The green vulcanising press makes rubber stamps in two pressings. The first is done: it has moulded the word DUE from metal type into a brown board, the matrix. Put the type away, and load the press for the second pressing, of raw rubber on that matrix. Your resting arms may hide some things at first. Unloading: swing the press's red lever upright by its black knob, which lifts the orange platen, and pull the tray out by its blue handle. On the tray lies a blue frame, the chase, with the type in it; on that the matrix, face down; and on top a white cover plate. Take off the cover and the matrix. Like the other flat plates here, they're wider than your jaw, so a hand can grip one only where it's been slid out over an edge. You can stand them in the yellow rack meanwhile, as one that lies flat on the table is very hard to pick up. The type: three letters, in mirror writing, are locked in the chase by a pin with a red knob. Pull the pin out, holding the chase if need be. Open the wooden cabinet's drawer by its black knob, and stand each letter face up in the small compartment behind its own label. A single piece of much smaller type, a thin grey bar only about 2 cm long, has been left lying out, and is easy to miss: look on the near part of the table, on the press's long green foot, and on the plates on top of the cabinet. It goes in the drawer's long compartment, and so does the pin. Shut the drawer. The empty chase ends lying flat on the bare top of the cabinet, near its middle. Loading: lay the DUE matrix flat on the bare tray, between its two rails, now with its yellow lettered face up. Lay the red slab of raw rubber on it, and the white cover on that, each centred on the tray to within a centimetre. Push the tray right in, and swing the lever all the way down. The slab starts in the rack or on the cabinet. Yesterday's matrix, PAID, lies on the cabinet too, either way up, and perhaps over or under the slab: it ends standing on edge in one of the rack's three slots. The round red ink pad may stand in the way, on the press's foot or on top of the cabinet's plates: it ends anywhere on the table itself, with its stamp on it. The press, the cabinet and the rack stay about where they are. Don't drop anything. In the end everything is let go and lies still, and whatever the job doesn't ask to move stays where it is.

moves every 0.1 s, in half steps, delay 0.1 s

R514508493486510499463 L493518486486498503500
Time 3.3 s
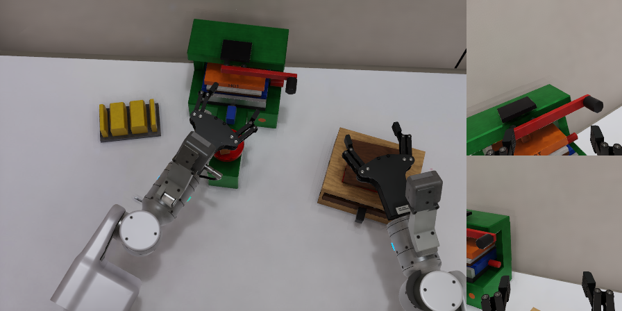C567 R556720359475498597597494524072e583729216 L502716372554495584583520448072e429726243

R529516484474520496463 L484536473472496506500
R530508478472522498475 L481538465470496506500
R531508480472522500493 L481536465470496506500
R531508480472522500500 L481538465468494506500
R531508480472522502500 L480536467470494506500
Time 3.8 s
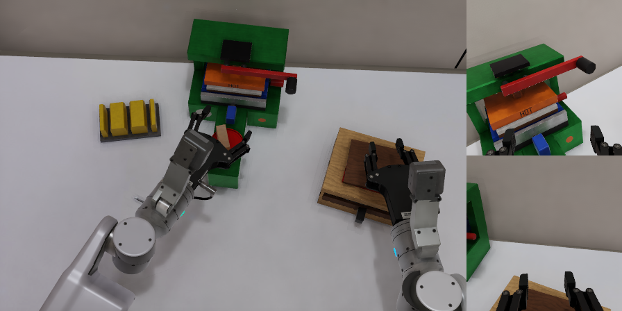C567 R563725355493523597600495508036e579730215 L498726365551519584584511447072e425726238

R531504482472522504500 L482536467470494506500
R531504484472522504500 L480536467470492506500
R533504484472522504500 L482534467470492504500
R529504486476522506500 L484532471472492504500
R518498493486514505500 L491518483484496503500
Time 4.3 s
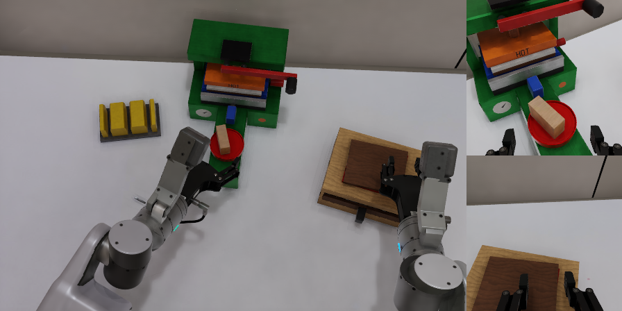C567 R571729349511549586599497489035e570732222 L493737357543545578587501451072e424726235

R516502493486512505500e480498530 L500504494
R523508488482516505500e527492534
R521506492484514505500
R518502495490508499500
R512500497492506501500
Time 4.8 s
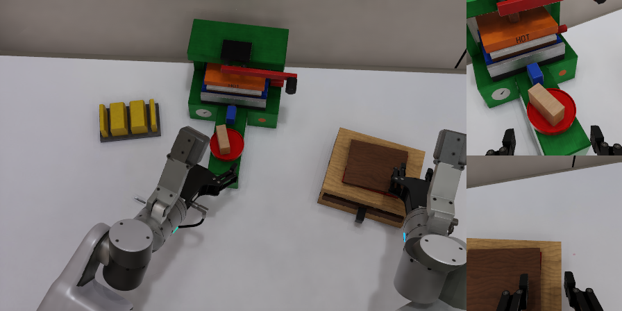C567 R576731347518562577597500476035e569731229 L492739356542549577588500452072e425726235

R508506495490508503500e522492520
R516502497490508501500
R512504495490508503500
R514504495490510505500
R510502497492506503500
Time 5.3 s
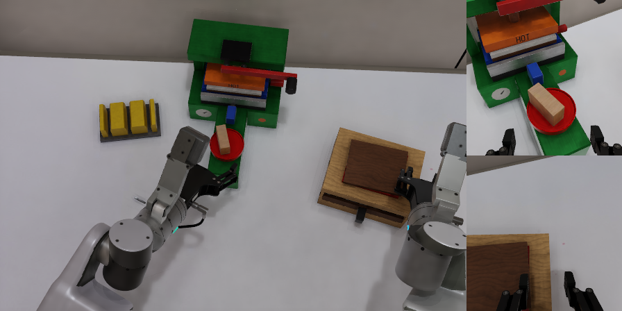C567 R578733345522569569595500470035e572730234 L492739356542549577588500452072e425726235

R506498500e515494507
Re512496501
hold
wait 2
R483510481510500497500 L507508512498498500500
R465520460518500495500 L514514523
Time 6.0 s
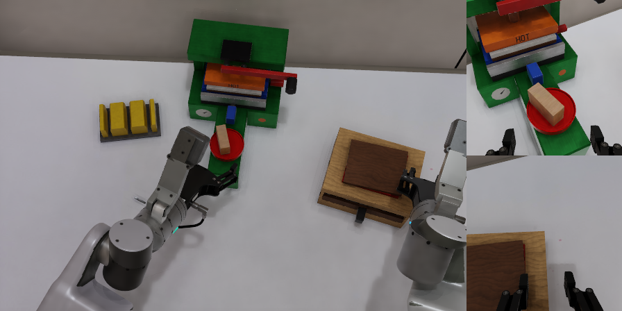C567 R579732344523569568594500467035e573729234 L492739356542549576588500452072e425726236

R454530449514498493500 L514514527
R450532452516498493500 L512514527
R446534454520496495500 L514516527
R449538456516496495500 L514514525
R450546470516496493500e498498444 L514512525
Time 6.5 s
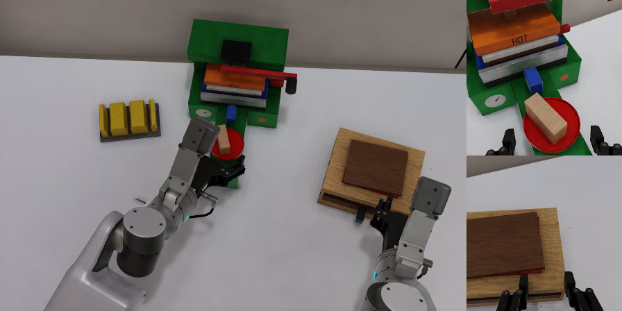C567 R569738334528554579594500467035e581729216 L496743362541550576588499453072e429727241

R449554482520498493500e491500455 L514514527
R451564482514498495500 L512514525
R459558493512496495500 L507508514
R470548504512498495500 L502500506
R479542508508500495500
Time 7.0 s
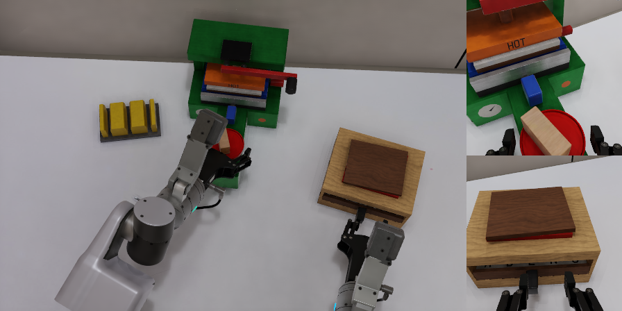C567 R559749331530539587595500468035e581729208 L498746366541550576588499453072e432727244

R480532507508500497500
R493520513
R499514514
R503504516
R505504516
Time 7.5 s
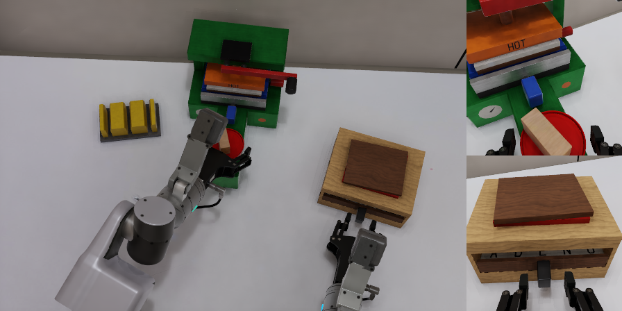C567 R556755334530534589595500468035e579730210 L498746367541550576588500453072e432727245

R507504516
R505504516
R505504514
R503502508
hold
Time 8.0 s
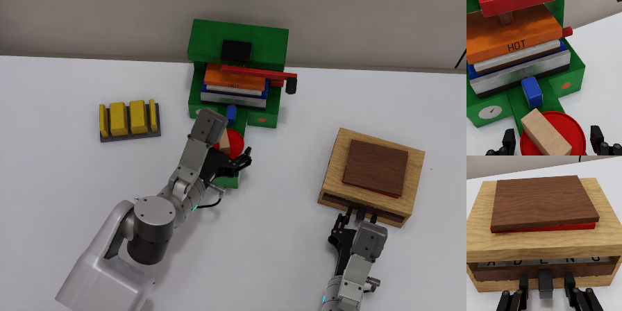C567 R557756337530534589595500468035e578730212 L498746367541550576588500453072e432727245

hold
hold
R502500500500500500465 L500500500498500500473
R502500500500500500465 L500500500498500500473
R500500500500500500479 L500500500500500500482
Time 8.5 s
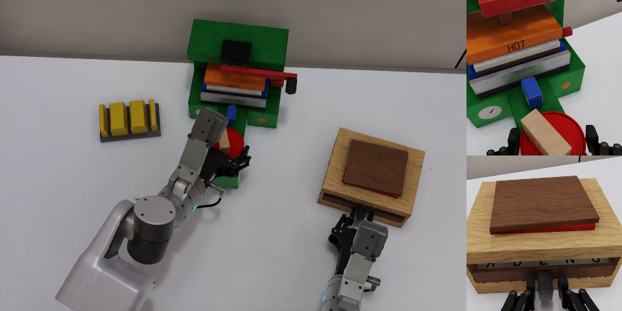C567 R557756337530534589595500468018e578730212 L498746367541550576588500453062e432727245

R502500500500500500487 L498500500500500500485
R502500500500500500487 L498500500500500500485
R502500500500500500487 L498500500500500500485
R494500474 L478484498
R484500451 L458464495
R482500447 L438476497
R485500455 L429500495
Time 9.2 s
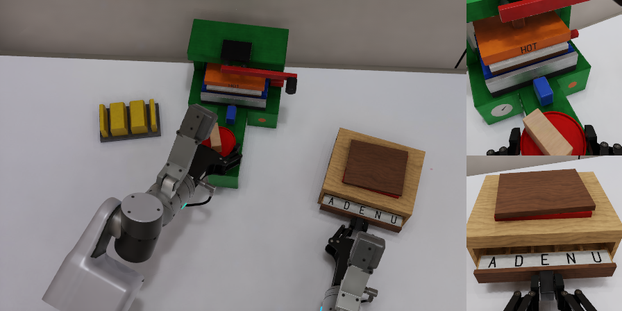C567 R555756331530534589595500468014e579730208 L493742366542550576588499452061e428725244

R485500459 L425516493
R485500457 L425514493
R485500457 L425514493
R485500459 L425516493
R485498459e485496463 L425516493
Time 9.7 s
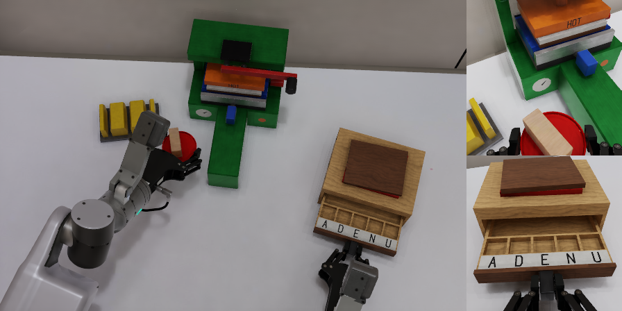C567 R552756321530534589595500468014e579728201 L476744364542549576588499452061e418721238

R483498457e483494459 L423516494
R490500475e499496486 L452510496e481488485
R495500492e515498513 L482504499e494496494
R493498484 L472504496
R493498484 L443510494
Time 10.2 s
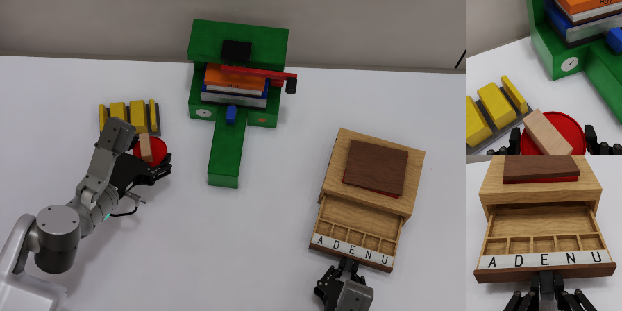C567 R550756314530534589595500468014e579727196 L464747363542550576588499452061e412718234

R495498492 L421516494
L425516493
L425516493
L423516494
L423516494
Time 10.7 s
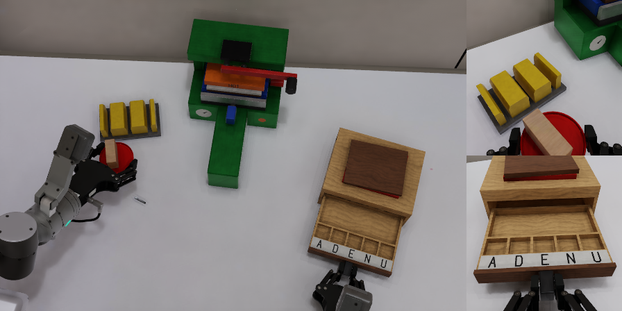C567 R549756313530534589595500468014e580727196 L447750361542549576588499452061e406713230

L423516494
L423516494
L425514493
L456508495
L464512497
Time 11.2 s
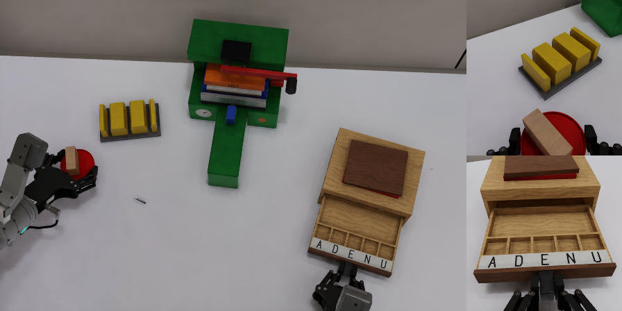C567 R549756313530534589595500468014e580727196 L430753360542550576588499452061e402709228

L464514497
L458514497
L466510499
L474506500
L484502501
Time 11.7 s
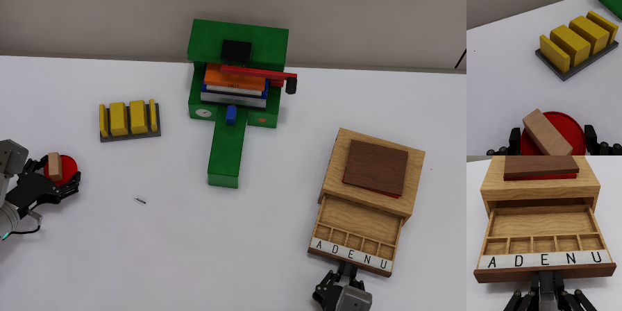C567 R549756313530534589595500468014e580727196 L422757359542550576588499452061e401708228

L492504503
L498508502
L500514502
L500516500
L500514500
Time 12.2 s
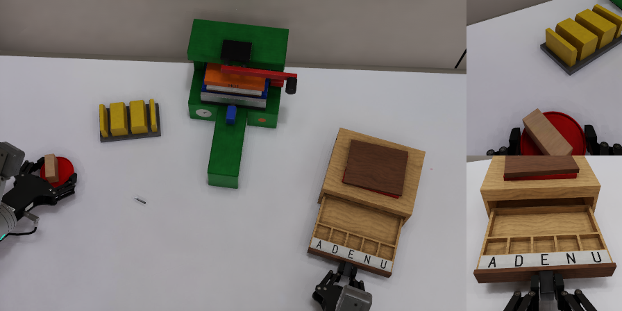C567 R549756313530534589595500468014e580727196 L420759359541550576588499453061e401708229

L500510500
L502504502
hold
hold
hold
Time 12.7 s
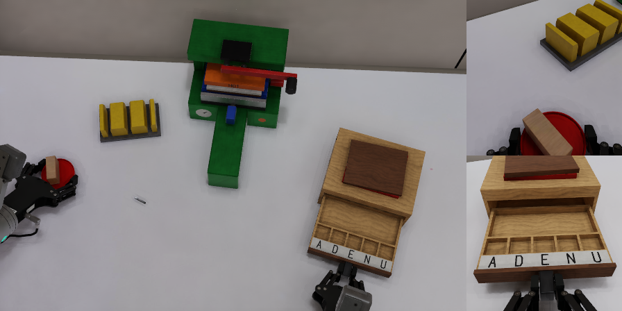C567 R549756313530534589595500468014e580727196 L420761359541550576588499453061e402709229

hold
R500500500498502500517 L500500500500500500514
R500500500498502500517 L500500500500500500512
R500502500500500500514 L500500500500500500510
R502508498
R502510498
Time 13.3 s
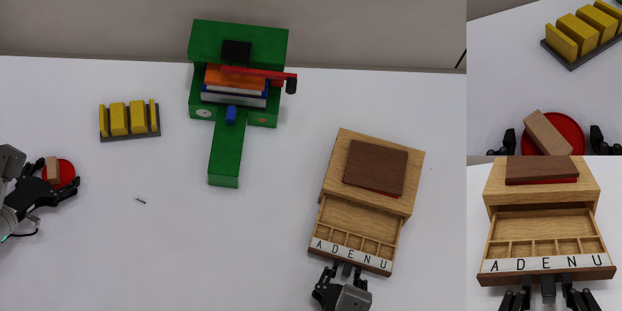C567 R549755313530534589595501468030e580727196 L420761359541550576588499453072e402709229

R500506498
R500504498
Re509500509 Le500500500
Re517500517 Le500500500
Re520498523 Le500500500
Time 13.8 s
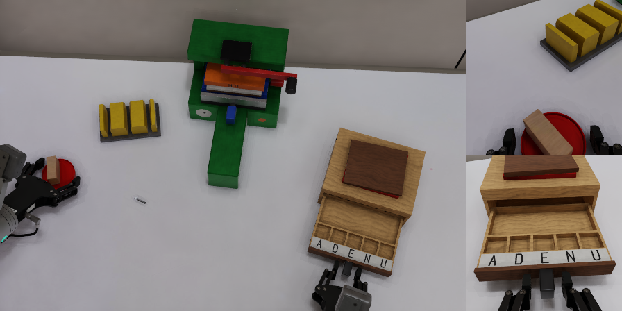C567 R549756313530535589595500468030e581727197 L420761359541550576588499453072e402709229

Re522498524 Le500500500
Re524498526 Le500500500
Re524496528 Le500500500
R497466490 L486476473
R499466490e521494516 L486476473e484482471
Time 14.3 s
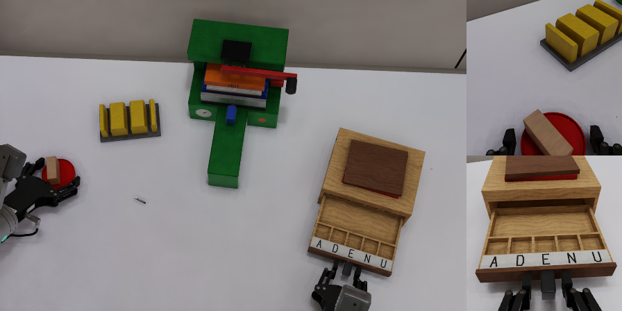C567 R549755313530534589595500468030e585726201 L420760358542550576588499453072e402709229

R498484494e524494526 L489492487e493490486
Re526494532 Le500500498
R497464488498500500500 L486476471
R523440512488500503500 L518454469502498498500
R545434543482498507500 L555446482504494500500
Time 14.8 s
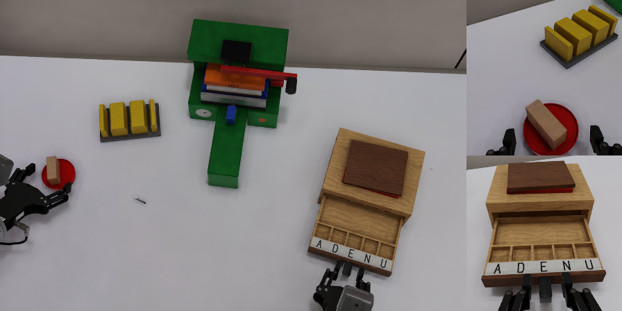C567 R549749311530537588595499468030e588725204 L418755353541549577588499453072e399706223

R558436556488500505500e505500514 L578458500506496498500
R550448546490500505500e486508505 L575468509506496498500
R545462537488500507500 L571476513504496498500
R530470528494500502500 L553482510
R533474534494500500500e477512518 L549480510504498498500
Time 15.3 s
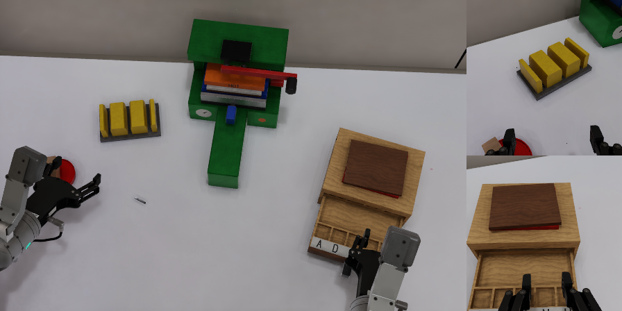C567 R560738322526550583596500470030e588726208 L434746354538546580590500457072e402709219

R535484540488498503500e466518525 L557478514504494500500
R550482546486502505500 L575474514504496498500
R533482534492500503500 L551480510
R533488536494500502500 L549480510504498498500
R535504544488498503500e497500546 L557478514504494500500
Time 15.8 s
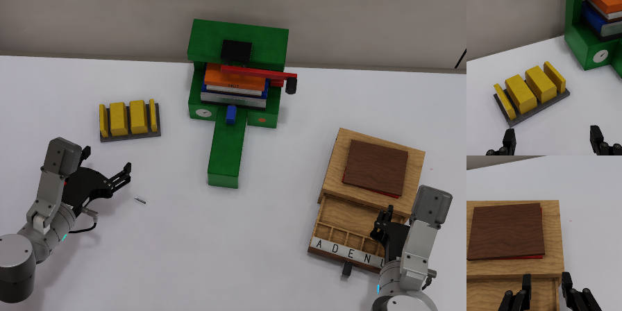C567 R569735330523559578596500472030e582729214 L447742357535543583592500461072e407714222

R548502553488500503500e502496558 L575472514506496498500
R531498536492500503500 L551478510
R533498536492498501500 L551482510502498498500
R535508544488496501500 L559482514504496500500
R548508553488500501500e547472561 L575474514506498498500
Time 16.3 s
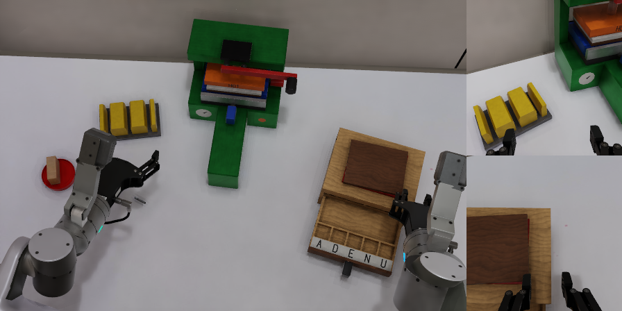C567 R577739339519568571597501474030e582728224 L460737361532540586594501465072e413720226

R533500538494500500500e553470542 L549484510
R519490519 L549482510504498498500
R498492506 L559482514504494498500
R496490504e535480509 L577480514504496496500
R498490504e543476511 L551484510
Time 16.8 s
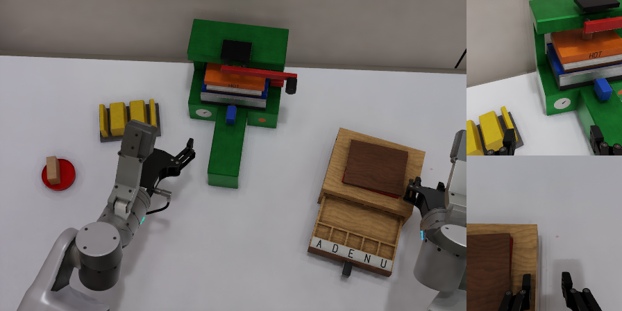C567 R583741344517572568597501474030e588725230 L475733364529537588595500469072e423725231

R502488504 L549486510502498500500
R498492504 L557488516504494500500
R498494502 L577482514506496498500
Re537476507 L551490508
Re540474505 L549490510502498498500
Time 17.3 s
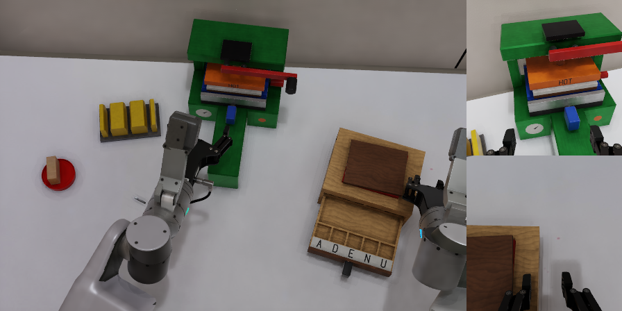C567 R582740345518571568597501474030e593722231 L489729367526533591596500472072e434729238

R504498502 L555490516502494498500
L575484514504496498500
L551490510
Re526482504 L551490510502498498500
Re528480504 L557488516504494500500
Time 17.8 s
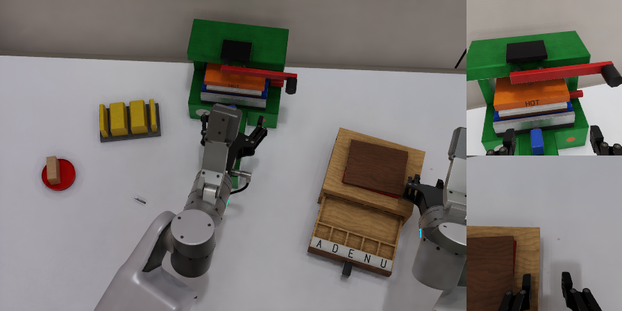C567 R582740345518571568597500475030e597720232 L503726370523531592597500476072e445731243

R504500500 L573484515506496498500
L549490508e522494526
L545492513502498498500e516490533
L547490519504496502500
Re518486503 L555490516
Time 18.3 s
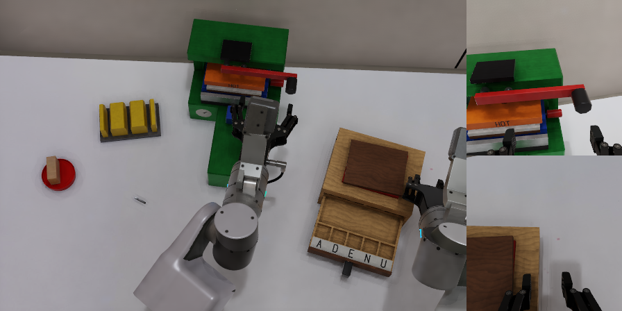C567 R583740345518571568597500474030e599718232 L516723374520527594598499480072e454730249

Re518486503 L543494513502498498500
L525496510e502488526
L513502513e488486531
L503502520
L503504520
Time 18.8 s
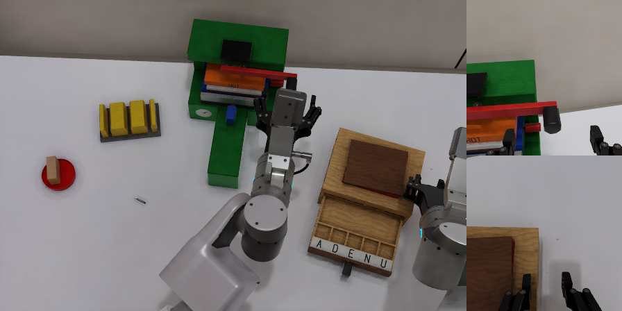C567 R583740345518571568597500474030e601716232 L524723378519526595598498481072e458727256

L503504516
L505502514e488486525
Re512490503 L503504514e484484529
Re512490503 L501502516
L501502512
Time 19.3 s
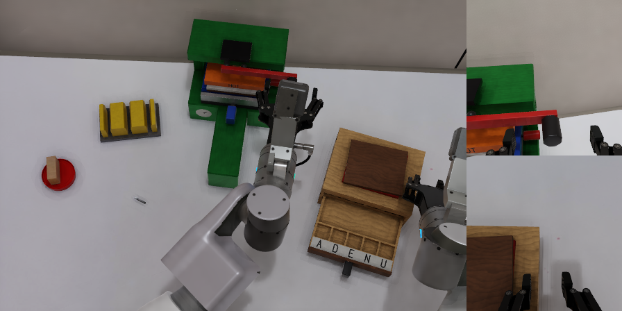C567 R583740345518571568597500474030e602715233 L525724381519526595598498481072e457725261

L500502506
Le495496508
Le492496507
hold
hold
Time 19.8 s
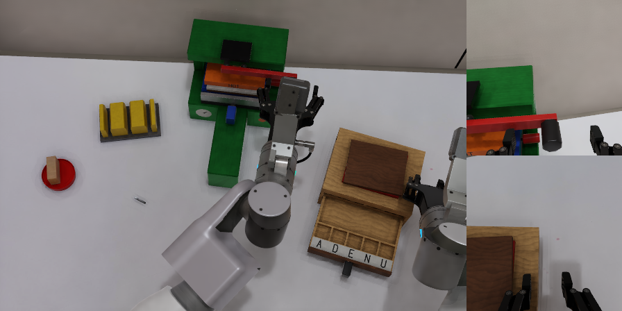C567 R583740345518571568597500474030e603715233 L525724382519526595598499481072e457724262

hold
hold
L500500500500500500460
L498500500500500500460
L500500500500500500460
L500498500500500500460
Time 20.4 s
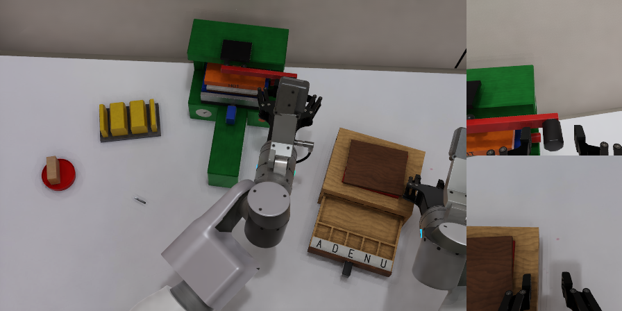C567 R583740345518571568597500474030e603715233 L525724383519526595598499481035e456724262

L500498500500500500471
L500498500500500500482
L500498500500500500482
L500498500500500500482
L494464500
L486428503
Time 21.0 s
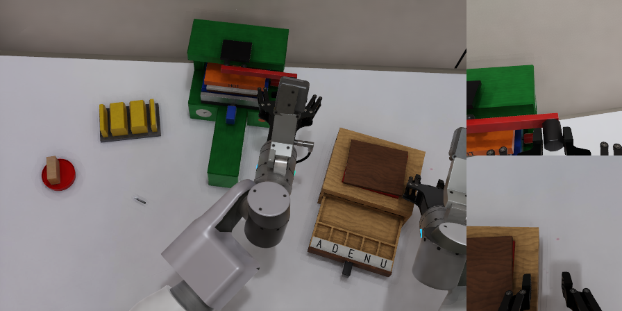C567 R583740345518571568597500474030e603715233 L525723382519527595598499481019e456723263

L472408506
L462410507
L447420510e464480525
L437426511e456480523
L431442513
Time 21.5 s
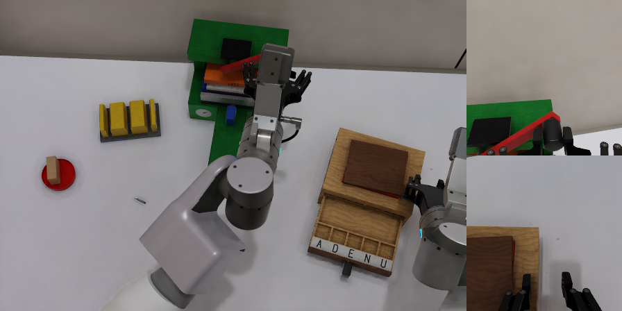C567 R583740345518571568597500474030e603715233 L517704383520527594598498480019e452720267

L437460511
L447470510
L466482506
L470490506
L468492506
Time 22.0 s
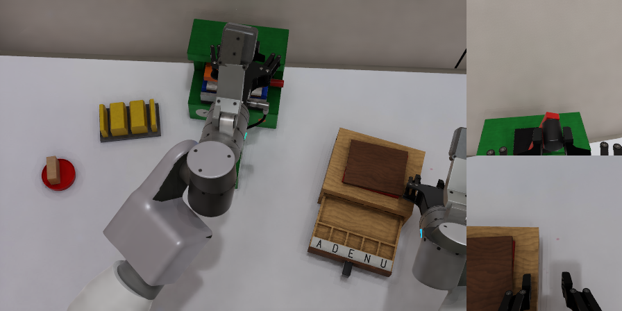C567 R583740345518571568597500474030e603715233 L506697385519526594598499480019e444718269

L466492506
L472494506
L476496506
L478496506
L478496506
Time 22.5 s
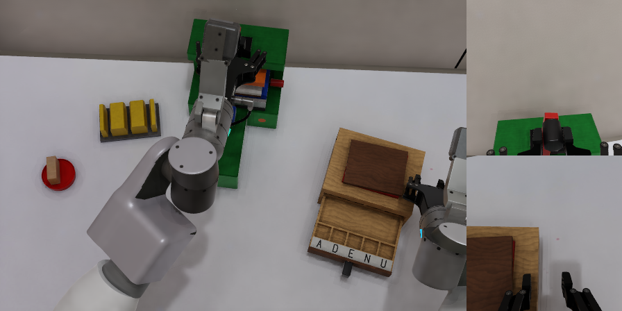C567 R583740345518571568597500474030e603715233 L500695386520526594598499480019e441717268

L478496506
L478496506
L484496503
L488498503
L492498503
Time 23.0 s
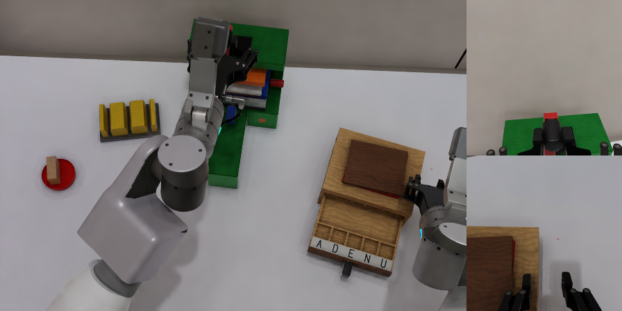C567 R583740345518571568597500474030e603715233 L497695386520526594598499480019e439717268

L494498502
L494498502
L494498502
L494498502
L494498502
L494498502
L496498502
L496498502
L496498502
L496498502
L496498502502498500517
L496498502502498500517
L496498502500498500514
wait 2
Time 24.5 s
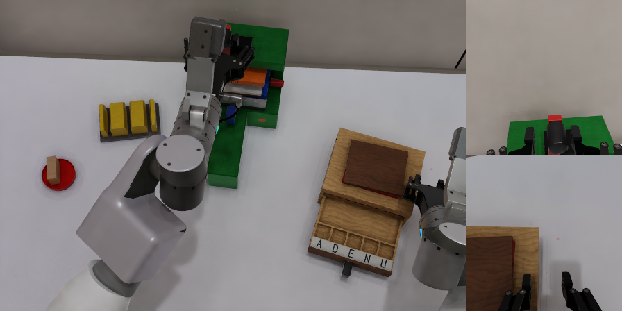C567 R583740345518571568597500474030e603715233 L496694387518526595598499481034e438717268

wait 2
L494500470498504502500
L486496441496508502500
L484494445498506500500
L481514463494516502500
L478536474486530505500
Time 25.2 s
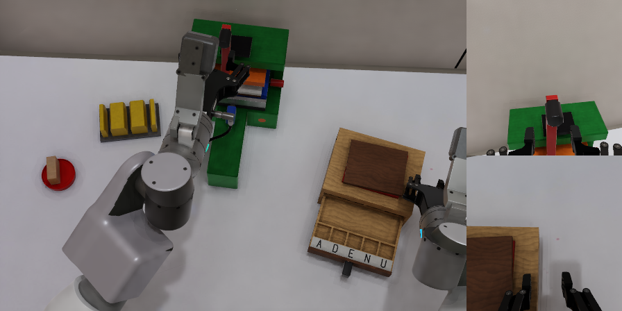C567 R583740345518571568597500474030e603715233 L495694378524528593597499475034e433718263

L464542479483532509500
L466540478485532509500
L466540480485532509500e409434489
L466542480485530511500e419428492
L467542482487530515500
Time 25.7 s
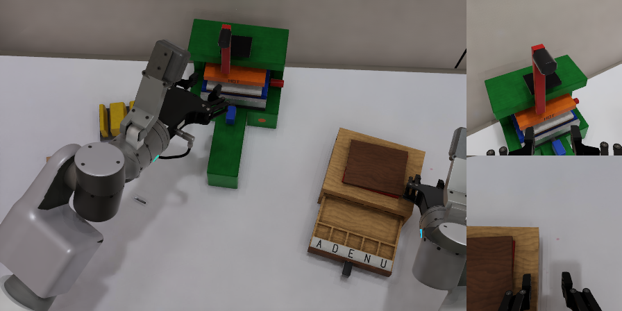C567 R583740345518571568597500474030e603715233 L489705371549543576584498446034e412707259

L470544480487532513500
L467544482487532513500
L467544482489532515500
L467542482489532517500
L468542480489532515500
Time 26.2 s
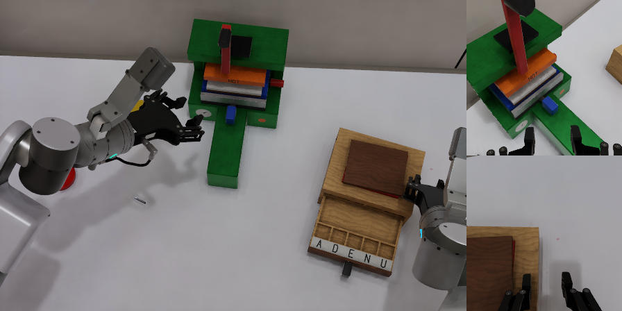C567 R583740345518571568597500474030e603715233 L483717365563558552564500423034e401692260

L469542482491532515500
L469544482491532517500
L471542482491532519500
L475540482493532517500
L475540482495532516500
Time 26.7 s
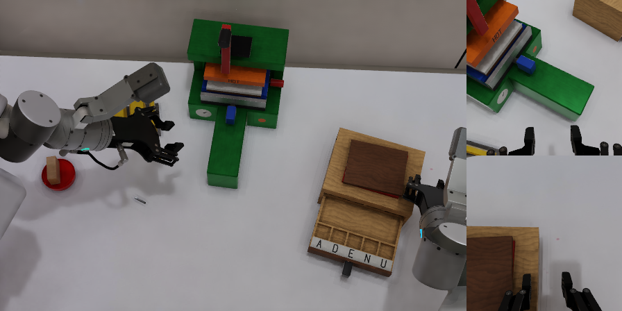C567 R583740345518571568597500474030e603715233 L476728358566571526537500407034e401685265

L472542480495534518500
L474542480497534518500
L475542482497532518500
L472542480497532518500
L474540480499534518500e516474527
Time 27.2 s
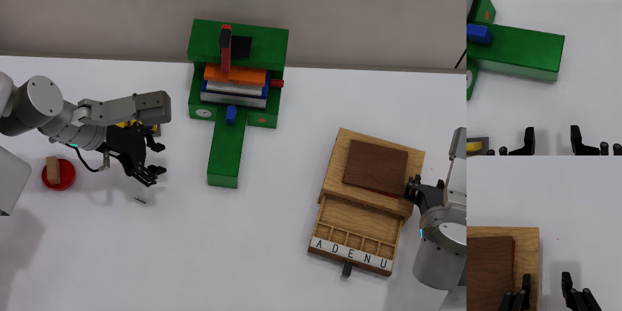C567 R583740345518571568597500474030e603715233 L469739352558581504506501400034e406682272

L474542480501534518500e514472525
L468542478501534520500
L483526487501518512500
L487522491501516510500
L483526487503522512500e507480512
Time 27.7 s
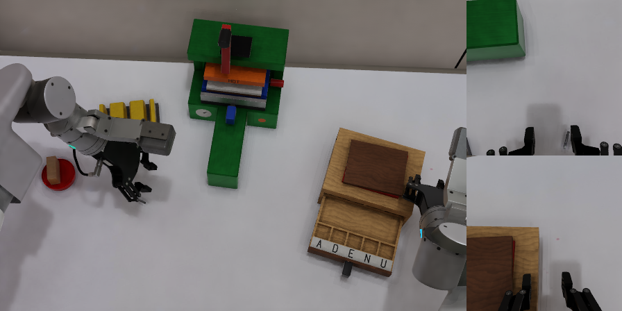C567 R583740345518571568597500474030e603715233 L464748348546589491480501402034e409678277

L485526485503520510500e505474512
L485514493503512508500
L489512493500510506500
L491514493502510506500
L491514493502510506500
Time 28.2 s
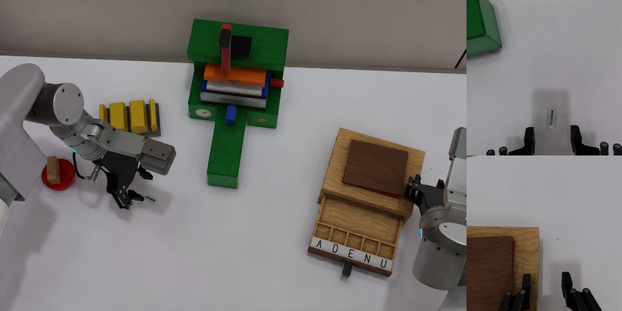C567 R583740345518571568597500474030e603715233 L461753345538592488467501406034e411675280

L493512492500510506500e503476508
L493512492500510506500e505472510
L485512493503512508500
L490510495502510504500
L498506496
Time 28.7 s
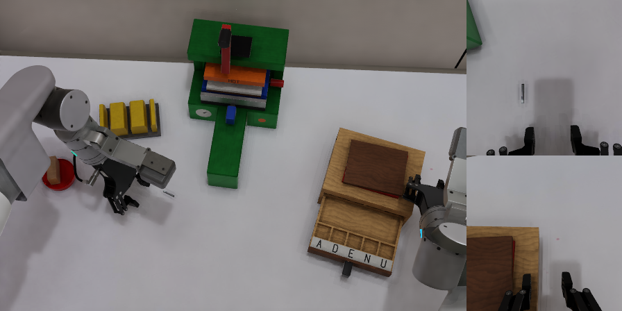C567 R583740345518571568597500474030e603715233 L459756344532594486459501409034e411672281

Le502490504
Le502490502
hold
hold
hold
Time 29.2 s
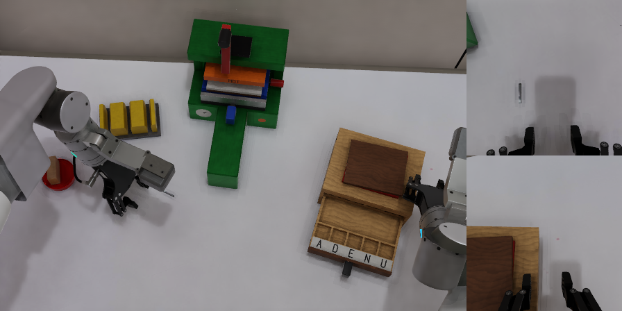C567 R583740345518571568597500474030e603715233 L458756344532594486458501409034e412671281

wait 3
L521500507500502500478
L537500511500504500478
L541500511500504500486
L521500507
L517500507e517482513
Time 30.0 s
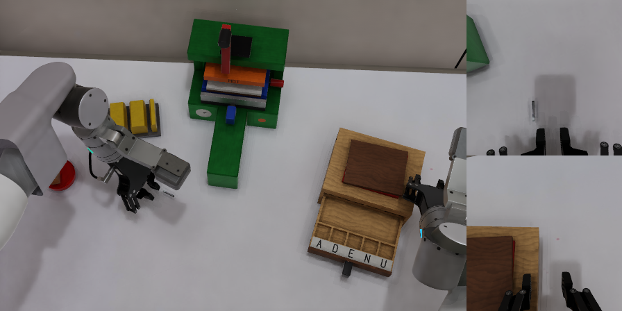C567 R583740345518571568597500474030e603715233 L465756345532594485455501411013e416671284

L517498509e519478517
L513500507500502504500
L510500505
L510500505
L511500507500502500500
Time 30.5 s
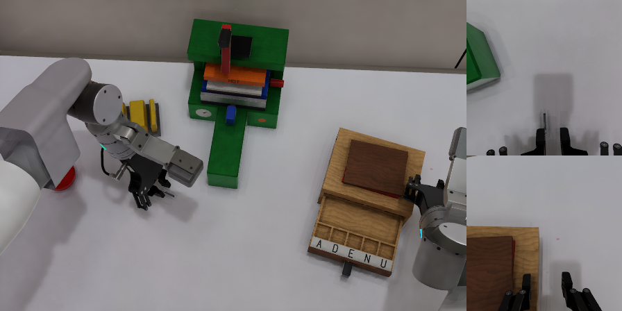C567 R583740345518571568597500474030e603715233 L469756346531594485454501411013e419669287

L512500505e517484511
L512500503e515482511
L498500504
L496500504
hold
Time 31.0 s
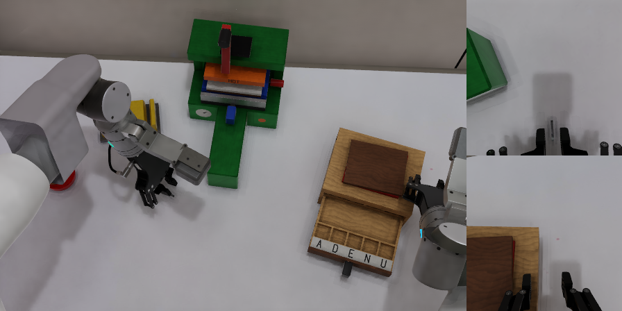C567 R583740345518571568597500474030e603715233 L472756347531594484453501412013e422667289

hold
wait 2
L500510500
L500522498
L500518496
L498516496
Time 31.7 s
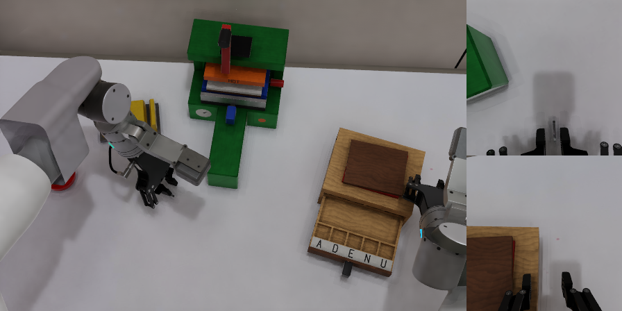C567 R583740345518571568597500474030e603715233 L472758347531594484453501412013e423668289

L500518500500498500500
L500520498e508496505
L498518498e508492505
L494516500
L498514500500498502500
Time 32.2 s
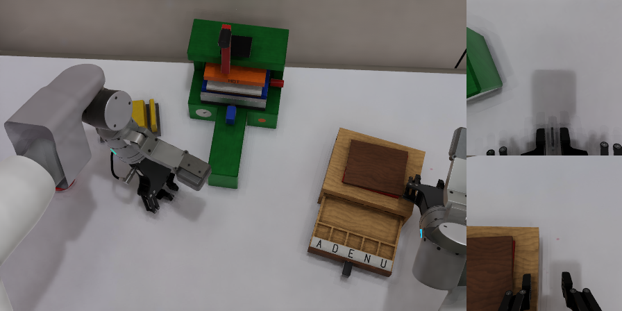C567 R583740345518571568597500474030e603715233 L472762347532594484454501411013e424668290

L500512498
L498508498
L500506498
L500506498
L500504498
L500504498
L500506498
L500504498
L498504498
L498504498
L498504496
L498504496
L498504498
L498504498
L498504498
L498504498500500500488
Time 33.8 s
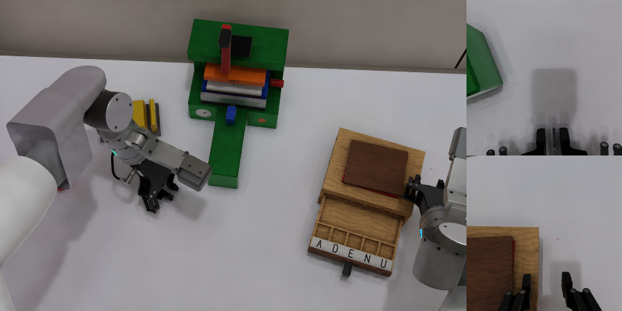C567 R583740345518571568597500474030e603715233 L472763347531594485455501411013e425668290

L498504498500500500488
L500502498498500500495
hold
hold
hold
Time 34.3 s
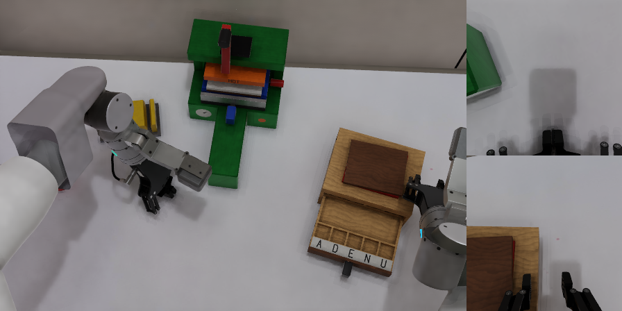C567 R583740345518571568597500474030e603715233 L472764347531594485455500411002e424668290

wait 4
L508476497500490500499
L518452497500480498499
L530454500502472496499
L538468501502466496499
L538478495500464494499
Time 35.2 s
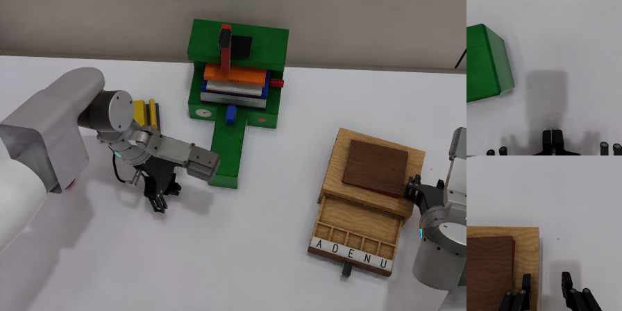C567 R583740345518571568597500474030e603715233 L476758346534593489471500404002e419665287

L538476497500464494499
L536478497502464496499
L540478497502464496499
L540478495502464496499
L542478495502466496499
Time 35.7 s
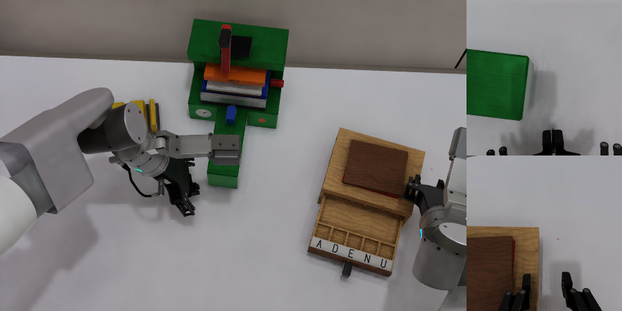C567 R583740345518571568597500474030e603715233 L485755345539592502506500400002e413663283

L544480493502466494499
L546482493502464494499
L552484492502464496499
L557484490502466496499
L567488487502466496499
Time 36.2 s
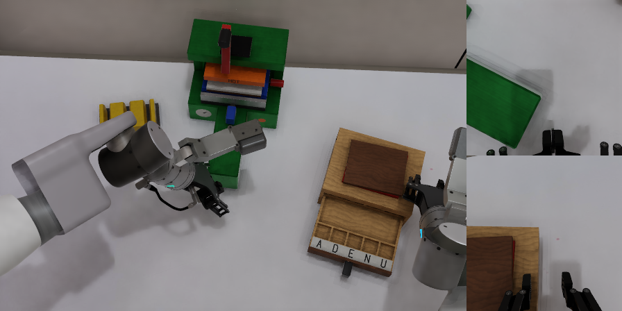C567 R583740345518571568597500474030e603715233 L496751344539591517539500408002e411667281

L575490486502466496499
L555492488502482496499
L553494490502484496499
L560494494502474498499
L565494485500480496499e540520521
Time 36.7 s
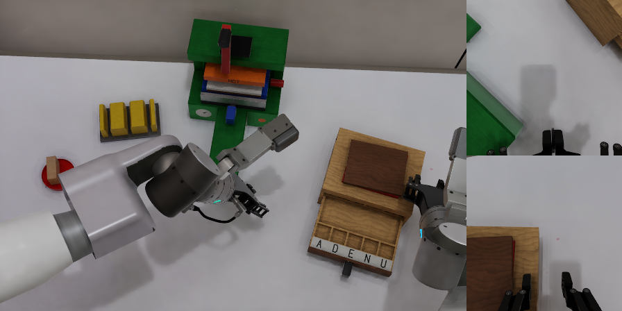C567 R583740345518571568597500474030e603715233 L510749343535589528562501422002e417678283

L563494487502480496499e544508523
L562492497506474500499
L561494489502480498499
L563494489502478498499
L566494497504472498499
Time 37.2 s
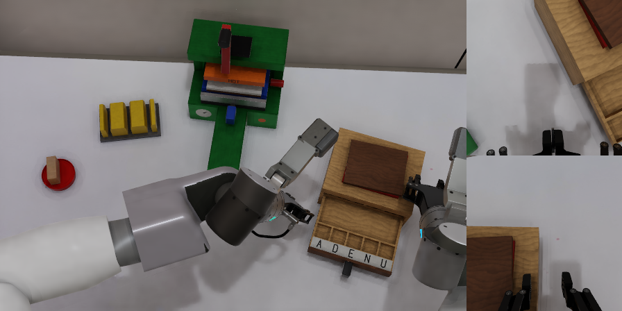C567 R583740345518571568597500474030e603715233 L526749340530588536578500437002e429684288

L561494489502480498499
L558494492502478498499e568498519
L564494495502472498499e580492520
L558494494504478500499
L546502497504484502499
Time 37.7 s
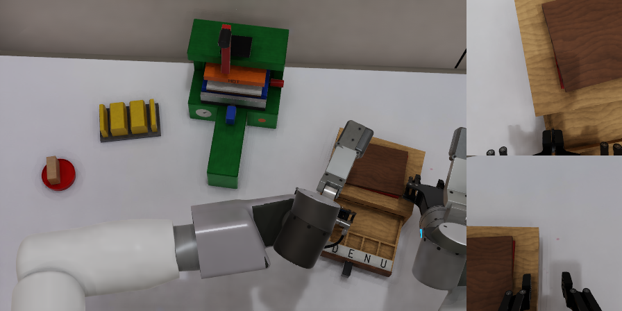C567 R583740345518571568597500474030e603715233 L541748337522587544590499457002e447687292

L538510497502484500499e555482510
L534512494500486500499e549474510
L524504504504490502499
L512500505502494502499
L502506504
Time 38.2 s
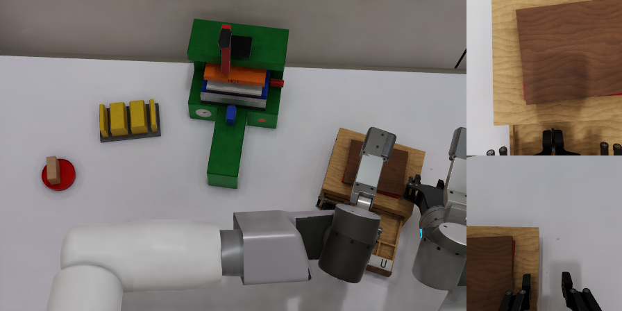C567 R583740345518571568597500474030e603715233 L550750336517587547595499468002e459685294

L498512502e505476508
L500514500e505472508
L497508508
L498510506
L500512504
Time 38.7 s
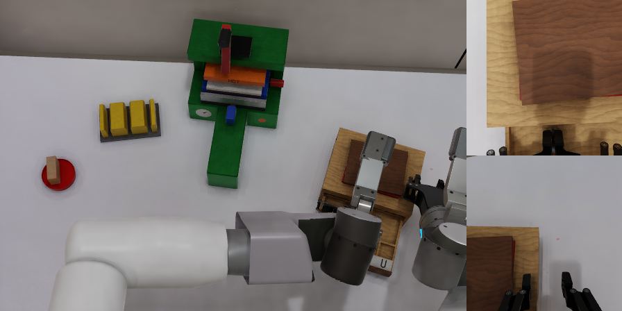C567 R583740345518571568597500474030e603715233 L550754336516587547595499468002e460682295

L500508502
Le502488504
Le500486504
L498494506
L500494504
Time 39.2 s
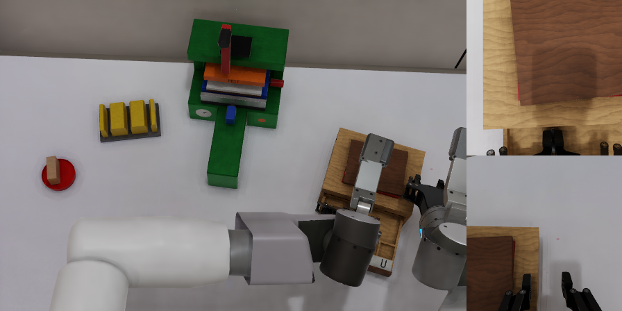C567 R583740345518571568597500474030e603715233 L550756336516587547595499468002e461682295

L500494502
L500496502
hold
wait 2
L500500500500500500514
L500500500500500500511
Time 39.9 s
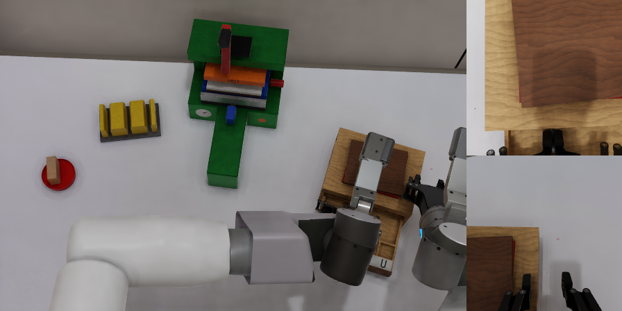C567 R583740345518571568597500474030e603715233 L550755337516587547595499468003e461681295

L500500500500500500508
hold
hold
hold
L498470500504504502500
L496440498508510501500
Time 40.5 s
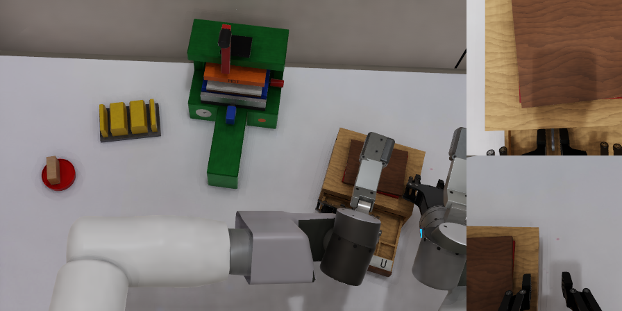C567 R583740345518571568597500474030e603715233 L550754337516586548595500468012e461681295

L498452502506508500500
L492476501512516503500
L486486497519526509500
L484488495521532510500e473458508
L484488497523532510500e474454506
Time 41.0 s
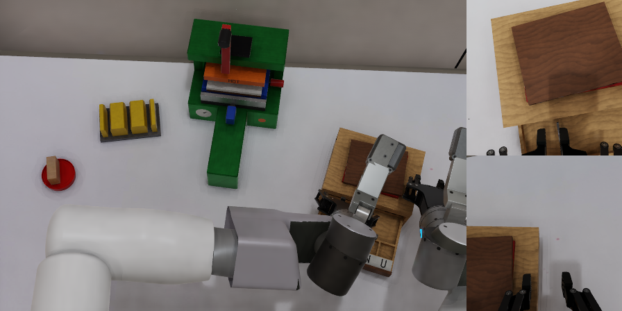C567 R583740345518571568597500474030e603715233 L549746336521581555588508454012e455675296

L480486499527530510500
L482490495525528510500
L483494493523528512500
L483492493525528512500
L482492495527526512500
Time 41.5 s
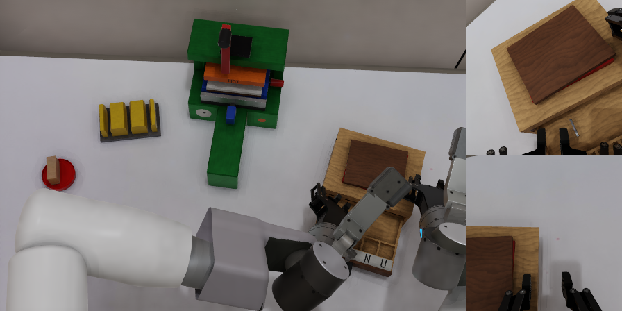C567 R583740345518571568597500474030e603715233 L545742336531569566572528436012e449667297

L482494497527526512500
L482496499527526512500
Re508492501 L480498499527524514500
Re508492501 L480500501527522514500
L482500503529522514500
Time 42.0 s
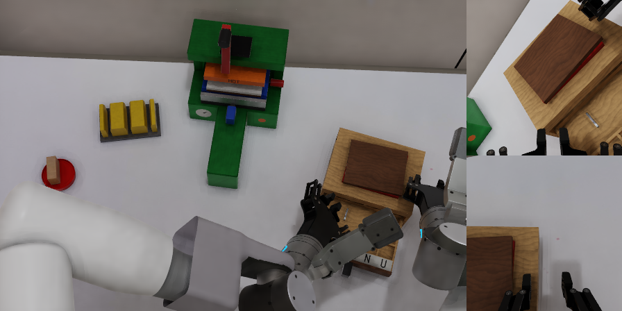C567 R583740345518571568597500474030e604714233 L542739336541554574552553433012e446662297

L482502505529522514500
L482504505529522514500
L483504509529520512500
L483506509529520512500e476520496
R499514514 L481508513531520514500e467530494
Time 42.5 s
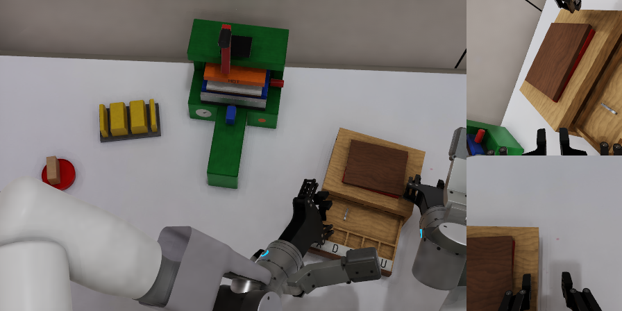C567 R583740345518571568597500474030e604714233 L539738337552537577531575442012e445660297

R500530530 L477516516529516514500
R492526523 L479516516529516514500
R483510509 L481514517531518514500e479528493
R471500508 L483514519533516512500e473540492
R467500510 L476518522531510510500
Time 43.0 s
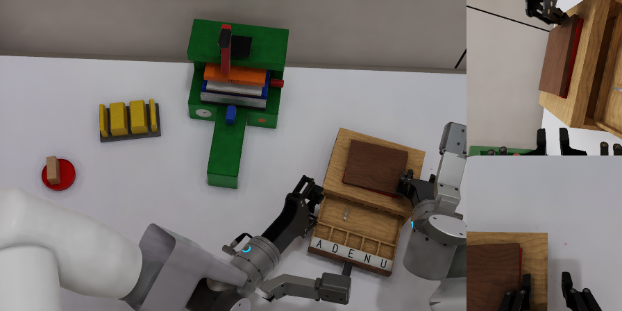C567 R580744349518571568597500474030e601715236 L536739341563520575513592464012e440665296

R463500511 L481516519533510512500
R463500509 L483516519535510511500e487542491
R476500506 L483516517537510511500e479552488
R490502503 L476518522535506509500
R508494499e494506496 L485510515520502505500
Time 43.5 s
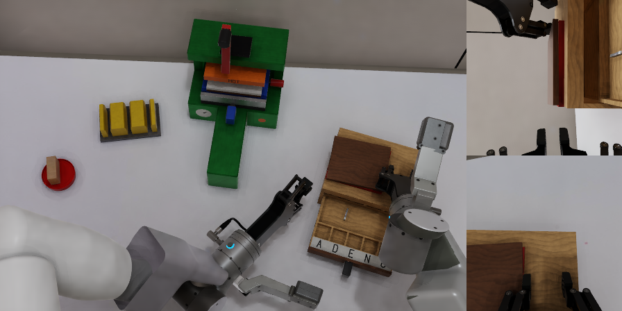C567 R573744351518571568597500474030e597717240 L533741345570502572502600495012e438674294

R514488497e498504494 L492510507e479524490
R502490500 Le471524486
R486496503 L494502504
R472500506
R467500508
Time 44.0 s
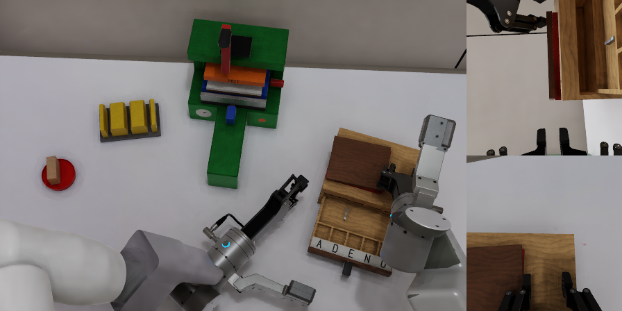C567 R573742351518571568597500474030e595718240 L531742346570499571501600500012e435679292

R463500509 Le471522484
R463500511 Le466526480
R478502506 L492502505
R492502503
R514496497
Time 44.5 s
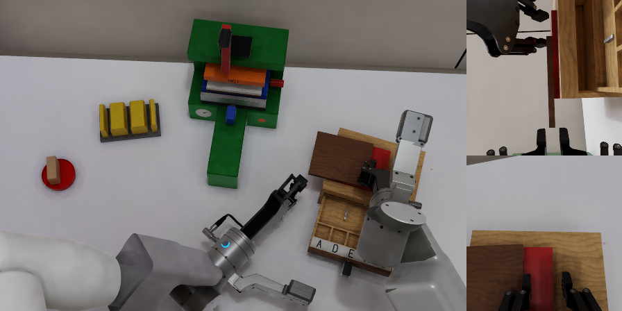C567 R565742353518571568597500474030e590719244 L531742347570499572501600500012e432682290

R526492494
R530490494e507502487
R516494497e499504492 Le481516487
R510496495 Le481516487
R510494495 L496500502
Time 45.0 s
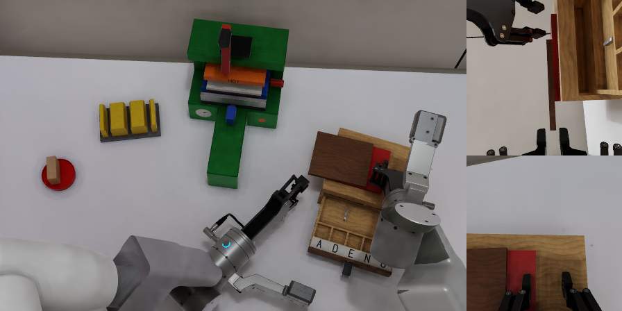C567 R570741352518571568597500474030e592719242 L531742346570499571501600501012e430683289

R516494497
R516494497
R516496495
R514496495
R508498497 Le489510493
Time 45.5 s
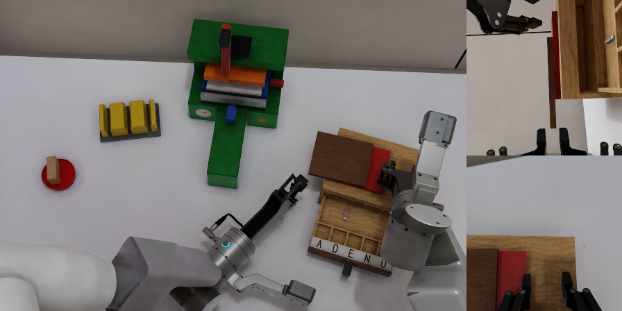C567 R573739351518571568597500474030e594719241 L531742347570499571501600501012e429684288

Le491508493
hold
hold
hold
hold
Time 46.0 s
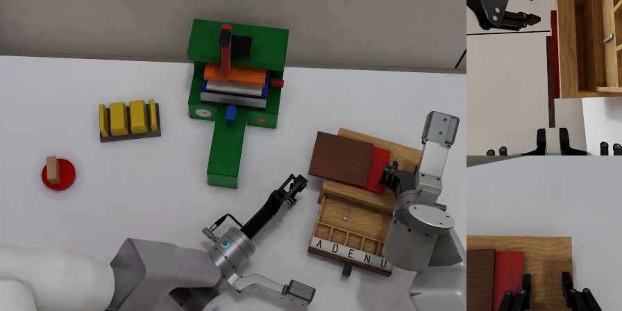C567 R574739351518571568597500474030e594719240 L531742347570499572501600500012e429685288

hold
hold
hold
R505502486500502498500 L507502508500500500510
R508502475500504498500 L513502515498502500510
R508504473 L517500517498502500507
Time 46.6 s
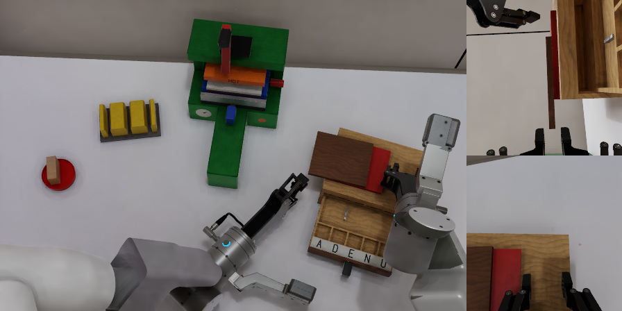C567 R574739349519571568596499474030e594719239 L532742347570499571501600500018e429685288

R505502480500504500500 L513496513
R503500490 L511496511
L511498513
L511498513
L513498511
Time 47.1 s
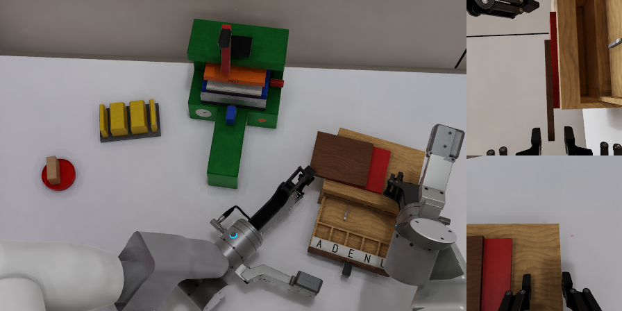C567 R575740346521571567596499472030e595719237 L535743350570500571501600500021e432686289

L513500511
L509500509
L504500504
hold
hold
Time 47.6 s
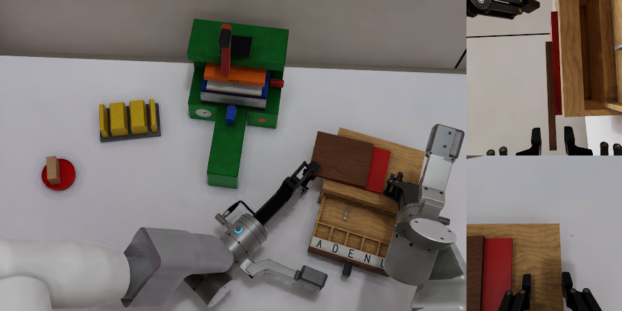C567 R575740346521571567596499471030e595719237 L537742352570500571501600500021e434686289

hold
L502500500500500502479
L500500500500500502479
L500498500500500500489
L500502500500500500495
L500500500500500500495
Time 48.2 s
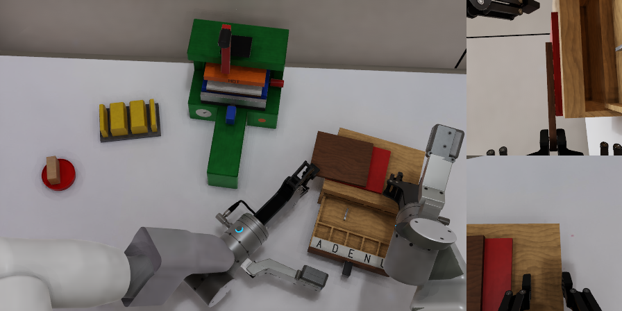C567 R575740346521571567596499471030e595719237 L537742352570500571500600500006e433685289

L500500500500500500495
L490476503
L482452503
L461450509488492497495
L443464510473486494495
L438472509471484492495
L442476506471482490495
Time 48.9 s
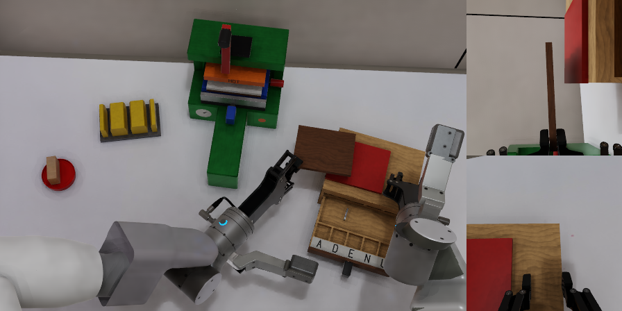C567 R575740346521571567596499471030e595719237 L527736354565509575503599486006e424678287

L446480504471482488495
L446480506473482488495
L444480508473480488495e451492465
L444478506475480486495e453496463
L444480506475478484495
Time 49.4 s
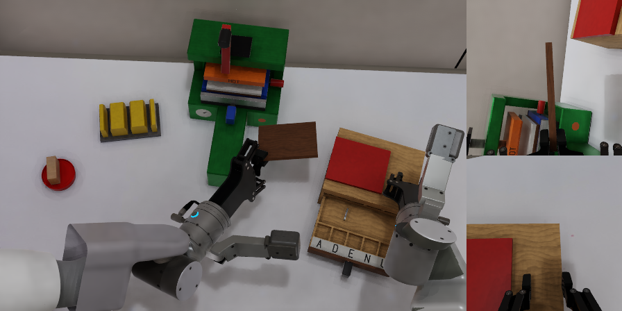C567 R575740346521571567596499471030e595719237 L512733355553525581517591461006e411673280

L446486506475476486495
L448484508477476486495
L448484508479476486495
L446486508479476486495
L449488510479476484495
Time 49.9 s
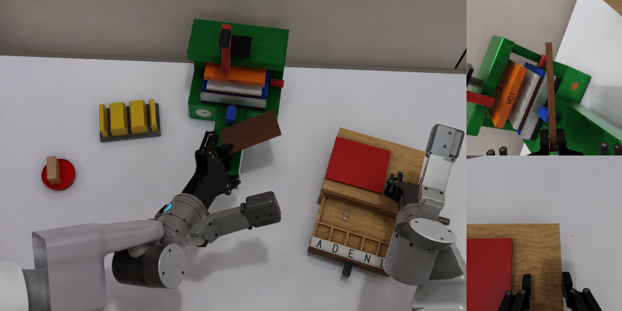C567 R575740346521571567596499471030e595719237 L498731357539538584538576448006e403671273

L449490512479474484495
L449492512479474486495
L449492514479474486495
L447490516481474485495
L447492520481474485495e489506483
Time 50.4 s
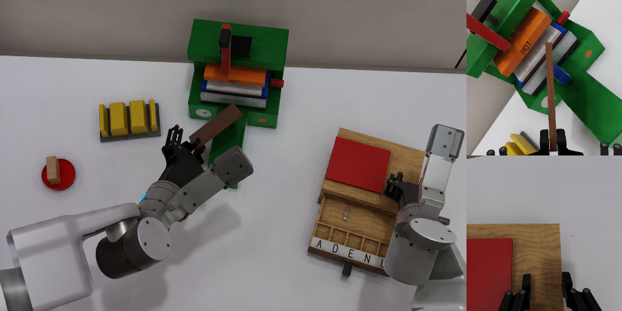C567 R575740346521571567596499471030e595719237 L485730359526552581561557445006e399670268

L445496522481472485495e491508487
L447498522481472485495
L447498522481472485495
L446498524483472485495
L444498526483470485495
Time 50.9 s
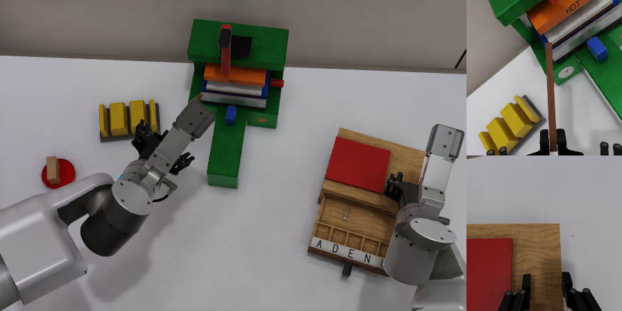C567 R575740346521571567596499471030e595719237 L472731362514565574580536453006e397671266

L446502526483470487495
L448500526485470487495
L452502524485470487495
L450502526485468487495
L450502526487468487495
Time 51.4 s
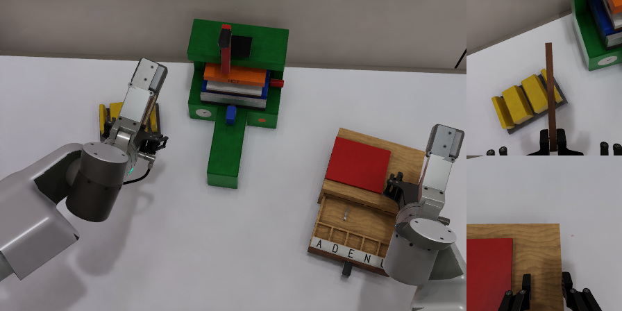C567 R575740346521571567596499471030e595719237 L459733367504576565595518473006e398671267

L450500524487468487495
L469498516493482492495
L475496516496484494495
L473500514491480491495
L469498518493480492495
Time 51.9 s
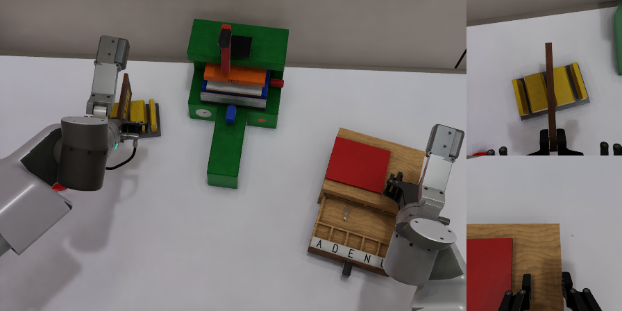C567 R575740346521571567596499471030e595719237 L450735371499582557600507493006e400672269

L479496514498488496495e506510506
L487496511498490496495e504510504
L484500507496490496495
L482500507496490496495
L484500507496490496495
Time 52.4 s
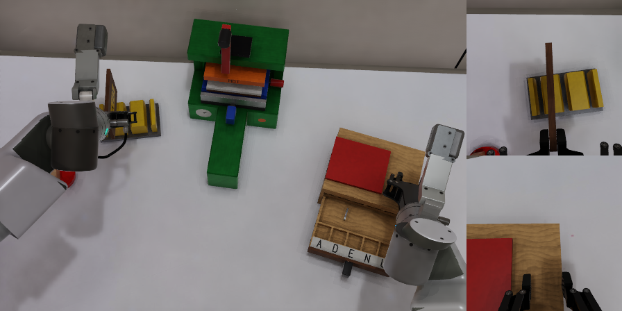C567 R575740346521571567596499471030e595719237 L445735373496585553600502504006e401673271

L487498509498490496495
L487496511498490496495
L487496509498492498495
L492494507
L498494504
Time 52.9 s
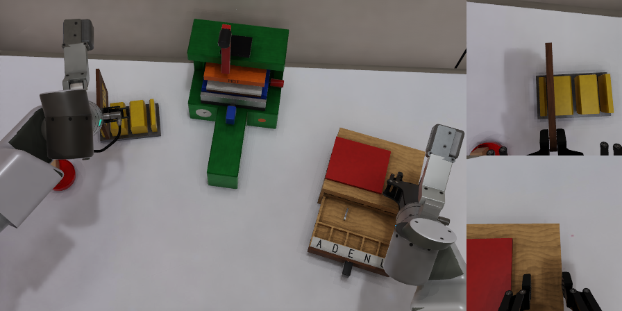C567 R575740346521571567596499471030e595720237 L441736374494587549599500512006e402673272

L500494504
L500496502
L498496502
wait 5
R499518514500502502500 L500518500
R498534530500504502500 L500536500502500502495
R490528523 L502550496
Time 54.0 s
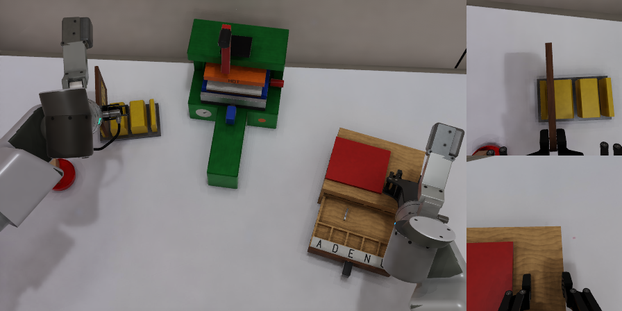C567 R575741348521571567595500470030e594720237 L441737375494586551599500512006e403673272

R481510509 L504556494
R475500508 L502534496
R471502510e467514512 L502516496
R467502510e461516513 L502504500
R467504508 L502504500
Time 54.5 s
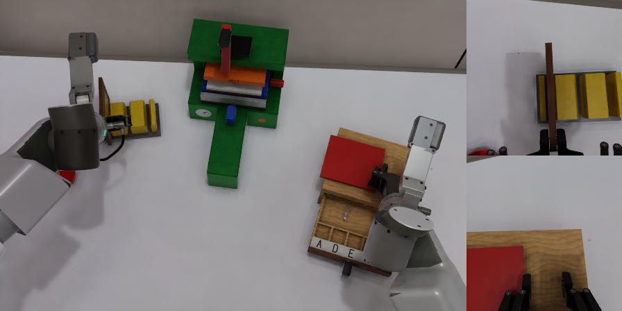C567 R569743351521571567595500470030e589721241 L441744375494586551599501512006e403676272

R484504505
R494502502 L502504498
R514496497
R523492492
R529490492
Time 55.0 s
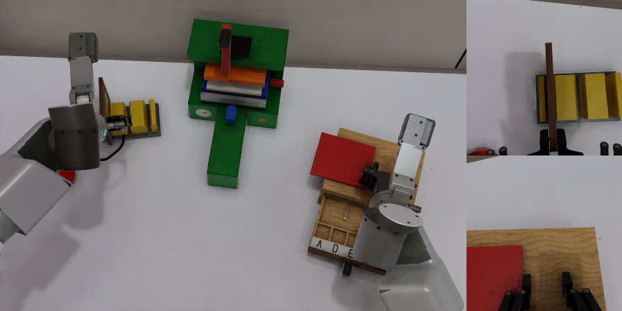C567 R567743352521571567595500470030e586722242 L441744375494586551599500512006e403676272

R518496495
R514498495e497506490
R512498495e497506490
R512498495
R514496495
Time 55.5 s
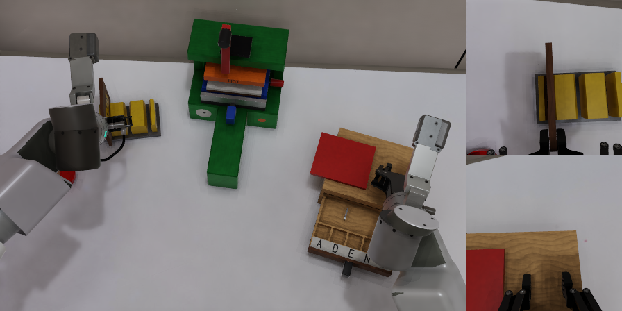C567 R572742351521571567595500470030e587722240 L442745375494586551599500512006e403676272

R516496495
R516496495
R510500497
R504502498
hold
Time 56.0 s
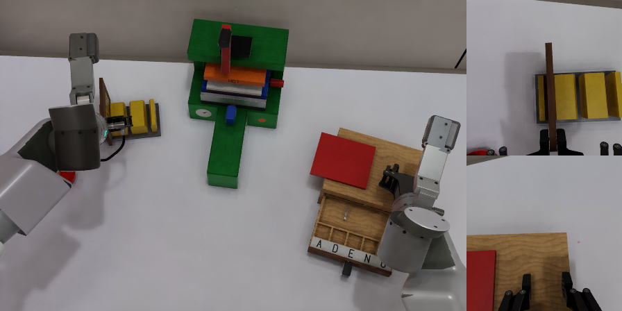C567 R574741350521571567595500470030e589722239 L442745375494586551599500512006e403676272

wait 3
L500500500500500500514
L500500500500500500513
L500500500500500500510
hold
hold
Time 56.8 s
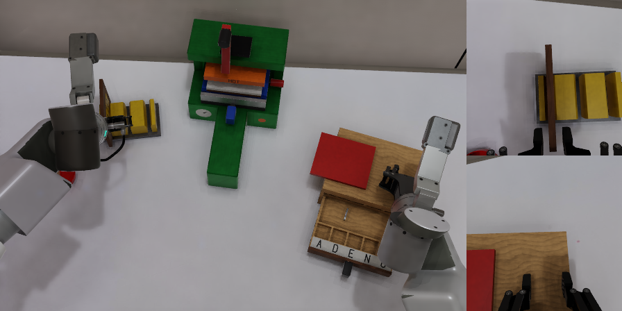C567 R574741350521571567595500470030e589722239 L441745375494586551599500512018e403676272

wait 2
L507470483504504502500
L511442465508508503500
L520452472513518507500
L527476486515528511500
L531498486513532513500
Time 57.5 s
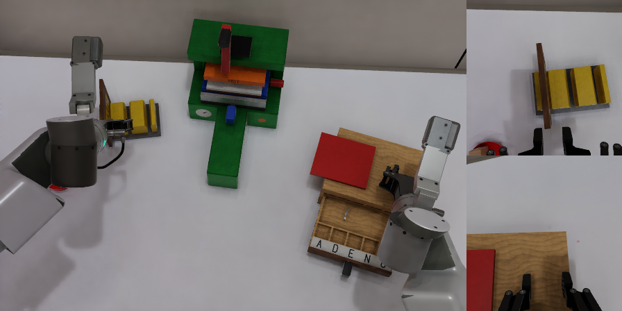C567 R574741350521571567595500470030e589722239 L444736370495582557600504502018e399674267

L529504484513532515500
L529506484511532515500
L529506486511532513500
L529506486513530513500
L529508486515530515500
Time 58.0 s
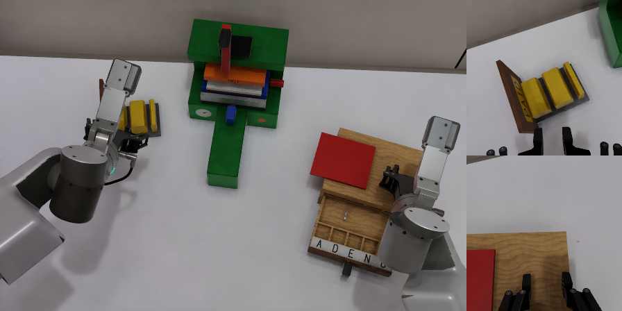C567 R574741350521571567595500470030e589722239 L452736368503573568595519475018e396673263

L531508484515530515500
L529506484515528515500
L529506486515526515500
L531506486517526515500
L533508486517528515500
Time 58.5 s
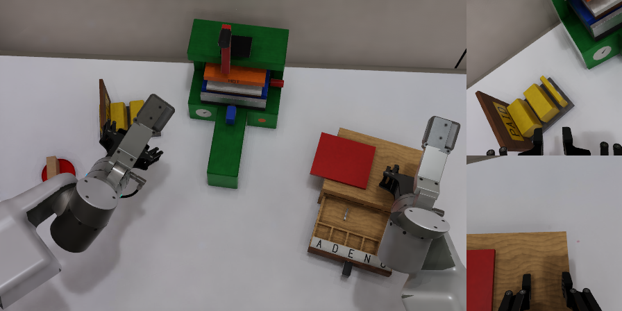C567 R574741350521571567595500470030e589722239 L460736366513562577581538456018e394672260

L535510483517528515500
L535508485517526515500
L537508485517526515500
L539508485519528515500
L543510485519528515500e502514500
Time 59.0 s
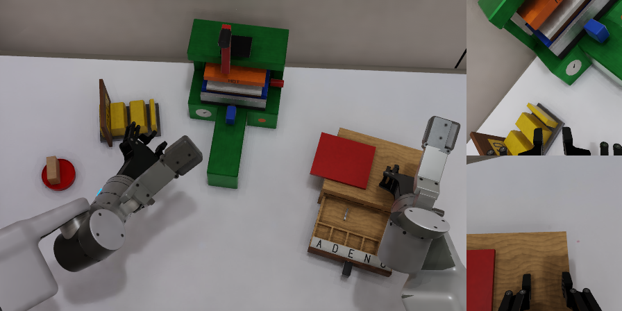C567 R574741350521571567595500470030e589722239 L469736363525550583562558446018e394673259

L545512485517526515500e506518504
L549510486519524513500
L555508486521524512500
L561514483521524514500
L567514483521524514500
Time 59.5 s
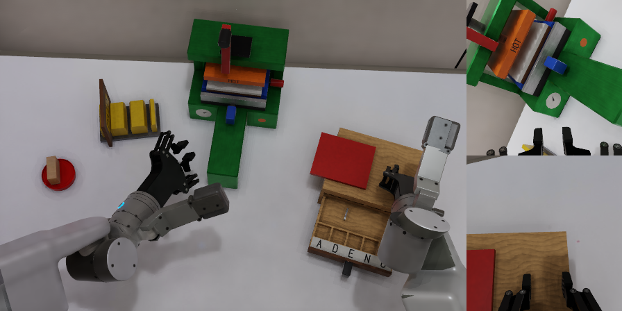C567 R574741350521571567595500470030e589722239 L482737359540538584539575447018e396676261

L569514483523524512500
L539510491513514507500
L539512491513512507500
L557508490523518510500
L545512489515512507500
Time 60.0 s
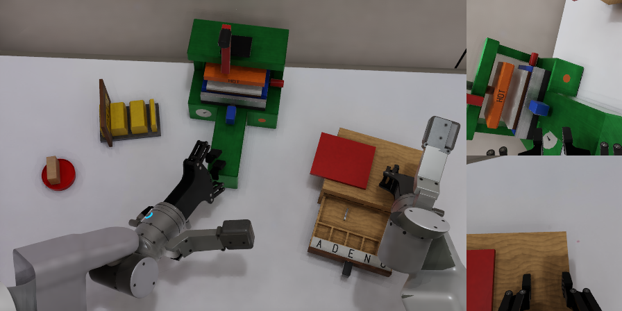C567 R574741350521571567595500470030e589722239 L497739356551527582523587457018e400680267

L541512489515512507500
L557508488523516510500
L543510489515512507500
L543510491514512505500e523524512
L557508490525516508500e533532518
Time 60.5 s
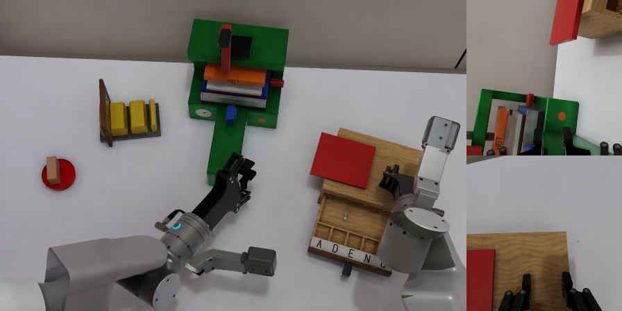C567 R574741350521571567595500470030e589722239 L509741352560518578512594469018e407685272

L545508491516510505500
L540510493514508505500
L546508493521512507500
L549510488518512505500
L524508496510506503500
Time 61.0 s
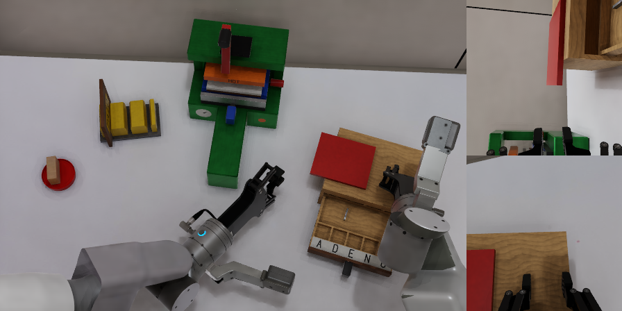C567 R574741350521571567595500470030e589722239 L522742349568508573504599485018e414690276

L520506497508504501500
L522502496510504501500
L526504494510504503500
L518504499508504503500
L516502499506504502500
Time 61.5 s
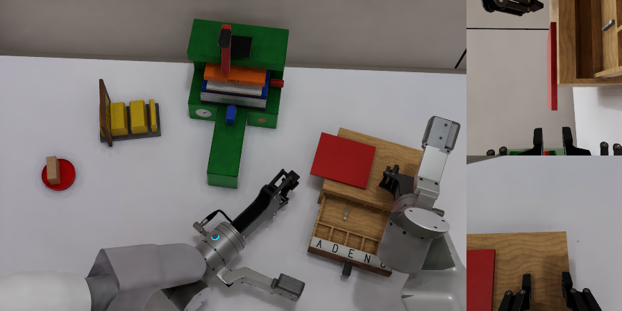C567 R574741350521571567595500470030e589722239 L528743348571504570501600494018e419693279

L514502499506502500500
L516502497506502500500
L514504497506504502500
L510502499506502502500
L504500500
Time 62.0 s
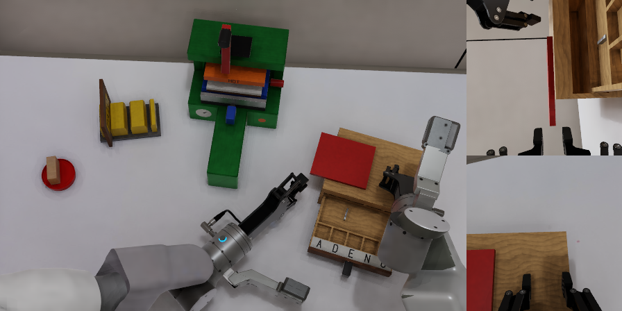C567 R574741350521571567595500470030e589722239 L532744347573500568501600499018e422694280

hold
hold
hold
L511500509
L519500517
L519500519498502500500
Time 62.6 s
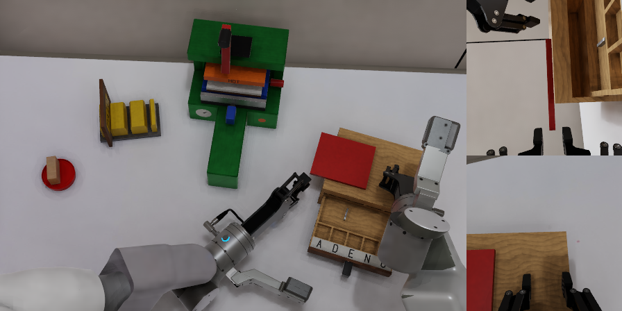C567 R574741350521571567595500470030e589722239 L533744348573500568500600500018e423694280

L511498511
L507496512
L509498511
L511496513
L513496515
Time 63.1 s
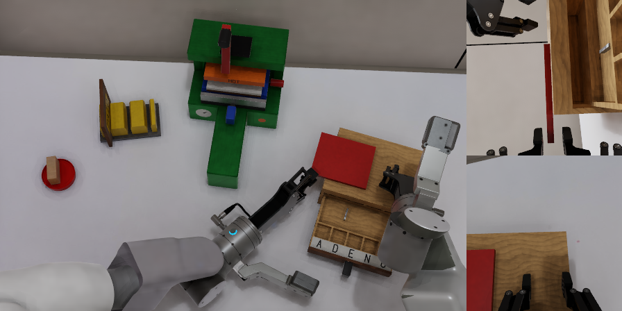C567 R574741350521571567595500470030e589722239 L536744350574501567500600499018e426695282

L513496515
L509498511
L502498506
L500498504
L500498504
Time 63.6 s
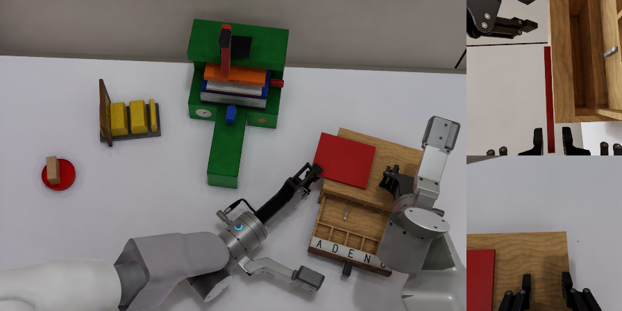C567 R574741350521571567595500470030e589722239 L538744352574501567500600499018e428695283

L500496504
L500496502
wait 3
L500500500500500502482
L500500500500500502482
L500500500500500500492
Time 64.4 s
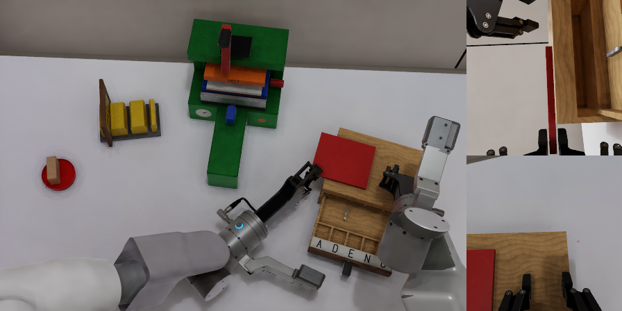C567 R574741350521571567595500470030e589722239 L538744352574501567500600499008e428695283

L498502500500500500495
L500502500500500500495
L500502500500500500495
L492476503
L484452505
L459452509490492497495
L439466511477486494495
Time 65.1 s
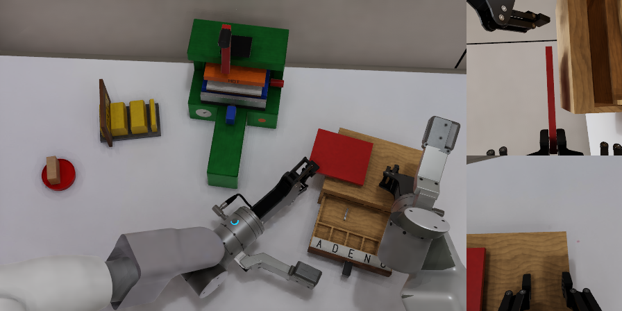C567 R574741350521571567595500470030e589722239 L535739353573502568500600497006e424692282

L454480505484490495495
L454482503484490495495
L440488502473484492495
L456486505483488493495
L460486505483488493495
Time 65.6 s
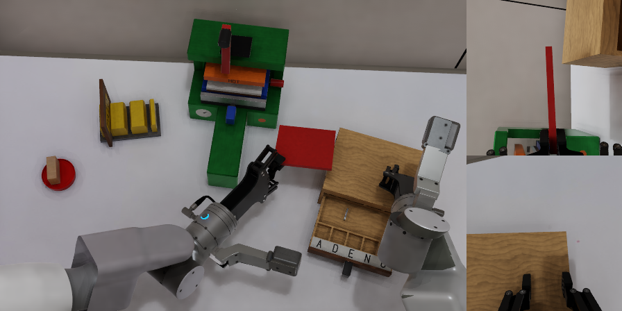C567 R574741350521571567595500470030e589722239 L521736355565513575506597477006e413686277

L444488506475482490495
L458488507485488493495
L460488503485488493495
L442490504477482490495
L428486507475478488495e461492457
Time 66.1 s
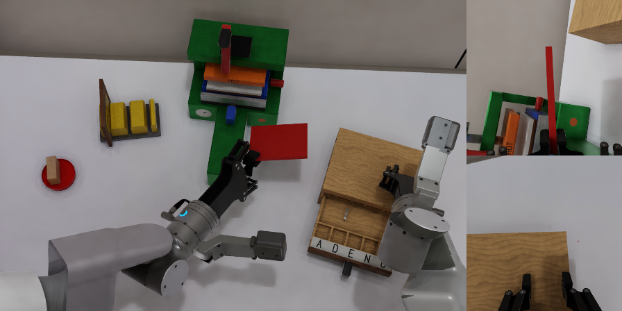C567 R574741350521571567595500470030e589722239 L509735356556523580517591462006e405683271

L430486505475478486495e465492456
L432486505475476484495
L432486507477476486495
L438488505479476486495
L442490504479476486495
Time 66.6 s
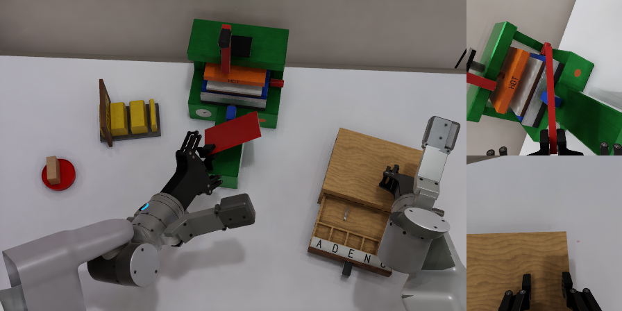C567 R574741350521571567595500470030e589722239 L490733357542536583538576448006e397680262

L450490504479474484495
L452490504481474483495
L460492501481474485495
L460494503481472485495
L468490502483474483495
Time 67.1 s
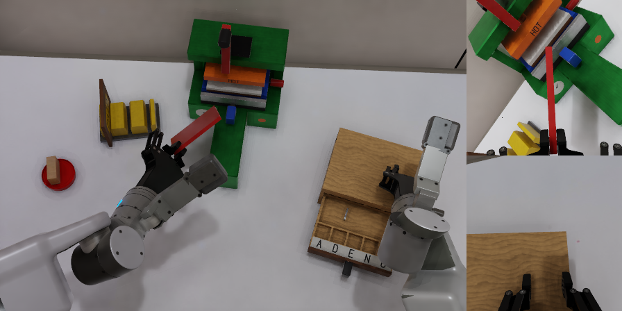C567 R574741350521571567595500470030e589722239 L477732358527549583562558446006e394678258

L468492502483474483495
L470494502481472483495
L470494502481472485495
L474494502483474485495
L476494502485474483495
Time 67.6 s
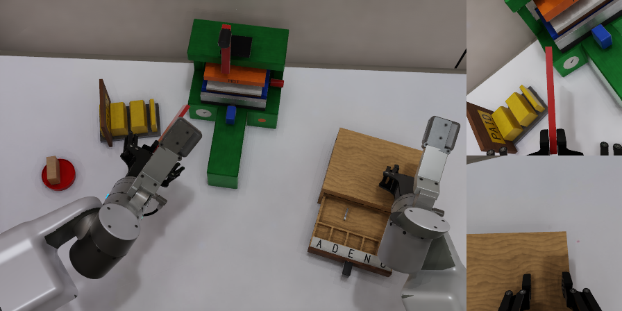C567 R574741350521571567595500470030e589722239 L468732358514561578582537456006e394679257

L476496504485472483495
L476496504485470485495e511520507
L476496504485470485495e511522507
L478498504485470483495
L476496506487470485495
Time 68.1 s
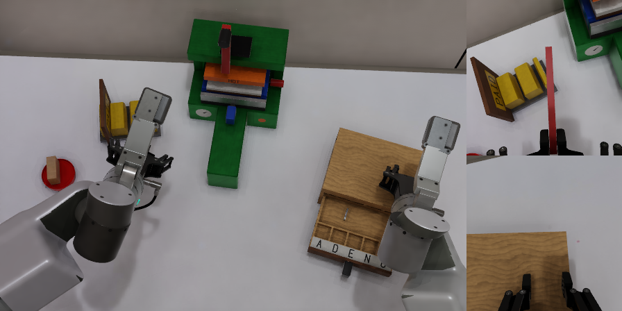C567 R574741350521571567595500470030e589722239 L462732357504572570595519476006e396682259

L477496508489468485495
L475496512487468485495
L475496518487470485495
L475496540487470485495
L478502550487474487495
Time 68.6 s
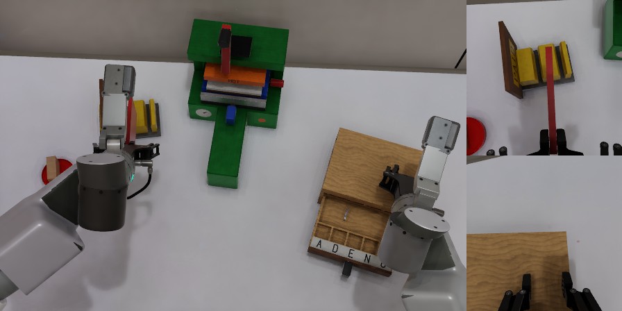C567 R574741350521571567595500470030e589722239 L455734359495581559600504502006e399684264

L485498539491484493495e516482533
L490498533496494496495e510474527
L493498535496500500495
L494502533
L500502526
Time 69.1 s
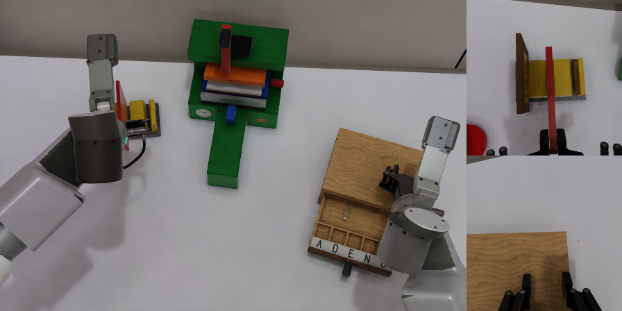C567 R574741350521571567595500470030e589722239 L452734368494585552599500512006e404681271

L499502520498498498495
L499500516e507478516
L499498516498500500495e505474516
L495496518
L499498518
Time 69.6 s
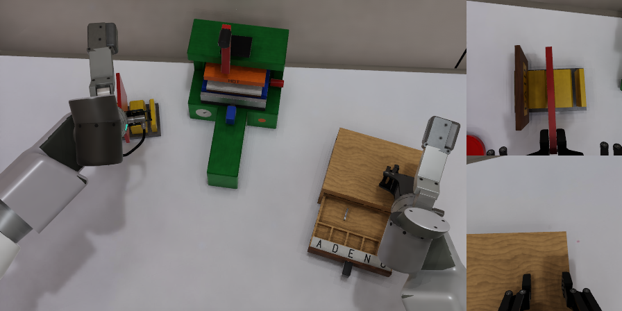C567 R574741350521571567595500470030e589722239 L451735373494586550599500512006e406679274

L501500510498500498495
L500500504
L502498504
L504498502e500490502
L502498502e498490502
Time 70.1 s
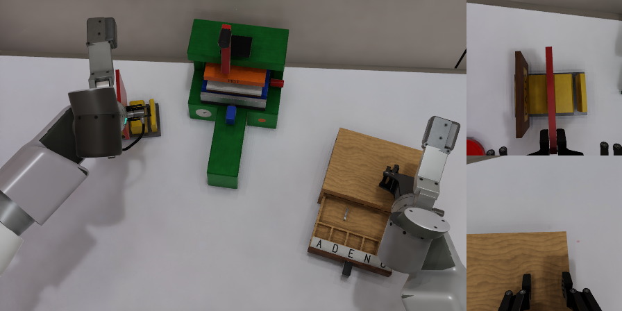C567 R574741350521571567595500470030e589722239 L451735374494587549599499513006e407678275

L498496502
hold
hold
hold
hold
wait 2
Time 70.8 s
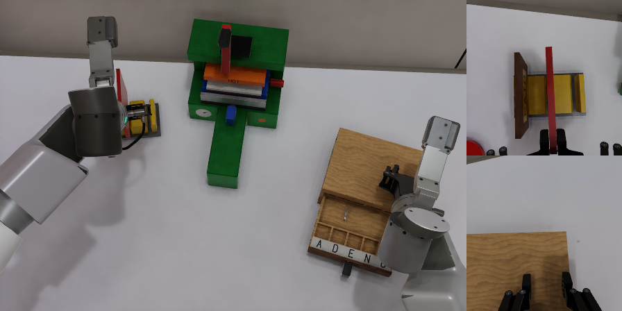C567 R574741350521571567595500470030e589722239 L451735375494587550599499512006e407677276

R484498503498484500500 L500510502
R468496504496466500500 L500522502498502500495
R466490506494462500500 L500532500
R466490506494462500500e561454516 L500538498
R467490508496462500500e568442519 L500538498
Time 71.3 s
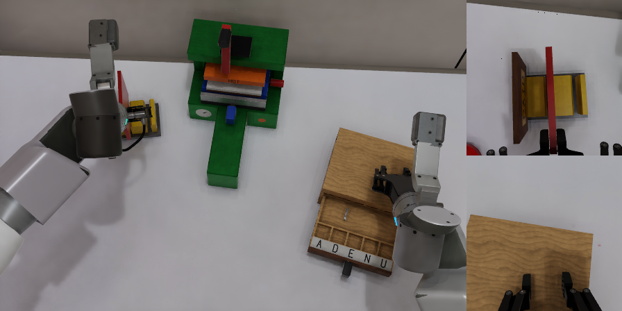C567 R567741350504574567600501493030e595718239 L451739375495587550599499512006e407678276

R473492508496464496500 L502540496
R466494506494462496500 L502526498
R464494507494462498500e546438527 L502512498
R471492508496464498500e548428529 Le498488502
R475492508496462494500 Le498486502
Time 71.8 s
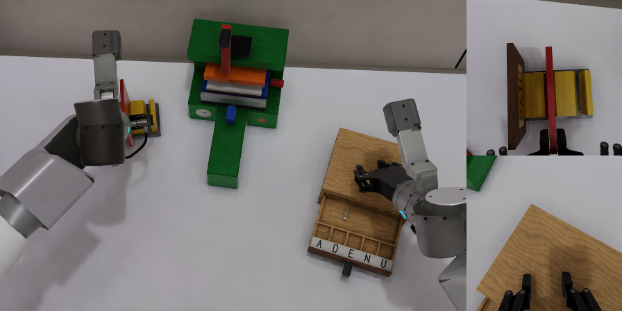C567 R557739352481577561596501528030e608704245 L451745375495587549599499512006e408680276

R468494506496462494500
R469494508496462496500
R469494508496462496500e517426539
R473492508496464494500e511424541
R475494508495464492500
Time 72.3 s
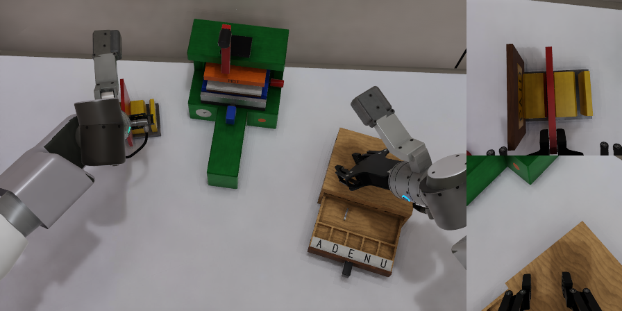C567 R548738352463580547579501561030e613688253 L451745375495587549599499512006e408679276

R471494510496462494500
R467494510498462494500
R469492510498464494500
R469494508498462494500
R469494510498462494500
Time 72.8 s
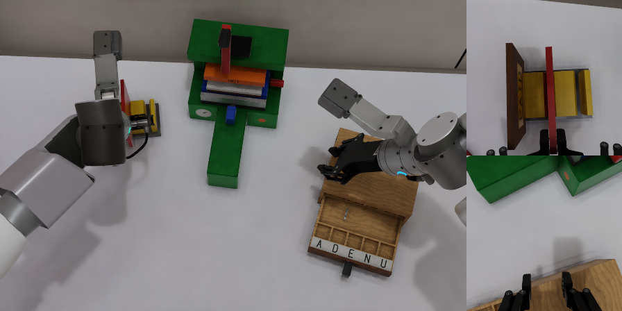C567 R539736353453583529553501585030e610676263 L451745375495587549599500511006e408678276

R484496507500480496500
R487496509500484496500
R482498505500476496500 Le498488502
R477494508500476496500 Le498488502
R490496507500488496500
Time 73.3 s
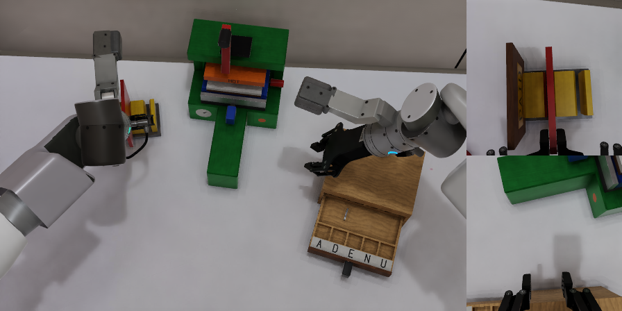C567 R533736354450585516531501595030e604671271 L451745375495587549599499512006e408678276

R492496505500490498500
R490498503500488498500
R486498505500486498500
R484496505500484498500
R486496505500484496500
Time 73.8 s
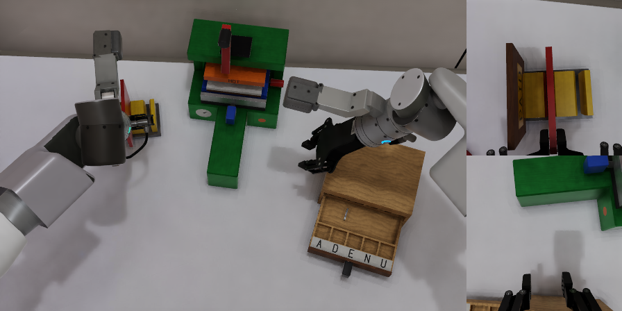C567 R530735355450586509519501598030e599669275 L451745375495587549599500511006e408677276

R492498505500492498500
R498498504
hold
hold
hold
L500500500500500500514
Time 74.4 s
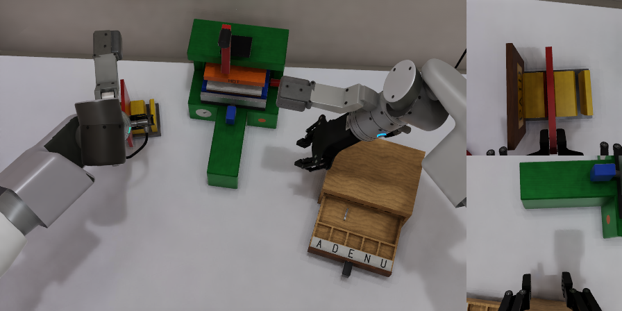C567 R528735355451587506514501599030e596668277 L451745375495587549599499512006e408677276

L500500500500500500513
L500500498500500500510
hold
hold
hold
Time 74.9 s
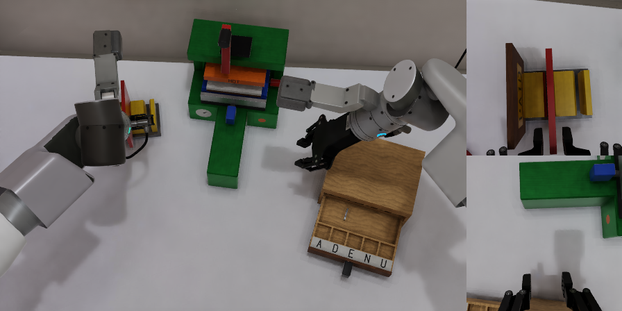C567 R528735355451587506514501599030e596668277 L451744375495587549599499511018e407677276

hold
L509470483508500501500
L520440466514502503500
L548458476520508501500
L570488495524512500500
L578512492520514501500
L580516492518514501500
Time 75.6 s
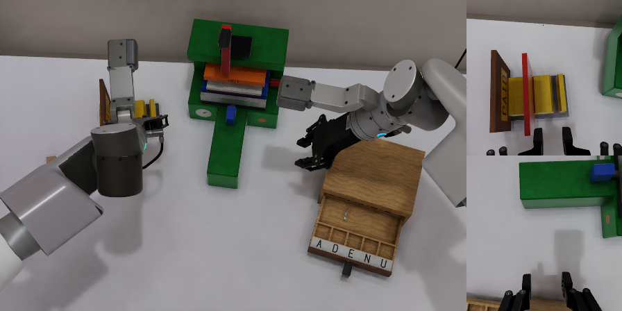C567 R528735355451587506514501599030e596668277 L460736372496577563600500507018e405677274

L578512494520512501500
L578514494520512501500
L578516492520514501500
L578516492520514499500
L572514493518512499500
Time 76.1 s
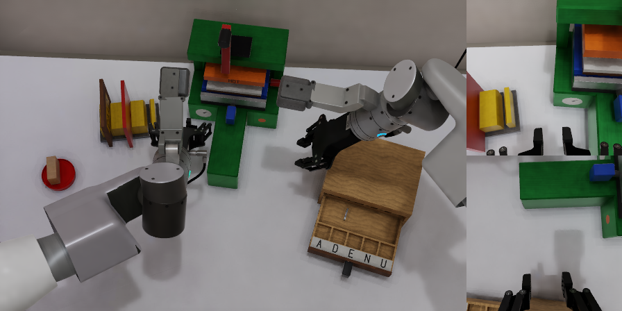C567 R528735355451587506514501599030e596668277 L479738372503563578600500496018e410683276

L548512494510508499500
L536510495508506497500
L532506500512504499500
L536510497510506499500
L528510498506504500500
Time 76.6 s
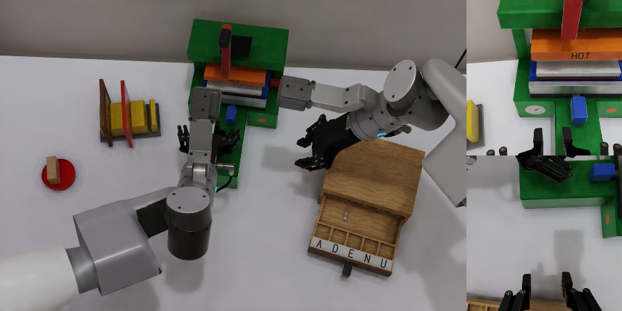C567 R528735355451587506514501599030e596668277 L491739371509553584599499490018e415688278

L520506499504502500500
L518504499504502500500
L516504499504504500500
L514506499504504500500
L514506499504502500500
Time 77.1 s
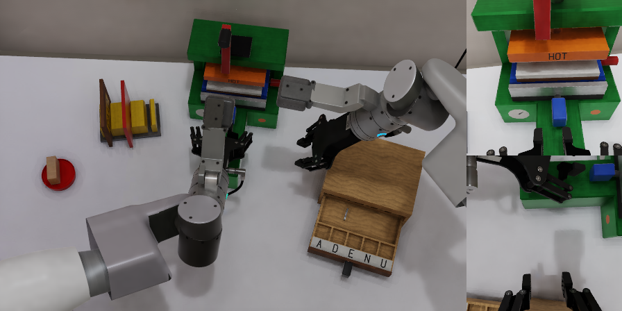C567 R528735355451587506514501599030e596668277 L496740371512549587599499487018e418690279

L516506499504502500500
L510504499
L502504498
hold
hold
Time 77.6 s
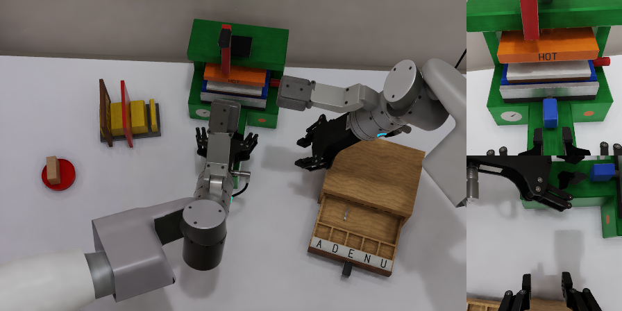C567 R528735355451587506514501599030e596668277 L498740371513547587599500486018e419691280

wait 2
L501508514500500500517
L504514526500500500517
L502514528500500500511
L501506516
L501504514
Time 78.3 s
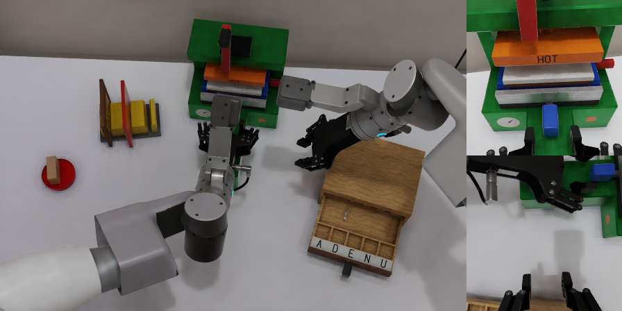C567 R528735355451587506514501599030e596668277 L499743375513547587599499485034e421692281

L503506514
L501506516
L501504514
L503504514
L503504516
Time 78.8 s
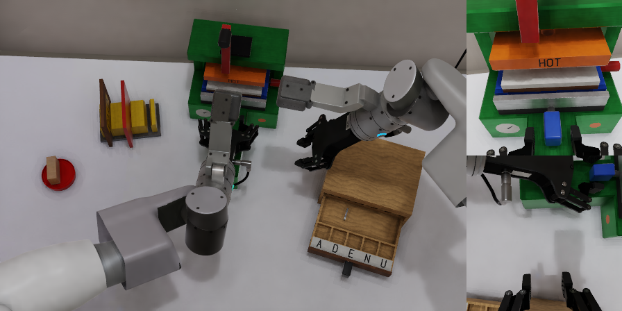C567 R528735355451587506514501599030e596667277 L499745378513547587599499486034e423692281

L501502512
L500498506
hold
hold
hold
L500498502500500500466
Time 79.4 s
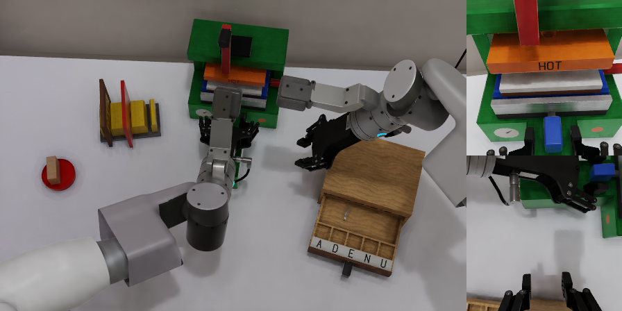C567 R528735355451587506514501599030e596667277 L499746380513547587599499486034e424692282

L500498502500500500466
L500500500500500500479
L500500500500500498485
L500500500500500500485
L500500500500500500485
L497500480
L495500458
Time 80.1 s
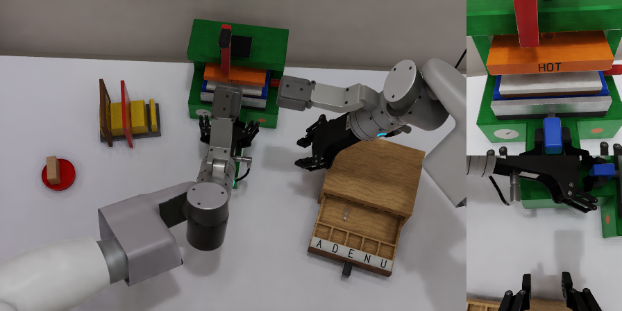C567 R528735355451587506514501599030e596667277 L499745379513547587599499486016e423692282

L491500438
L491500430
L494500446
L494500444
L491500432
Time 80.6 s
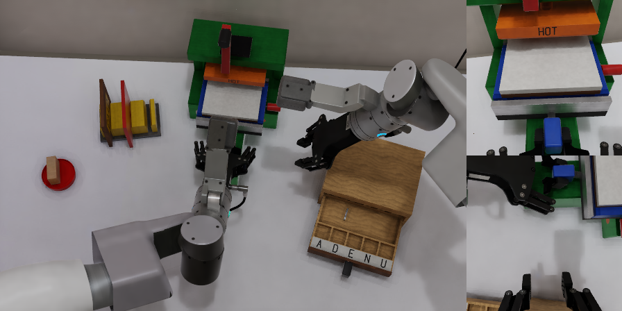C567 R528735355451587506514501599030e596667277 L497745366513547587599500486016e417693277

L494500444e478514472
L494500446e480516471
L492500444
L494500446
L498500468
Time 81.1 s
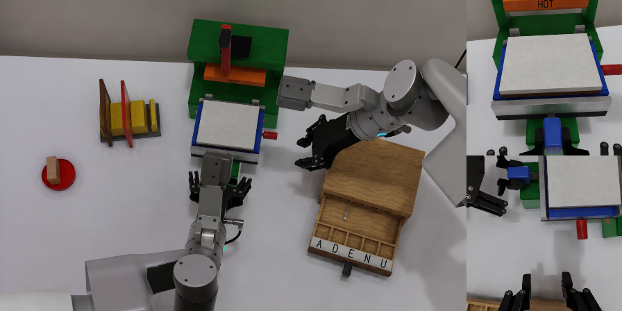C567 R528735355451587506514501599030e596667277 L495745352513547587599500486016e412695272

L498500474
L496500470
L498500470
L498500476e493514480
L499500480e492516479
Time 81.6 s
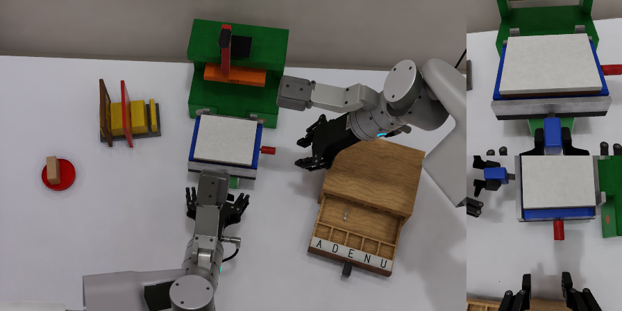C567 R528735355451587506514501599030e596667277 L494745345513547587599500486016e410695269

L499500482
L499500482
L499500482
L499500484
L499500490
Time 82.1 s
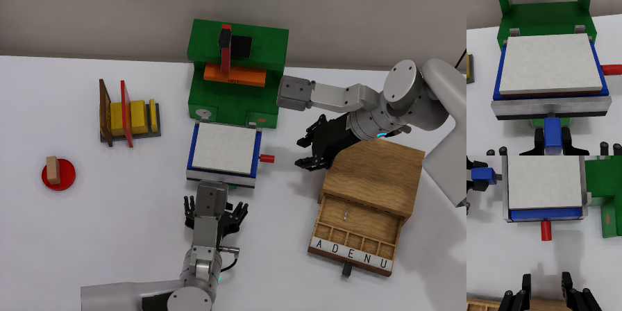C567 R528735355451587506514501599030e596667277 L494745341513547587599500486016e409697266

L500500496e497508490
L500498498e499508490
L500500498
hold
hold
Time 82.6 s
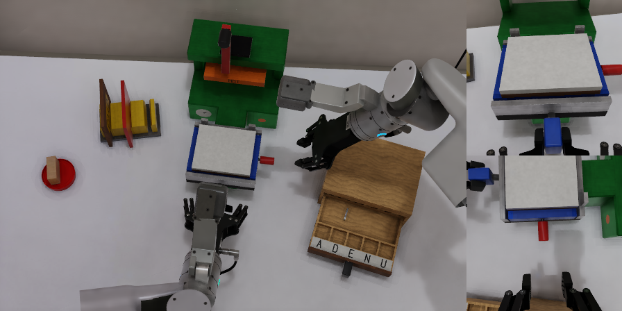C567 R528735355451587506514501599030e596667277 L493745340513547587599499486016e408698265

L500500498500500500515
L502500498500500500515
L500500498500500500513
hold
hold
hold
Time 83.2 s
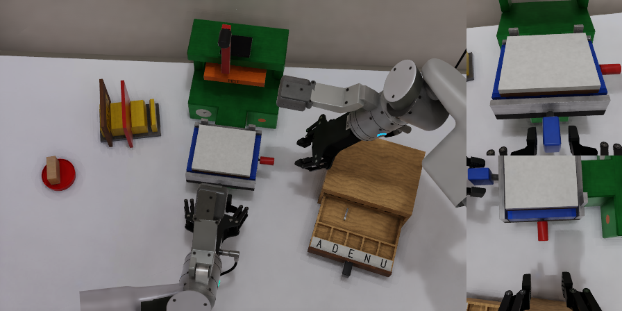C567 R528735355451587506514501599030e596667277 L494745340513547587599499485030e408698264

hold
R484502503499500486500 L492482479501500492500
R468504504498500472500 L487464455503500486500
R468500500499498482500 L491476465501500490500
R474502502499498482500 L489492487501502482500
R476506506496502472500 L482498497504504468500
R454500503496498468500 L470500500503502464500e458482443
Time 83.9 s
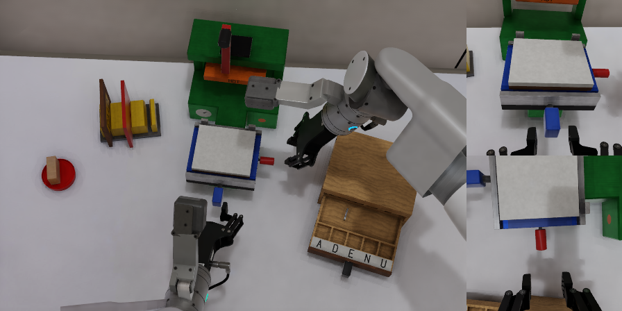C567 R523736356467594505515500599030e587663282 L492740334521542588597484484030e402695258

R460502507498500468500e402460527 L472504500499502464500e464482447
R478502506499500480500e439468515 L470504500497504464500
R500500506501500492500 L470502502495504464500
R510500503 L470504506496504466500
L475502508496506466500
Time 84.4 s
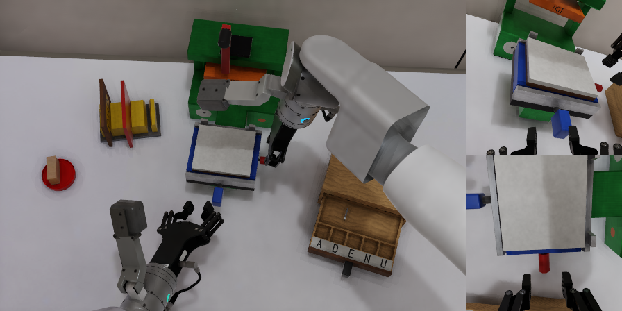C567 R516736357484599503515499599030e571657287 L486739334539533586585451480030e393689247

L473502510494508466500
L471500514494506466500
Re494484500 L471500518492506467500
Re494482500 L475500518492508467500
R504500504 L475500520492508467500
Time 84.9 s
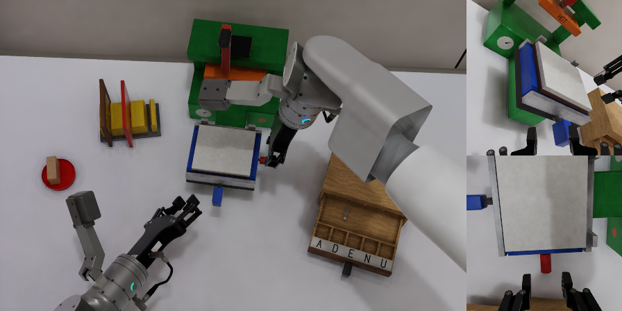C567 R516736357483599503515500599030e571656287 L481739337554523581562424479030e390684243

L476502522492508467500
R496502498 L476502526490510467500
L478502528488510467500
L478498528488512469500
L480498528486512469500
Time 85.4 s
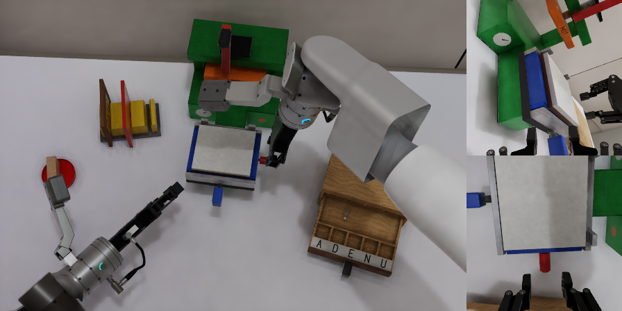C567 R516736357484599503515500599030e571655287 L476739342568511573533407484030e390684243

Re494486500 L486498521493506482500
Re494484500 L487498519493506486500
R506498502 L491498517489510481500
L486496521491508483500e508522503
L491496513495504490500e506518498
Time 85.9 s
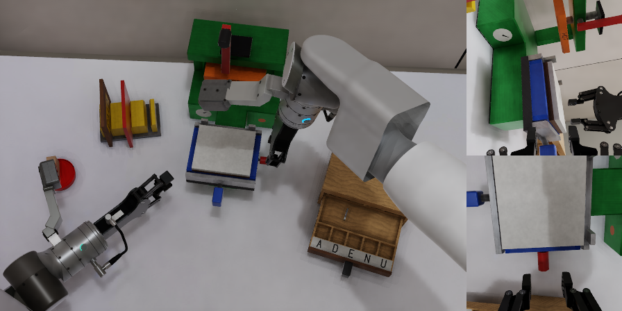C567 R517736357484599503515499599030e570653287 L473739346575505566513401492030e392687245

L491500511495504490500
L495500510491506487500
L491498515491506487500
L491496515493508484500
L493498513495504490500
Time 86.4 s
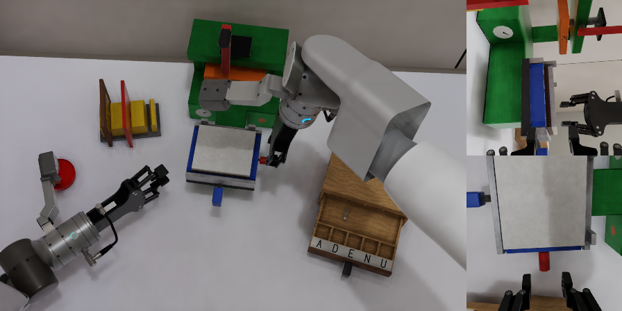C567 R516736357484599503515499599030e570653287 L472739349579501561502400499030e393690246

L495498508
L500496502e501508492
Le501510492
hold
hold
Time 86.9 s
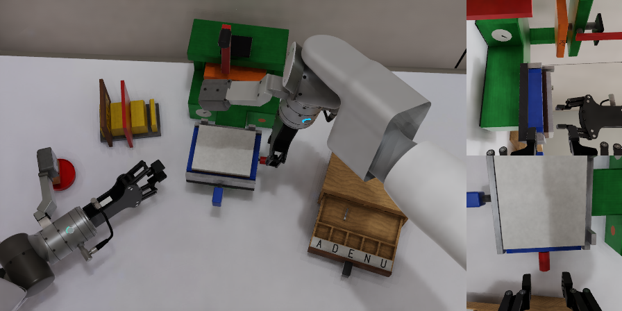C567 R516736357484599503515499599030e570653287 L470738350580500560500400500030e394692246

hold
hold
hold
hold
hold
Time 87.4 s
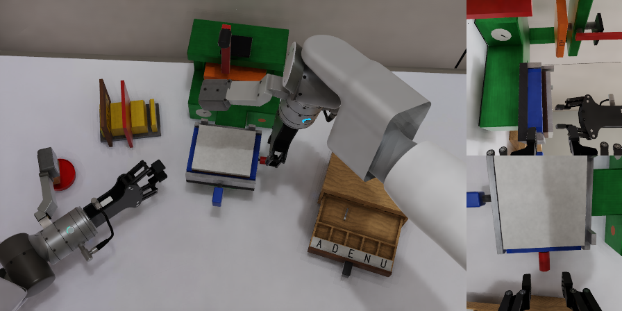C567 R516736357484599503515499599030e570653287 L471738350580499560499400500030e394692246

R496516500
R494526500
R494530496
R498518500
R498514500
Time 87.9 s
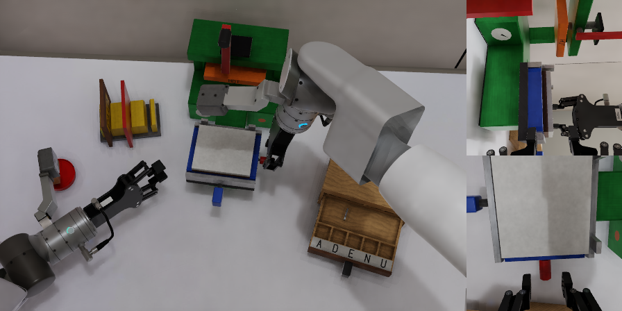C567 R515740357484599503515499599030e569655287 L471738350580499560499400500030e394692246

R498516500
R496518498
R498518500
R498516500
R498516500
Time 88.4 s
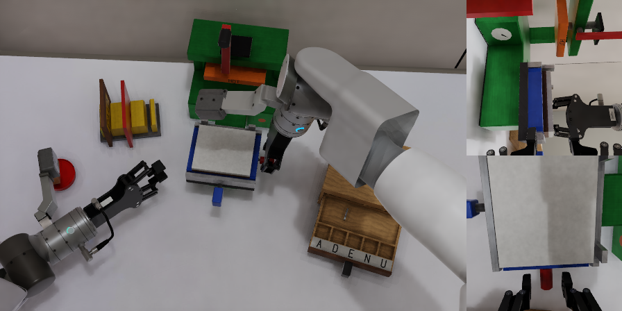C567 R515743357484599503515499599030e568657288 L471738350580499560499400500030e394692246

R498510500
R500506500
hold
hold
hold
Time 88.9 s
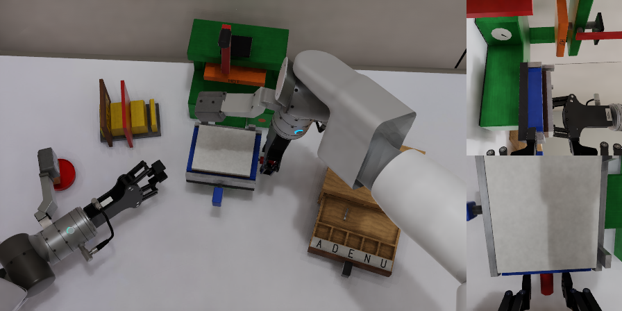C567 R514745357484599503515499599030e568658288 L471738350580499560499400500030e394692246

hold
R500500500500500500470
R500500500500500500470
R500500500500500500483
R500500500500500500489
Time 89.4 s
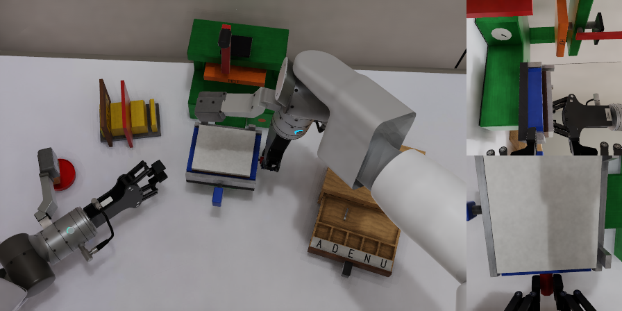C567 R514745357484599503515499599012e568658288 L471738350580499560499400500030e394692246

R500500500500500500489
R500500500500500500489
R510500497
R518500497
R522500496
R512498499
R512500499
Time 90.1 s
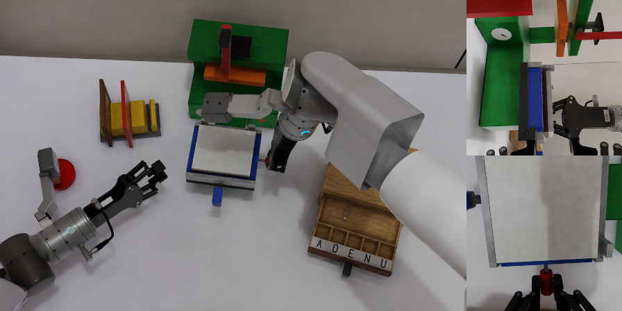C567 R517745356484599503515499599012e570658287 L471738350580499560499400500030e394692246

R514500497
R518500497
R518500497
R512500499
R506498500
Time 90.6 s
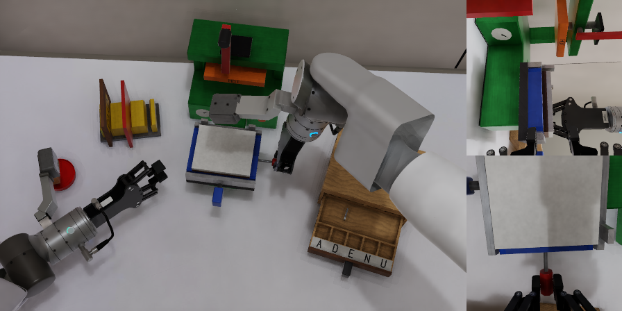C567 R520745356484599503515499599012e573657287 L471738350580499560499400500030e394692246

hold
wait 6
R528500496
R552502492
R566502493
R562500491
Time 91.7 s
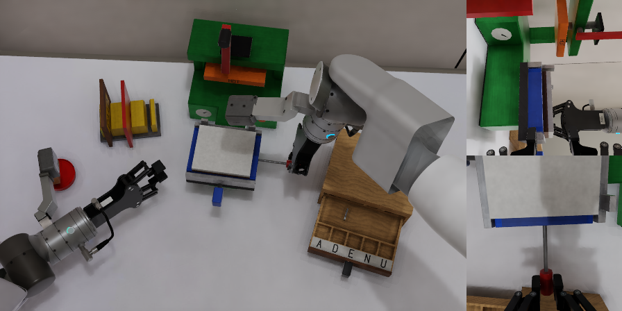C567 R527745355484599503515500599012e579656285 L471738350580499560499400500030e394692246

R556496492500500496490
R548490494499500492490
R545480479500502494490
R550474464500506496490
R538478467
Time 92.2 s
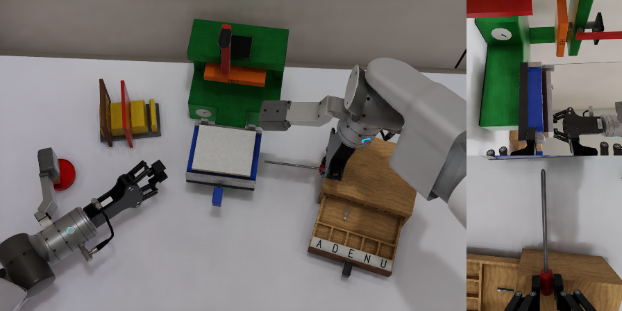C567 R542743351488599502517500599012e588653281 L471738350580499560499400500030e394692246

R533484461500506498490
R541490453500508498490
R544492451500508498490
R542506451498508498490
R541516453498508498490
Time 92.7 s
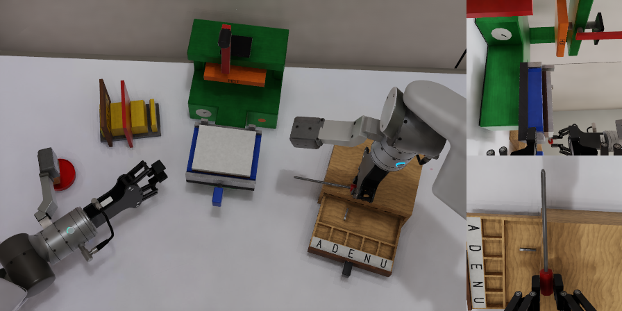C567 R553740340491600503523499597012e601649273 L471738350580499560499400500030e394692246

R539520455498508498490
R522512472
R516514479500502500490
R518516479500504500490
R520518476
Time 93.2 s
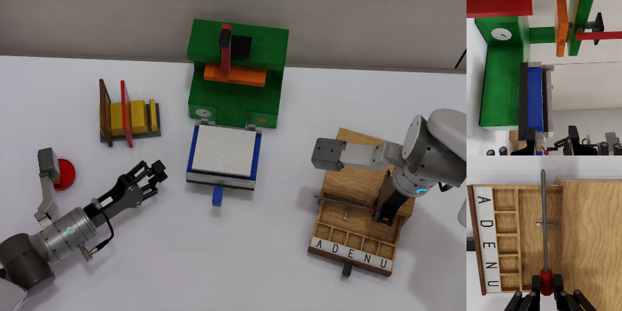C567 R561743332492600503528499596012e609650266 L471738350580499560499400500030e394692246

R513514481
R509512485500502498490
R509510489
R507510489
R509510491500502500490
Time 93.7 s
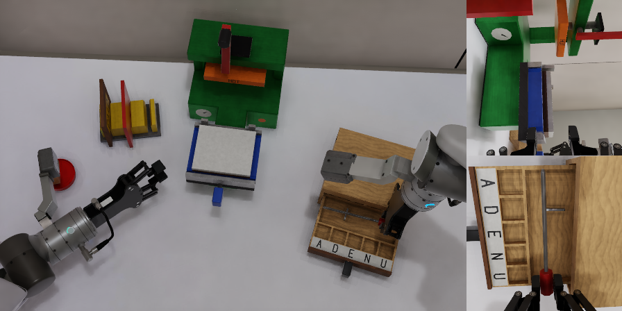C567 R564746328493600503531500595012e612651263 L471738350580499560499400500030e394692246

R509510489
R507508489e502492496
R504504494e498492500
hold
hold
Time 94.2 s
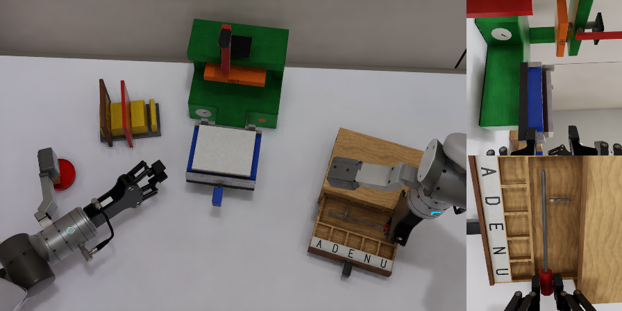C567 R566748326493600503532500595012e613650262 L471738350580499560499400500030e394692246

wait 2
R496510502
R496520502
R498522500
R500512500
R498510502
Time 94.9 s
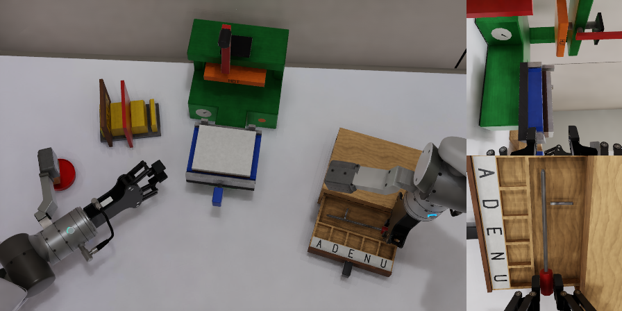C567 R566751326493600503531500595012e612652263 L471738350580499560499400500030e394692246

R498512504
R498516502
R498516502
R498512502
R498504502
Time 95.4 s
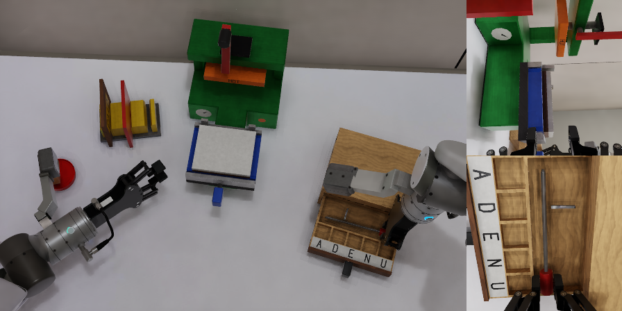C567 R566754326493600503531500595012e612653264 L471738350580499560499400500030e394692246

hold
hold
hold
R500500502500502500514
R500500502500502500510
R500500500500500500507
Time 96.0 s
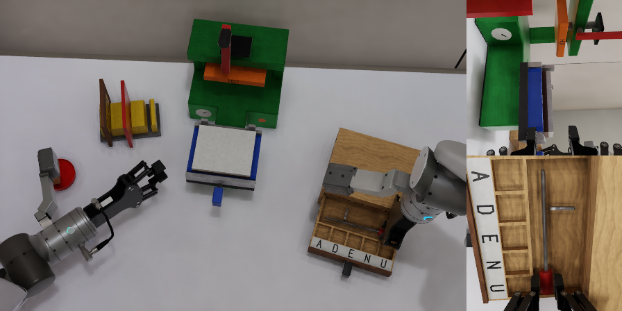C567 R565754326493600502532500595017e612653264 L471738350580499560499400500030e394692246

hold
hold
hold
R494466504502500504500
R487432509503498508500
R462438523505496520500
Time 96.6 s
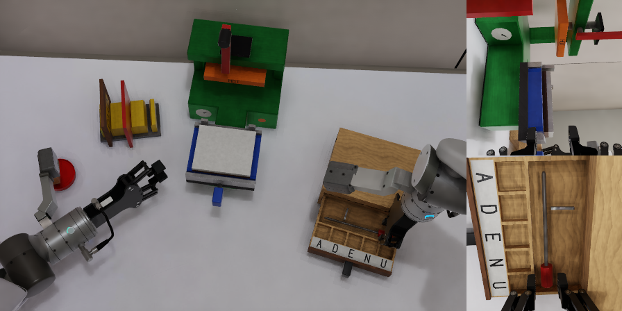C567 R565750327491600503531500595021e612653263 L471738350580499560499400500030e394692246

R442464530508494529500
R461488519504498522500
R461488521504498522500
R444484528506496528500
R459488521503498520500
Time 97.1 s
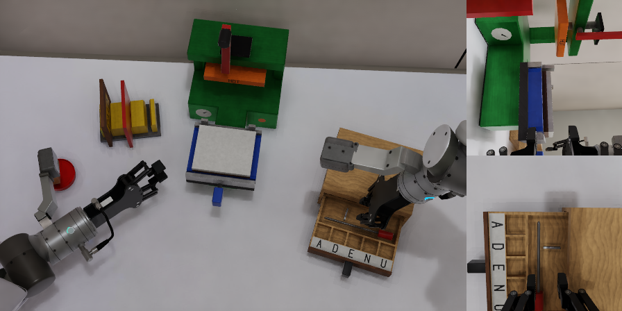C567 R552742333470595508527501596021e613653262 L471738350580499560499400500030e394692246

R457490519504498522500
R442484526506496530500
R459490519503496520500
R459494521503496520500
R442490528506496530500e491540511
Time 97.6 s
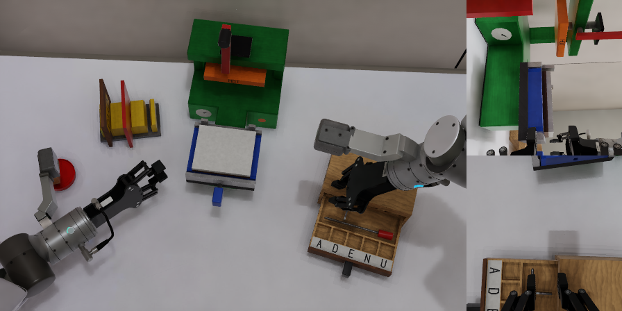C567 R541739340451587511523501597021e612658264 L471738350580499560499400500030e394692246

R459496519504498522500e495534508
R457498519502496522500
R442494526506494530500
R459498519503498520500
R467502516501498518500
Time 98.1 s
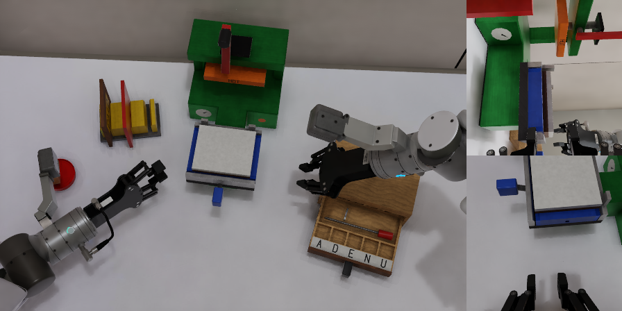C567 R528737346432573513519501598021e609665267 L471738350580499560499400500030e394692246

R456496523504496524500
R459502519504496522500
R479504510501498512500
R483502509501500510500
R479498510501498512500
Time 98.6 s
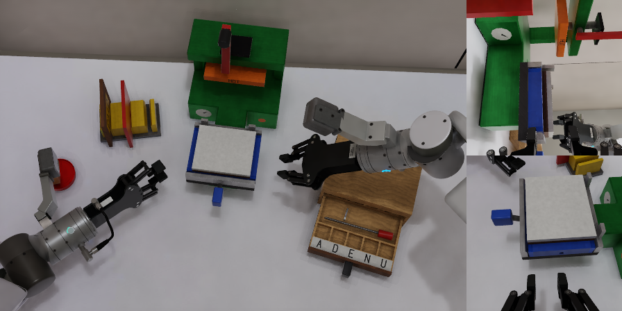C567 R520736351422561513517500599021e604671271 L471738350580499560499400500030e394692246

R479500508501498510500
R482500507501500508500
R484500507501498508500
R486500507501498508500
R486500507501500508500e490520503
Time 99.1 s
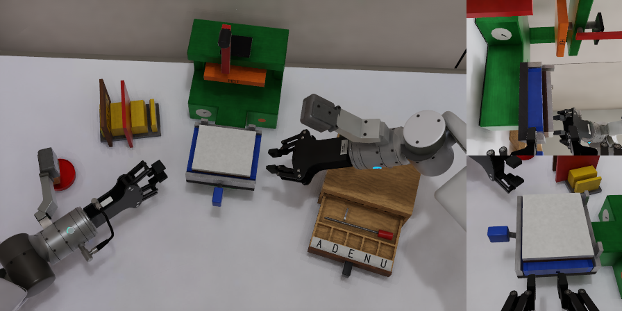C567 R515736353417554513515500599021e601674273 L471738350580499560499400500030e394692246

R486500505501500508500
R488500503500498506500
R496500500
hold
hold
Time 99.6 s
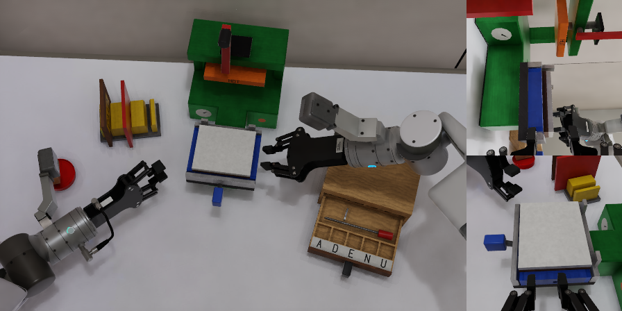C567 R513736354415551513514500599021e599677273 L471738350580499560499400500030e394692246

hold
R490504499500502502514
R480512499500502502514
R474510496498500502509
R474502498
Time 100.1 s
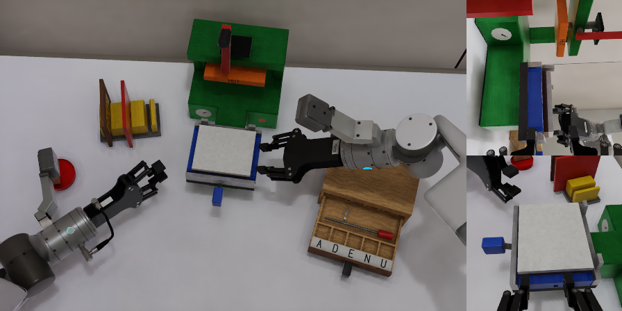C567 R510737354414550513515500599034e598678274 L471738350580499560499400500030e394692246

R466500504
R458500505
R468500502
R478500504
R478502504
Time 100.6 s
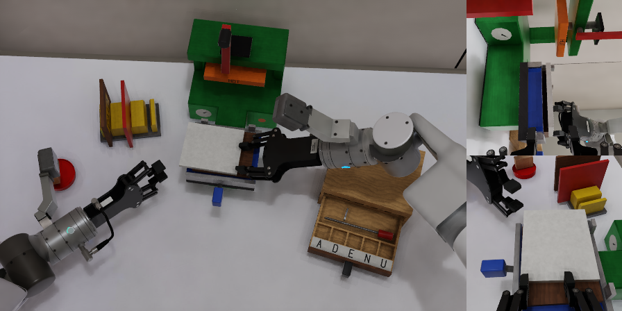C567 R503737355414550513515500599035e594679276 L471738350580499560499400500030e394692246

R476500502
R482500501
R486500501
R490502501
R496502500
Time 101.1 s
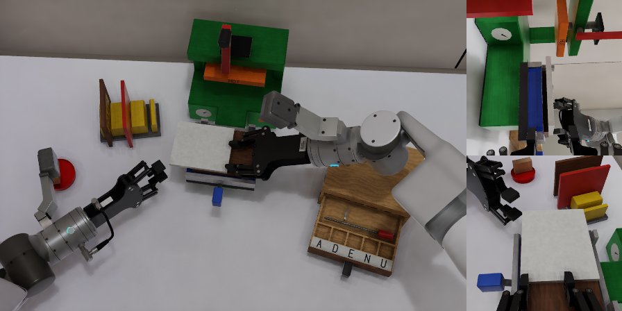C567 R498737356414550513515500599035e592679277 L471738350580499560499400500030e394692246

R504500498
R510496497
R514494497
R510496499
R504496500
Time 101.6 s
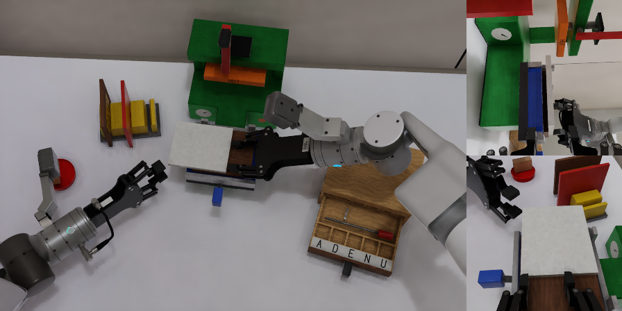C567 R500737355414550513515500599035e593679277 L471738350580499560499400500030e395692246

hold
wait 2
R520488497 L507502510500502500492
R536480495 L513502517500504500492
R538478497 L514500521502504500495
R518486497 L507498514
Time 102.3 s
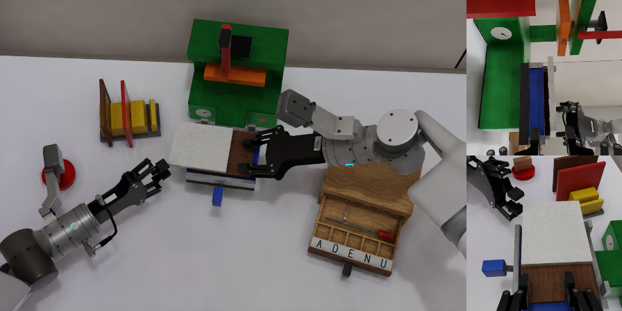C567 R505735355414550513515500599035e596678275 L473739352581499559499400500023e396694248

R514498497 L505498510
R518506497 L507500508e508516495
R520508497 L509500507e508518495
R518510497 L505498508
R516510497 L504500506
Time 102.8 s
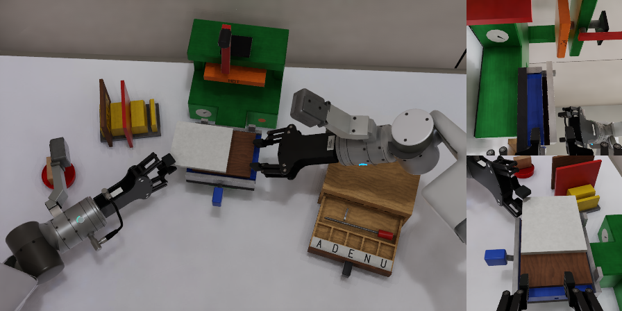C567 R509734355414549513515500599035e598677274 L475738354581499558499400500023e398697249

R514510497 L504500506
R516512497 L505500508
R516510497 L505498508
R510508497 L502498504
R504506498 Le504508494
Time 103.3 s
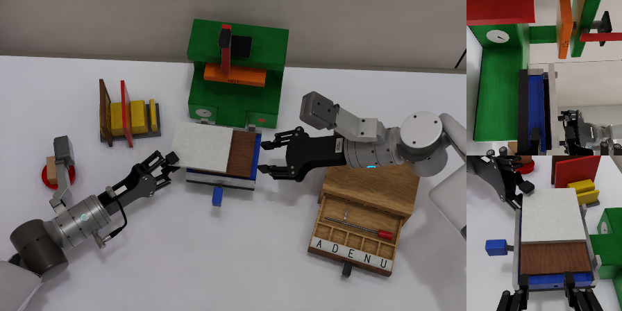C567 R512735354414549513515500599035e600677273 L476739355581499558499400500023e399698249

R502506498 Le504508494
R502506498
R502506498
R502506498
hold
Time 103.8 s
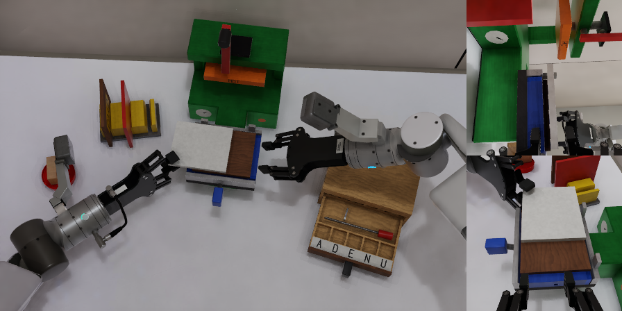C567 R512735354414549513515500599035e600677273 L476739355581499558499400500023e399699249

hold
hold
hold
hold
hold
L500500500500500500477
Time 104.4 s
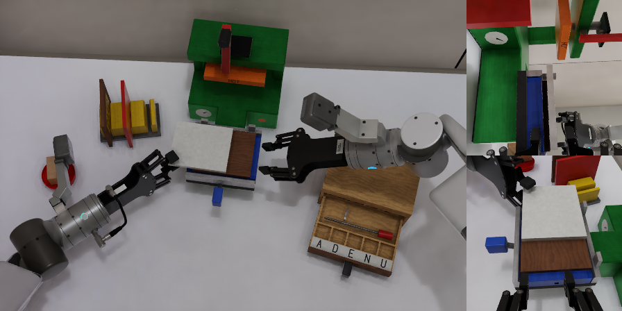C567 R513736354414550513515500599035e600677273 L476738355581499558499400500023e399699249

L500500500500500500477
L500500500500500500489
L500500500500500500495
L500500500500500500495
L500500500500500500495
L492476503
L484450503
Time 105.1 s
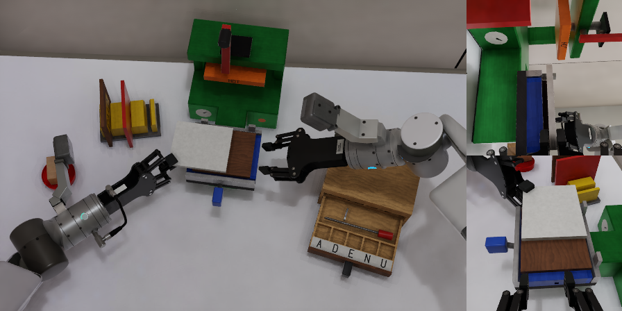C567 R513736354414550513515500599035e600677273 L476738355581499558499400500006e398698248

L480444505509490513495
L484454507514482527495
L492464503514482529495
L496470500514484529495e484480473
L498472500512486531495e486482477
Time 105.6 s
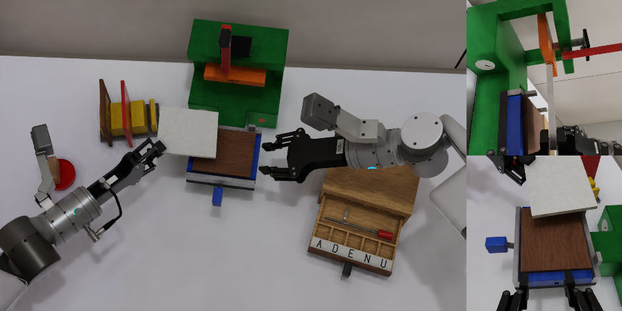C567 R513736354414550513515500599035e600677273 L472729357573509568519402493006e392690244

L496470502510484531495
L496468502510484531495
L500470500508486531495
L500470502504488534495
L498468504505490536495
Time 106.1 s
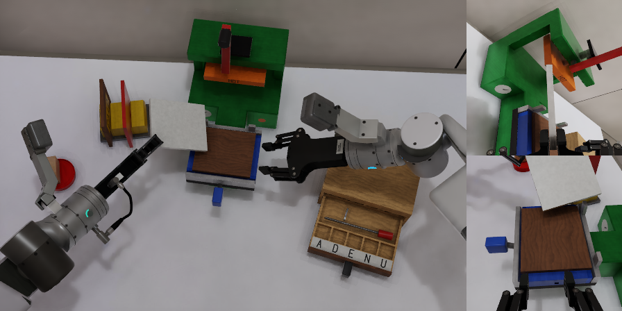C567 R513736354414550513515500599035e600677273 L469725358556525579550414492006e390684240

L498470506503490536495
L498476506501490534495
L500480504501492534495
L500486504499494534495
L500490504499494534495
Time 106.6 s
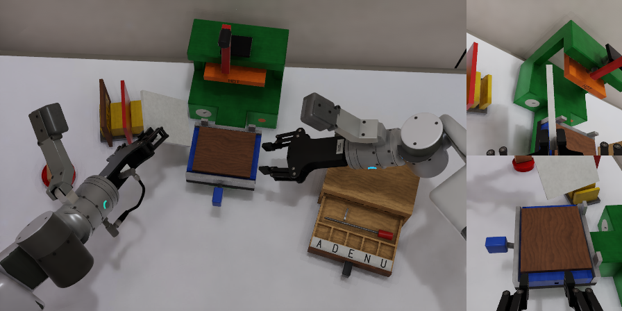C567 R513736354414550513515500599035e600677273 L467721359536542583577436499006e390683244

L498494506499494536495
L500500506495494534495
L500502506495494534495
L501506508490496533495
L499512508486498531495
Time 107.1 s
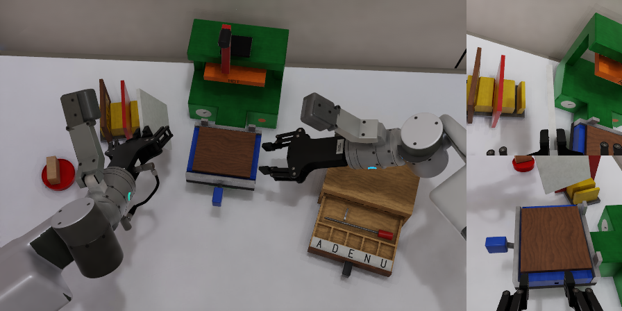C567 R513736354414550513515500599035e600677273 L464723360514556582594465508006e395687252

L495512516484500531495
L493514521482500531495
L491514541484500529495
L492514553488500523495
L493510543493498515495
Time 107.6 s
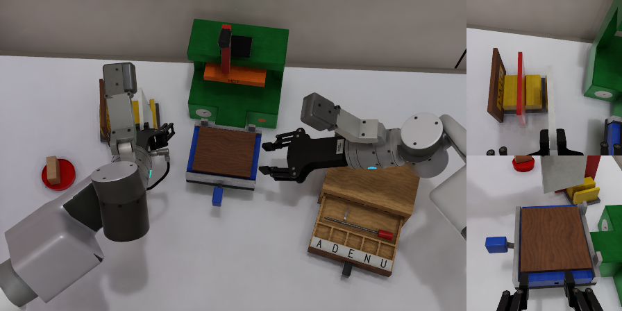C567 R513736354414550513515500599035e600677273 L462729366496569572599495511006e403690265

L497504534496498506495
L496502532
L496500530
L498502524
L499500520e501484510
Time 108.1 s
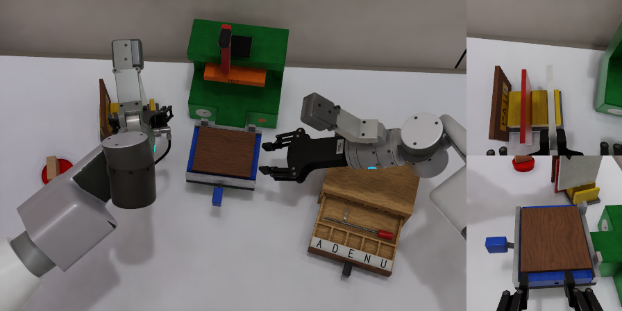C567 R513736354414550513515500599035e600677273 L460730374492571570599500512006e408690271

L499500518e499482510
L497496518
L497498516
L501498516
L501498512
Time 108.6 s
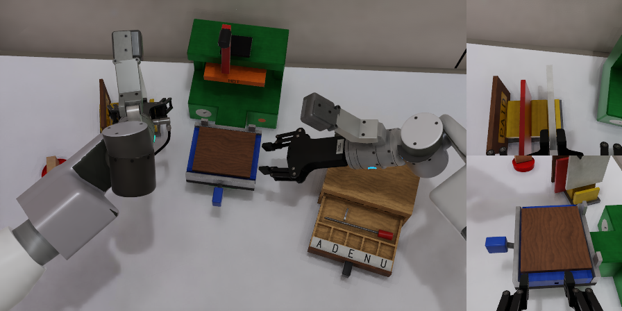C567 R513736354414550513515500599035e600677273 L460731378492571570599500512006e409688273

L500498506
hold
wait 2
R490514501502498498500 L502516502
R480528501 L500532502502502500495
R474522500 L500548498
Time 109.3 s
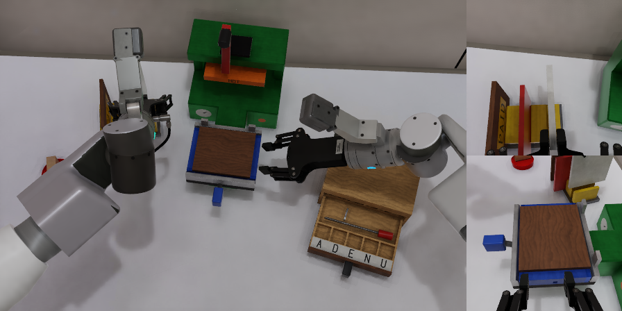C567 R512737354415550513515499599035e599678273 L460732380492570571599500512006e410688274

R476508502 L500554496
R466500506 L500536496
R456498505 L502514496
R466498503
R474498502
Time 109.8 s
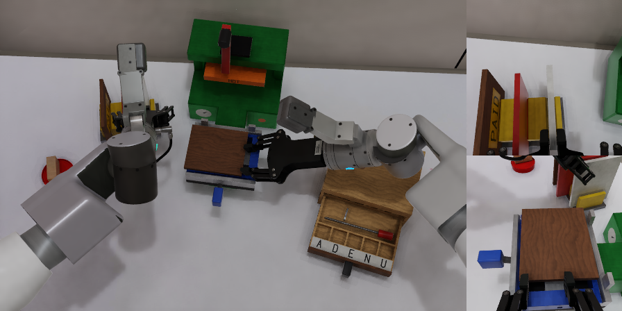C567 R504739355415550513515499599035e594680276 L460740379492570571599500511006e410691273

R476498504
R474498502
R478500502
R482500503
R488500501
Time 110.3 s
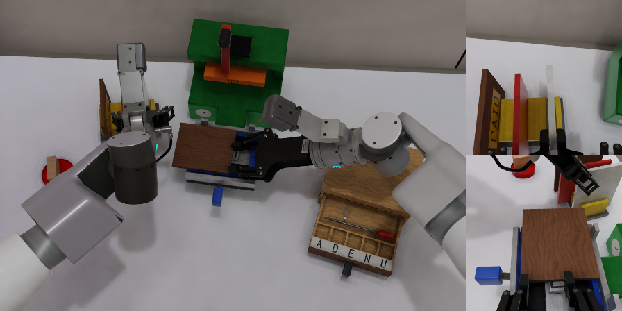C567 R499739356415550513515499599035e591680277 L460740379492570571599500511006e410691273

R494498500
R502496498
R508494497
R512494497
R506494500
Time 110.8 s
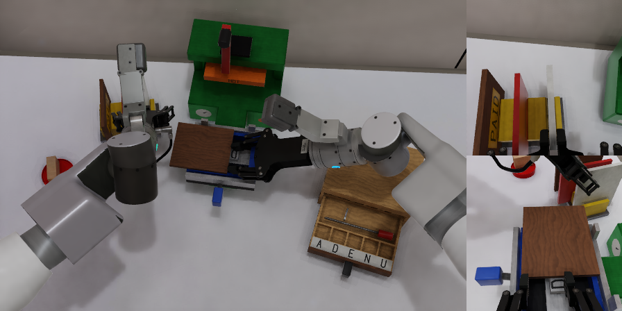C567 R500739356415551513515499599035e591680277 L460740379492570571599500511006e410691273

R500494500
R498494500
R498496500
R498496500
R498496500
R498496500
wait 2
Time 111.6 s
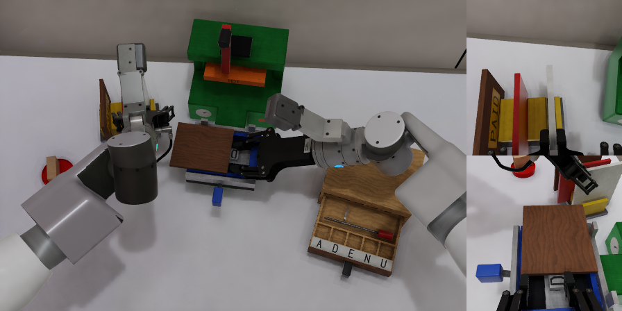C567 R500739356415550513515499599035e592680277 L460740379492570571599500511006e410691273

hold
hold
L500500500500500500514
L500500500500500500513
L500500500500500500510
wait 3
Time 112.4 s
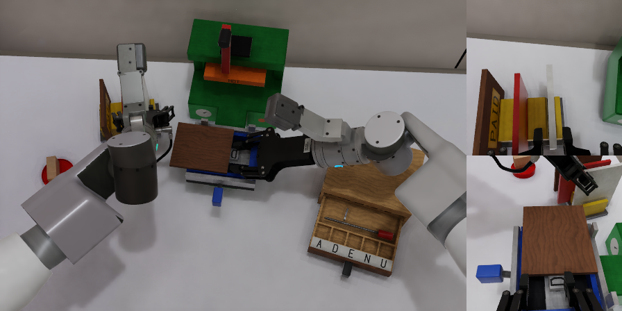C567 R500739356415550513515499599035e592680277 L460740379492570571599500511018e410690272

hold
L504474474502504502500
L506450447502506506500
L508456449509516513500
L511474463514526521500
L509492463510528525500
L509494465510526525500
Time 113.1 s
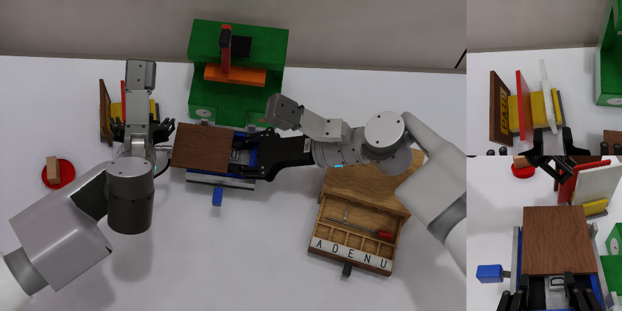C567 R500739356415550513515499599035e592680277 L462731370494564577599511499018e403687267

L510492467512526525500
L510494467512526527500
L508496467512524527500
L510496467514522527500
L508496467514520527500
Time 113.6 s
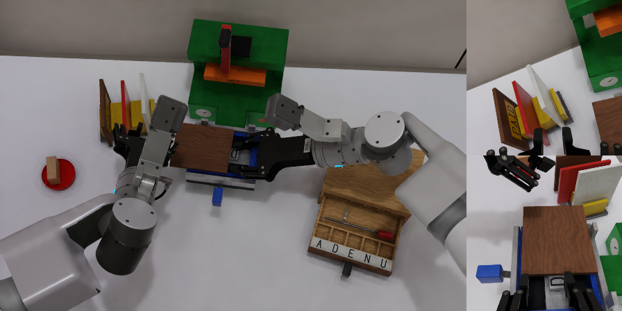C567 R500739356415550513515499599035e592680277 L464727363498552586591536480018e398683262

L510502467512520529500
L508504471512520529500
L510508473514520529500
L508510475514518529500
L508514477512518529500
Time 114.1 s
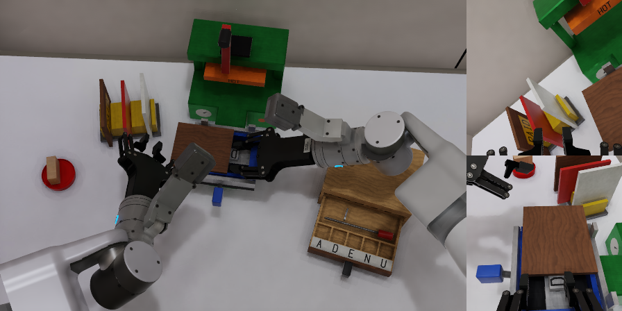C567 R500739356415550513515499599035e592680277 L467726357502538593574562473018e395681258

L508516479514518529500
L507518481514516529500
L507522483514516531500
L505524488516516531500
L507528489516514529500
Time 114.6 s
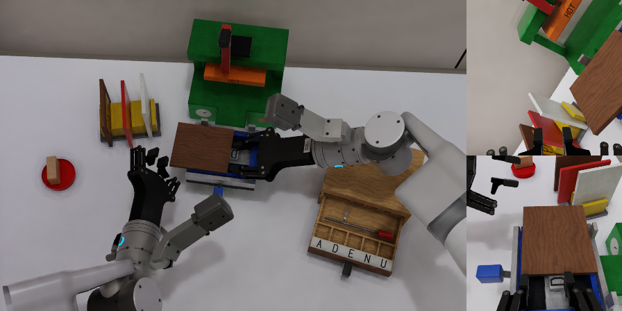C567 R500739356415550513515499599035e592680277 L470728352509524597550583474018e395681257

L507530489516514531500
L507530489516512531500
L505532492518510531500
L510528493518510529500
L506530494514508525500
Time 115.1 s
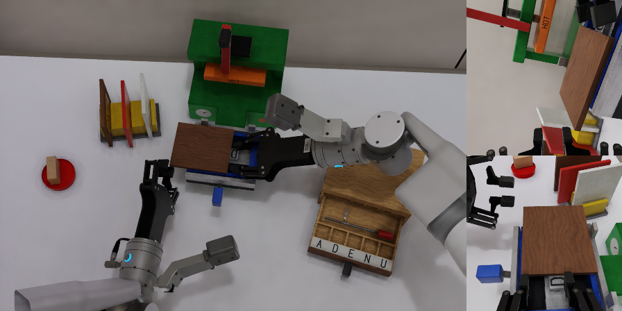C567 R500739356415550513515499599035e592680277 L473734350516510598523596486018e397684260

L504522494511506519500e508520501
L500514496507502512500e504514496
L500514498505500510500
L504512498509502513500
L504518496511504515500
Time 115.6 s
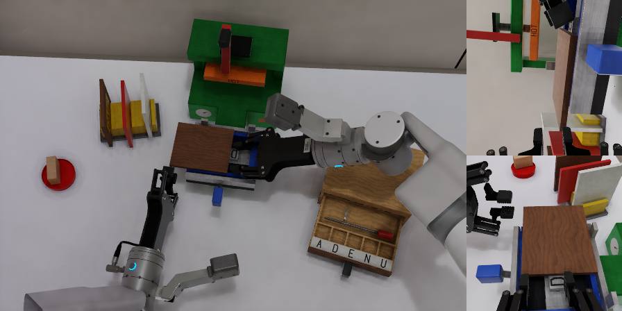C567 R500739356415550513515499599035e592680277 L474737349519504598509599495018e399687261

L502520496511504515500
L500514498505502510500
L500506498
hold
hold
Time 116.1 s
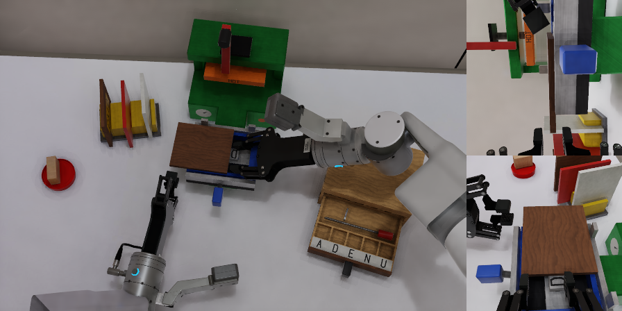C567 R500739356415550513515499599035e592680277 L475740348521500598502600500018e401689262

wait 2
L501502514
L504502524
L506500528
L503498518
L503498514
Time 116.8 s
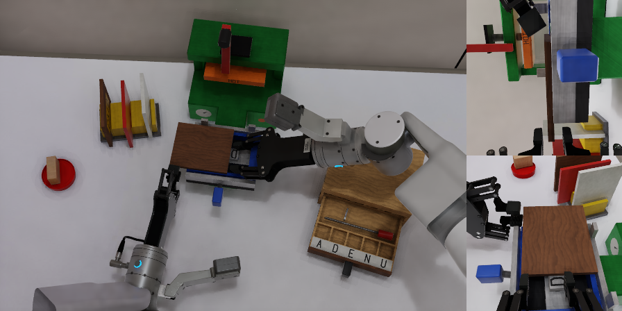C567 R500739356415550513515499599035e592680277 L475740352521500598501600500018e402689264

L503500514
L503498516
L503498518
L503498518
L503498514
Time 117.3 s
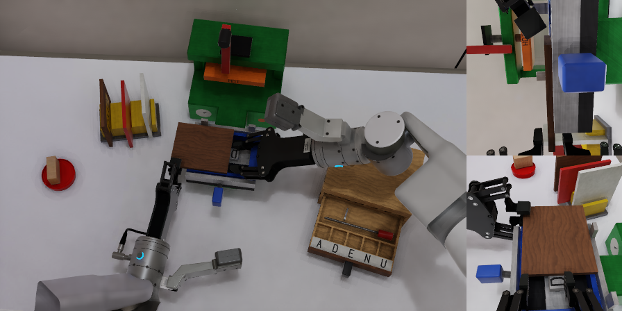C567 R500739356415550513515499599035e592680277 L476740355521500598501600500018e403689265

L501498508
L500498504
hold
hold
R500500500500500500493 L500500502500502500482
R500500500500500500493 L500500502500502500482
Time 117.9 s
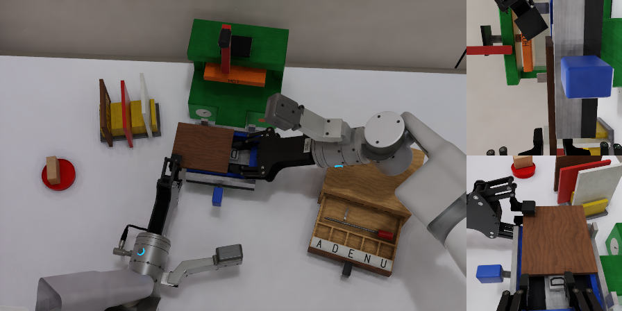C567 R500739356415550513515499599034e592680277 L477740356522500598501600500013e403689266

R500500500500500500495 L498500500500500502492
L500500500500500502495
L500500500500500500495
L500500500500500500495
R500500502497502484500 L492476501
R500498504496502468500 L484450501
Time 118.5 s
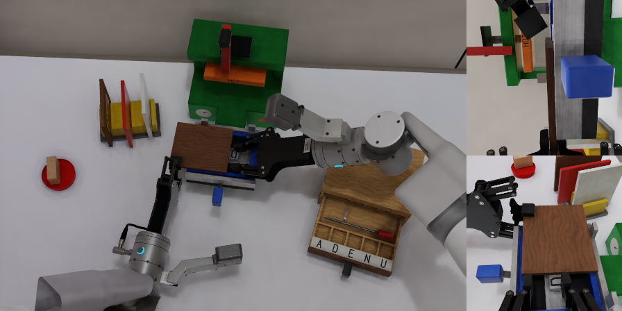C567 R501739356416553513515500599028e592678278 L476739357522501598500600499006e403689265

R496490504497498462500 L482450497497500482495
R496492504495498462500 L485466491492502467495
R498494504495498462500 L489480487489502463495
R500496506495498462500 L491486485489500465495
R503496508495500462500 L493488484487500465495
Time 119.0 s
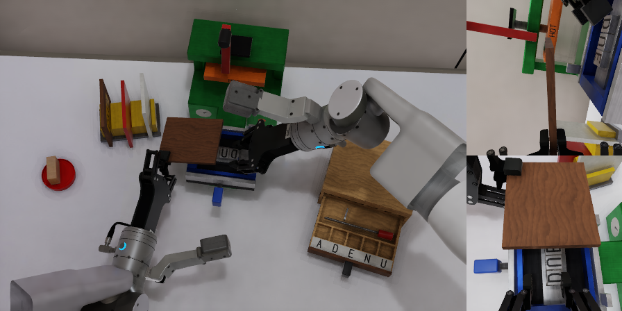C567 R501738356438578509515500599028e585667283 L472731355523502597522597492006e397683260

R505496510497500460500 L493488486487500463495
R505494510497500460500 L493488486489500463495
R505494510495500460500 L493488484489500465495
R505496512495500462500 L493490486489498465495
R505496514497500462500 L493488486489498463495
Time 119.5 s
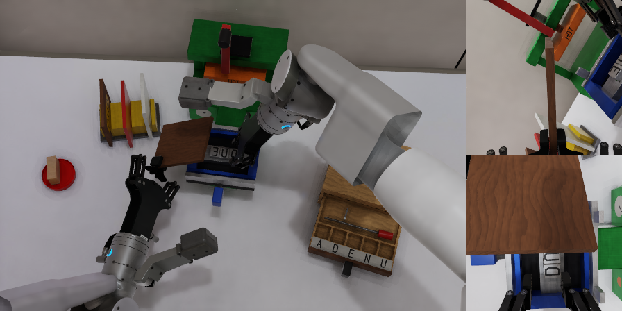C567 R501737357469595504514501599028e568657288 L470729351524506597553583482006e394682255

R505496512500500476500 L493490484489500463495
R505498508501502492500 L493490486489500465495
R510500505 L493490486487498465495
R504500504 L495488484487498463495
R504502504 L495490484487498463495
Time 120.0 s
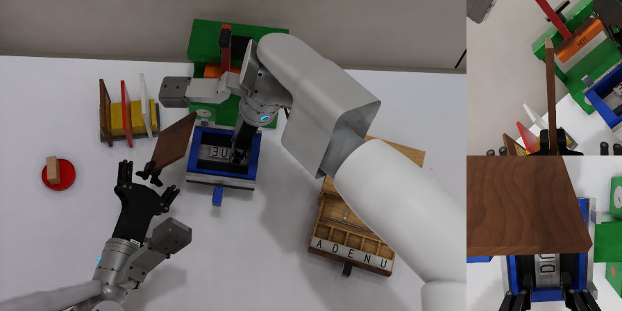C567 R501737358482598503515500599028e556655288 L468727348525508596577558475006e391680251

R504502502 L495492486487498465495
L495490486489498465495e492500477
L495492486489498465495e492500479
L493496486487496463495
L495494486489496463495
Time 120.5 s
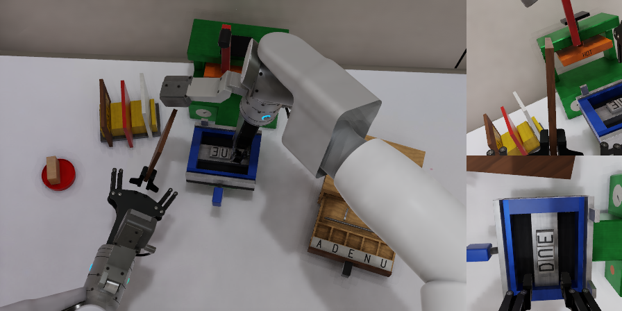C567 R501737358482598503515500599028e556655288 L466725344526511596593526472006e389679246

L497492486489498465495
L497496486489498465495
L497494488491496463495
L497498488491496463495
L497498488491498465495
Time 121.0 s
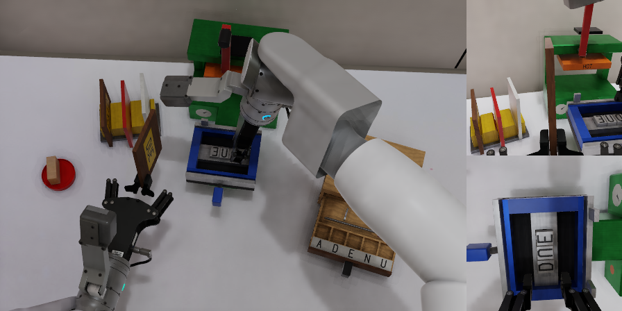C567 R502737359482598503515500599028e556655288 L465724341526511596596490475006e388678244

L497498488491496465495
L497498490491496463495
L501500490491496463495
L499500490493496464495
L501500490493496462495
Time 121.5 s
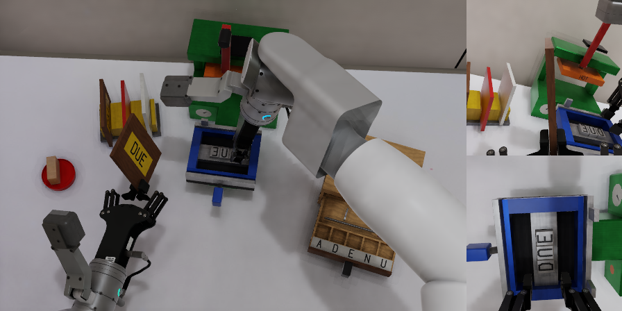C567 R502737359482598503515500599028e556655288 L464724339526510596588457481006e388678242

L499502490493496462495
L501500490495496462495
L501502490495496462495
L503502490493498462495
L501502490493498462495
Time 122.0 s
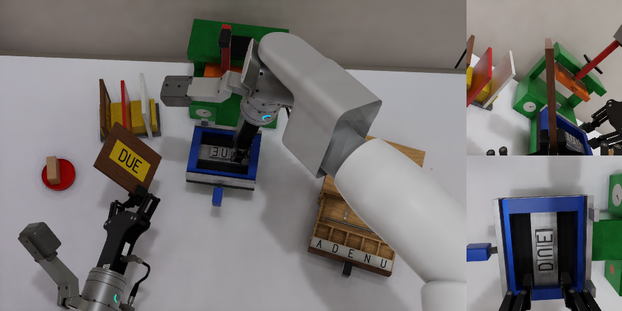C567 R502737359482598503515500599028e556655288 L463725337525507597568428488006e389680242

L501500490495496464495e501520482
L501502490495496464495e502522478
L499504490493498460495
L499502490495498462495
L499502490495498462495
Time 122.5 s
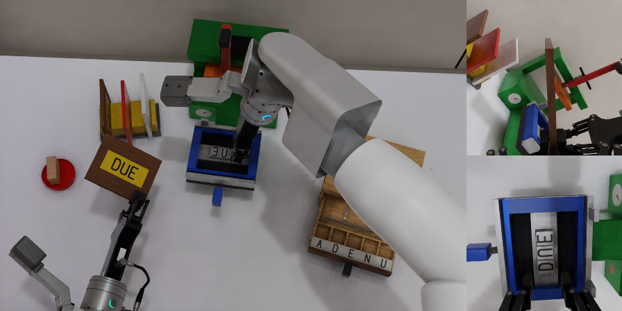C567 R502737359482598503515500599028e556655288 L463726334524503597539408494006e389683238

L501504490493498462495
L501502490495498462495
L501500490495500462495e503524464
L499502490495500462495e504528452
L494504494496498478495
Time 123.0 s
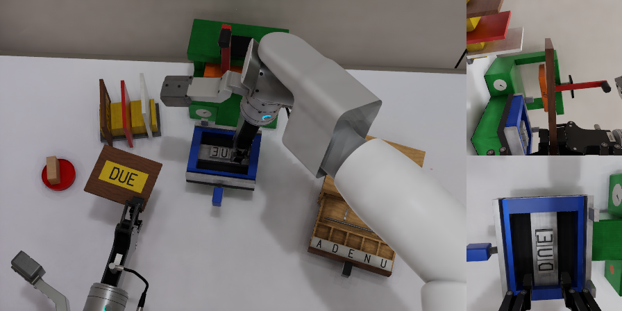C567 R502737359482598503515500599028e556655288 L463726332524500597506400499006e389687233

L498504498500498494495
hold
hold
hold
hold
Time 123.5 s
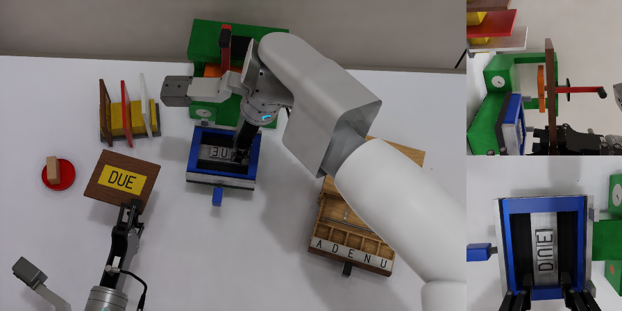C567 R502737359482598503515500599028e556655288 L462727332523500597499400500006e390689230

R500510500
R500518500
R500520500
R500510502502500502500
R498508500
R498510498
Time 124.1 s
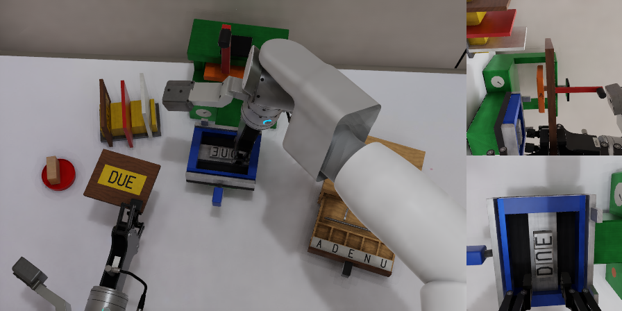C567 R502740359482598504515499599028e557657288 L462727332523499597499400500006e390689230

R496514498
R496514500
R496508500
R496502500
hold
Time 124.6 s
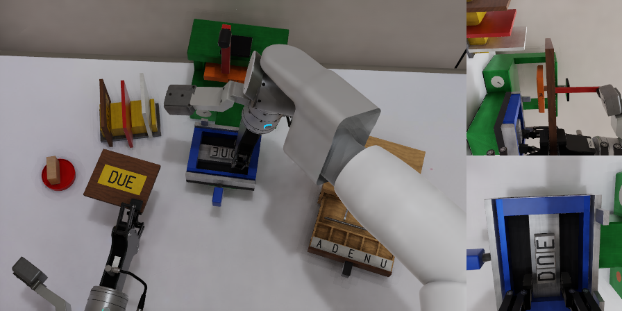C567 R502743359481598504515499599028e557659289 L462727332523499597499400499006e390689230

hold
hold
R498500500500498500472
R498500500500498500472
R500500500500500500483
R500500498500500500483
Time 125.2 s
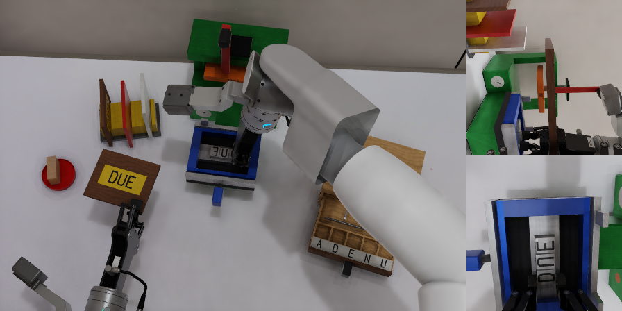C567 R502743359481598504514499599018e557659289 L462727332523499597499400499006e390689230

R500500500500500500483
hold
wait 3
R500476498
R500452498
R525458484500502500490
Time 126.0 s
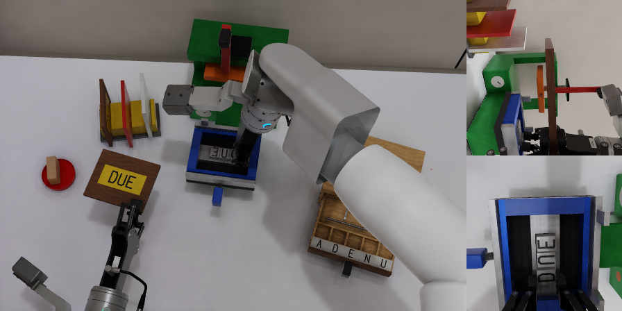C567 R502741358482598503514499599018e559657288 L462727332523499597499400499006e390689230

R548482468500506500490
R557496460500506500490
R549498454500504502490
R551502452500504502490
R555506454500506500490
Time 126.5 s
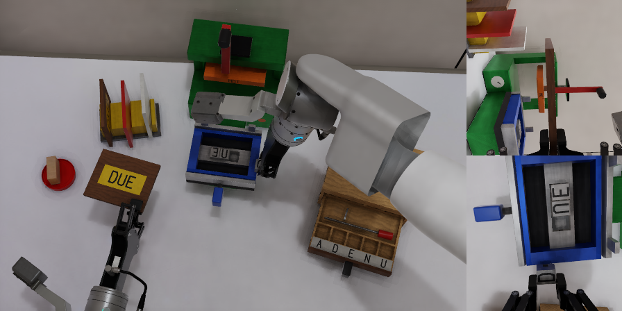C567 R514738350482598505519499598018e576652286 L462726332523499597499400499006e390689230

R532502470
R532504470500502500490
R543508463500504502490
R557512458500506500490
R534508471
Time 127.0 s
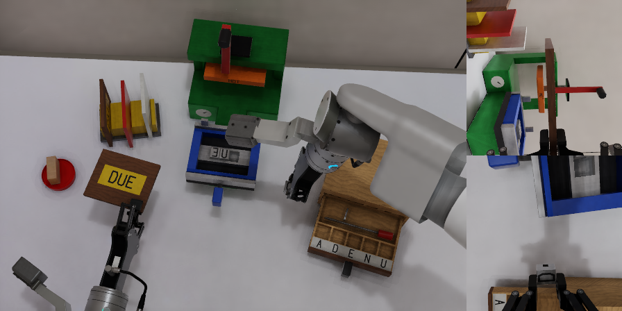C567 R526740341482598506524499597018e591652280 L462726332523499597499400499006e390689230

R530512470498504500490
R545518463500506500490
R553522460500506500490
R534516469
R526514474498502500490
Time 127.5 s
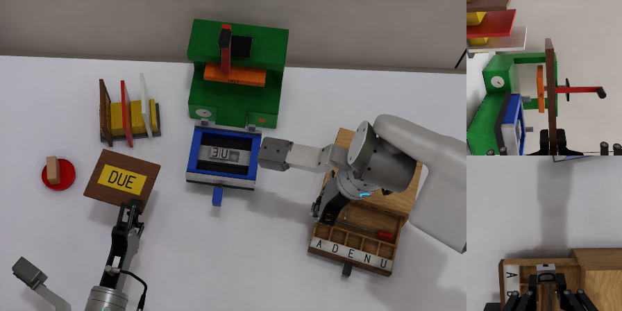C567 R537744333482598506528499596018e602653273 L462726332523499597499400499006e390689230

R528512478500504500490
R529514480
R521512480e515492485
R517508485498502500490e509488489
R517504491
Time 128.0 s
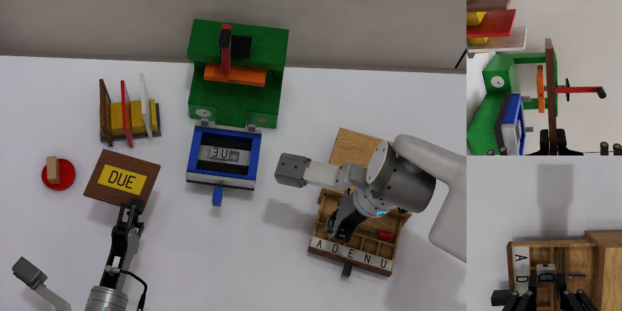C567 R543747328482598506530500595018e607654269 L462726332523499597499400499006e390689230

R516504493
R511504491
R512504493
R512504493502502500490
R510502495
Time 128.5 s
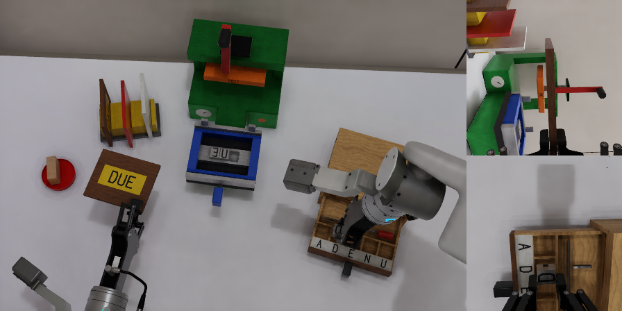C567 R546748326482598506531500595018e609653267 L462726332523499597499400499006e390689230

R504500496e498488500
Re496488502
hold
hold
hold
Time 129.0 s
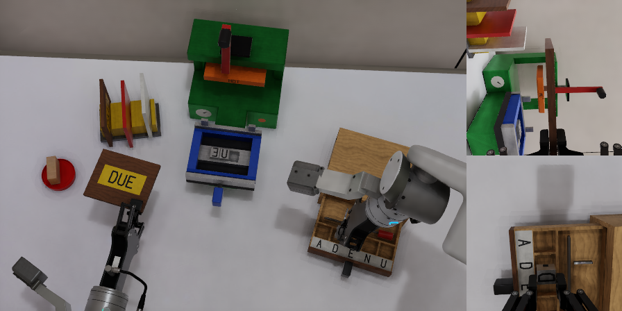C567 R547748325482598507532499595018e610652266 L462726332523499597499400499006e390689230

hold
hold
R500508500
R500516500
R500520498
R502516500
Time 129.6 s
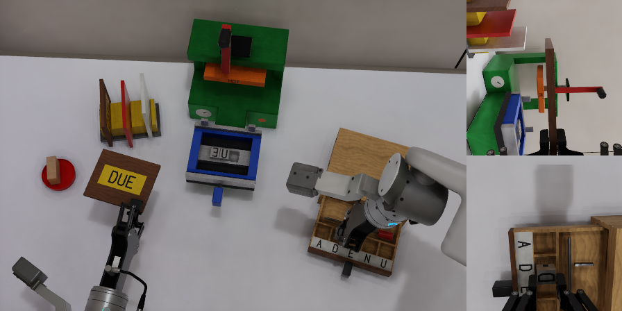C567 R546750325482598507531499595018e610653266 L462726332523499597499400499006e390689230

R500514500
R500516500
R502518500
R502514500e492496507
R502508500e494494506
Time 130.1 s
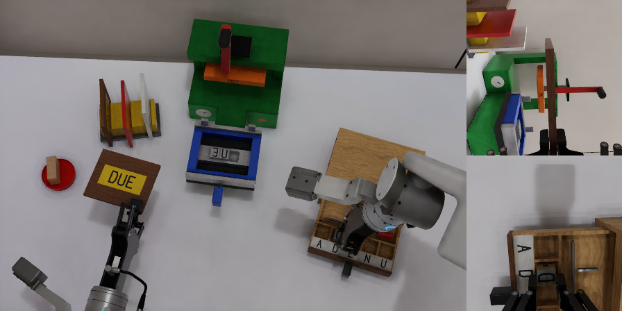C567 R546753325482598507531499595018e609655267 L462726332523499597499400499006e390689230

R502502504
R502500504
hold
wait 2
R502500500500500500514
R500500500500500500510
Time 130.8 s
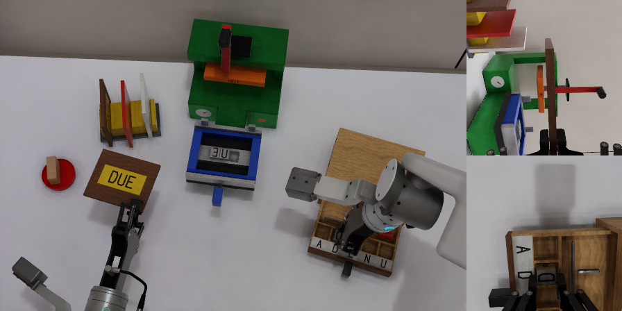C567 R547754325482598507531499595019e609654267 L462726332523499597499400499006e390689230

R500500500500500500508
hold
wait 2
R500482500
R500464500
R477462518500498500500
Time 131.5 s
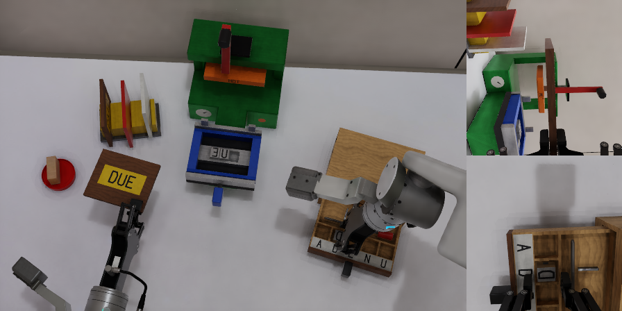C567 R547752325482598506531499595028e608653268 L462726332523499597499400499006e390689230

R452466534500496500500
R450474534
R454476535502496500500
R449478540500494500500
R447476540500494500500
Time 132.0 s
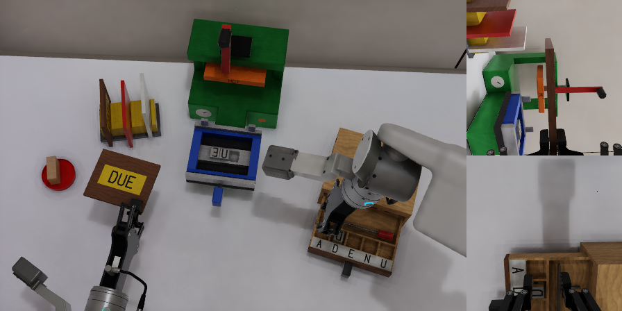C567 R537745332482598505528500596028e600650273 L462726332523499597499400499006e390689230

R447478542502494500500
R445480544502494500500
R447482540
R447484542502496502500
R443486542500494502500
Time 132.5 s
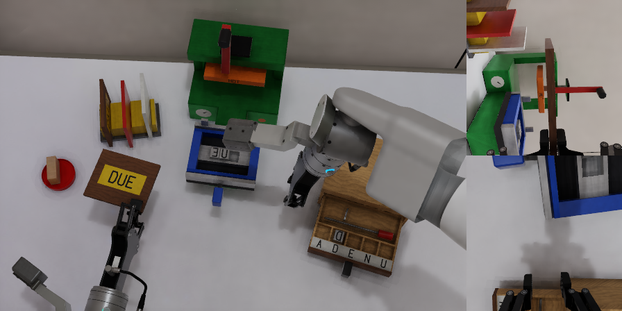C567 R523740342482598505523500597028e586648281 L462726332523499597499400499006e390689230

R445490538
R447494540500496500500
R449496540500494500500
R453496538
R474500524502498498500
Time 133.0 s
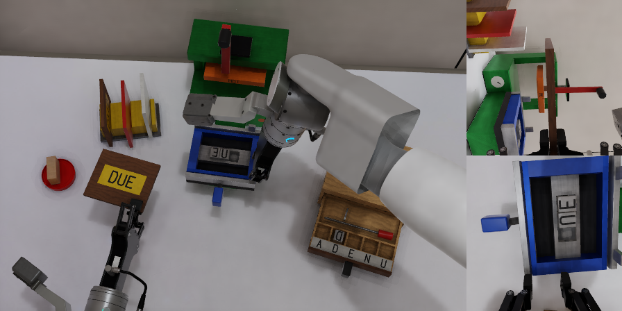C567 R508738351481598503518500598028e569649287 L462726332523499597499400499006e390689230

R477502520
R475500518500498500500
R473500516
R483500515
R485502511500498500500
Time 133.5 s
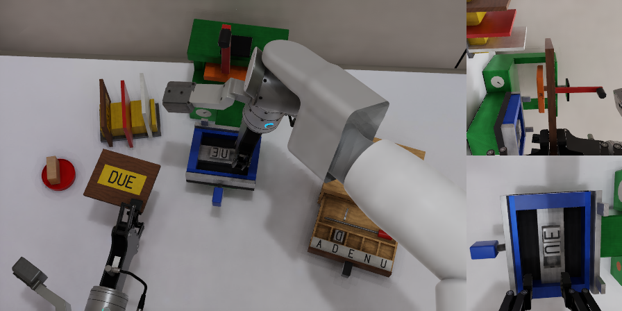C567 R502737356481598504516499599028e559652288 L462726332523499597499400499006e390689230

R487502511
R489502509
R489502509
R488502507498498500500e480520501
R490502505
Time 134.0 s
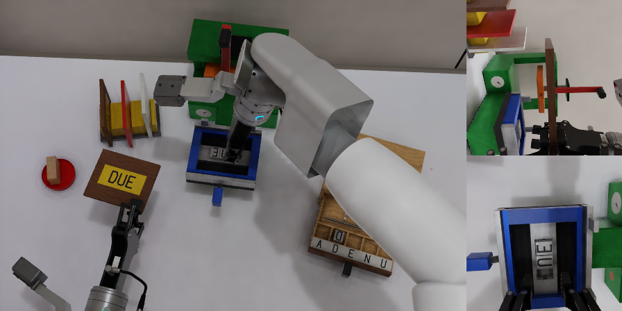C567 R499737359482598504515499599028e553654288 L462726332523499597499400499006e390689230

R490502501
R496500500
hold
hold
R496502498
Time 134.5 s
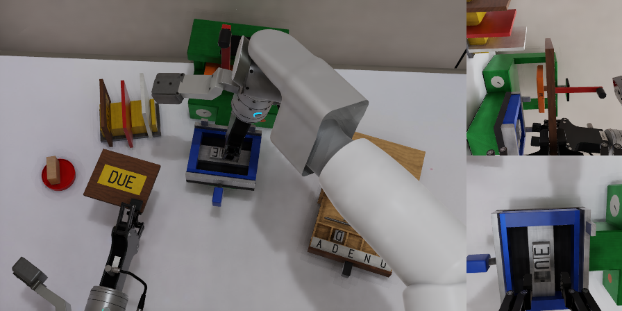C567 R498737360482598503515500599028e551656288 L462726332523499597499400499006e390689230

R496502498
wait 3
R500510498
R498516496
R498520494502500500500
R500514498
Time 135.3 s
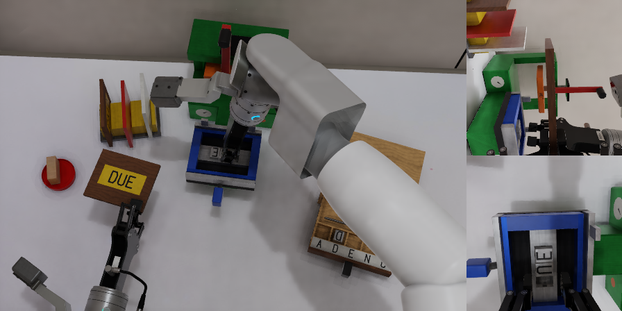C567 R497739359481598503514499599028e551657288 L462726332523499597499400499006e390689230

R502512496
R500512498
R500516500
R500514500
R502508500
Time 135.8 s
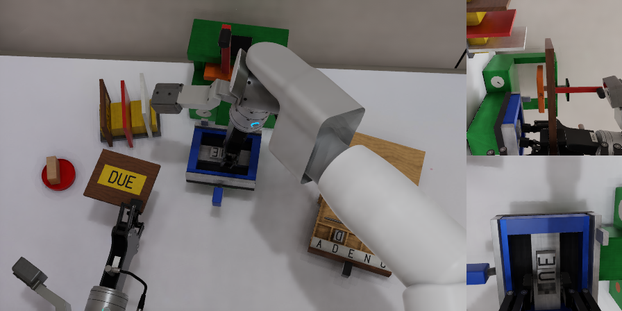C567 R497742359481598504514499599028e552658288 L462726332523499597499400499006e390689230

hold
hold
hold
R502500502500500500473
R502500500500500500473
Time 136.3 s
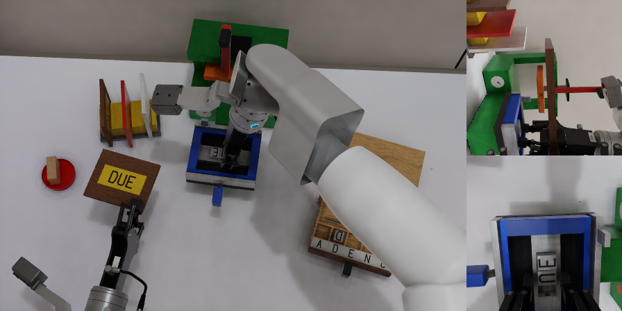C567 R497743359481598504514499599023e552659288 L462726332523499597499400499006e390689230

R502500500500500500483
R502500500500500500483
R500500500500500500483
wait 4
R500476500
R500452500
R525460486500502500490
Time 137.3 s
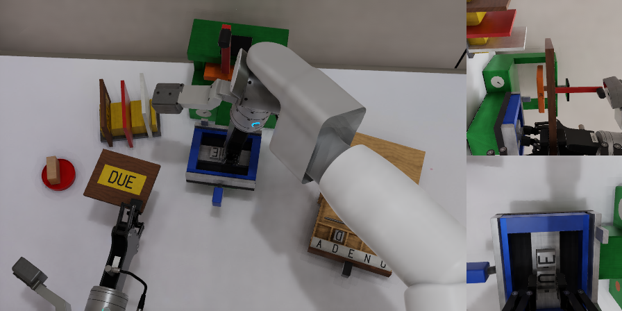C567 R498740359482598504514499599018e554657288 L462726332523499597499400499006e390689230

R548480472
R557490464500504500490
R549494460
R551498460500502502490
R557500460e581500480
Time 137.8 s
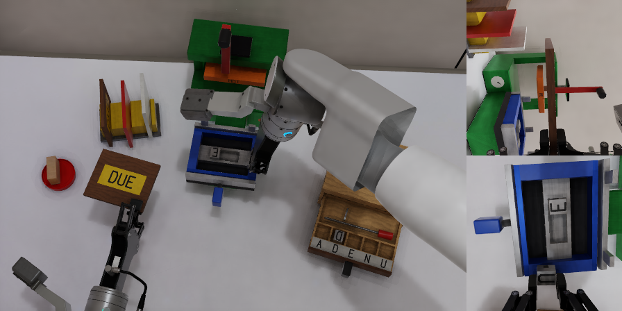C567 R511737352482598505518499598018e571651286 L462726332523499597499400499006e390689230

R532498474498502502490e549504486
R528502474
R544504467500502500490
R563504463500506500490
R534502475
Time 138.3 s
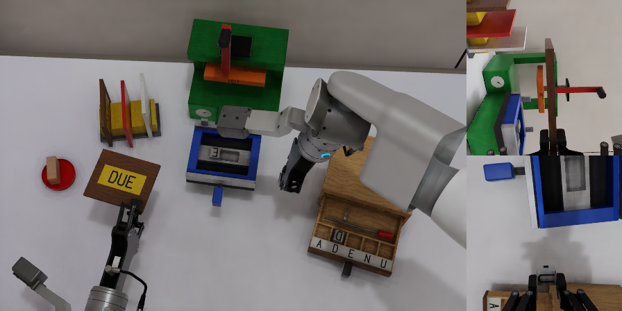C567 R524738344482598505521499598018e587650282 L462726332523499597499400499006e390689230

R536504475
R548506468500502500490
R564508465500506500490
R536504475
R536506475500502500490
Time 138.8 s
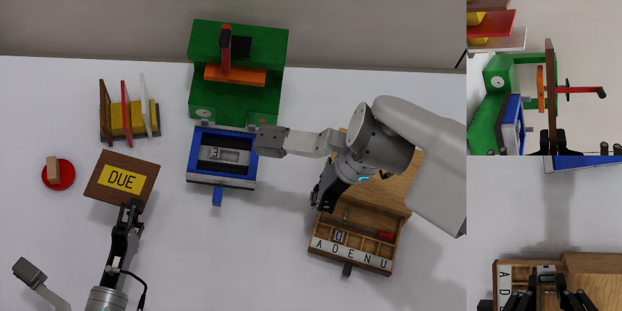C567 R536739337482598505524500597018e599650274 L462726332523499597499400499006e390689230

R548510470500502500490
R564514465500504498490
R536508477
R534508475500502500490
R550512470502504502490
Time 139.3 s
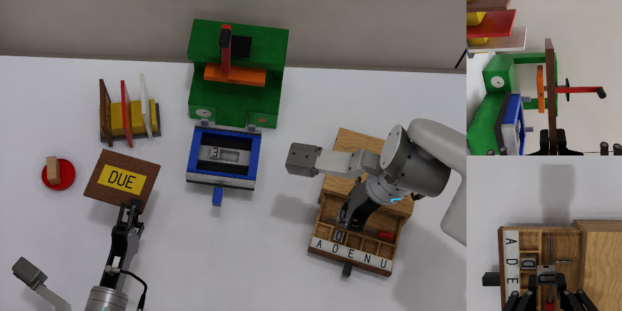C567 R547742330483598505527500596018e608651267 L462726332523499597499400499006e390689230

R564516465
R536508475
R534508475500502500490
R542510473500504500490
R546514473
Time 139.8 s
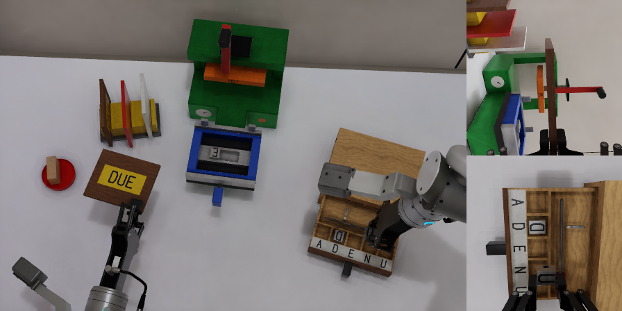C567 R559745323482598506530499596018e616651258 L462726332523499597499400499006e390689230

R535510479
R521504486
R510512493500502500490
R504518498
R504522494
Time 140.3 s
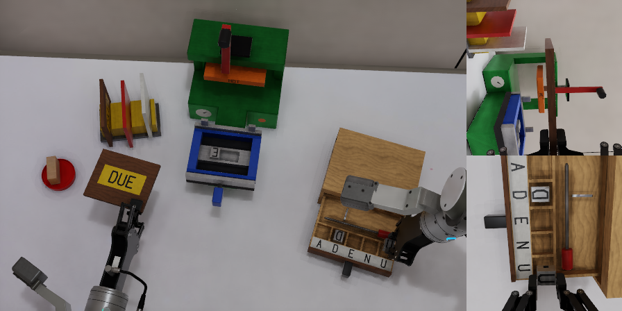C567 R566748319483598507531499595018e620652252 L462726332523499597499400499006e390689230

R506518496
R504510500
R502508502
R500512502
R500514500
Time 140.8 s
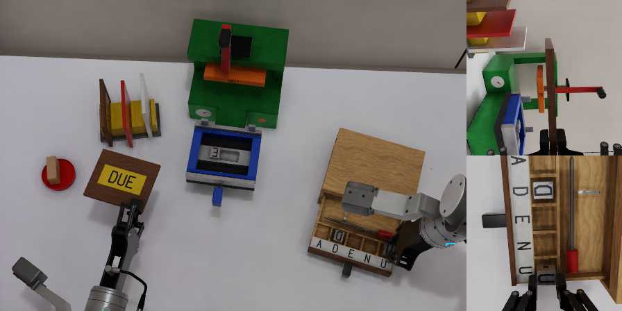C567 R567752318483598507532499595018e620654252 L462726332523499597499400499006e390689230

R500514500
R500508502
R498504500
hold
hold
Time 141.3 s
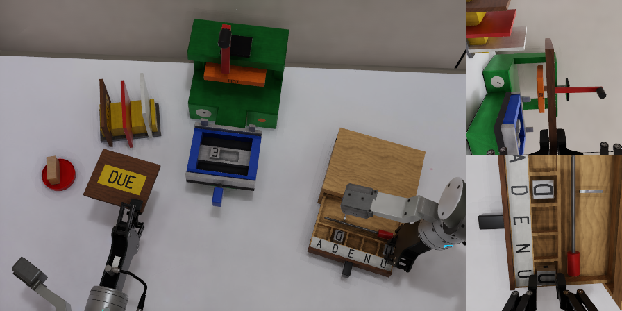C567 R567754318483598507532499595018e620655252 L462726332523499597499400499006e390689230

hold
hold
R498500502500500500514
R500500502500500500510
R500500500500500500507
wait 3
R500480500
R500462500
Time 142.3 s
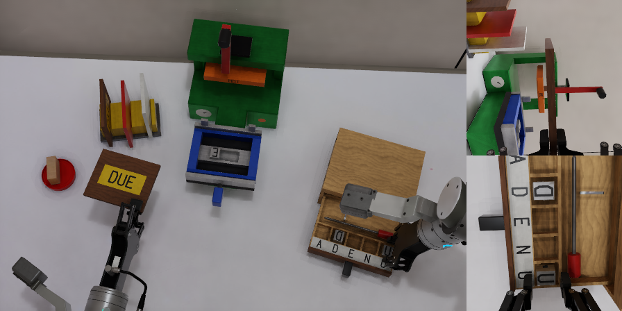C567 R566753318483598506531500595027e620655253 L462726332523499597499400499006e390689230

R475462518
R450472532502496502500
R444478534502494502500
R446482534
R440484534500496500500
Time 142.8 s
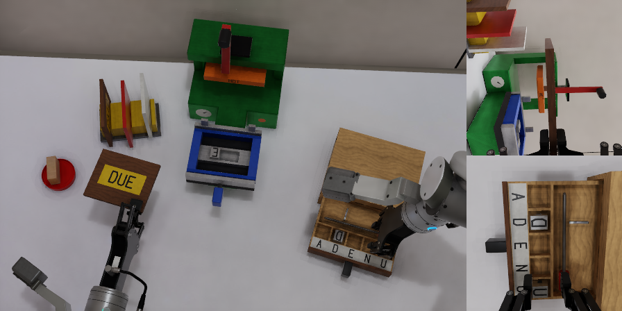C567 R558746323482598506530500595027e616652258 L462726332523499597499400499006e390689230

R440484534
R442484534500496500500
R441484536500496502500
R442484534500496502500
R444486534
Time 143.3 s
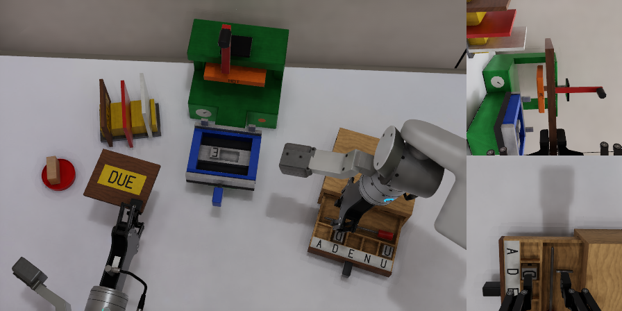C567 R542743332481598505526500597027e605651270 L462726332523499597499400499006e390689230

R439486537500496500500
R440488534
R441488536502496502500
R441490536
R440490534500496502500
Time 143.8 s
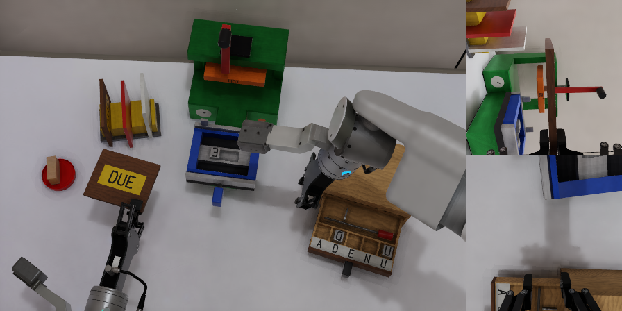C567 R527740341480598505523499597027e592651279 L462726332523499597499400499006e390689230

R440492534
R439494539500496500500
R440494534
R443496536502496500500
R445498538
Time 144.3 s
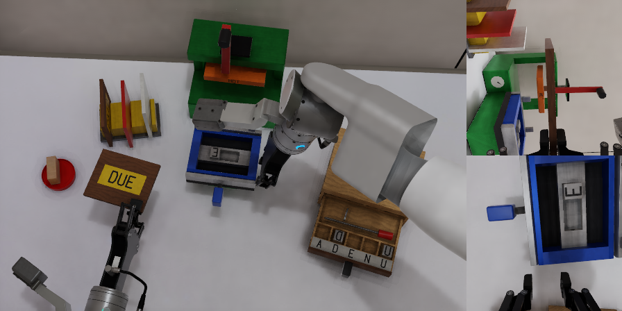C567 R511738349479598504519500598027e576652286 L462726332523499597499400499006e390689230

R448498534500496502500
R470498522
R477500520
R475500518
R473500516
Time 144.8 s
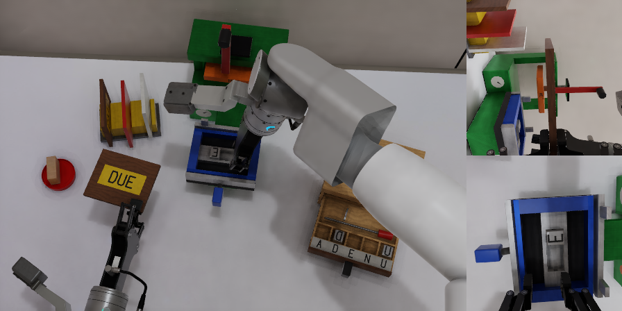C567 R500737355478597504516500599027e562654288 L462726332523499597499400499006e390689230

R481500515502498500500
R485500511
R489500509
R489500509
R489500509
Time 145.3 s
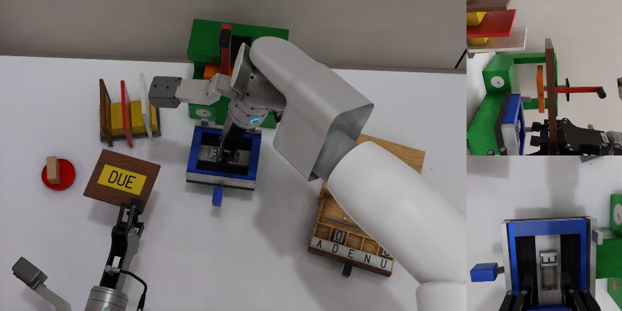C567 R495737358478597504515499599027e555656288 L462726332523499597499400499006e390689230

R488500507
R490500507
R496502504
hold
hold
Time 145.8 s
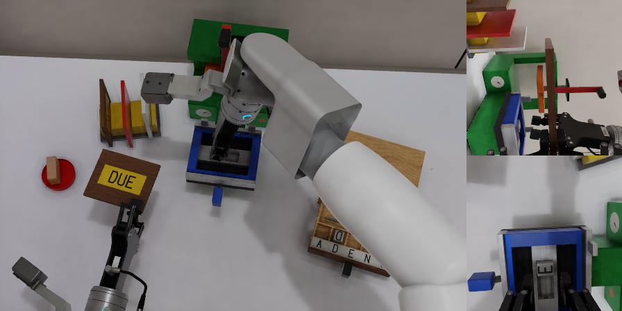C567 R493737360478597504515499599027e550657288 L462726332523499597499400499006e390689230

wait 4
R500510498500498500500
R500516498
R500518500
R500510502
R500510500
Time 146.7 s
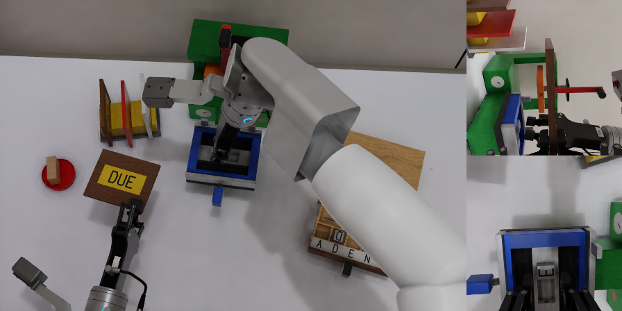C567 R493739359478597504514499599027e550659288 L462726332523499597499400499006e390689230

R500512500
R500516500
R500516500
R500510500
hold
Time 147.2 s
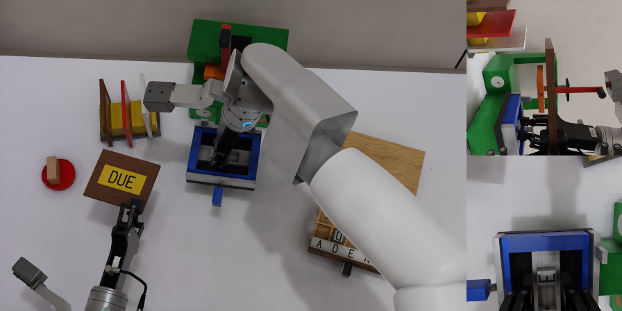C567 R493743359478597504514499599027e550661288 L462726332523499597499400499006e390689230

hold
hold
hold
R500500500500500500473
R500500500500500500473
R500500500500500500483
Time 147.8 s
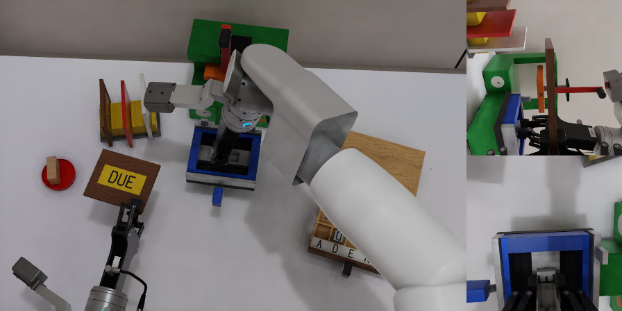C567 R493743360478597504515499599018e550660288 L462726332523499597499400499006e390689230

R500500500500500500483
R500500500500500500483
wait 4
R500476500
R500450500
R525458486
R550480470500504500490
R561492461
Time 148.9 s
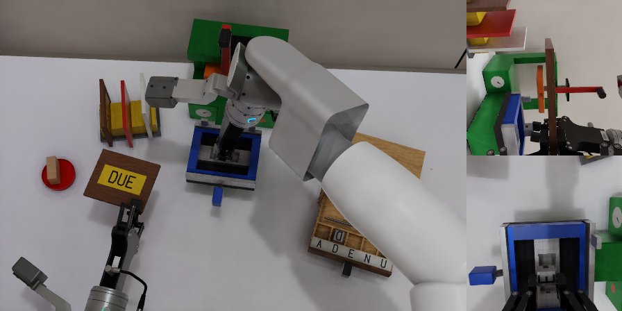C567 R497737358478598505516499599018e556656288 L462726332523499597499400499006e390689230

R553494458498502502490
R555498458500504502490e589500485
R557502460500506500490e585506482
R530500470
R532502472
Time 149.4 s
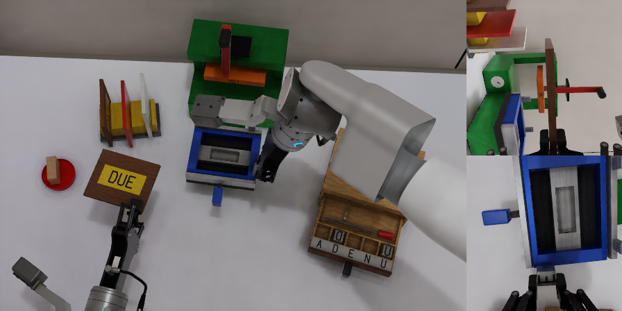C567 R512737349479598505520499598018e578654285 L462726332523499597499400499006e390689230

R550504466500502502490
R563506463500506500490
R534502473
R532504472500502502490
R550508468500504502490
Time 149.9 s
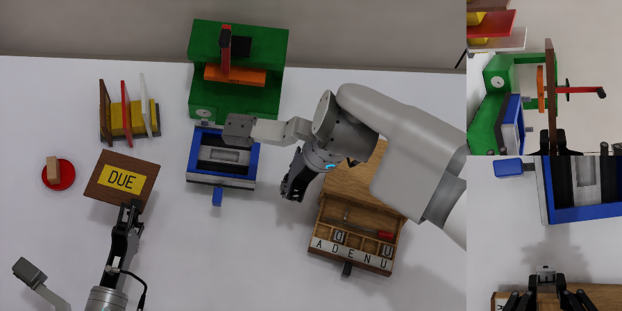C567 R523739341479598506522499597018e591654280 L462726332523499597499400499006e390689230

R563512463498506500490
R536508473
R538512473500504500490
R550516466
R561518459498506500490e549494458
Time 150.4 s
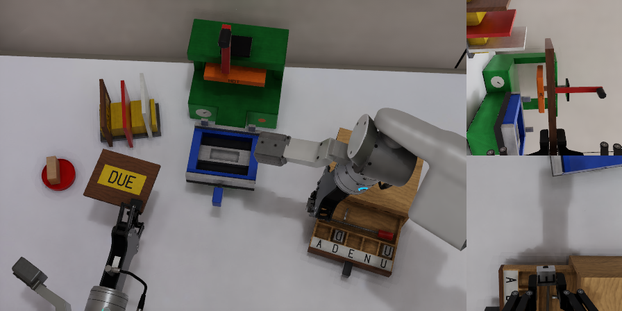C567 R535741334479598507526499596018e602655273 L462726332523499597499400499006e390689230

R536512473e528490474
R540510477
R546512471500502500490
R550514470500506500490
R536510475
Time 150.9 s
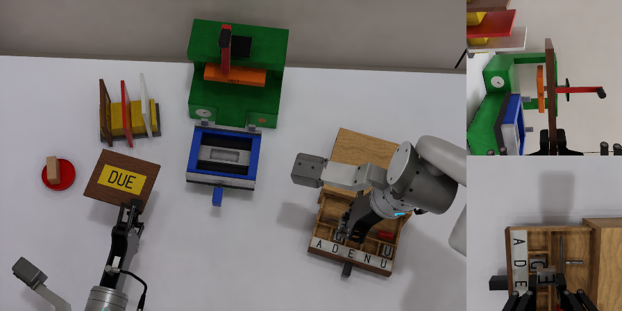C567 R548745326479598507530500595018e611654264 L462726332523499597499400499006e390689230

R521508484
R511514491
R508518495500502500490
R508522493
R506518494
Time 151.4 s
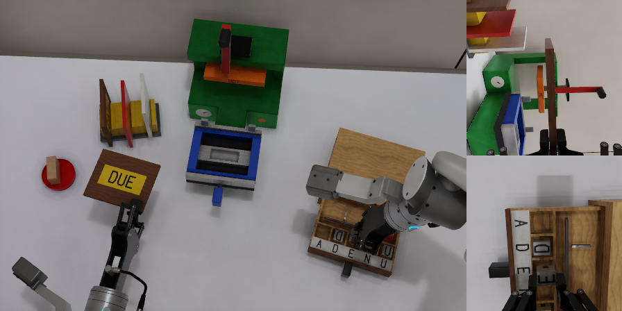C567 R552749324479598508531499595018e615656260 L462726332523499597499400499006e390689230

R504510496
R502510498
R502512500
R502516500
R502516502
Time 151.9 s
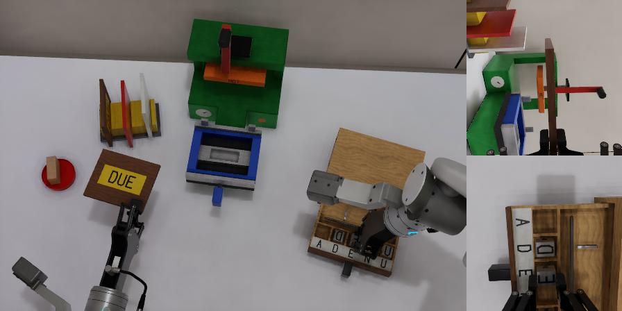C567 R553752323479598507531500595018e615657260 L462726332523499597499400499006e390689230

R500510500
hold
hold
hold
R500500500500500500519
R500500500500500500519
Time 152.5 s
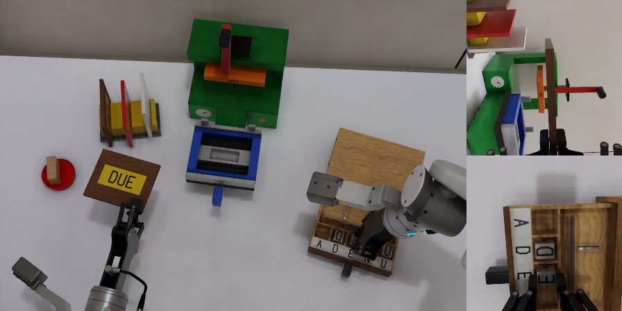C567 R553754323479598507531500595019e615658260 L462726332523499597499400499006e390689230

R500500500500500500516
hold
hold
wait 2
R500484500
R500468500
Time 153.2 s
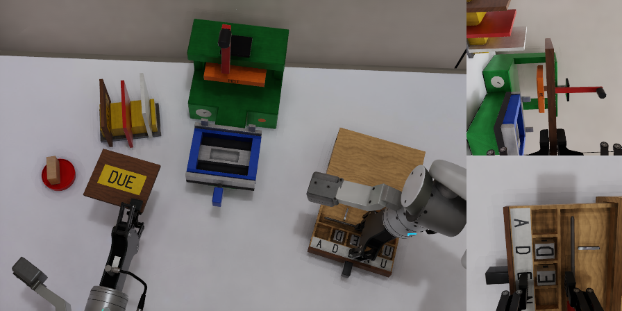C567 R553753323479598507531500595036e615658260 L462726332523499597499400499006e390689230

R488470477
R479482453502500504500
R469494436
R471500438
R474500446500498504500
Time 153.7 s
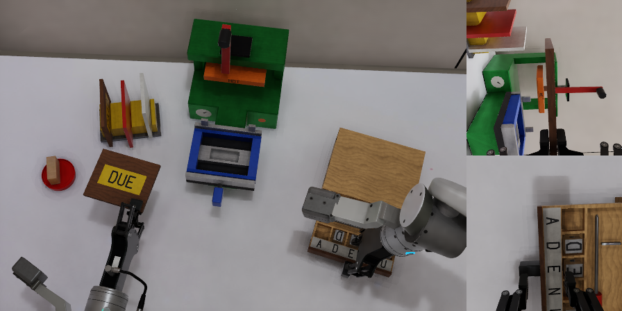C567 R549749314478597508532499595036e618657256 L462726332523499597499400499006e390689230

R486500469
R490500477
R488500477
R486500473
R490498479e504490494
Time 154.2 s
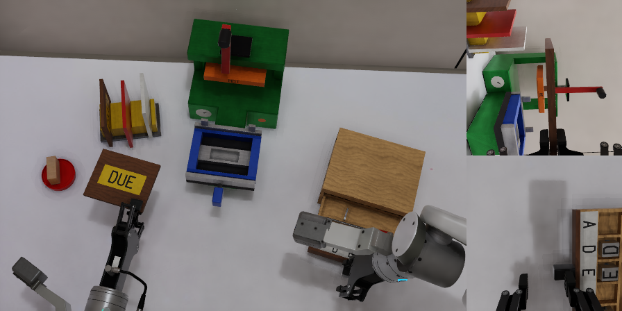C567 R545750306477597508531499595036e620659253 L462726332523499597499400499006e390689230

R493498482500500502500e502486496
R495500486
R495500484
R495500484
R495500486
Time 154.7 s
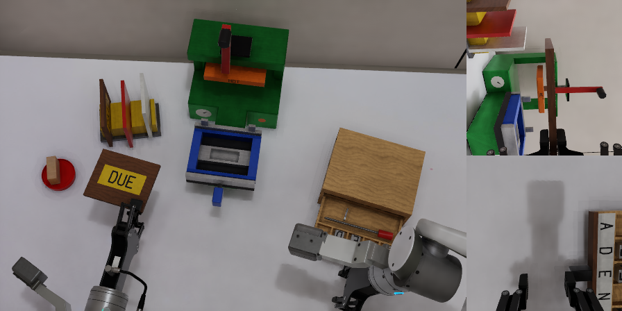C567 R544750302476597508531500595036e621658252 L462726332523499597499400499006e390689230

R495498492
R498498496e500488498
Re500488498
hold
hold
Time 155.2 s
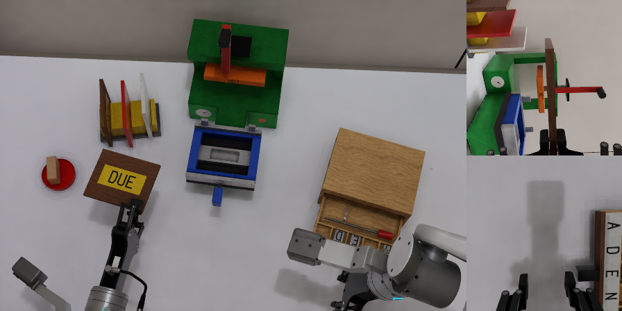C567 R543750300476597508531500595036e621658252 L462726332523499597499400499006e390689230

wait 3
R500522502
R500544504
R509538515
R514518531
R520504553
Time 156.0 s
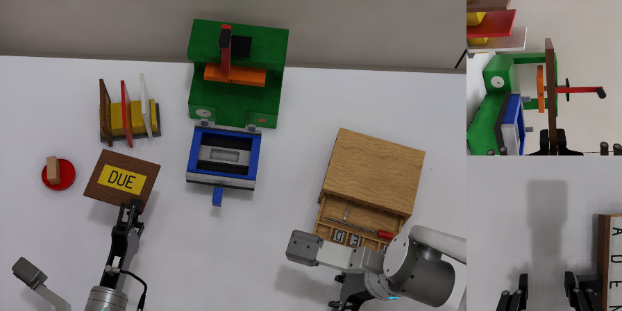C567 R543756302476597508531500595036e619659254 L462726332523499597499400499006e390689230

R525502564
R527500572
R525500564
R519500547
R517500537
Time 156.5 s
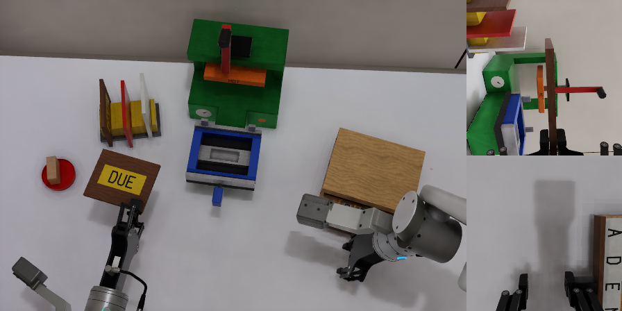C567 R548756316476597507531500595036e616657259 L462726332523499597499400499006e390689230

R514500533
R514500533
R512500527
R510500521
R507500516
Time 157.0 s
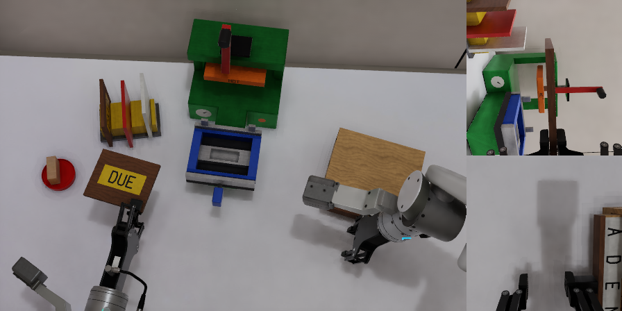C567 R550756323476597508531500595036e614657262 L462726332523499597499400499006e390689230

R507500516
R507500516
R509500517
R507500518
R507500512
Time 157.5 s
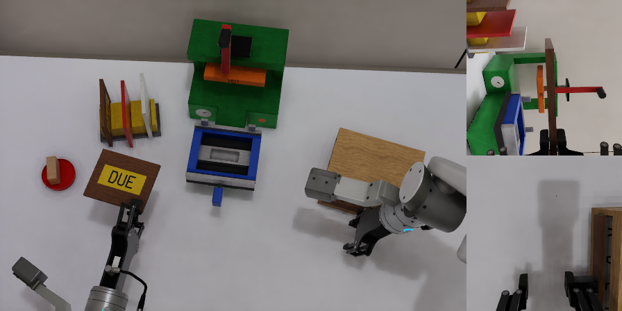C567 R551756326476597508531500595036e613656263 L462726332523499597499400499006e390689230

R504500506
R504500504
R504500504
R504500504
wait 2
R497464492502502500506
R493430482502500500506
R462434503
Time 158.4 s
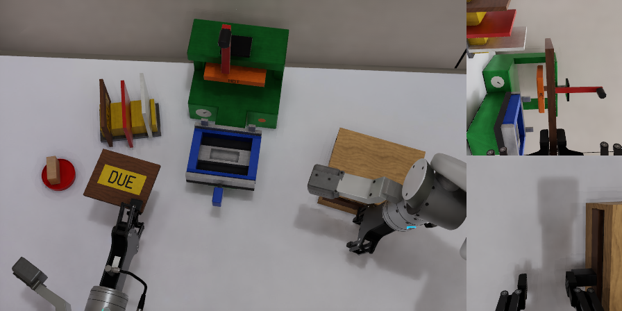C567 R552752326477597508532499595040e612655263 L462726332523499597499400499006e390689230

R441460522500494502500
R438474529500492502500
R442476532
R440480534500496502500
R436482535498494502500
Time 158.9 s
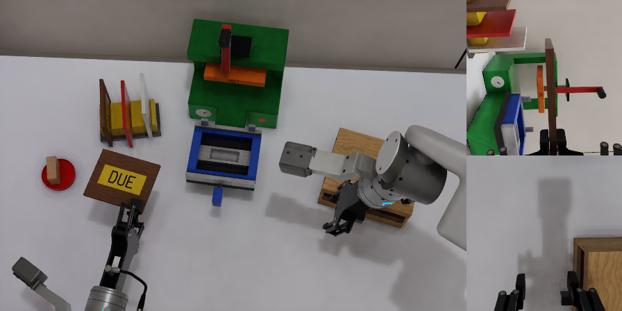C567 R539742332476597509528499596042e606651269 L462726332523499597499400499006e390689230

R436486535498494500500
R434486535500494500500
R436488533500494502500
R438492533498494502500
R436494535
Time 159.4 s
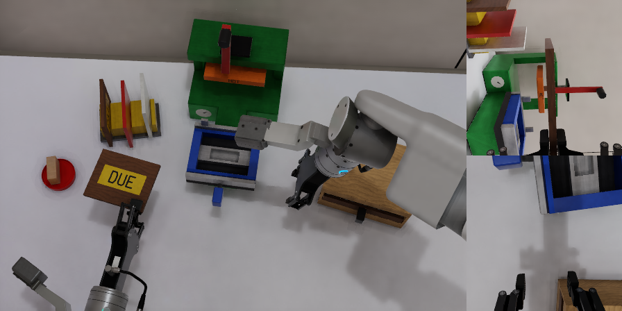C567 R524739342475597507523499597042e592650279 L462726332523499597499400499006e390689230

R435494537500494500500
R434496535500494500500
R436498535498494500500e432520523
R444502532e435524519
R459502519
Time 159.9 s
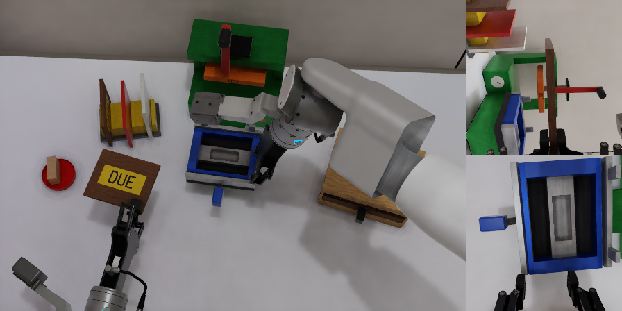C567 R508737352476597506518499598042e575652286 L462726332523499597499400499006e390689230

R469500514500498502500
R469500514
R467502512498496502500
R477506510
R482506507
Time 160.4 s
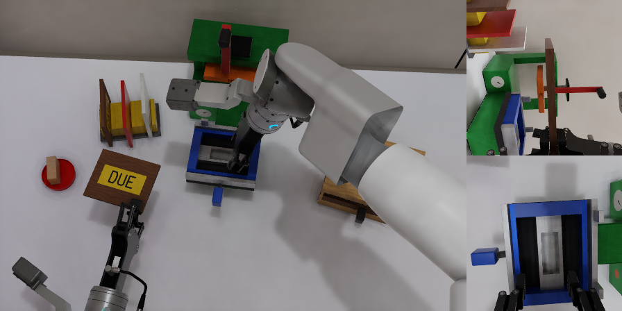C567 R500736357474596506516498599042e564655288 L462726332523499597499400499006e390689230

R484504503
R484504503498498500500
R486504503
R486504501498498500500
R486504501
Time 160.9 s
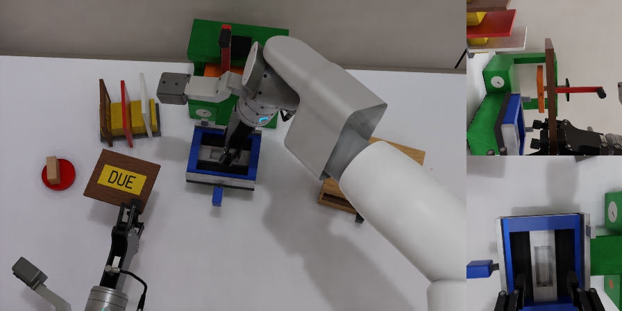C567 R497736359474597505516499599042e558656288 L462726332523499597499400499006e390689230

R490506499
R496506496
R500504494
R498504494
R498504494
R498504494
R498504496
R498502496
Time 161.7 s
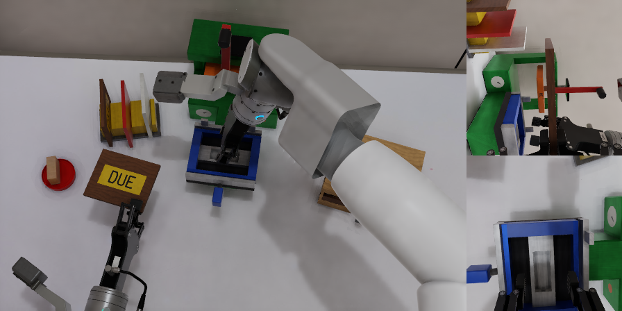C567 R496737360474597505515499599042e556657288 L462726332523499597499400499006e390689230

hold
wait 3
R500512500
R500522500
R498526498
R500514500
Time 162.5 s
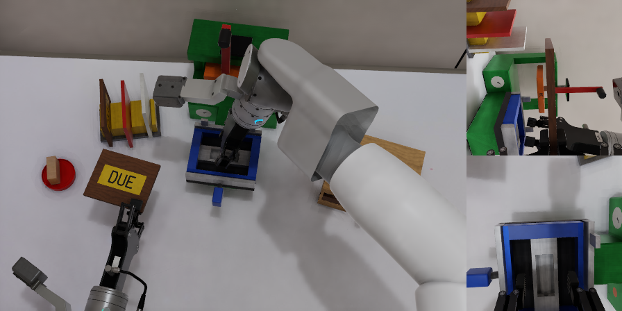C567 R495740359474596504515500599042e555658288 L462726332523499597499400499006e390689230

R500510500
R500512502502498500500
R500516502
R502516500
R502516500
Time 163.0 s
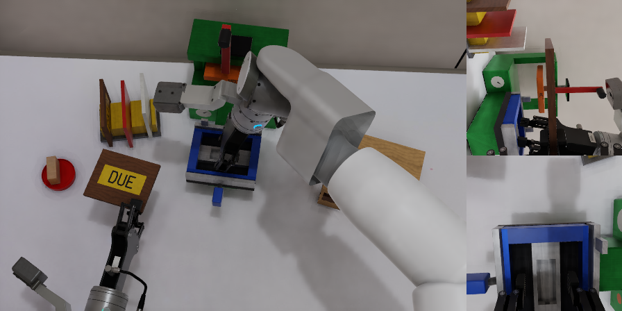C567 R495743359474596505514499599042e555660289 L462726332523499597499400499006e390689230

R500512500
R500506502
hold
hold
hold
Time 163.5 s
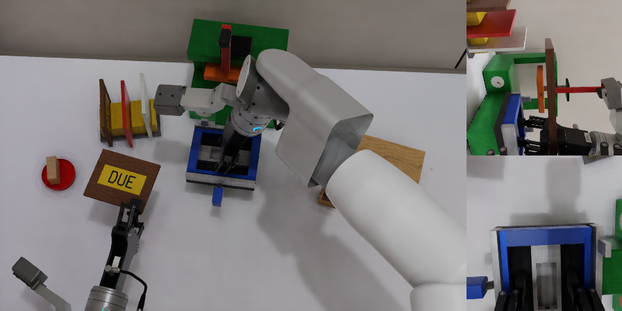C567 R495745359474596505514499599042e555661289 L462726332523499597499400499006e390689230

hold
R502500500500500498460
R502500500500500498460
R500500500500500500472
R500500500500500500472
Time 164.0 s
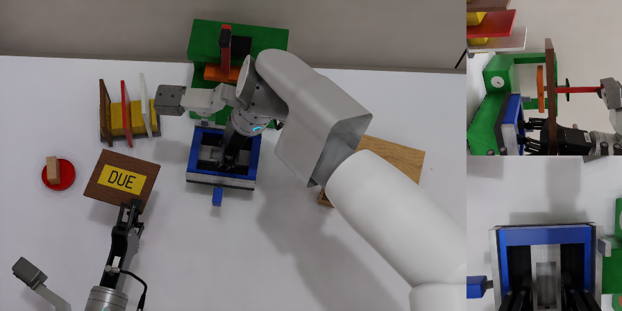C567 R495745359475597505514499599029e555661289 L462726332523499597499400499006e390689230

R500500500500500500472
R500482500 L530504494490506503495
R500464500 L559508490480514507495
R498462500 L557498490484514505495
R518460497 L556496492486512505495e508520495
R542456495 L566504491484512505495e514532495
R546456501502504500490 L560502492486510501495
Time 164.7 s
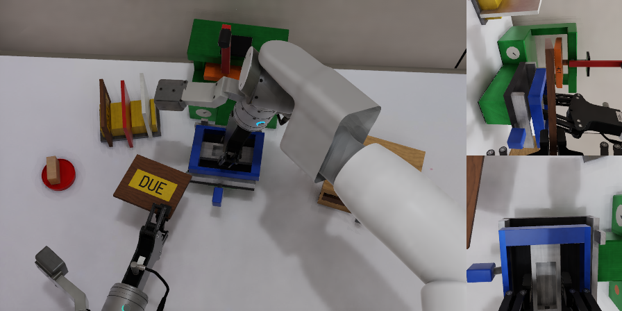C567 R498738358475597504514499599029e558657288 L475729330532515594506401514006e391691232

R548474496 L562500497492506501495
R558488494500504502490 L568500503496500500495
R568492497500506502490 L569502505
R568492495500506502490 L565502511502494496495
R568494493500506500490 L563504517508486495495e581590514
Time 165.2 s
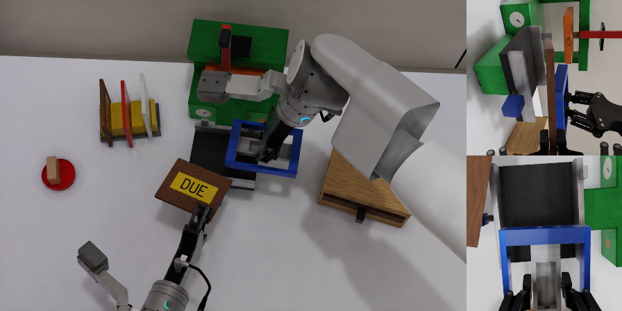C567 R513733357475597505518499598029e573652286 L491730330533521592507402519006e400704236

R568496495502506500490 L565506515510486495495e591590505
R568498497502506500490e555504482 L555514514508484495495
R570500495e553506480 L549512516512482495495
R564500493498506502490 L549508518512482495495e597560489
R564504493500506502490 L548508525512484497495e603554478
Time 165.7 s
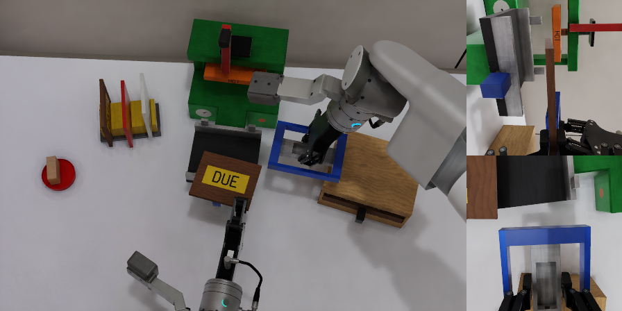C567 R532734356476597507523499597029e587651281 L505730334519509598502400509006e421723239

R570506497500506500490 L545516533510482497495
R570508497500506500490 L541514535510482499495
R568508495502506500490 L524510550508490499495e577520488
R566510495 L507510562e553514486
R558510496500504500490 L488518557
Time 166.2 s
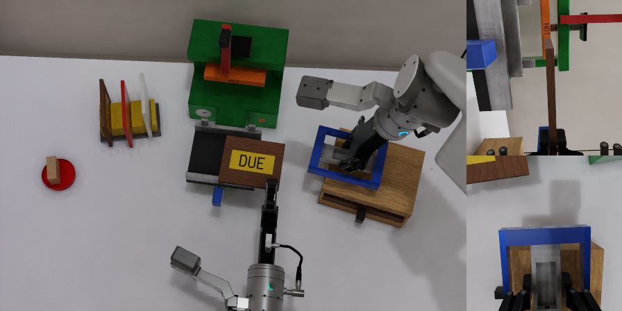C567 R549736354476597508528499596029e597652276 L515732344509499600499400499006e444732237

R540506497 L495510538
R530510500500504500490 L499500520
R526514500 L500496506e513504489
R526516500 Le513504485
R522514500 L498504500
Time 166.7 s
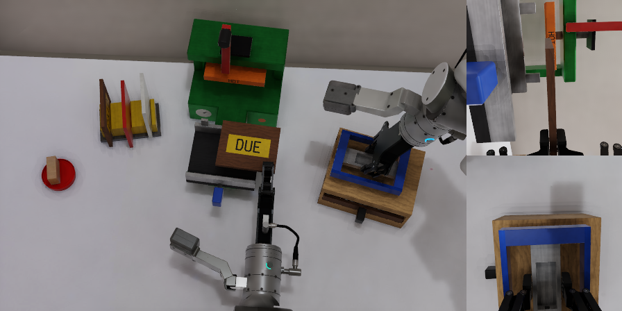C567 R558739353476597508530499595029e601653274 L514733351508499600500400499006e448732237

R518510501
R512510501
R506512504
R502514502
R500514502
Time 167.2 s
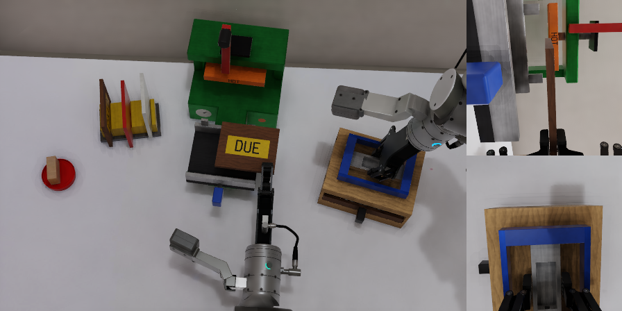C567 R561742353476597508531499595029e602654273 L514734351507500600499400500006e449733236

R498508502
Le507502491
Le507502491
hold
hold
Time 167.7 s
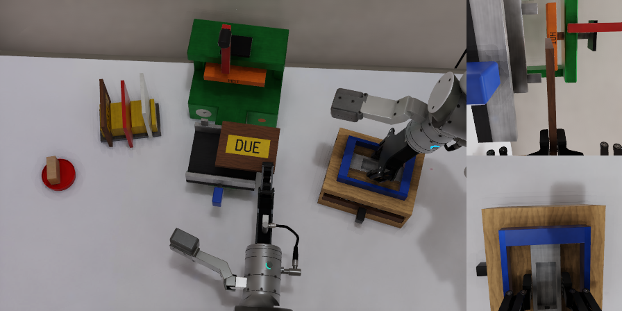C567 R561744353476597508531499595029e602655273 L514734351507500600499400500006e449733235

hold
hold
R500500500500502500514
R500500500500502500512
R500500500500500500510
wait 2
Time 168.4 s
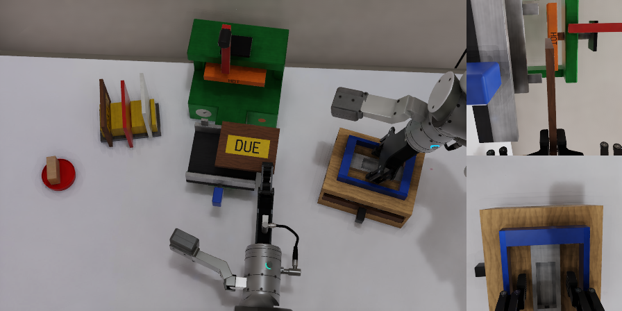C567 R561744354476597509531499595040e602655273 L514734351507500600499400500006e449733235

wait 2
R492472499500500506500 L498510496
R484444499503498510500 L494520494502500500495
R466454506507496520500 L496530496
R448482506510494529500 L498534498
R444502502508492531500 L500530500
R444502500508492531500 L498528500
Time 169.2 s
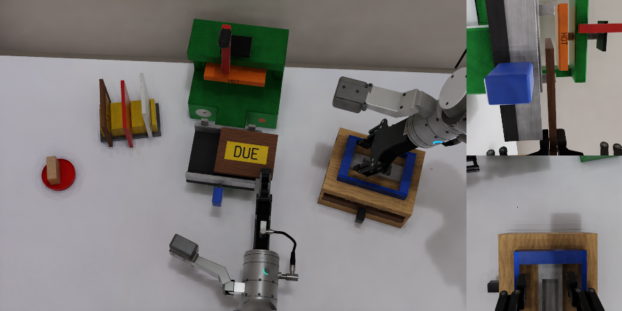C567 R552736354460591512528499596040e605656271 L514739350508499600499400499006e450733233

R444504504508494533500 L498526500
R446508502506494534500 L498526500
R448514502506494532500 L500516500
R448514504506494532500 L500506500
R450518504504494530500
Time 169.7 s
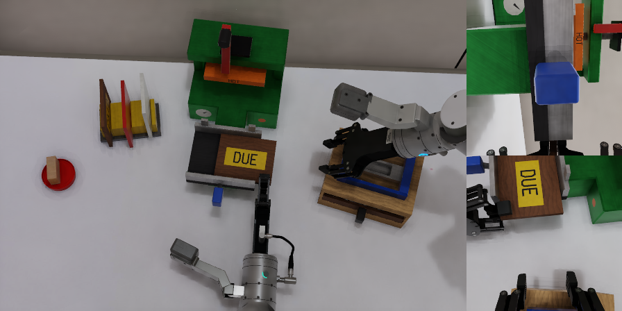C567 R537737355434573515521499598040e606665270 L513744350507499600500400499006e451734232

R458518503504496524500
R468516502503496520500 Le491498511
R482510501501498512500e490530501 Le491498511
R486510501501500508500
R482504503503498512500
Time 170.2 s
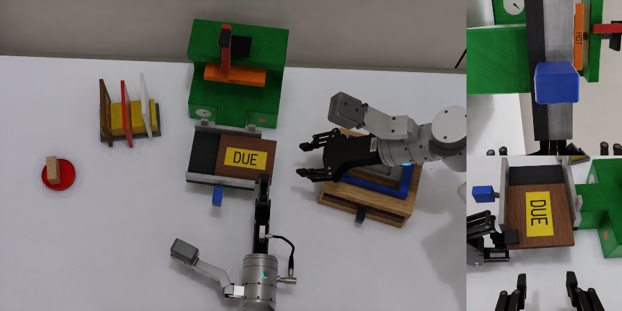C567 R529740355421560514517500599040e603674271 L514744350508499600499400499006e451733233

R482506501503498512500
R486508503501500508500
R486508503501498508500
R484506501501498508500
R488506503501500508500
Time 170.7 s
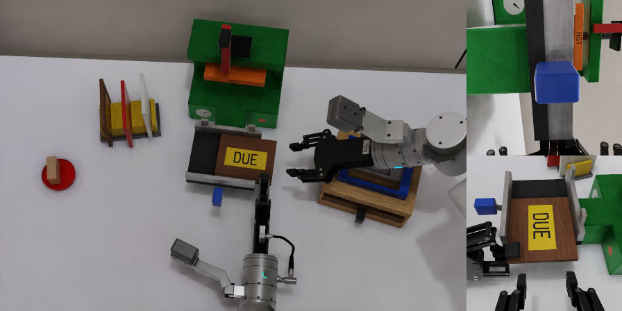C567 R524742356416553513515499599040e600678272 L514744350507499600499400499006e451733233

R492504503502500506500
R498502500
R500500500
hold
hold
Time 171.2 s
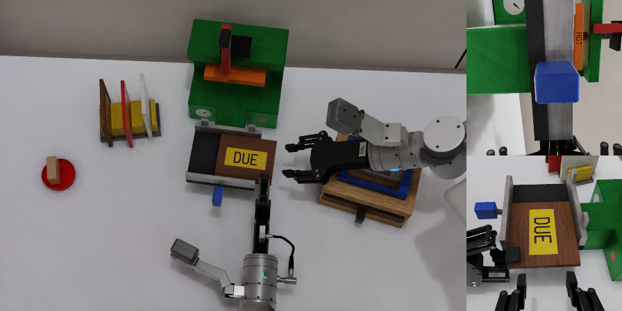C567 R523742356415550513515499599040e599680272 L514744350508499600499400499006e450733233

hold
R500500502500500500496 L500500500500500500514
L500500500500500500513
L500500500500500502510
hold
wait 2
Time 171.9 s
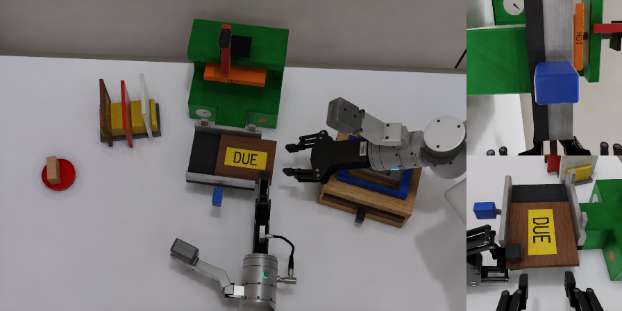C567 R523742356415550513515499599036e599680272 L513744350507499600500400499018e450733233

hold
L494498470498500502500
L486496441496500506500
L490498441
L474492450493500515500
L456486453488498529500e447490468
L470486470491500519500e471494464
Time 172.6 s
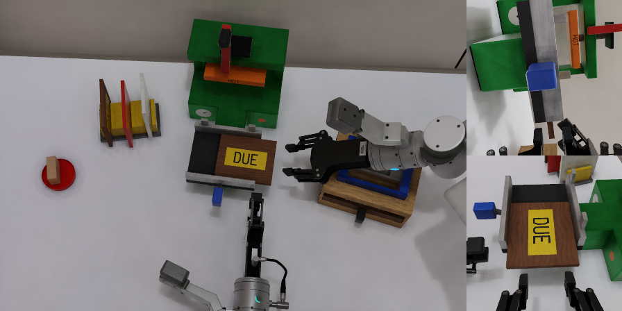C567 R523742356415550513515499599036e599680273 L508743339506504600511401503018e442732228

R488508501 L468492474489500517500
R476516502 L454488473486500529500
R474512502 L450484480484500531500
R478506502 L455484487484502531500e463486489
R470502506 L452486502484502531500e468486496
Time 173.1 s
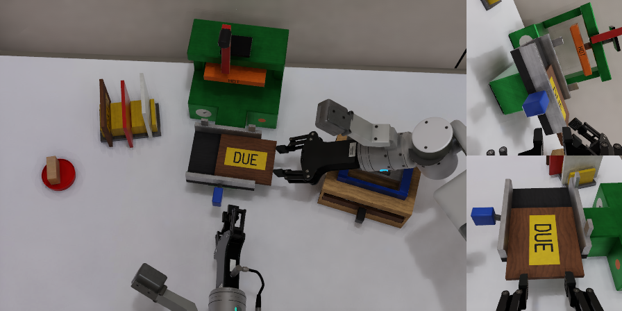C567 R519744356414550513515499599036e597681274 L498740333504518598536408515018e431729224

R460502505 L451490510484502531500
R452500504 L451486518486504533500
R454502505 L451484522486504531500
R472502502 L452484524486506531500
R494502500 L452484524484508531500
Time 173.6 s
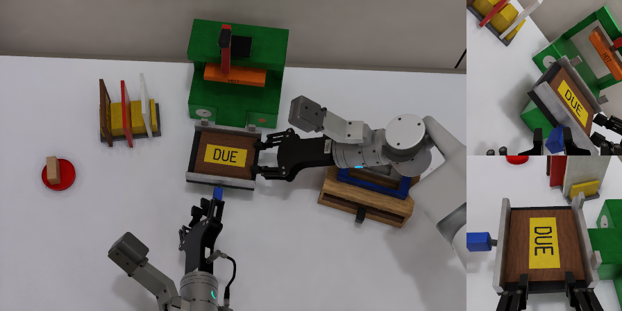C567 R508744358414550513515499599036e592682276 L485740335500534594562426527018e422725227

R514500501 L450484524484508531500e475484514
R522496498 L450482524486510531500e479486510
R516498499 L448488524484510529500
R504498500 L448488526484512529500
L448484532486512527500
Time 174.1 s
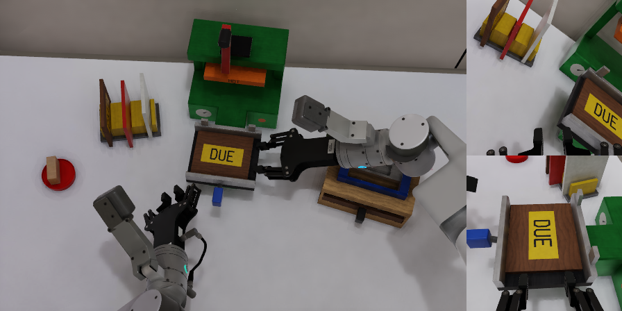C567 R511743358414550514515499599036e593681276 L473739340497549587582452530018e414720233

L448486534484514527500
L447488544484514527500e482478533
L446488554484514529500e491480537
L452494560486514525500
L459494563490512521500
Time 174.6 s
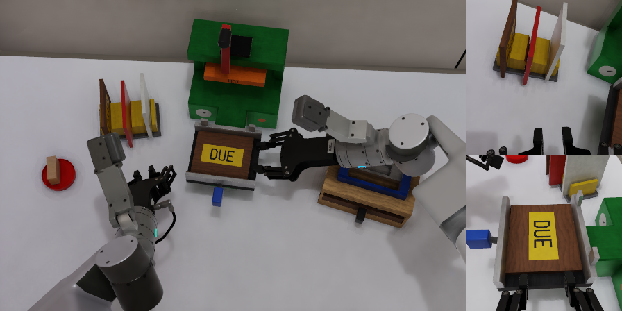C567 R511743358414550514515499599036e593681276 L461738350495562578595479523018e409713242

L468496555489508517500
L477496544491508513500
L485498537495508508500
L486502531494506506500
L488502523494504506500
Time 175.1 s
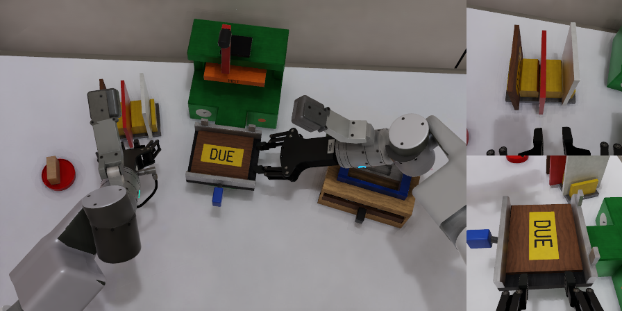C567 R511743358414550513515499599036e593681276 L455738362493568573598493516018e408709251

L493500519496502506500
L497500516498504504500
L497502514498504502500
L493502513496502504500
L493502513496502504500
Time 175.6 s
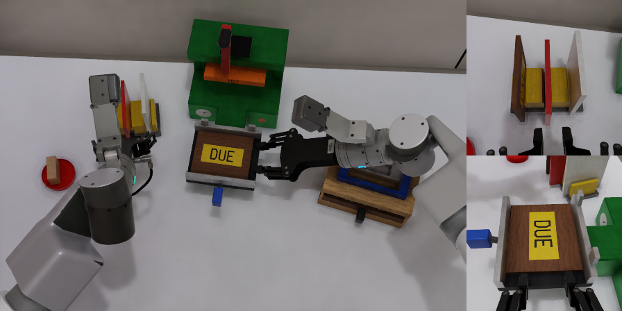C567 R511743358414550513515499599036e593681276 L453739366492570571599497513018e409707255

L497500512
L500500506
hold
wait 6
R523486486 L499510510500502502500
R546474471 L497520520
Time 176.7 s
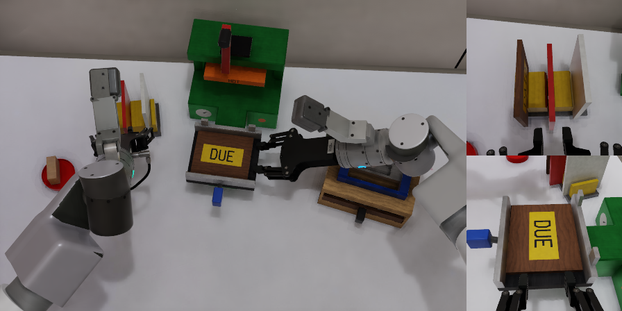C567 R511743357414550513515499599036e594681275 L452739368492570571599499512018e410707257

R554472472 L498526522
R548472468 L498524522
R550468466 L496524524498500498500
R550472470 L496524522
R548472468 L495512512
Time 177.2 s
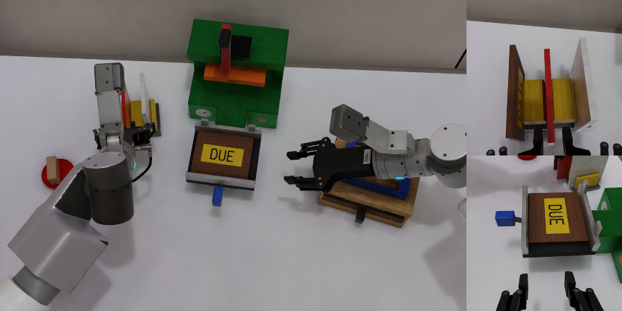C567 R524736349415550514515499599036e607676267 L452745374493571570599499511018e412707259

R548470466 L498504504
R546472473
R525482484
R519486487
R523486484e514502479
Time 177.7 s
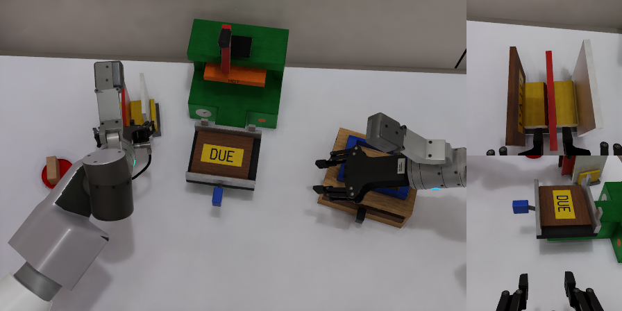C567 R534730343415550513515499599036e615672259 L451746375493571570599499511018e412707260

R527486486e514502477
R517486489
R513490491
R512492493
R512490495
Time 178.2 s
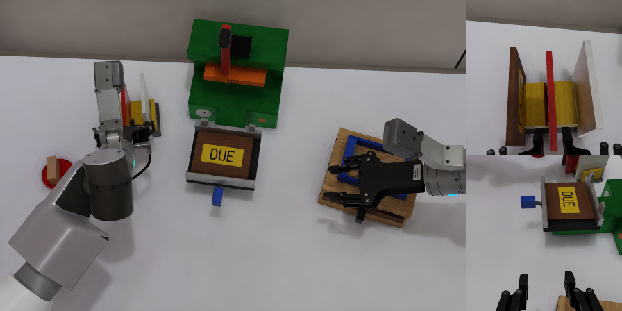C567 R539728339415550513515499599036e618671255 L451746375493571570599499511018e412707260

R512490495
R512490495
R510492495
R504494500
R500494502
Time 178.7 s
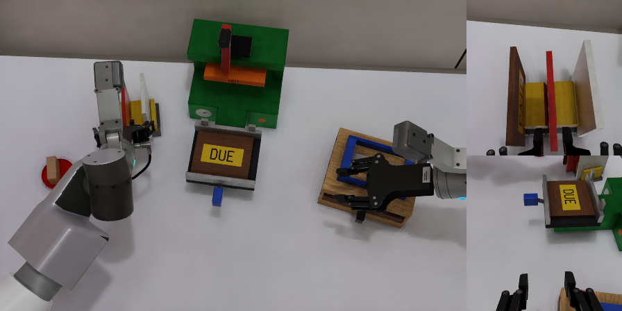C567 R542726338415550513515499599036e620670253 L451746375493571570599499511018e412707260

R500496502
hold
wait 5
L500500500500502500482
L500500500500502500482
L498500498500500502492
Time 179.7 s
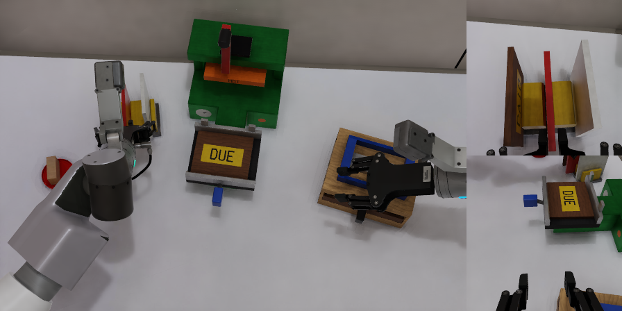C567 R542726338415550513515499599036e620670252 L451746375493571570599499511008e412707260

L502502498500500500495
L502500498500500500495
L500500500500500500495
L500474500
L500446500
L501430484506508504495
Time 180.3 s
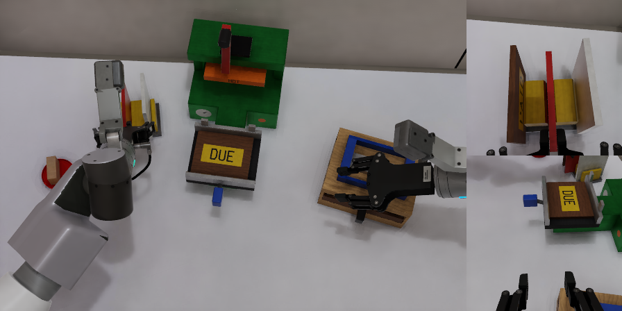C567 R542726338415550513515499599036e620670252 L451744374493572569599500511006e411706260

L501432466509516507495
L500456470509524513495
L495470486511528517495
L491482491509530519495
L491482491511530519495
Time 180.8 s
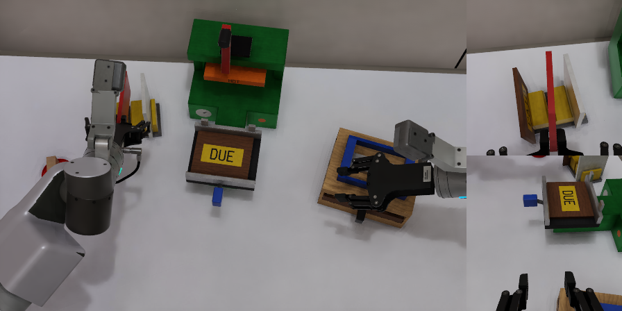C567 R542726338415550513515499599036e620670252 L452731370500565576599509492006e403699255

L489480493511530519495
L491480493511528519495
L492480495514528521495
L493480492515528519495
L493480492517528519495
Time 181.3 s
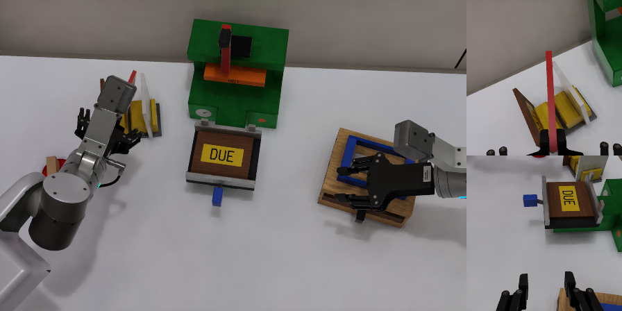C567 R542726338415550513515499599036e620670252 L450726368511557582590528468006e393688249

L493480492517528519495
L495484492517526519495
L498486494517526519495
L501490492517526517495
L497492492517524517495
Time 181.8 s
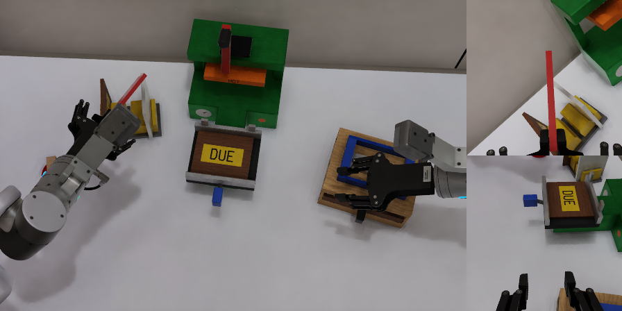C567 R542726338415550513515499599036e620670252 L451720367525545586573549453006e388678243

L499498492517524519495
L503500492519526519495
L507504491519526517495
L507506491519524517495
L511510491519524517495
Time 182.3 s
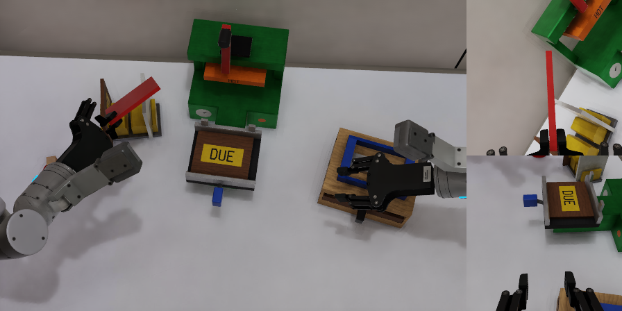C567 R542726338415550513515499599036e620670252 L453718365540534585551569449006e387675240

L513512491519524517495
L519516491519524517495
L525518490521524514495
L529522490523522514495
L531526490523522512495
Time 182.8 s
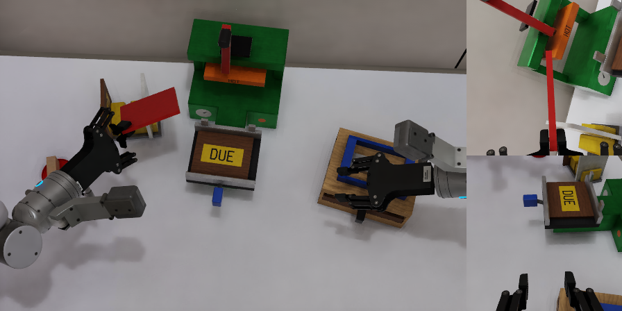C567 R542726338415550513515499599036e620670252 L459721362555524580528585456006e388678241

L535526489523522510495
L533526492525522512495
L533528490527522510495
L533526490527520508495
L531524492525518508495
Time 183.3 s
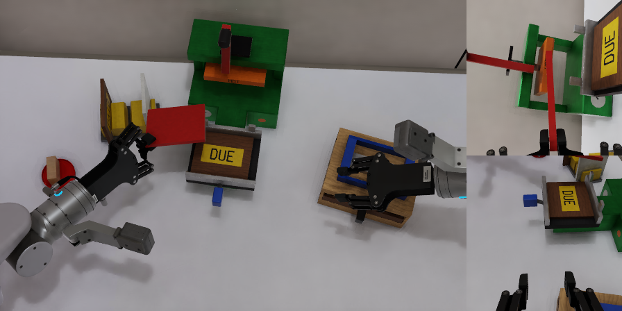C567 R542726338415550513515499599036e620670252 L469727358569512571510596474006e391686245

L527520492523514506495
L520514497518510505495
L510508499508506501495
L508506499508506501495
L512504497510506501495
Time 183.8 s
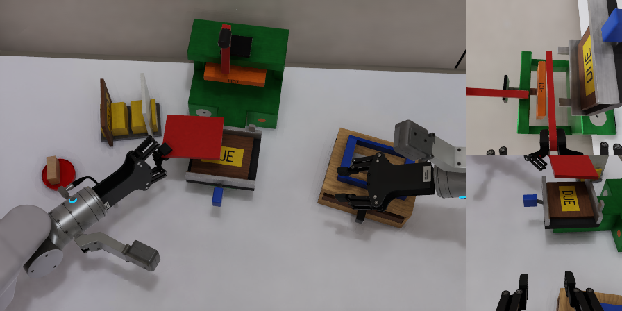C567 R542726338415550513515499599036e620670252 L475731357576505565503599489006e395692249

L514508497510506501495
L512506497510506501495
L510506497508506501495
L510506497510506501495
L506504500506504502495
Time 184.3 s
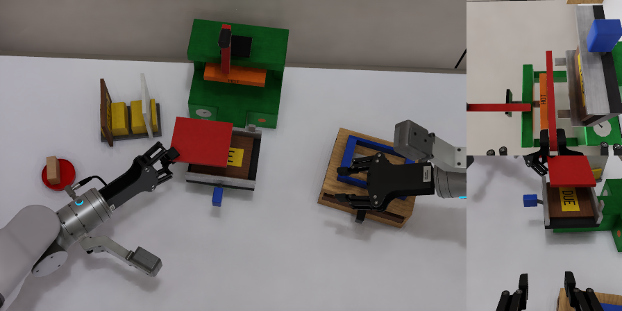C567 R542726338415550513515499599036e620670252 L478733355580501561500600498006e397694251

L502502502
hold
hold
hold
L502510500502498498495
L502522498
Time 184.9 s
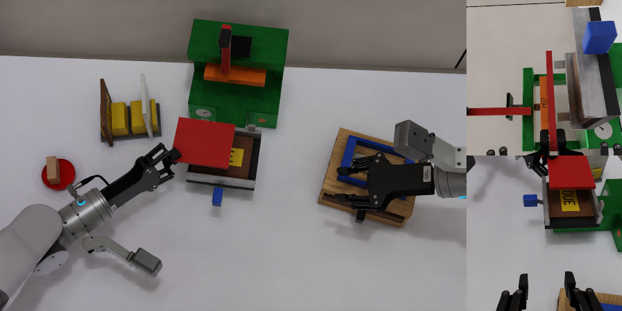C567 R542726338415550513515499599036e620670252 L479734355580500560500600500006e398695252

L502530496
L498526498
L498520500
L498516500
L500516500
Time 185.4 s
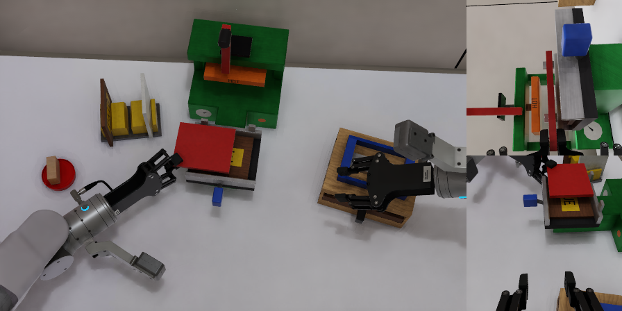C567 R542726338415550513515499599036e620670252 L479739355580499560501600500006e400698253

L500516498
L500518498
L500514498
L500508498
L500504498
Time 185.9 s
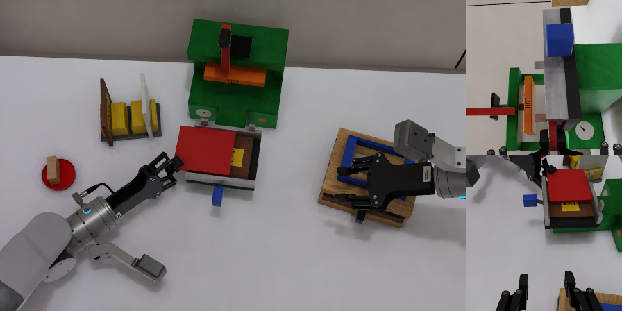C567 R542726338415550513515499599036e620670252 L479742355580499561501600500006e402699253

hold
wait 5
L500500500500500500514
L500500500500500500511
L500500500500500500508
hold
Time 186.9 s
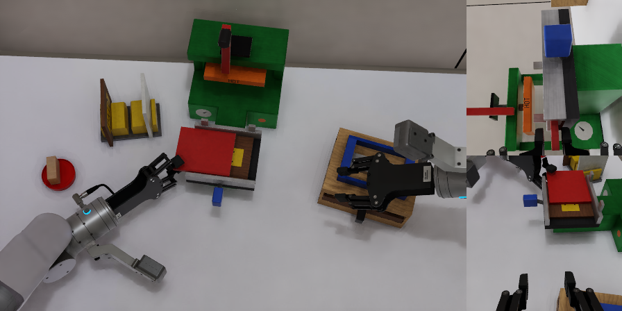C567 R542726338415550513515499599036e620670252 L479742355580499560501600500016e401699253

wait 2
L481500487
L464500473
L463498493
L475492518
L487484541500500502500
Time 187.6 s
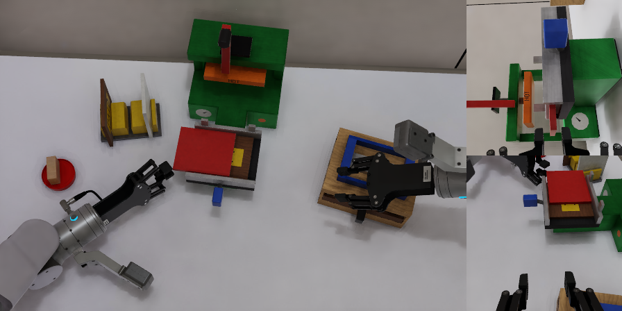C567 R542726338415550513515499599036e620670252 L473742353580500560501600500016e400698252

L494480551
L509484543
L522492532
L531496514
L526496504
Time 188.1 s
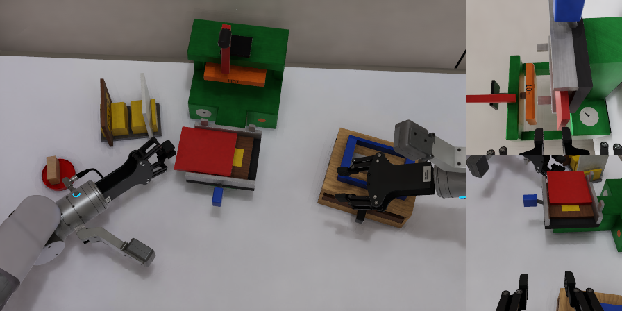C567 R542726338415550513515499599036e620670252 L475740362580500560500600499016e403699257

L524496498
L516498499
L512500497
L512500499
L516500497
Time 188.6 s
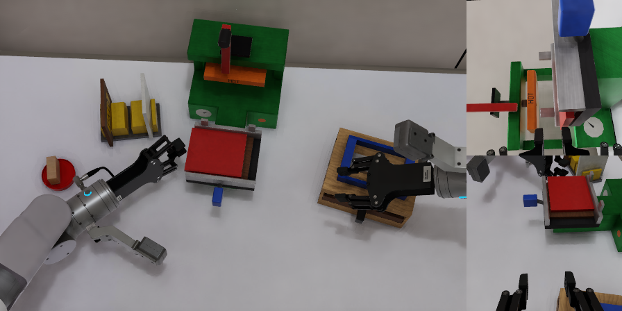C567 R542726338415550513515499599036e620670252 L479739362580500560500600500016e404699257

L518500497
L518502497
L512500497
L506500500
hold
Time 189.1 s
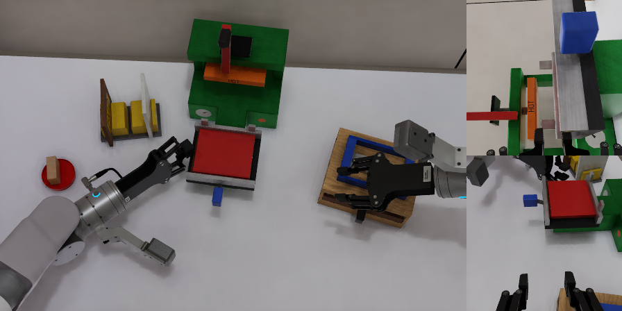C567 R542726338415550513515499599036e620670252 L483739361580500560500600500016e404699257

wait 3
L475488492494496498500
L451476484488494499500
L457482491480488497500
L480490503473482492500
L494494504471482490500
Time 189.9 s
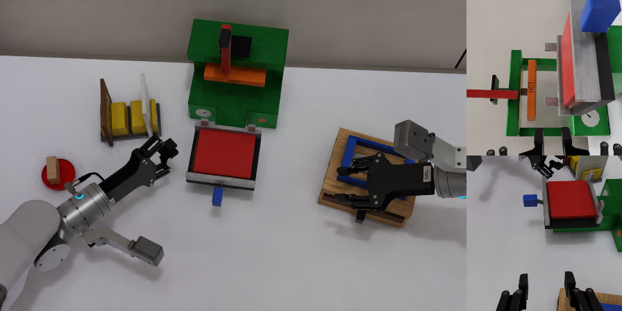C567 R542726338415550513515499599036e620670252 L476737360575506566503599487016e398695252

L492494505471480492500
L490492507473480490500
L494494506475480488500
L493496509475478488500
L493494509475478488500
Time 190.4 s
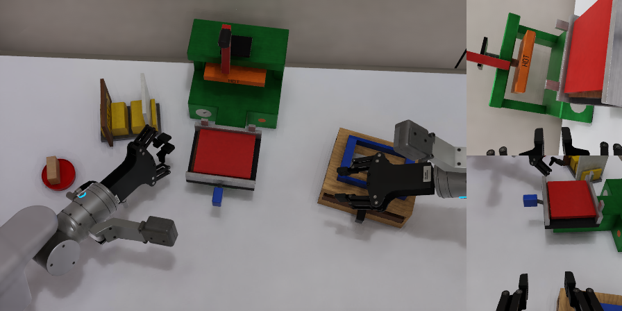C567 R542726338415550513515499599036e620670252 L473737363562518576518592464016e395692249

L493492509475478488500
L493492509477478486500
L493492509477476486500
L493494509477476486500
L495490508479476484500
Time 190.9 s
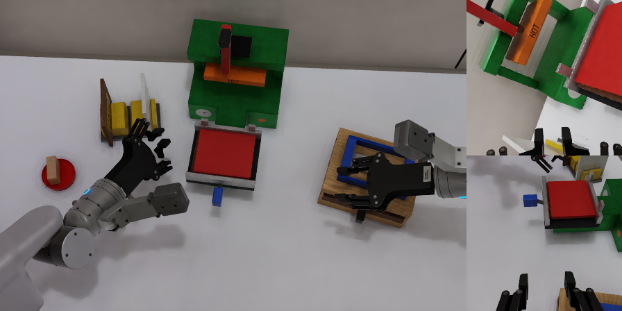C567 R542726338415550513515499599036e620670252 L470736366547531583539577450016e394691247

L495492508481476483500
L497492508481476483500
L495492510481474483500
L495490510483474481500
L495490508483474481500
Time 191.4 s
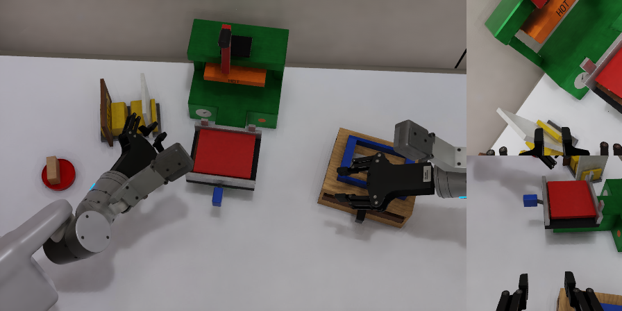C567 R542726338415550513515499599036e620670252 L468736368532542585562559448016e396694248

L493492511483472483500
L495490510485472483500e527536508
L497490510485474481500
L493490511484472479500
L491490513487470481500
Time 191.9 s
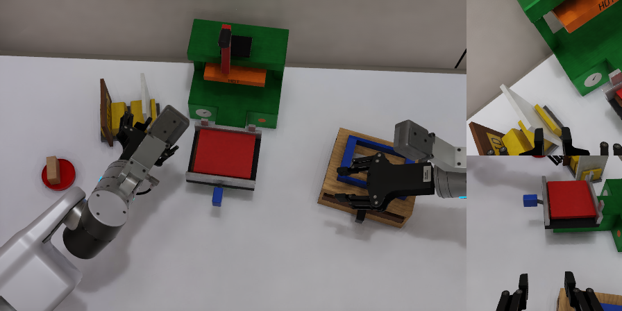C567 R542726338415550513515499599036e620670252 L466735370518552584582539458016e402702251

L493492511487470481500
L493494511487470481500
L489494513489470481500
L489494513489470481500
L489496511487468481500
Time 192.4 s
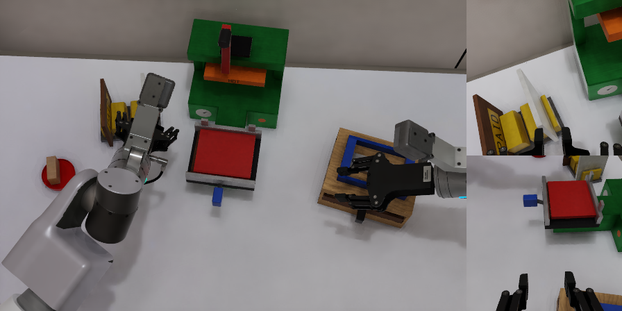C567 R542726338415550513515499599036e620670252 L464734372505561579596520479016e415713254

L491494511488468479500e560528524
L493496511490468479500e554518524
L485492513491468483500
L493494511489468481500
L495494508495480488500
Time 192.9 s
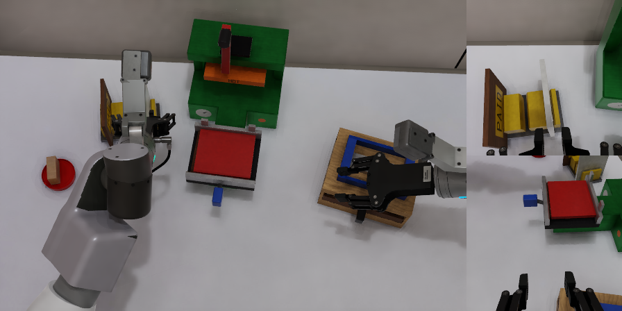C567 R542726338415550513515499599036e620670252 L461734374494569572600502506016e431720259

L500496506500494496500e499494508
L494498502e482492505
L492496503
L496498500
L496498500
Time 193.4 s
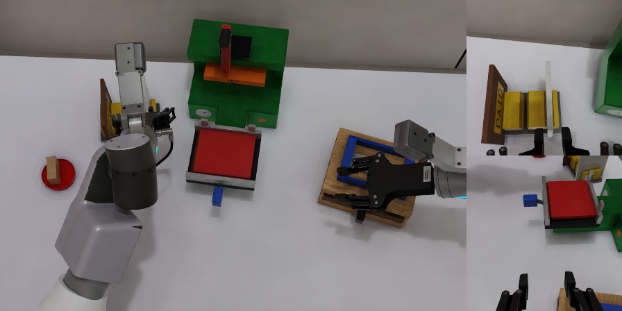C567 R542726338415550513515499599036e620670252 L461734375492571570599499512016e435721261

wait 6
L499512512
L498520522
L497524520
L499514512e469480510
L499512510500502500500e465478511
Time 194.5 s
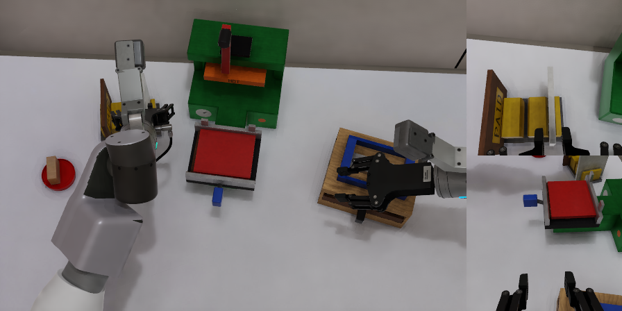C567 R542726338415550513515499599036e620670252 L461737378493571570599498512016e433719263

L493508513
L499512510
L499512510
L499512510e483484509
L499512510e479480512
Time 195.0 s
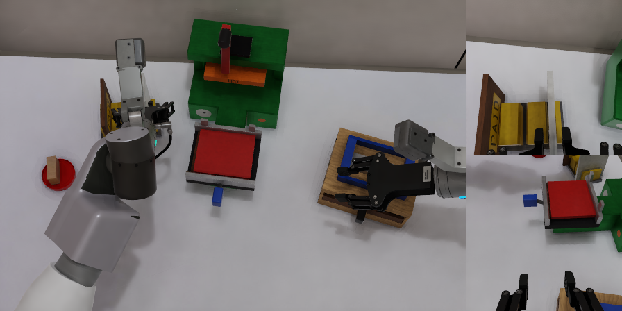C567 R542726338415550513515499599036e620670252 L460739381493570571599498511016e429716264

L497508508
L500504504
hold
hold
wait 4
L500500500500502500484
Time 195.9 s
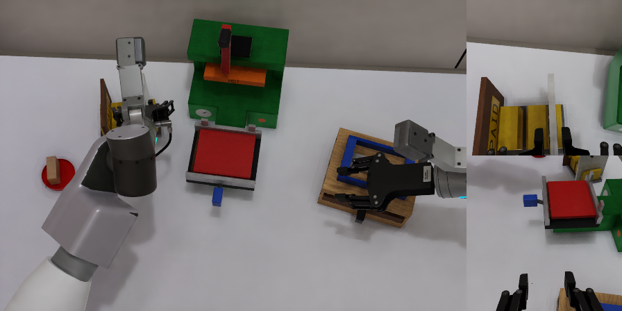C567 R542726338415550513515499599036e620670252 L460741382493570571599499511016e427714266

L500500500500502500484
L498500500500500500493
L500500500500500500495
L500500500500500500495
L500500500500500500495
L500472500
L500444500
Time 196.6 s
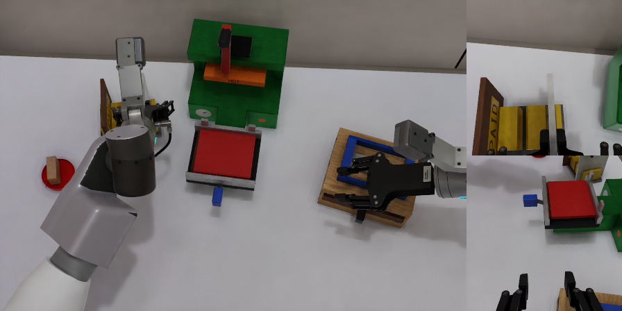C567 R542726338415550513515499599036e620670252 L460740382493571570599499511006e426714265

L507430481507500489495
L511438459515500481495
L509466461518498475495e454508449
L508482475520498470495e452506445
L507490483518502469495
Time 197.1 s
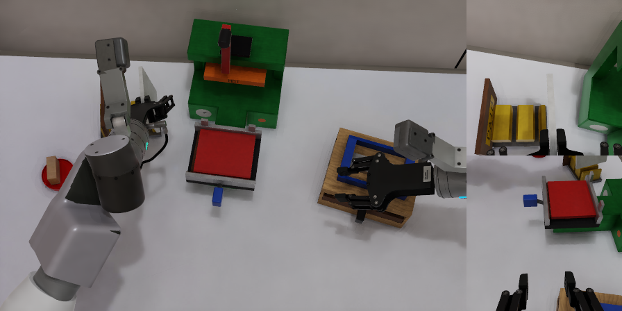C567 R542726338415550513515499599036e620670252 L462727377503563577598483510006e422715260

L509492483515504465495
L503492484513502465495
L505494484511504465495
L507494485509506463495
L505492486507506463495
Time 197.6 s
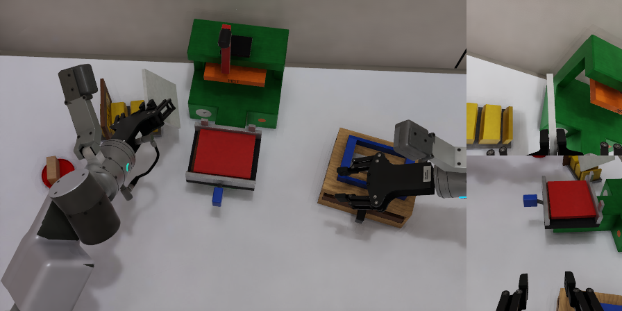C567 R542726338415550513515499599036e620670252 L466724373525547584587451502006e416717247

L505492486503508464495
L505494486499510464495
L501498488497508464495
L501498488497510464495
L505502486497512464495
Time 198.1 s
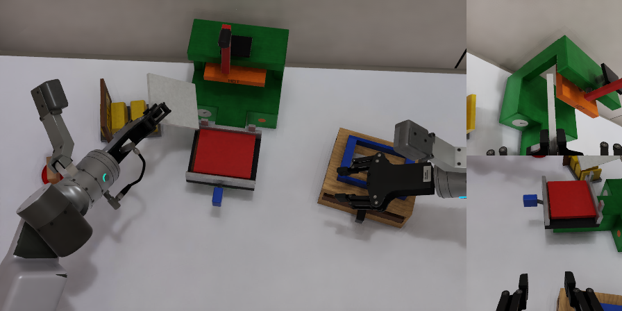C567 R542726338415550513515499599036e620670252 L469721370547534582565425494006e414719239

L505506486495510464495
L507510483493512464495
L509512483493512464495
L509520481493512464495
L514528479493514462495
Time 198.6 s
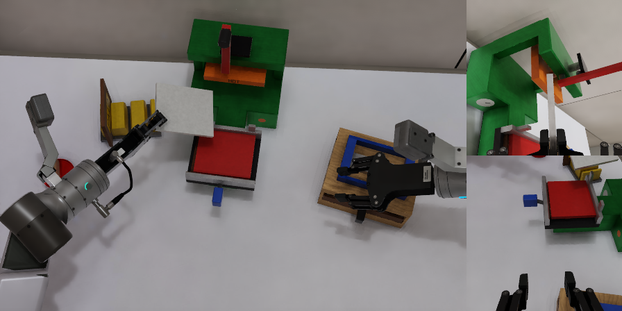C567 R542726338415550513515499599036e620670252 L472722365565518574536407491006e416720236

L514536477492512467495
L512538479490512475495
L513532481491512481495
L505518492495504488495
L506512494495504490495
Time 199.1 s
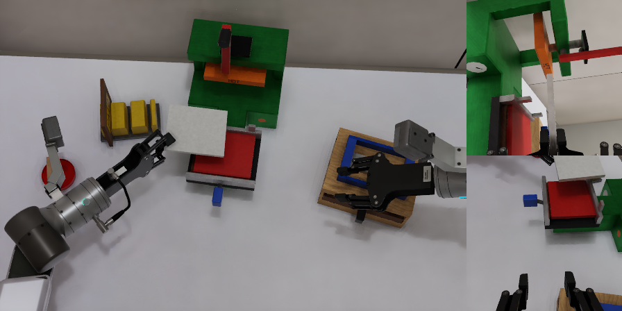C567 R542726338415550513515499599036e620670252 L476729360575506566512401495006e418722234

L509514489495506490495
L507516489495506490495
L507510491497506490495
L506510494497506490495
L506510494495504492495
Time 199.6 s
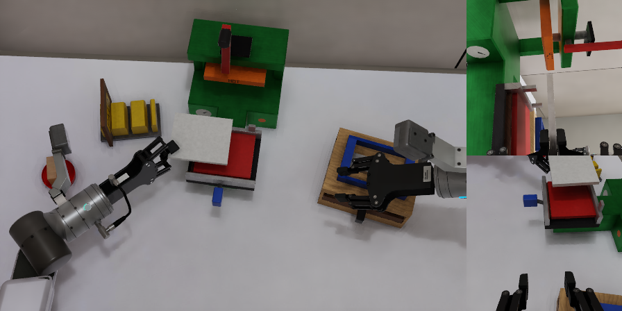C567 R542726338415550513515499599036e620670252 L477732358579501562503400498006e419723235

L506512494495504492495
L506506494498504494495
L502504498
hold
hold
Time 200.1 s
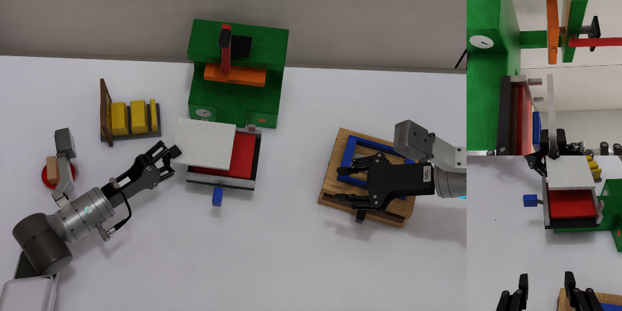C567 R542726338415550513515499599036e620670252 L478734357580499560499400500006e419723236

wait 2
L502508502
L502518502
L502522502
L500518500
L500516500
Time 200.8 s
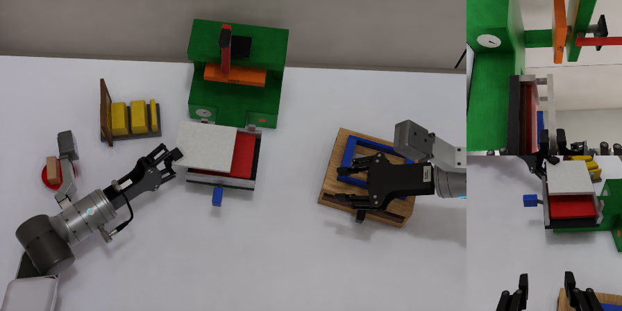C567 R542726338415550513515499599036e620670252 L479737357580499559499400500006e420723236

L498512502
L498512502
L498512502e492494503
L500514502e492494503
L500510500
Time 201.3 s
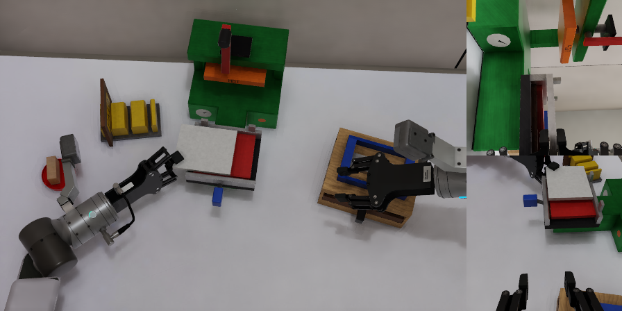C567 R542726338415550513515499599036e620670252 L479740357580499560498400500006e420723237

hold
hold
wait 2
L498500500502498502514
L498500500502500502511
L500500498500500500508
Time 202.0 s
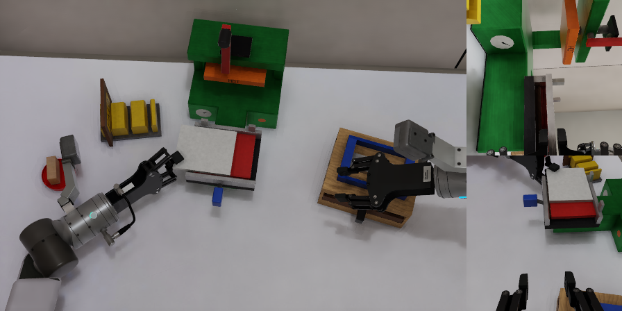C567 R542726338415550513515499599036e620670252 L479741357580499560499400499012e419723237

hold
hold
hold
L479500486
L460500471
L464494499
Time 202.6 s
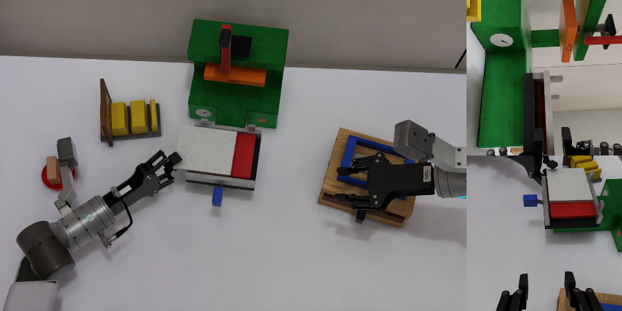C567 R542726338415550513515499599036e620670252 L476741355580499560499400499016e419722237

L480486534
L502480548
L517488547
L534494524
L540498505e507502508
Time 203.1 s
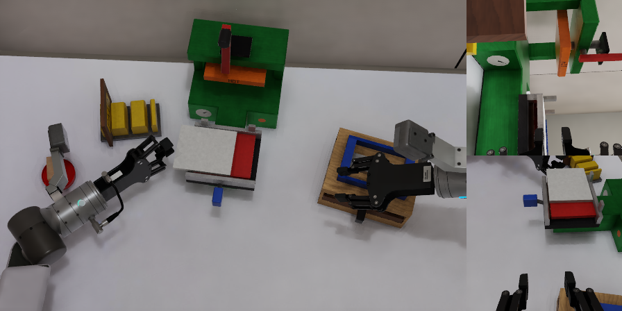C567 R542726338415550513515499599036e620670252 L474738362580499560499400499016e419721241

L546500495e506504500
L547502490
L530500494
L512500495
L479488486502498504500
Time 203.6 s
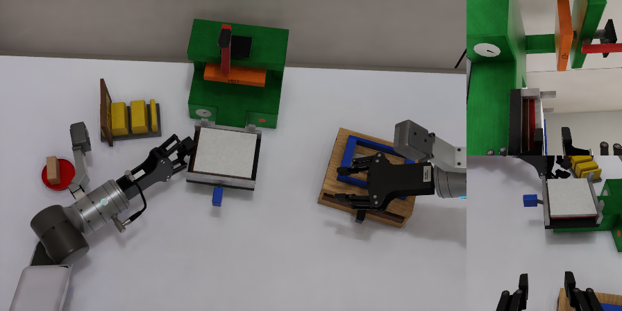C567 R542726338415550513515499599036e620670252 L483738362580499560499400499016e421722241

L458474471507494510500
L472478470513488519500
L500486472518486527500
L516486471518486529500
L514484473518486531500
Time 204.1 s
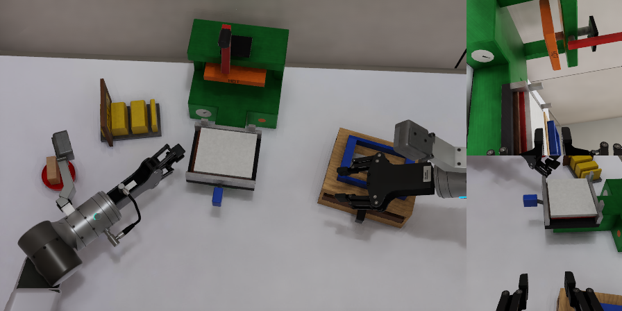C567 R542726338415550513515499599036e620670252 L479734356574504567516402489016e416721231

L516484471516488531500
L514486473516488531500
L516486473514488533500
L518488471512488533500
L520492468510490533500
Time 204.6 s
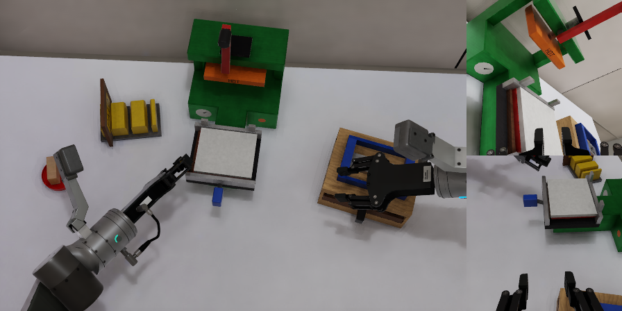C567 R542726338415550513515499599036e620670252 L481730351561515578547414480016e414720222

L520496470510492533500
L520498470510492533500
L520504470509490535500
L520510470509492535500
L522512470508494533500
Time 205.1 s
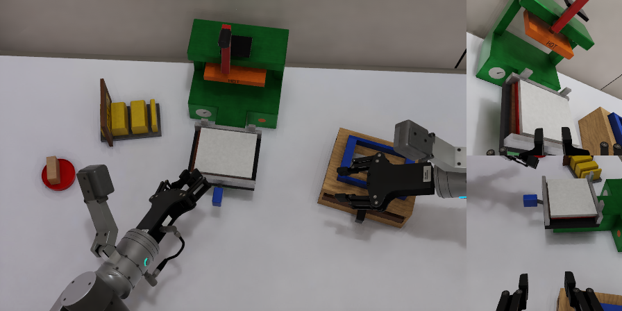C567 R542726338415550513515499599036e620670252 L485731344546525585574437478016e413719217

L520520470506492534500
L522522470506492534500
L524526468503494534500
L522530468501496536500
L520526472501496534500
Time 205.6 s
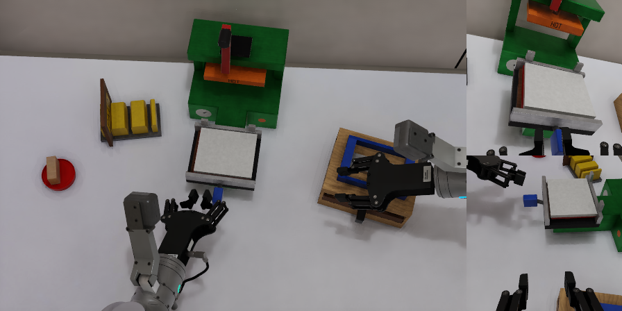C567 R542726338415550513515499599036e620670252 L488736337529533590593467482016e415720216

L520524476498498526500
L519518483497498520500
L511508491499500512500
L509508491499500510500
L503510492499498512500
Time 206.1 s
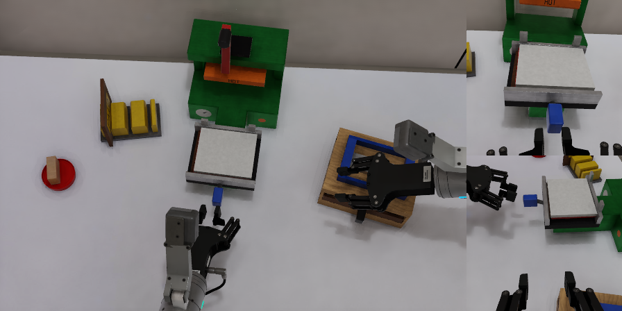C567 R542726338415550513515499599036e620670252 L491741333519538590598486485016e418723218

L509510489499500512500
L507510491499500512500
L507512491497500512500
L507512491497500512500
L506506496498500506500
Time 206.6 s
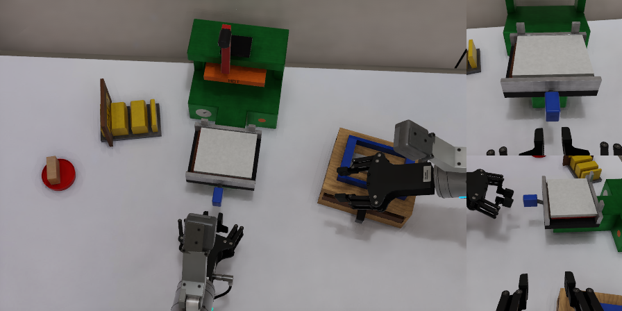C567 R542726338415550513515499599036e620670252 L492744331514542590599497486016e420724219

hold
hold
hold
L499506516500500502484
L500512532500500502484
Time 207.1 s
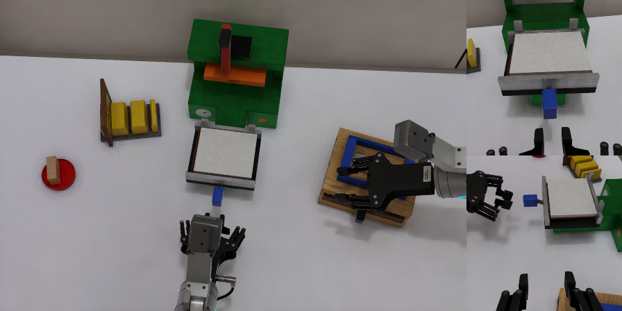C567 R542726338415550513515499599036e620670252 L492744331513542590599499486012e421725220

L503508544502500500493
L506500550
L507496562
L507496572
L504496558
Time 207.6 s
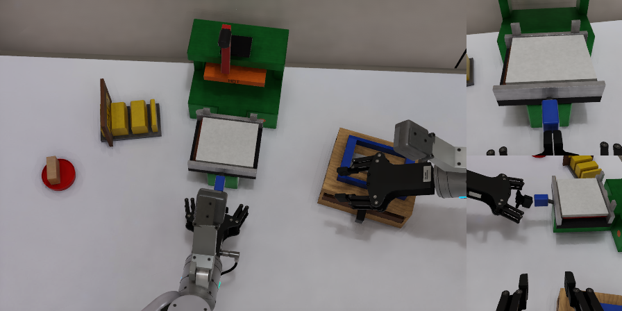C567 R542726338415550513515499599036e620670252 L494746343514542590599499485000e426727228

L504496558
L507498568
L504496556
L506494556
L509498562
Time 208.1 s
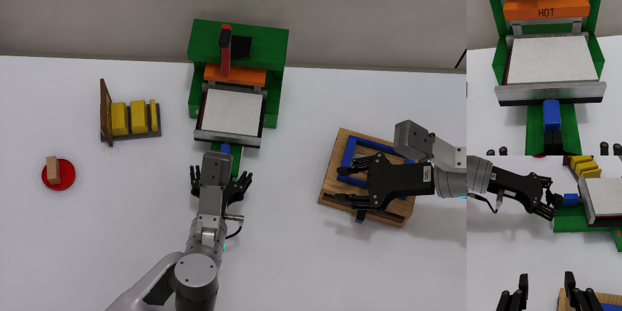C567 R542726338415550513515499599036e620670252 L496746357513542590599499486000e431728238

L506496558
L503496546
L503496538
L503496534
L502496528
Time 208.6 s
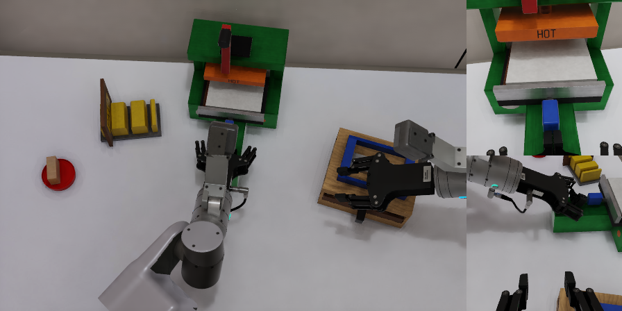C567 R542726338415550513515499599036e620670252 L498746369513542590599499485000e436727247

L500496522
L499496516
L499496516
L501496516
L501496516
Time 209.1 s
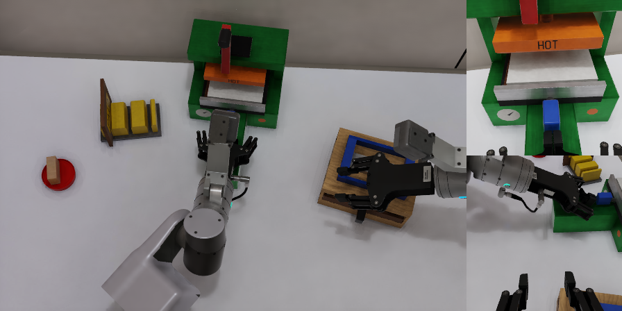C567 R542726338415550513515499599036e620670252 L498746373513542590599500485000e438727251

L501496518
L501496512
L498496506
L498496504
L500496504
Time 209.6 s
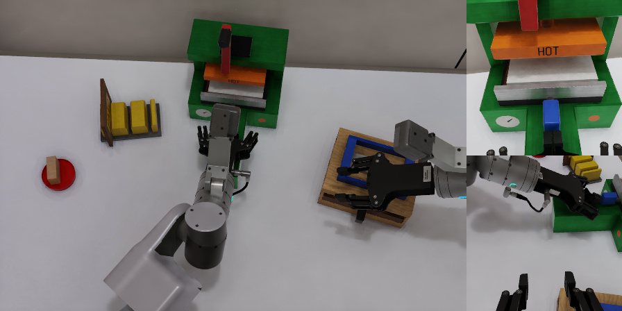C567 R542726338415550513515499599036e620670252 L499746375513542590599500486000e438726252

L500496504
L498496504
L498498504
L500496504
L500496504
L498496504
L498496504
L500496504
L500496504
L498496504
L495466484502500500540
L491434465504500500540
L493404482508502497531
L495392508510504495512
L490380525514502497500
L490380525514502497500
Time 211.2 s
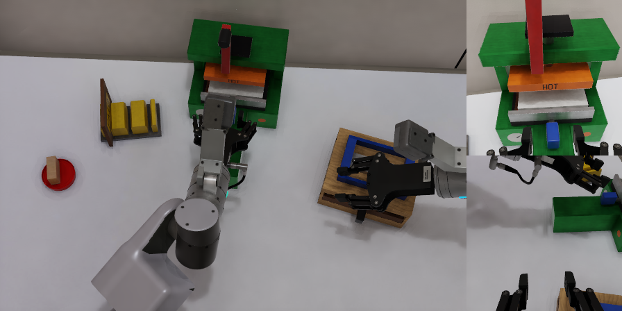C567 R542726338415550513515499599036e620670252 L497727373515538591599499484039e436725253

L492384523512504497500
L490382523514502499500
L492386527514502499500
L494392531512502497500
L498436528508502497500
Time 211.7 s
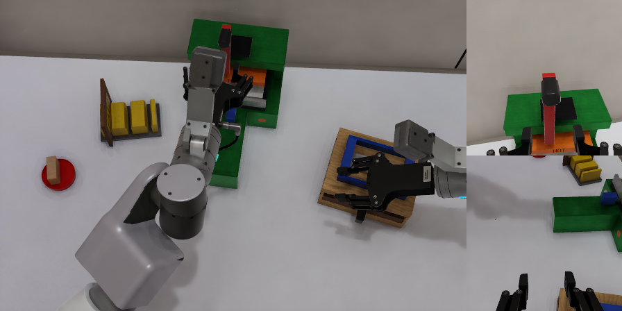C567 R542726338415550513515499599036e620670252 L495699379518528594598500481040e436720262

L502478524
L503504520
L503502516
L503502516
L503502516
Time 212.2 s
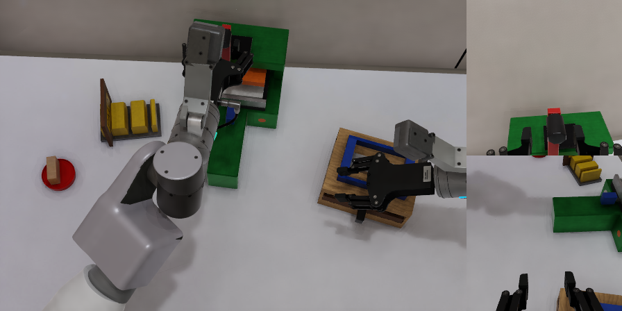C567 R542726338415550513515499599036e620670252 L496694384519526595598499481040e437717267

L505502514
L505500510
L502500504
hold
hold
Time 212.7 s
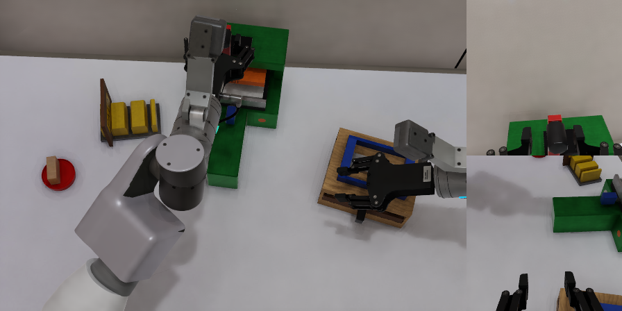C567 R542726338415550513515499599036e620670252 L496695387519526595598499481040e438716268

hold
L502500500500500500461
L500500500500500500461
L500500500500500500473
L498500500500500500482
L498500500500500500482
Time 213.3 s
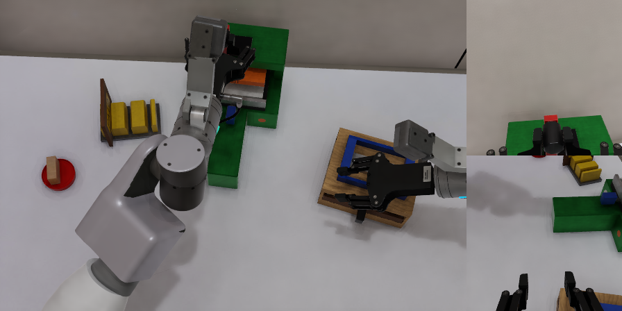C567 R542726338415550513515499599036e620670252 L497695387519526595598499481019e438717268

L500500500500500500482
L530504496
L557508490
L563508487498504498490
L561520489
L567530489
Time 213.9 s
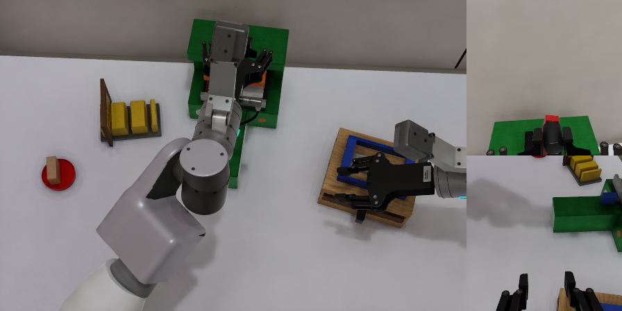C567 R542726338415550513515499599036e620670252 L504696386518525595598499482019e443718269

L561530489
L553538490
L553550490
L545546491
L538552493
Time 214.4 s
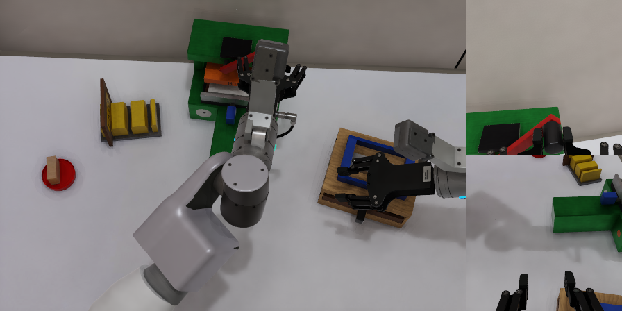C567 R542726338415550513515499599036e620670252 L517704384519525595598499481019e450719269

L534558494
L530558494
L516538497e496498504
L510534497e490496505
L506532498
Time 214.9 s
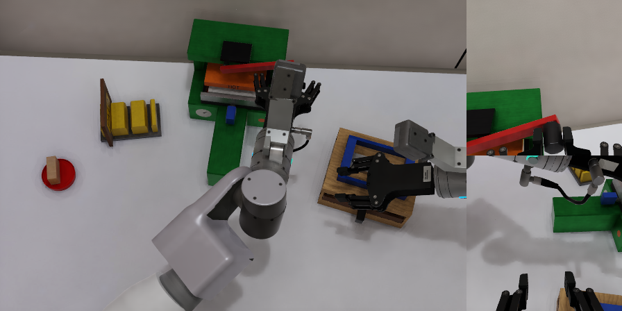C567 R542726338415550513515499599036e620670252 L523714383519525595598498480019e452720267

L506534498
L504530500
L502526500
L502524500
L502522500e492496505
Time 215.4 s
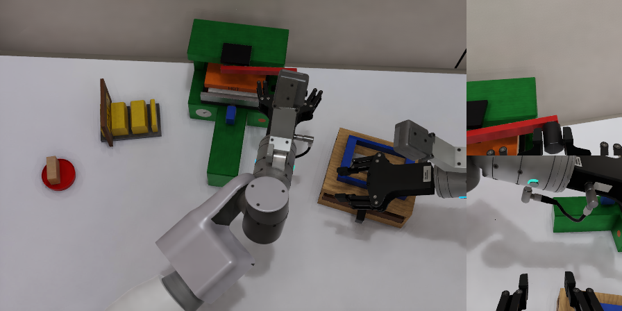C567 R542726338415550513515499599036e620670252 L525719383520525595598499480019e452720267

L502522500e490494507
L502518500
L500512500
L500506500
hold
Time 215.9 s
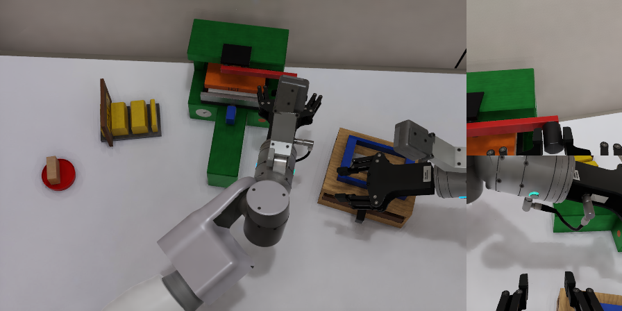C567 R542726338415550513515499599036e620670252 L525723383519526595598499480019e451720268

hold
hold
L500502500500500500517
L500502500500500500517
L500502500500500500515
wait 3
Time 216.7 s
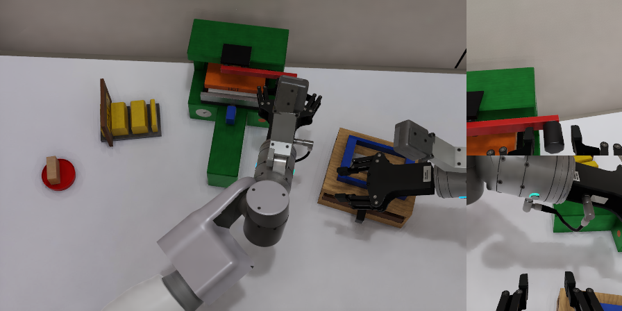C567 R542726338415550513515499599036e620670252 L525723383519526595598499480035e450720267

hold
L496492474
L493486454
L495486454
L492472448
L487456437
L493466458
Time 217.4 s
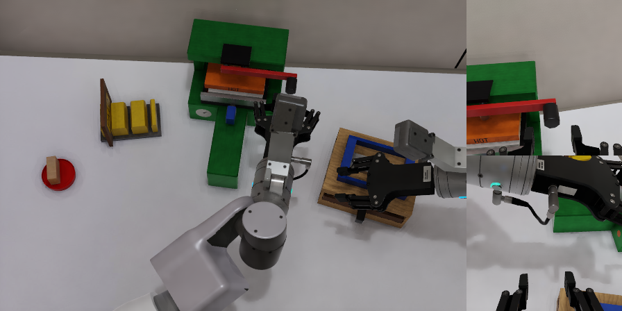C567 R542726338415550513515499599036e620670252 L523719372519526595598499480035e447723263

L499486486
hold
hold
hold
hold
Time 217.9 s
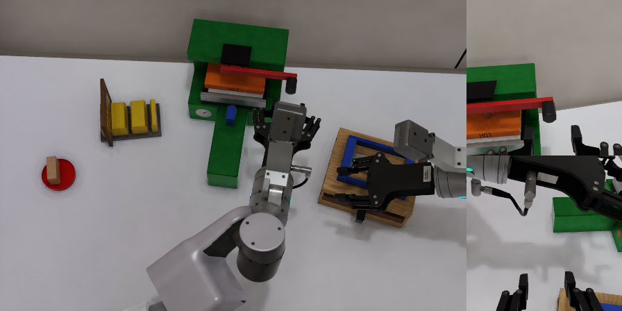C567 R542726338415550513515499599036e620670252 L522716368520526595598499480035e446724261

hold
hold
hold
hold
hold
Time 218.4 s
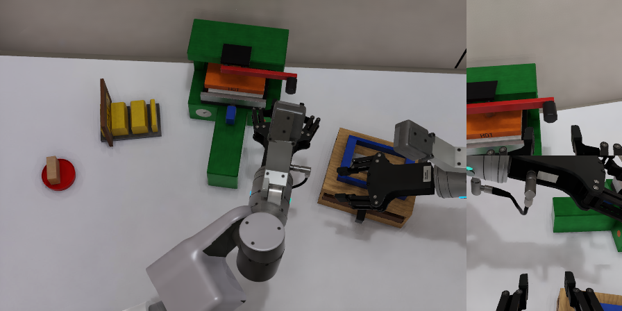C567 R542726338415550513515499599036e620670252 L522716368519526595598499480035e446724261

hold
hold
hold
hold
hold
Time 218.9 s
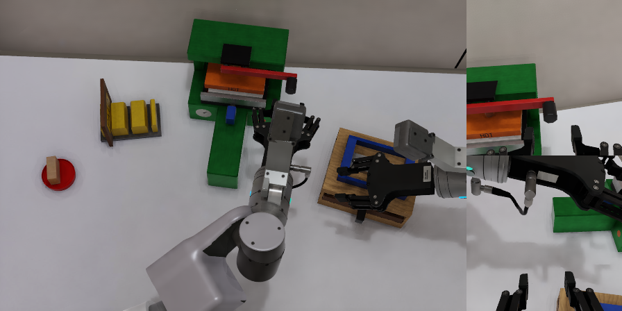C567 R542726338415550513515499599036e620670252 L522716368519526595598499480035e446724261

done
